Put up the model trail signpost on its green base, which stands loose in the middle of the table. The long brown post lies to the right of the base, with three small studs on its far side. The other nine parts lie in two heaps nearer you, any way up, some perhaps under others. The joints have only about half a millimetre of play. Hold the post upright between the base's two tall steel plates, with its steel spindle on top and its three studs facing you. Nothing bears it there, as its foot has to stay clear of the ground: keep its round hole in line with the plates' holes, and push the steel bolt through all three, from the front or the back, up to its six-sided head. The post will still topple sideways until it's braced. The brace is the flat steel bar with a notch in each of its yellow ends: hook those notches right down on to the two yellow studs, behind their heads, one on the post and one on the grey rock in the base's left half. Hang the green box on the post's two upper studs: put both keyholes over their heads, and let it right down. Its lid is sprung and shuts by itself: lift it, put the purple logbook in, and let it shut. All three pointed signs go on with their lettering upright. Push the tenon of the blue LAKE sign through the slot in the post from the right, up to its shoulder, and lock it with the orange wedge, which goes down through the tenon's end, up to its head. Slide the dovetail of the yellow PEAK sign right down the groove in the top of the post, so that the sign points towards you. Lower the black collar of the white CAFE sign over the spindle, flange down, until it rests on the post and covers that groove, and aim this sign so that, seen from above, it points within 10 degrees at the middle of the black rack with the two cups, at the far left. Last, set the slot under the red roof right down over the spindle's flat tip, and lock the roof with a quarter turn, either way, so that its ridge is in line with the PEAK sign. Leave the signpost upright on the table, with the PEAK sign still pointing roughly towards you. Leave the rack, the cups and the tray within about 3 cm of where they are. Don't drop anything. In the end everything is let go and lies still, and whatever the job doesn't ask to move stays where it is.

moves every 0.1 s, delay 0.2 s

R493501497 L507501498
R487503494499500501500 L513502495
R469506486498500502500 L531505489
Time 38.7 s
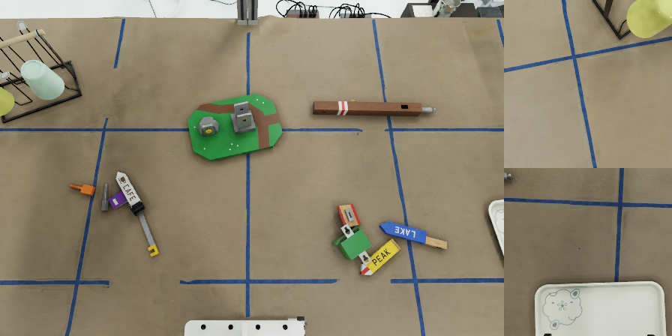C569 R683641302498600504600501504088 L301638316499600498599501483088

R453509480497499503500 L546507483500500499500
R432513471496499504500 L567511475500500498500
R417516464495499505500 L582513469
R405518458494499506500 L595515465501500497500
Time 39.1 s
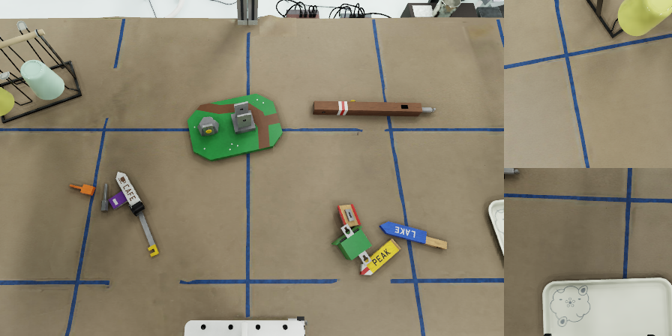C569 R677642300497600503600503504088 L307639314499600498599500483088

R398520454493499507500 L602516462501500497500
R395520452493499507500 L605516460501500496500
R393520451493499507500 L607516459501500496500
R393520451493499507500 L608516458501500496500
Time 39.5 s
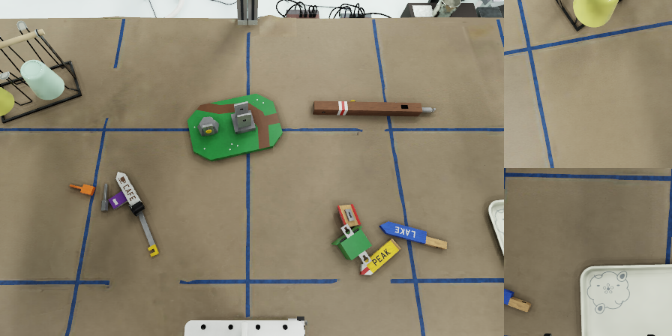C569 R652647289492600498600508505088 L332644305501600499599498483088

R393520451493499507500 L608516458500500496500
R398519453493499507500 L608516458500500497500
R403518455494499506500 L609516458500500497500
R414516461495499506500 L608516459501500497500
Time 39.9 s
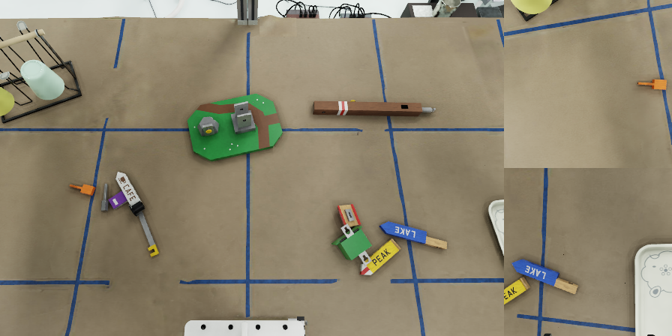C569 R627653278487599492599514505088 L357648295504600499598495483088

R424514466496499505500 L608516459501500496500
R441510474497499504500 L603515461501500496500
R454508480497500503500 L597514463501500496500
R468505486 L585512468500500497500
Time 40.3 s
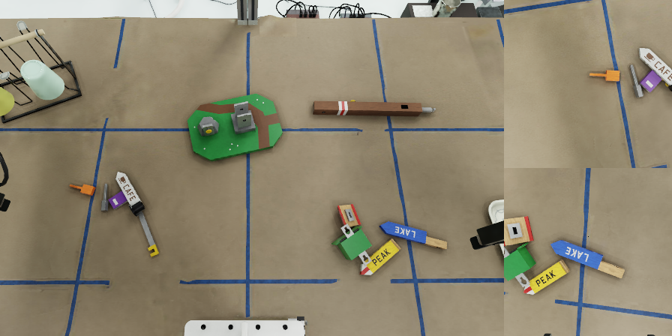C569 R609656270483598488598518505088 L380651287506600499598494483088

R477503490 L574510472
R485501494 L557508478
R491500497 L544506483
R495500498 L531504488501500499500
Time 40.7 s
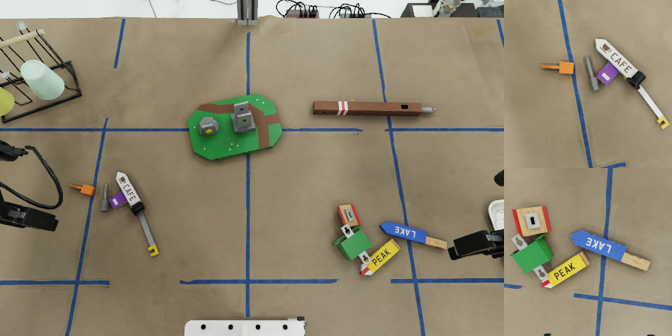C569 R600658266481597486598520504088 L401655279509600500598491483088

R497500499 L521502492
R498500500 L513501495
L508500497
L505500499
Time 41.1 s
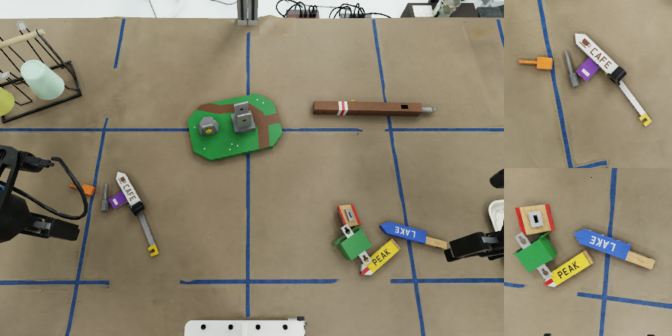C569 R599658265481597485598520504088 L409656276509600500598491483088

L503499499
L502499500
L502499500
hold
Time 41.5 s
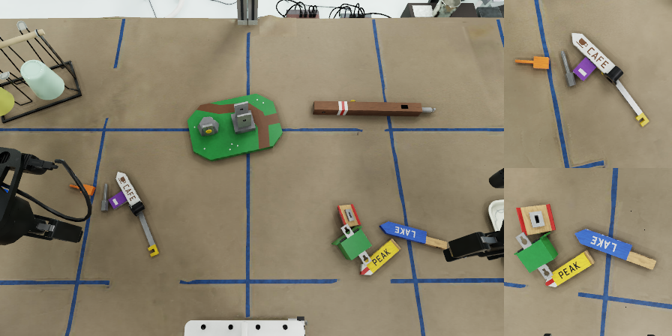C569 R598658265481597486598520504088 L410656275509600500598491483088

hold
hold
hold
hold
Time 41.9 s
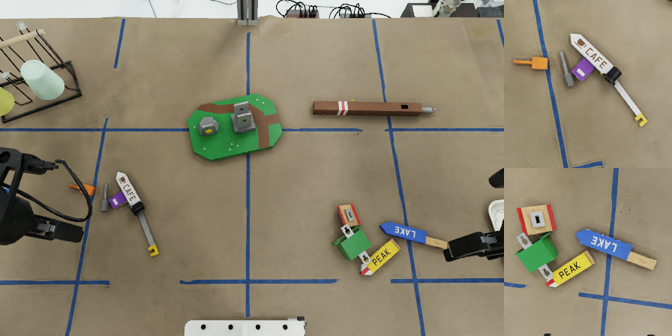C569 R598658265481597486598520504088 L411656275510600500598491483088

R500501506501497500460 L499504504499499500460
R500503512501495501460 L498508509499498501460
R499507528503488501460 L497520521499495502460
R499512543505483501490 L495530532499492503490
R498517563507475502467 L493543546499488504460
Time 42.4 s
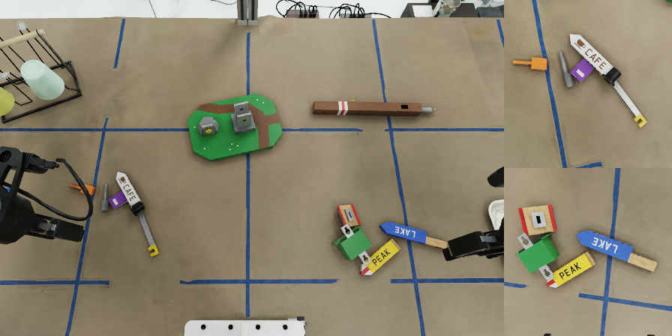C569 R598658266481597486598520506082 L411657276510600500598490484081

R497521579509469502481 L492553557499486505463
R496524591510464503494 L492557561499485506475
R496526599511461503494 L491558562499484506475
R496526603512460503500 L492552555499486505488
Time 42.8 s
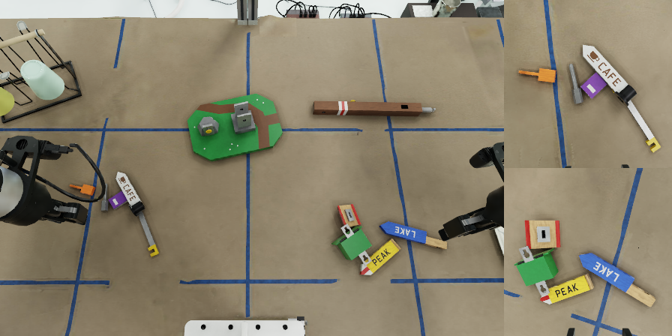C569 R597662279482598487594521525046 L410666286507600500599493492042

R496527605512459503500 L493546549499487505500
R496527606512459504500 L494535538500490504500
R496527607512458504500 L495527529500492503500
R496527607512458504500 L496519520500495502500
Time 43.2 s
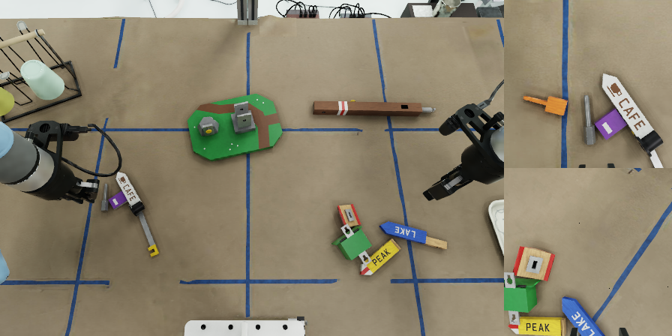C569 R596669306483598491578519560042 L408679300502600500600498505023

R496527608512458504500 L497513514500496501500
R496526606512458503500 L497509509
R496526605512459503500 L497505506
R496524597512462503500 L498503503
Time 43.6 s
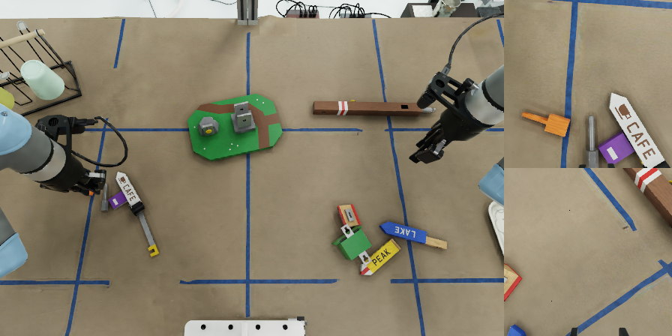C569 R595676328482598494555515582042 L408683305501600500600499509023

R496522591511465503500 L498502502
R497518578509470503500 L498501501
R497516567508474502500 L498501501
R498512552506480502500
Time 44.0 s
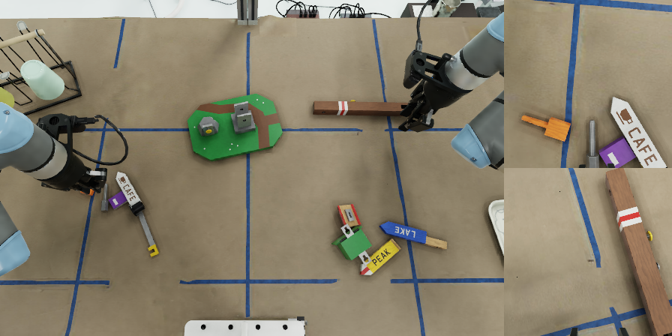C569 R594682352481598498525507596042 L407684306501600500600499510023

R499509540505484501500
R500506528503489501500
R500503519502493501500
R501502512502496500500
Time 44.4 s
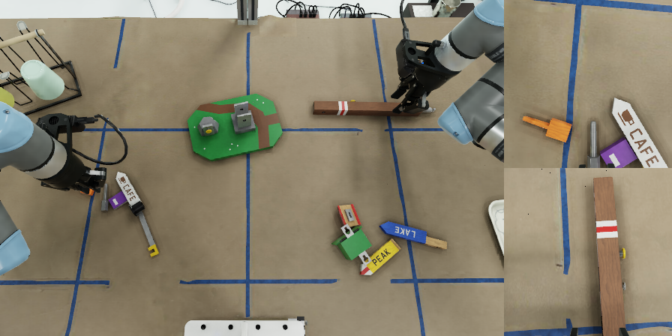C569 R593685365480598500507502600042 L407684306500600500599500510023

R501500507
R501500505
R501499503
R501499502
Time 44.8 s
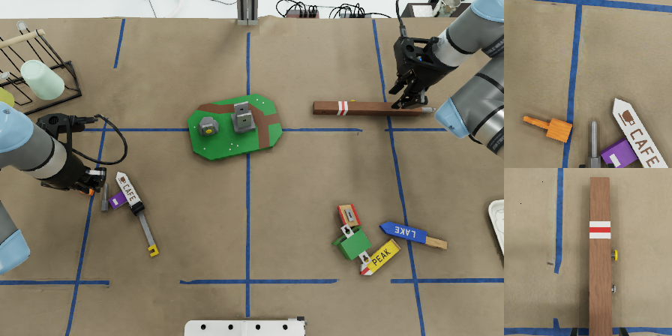C569 R593686369479598500502500600042 L407684306500600500599500510023

hold
hold
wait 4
R497507500 L501506503
R494513501 L501511505
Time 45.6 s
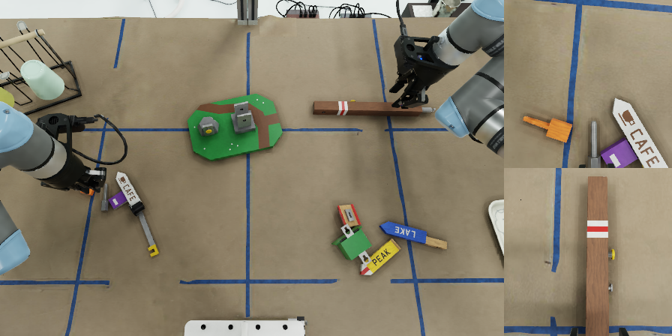C569 R593686369480598501502500600042 L407684306500600500599500510023

R491523501500500501500 L501524510
R487532500 L500535514
R488534499 L500540512
R489534499 L500541509
R491531499 L500536505
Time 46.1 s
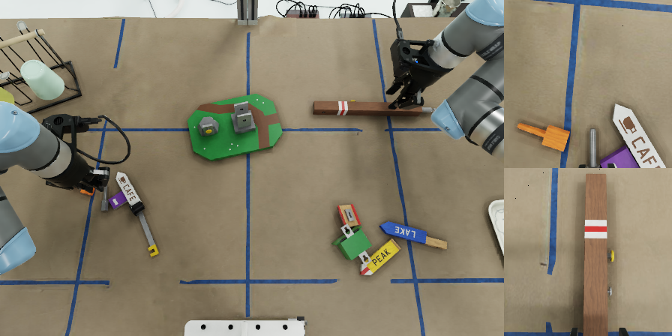C569 R592690370479598501502499600042 L407689308500600500599500510023

R492528499 L500531503
R493523498 L500524501
R494518498 L499518501500501500500
R496512498499500500474 L499512500500501500477
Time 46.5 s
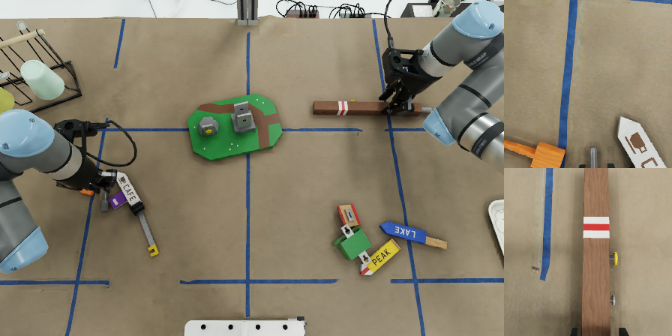C569 R590697370479598501502499600042 L407698310500600500599500510023

R497508498499499500474 L499507500500500500477
R497505498500499500474 L500504500500500501477
R498504498 L500503500
R498503498500499500486 L500502500500500501492
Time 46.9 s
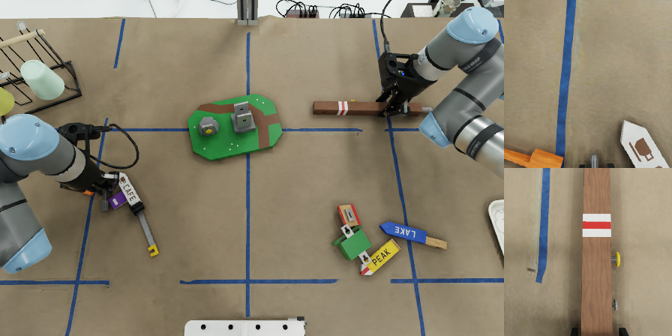C569 R589700370479598501502500600036 L407701310501600500600499510016

R498503498500500500487 L499501500500500500493
R499503498499500500487 L499501500500500500493
R499503497499500500487 L499500499500500500493
R499503497
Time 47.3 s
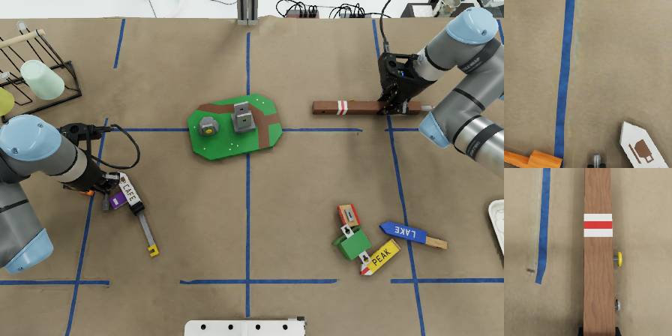C569 R589700370478598501502499600029 L407701310500600500600500509007

R499503497
R499503497
R499502497
R499502497
R499502497
R499502497
R499495497 L499493499
R499488497 L499486499
R493478496496504500490 L496476492
R488470496492508500490 L494468486
R478464496485516501490 L487472473
R468461495478523501490 L482479462
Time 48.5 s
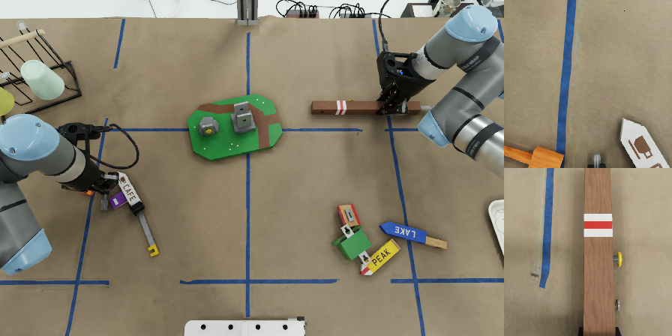C569 R588698370478598500502501600029 L407699309500600500600500509007

R455457494472529502490 L482495461
R448455493468534502490 L484510464
R444453492465537502490 L489518474
R442452492463539502490 L494522484
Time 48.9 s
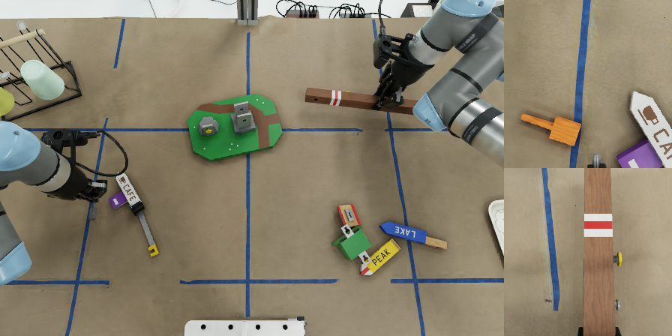C569 R581690368477596488518517597029 L403695302500600500600500510007

R441451492462539501490 L497519491
R441451492461540500490 L497516496
R440451493461540500490 L498510498
R440451493461540499490 L499506499
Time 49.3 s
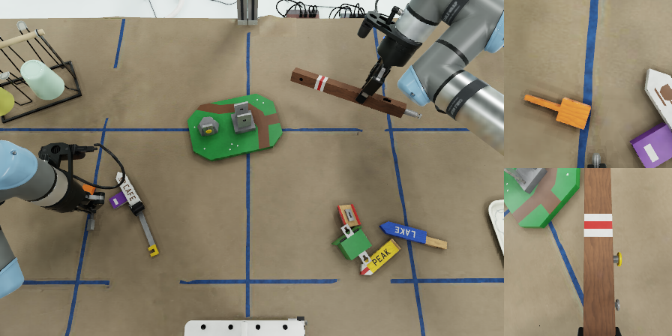C569 R566678366467588466549547574029 L402700297500600500600500509007

R440451494461539499490 L500502500
R440451494461539498490
R441451495460539498490
R441452495460538498490
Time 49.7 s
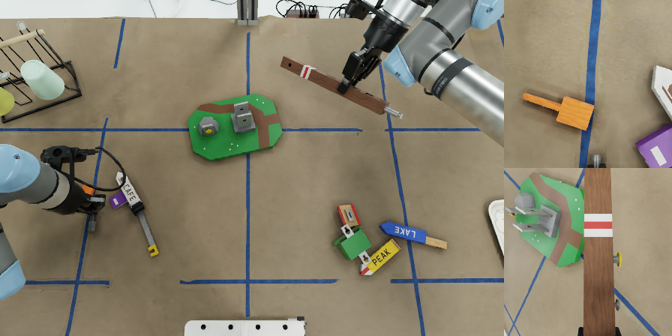C569 R551666363454575452567565536029 L401701296500600500600500509007

R441452495459538497490
R440453495459537497490
R439453494458537497490
R438453493458536497490
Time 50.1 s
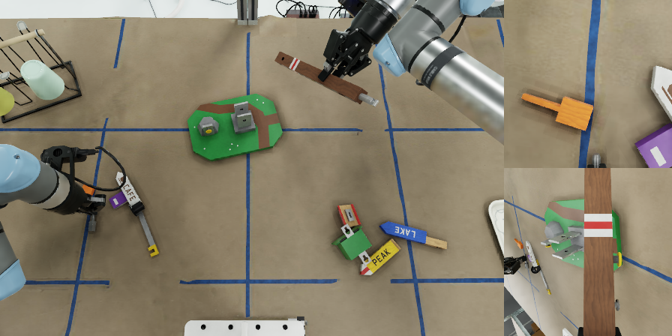C569 R539656362441561447573568496029 L401701296500600500600500509007

R438453494458536497490
R439453494458536497490
R439454494457535497490
R441455494457535497490
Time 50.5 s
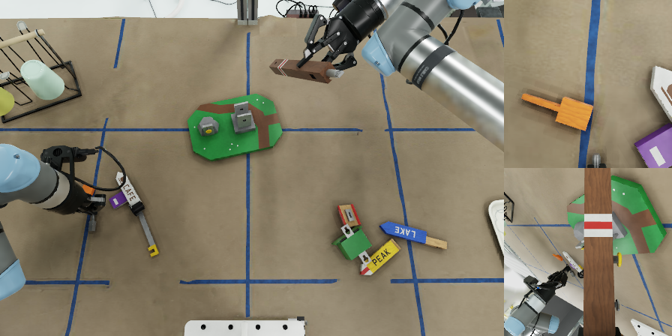C569 R525645361426544449567557452029 L401701296500600500600500510007

R444458494458533497490
R446459495460532497490
R452464495464528497490
R456469496468525497490
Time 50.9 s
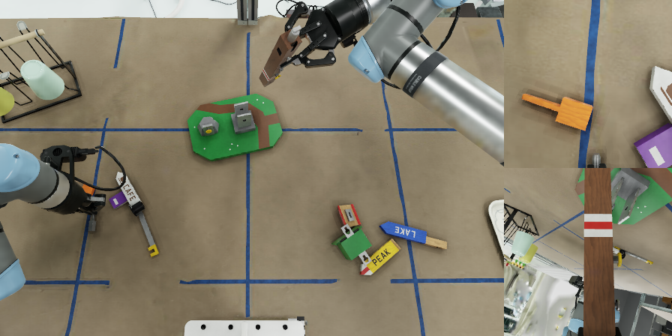C569 R510633359414530460549533419029 L401701297500600500600500510007

R461483495475520498490
R464497494481515498490
R470507494488510499490
R475512495493506500490
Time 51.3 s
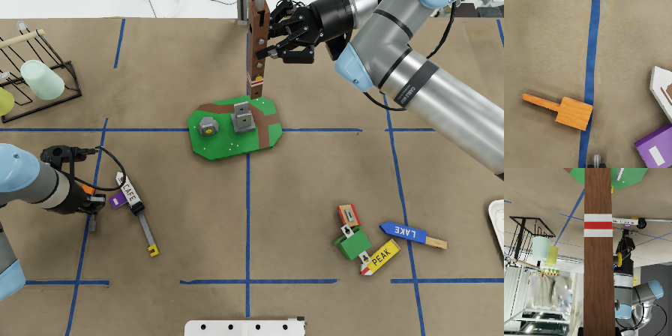C569 R499626359407523472530508405029 L401701297500600500600500510007

R481511496496503500490
R487511497
R492508498
R495505498
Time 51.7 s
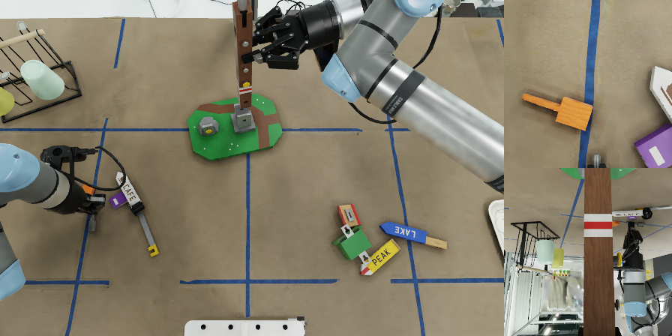C569 R493628357405521476524500403029 L401701297500600500600500510007

R497503499
R497501499
R498501499
R498500499
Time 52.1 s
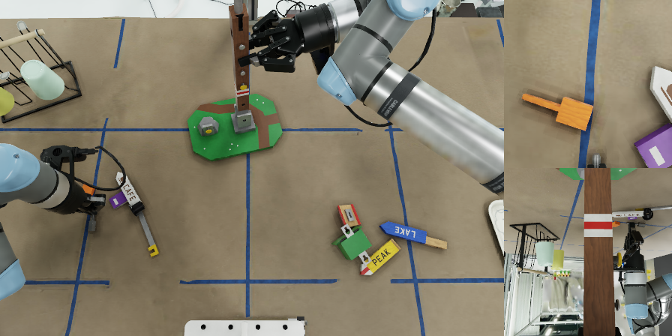C569 R492629357405521476524499403029 L401701297500600500600500510007

hold
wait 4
R501501500 L500500500501500500514
L500500500501500500511
R501502500 L500500500501500500511
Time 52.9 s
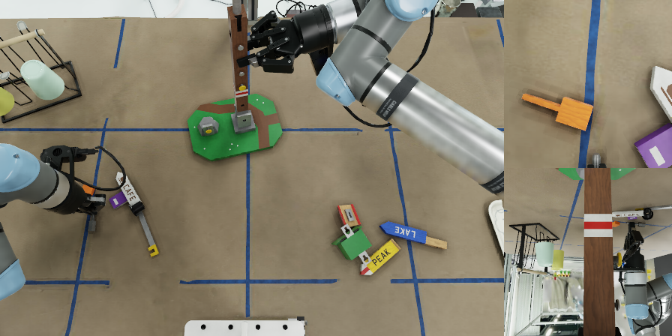C569 R491630357405521477524499403029 L401701296500600500600500509007

R501503500 L500500500500499500511
R502504500 L501493500
R502505500 L501487500
R503506500 L501475499
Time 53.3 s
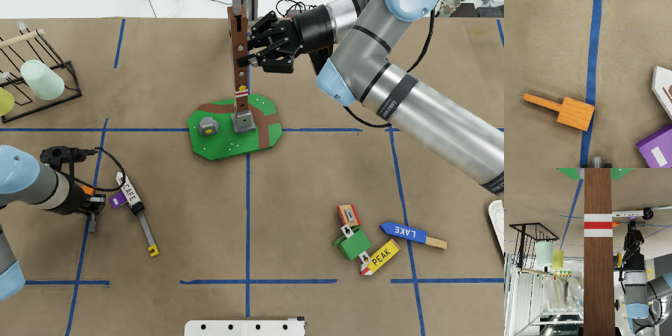C569 R491630357405521476524499403029 L401701296500600501600500510018

R503506500 L500466499
R503507500 L501463488505500501513
R503507500 L501463477509501501513
R503508500 L502469467513501501513
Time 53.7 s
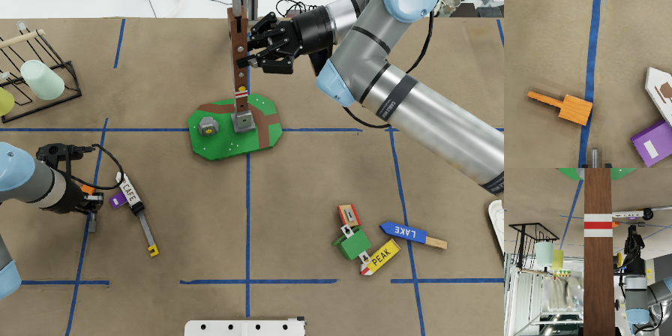C569 R491630357405521476524499403029 L401697296500600501599500510018

R503508500 L503475459516501502513
R503508500 L504482463515501501500
R502508500 L504486468513501501500
R502507500 L503491477509501500500
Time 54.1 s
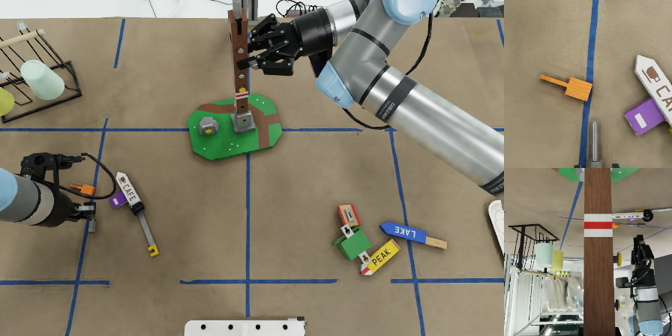C569 R491631357405521476524499403029 L402689289499599510600500510031

R502506500 L502493484507501500500
R502505501 L501496490504500500500
R502504501 L501498494
R502503501 L501499497
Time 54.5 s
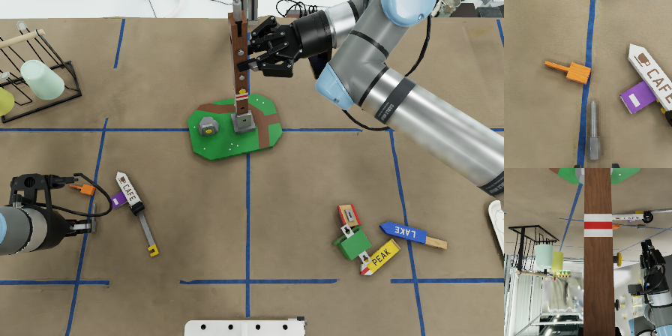C569 R491633357405521476524499403029 L402687283498598519600500509031

R502502500
hold
hold
hold
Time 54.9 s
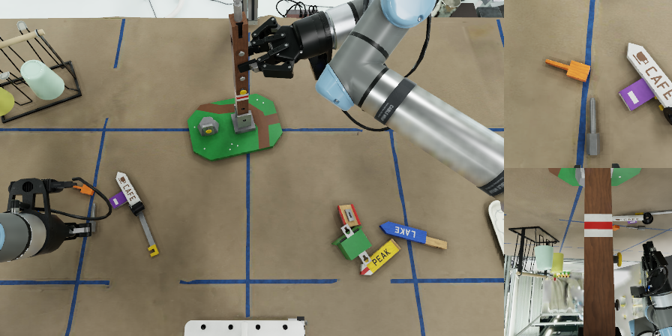C569 R492633357405521476524499403029 L403686282498598521600500509031

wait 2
R499503500 L499505501
R499508500 L499511501
R499516500 L498522502
R499523500 L499532504
R499527500 L499536505
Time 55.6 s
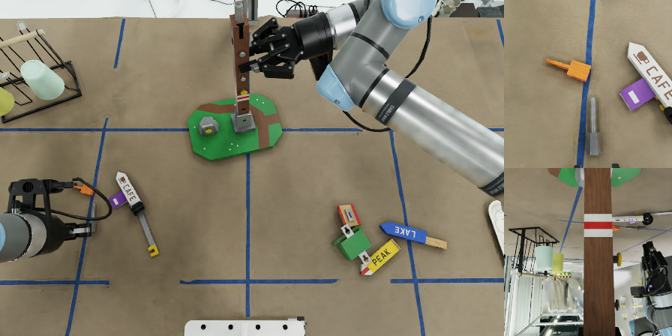C569 R492634357405521477524499403029 L403687282498598521600500509031

R498529501500500499490 L499536506
R498525501 L499532506
R497522501 L500527505
R497516500 L500520504
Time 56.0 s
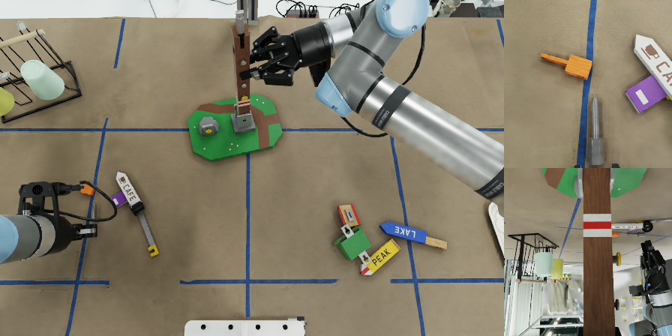C569 R492640357405521477524499403029 L402695283498598521600500509031

R497512500 L500515503
R498507500 L501510502500500500474
R498504500 L501506501500500500474
R498502500 L501504501500500500474
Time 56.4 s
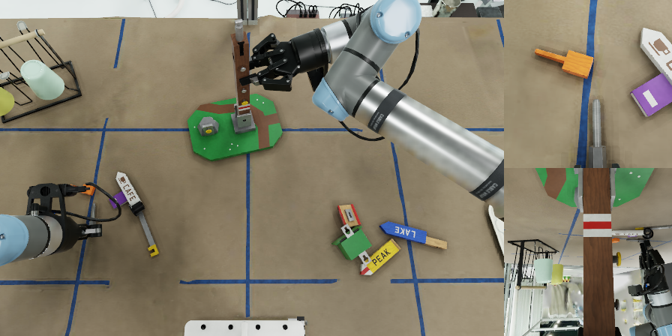C569 R492645357405522477524499403029 L402700284498598521600500509031

R498501500 L501502501
L500502501500500500488
L500502500500500500489
L500501500500500500489
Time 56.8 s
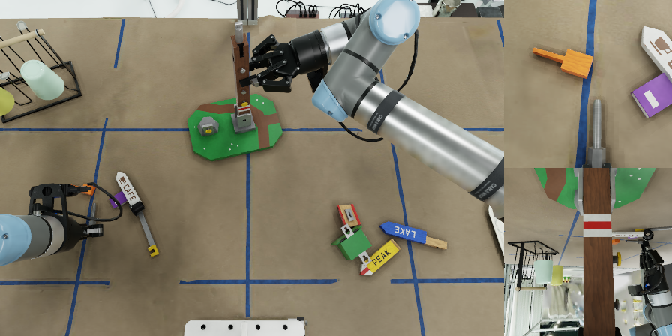C569 R492646357405522477524499403029 L402701284498598521600500509017

hold
hold
hold
hold
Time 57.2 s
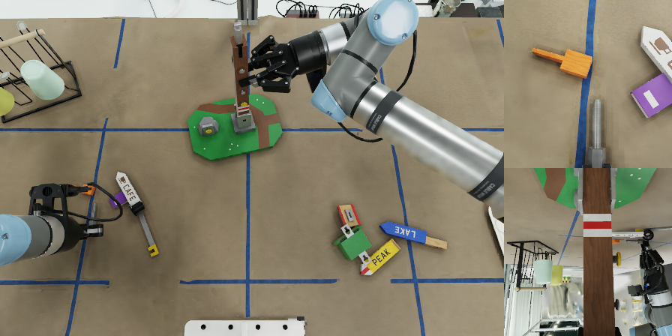C569 R492646357405522476524499403029 L402701284498598521600500509016

hold
L500494500
L500487500
L509476504500499498490
L518467508501499496490
L537462517501498493490
L553460524502498489490
L573461532502497486490
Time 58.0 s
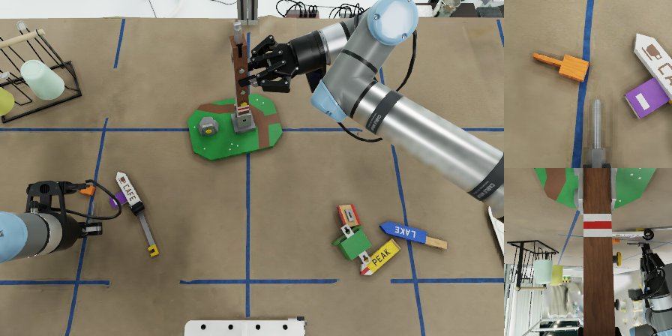C569 R492646357405522476524499403029 L404696285499598521600499510016

L587462537503496483490
L597466541503496481490
L602469544503495480490
L605475546503495479490
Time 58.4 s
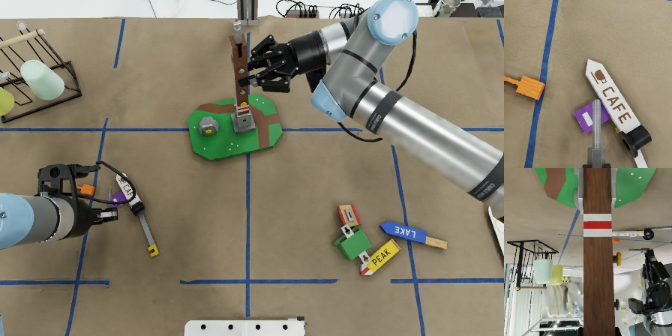C569 R491646357405522476524499403029 L420687291509597522599488512016

L607479547503495479490
L609485547503495479490
L609489547503495479490
L610495547503495478490
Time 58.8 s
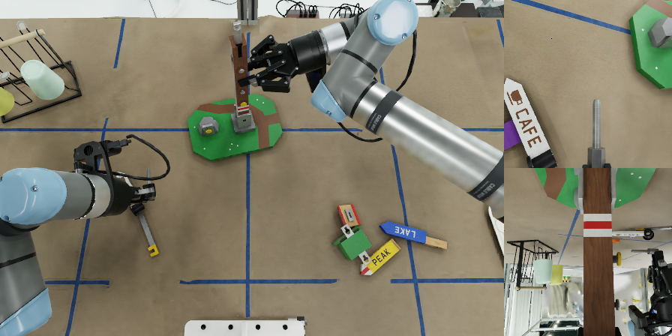C569 R491646357405522476524499403029 L444681302524594526595471515016

L610499547503495478490
L606505546503496479490
L602509544503496480490
L590514540503496482490
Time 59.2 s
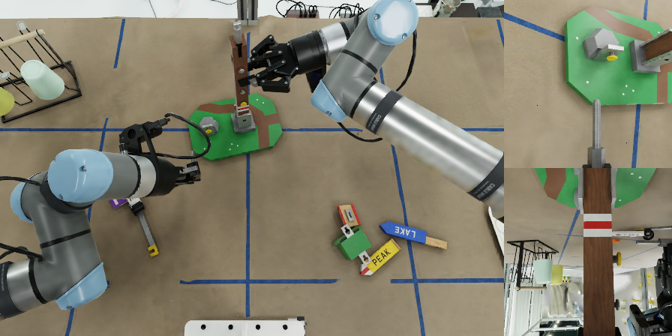C569 R491646357405522476524499403029 L474680314541586529586453518016

L580517536503496484490
L560516535502497488490
L544514536502498491490
L526509534501499494490
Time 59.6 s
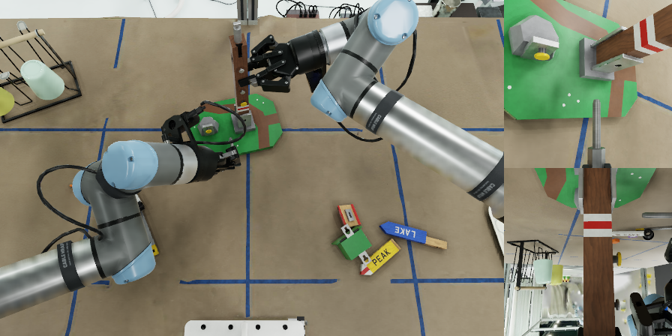C569 R491646357405522476524499403029 L493683323551580533579442520016

L512505532501499496490
L504502525
L501500519
L500499513
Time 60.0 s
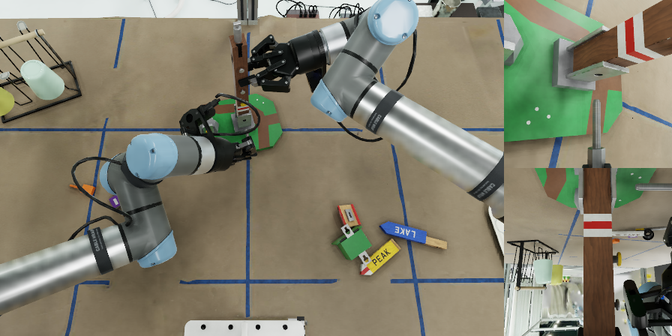C569 R491646357405522476524499403029 L501686331555576534575437520016

L500499508
L500499505
L500499503
L500499502
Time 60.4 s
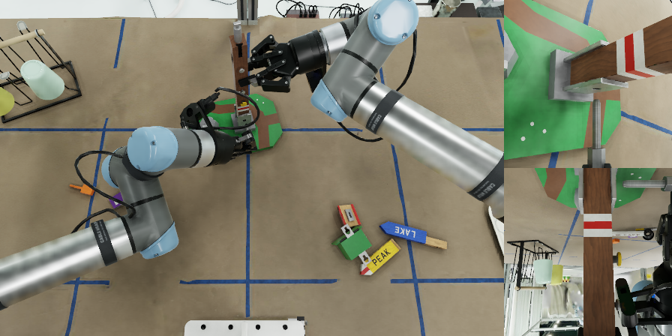C569 R492646357405522476524499403029 L501686334555576534574436520016

hold
hold
hold
hold
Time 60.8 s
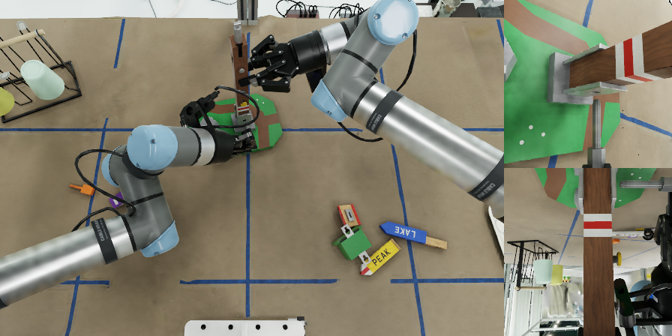C569 R492646357405522476524499403029 L501686335556576535574436520016

hold
L499500500
L498500501
L497499502501499500490
L497499503
L497499502
L498499502
L498500501
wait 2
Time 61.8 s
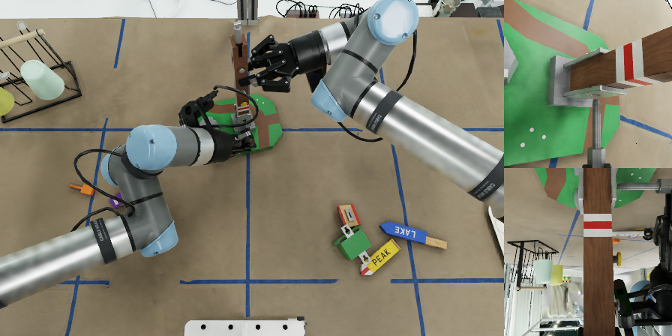C569 R492646357405522476524499403029 L500686335555575536574436520016

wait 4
L500499503
L499499505
L498499509
L498499511
L498500511
L497500511
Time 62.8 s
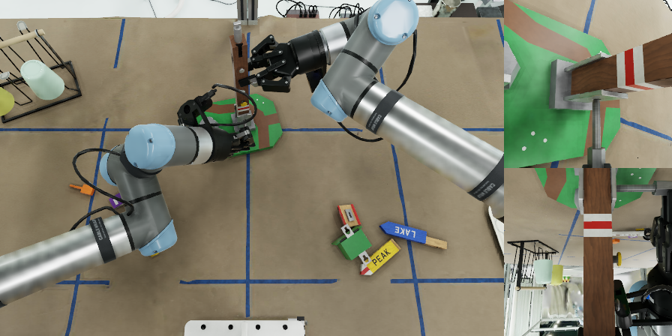C569 R492646357405522476524499403029 L499686336555575536574436520016

L498500508
L499501506
L499501504
L500501503
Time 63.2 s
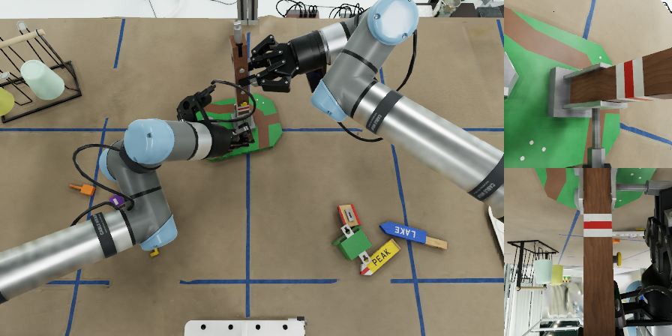C569 R492646357405522476524499403029 L499685339556575536574436520016

hold
hold
hold
hold
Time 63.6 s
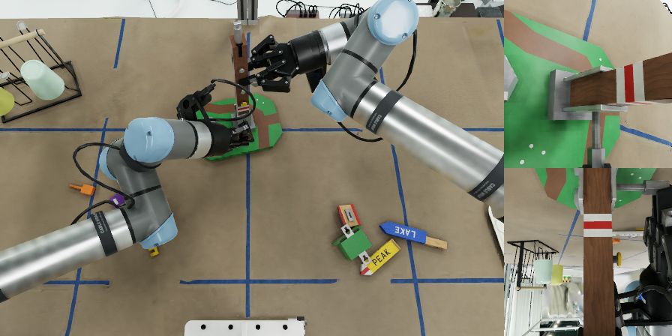C569 R492646357405522476524499403029 L499685339555575536574436520016

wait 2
L498500504
L497500508
L495500516501499501490
L494501522
L494501523502499501490
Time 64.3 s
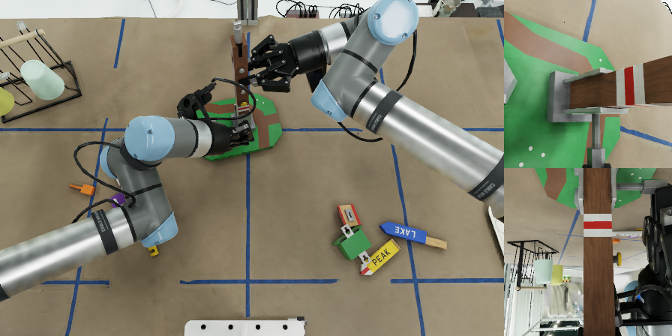C569 R492646357405522476524499403029 L499686340555575536574436520016

L494501521
L495500517
L496500513
L496500511
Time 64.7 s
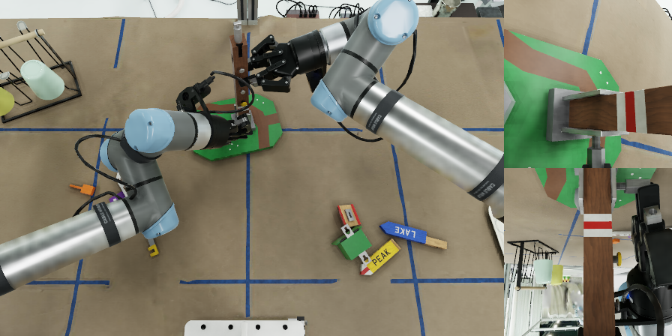C569 R492646357405522476524499403029 L498686345555575537574436520016

L496499509
L496499507
L496500506
L496500506
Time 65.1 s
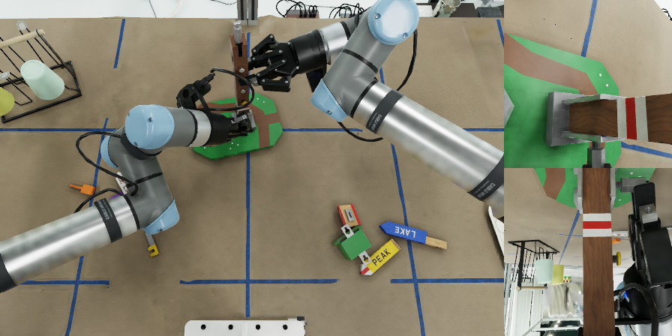C569 R492645357405522477524499403029 L498686346555575536574436519016

L496500506
L496500506
L496500506
L496500506
L496500506
L496500506
L496500506
L496500505
L496500507
L496500508
L496500509500500501490
L496500510
L496500510
L497500509
L498500506
L499500503
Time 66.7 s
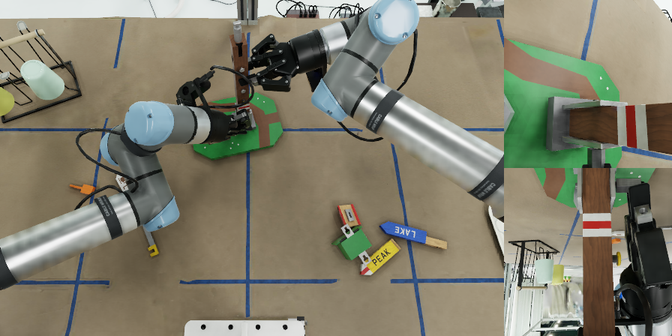C569 R492645357405522477524499403029 L497686348555575536575437519016

L499500502
L499500502
L499500502
L499500502
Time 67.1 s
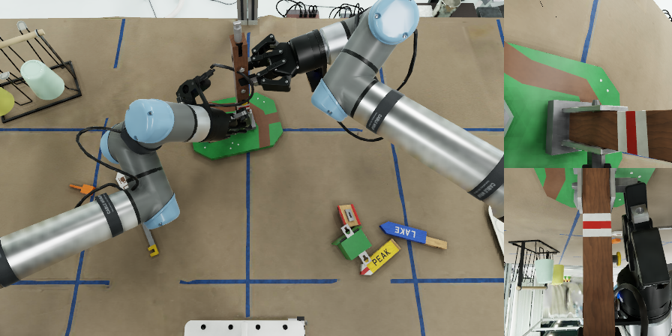C569 R492645357405522477524499403029 L497686348555576536575437519016

L499500502
L499500502
L498500502
L498500502
L498500502
R501500500 L499500502500500500514
R502500501500499501490 L499500502500500500511
R502500501499499502490 L499500502500500500511
R503500502 L498500502500499500511
R503500502 L496494498
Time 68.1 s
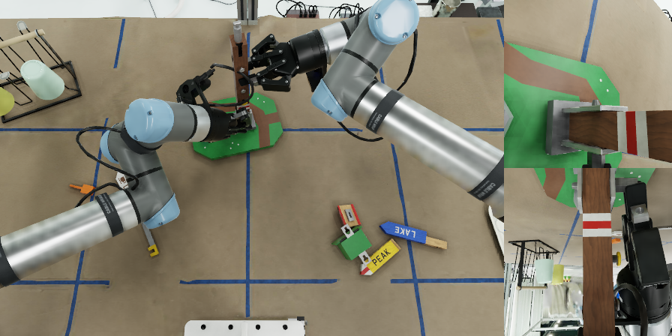C569 R492645357405522477524499403029 L497686349555576536575437519021

R503500502 L493489496
R502500501 L486480491
R502500501 L479474487
L469475481498498502513
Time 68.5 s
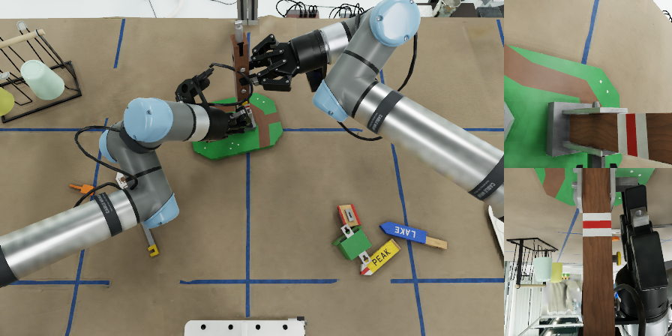C569 R492645357405520476525499403029 L497685348555576536575437520027

L460479475496497505513
L446488467492495509513
L435496461488493513513
L423502454485492517500
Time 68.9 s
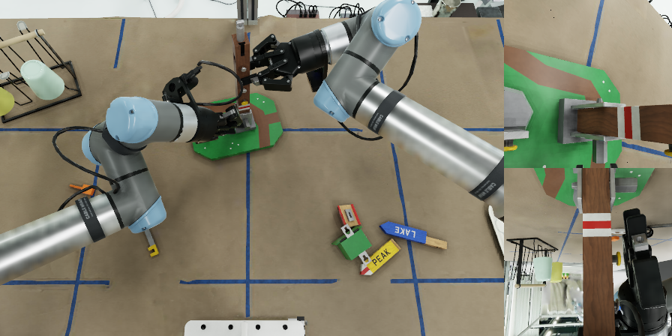C569 R492645357405520476525498403029 L490680344553577536576438521033

L415505449483490519500
L409507445482490521500
L405508443481489521500
L405508442481489521500
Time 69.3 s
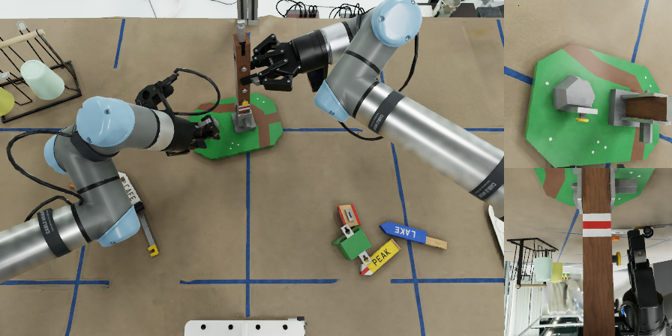C569 R493646357405520476524498403029 L470680333538588528582454534040

L405507442481489521500
L411507446482490520500
L417506449483490519500
L429505457486492516500
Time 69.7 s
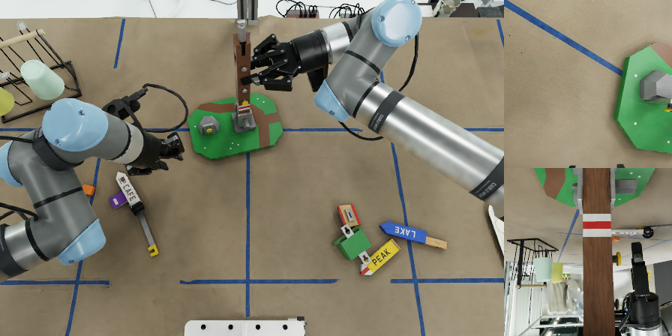C569 R493646358405520476524498403029 L448682319520597516584475547040

L439504462488493514500
L453502471491495511500
L464502478493496508500
L475501484495497505500
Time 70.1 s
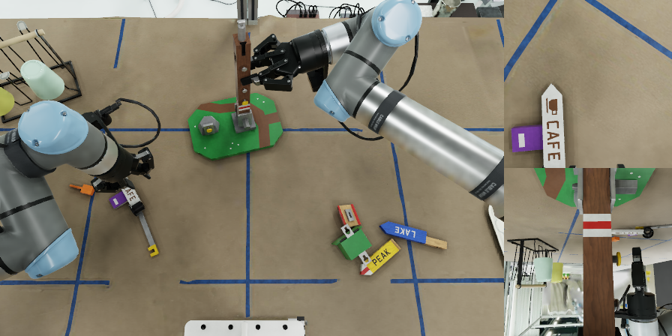C569 R493646358405520476524498403029 L431684309506600505583492555040

L483500489496498504500
L490500493498499502500
L494499496
L497499498
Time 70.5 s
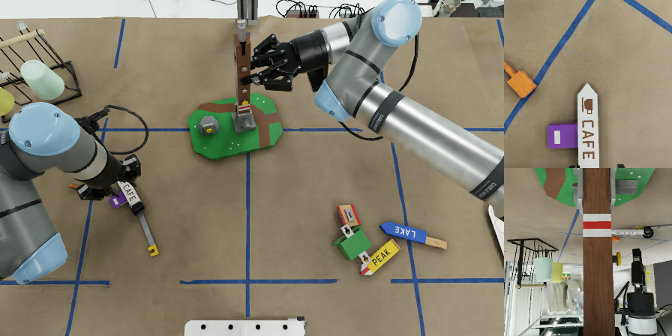C569 R493646358405520476524498403029 L426684306501600501582498557040

L498499499
hold
hold
hold
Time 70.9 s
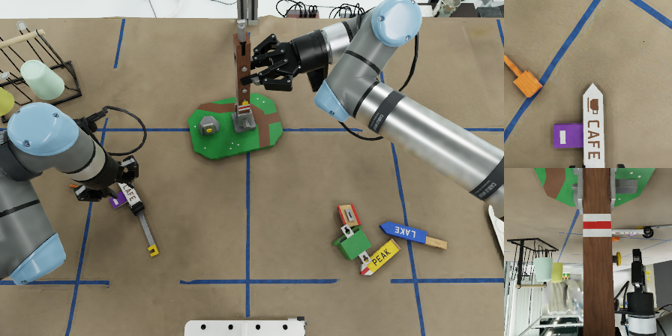C569 R493645358405520476524498403029 L424684305501600501582499557040

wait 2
L501506500
L501513500
L501523500
L501533500500499500500
L501535500
L501535500
L501531500
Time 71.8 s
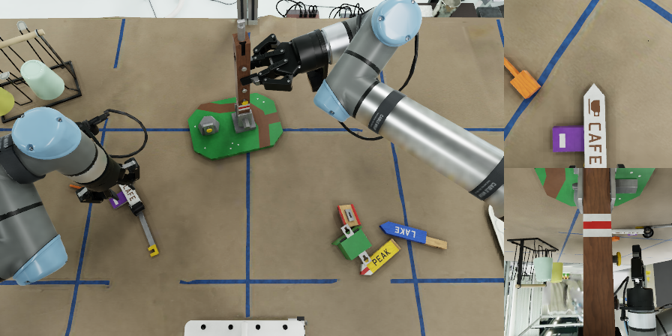C569 R493645358405520476524498403029 L424689305501600501582499557040

L501528500
L501522500
L501517500
L501511500500500500474
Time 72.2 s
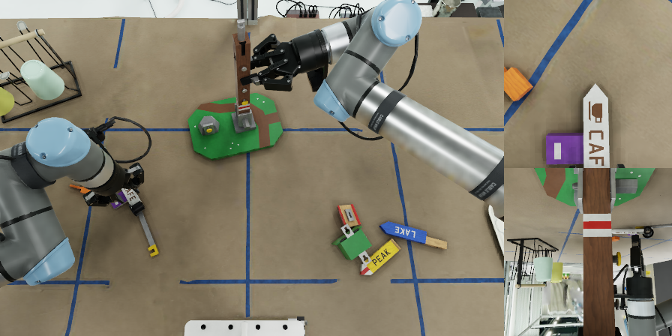C569 R493645358405520476524498403029 L424696305501600501582499558040

L501507499500500500474
L501505499500500500474
L501503499
L501502500500500500488
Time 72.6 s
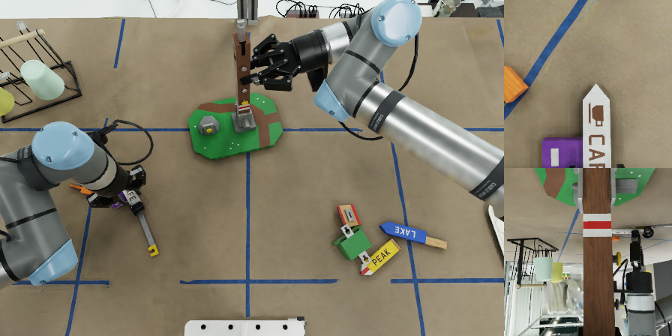C569 R493645358405520476524498403029 L424699305501600501582499558026

L500502499500500500489
L499502499500500500489
L500500500
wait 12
L500493500
L500486500
L508479507498500504490
L517474514497500508490
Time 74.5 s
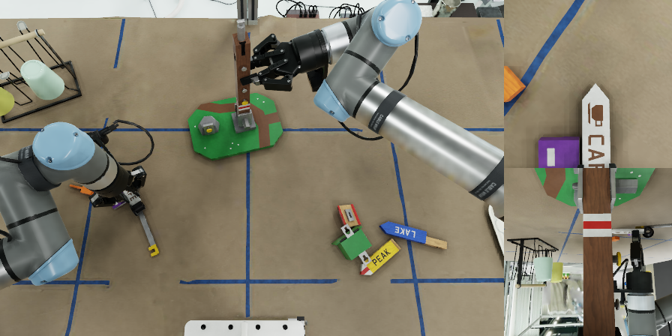C569 R493645358405520476524498403029 L425698305501600501582498558025

L529477523495500514490
L540481530493500519490
L538495529493500518490
L533507526494500516490
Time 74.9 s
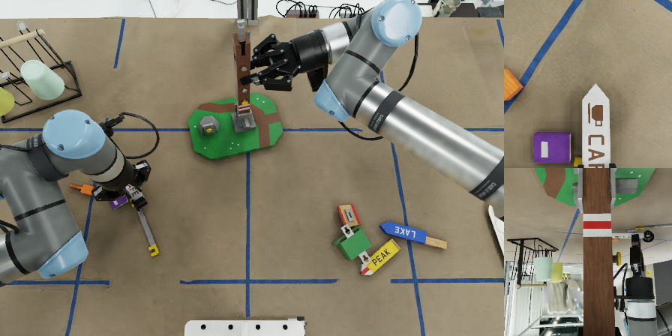C569 R493645358405520476524498403029 L430693309494600498581506558025

L523515518496500511490
L513520512498500507490
L507518506499500504490
L503515503
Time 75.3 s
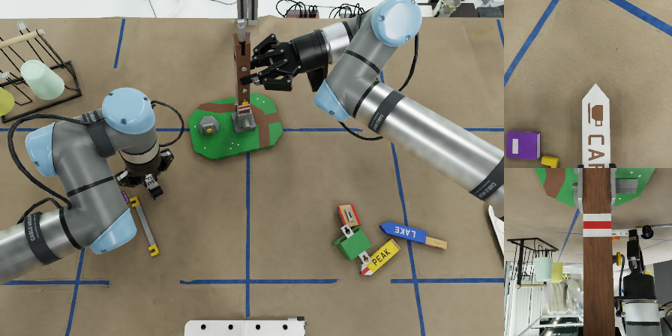C569 R493645358405520476524498403029 L437694314482598494580518557025

L502510501
L501506500
L501503500
hold
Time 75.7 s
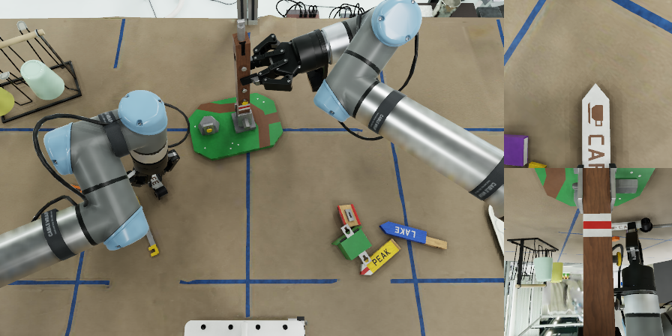C569 R493645358405520476524498403029 L438699316480598493579521557025

hold
hold
hold
L500500500500500500514
L500500500500501500511
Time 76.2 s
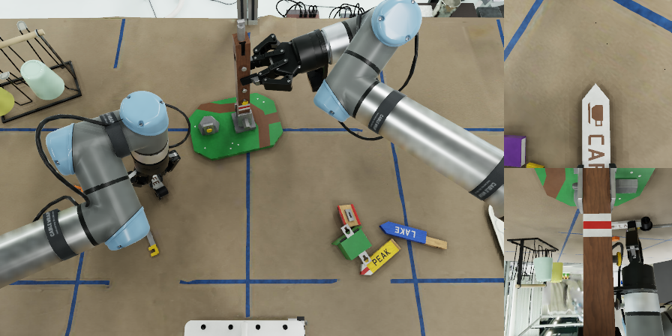C569 R493645358405520476524498403029 L438699316480598493579520557025

L500500500500500500511
L500500500500500500511
L501494500
L502488501
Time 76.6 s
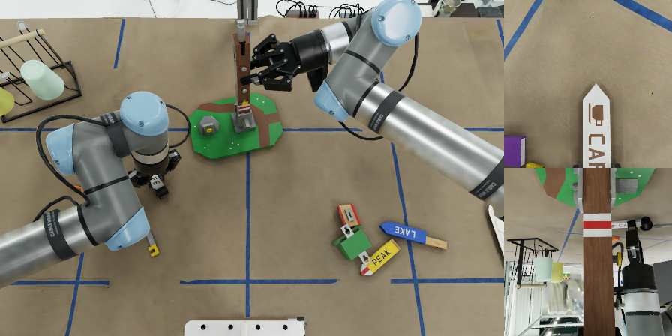C569 R493645358405520476524498403029 L438699316480598493579520557035

L505477501
L507466502
L506465492502502499490
L503466481504503498490
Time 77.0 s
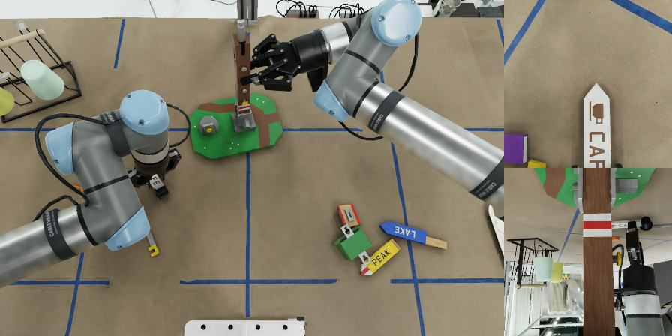C569 R493645358405520476524498403029 L439696316479598493579521557036

L499474463508506496490
L494482447511508495490
L492488436513509494500
L491490430514510494500
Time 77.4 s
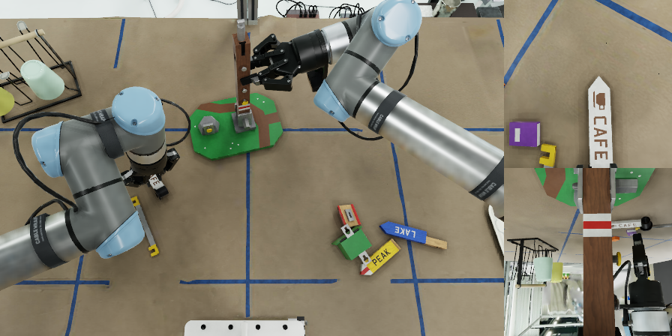C569 R493645358405520476524498403029 L439689310481598498582517555026

L491492434513509494500
L492493439512509494500
L494494452510507495500
L495495463508505496500
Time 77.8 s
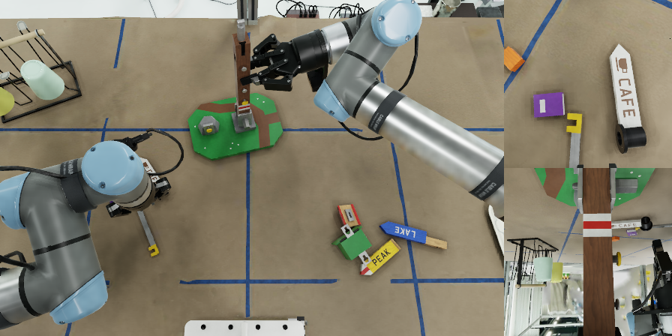C569 R493645358405520476524498403029 L437687294486598510587507550026

L497496474506504497500
L498496482504502498500
L498497489
L499498494
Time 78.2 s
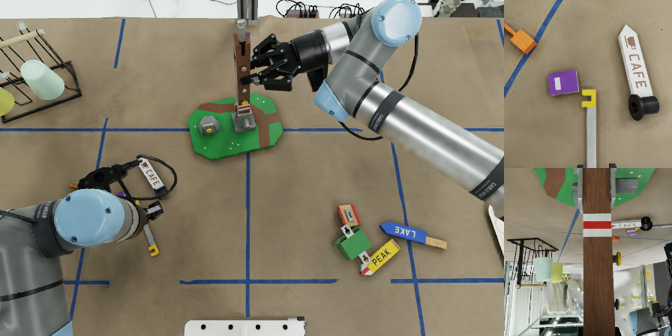C569 R493645358405520476524498403029 L436687286489598517589502546026

L499498497
L500499498
hold
hold
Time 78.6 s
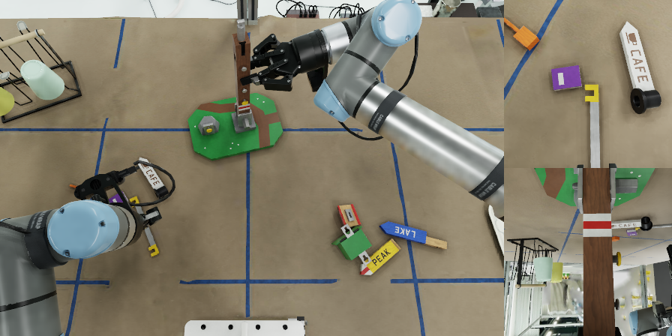C569 R493645358405520476524498403029 L436686284490598518589500546026

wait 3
L499505503
L498510505
L497521509
L495531513
L495536513
L495538512
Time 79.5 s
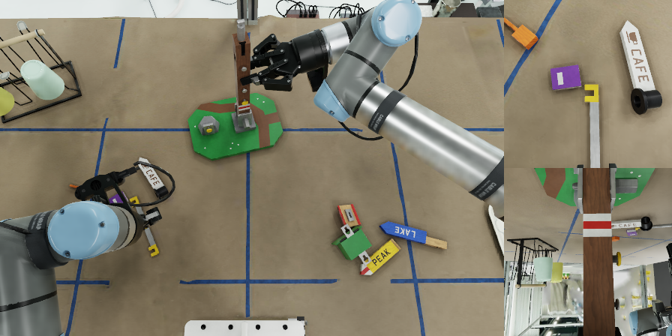C569 R493645358405520476524498403029 L436689285491598518589500546026

L496533509
L496528507
L497521505
L498516504
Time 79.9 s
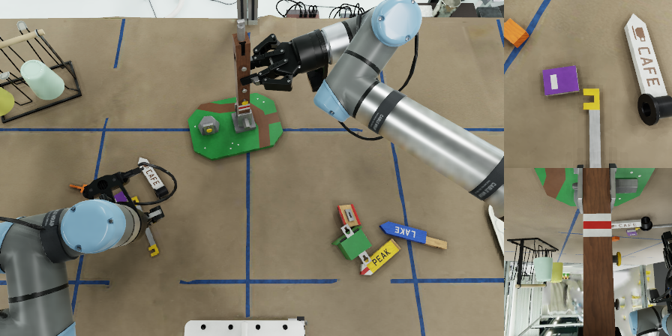C569 R493645358405520476524498403029 L435697287491598518589500546026

L498510503500500500474
L499506502500500500474
L499504501500500500474
L499502501
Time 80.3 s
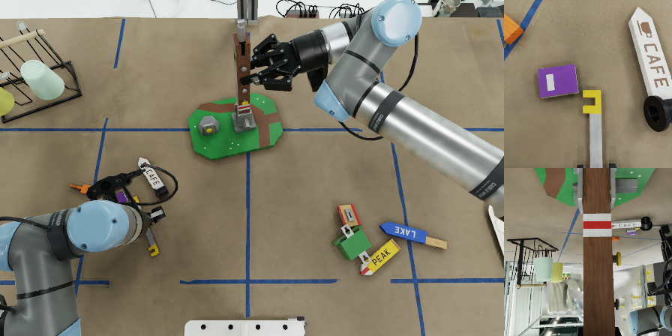C569 R493645358405520476524498403029 L434700288491598519589500546026

L499502501500500500488
L499502501500500500490
L499502501500499500490
L499502500500499500490
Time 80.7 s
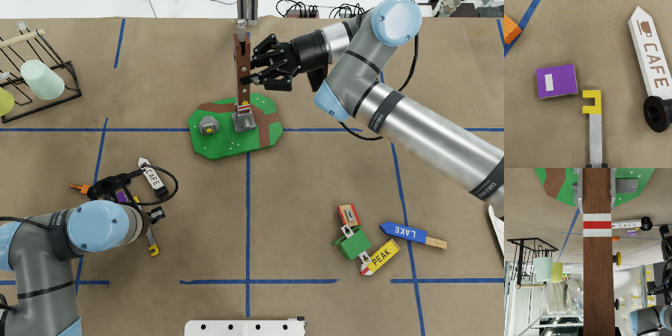C569 R493645358405520476524498403029 L434701288491598519589499546011

L498502500
L498502500
L498501500
L498501500
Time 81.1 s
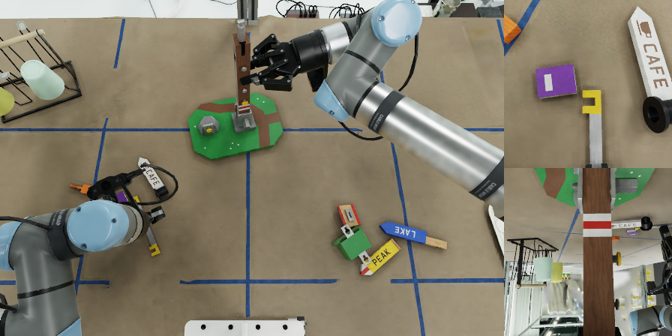C569 R493645358405520476524498403029 L435701288491598519589499546011

L498501500
L498502500
L498502500
L498502500500501501514
L498501500500501501509
L498501500500501501509
L498501500500501501509
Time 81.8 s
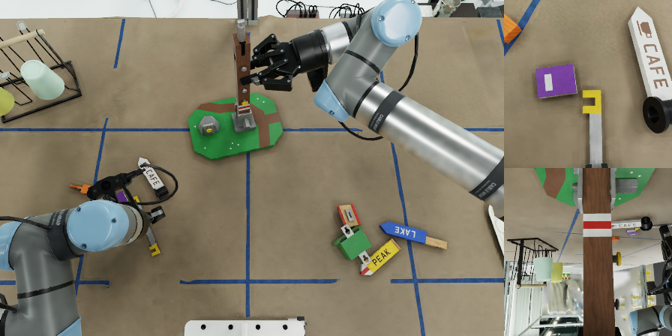C569 R493645358405520476524498403029 L435701288491598519589499546011

L499501500500500501481
L499501500500500500480
L499501500500499500481
hold
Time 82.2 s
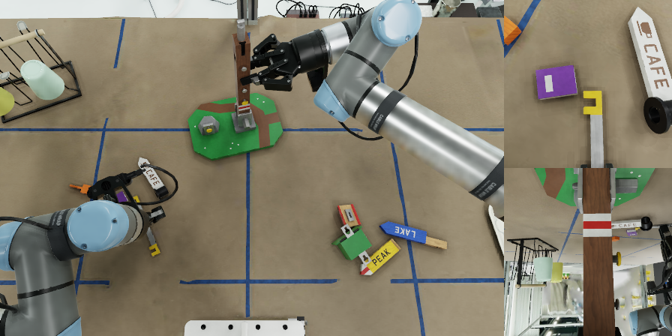C569 R493645358405520476524498403029 L434701289491598519589499546020

L500500500500499500489
L500500500500500500490
L500493500500500500490
L500486500
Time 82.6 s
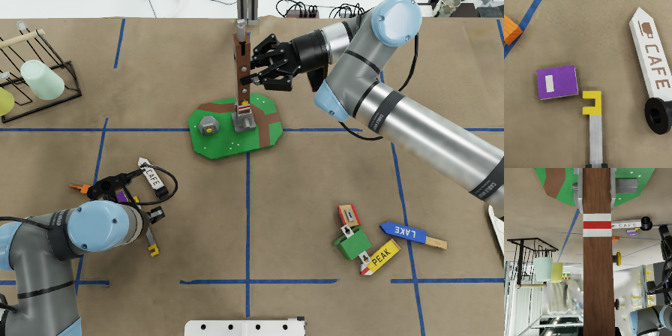C569 R493645358405520476524498403029 L434701289491598519589499546011

L503476503502497498490
L507466506504495495490
L513468513509489490490
L518472519513484486490
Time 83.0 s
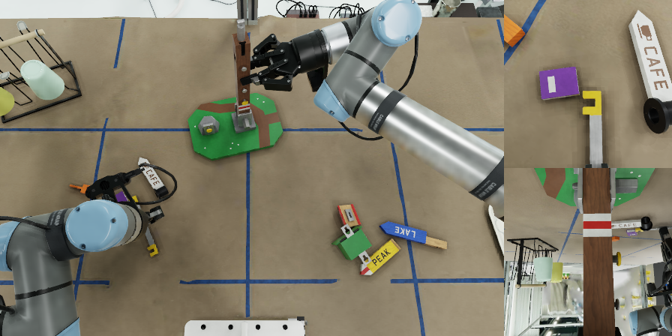C569 R493645358405520476524498403029 L434699288491598519589499547011

L525476527518477480490
L531479533522472476490
L535480536525468472490
L537481539527466470490
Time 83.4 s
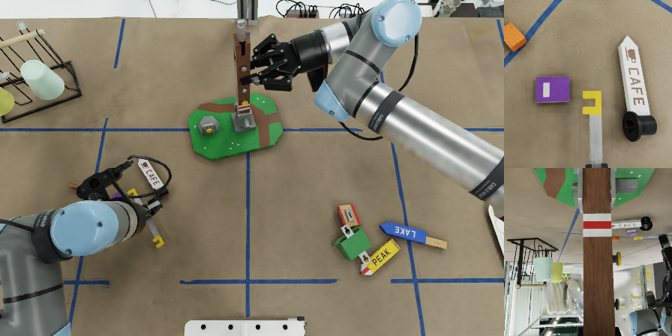C569 R493645358405520476524498403029 L439691294499595530579482558011

L537481540528465469490
L537481540528464469490
L538480541528464468490
L538480541528464468490
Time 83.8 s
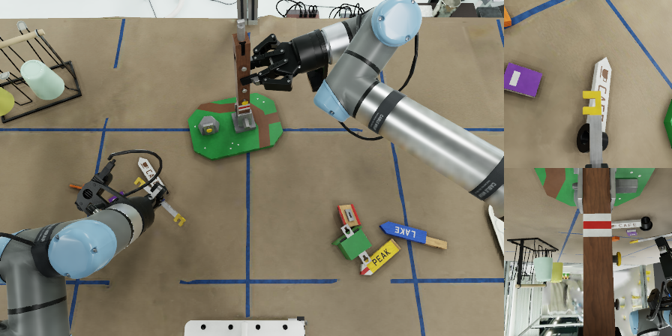C569 R493645358405520476524498403029 L446688302508587549557455569011

L537480540528464468490
L537480540529465468490
L537479540529465468490
L537479539529465468490
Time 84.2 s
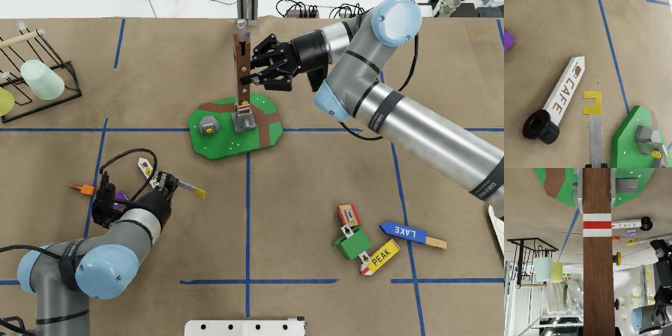C569 R493645358405520476524498403029 L456683313510567573516426566011

L537479539529465468490
L537479539529464469490
L537479539529464469490
L537479539529465469490
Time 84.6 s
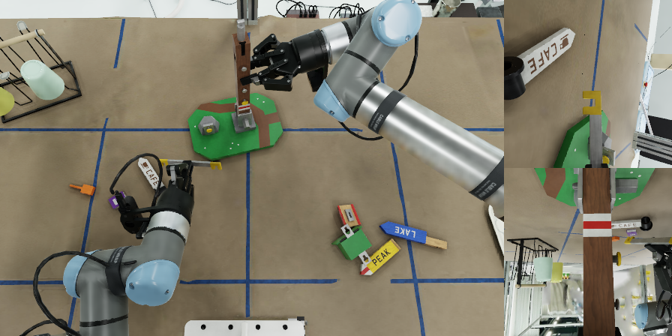C569 R493645358405520476524498403029 L464679323500546589478413545011

L536480537528467470490
L534480536527468472490
L530482534525472475490
L527483533522474477490
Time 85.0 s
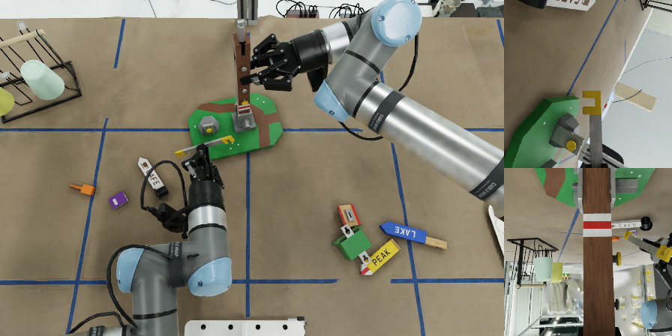C569 R493645358405520476524498403029 L472675331483529594450415518011

L520488535518480483490
L514492537513486487490
L508496535508491492490
L504499531505495496490
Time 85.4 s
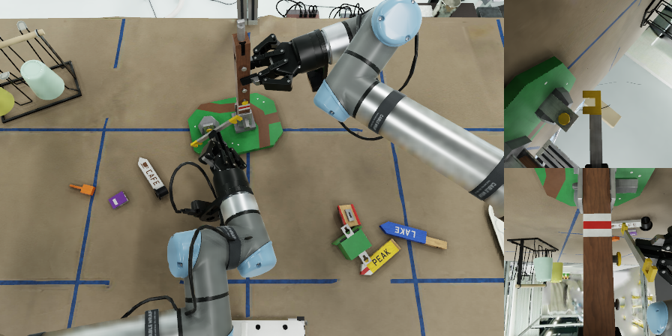C569 R493645358405520476524498403029 L478673339467517593434425491011

L502501524502497498490
L501501518
L501500512
L500500508
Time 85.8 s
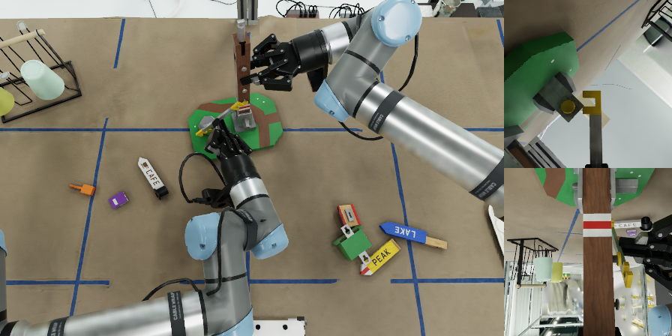C569 R493645358405520476524498403029 L479672346463514592432429483011

L500499505
L500499503
L501498502
L501498502
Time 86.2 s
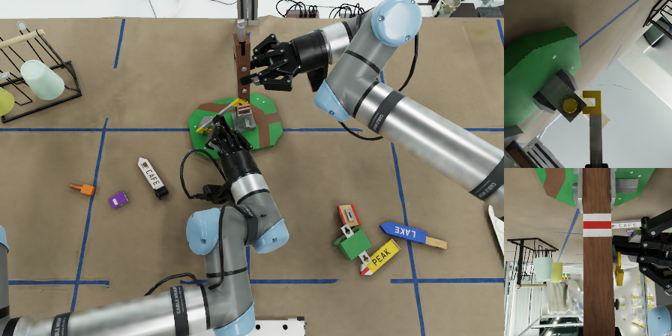C569 R493645358405520476524498403029 L479673348462514592432429483011

L501498502
hold
hold
hold
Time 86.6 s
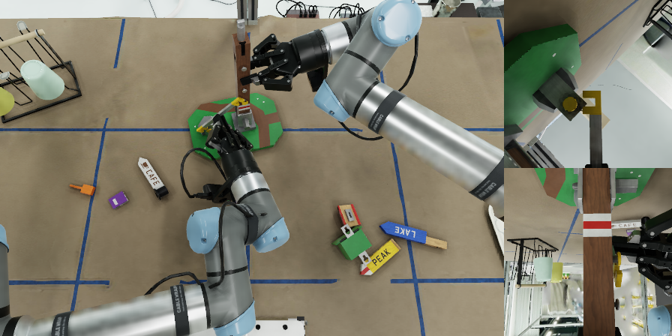C569 R493645358405520476524498403029 L480672348462514592432429483011

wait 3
L500501500
L500502501
L500502501
L501502502
L501501502
L501501502500499500490
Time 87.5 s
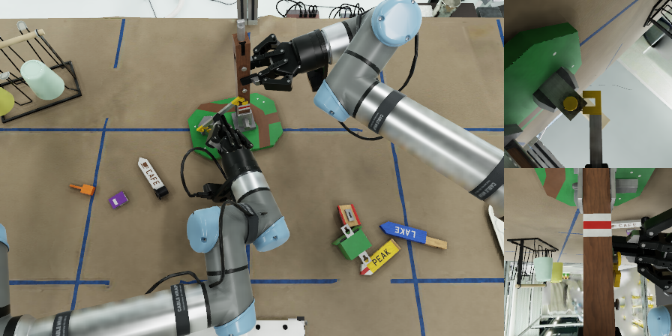C569 R492645358405520476524498403029 L480673349462514592432429483011

L501501502
L502502502
L502502502
L503503502
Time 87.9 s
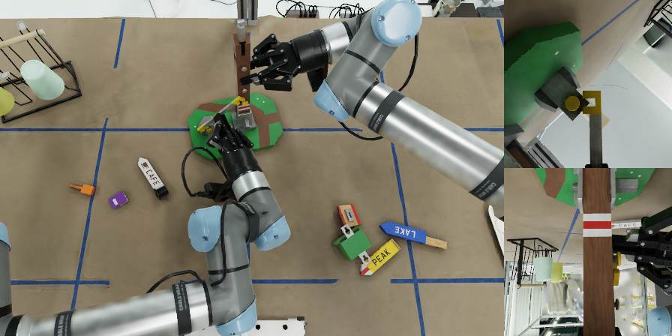C569 R492645358405520476524498403029 L480673349462514591432429482011

L503503501
L504504501
L504504501
L504504500
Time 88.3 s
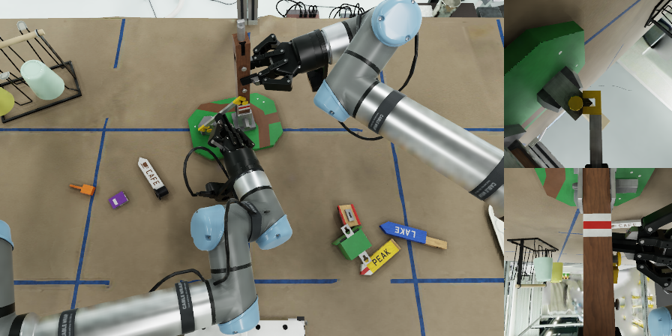C569 R492645358405520476524498403029 L480674350462514591432429482011

L503503500
L502502500
hold
hold
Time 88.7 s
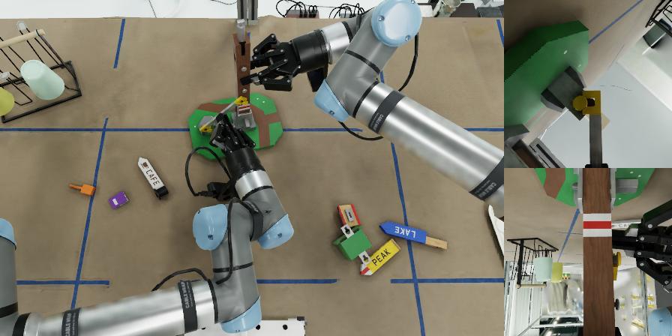C569 R492645358405520476524498403029 L481674350461514591432429482011

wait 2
L502503500
L505505500
L506506501
L506507501
L505506501
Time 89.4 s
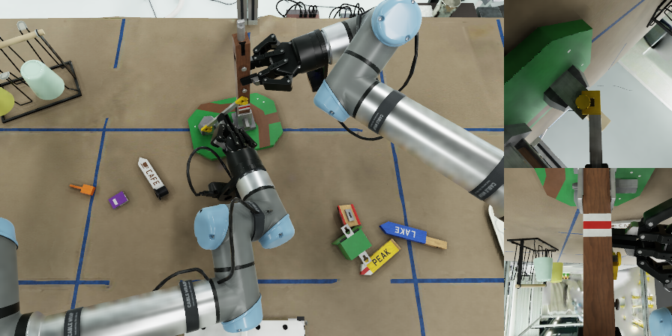C569 R492645357405520476524498403029 L482675350462514591432429482011

L503504500
L502502500
L501501499
hold
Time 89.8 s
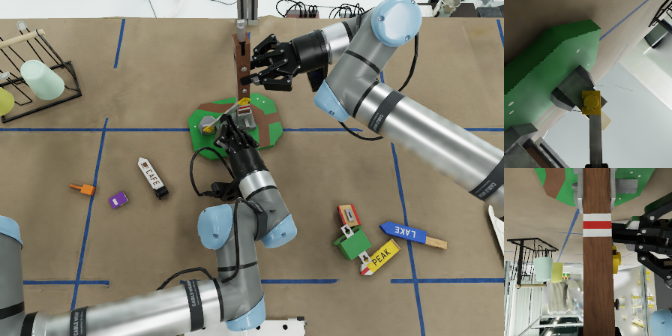C569 R492645357405520476524498403029 L483676351462514591432429482011

hold
hold
R500500500500500500514 L500501499500500500514
R500500500500500500509 L500501499500500500512
R500500500500500500509 L500501499500500500512
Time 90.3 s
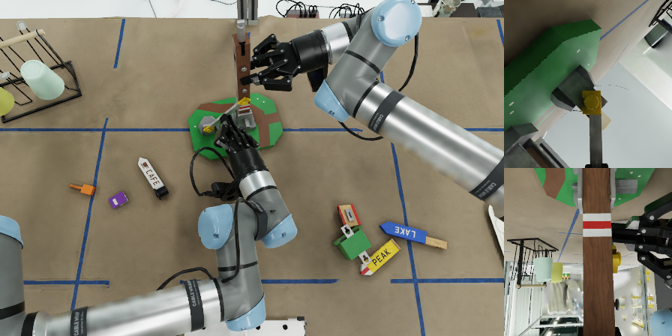C569 R493645358405520476524498403029 L483676351462513591432429482011

R500500500500500500509 L500501499500500500512
R507498502500500500505 L503499494
R514497504 L505498488
R528494507 L510496478
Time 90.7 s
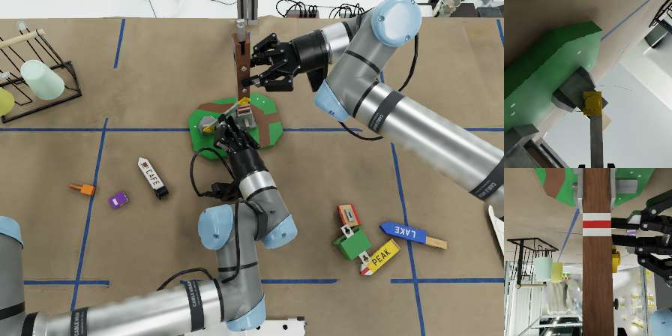C569 R492645357405520476524498403038 L483676350461514591432429482023

R542492512 L514494469
R552491512502499500500 L506495466493501500521
R557491511503498500500 L497497465487502500521
R551496502509492499500 L480502468477503500521
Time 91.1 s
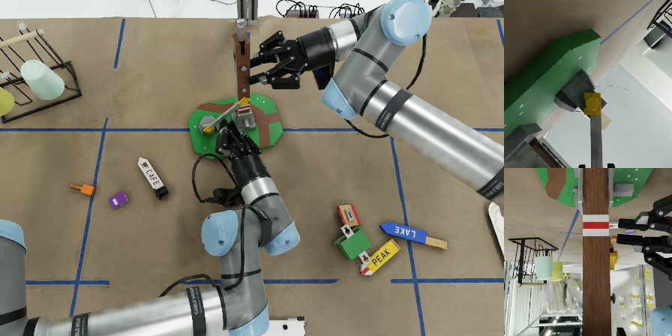C569 R497644359405520476525499403038 L485676346461514591432429482023

R544500493515487498500 L465506470470503501521
R538507480523479496500 L452509470461504501507
R534512470529472495500 L444511470455505501500
R536517459531465492500 L438511470451506501500
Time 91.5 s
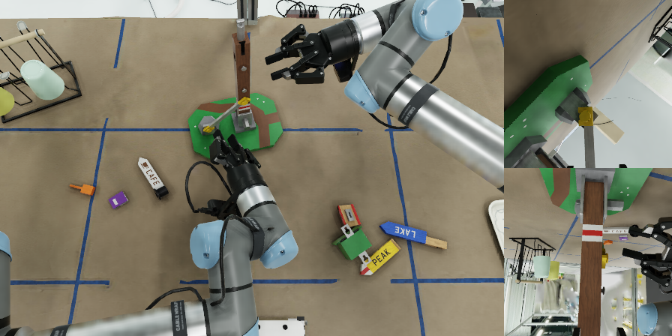C569 R509643359407522471530505405038 L481677338462528588432427494044

R538520452531460490500 L435511468449507501500
R542523444525457482500 L434511467448507501500
R544524439518457475500 L433510466447507501500
R546525438510462465500 L433510465447507501500
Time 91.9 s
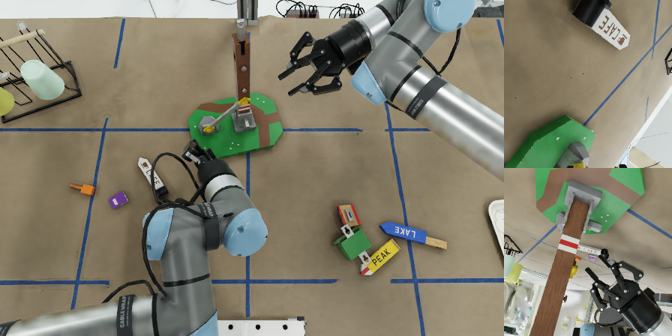C569 R517647350418536455555523420038 L467680331464560572433430525044

R547525437504468457500 L432509465446507500500
R546525437502475451500 L433509465447506500500
R545525440503480447500 L433508465448506500500
R545524441506485446500 L438507467451505500500
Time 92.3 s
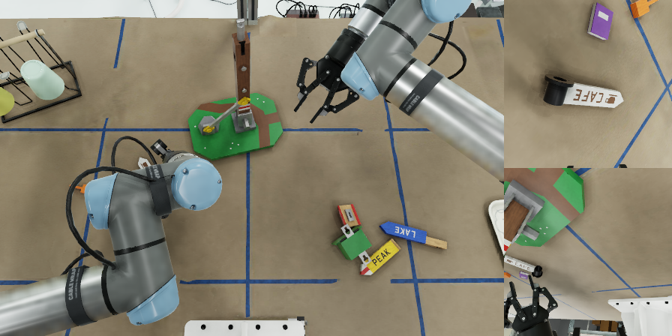C569 R528653334449559437583512445038 L450684323466585541437447557044

R544523442510488445500 L442505470455505500500
R544523443515491445500 L450504475461504500500
R544523443519493446500 L456504479467503500500
R545523444525495449500 L466503484474502500500
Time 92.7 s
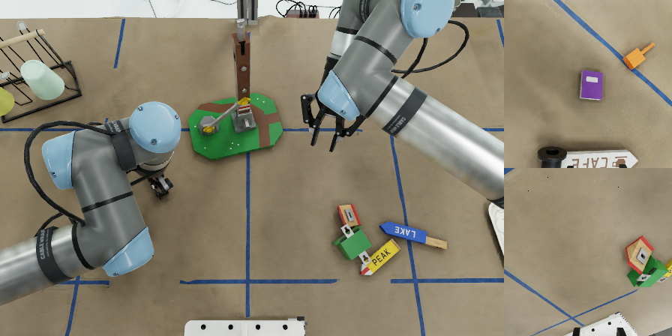C569 R538659319489575435587475458038 L435686315467594505440475576044

R544523444530496452500 L474502488480502500500
R543523444537497457500 L481502492487501500500
R543523443542498461500 L488501495491501500500
R542522443548499469500 L493500497495500500500
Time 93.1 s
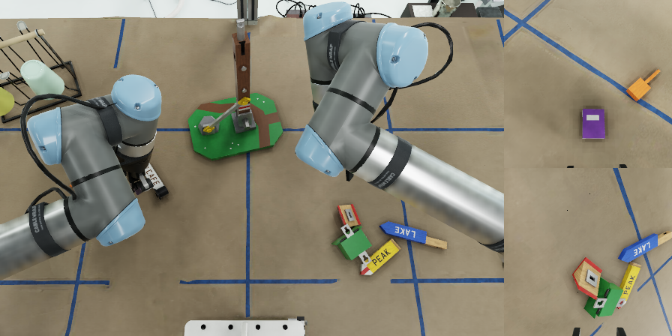C569 R550665304532582453570446453038 L426687310466592481442495581044

R542522443552500476500 L496500499497500500500
R541521443554501486500 L497499500
R539521444556502495500 L498499501
R536519447553503504500
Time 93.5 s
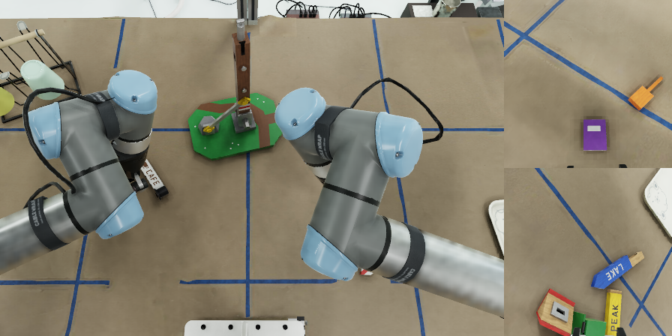C569 R560671289555583486557452433038 L424687309466591478442499582044

R533517450550503511500
R528514457542503515500
R524512463536503517500
R518509471527502515500
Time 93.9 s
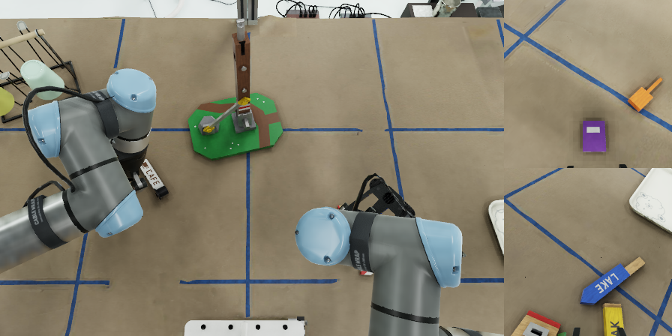C569 R568676278554582518556481419038 L424687309466591477442499582044

R514506478520502513500
R510504485514501510500
R507503490510501507500
R505502494506500504500
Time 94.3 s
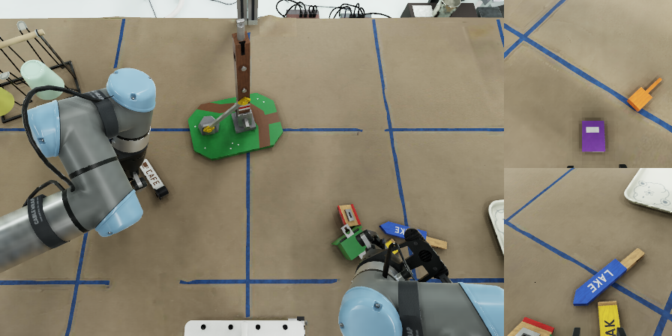C569 R573678271544581538555509417038 L424687309466591477442499582044

R503501497503500502500
R502500498
hold
hold
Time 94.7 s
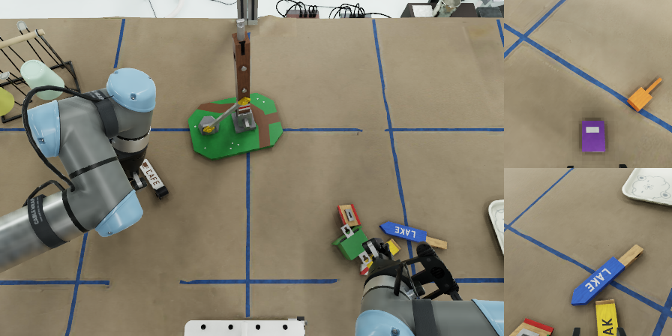C569 R574679269540581543554517417038 L424687309466591477442499582044

hold
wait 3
R494503501500500500526 L499505498
R487505501500500500526 L496510497
R470510501500500500526 L492520494
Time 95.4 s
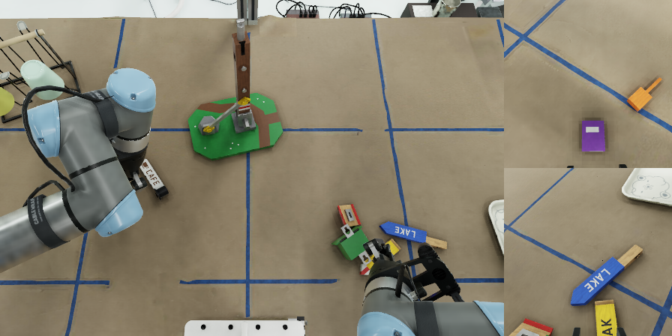C569 R574679268540581543554517418038 L424687309466591477442499582044

R455515501500500500526 L487530491
R446518501500500500514 L485534491
R442519501 L485536490
R449517501 L486531492
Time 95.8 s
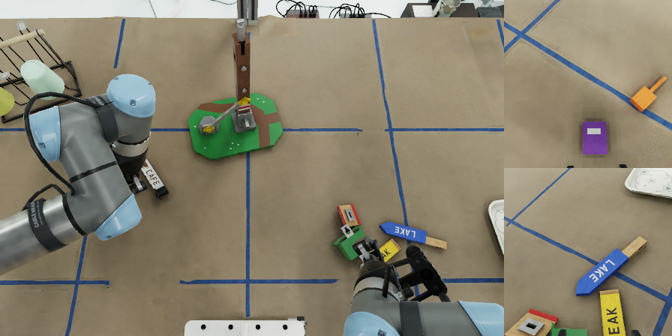C569 R567682268540581543554517418064 L422692308466592478442499582044

R458514501 L488527493
R469510501 L490520495
R479507501 L493515496
R487504501 L495509498
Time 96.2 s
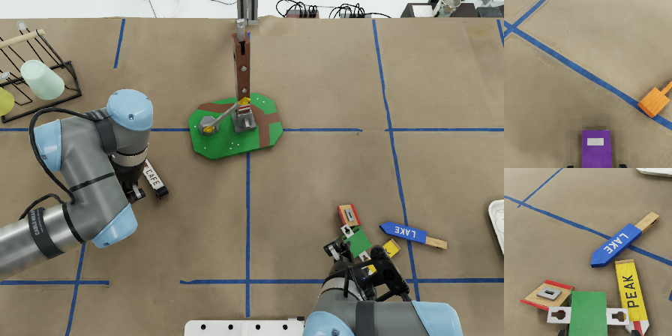C569 R556685268540581543554517418064 L420698306466592478442499582044

R492502501 L496506498
R496501501 L497503499500500500474
R498500501 L497502499500500500474
L497502500500500500474
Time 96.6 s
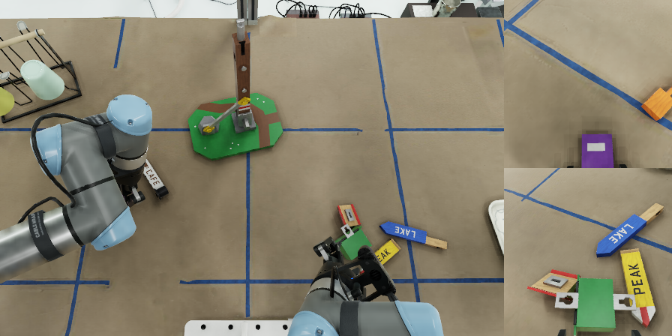C569 R552687268540581543554517418064 L419701305467592478442499582044

L498501500
L499501500500500500489
L499500500500500500489
L499500500500500500489
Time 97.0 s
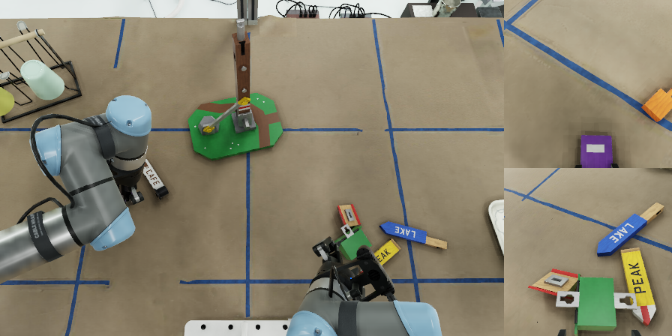C569 R552687268540581543554517418064 L419701305467592478442499582029

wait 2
R502507503
R503513505
R506521509501500501500
R510527512
R511528513
R512527514
R512524513
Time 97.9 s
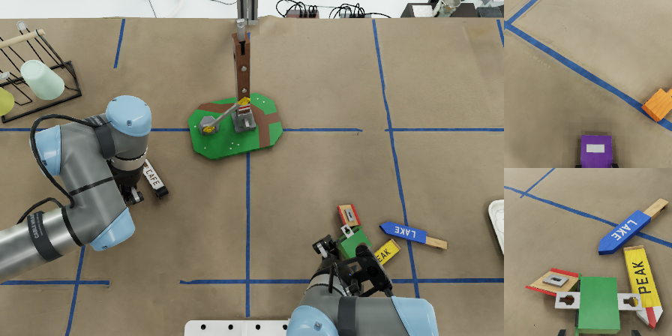C569 R553692271540581543554518418064 L419701305467592478442499582029

R512522512
R510518509
R508514507
R505509505
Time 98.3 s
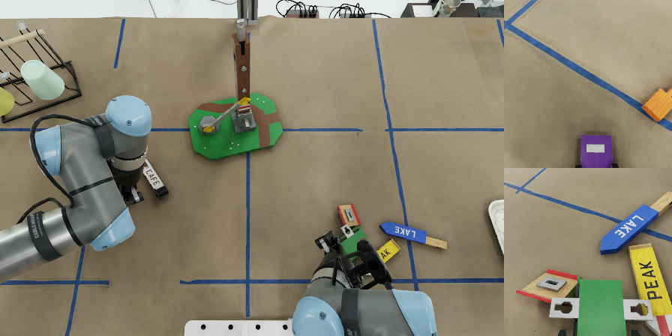C569 R555697273540581544554518418064 L419701305467592478442499582029

R503505503500501500500
R502503502500501500478
R502502501500501500478
R501501500500500500478
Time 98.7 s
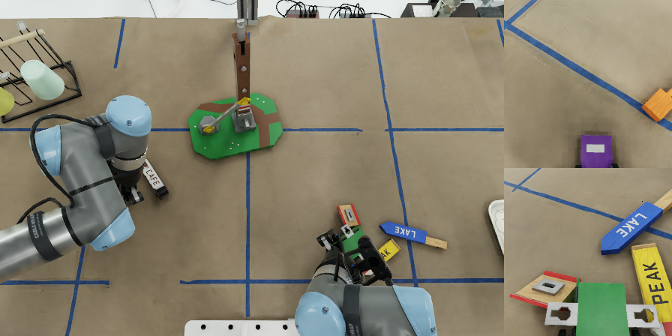C569 R557699275540581544554518418064 L419701305467592478442499582029

hold
R500500500500500500490
R500500500500500500492
R500500500500500500492
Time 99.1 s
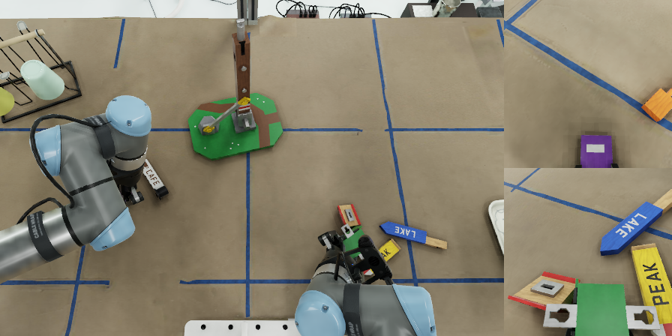C569 R557699275540581544553518417051 L419701305467592478442499582029

R500493500500500500492
R500486500
R500472499
R500459499
R499450499499500503490
R499444498498500506490
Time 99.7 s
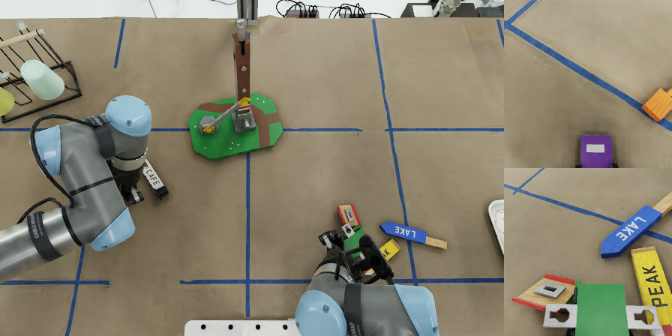C569 R557697275540581543553518417051 L419701305467592478442499582029

R496446496494500515490
R494450494490499523490
R490457492485499533490
R487462490482499541490
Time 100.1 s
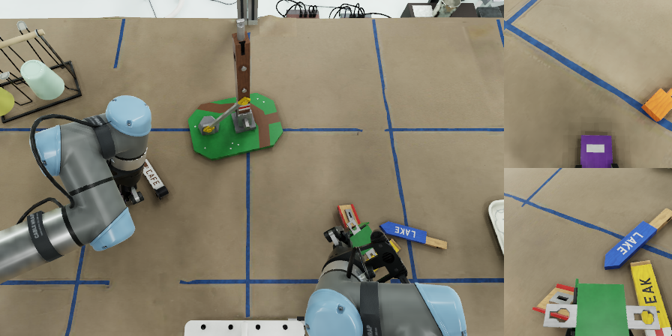C569 R556683274534585541551520417051 L419701305467592478442499582029

R485468489480499546490
R483473488480498549490
R483480488479498551490
R483485487479498551490
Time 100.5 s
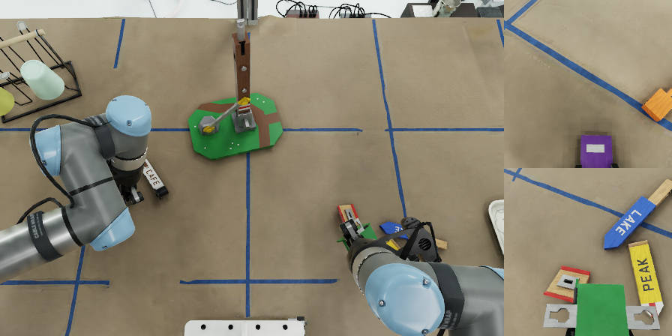C569 R554676273508595529545523414051 L419701305467592478442499582029

R484493487479498551490
R486499487479498551490
R488507487479498550490
R490513487480498548490
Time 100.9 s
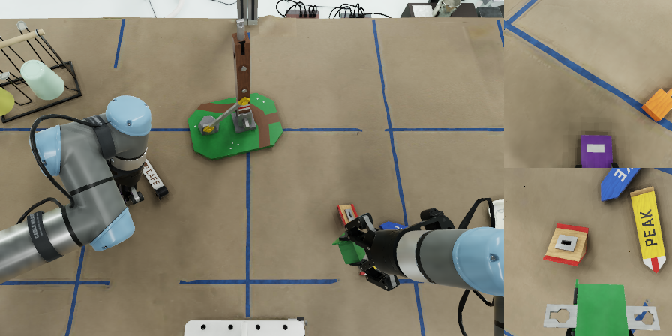C569 R549673270466593512535524410050 L419701305467592478442499582029

R492521488481498544490
R494527489483498540490
R496532492487499530490
R498535494491499522490
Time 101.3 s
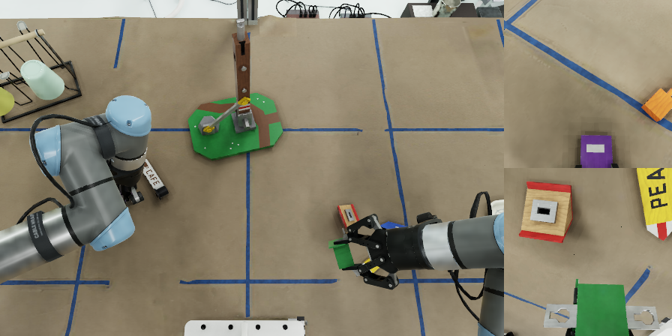C569 R545677267433574498527521406050 L419701305467592478442499582029

R499533496494499513490
R499529497497500507490
R499523497498500504490
R499517497
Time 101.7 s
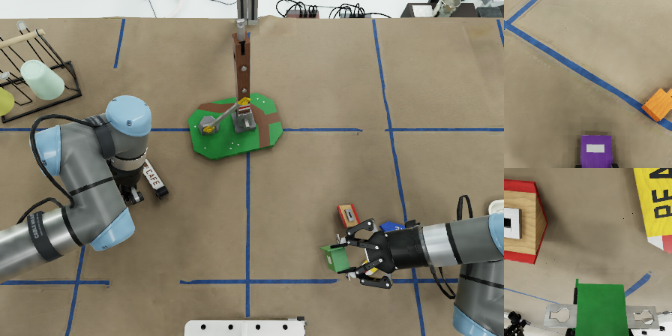C569 R544686266418557491523518404051 L419701305467592478442499582029

R499511498
R499506499
R498503499
R498501499
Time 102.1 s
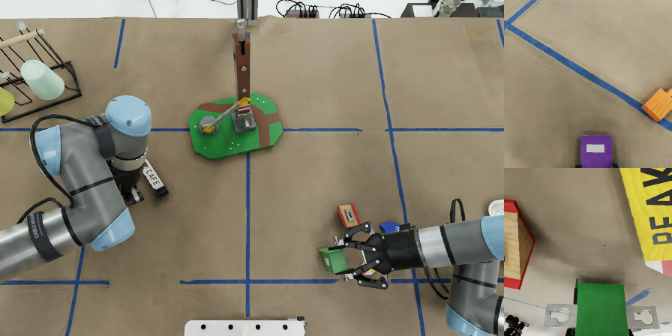C569 R545690266418556491523518404051 L419701305467592478442499582029

R498500499
hold
hold
hold
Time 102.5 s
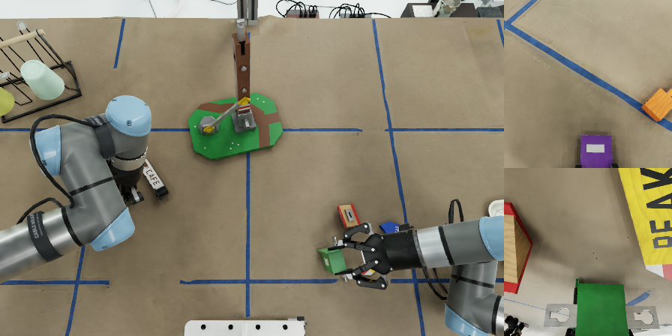C569 R544690266417556491523518404051 L419701305467592478442499582029

hold
R500500500500500500514
R500500500500500500510
R501500500500500500510
R501500500500500500510
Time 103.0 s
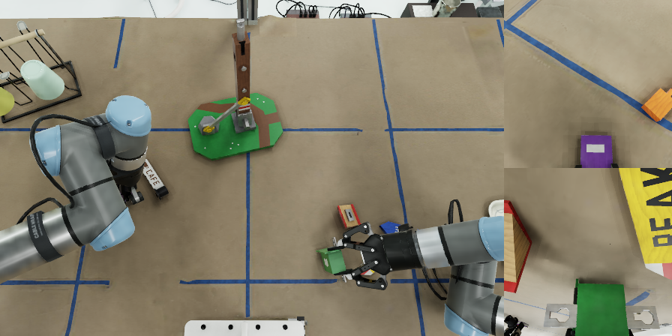C569 R544690266417556491523518404051 L418701305467592478442499582029

R506496501
R512492501
R524485503
R534478505
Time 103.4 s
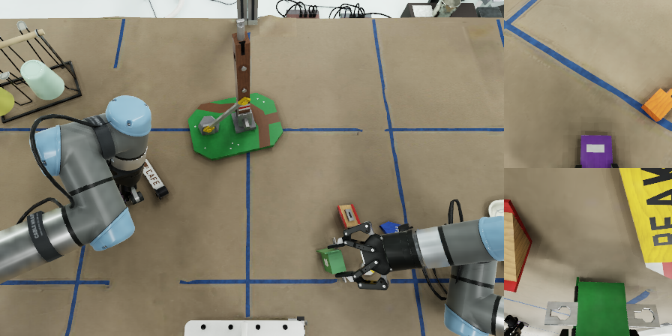C569 R544690265417556491523518404060 L418701305467592478442499582029

R541472505501500498500
R545469505501500496500
R533474503503502489500
R519481502504503483500
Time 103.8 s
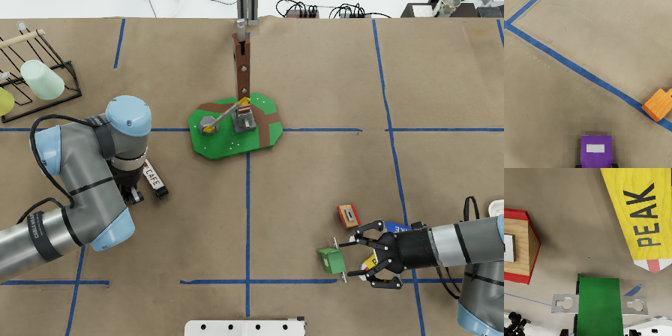C569 R551685266418556491523518404060 L418701305467592478442499582029

R503488499506505473500
R490493497508507464500
R484496494509507459500
R481497493510508456500
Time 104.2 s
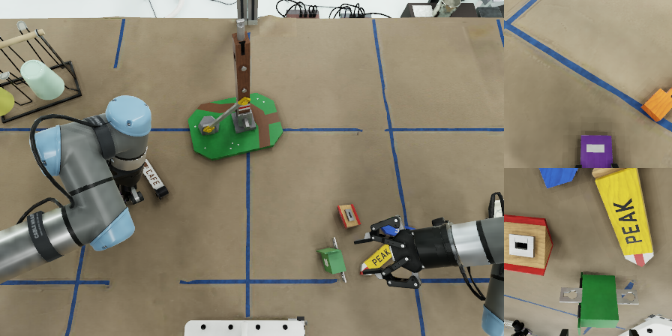C569 R555680267428569495523517404060 L418701305467592478442499582029

R484497493510507459500
R486496494509506463500
R489496495507504471500
R491496496505503477500
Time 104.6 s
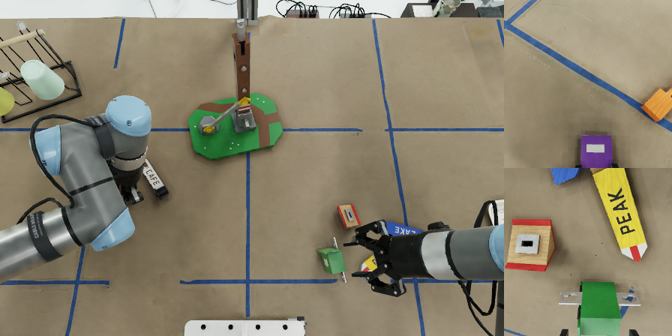C569 R551680266452588504522517404060 L418701305467592478442499582029

R494497497504502484500
R496498498503502489500
R497499499502501493500
R498499499501501496500
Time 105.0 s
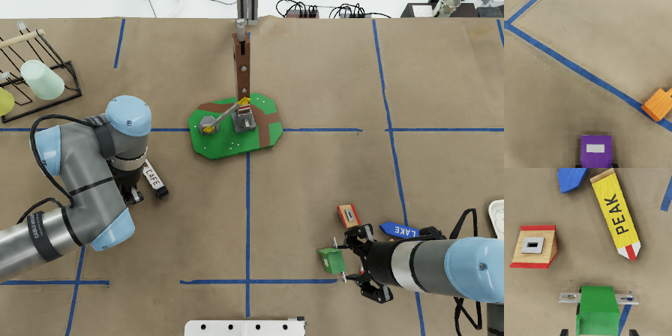C569 R548679265473596510523517404060 L418701305467592478442499582029

hold
hold
hold
hold
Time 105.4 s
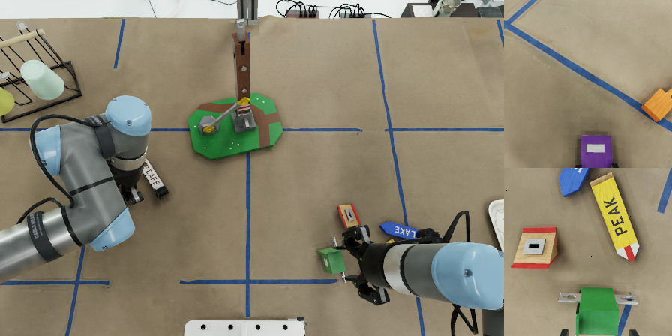C569 R548679264476596512523517404060 L418701305467592478442499582029

hold
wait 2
R498507501
R495513501500501501500
R493523502
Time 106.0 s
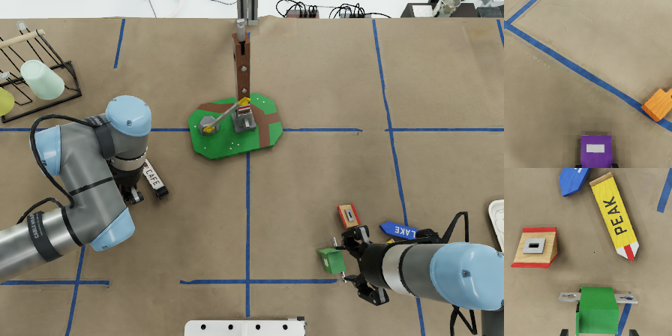C569 R548679264476596512522517404060 L418701305467592478442499582029

R490530503
R491532503
R491532504
R493529503
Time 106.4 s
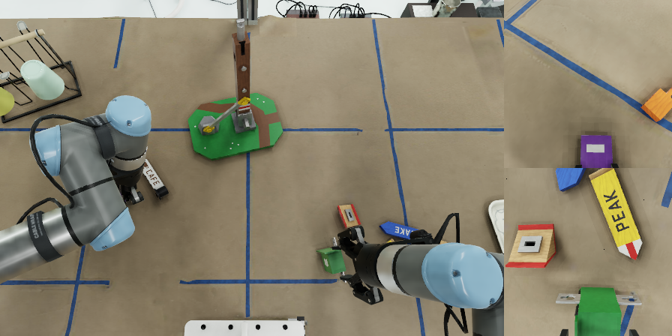C569 R546684265476596512522517404060 L418701305467592478442499582029

R494527503
R495522503
R496517502
R498512501
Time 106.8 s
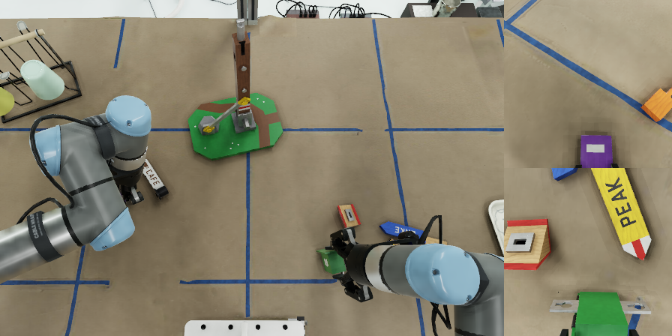C569 R544691266476596512521517404060 L418701305467592478442499582029

R499507501500501500500
R500504500500501500481
R500502500500500500481
R500502500500500500481
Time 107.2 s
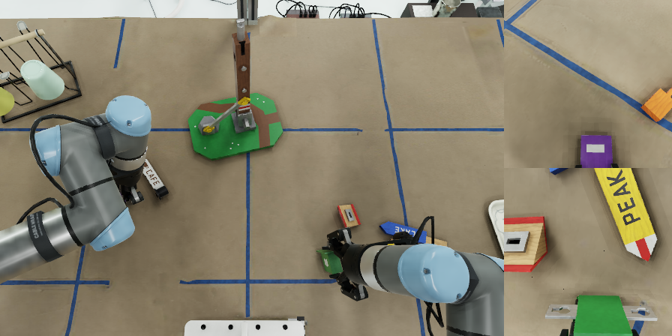C569 R543693266476596512521517404060 L418701305467592478442499582029

hold
R500501500500500500492
R501501500500500500492
R501501500500500500492
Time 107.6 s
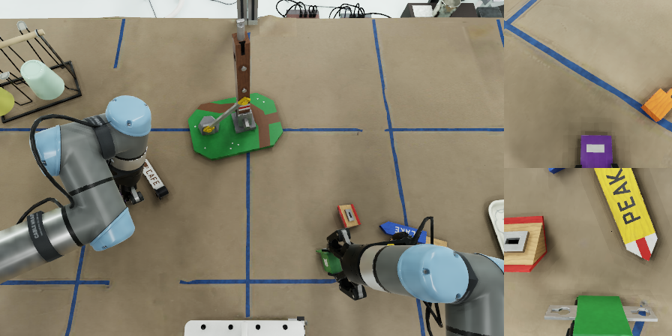C569 R543693266475596512521517404050 L418701305467592478442499582029

hold
R501494500
R502487500
R499479504499495497490
R497472508498490496490
R492472516496480493490
R488473523494473491490
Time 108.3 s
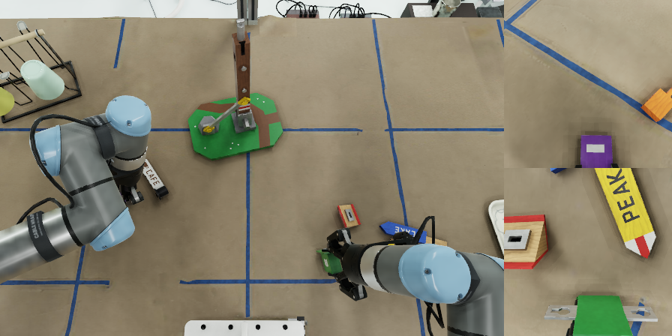C569 R543691266476596511522517404050 L418701305467592478442499582029

R483474530490464490490
R480473536487458490490
R478473540484454494490
R476471543481451497490
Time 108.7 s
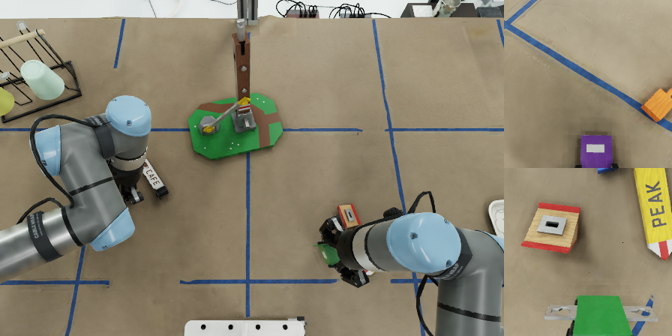C569 R540685271482598500546509412050 L418701305467592478442499582029

R474469545479451504490
R473468546477452509490
R472467547477455517490
R471466548476457522490
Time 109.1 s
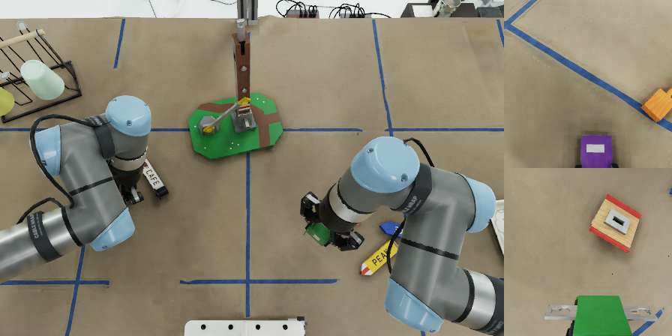C569 R535680280489598481575496433050 L418701305467592478442499582029

R471466548477461529490
R471466549478464534490
R470466549481468540490
R470467549483472544490
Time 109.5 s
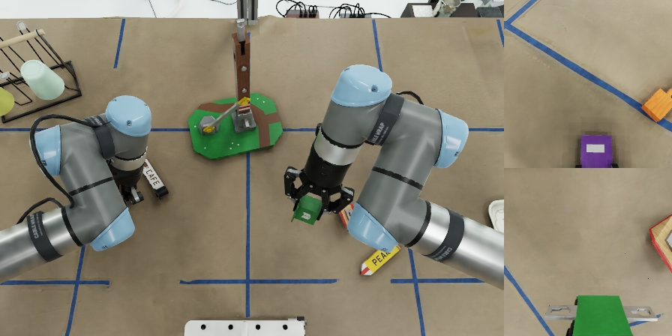C569 R527672292484588454595501470050 L418701305467592478442499582029

R470467549486477547490
R471467549488481550490
R471467549492486552490
R472467549495490554490
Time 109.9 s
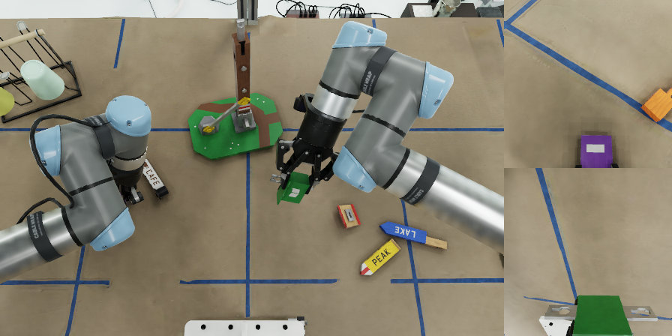C569 R521665301470573438595529488050 L418701305467592478442499582029

R475470543496493548490
R480474537500498542490
R479474538501502543490
R476473542504507545490
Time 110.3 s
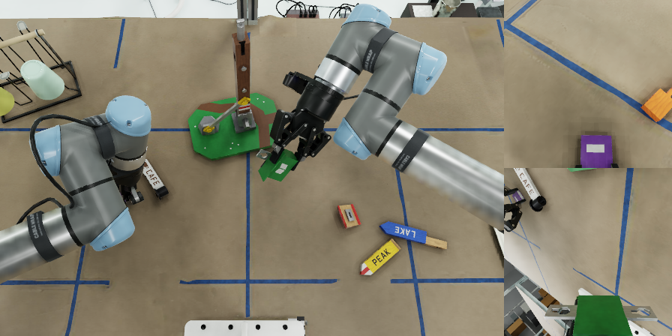C569 R513658313449549429573568494050 L418701305467592478442499582029

R473471548506512549490
R472470551509517548490
R472470552510520546490
R475472549511522541490
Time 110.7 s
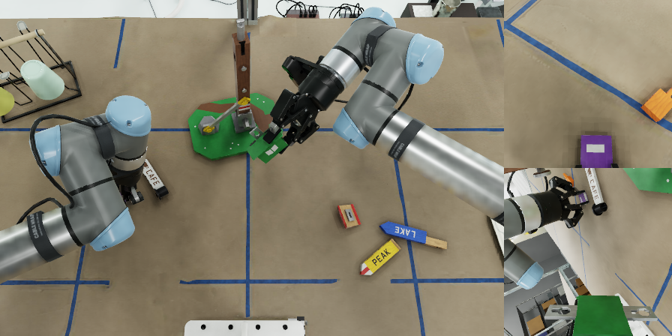C569 R508652321433530432547588493050 L418701305467592478442499582029

R477474547511522535490
R480480544509518527490
R482486542507514519490
R486491537504509512490
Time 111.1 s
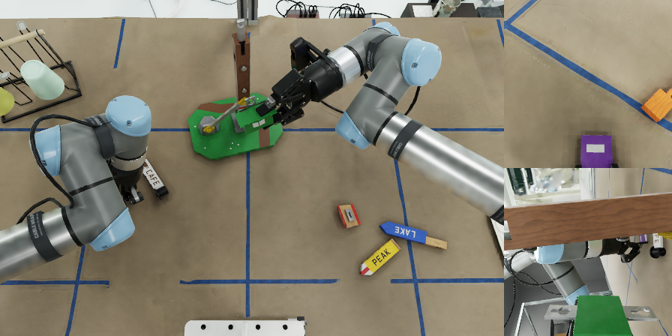C569 R502645334415506448510599496050 L418701305467592478442499582029

R489494532502505507490
R492496525501503504490
R496496520
R498496514
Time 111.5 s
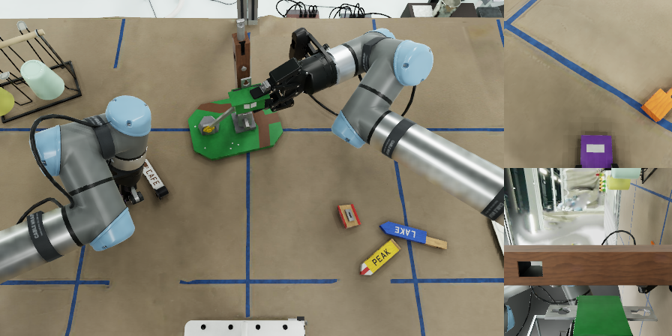C569 R498644342411499454500600499050 L418701305467592478442499582029

R499497509
R500497506
R500497504
R500497503
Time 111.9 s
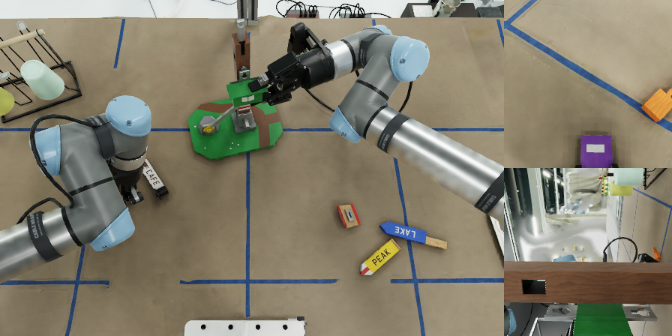C569 R497644344411499455499600499050 L418701305467592478442499582029

R500497502
R500498502
R500498502
R500499501
hold
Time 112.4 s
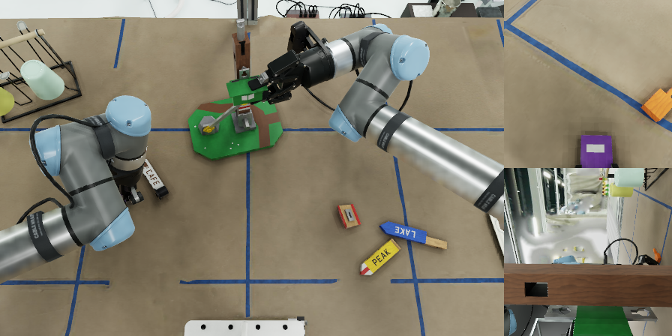C569 R497643345411499455499600499050 L418701305467592478442499582029

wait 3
R500500500
hold
R500500501
R500500502
R500500502
R501500503
R501499503
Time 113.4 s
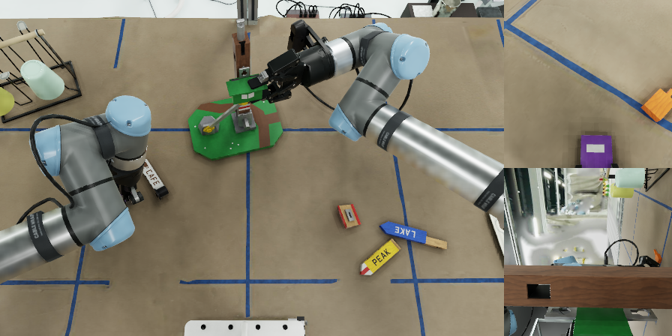C569 R497643345411499455499600500050 L418701305467592478442499582029

R501499503500499500490
R500500504
R500500504
R499500505
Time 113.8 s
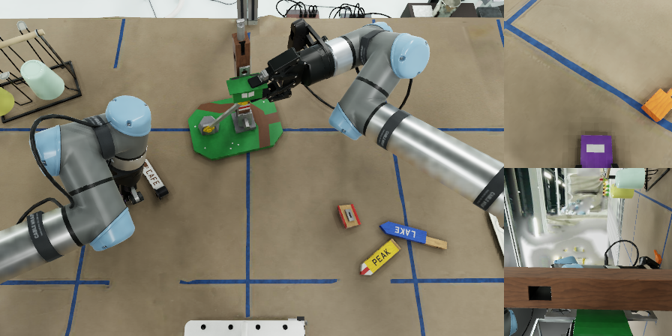C569 R497643346411499455499600500050 L418701305467592478442499582029

R499500505
R499500506
R499500506
R499500505
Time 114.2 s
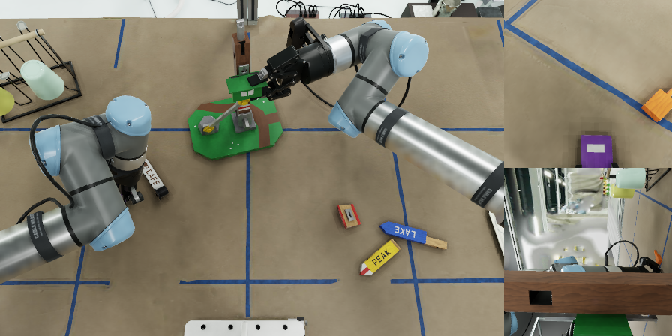C569 R497642347411499455499600500050 L418701305467592478442499582029

R500500504
R500500503
hold
hold
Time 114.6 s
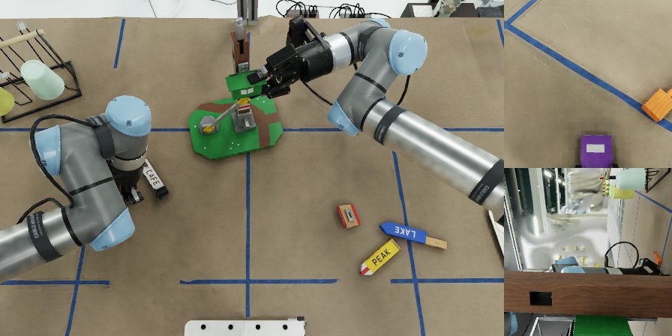C569 R497642348411499454499600500050 L418701305467592478442499582029

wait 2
R501501498
R502501495
R502501493
R503501492
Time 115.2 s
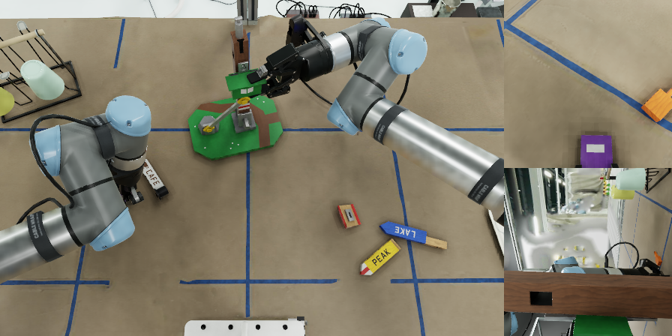C569 R497642348411499454499600500050 L418701305467592478442499582029

R502501493
R501501495
R500501496
R500501497
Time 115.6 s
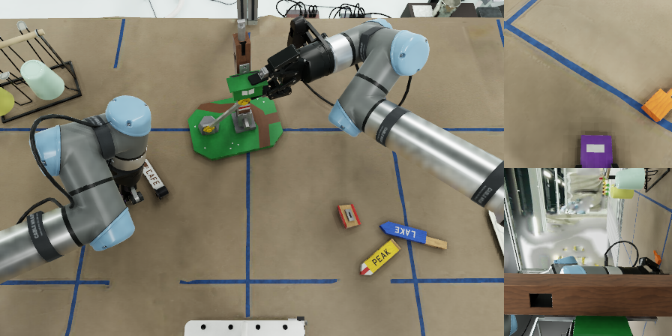C569 R498642347411499455499600500050 L418701305467592478442499582029

R500502498
R500502498
hold
hold
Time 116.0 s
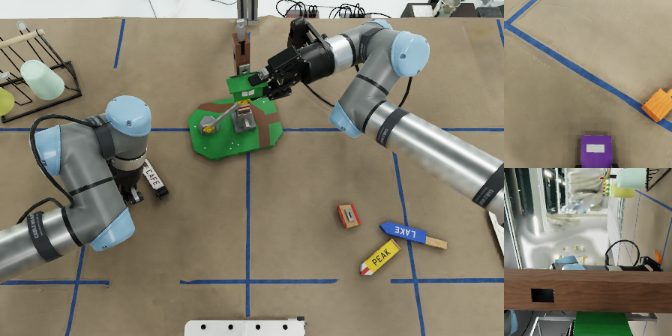C569 R497642346411499455499600500050 L418701305467592478442499582029

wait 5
R500500501
hold
hold
hold
R500499501500501500490
hold
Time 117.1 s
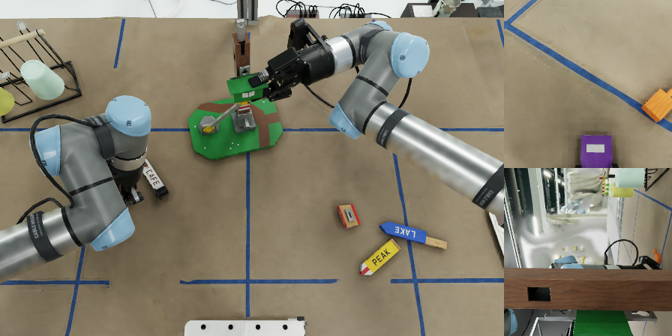C569 R498643346411499455499600499050 L418701305467592478442499582029

R499499502
R499499503
R500500504
R500500505
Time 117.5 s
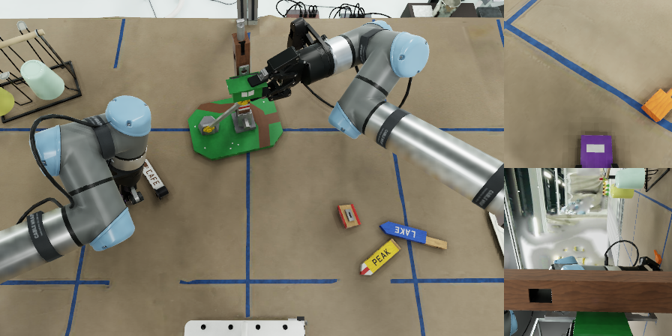C569 R497642346411499455499600499050 L418701305467592478442499582029

R499500507
R499499507
R499499506
R500500504
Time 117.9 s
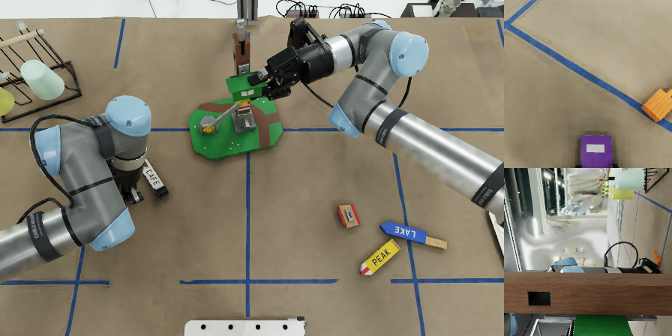C569 R497643347411499455499600499050 L418701305467592478442499582029

R500500504
R501500503
R501500502
hold
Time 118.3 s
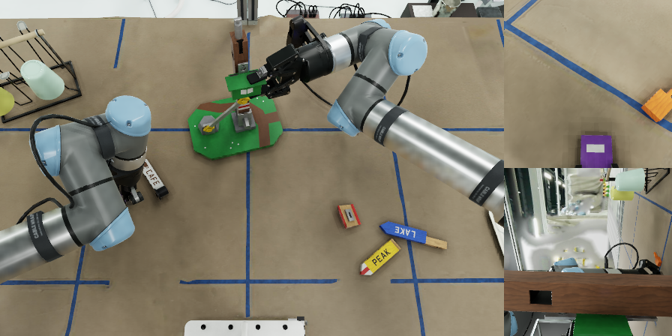C569 R497643348411498455499600500050 L418701305467592478442499582029

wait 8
R501500499
R502500496
R503500494
R503500493
R503501494
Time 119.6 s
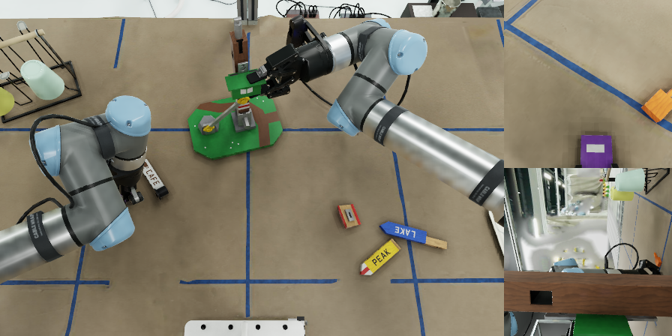C569 R497642348411499455499600499050 L418701305467592478442499582029

R502502496
R501502497
R500503497
R500502498
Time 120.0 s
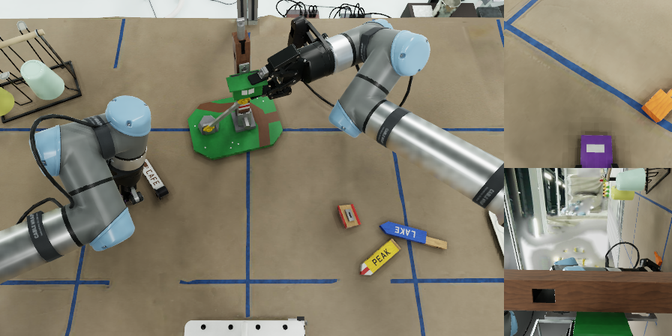C569 R497642347410499456499600500050 L418701305467592478442499582029

R500502498
hold
hold
hold
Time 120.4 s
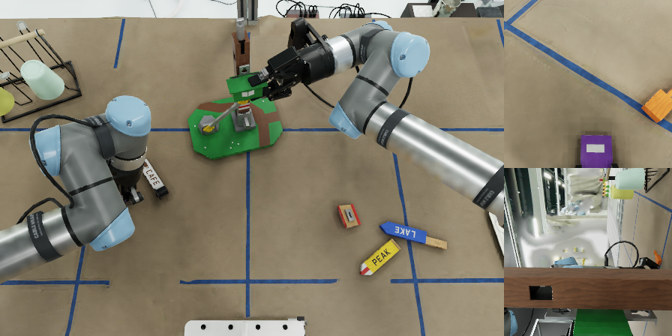C569 R497643346410499455499600499050 L418701305467592478442499582029

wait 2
R500499501
hold
R500499502
R500499502
R500499502
R500499502
R499498502500499500490
R499498503
R499498504
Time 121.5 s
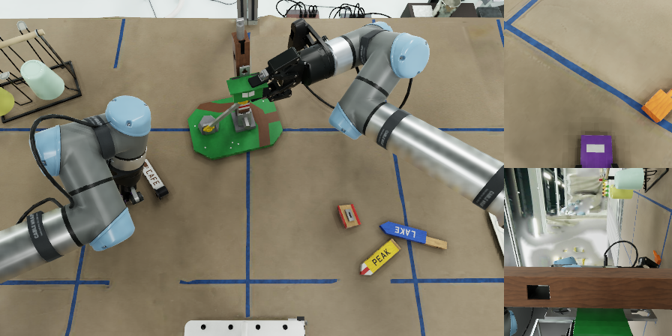C569 R497643346411499455499600499049 L418701305467592478442499582029

R500499505
R499499505
R499500505
R499500506
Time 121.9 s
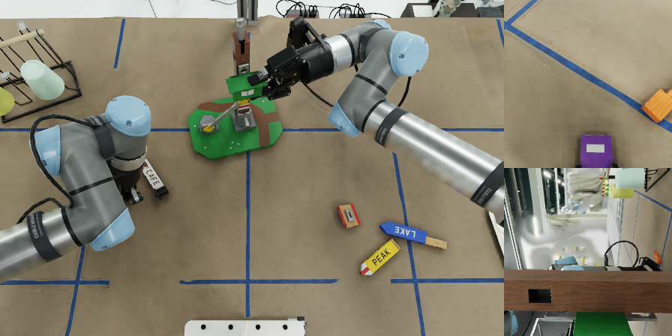C569 R497643347411499455499600499049 L418701305467592478442499582029

R499500506
R500500505
R500500504
R500500503
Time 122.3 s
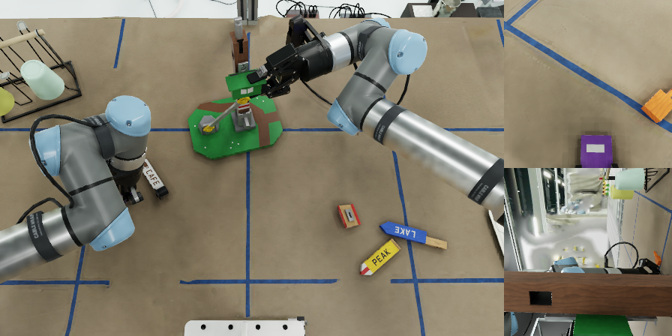C569 R497643348411499454499600499049 L418701305466592478442499582029

R501500502
hold
hold
hold
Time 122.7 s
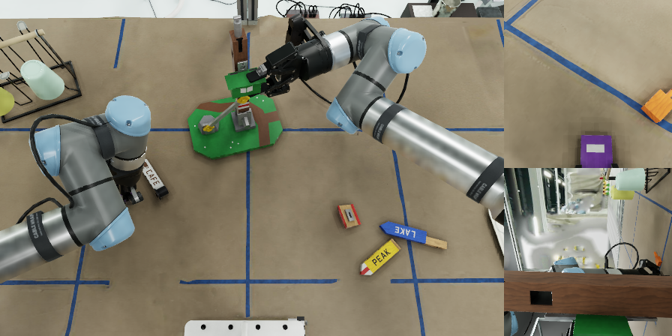C569 R497642349411499454499600499049 L418701305466592478442499582029

L500492500
L500485500
L509473502505498497490
L517463505510496494490
L534454510519493488490
L547447515527491482490
L561440520534488477490
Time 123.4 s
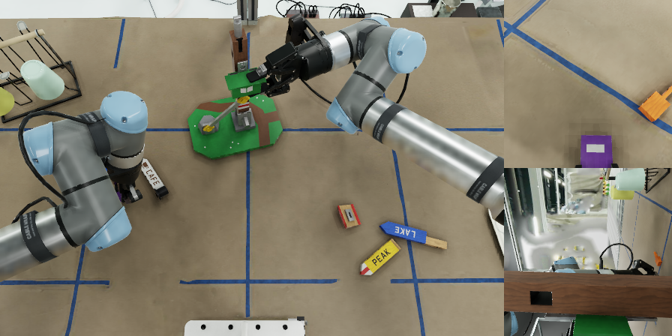C569 R497642349411499454499600499049 L420695306469593480441497581029

L571434522539487473490
L578430523542485471490
L581427524544485469490
L583425524545484468490
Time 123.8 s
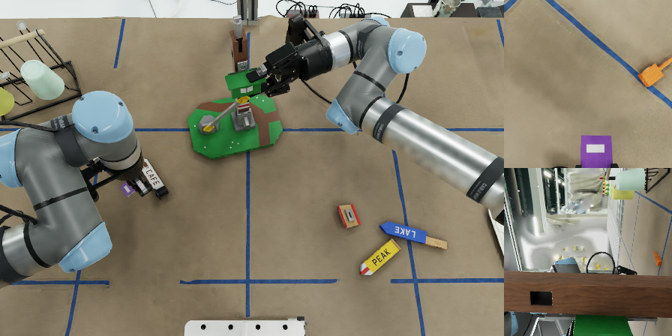C569 R497642349411499454499600499049 L435680311488599508432486572029

L583424524545484468490
L583422524545484467490
L582422523545484467490
L581422523545484467490
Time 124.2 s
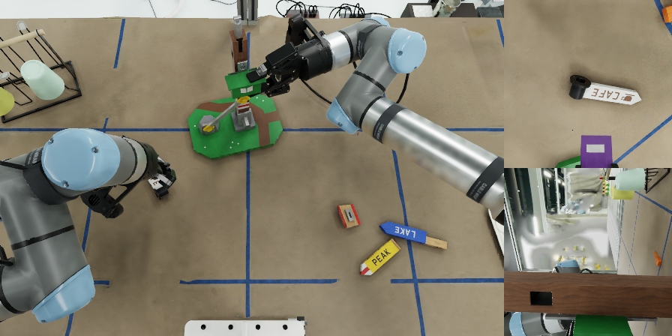C569 R497642349411499454499600499049 L452665317507591540421480558029

L581421522545484468490
L576425521543485470490
L571431519541486472490
L561440516536488475490
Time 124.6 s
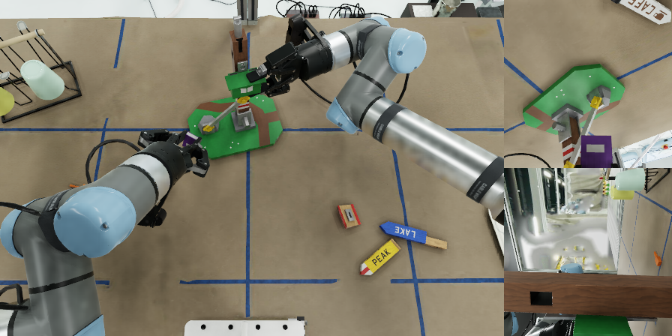C569 R497642349411499454499600499049 L475645324521562576409485538029

L553448513531489478490
L540460509524491483490
L531469506518493487490
L521479504512495491490
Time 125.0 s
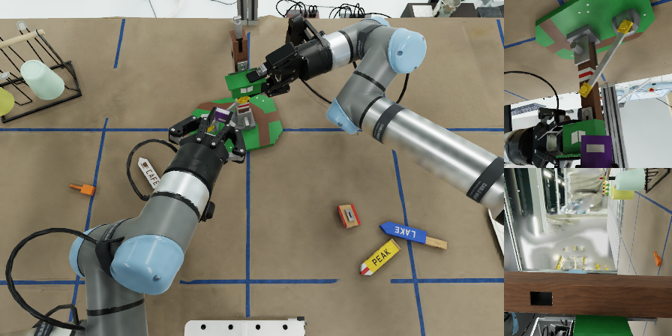C569 R497642349411499454499600499049 L488632328523535591404493527029

L515486502508497494490
L509492501505498496490
L506496500503499498490
L504498500
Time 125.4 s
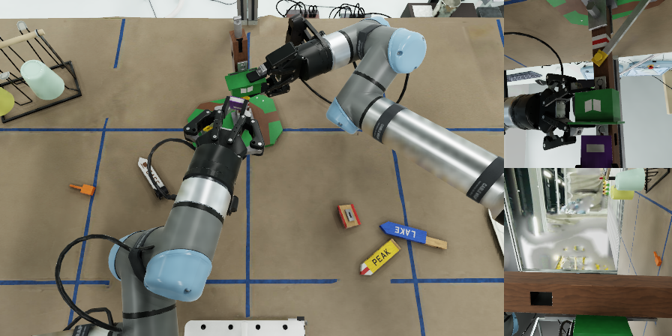C569 R497642349411499454499600499049 L494625330521522595402499522029

L502500499
L502500499
hold
hold
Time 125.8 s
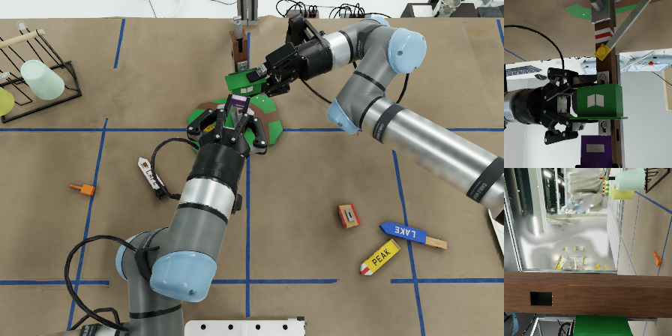C569 R497642349411499454499600499049 L495625330521519596402500521029

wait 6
R500500501
hold
R500500501500502499490
hold
R500500500
hold
R501500499500502500490
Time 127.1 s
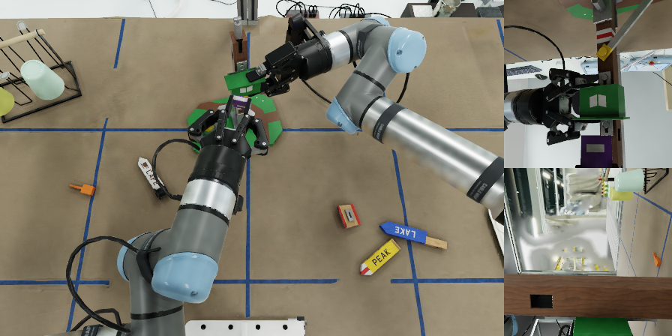C569 R496642349411499455499600499050 L495625330521519596402500521029

hold
R499500499
R498500500
R498500501499500500490
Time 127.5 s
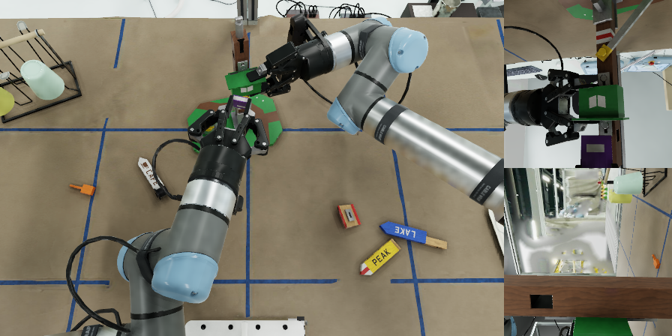C569 R497642349410500457500600499050 L495625330521519596402500521029

R498500502
R498500503498500500490
R498500503
R497499502
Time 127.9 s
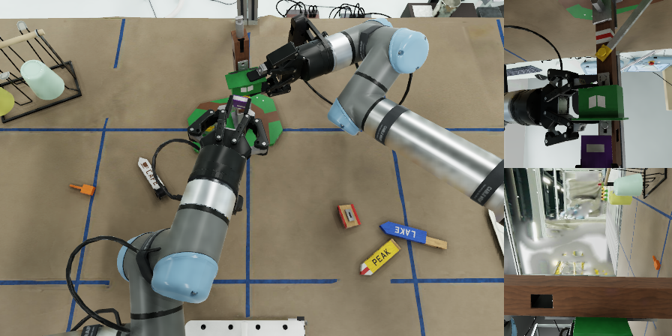C569 R497642349410499457500600499050 L495625330521519596402500521029

R498499501
R498499501
R498499500
hold
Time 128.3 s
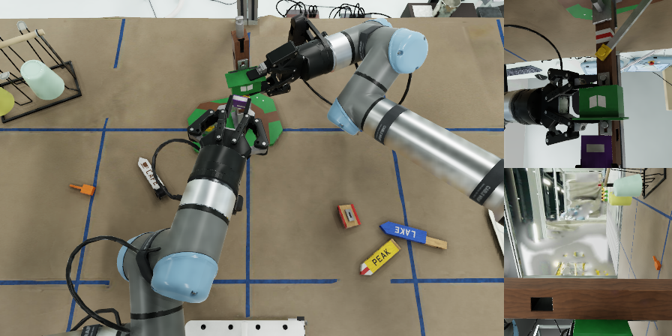C569 R497642350409499458500600498049 L495625330521519596402500521029

hold
hold
hold
hold
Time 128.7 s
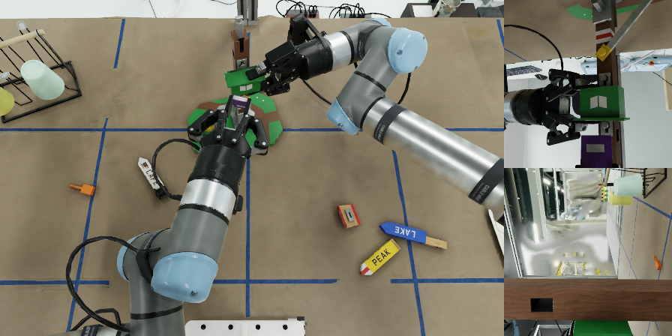C569 R496642350410499457500600498049 L495625330521519596402500521029

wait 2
R501504500 L493498500
R502508500 L487496500
R502510500 L470490500
R502511500501500500490 L455485500
R502508500 L446483500
R501507500 L442481500
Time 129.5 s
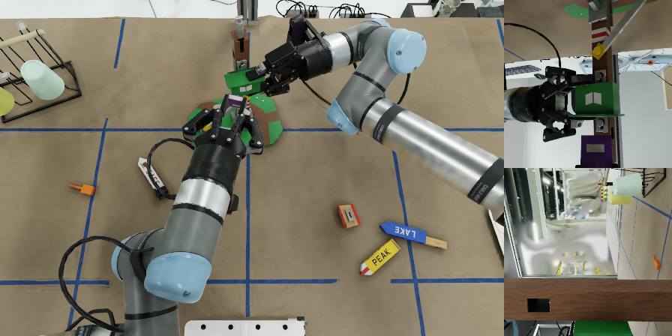C569 R496643350410499457499600498049 L492624330521519596402500521029

R501506500 L450483500
R501504500 L458486500
R500502499 L470490500
L479493500
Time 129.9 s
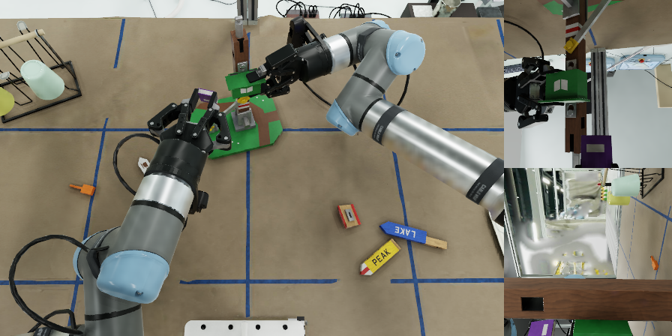C569 R497645350410499457500600498050 L478619330521519596402500521029

L487496500
L493498500
L497499500
hold
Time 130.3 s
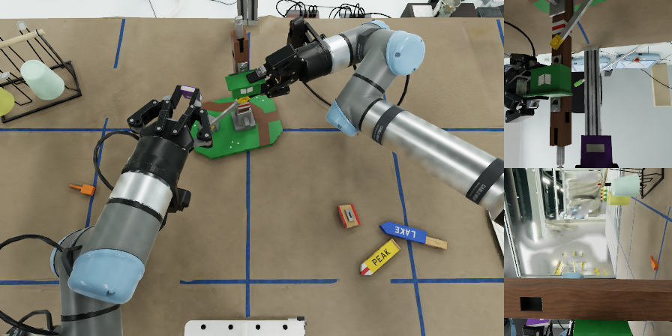C569 R496645350410499457499600499050 L473617330521519596402500521029

hold
hold
hold
R501500500500500499514
R501500500499500499510
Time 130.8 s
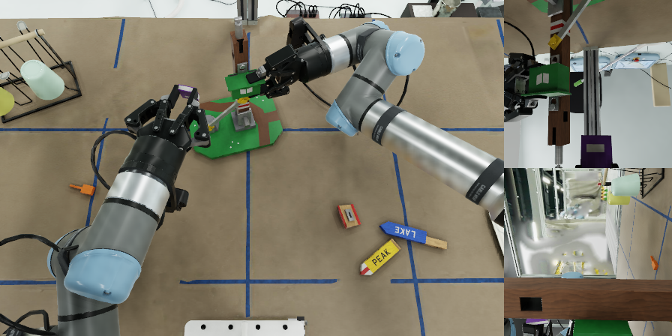C569 R496645350410499457499600499050 L472617330521519596402500521029

R501500500500500500510 L504504502499498500490
R501501501500500500510 L509509504498496500490
R507500504 L520520508495490499490
R513500507 L530531512493485499490
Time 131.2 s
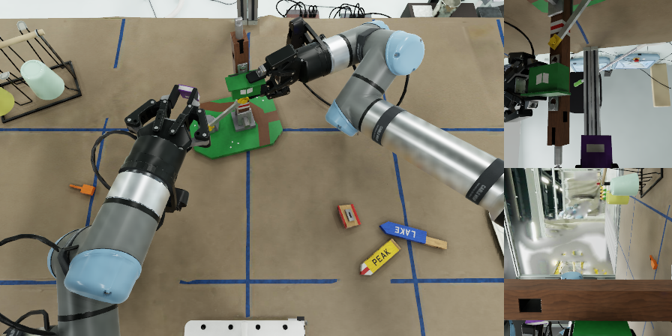C569 R496645350410499457500600498058 L473617330520520596402500521029

R525500513 L543545517490478499490
R536500519 L553555520488473499490
R547500522500501499500 L556558521487472499490
R554501523499502499500 L555557521488471499490
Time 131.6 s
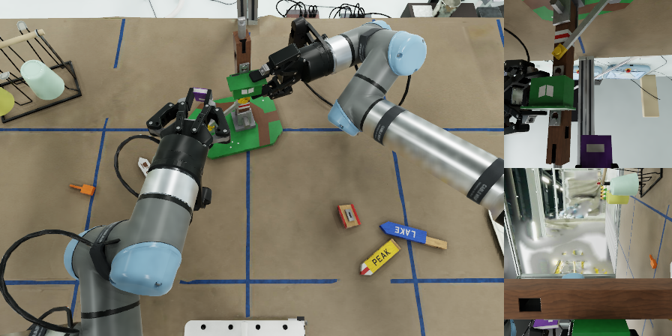C569 R499645351410499457500600498059 L479624333510525596400502510029

R554505512495507494485 L548549520489474499490
R552509500492512490485 L541542519491477499490
R552514484487519484485 L529530518493483499490
R552518471483525479490 L518521518495488499490
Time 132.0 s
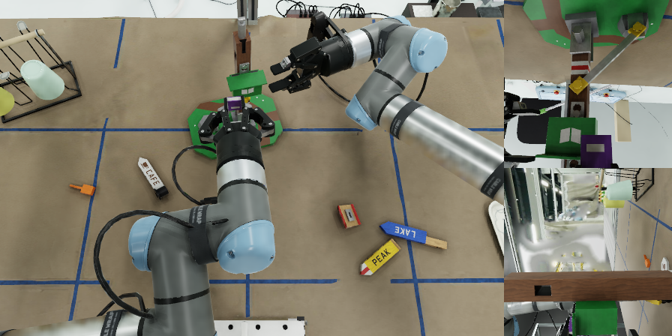C569 R510646355409500458502600497059 L493638338488535593401503487029

R555523460480530475500 L510512515497493500490
R557526452477533472500 L504507513498496500490
R559529446476535470500 L502504509
R562529444475536469500 L500502506
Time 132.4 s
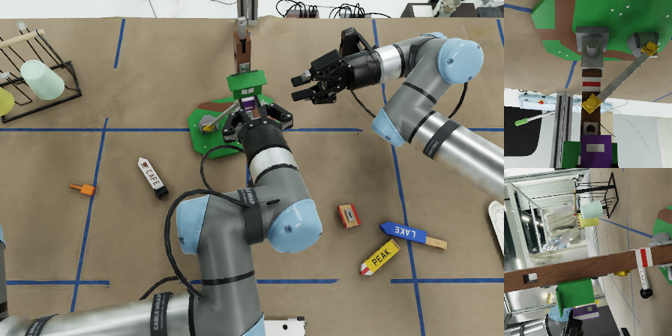C569 R524651349403513479517596479044 L498644342478540589403503475029

R563530443475536469500 L500501503
R564530443474537468500
R564531443474537468500
R564531443474537468500
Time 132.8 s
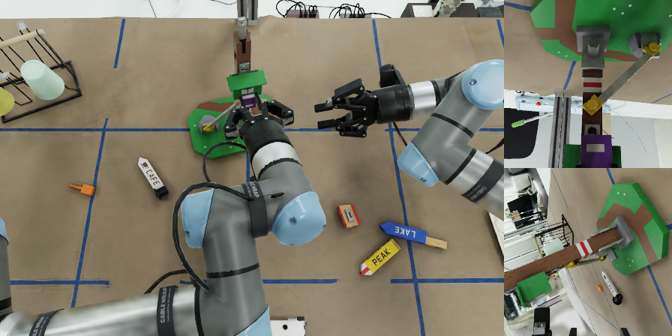C569 R538659336407536502530583453044 L498645344477540588404502474029

R565531443474537468500
R565530442475536468500
R565530442475536468500
R565530442475536468500
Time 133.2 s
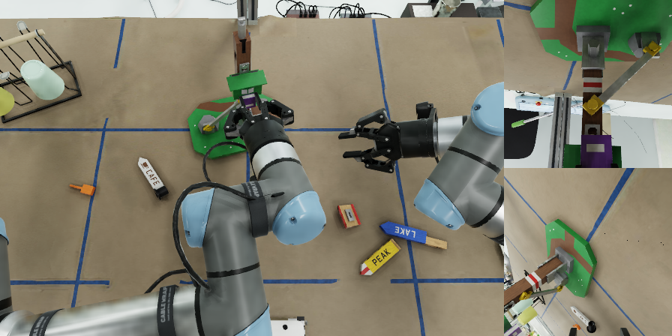C569 R551665324420558517531564430044 L498645344477540588404502474029

R565529442475537468500
R565529442475537468500
R564528443475536469500
R562527443475536469500
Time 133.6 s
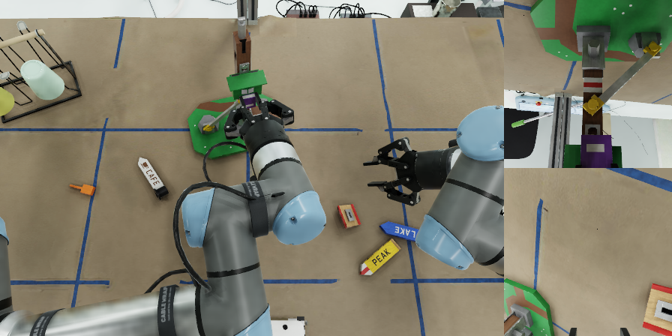C569 R569674308449583522518536408044 L498645344477540588404502474029

R557525447477534471500
R553524450478532473500
R546521457481527476500
R539518463484524479500
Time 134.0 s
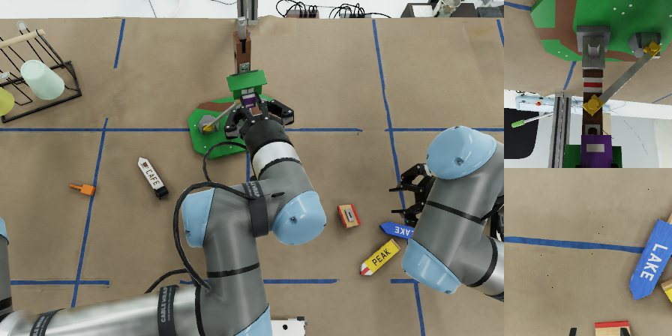C569 R581680296474595516499516401044 L498645344477540588404502474029

R530513471487518484500
R523510478490514488500
R515507485493510492500
R510505490496507494500
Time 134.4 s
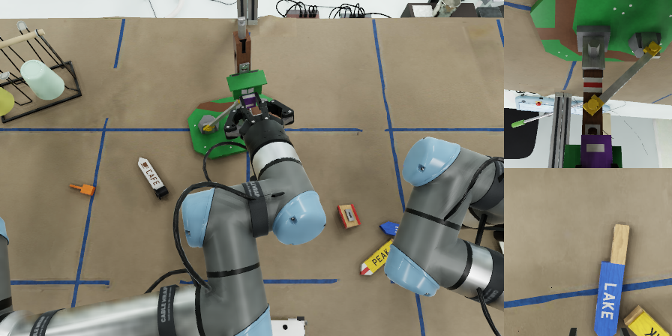C569 R592685286495600504479503402044 L498645344477540588404502474029

R506503494498504497500
R503502497499502498500
hold
hold
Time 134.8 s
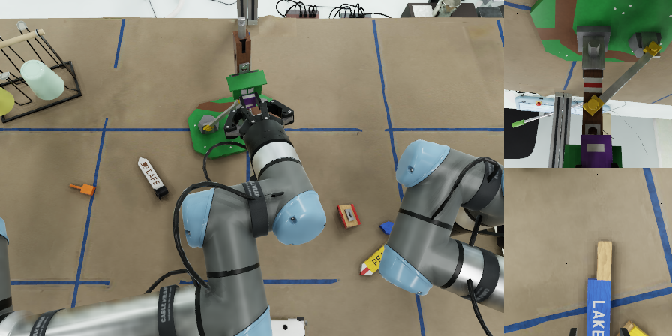C569 R595686284499600501474500403044 L498645344477540588404502474029

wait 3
R498505500 L500497505501500502490
R496510500 L500494510501501503490
R495521500 L501483511501501504490
R494531501 L501473510501501503490
R495535501 L501464507
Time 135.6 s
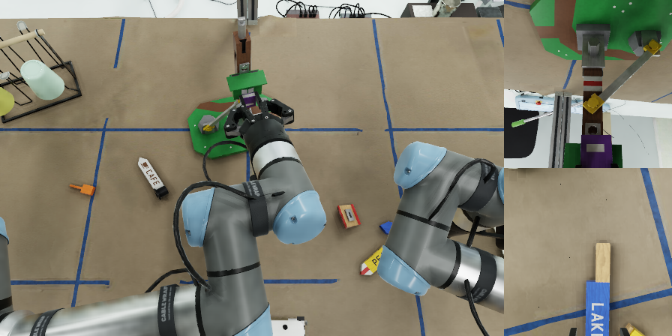C569 R595688284500600500474500404044 L498644345477540589403501474029

R496537501 L501458504
R498533500 L500460505
R499528500 L499465507
R499521500 L498474512
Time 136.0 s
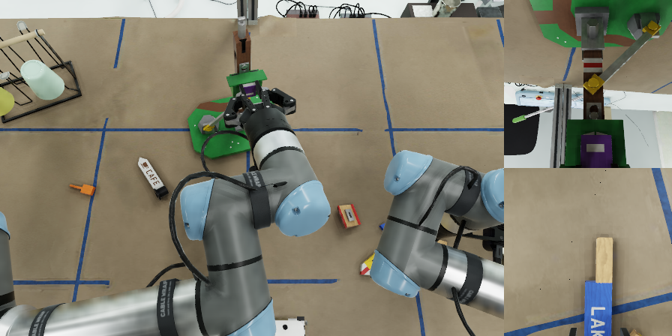C569 R594695284500600500474500404044 L498637346476539589403499475029

R499515500 L497482516
R499509500 L497498514
R499505500500501501500 L497510512
R499503500500500501474 L498519507
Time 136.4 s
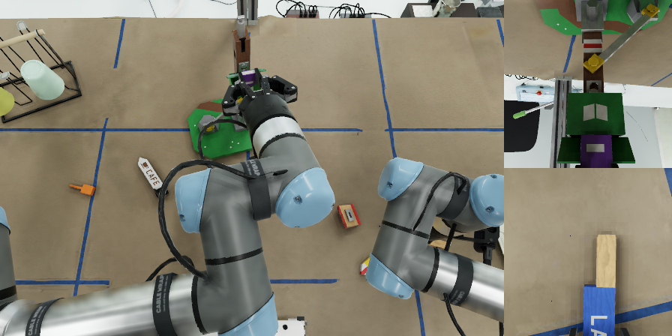C569 R594701284500600500474500404044 L498630349476539589403499475029

R499501500500500501474 L499524504
R500501500500500500474 L498522502
L499518501
R501500500500500500486 L499513500
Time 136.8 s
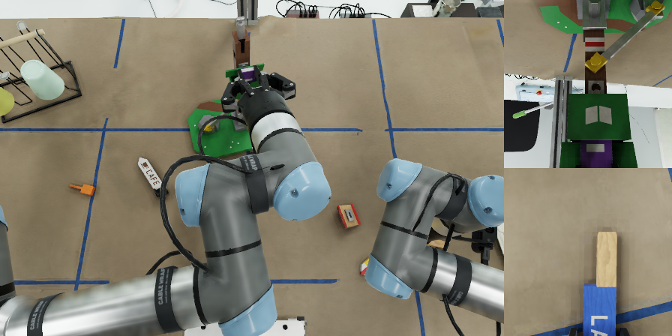C569 R593702284500600500473500404038 L497633351477539589403500475029

R501500500500500500488 L500509500
R501500500500500500488 L500506500
R501500500500500500488 L500504500
L500503499
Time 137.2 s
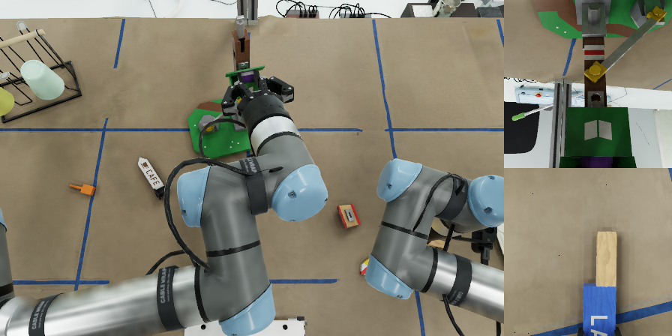C569 R593702284500600500473500404030 L497636351477539589403500475029

L500502499
L500502499
hold
hold
hold
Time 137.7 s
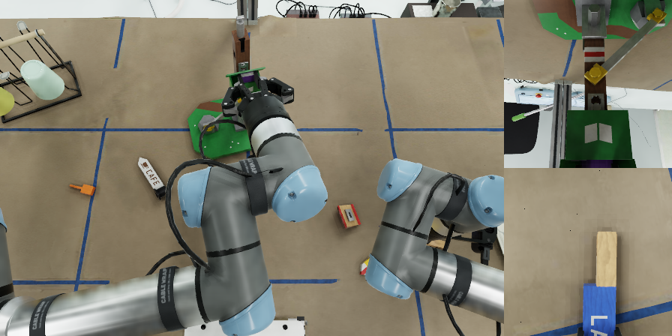C569 R593702284499600500473500404030 L497636351477539589403500475029

hold
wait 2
R501493500 L500500501500500500514
R501485500 L500500500500500501508
R497473504500503503490 L500500500500500500508
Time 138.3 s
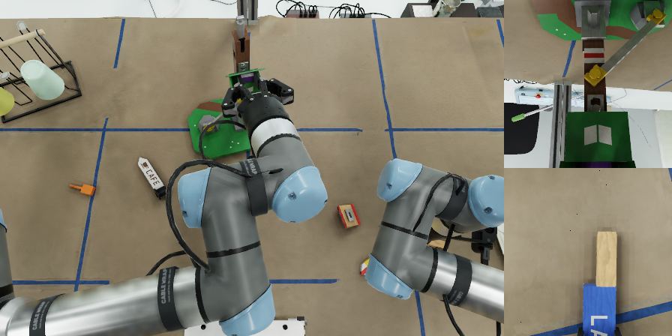C569 R593702284499600500474500404030 L497637351476539589403499475029

R493462510500506506490 L500499500500500500508
R485459521500513513490 L501497494
R478459531500519519490 L503494488
R470459542500526527490 L505490477
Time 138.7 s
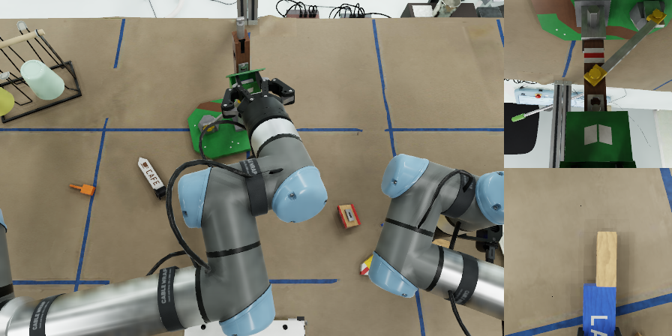C569 R593697284497600500472499404030 L497637351476539589403499475037

R463458550501531532490 L508486468
R459456556501535536490 L497492466497505503500
R456455559501537538490 L485499467494511506500
R455453561500538540490 L466511471489519510500
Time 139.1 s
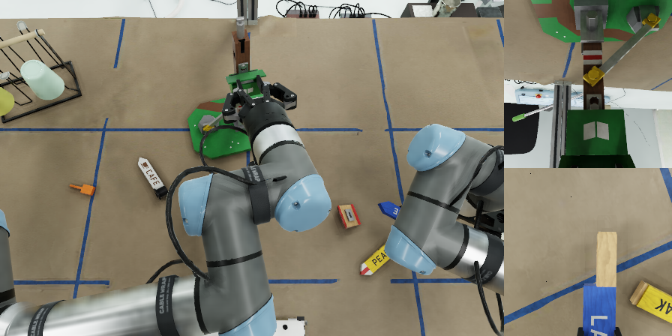C569 R586688293478597503454492412030 L498635347476539589403499475037

R454452562500538540490 L451522474485526514500
R455452562500538541490 L437531475482533517500
R455451563500538541490 L427536475479538519500
R455451563500539541490 L419539476478541521500
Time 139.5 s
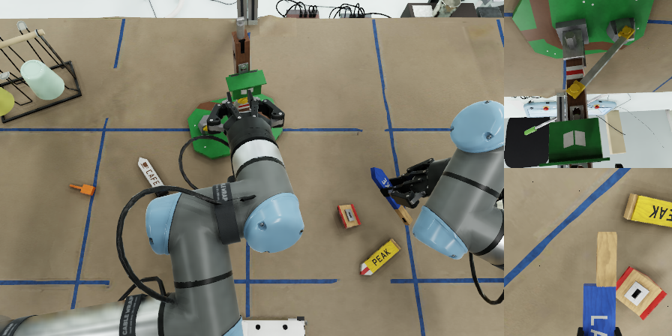C569 R574676309448584517432472432030 L490639339487546588401488491037

R455451563500539541490 L416540475477543522500
R456451563500539541490 L414540474477544522500
R455451561500539542490 L413541473477544522500
R456451561500539542490 L413541472477544522500
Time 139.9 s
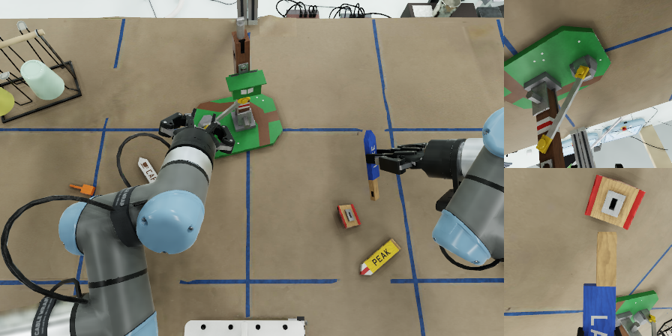C569 R564667323433566535427451452030 L473648334503560580406474523037

R457452561501539542490 L412541472476544522500
R457452561501538541490 L412541472476544522500
R458453562501538541490 L411541472476544522500
R458453561500538541490 L411541471476544522500
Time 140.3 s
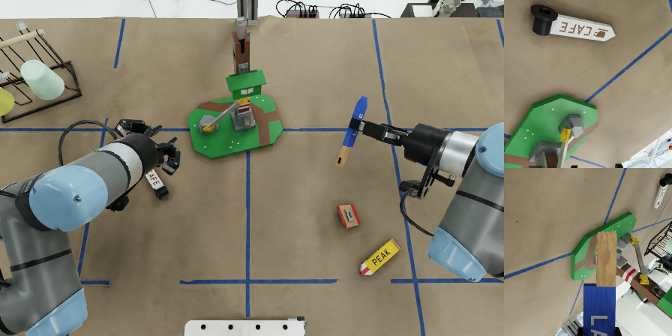C569 R554656337430542558436427475030 L452659328516576563427466560037

R459453561500539541490 L410542471476544522500
R460455559500538540490 L410543472476544522500
R462456557501537539490 L410543472476543522500
R465461550501533535490 L416540474477540521500
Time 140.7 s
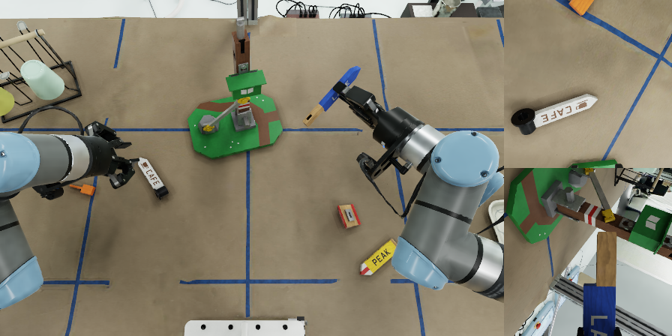C569 R542644355444517581462408494030 L428670320518591536466472590037

R468464545501530531490 L421537476479537519500
R467472532501523524490 L432532480482532516500
R464478522501518519490 L441527483484528514500
R466485511501511512490 L454521487488521511500
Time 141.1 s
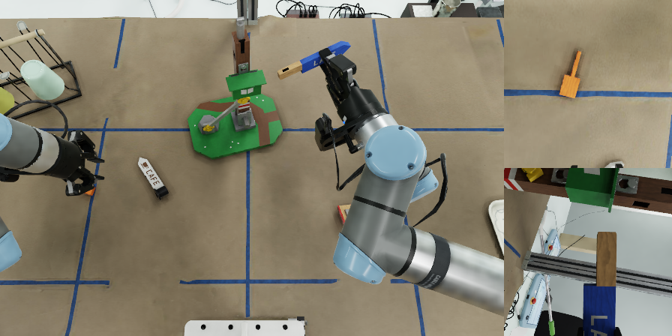C569 R535636365463505593486401500030 L410679315511598516498484599037

R469490504500507507490 L465516490490516508500
R476494500500504504490 L475511493493511506500
R482496498 L483507495495508504500
R489497498 L489504497497505503500
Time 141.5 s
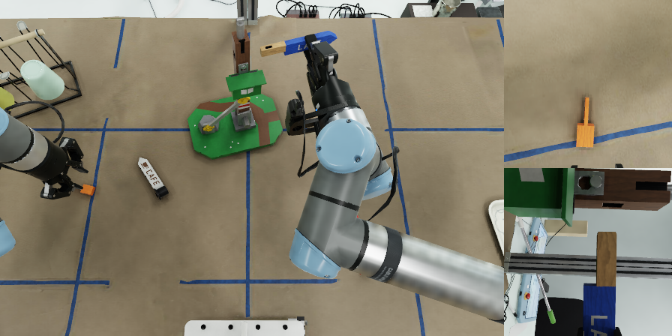C569 R526632369474501597499400500030 L397685311502600503520497598037

R493498499 L494502498498503501500
R496498499 L497501499
R498498500
R498498500
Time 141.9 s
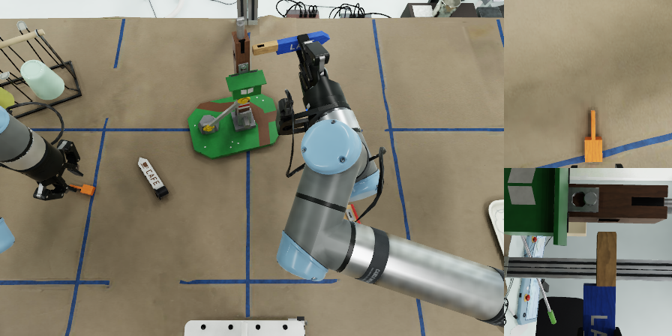C569 R524632369475501597500400501030 L395686310500600500524500597037

R499498500
hold
hold
hold
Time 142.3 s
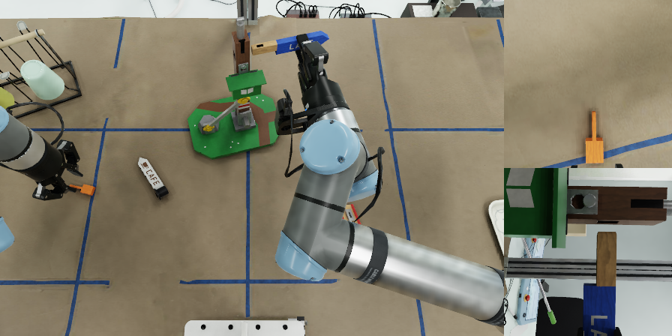C569 R523631369475500597500400500030 L395686310500600500524500597037

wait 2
R499500499 L500505500
R498500498501499500490 L500511500
R497500497 L500522500
R496500497 L501532500501499500500
R498501498 L502536500
R500501498 L502538500
L501533499
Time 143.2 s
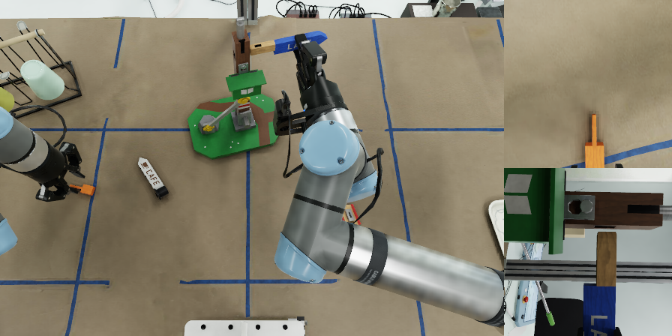C569 R522631368475500597500400500030 L394692310500600500523500597037

L501528499
L501521499
L501515500
L501510500
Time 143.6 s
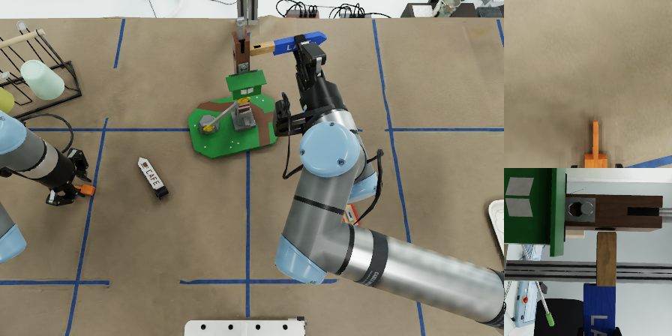C569 R522631368474500597500400500030 L394699310500600500523499597037

L501506500
L502503500500501500473
L502502500500500500473
L502501500500500500473
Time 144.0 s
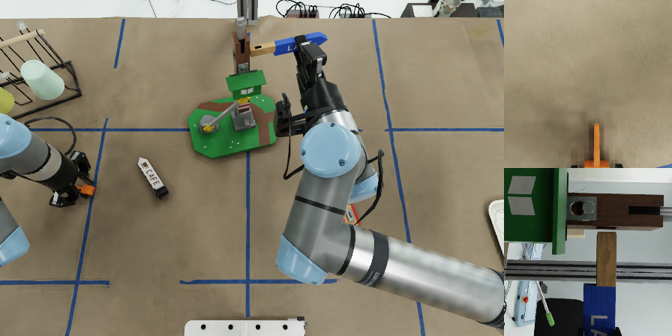C569 R523631368474500597500400500030 L394701310500600500523499597037

hold
L501500499500500500487
L500500499500500500489
L500500499500500500489
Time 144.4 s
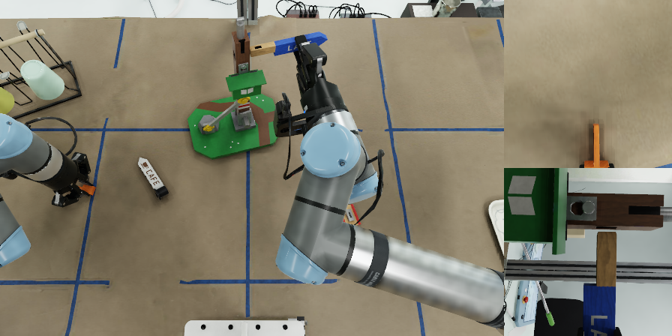C569 R523631368474500597500400500030 L395702310500600501523499597022

L500500499500500500489
R496500500 L500495499
R493500499 L500489499
R490500498 L499480499
R487500497 L498471499
R488500497 L497483500
R490500497 L497498500
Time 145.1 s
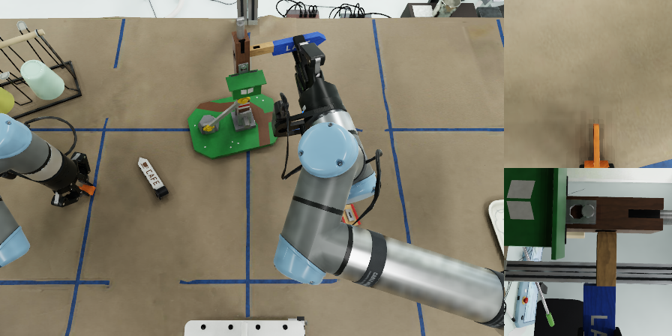C569 R521631368474500597500400500030 L395700310500600501523499597022

R493500498 L498509500
R495500498 L498515500
R497500499 L499515499
R498500499 L500512500
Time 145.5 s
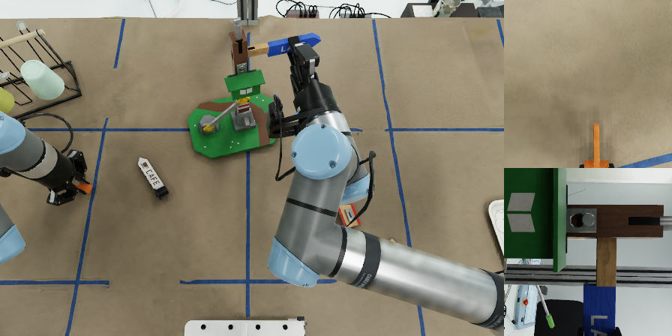C569 R519631367474500597500400500030 L394698310500600501523499597022

L500508500
L500504500
L500502500
hold
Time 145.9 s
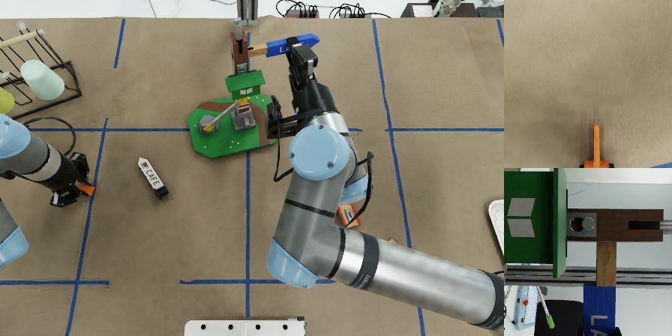C569 R519631367474500597500400500030 L394701310500600501523499597022

hold
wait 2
R495500499 L499500500499501501514
R490500498 L499500500499501501511
R485500497500499500490 L499500500499501501511
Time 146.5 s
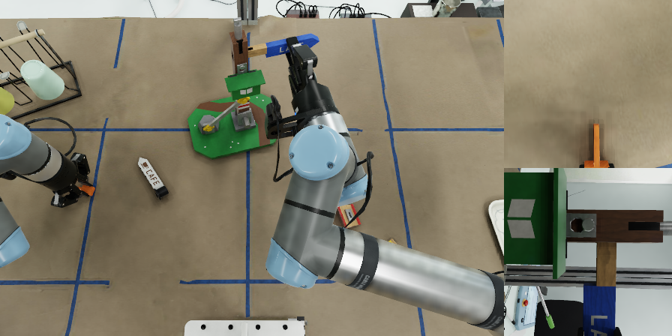C569 R518631367474500597500400500030 L394701310500600501523499597022

R482500496 L500500500500500500511
R484500497500498500490 L500494500
R486500497 L500489500
R491500498 L500478500
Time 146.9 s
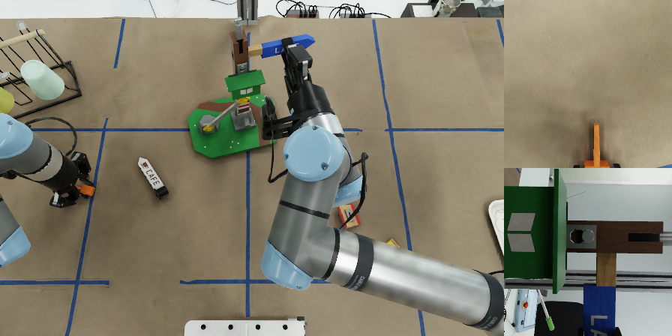C569 R516631366474500597500400500030 L394702310500600500524500597032

R494500499 L500469500
R496500499 L501463500
R497500500 L502460499
L503464499
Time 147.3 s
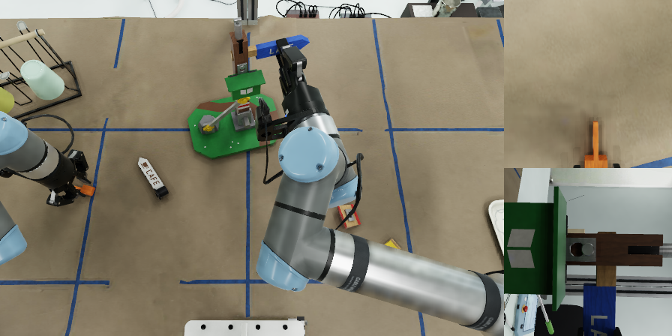C569 R513631366473500596500400500030 L394696310500600500523500597032

L504470499
L504478499
L504484499
L503490499
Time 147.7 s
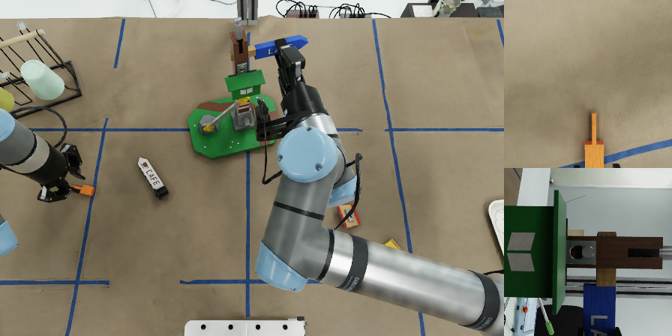C569 R513631366473500596500400500030 L395689310500600500523500597032

L502494499
L501497500
hold
hold
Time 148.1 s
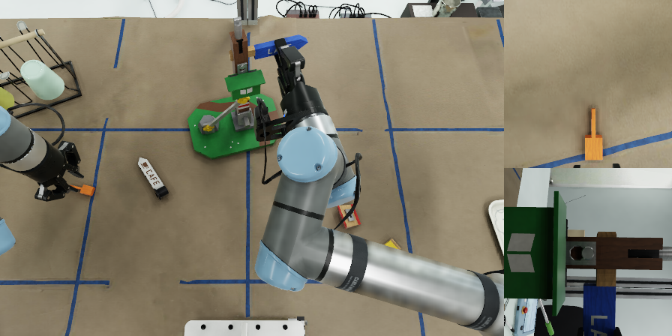C569 R513631366473500596500400500030 L396686310500600500523500597032

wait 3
R496500498 L500505500
R491500497 L500511500
R488500496500501500490 L500522500
R486500496 L500533499
R487500496 L500537499
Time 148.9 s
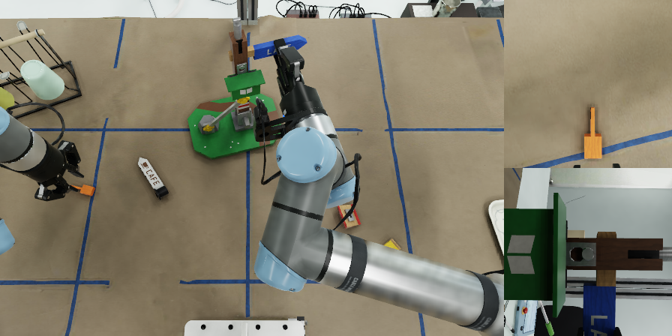C569 R511631365473500596500400500030 L396687310500600500523499597032

R489500497 L500539499
R492500498 L500534499
R495500499 L500529500
R497501499 L500522500
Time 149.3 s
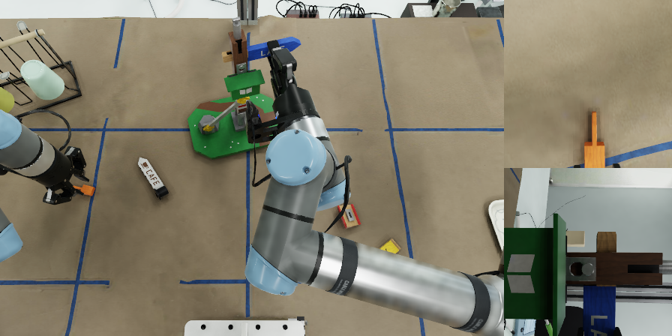C569 R509631364473500596500400500030 L396694310500600500523499597032

R498501499 L500516500
L500511500
L500507499500501500500
L500505499500501500478
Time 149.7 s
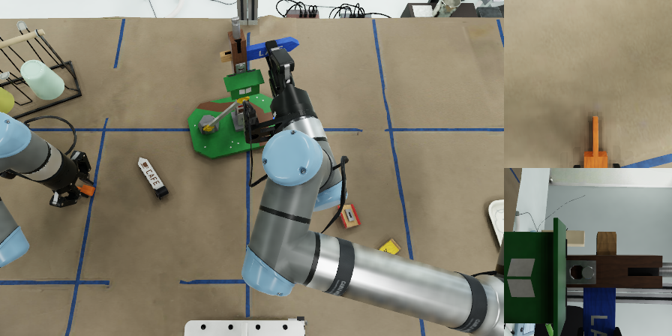C569 R508631364474500597500400499030 L396700310500600500523499597032

L500503499500501500478
L500502500499500500478
hold
L500501500499500500489
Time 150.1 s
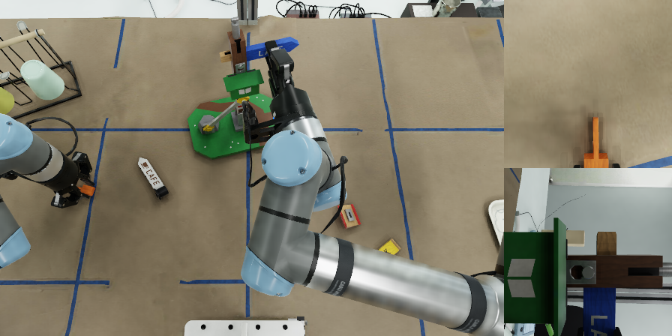C569 R508631364474499597500400499030 L396701310501600501524499597027

L499498499500500500489
L499498499500500500489
L499498499
L499499499
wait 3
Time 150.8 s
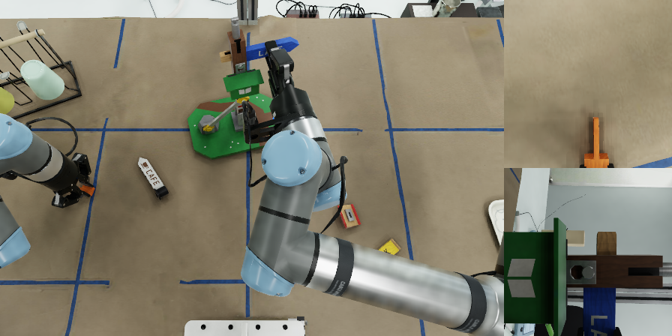C569 R508631364474499597500400499030 L395701310501600500524500597021

L501491500
L501484500
L508472505502498497490
L516461510505496493490
L531450519510493486490
L545442526514489479490
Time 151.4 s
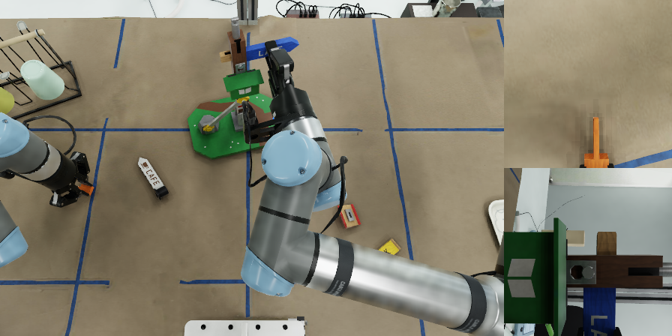C569 R508631364474499597500400499030 L396697310501600501523499597021

L559434533517487472490
L567427538519485466490
L573423541518485462490
L576419543517485459490
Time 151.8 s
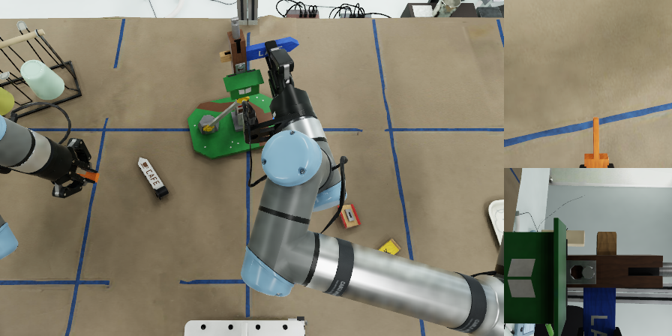C569 R508631364474500597500400499030 L406685315516598512515486598021

L577418543514486457490
L577418544512487455490
L577417543509489454490
L577417543507491453490
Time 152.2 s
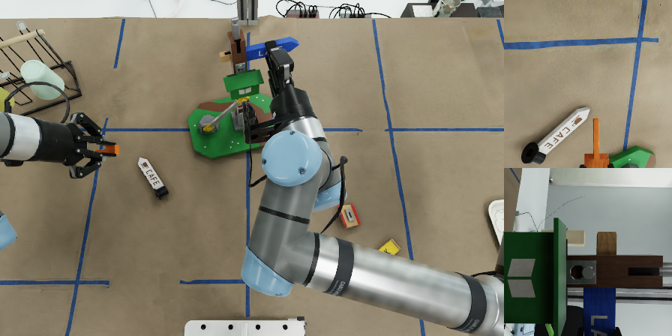C569 R508631364474500597500400499030 L427663327547582531492469595021

L577417543504494452490
L576416542502497452490
L576416542500500451490
L576416542498503451490
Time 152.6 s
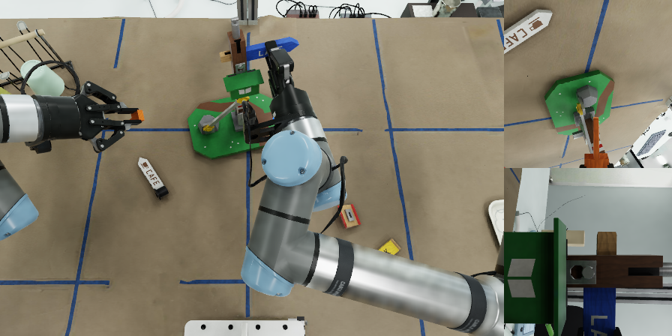C569 R508631364474500597500400499030 L446644337573556540473470592021

L573419540496506453490
L571421539495508455490
L564429535495510460490
L558436531495510464490
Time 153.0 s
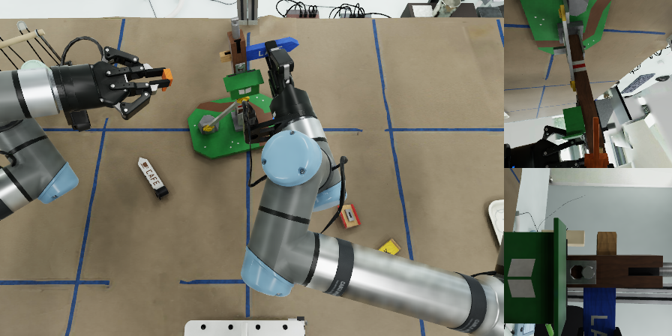C569 R508631364474500597500400499030 L462627346588528538466482592021

L551456526496509473490
L545474522496507480490
L537491517498505487490
L530503512498503493490
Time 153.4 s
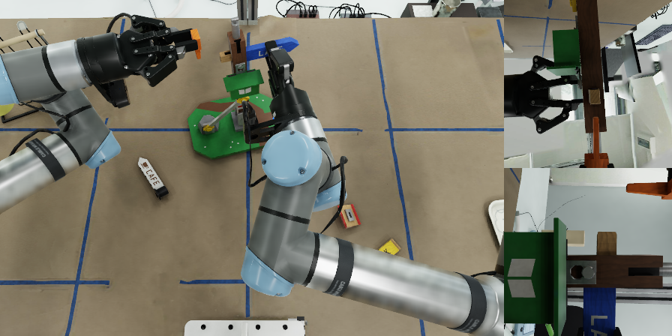C569 R508631364474500597500400499030 L478611354596499529471497596021

L522508508499502496490
L516508505
L510506503
L506504502
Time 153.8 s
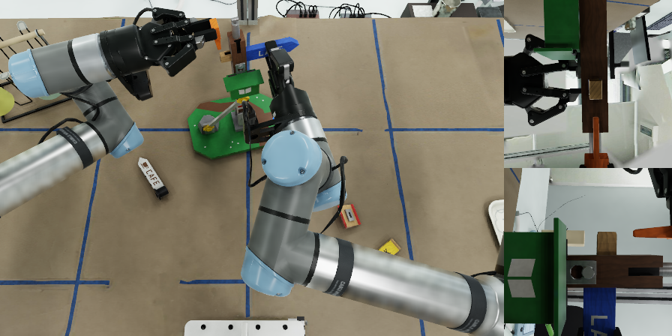C569 R508631364474500597500400499030 L485611357596493527473500596021

L504502501
L502501501
hold
hold
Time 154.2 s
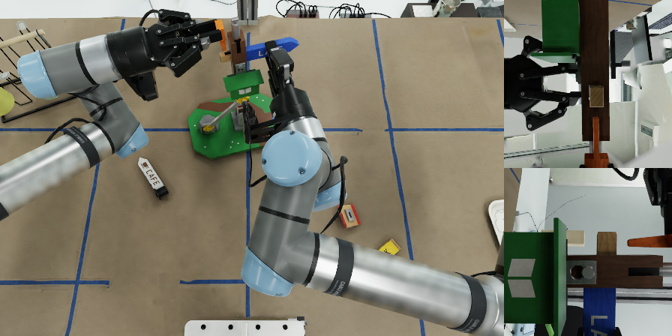C569 R508631364474500597500400499030 L486612357596493527473500596021

hold
L501502501
L502502501
L502503500
L502504500501499499490
L502504500
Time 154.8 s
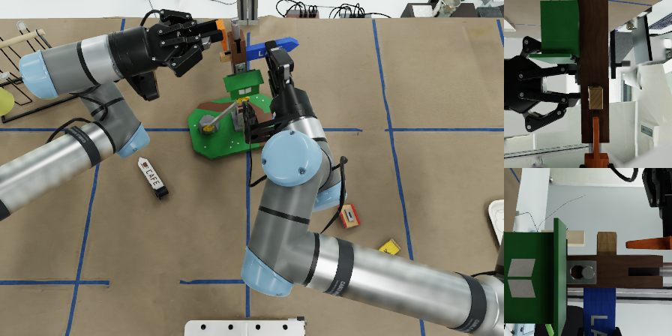C569 R508631364474500597500400499030 L486612358596493526473500596021

L502504500
L502504501
L502504501
L501504500
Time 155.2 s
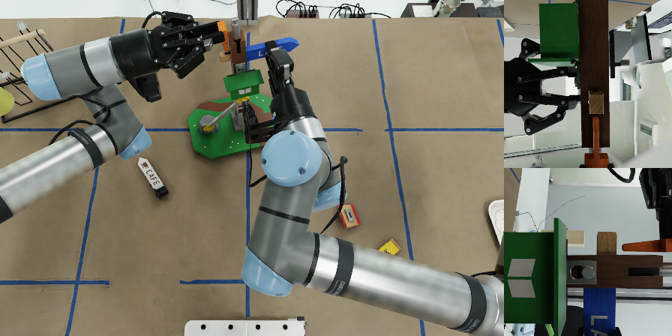C569 R508631364474500597500400499030 L487613358596492527473499596021

L501505500
L500505500
L500505500
L500505500
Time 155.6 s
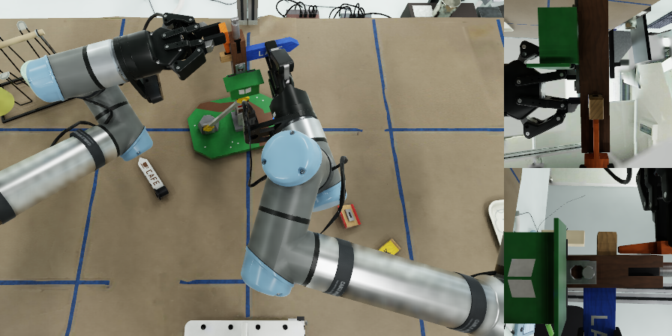C569 R508631364474500597500400499030 L487614358596492527473499596021

L500505500
L500504500
L500503500
hold
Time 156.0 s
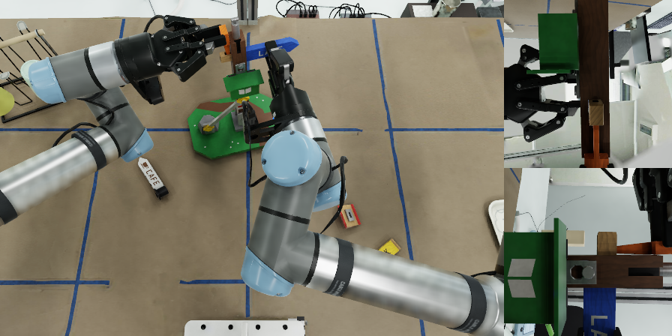C569 R508631364474500597500400499030 L487615358596492527473499596021

hold
hold
hold
hold
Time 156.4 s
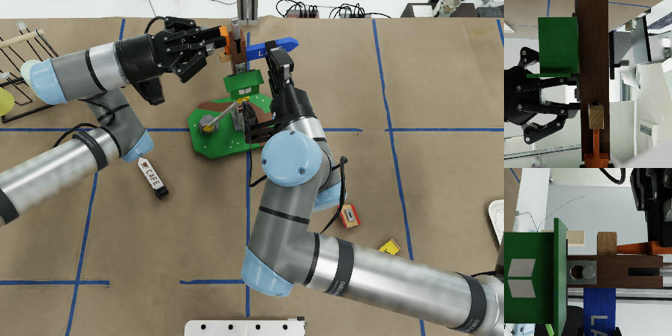C569 R508631364474500597500400499030 L487616358596492527473499596021

L500504500
L500508500
L501515500
L501521500
L501521500
L501520500
L501515500
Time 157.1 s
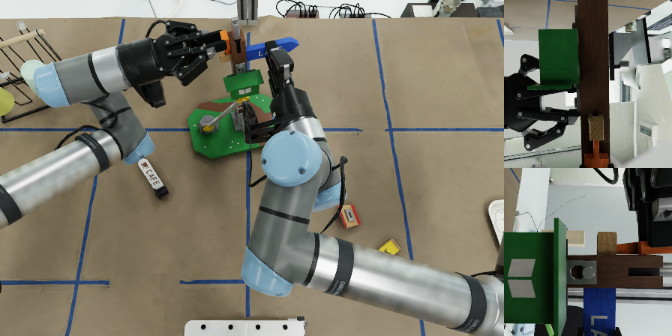C569 R508631364474500597500400499030 L487619358596492527473499596021

L501511500
L501507500
L501504500
L501503500
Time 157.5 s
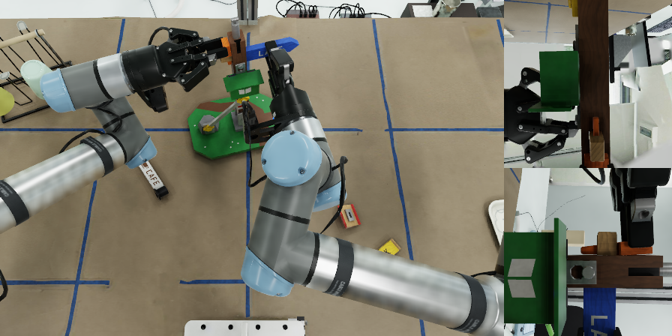C569 R508631364474500597500400499030 L488623358596492527473499596021

L500502500
hold
hold
hold
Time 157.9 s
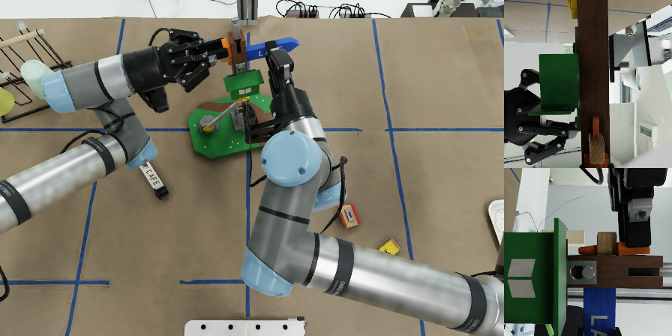C569 R508631364474499597500400499030 L488623358596492527473499596021

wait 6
R499500500500500500514 L500502500500500500514
R499500500500500501510 L500502500500500501511
R499500500500500500510 L500502500500500500511
R499500499500500500510 L500502499500500500511
R503500493500500500505 L494501498
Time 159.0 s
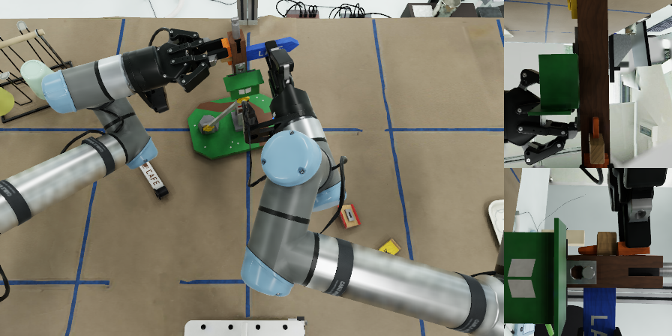C569 R508631364474499597500400499032 L488624358596492527473499596025

R506500487 L487501496
R509500476 L476501493
R512501467 L465502490499500500500
R518501470 L462507488494495503508
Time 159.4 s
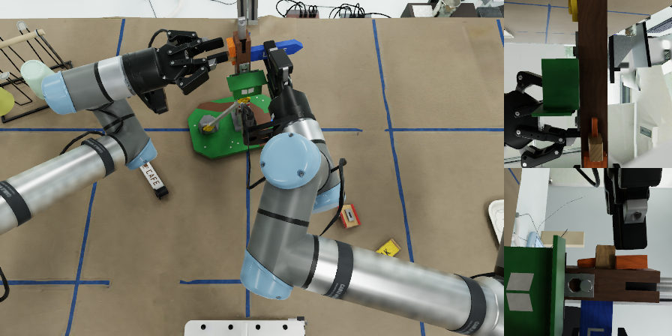C569 R507631363474499596500400499040 L487624357596492527473499596032

R524501476 L462513487490491505508
R531503483500499495505 L466521486482484508508
R537505488500498490505 L469528484476479511508
R535510485499495481505 L470535481471474513500
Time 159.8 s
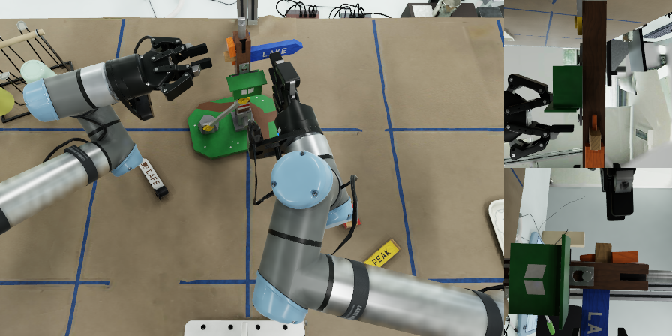C569 R512631355474499596500400499040 L478627354595496532468503595040

R531514480499493473505 L469539480467470515500
R530518474499490463500 L468542478465468517500
R529521468500488456500 L467544477463466518500
R528524463500485452500 L466544476462466518500
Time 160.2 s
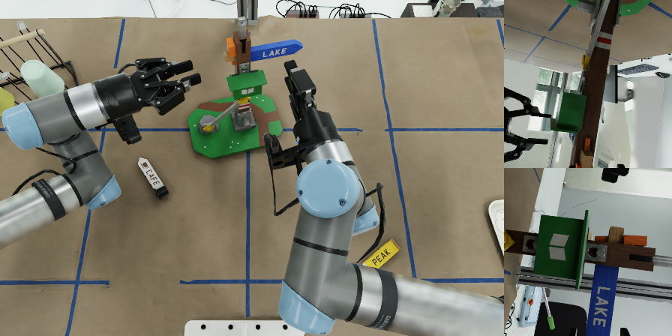C569 R518633352470504595487401500045 L472634351587513548450519585040

R529526460500483449500 L465545475462465518500
R529526458501481448500 L464545474462465518500
R530527457501480448500 L464545473462465518500
R530527457501478448500 L464544473462465518500
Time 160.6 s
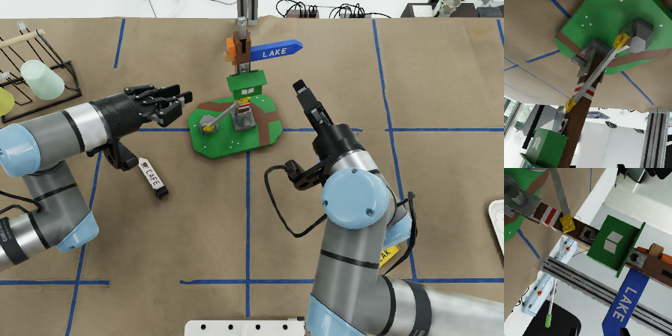C569 R524639344464517592451413496045 L465646346567542561426533559040

R530527457501477449500 L464544473462465518500
R531528456501475449500 L465544472462465518500
R531528456501474450500 L465544472462465518500
R531528455501472451500 L466543472462465517500
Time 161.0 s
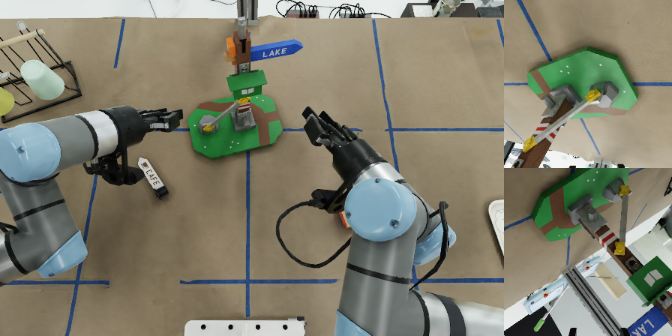C569 R532646332458535584418446482045 L455659339537573557407532519040

R531528455501471452500 L466541472462465518500
R532528454500469453500 L466540473463465517500
R532528454500468454500 L467539473463465517500
R533529454499466455500 L469538475465467517500
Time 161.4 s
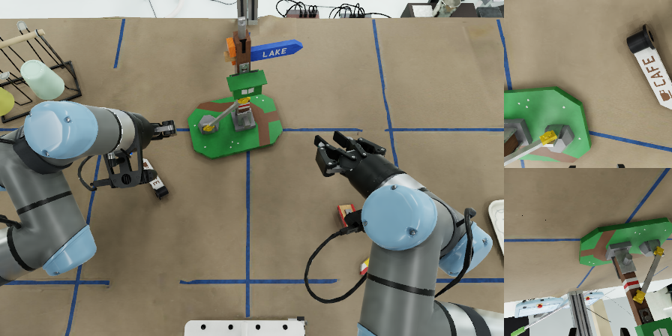C569 R538652323458550576409478464045 L449669333514591540403521488040

R533529453498465456500 L472535476467469516500
R533529453497463457500 L476529479472473513500
R534529452496462458500 L479524482475477512500
R534529452495461460500 L484518487481482509500
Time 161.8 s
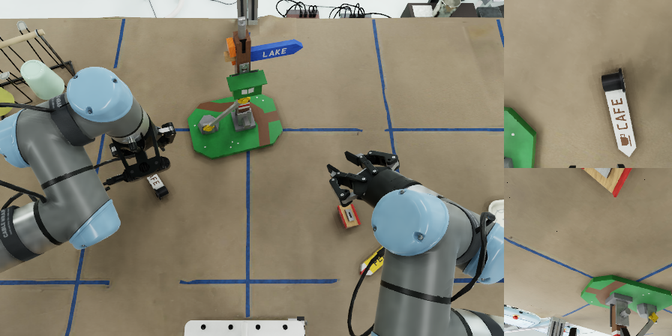C569 R545659312460566564421511440045 L441679327493599513409499459040

R535529451495460461500 L488514490486486507500
R535529451493459463500 L492509494490490505500
R535530450492457464500 L494506496493493503500
R536531449490456466500 L496503498496496502500
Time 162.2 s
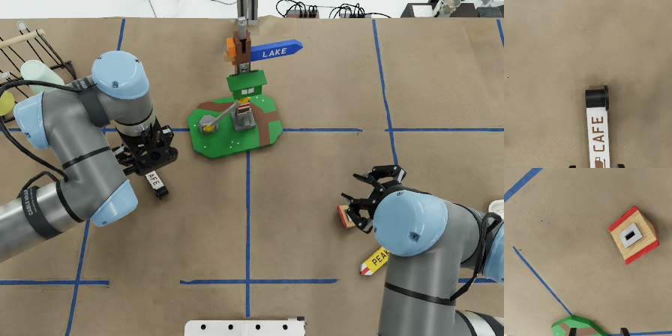C569 R553666299468582548456532416045 L437684323484598492418482446040

R536531449489455467500 L497501499498497501500
R537531448487455470500 L498500500
R537531448485454472500 L498499501
R536529450484457475500 L499499501
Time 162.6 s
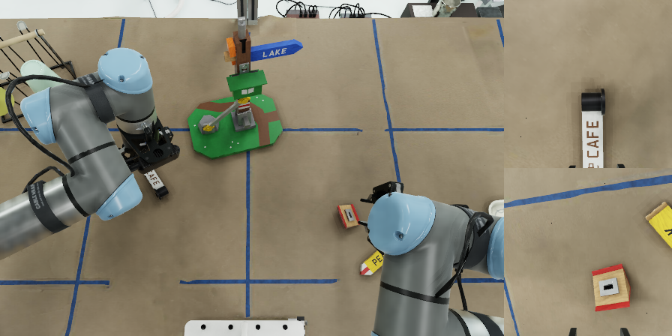C569 R560673289477592533493532406045 L436685322483598488420479444040

R534527452484459478500 L499498501
R531524458485464482500 L499498501
R527521464486468486500
R522516471488475489500
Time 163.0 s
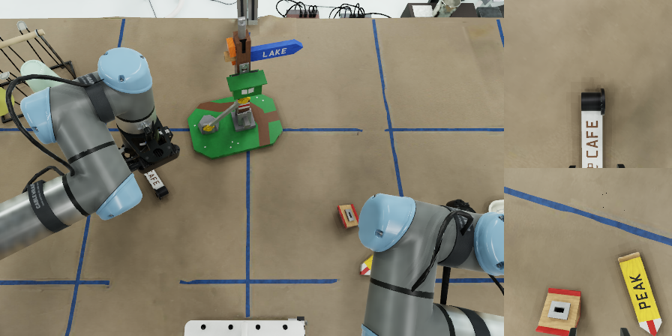C569 R568680277489598515534518408045 L436685322483598488420479443040

R517513478491481492500
R513509485493487494500
R510506490496491496500
R507503494497495497500
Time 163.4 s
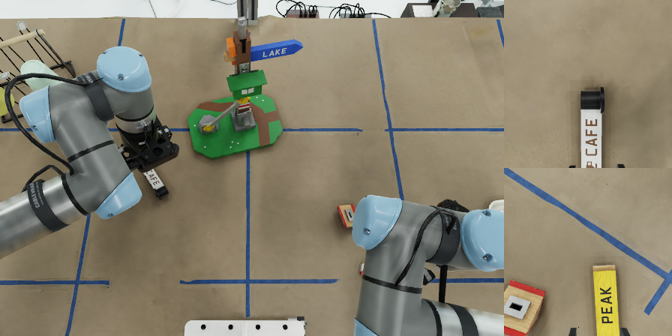C569 R574685269498600503556503417045 L436685322483598488421479443040

R504502496498497499500
R503501498
R502500499
R502500500
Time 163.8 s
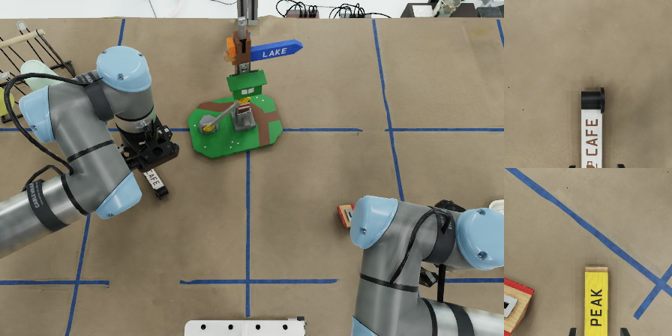C569 R575686267500600500560500420045 L436685322483598488421479443040

R502500501
R502500501
hold
hold
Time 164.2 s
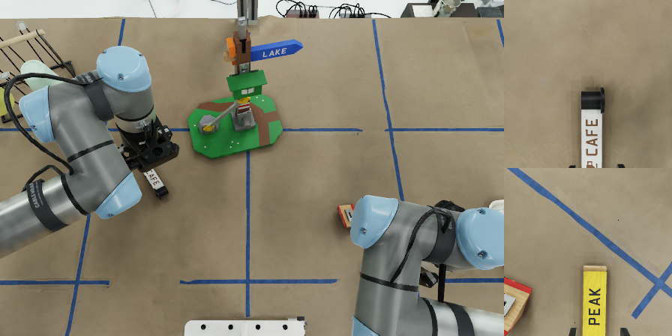C569 R575686267500600500560500420045 L436685322483598488421479443040

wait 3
R500505501 L500506499
R500511502 L501511497
R501522504 L501520495
R502533504 L500528493
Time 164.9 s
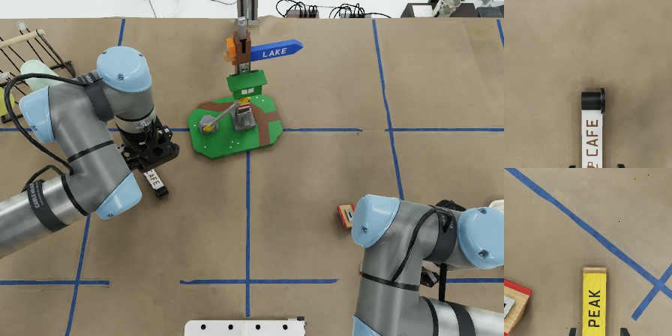C569 R575686267499600500560500420045 L436685322483598488420479443040

R501538504 L499531493
R501540502 L497531494
R501535500 L496529495
R501530499 L495527496
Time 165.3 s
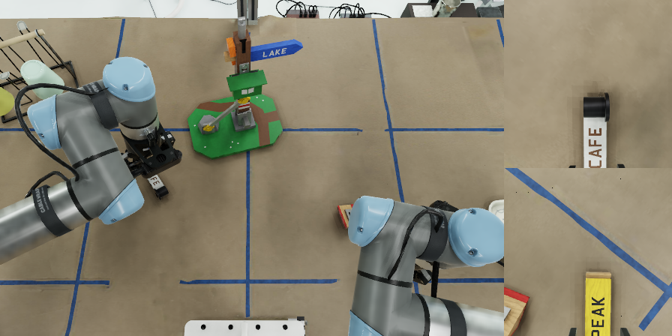C569 R575692268499600500560500420045 L437691321483598488420479443040

R501522499 L495524497
R500517499 L495521497
R500511499 L496517498
R500507498 L497513498
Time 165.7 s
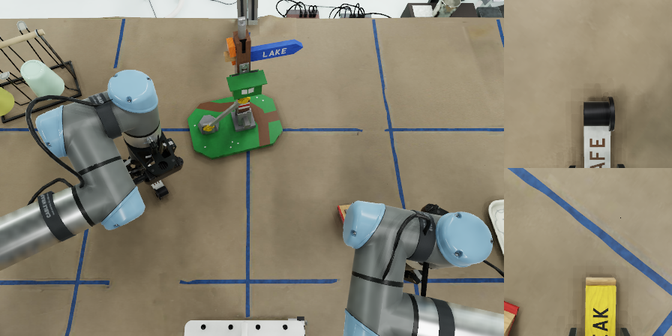C569 R576699269499600500560500420045 L436697320483598488420479443040

R500504498500500500473 L497509499
R500502498500500500473 L498505500
R500502498500500500473 L498503500500500499474
L498502500500500500474
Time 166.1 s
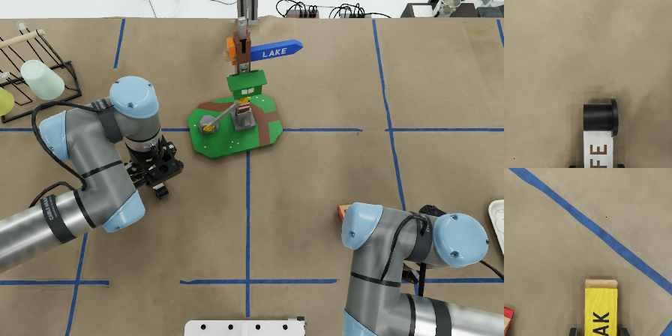C569 R576701269499600500560500420045 L435700320483598488420479443040

R500501499500500500486 L498501500500500500474
R500501499500500500489
R500501499500500500489 L499500500500499500488
R500501499500500500489 L499497499500499500489
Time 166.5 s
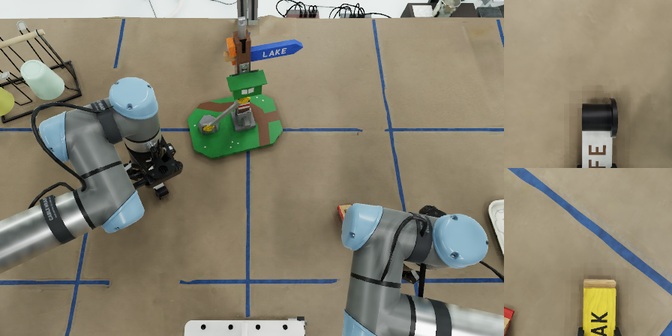C569 R576701269499600500560501420030 L435701320484598488420480443026

L499497499500499500489
L499497500
L500498500
L500498501
L500498501
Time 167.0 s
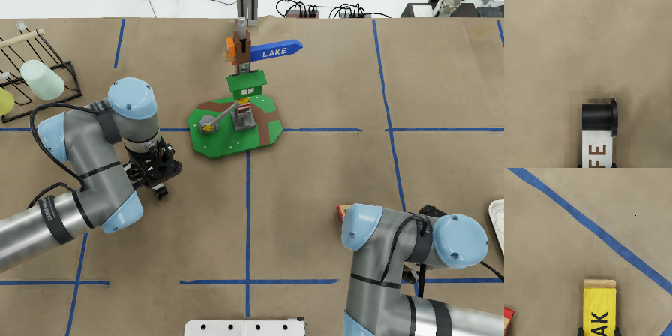C569 R576701269499600500560501420030 L435700319484598488421480443026

L500498501
L500498501
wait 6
R500494499
R500487499
R494475504501497503490
R488464510502495507490
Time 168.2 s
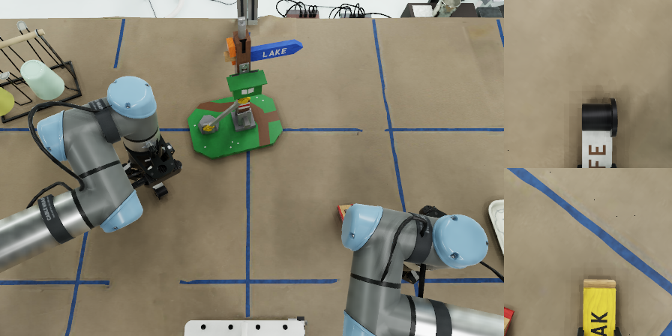C569 R576701269499600500560501420030 L435700319484598488421480443026

R475454523505491514490
R465448532507488520490
R454440543510484527490
R445435550512481532490
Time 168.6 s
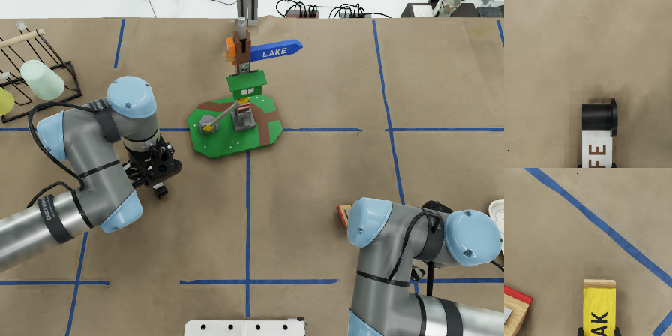C569 R573694271494600502562505422030 L435700319484598488421480443026

R440430554513479535490
R437427557514478537490
R436425558514478538490
R436424558514478538490
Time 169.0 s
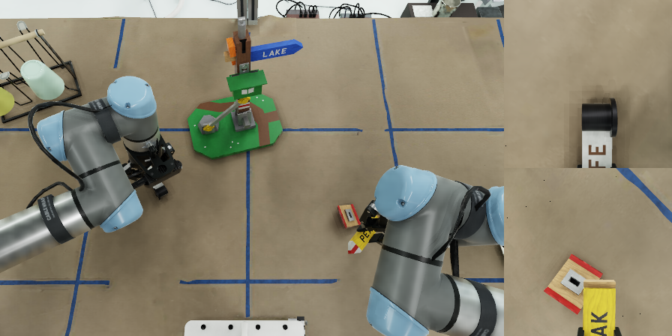C569 R560680282469595508569528433030 L435700319484598488421480443026

R436423558514477538490
R436422558515477538490
R436421558515477539490
R437422558515477539490
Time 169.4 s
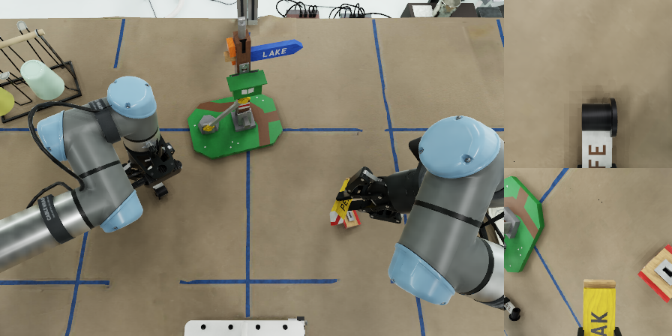C569 R545662295439579509566556450030 L435700319484598488421480443026

R437422558515477538490
R438422557514477538490
R438422557515477538490
R439422557514477538490
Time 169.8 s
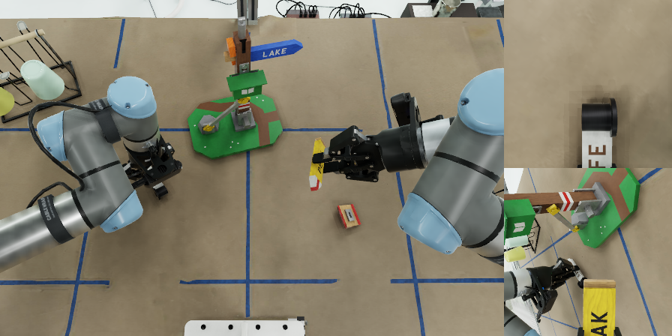C569 R529644309416554503551581469030 L435700319484598488421480443026

R442426554514478536490
R445429551513479535490
R452438546512481531490
R457445543511483527490
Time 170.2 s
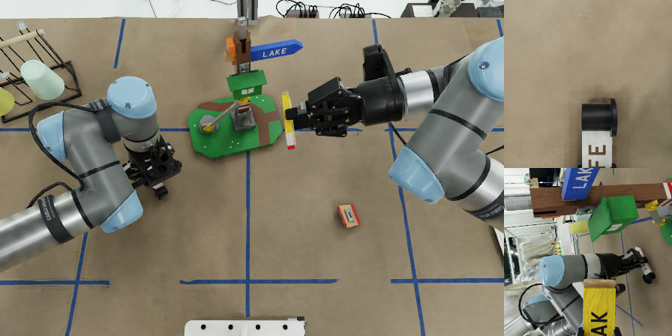C569 R512624325403522489523597489030 L435700319484598488421480443026

R466462540508488521490
R473476539506491515490
R481488534504495509490
R487496530502497505490
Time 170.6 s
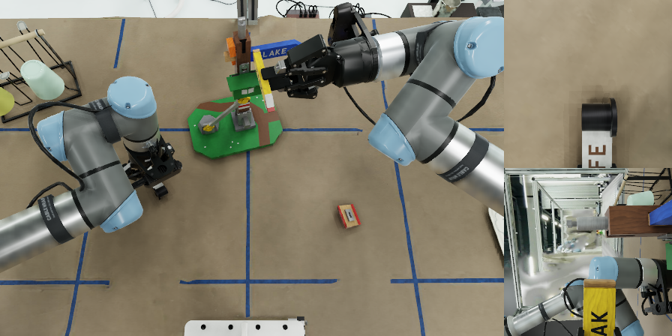C569 R503614333402504478504600497030 L435700319484598488421480443026

R492500523501499503490
R495501517
R497501511
R498500507
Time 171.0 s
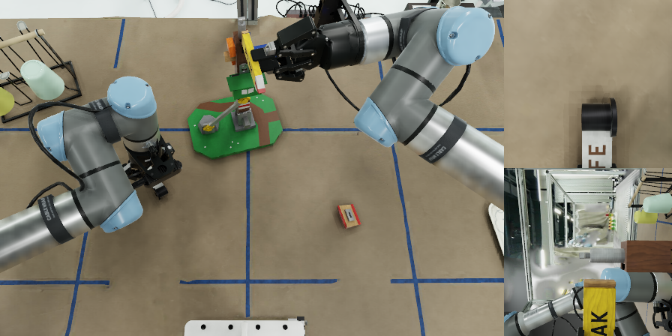C569 R499612340403498475499600499030 L435700319484598488421480443026

R499499505
R499498503
R500498502
R500498501
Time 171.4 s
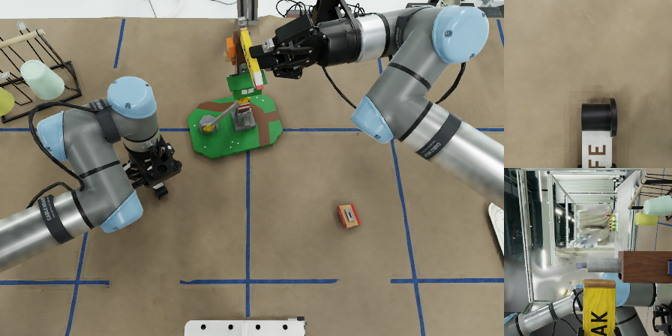C569 R498613342403498475498600499030 L435700319484598488421480443026

hold
hold
hold
hold
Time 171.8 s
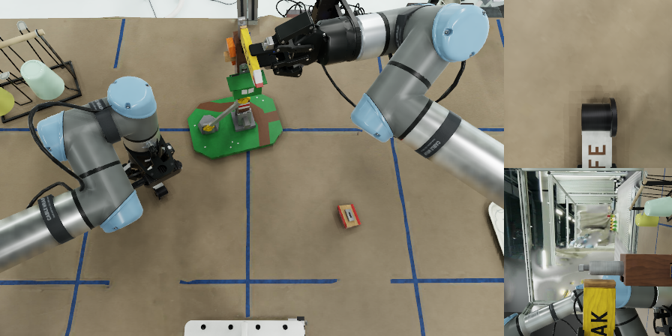C569 R498612343403498475498600500030 L435700319484598488421480443026

R500501500
R500501500500499499490
R500502501
R500502501
R500502501
R500502502
R500502502501499500490
R499502502
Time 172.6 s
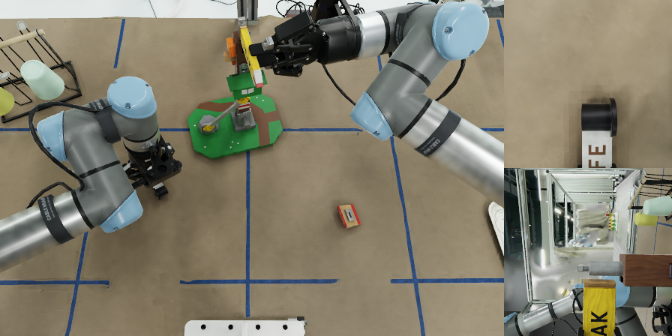C569 R498613343403499475499600500030 L435700319484598488421480443026

R499502502
R499502501
R500502501
R500502501
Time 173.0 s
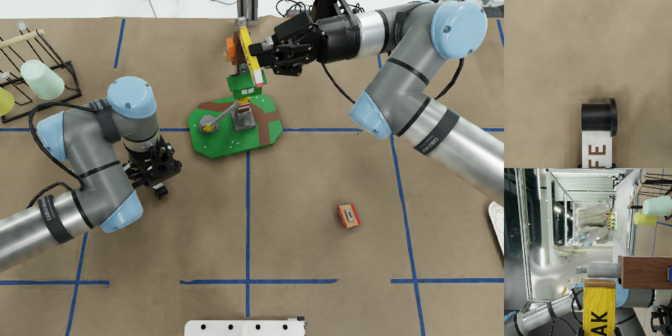C569 R498613343403499474499600500030 L435700319484598488421480443026

R500503501
R500503500
R500504500
R500504500
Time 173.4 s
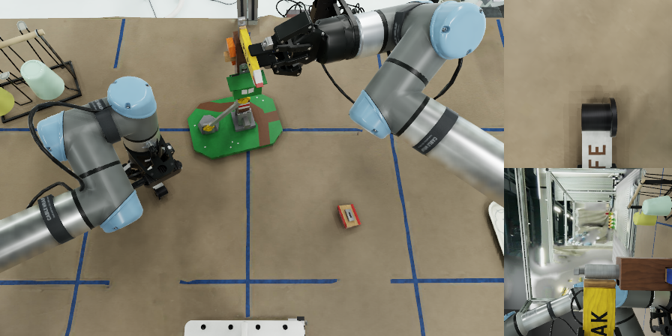C569 R498614344404499474499600500030 L435700319484598488421480443026

R499505499
R499506499
R499505499
R499504498
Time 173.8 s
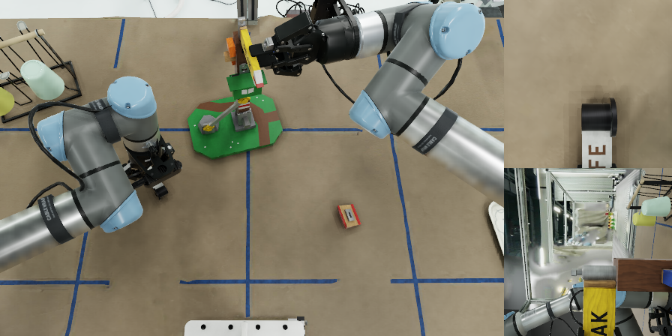C569 R498614344403499474499600501030 L435700319484598488421480443026

R499504498
R499503498
R499502498
R499502499
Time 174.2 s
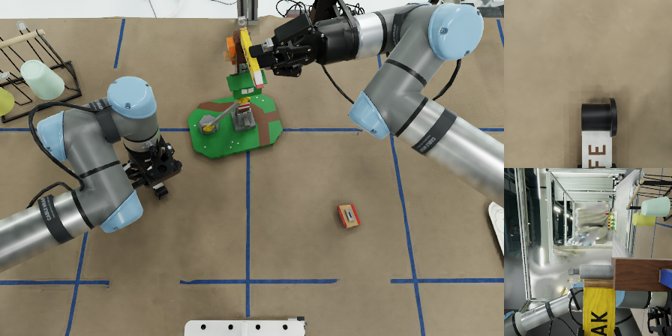C569 R498615344404499474499600501030 L435700319484598488421480443026

hold
hold
hold
hold
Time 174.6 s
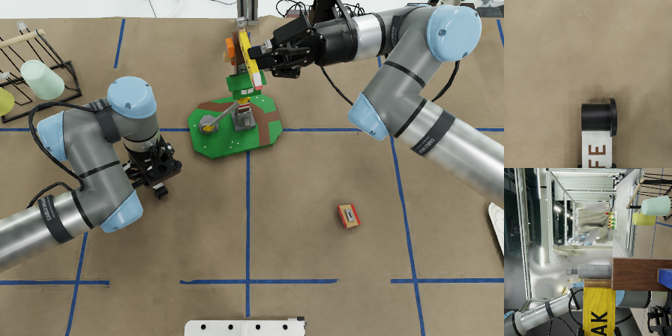C569 R498616344404499474498600501030 L435700319484598488421480443026

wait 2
R500505500
R500511500
R499516500
R498519500500501500490
R498517500
R498514500
R499510500
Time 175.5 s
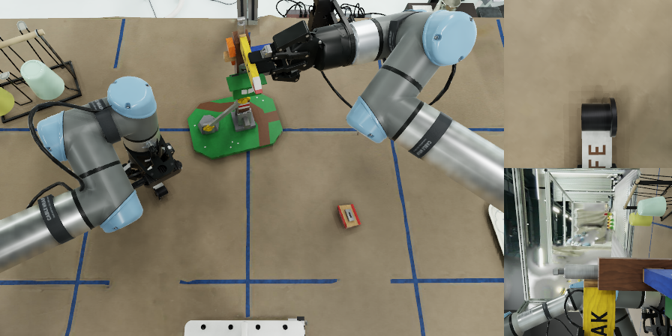C569 R498619344403499474499600501030 L435700319484598488421480443026

R499506499
R500503499
hold
hold
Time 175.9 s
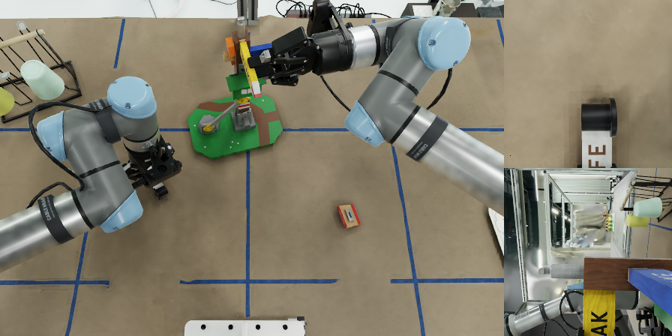C569 R498622344403499475499600500030 L435700319484598488421480443026

hold
R500501499500500500514 L500492500
R500501500499500500510 L501485500
R500501500500500500510 L504467503503499498490
R500500500500500500510 L506451506506498497490
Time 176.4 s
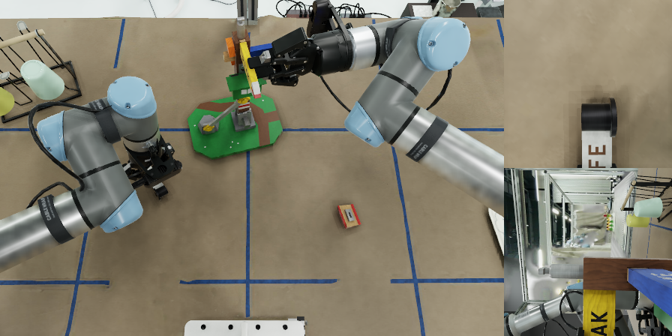C569 R498622344403499475499600501030 L435699319484598488421480443026

R506500502500500500505 L511430511512496493490
R513499504 L516414516517493491490
R525500506 L521403521522491488490
R536499510 L525395524525490486490
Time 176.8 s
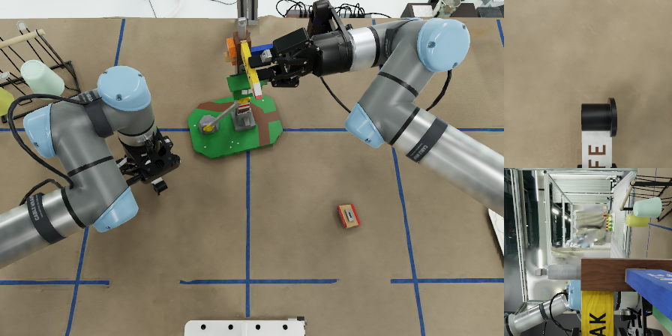C569 R498623344403499475499600500040 L437687321487599494421486440026

R540506504497505494528 L528392527528488484490
R540513496494509489528 L531390530531487483490
R539525484490515481528 L534390532534486481490
R538535474486520475528 L536390534536486480490
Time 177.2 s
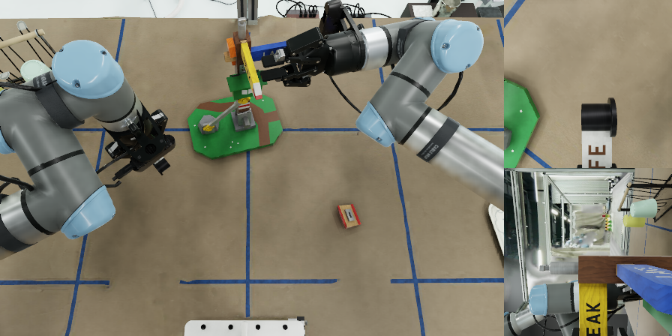C569 R505624345403500476500600499040 L443665326497599512425505434026

R540544464483524469516 L538391536538485478490
R540551456480528466500 L540392537540484477490
R543555452479530463500 L543395539542483475490
R545557450478531461500 L545397541544482474490
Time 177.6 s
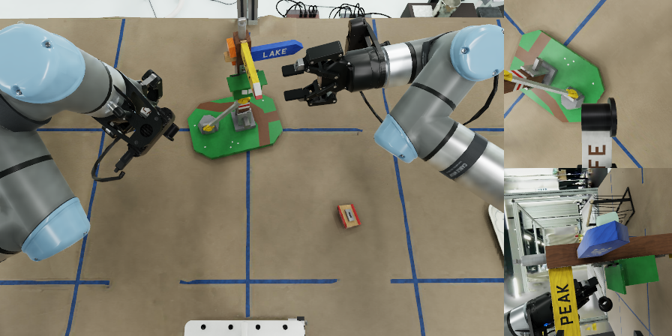C569 R515633339402520492521597485068 L452636336510589544439541432026

R546558449478531460500 L547403542546482473490
R547558448478531460500 L548410542547481473490
R547558448478531460500 L547422541547481473490
R546556447478531460500 L546434540546481473490
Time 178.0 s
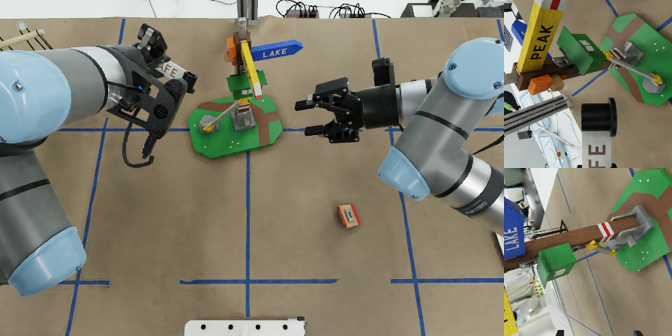C569 R524646329412547508540583462068 L462615345517567572457571444026

R546555447478531460500 L542451536543483475490
R546555447477531460500 L538465532539484477490
R545554448478531460500 L531484527533486480490
R545555448478531460500 L526499522528488483490
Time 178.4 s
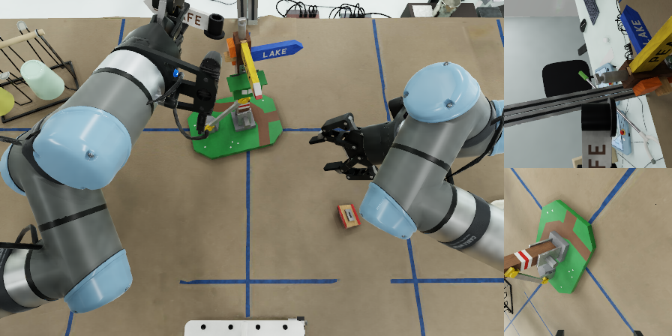C569 R535661316436575517551558436068 L474599355516531594481594472026

R542551451479530463500 L518510515520491488490
R539547454481528465500 L511517509513494492490
R533540460483524470500 L506518505507497496490
R528534466486521474500 L503516502504498498490
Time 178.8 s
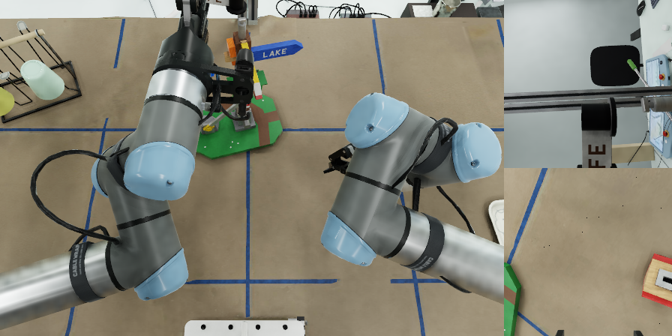C569 R546674304468594513546527415068 L480596361508505600497600495026

R521526474489516480500 L501511501
R516520480492512484500 L501507500
R510513487494509489500 L500504500
R506509491496506493500 L500502500
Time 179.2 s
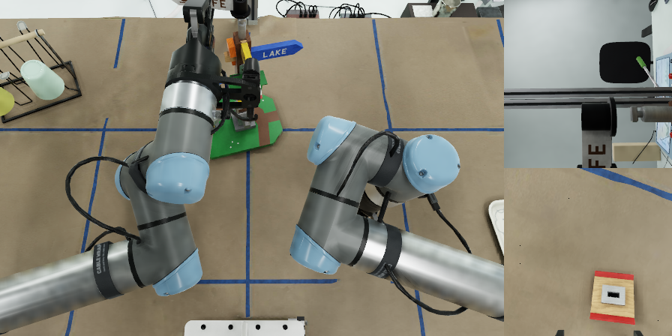C569 R553683295492600504533506406068 L481600362506501600500600499026

R503505495498504496500
R501502497499502498500
hold
hold
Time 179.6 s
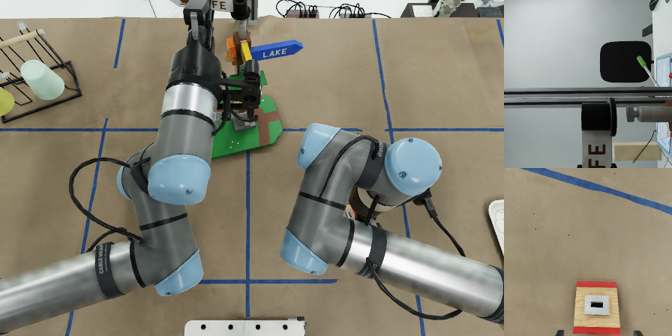C569 R556686292500600500528500404068 L481601362506500600500600500026

R498499501
R498499501
R498499501
R498499501
hold
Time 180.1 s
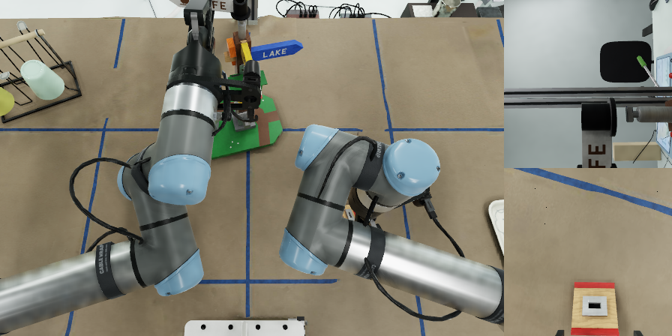C569 R556686292500600500527500404068 L481601362506500600500600500026

hold
hold
hold
hold
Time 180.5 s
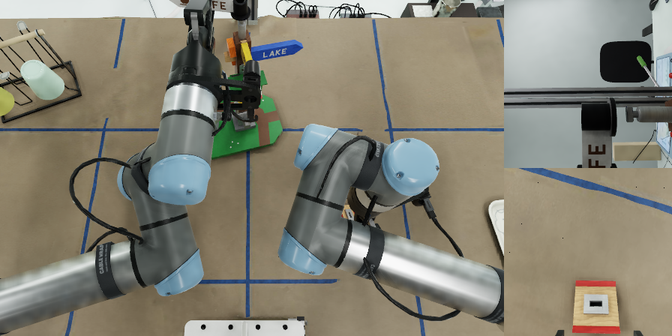C569 R555686292500600500527500404068 L481601362506500600500600500026

R502505501 L502501499500501500490
R502510501 L502503499501502501490
R503520502 L503503499
R504528502 L503505499501503501490
R504531501 L502504499
R503531501 L502503499
R502529500 L501502500
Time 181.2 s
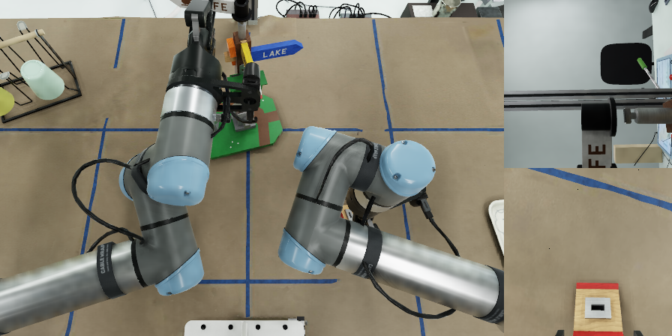C569 R556691293500600500527500404068 L482601362508499600499600501026

R502527500 L500502500
R502524499 L500502500
R502522499
R502517499
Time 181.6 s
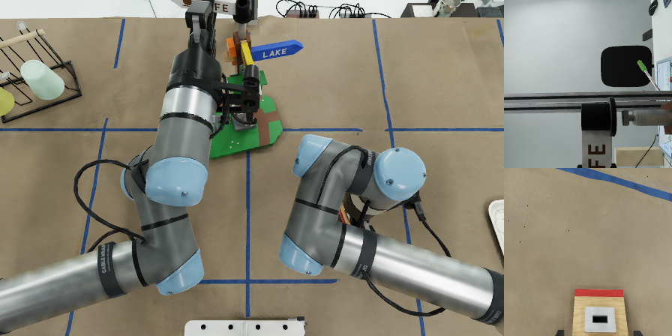C569 R556697293500600500527500404068 L482602362509499600499600501026

R501514499
R501509500
R501506500
R501504500500500500478
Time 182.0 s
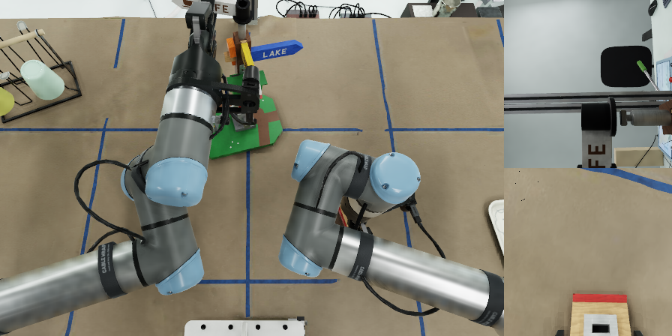C569 R556701293500600500527500404068 L482602362509499600499600501026

R501502500500500500478
R500501500500500500478
R500501499
R500501499500500500490
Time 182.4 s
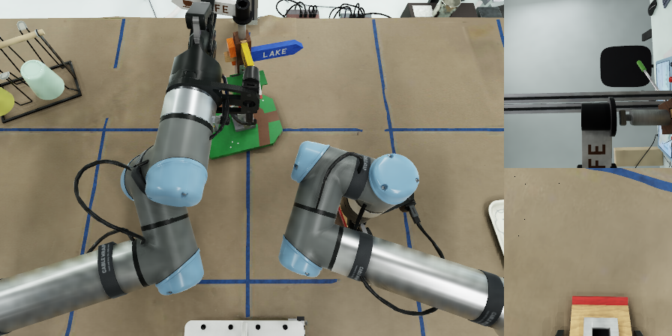C569 R556702293500600500527500404062 L482602362509499600499600501026

R500501499500500500491
R500501499500500500491
R500494499500500500491
R500487499
R501481499500494500490
R501476499500489500490 L500500500
R502480500500479500490
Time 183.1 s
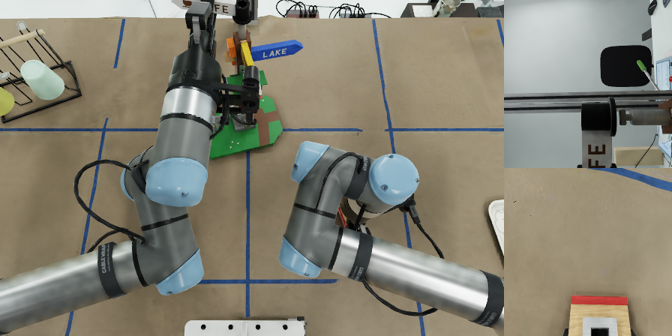C569 R556701293500600500527500404055 L482602362509499600499600501026

R502485500500472500490 L500501500500499500490
R503489500500462500490
R503492499500455500490
R503494499500450500490 L500502500
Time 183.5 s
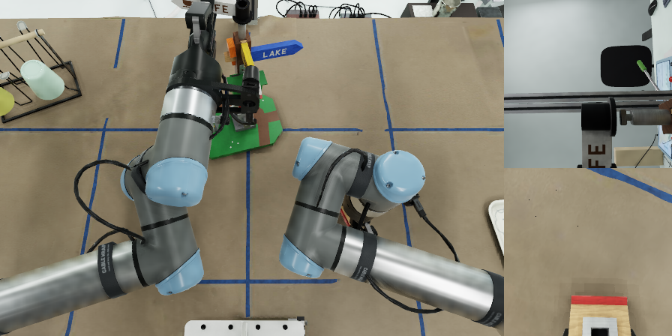C569 R556697292500600500541500409055 L482602362509499600499600501026

R503495499501447500490 L500503500
R503495499501445500490 L500504500
R503495499501445500490 L500505500
R503495498501444500490 L500506500
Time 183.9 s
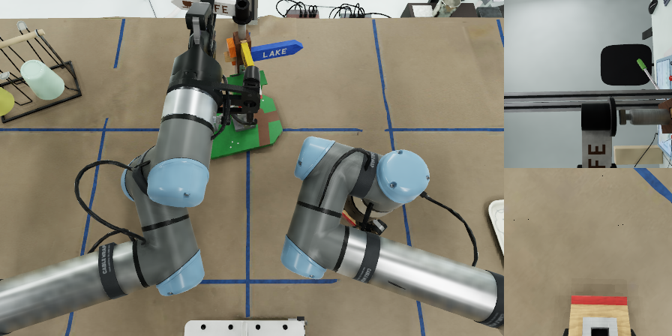C569 R556695292500600500573500432055 L482602362508499600499600501026

R502496498500444500490 L500506500
R502496497500446500490 L500505500
R502496497500449500490 L500503500
R502497498500455500490
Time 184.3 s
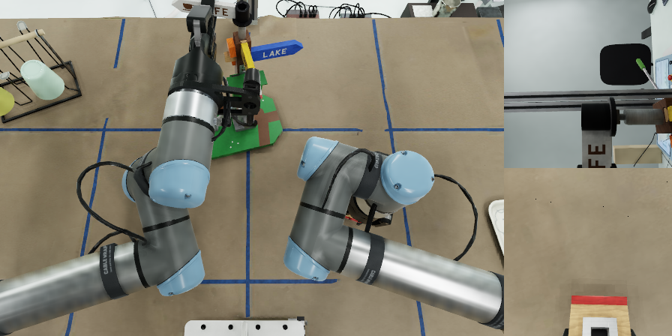C569 R557694291500600501596501472055 L482604362508499600499600501026

R502498498500460500490
R502508499500469500490
R502517499500476500490
R501522500500485500490
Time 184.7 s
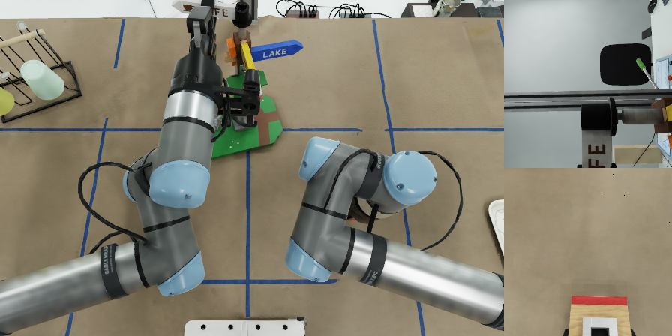C569 R557694291499600500599501511055 L482604362508499600499600501026

R501525499500491500490
R501521500500495500490
R501516500
R501510500
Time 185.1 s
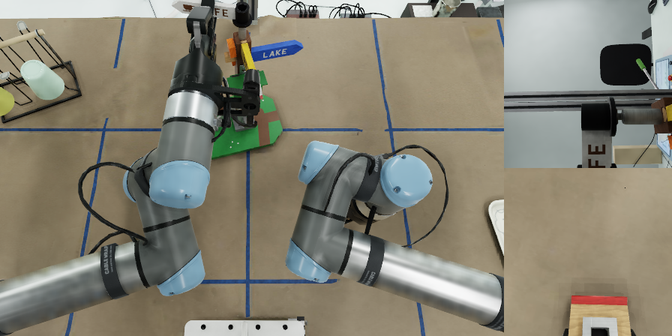C569 R557698291499600500597501526055 L482604362508499600499600501026

R501506500
R501503500
R501502500
hold
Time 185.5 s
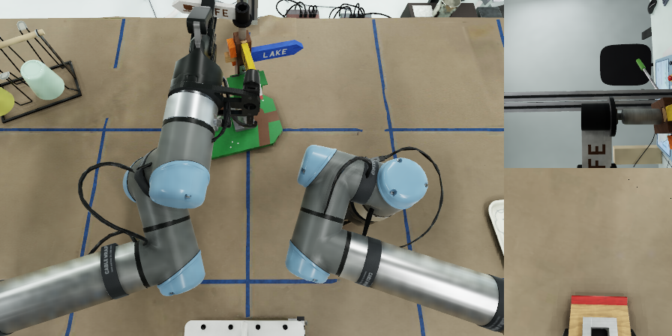C569 R557701291499600500596501528055 L482604362508499600499600501026

hold
hold
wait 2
R500499500500500500514 L500506500
R500499500500501500509 L500510500
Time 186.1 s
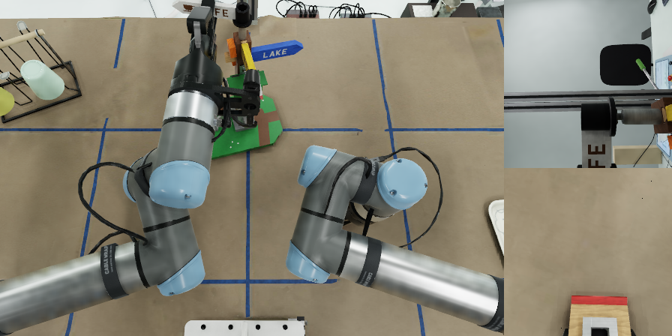C569 R557702291499600500596501528055 L482604362508499600499600501026

R500499500500500500509 L500518500
R500499500500500500509 L500523500500500501490
R500493500 L500524500
R500487500 L500522500
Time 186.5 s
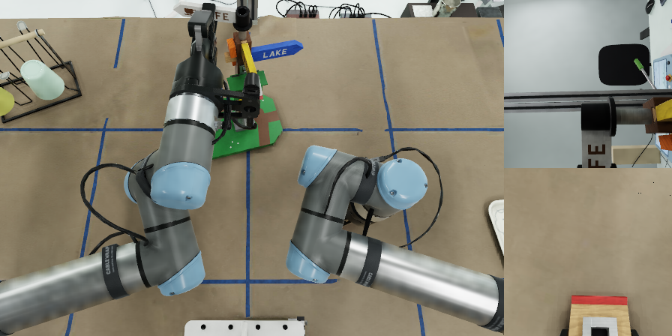C569 R557702291499600500596501528063 L482607362508500600499600501026

R500476500 L500517500
R500465500 L500512500
R501455501 L500506500
R501448500 L500502500
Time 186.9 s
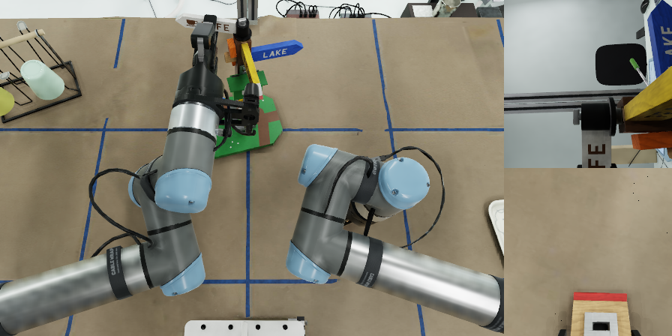C569 R557699290499600500596501528064 L482613362508500600497600500026

R502457498507500502500 L500500500
R502467496513500503500
R504483492522500506500
R505497487529500508500
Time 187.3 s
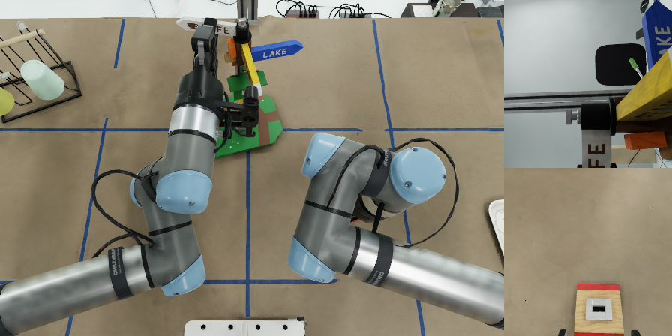C569 R557688290499600502596501528064 L482614362508500600498600500026

R506506484537500511500
R506512481543501513500
R506514479546501514500
R506513478548501515500
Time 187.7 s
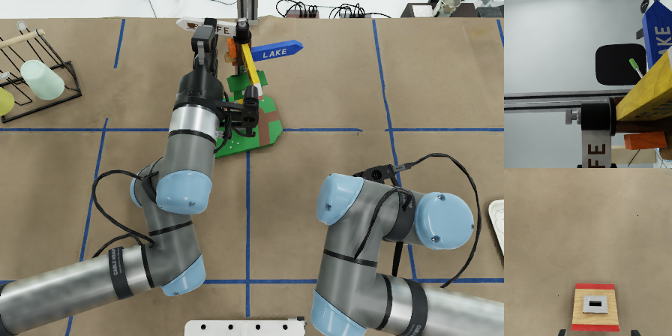C569 R559687288494597524596499528064 L482614362508500600498600501026

R506512478545500514500
R506510479543500514500
R506508481537500512500
R506508483532500510500
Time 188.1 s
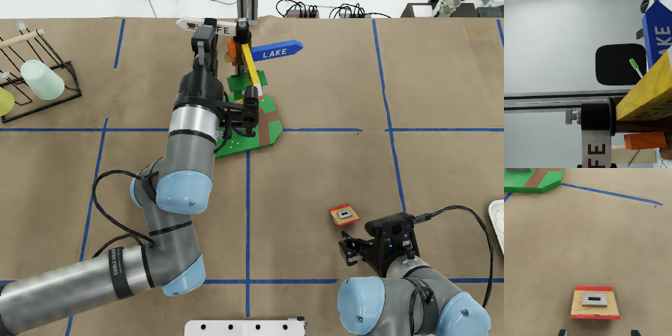C569 R560691283484579559596499528064 L482614362508500600498600501026

R505507486524500508500
R504505489519500506500
R503504492513500504500
R502503495509500502500
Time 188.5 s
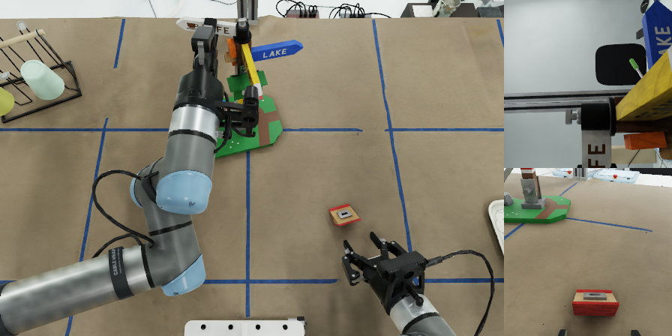C569 R561693279477559578596500528064 L482614362508500600498600501026

R502503497505500501500
R501502498503500501500
R501502499
hold
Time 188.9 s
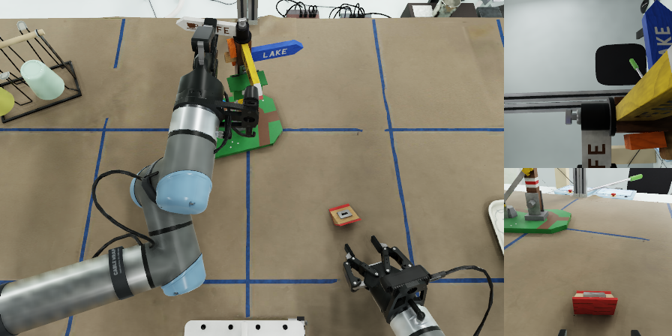C569 R562693278476551583596500528064 L482614362508500600498600501026

hold
hold
hold
hold
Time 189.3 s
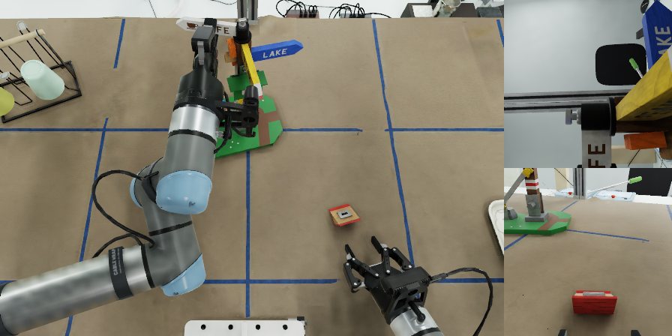C569 R562694278476550583596500528064 L482614362508500600498600501026

hold
hold
R498500505 L501499500500500500514
R496501510 L501499500500500500511
R491503521 L501499500500500500511
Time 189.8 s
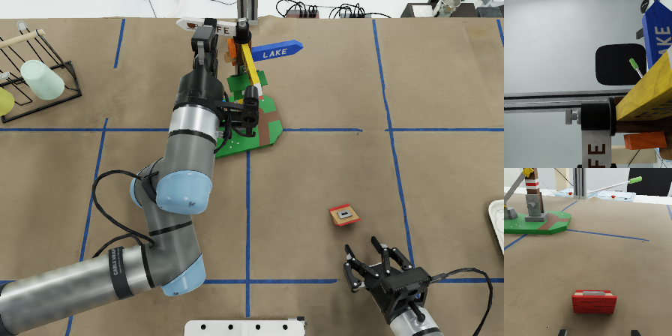C569 R562694278476550583596500528064 L482614362508500600498600501026

R488505530 L500499500500500500511
R487508532 L499499493
R488510531 L499498486
R490511529 L497498474
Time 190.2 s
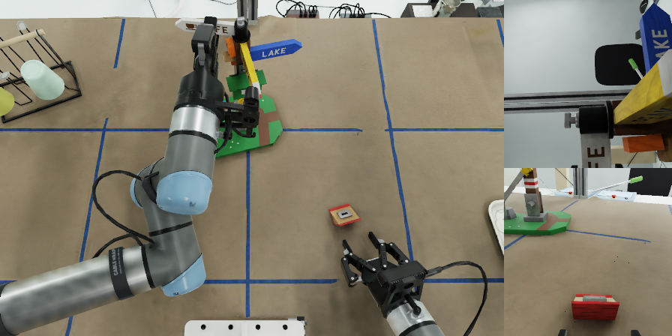C569 R560695282476550583596500528064 L482614362508500600497600500037

R491511526 L494499464501501500500
R493511523 L486499467501508500500
R494510520 L477499473501515500500
R495508516 L464498484500526500500
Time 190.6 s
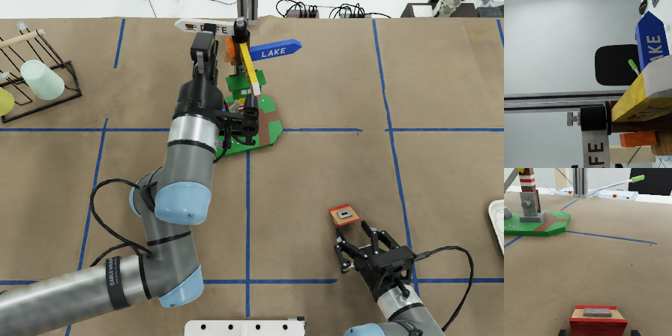C569 R558698289476550583596500528064 L481614355509500600497600501037

R496506513 L454497493500535500500
R497503509 L444495500501543500500
R498502506 L436494502501549500500
R498500503500501501482 L435493502501550500500
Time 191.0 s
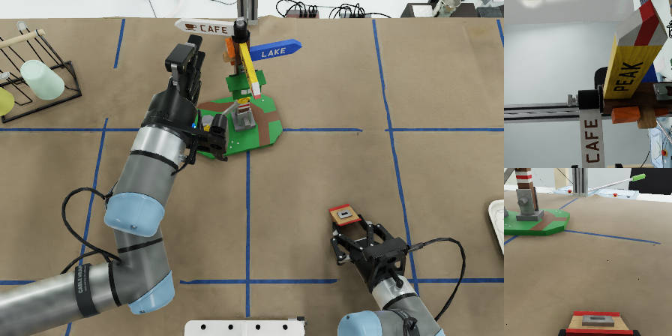C569 R557700292476550583596500528064 L473615353531501595498600500037

R499500502500500500482 L435493501501550501500
R499500501500500500482 L440496500501544501500
L446497499501539501500
R499499501500500500491 L456498498501530501500
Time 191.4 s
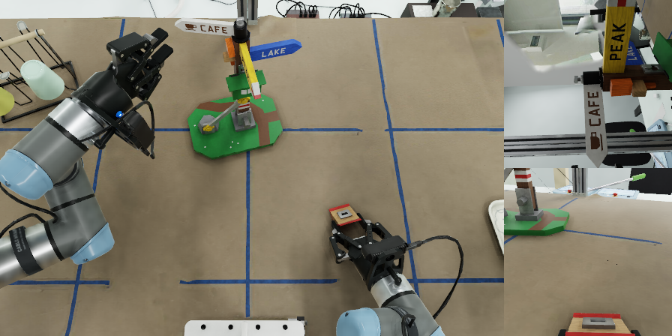C569 R557700293476550583596500528055 L459614354567500575498600502037

R499499501500500500492 L466499499501523501500
R499499501500500500492 L476498499501516501500
L484498500500511500500
L489498500500506500500
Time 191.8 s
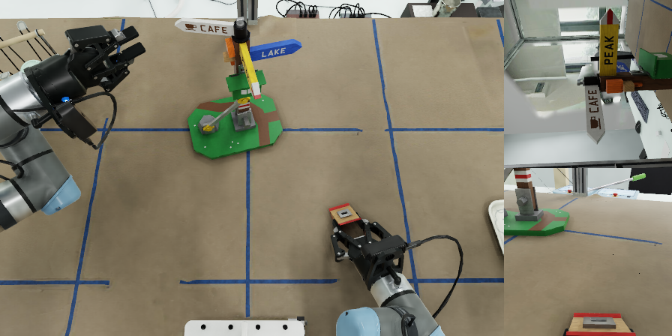C569 R557700293476550583596500528055 L450614354582500558498600503037

L493498501500504500500
L496498501
L498498501
L499498501
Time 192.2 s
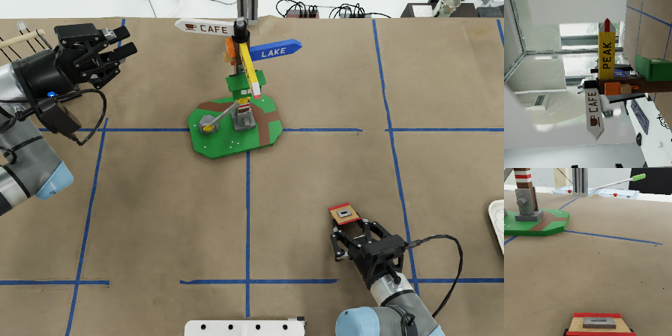C569 R557700293476550583596500528055 L447614353586500552498600503037

L499499501
hold
hold
hold
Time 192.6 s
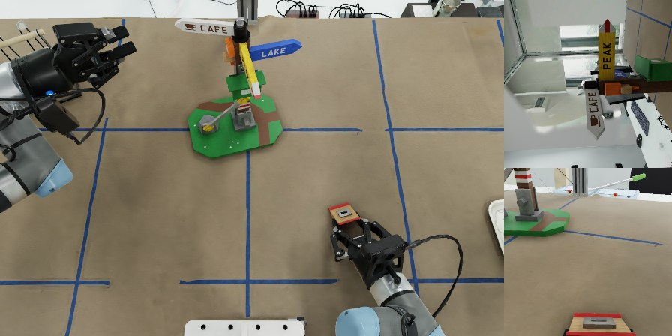C569 R557700293476550583596500528055 L447613354586500551498600503037

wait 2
R501493500
R501486500
R502470504502498495490
R503456508503497490490
R505439517506493479490
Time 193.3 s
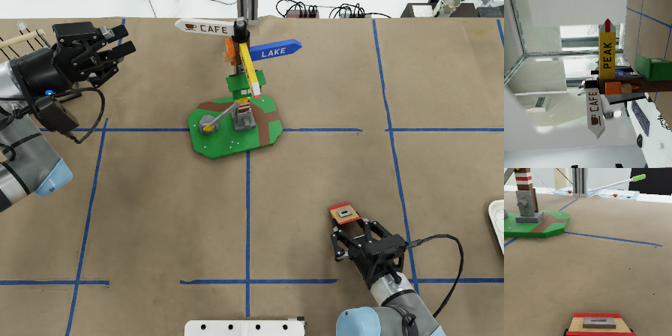C569 R557698293476550583596500528055 L447613354586500551498600503037

R506425525509490470490
R504416532511487462490
R500411536512485456490
R495410539513483452490
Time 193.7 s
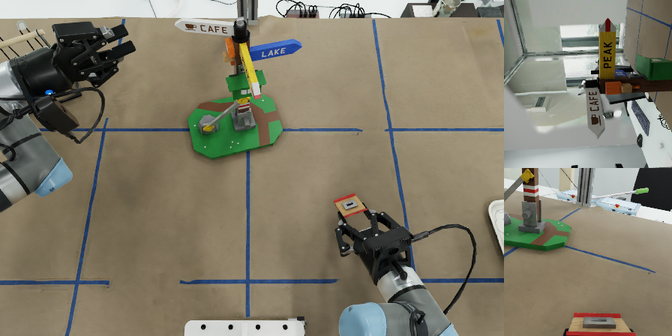C569 R558683298480549585592481533055 L447613354586500551498600503037

R491411541513483450490
R486414542514482449490
R483417542514482449490
R479420542514482449490
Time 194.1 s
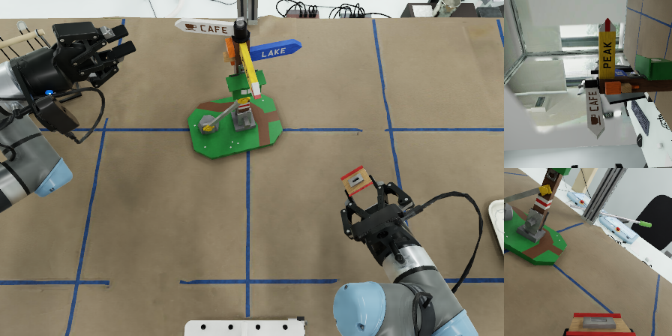C569 R556662307487547588572444541055 L447613354586500551498600503037

R477422542514482449490
R473425542514482449490
R470428543514482449490
R467431543515482449490
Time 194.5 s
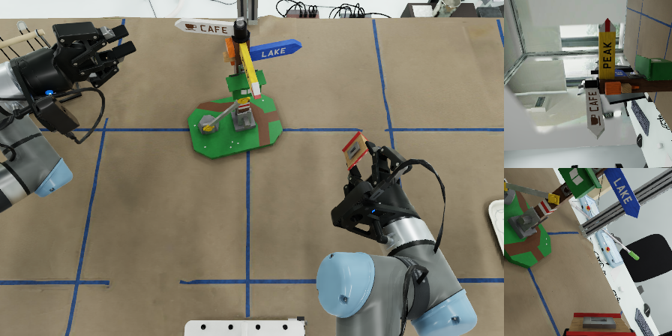C569 R552645316491541591540418541055 L447613354586500551498600503037

R464434543515482449490
R461437543515483449490
R459439543515483449490
R455442543515483449490
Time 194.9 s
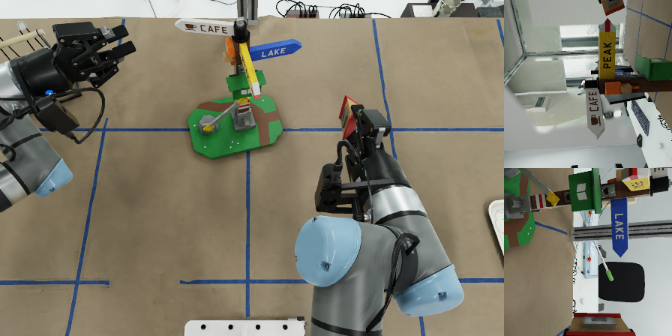C569 R544629326493533594496406533055 L447613354586500551498600503037

R453445543515483448490
R449448543515482448490
R446451542514482448490
R443454542514482449490
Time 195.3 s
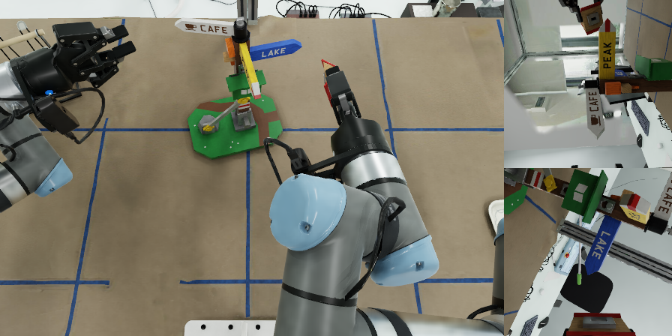C569 R532614337491524597448416516055 L447613354586500551498600503037

R440457542514482449490
R436462542514483450490
R434466541514483451490
R435473538513484455490
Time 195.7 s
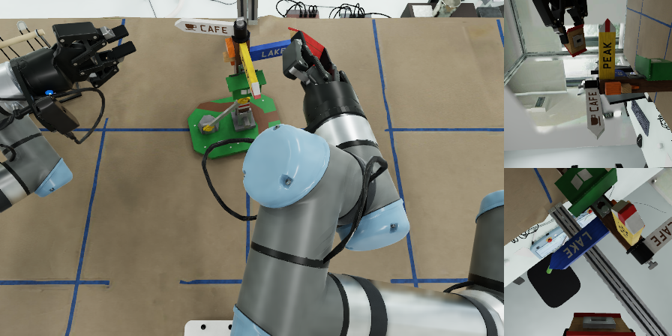C569 R518603347485518597416445497055 L447613354586500551498600503037

R436479535512485459490
R444490529511487465490
R451499525509490471490
R465507517506493480490
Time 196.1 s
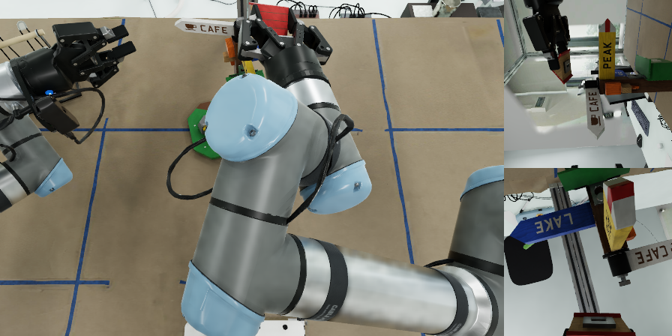C569 R505598355479515597404476483055 L447613354586500551498600503037

R477513512504496487490
R487514507502497493490
R493512504501499496490
R496508502
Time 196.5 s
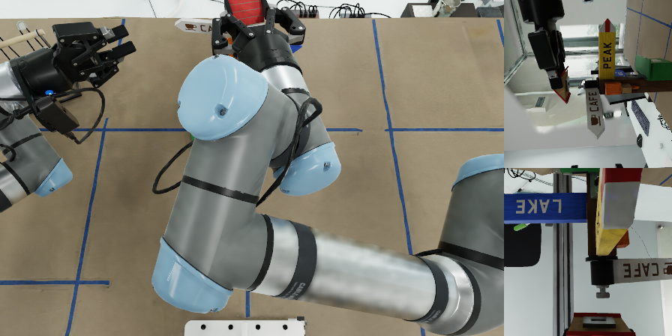C569 R495599359475514596403496475055 L447613354586500551498600503037

R498506501
R499504500
R499503500
R499502500
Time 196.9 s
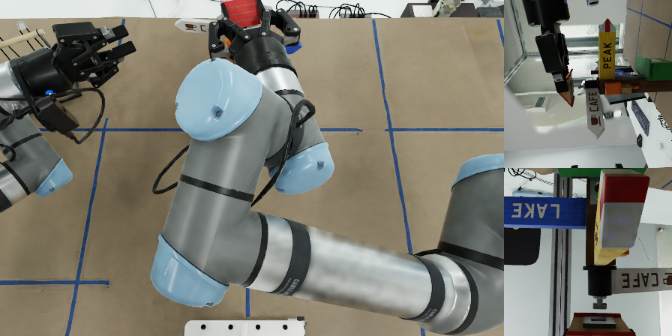C569 R494601360475513596403499475055 L447613354586500551498600503037

hold
hold
hold
hold
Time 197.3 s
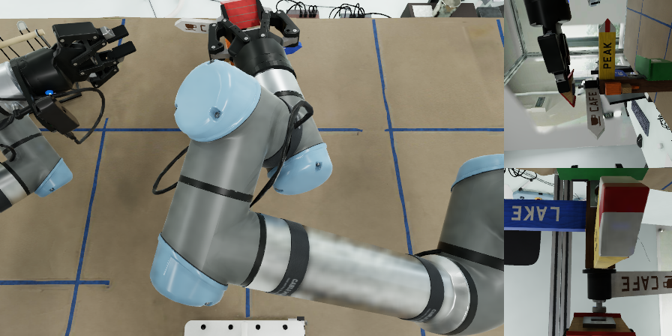C569 R494602360475514596403499475055 L447613354586500551498600503037

hold
R500499499
R500500499
hold
R500501499
hold
R501502500
R501503500
R501503500
R501504500
R501505500
R501506500
R501507500
R501508501
R501509501
R501507501
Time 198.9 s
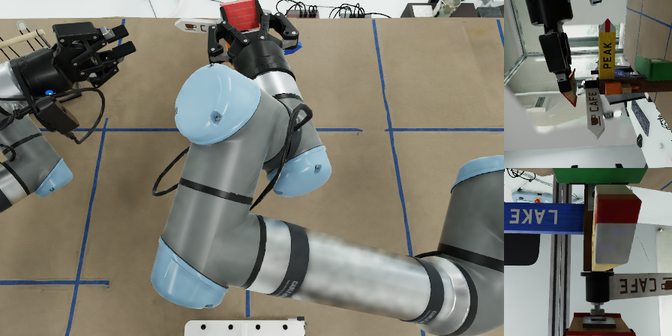C569 R494602360475513596403499474054 L447613354586500551498600503037

R501506500
R502504500
R502504500
R502503500
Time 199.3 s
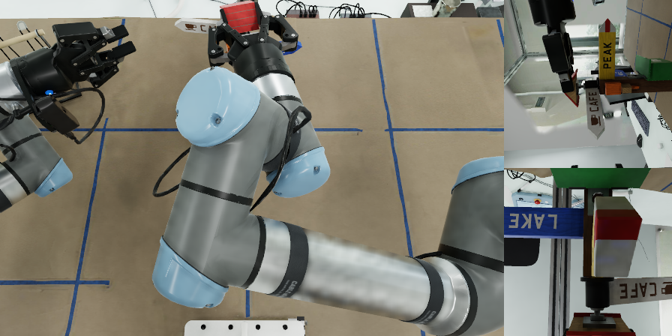C569 R494604360475513596403499474054 L447613354586500551498600503037

R501503501
R501502501
hold
hold
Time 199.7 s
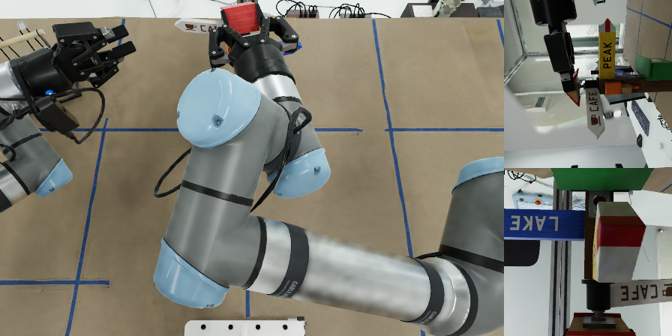C569 R494604360475513596403499475054 L447613354586500551498600503037

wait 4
R500501500
R500503500
R500504500500499500490
R500505500
R500504500
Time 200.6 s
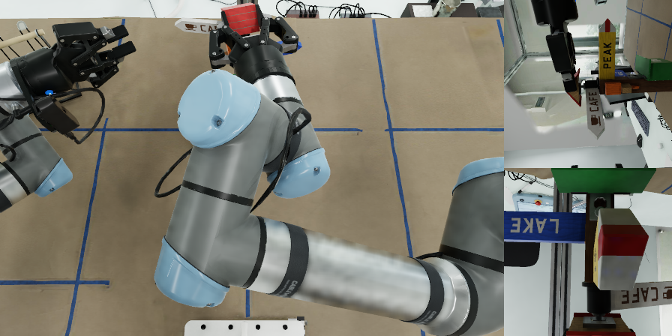C569 R494605360475514596403499475054 L447613354586500551498600503037

R500503500
hold
hold
hold
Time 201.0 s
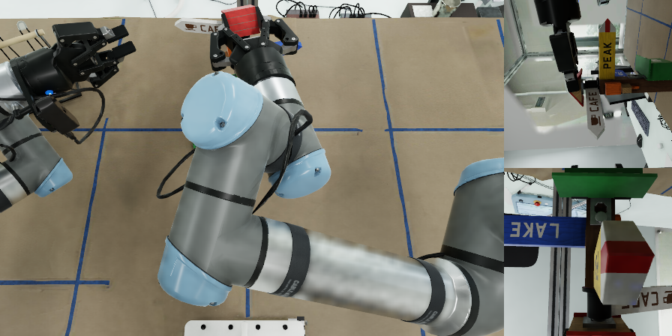C569 R494606360474514596403499474054 L447613354586500551498600503037

R500500499500497500490
R500500499500493500490
R500500499501485500490
R500500500501478500490
R499500500501471500490
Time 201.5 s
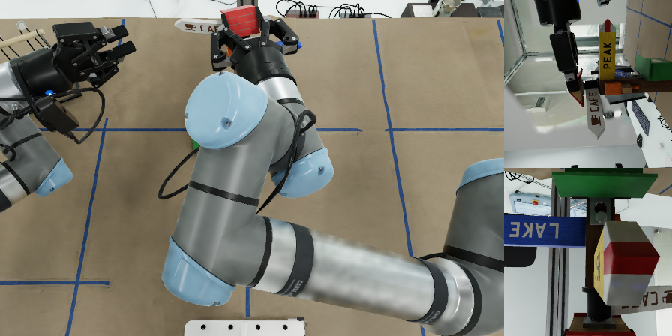C569 R494606360472513595404499472054 L447613354586500551498600503037

R499500499501465500490
R499500498501462499490
R500500497501460499490
R501500496501459499490
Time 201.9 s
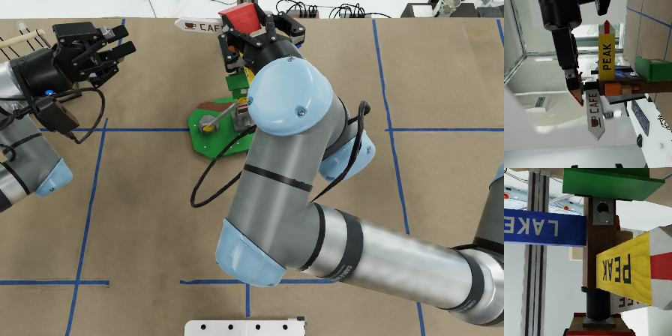C569 R493606361448513585415499448054 L447613354586500551498600503037

R501500496500459499490
R502500496500459499490
R502500497500459499490
R502500497500459499490
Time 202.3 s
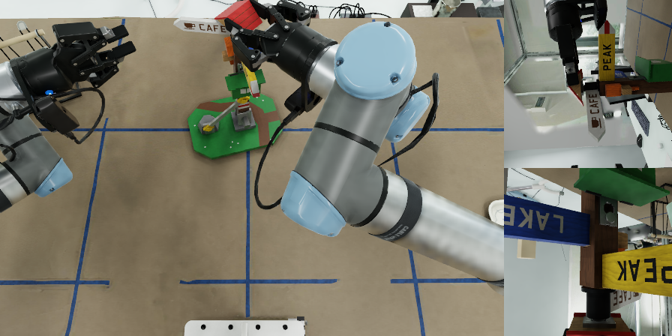C569 R493606360426512566434499425054 L447613354586500551498600503037

R503500498501459499490
R503500498501459500490
R504500498501459500490
R504500499501460500490
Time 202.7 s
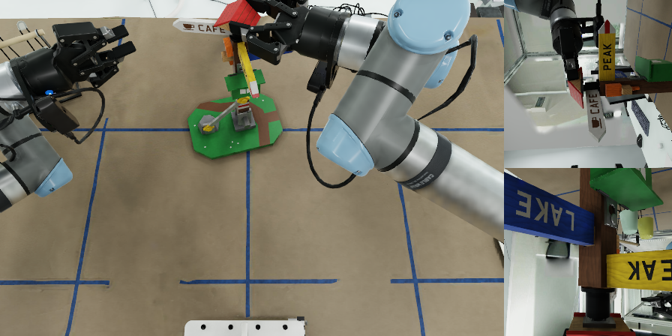C569 R492606360408513537463499407054 L447613354586500551498600503037

R504500499501460499490
R503500499501464499490
R503500499501467499490
R502500499501474499490
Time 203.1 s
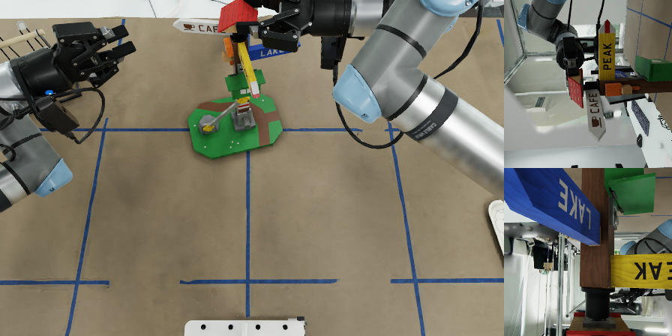C569 R493606359401512504496500400054 L447613354586500551498600503037

R502500500501480499490
R501500500500486499490
R501500500500491499490
R500500500500494500490
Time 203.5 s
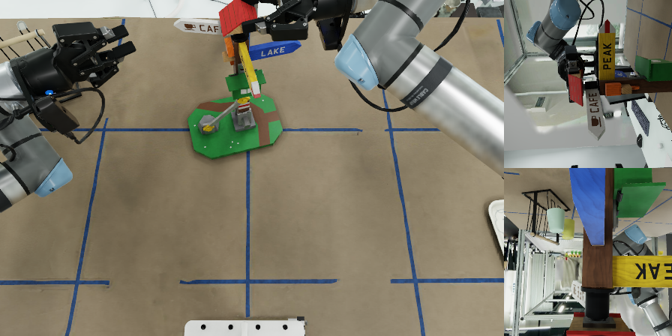C569 R493606359403512479521500402054 L447613354586500551498600503037

R500500500500497500490
hold
hold
hold
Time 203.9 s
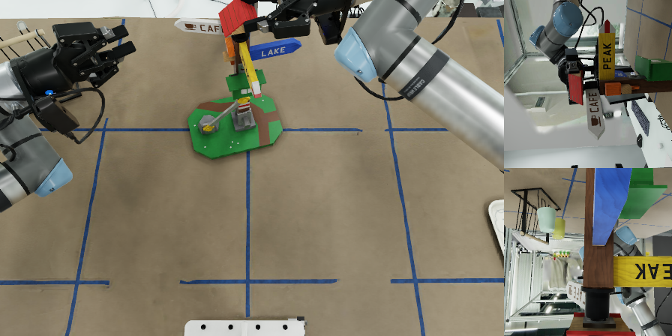C569 R493606359404513475525501403054 L447613354586500551498600503037

hold
R500500500499500499514
R500500500499500499510
R500500500499500499510
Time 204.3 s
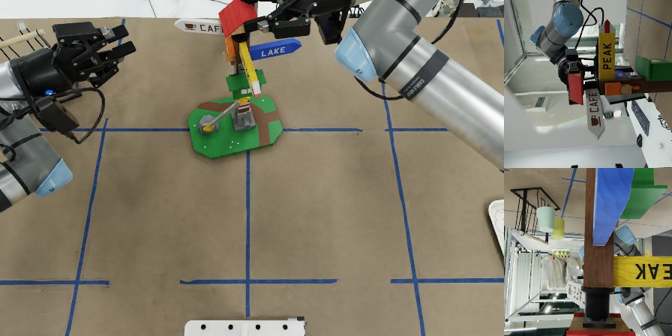C569 R493606359404512475525501403054 L447613354586500551498600503037

R500500500500500500510
R505498502
R512497504
R525495507
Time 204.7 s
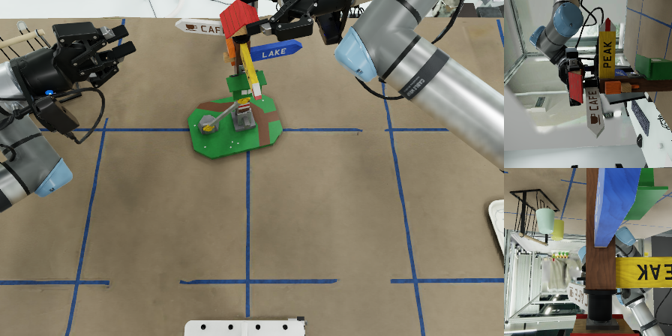C569 R494606359404513475526500403064 L447613354586500551498600503037

R537494510
R552492513
R564490517
R567490517
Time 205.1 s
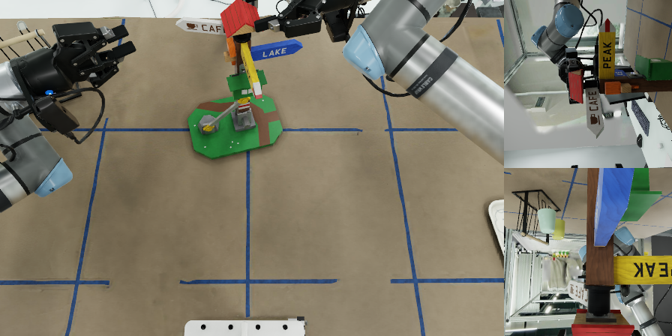C569 R500605361404513475525500403064 L447613354586500551498600503037

R566490517
R554492513
R543494510
R531496507
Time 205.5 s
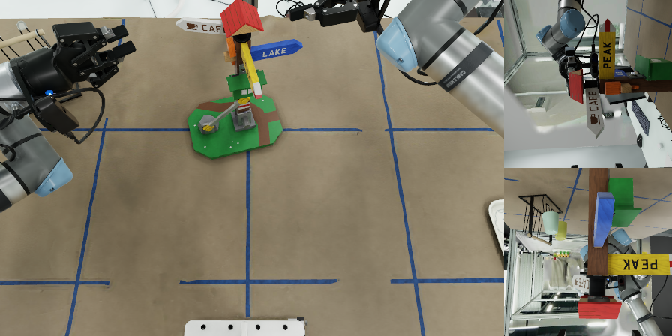C569 R513603365404513475525500403064 L447613354586500551498600503037

R521497505
R514498503
R508499502
R505500501
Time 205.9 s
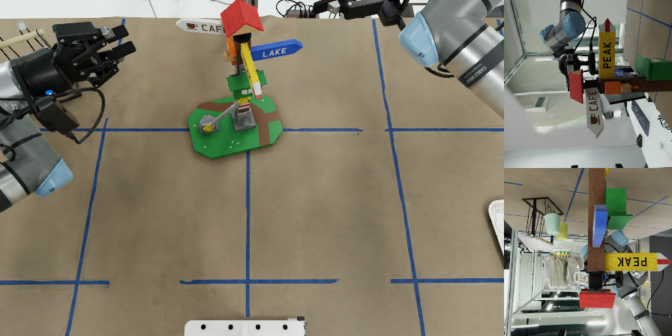C569 R522602366404512475526500403064 L447613354586500551498600503037

R503500501
R502500501
hold
hold
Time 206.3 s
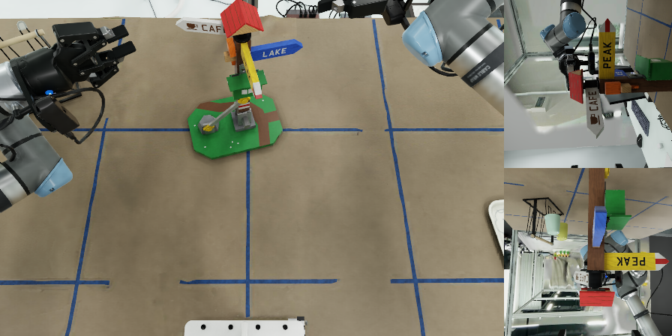C569 R523602367404512475526500403064 L447613354586500551498600503037

hold
hold
hold
hold
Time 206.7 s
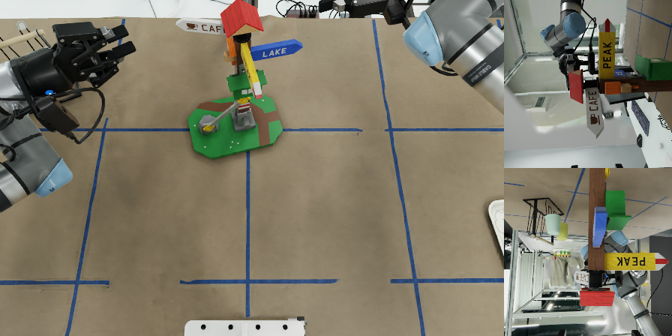C569 R523602367404512475526500403064 L447613354586500551498600503037

hold
hold
hold
hold
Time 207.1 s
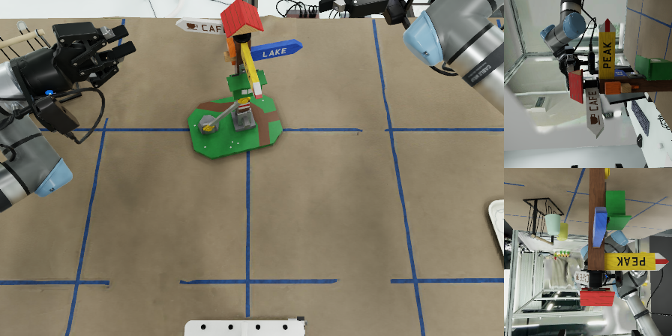C569 R523602367404512475526500403064 L447613354586500551498600503037

hold
hold
hold
hold
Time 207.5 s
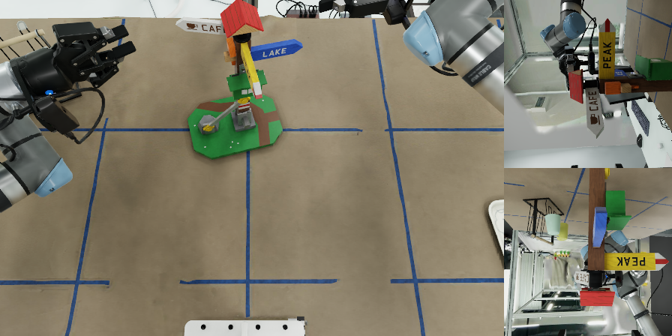C569 R523602367404513475525500403064 L447613354586500551498600503037

done
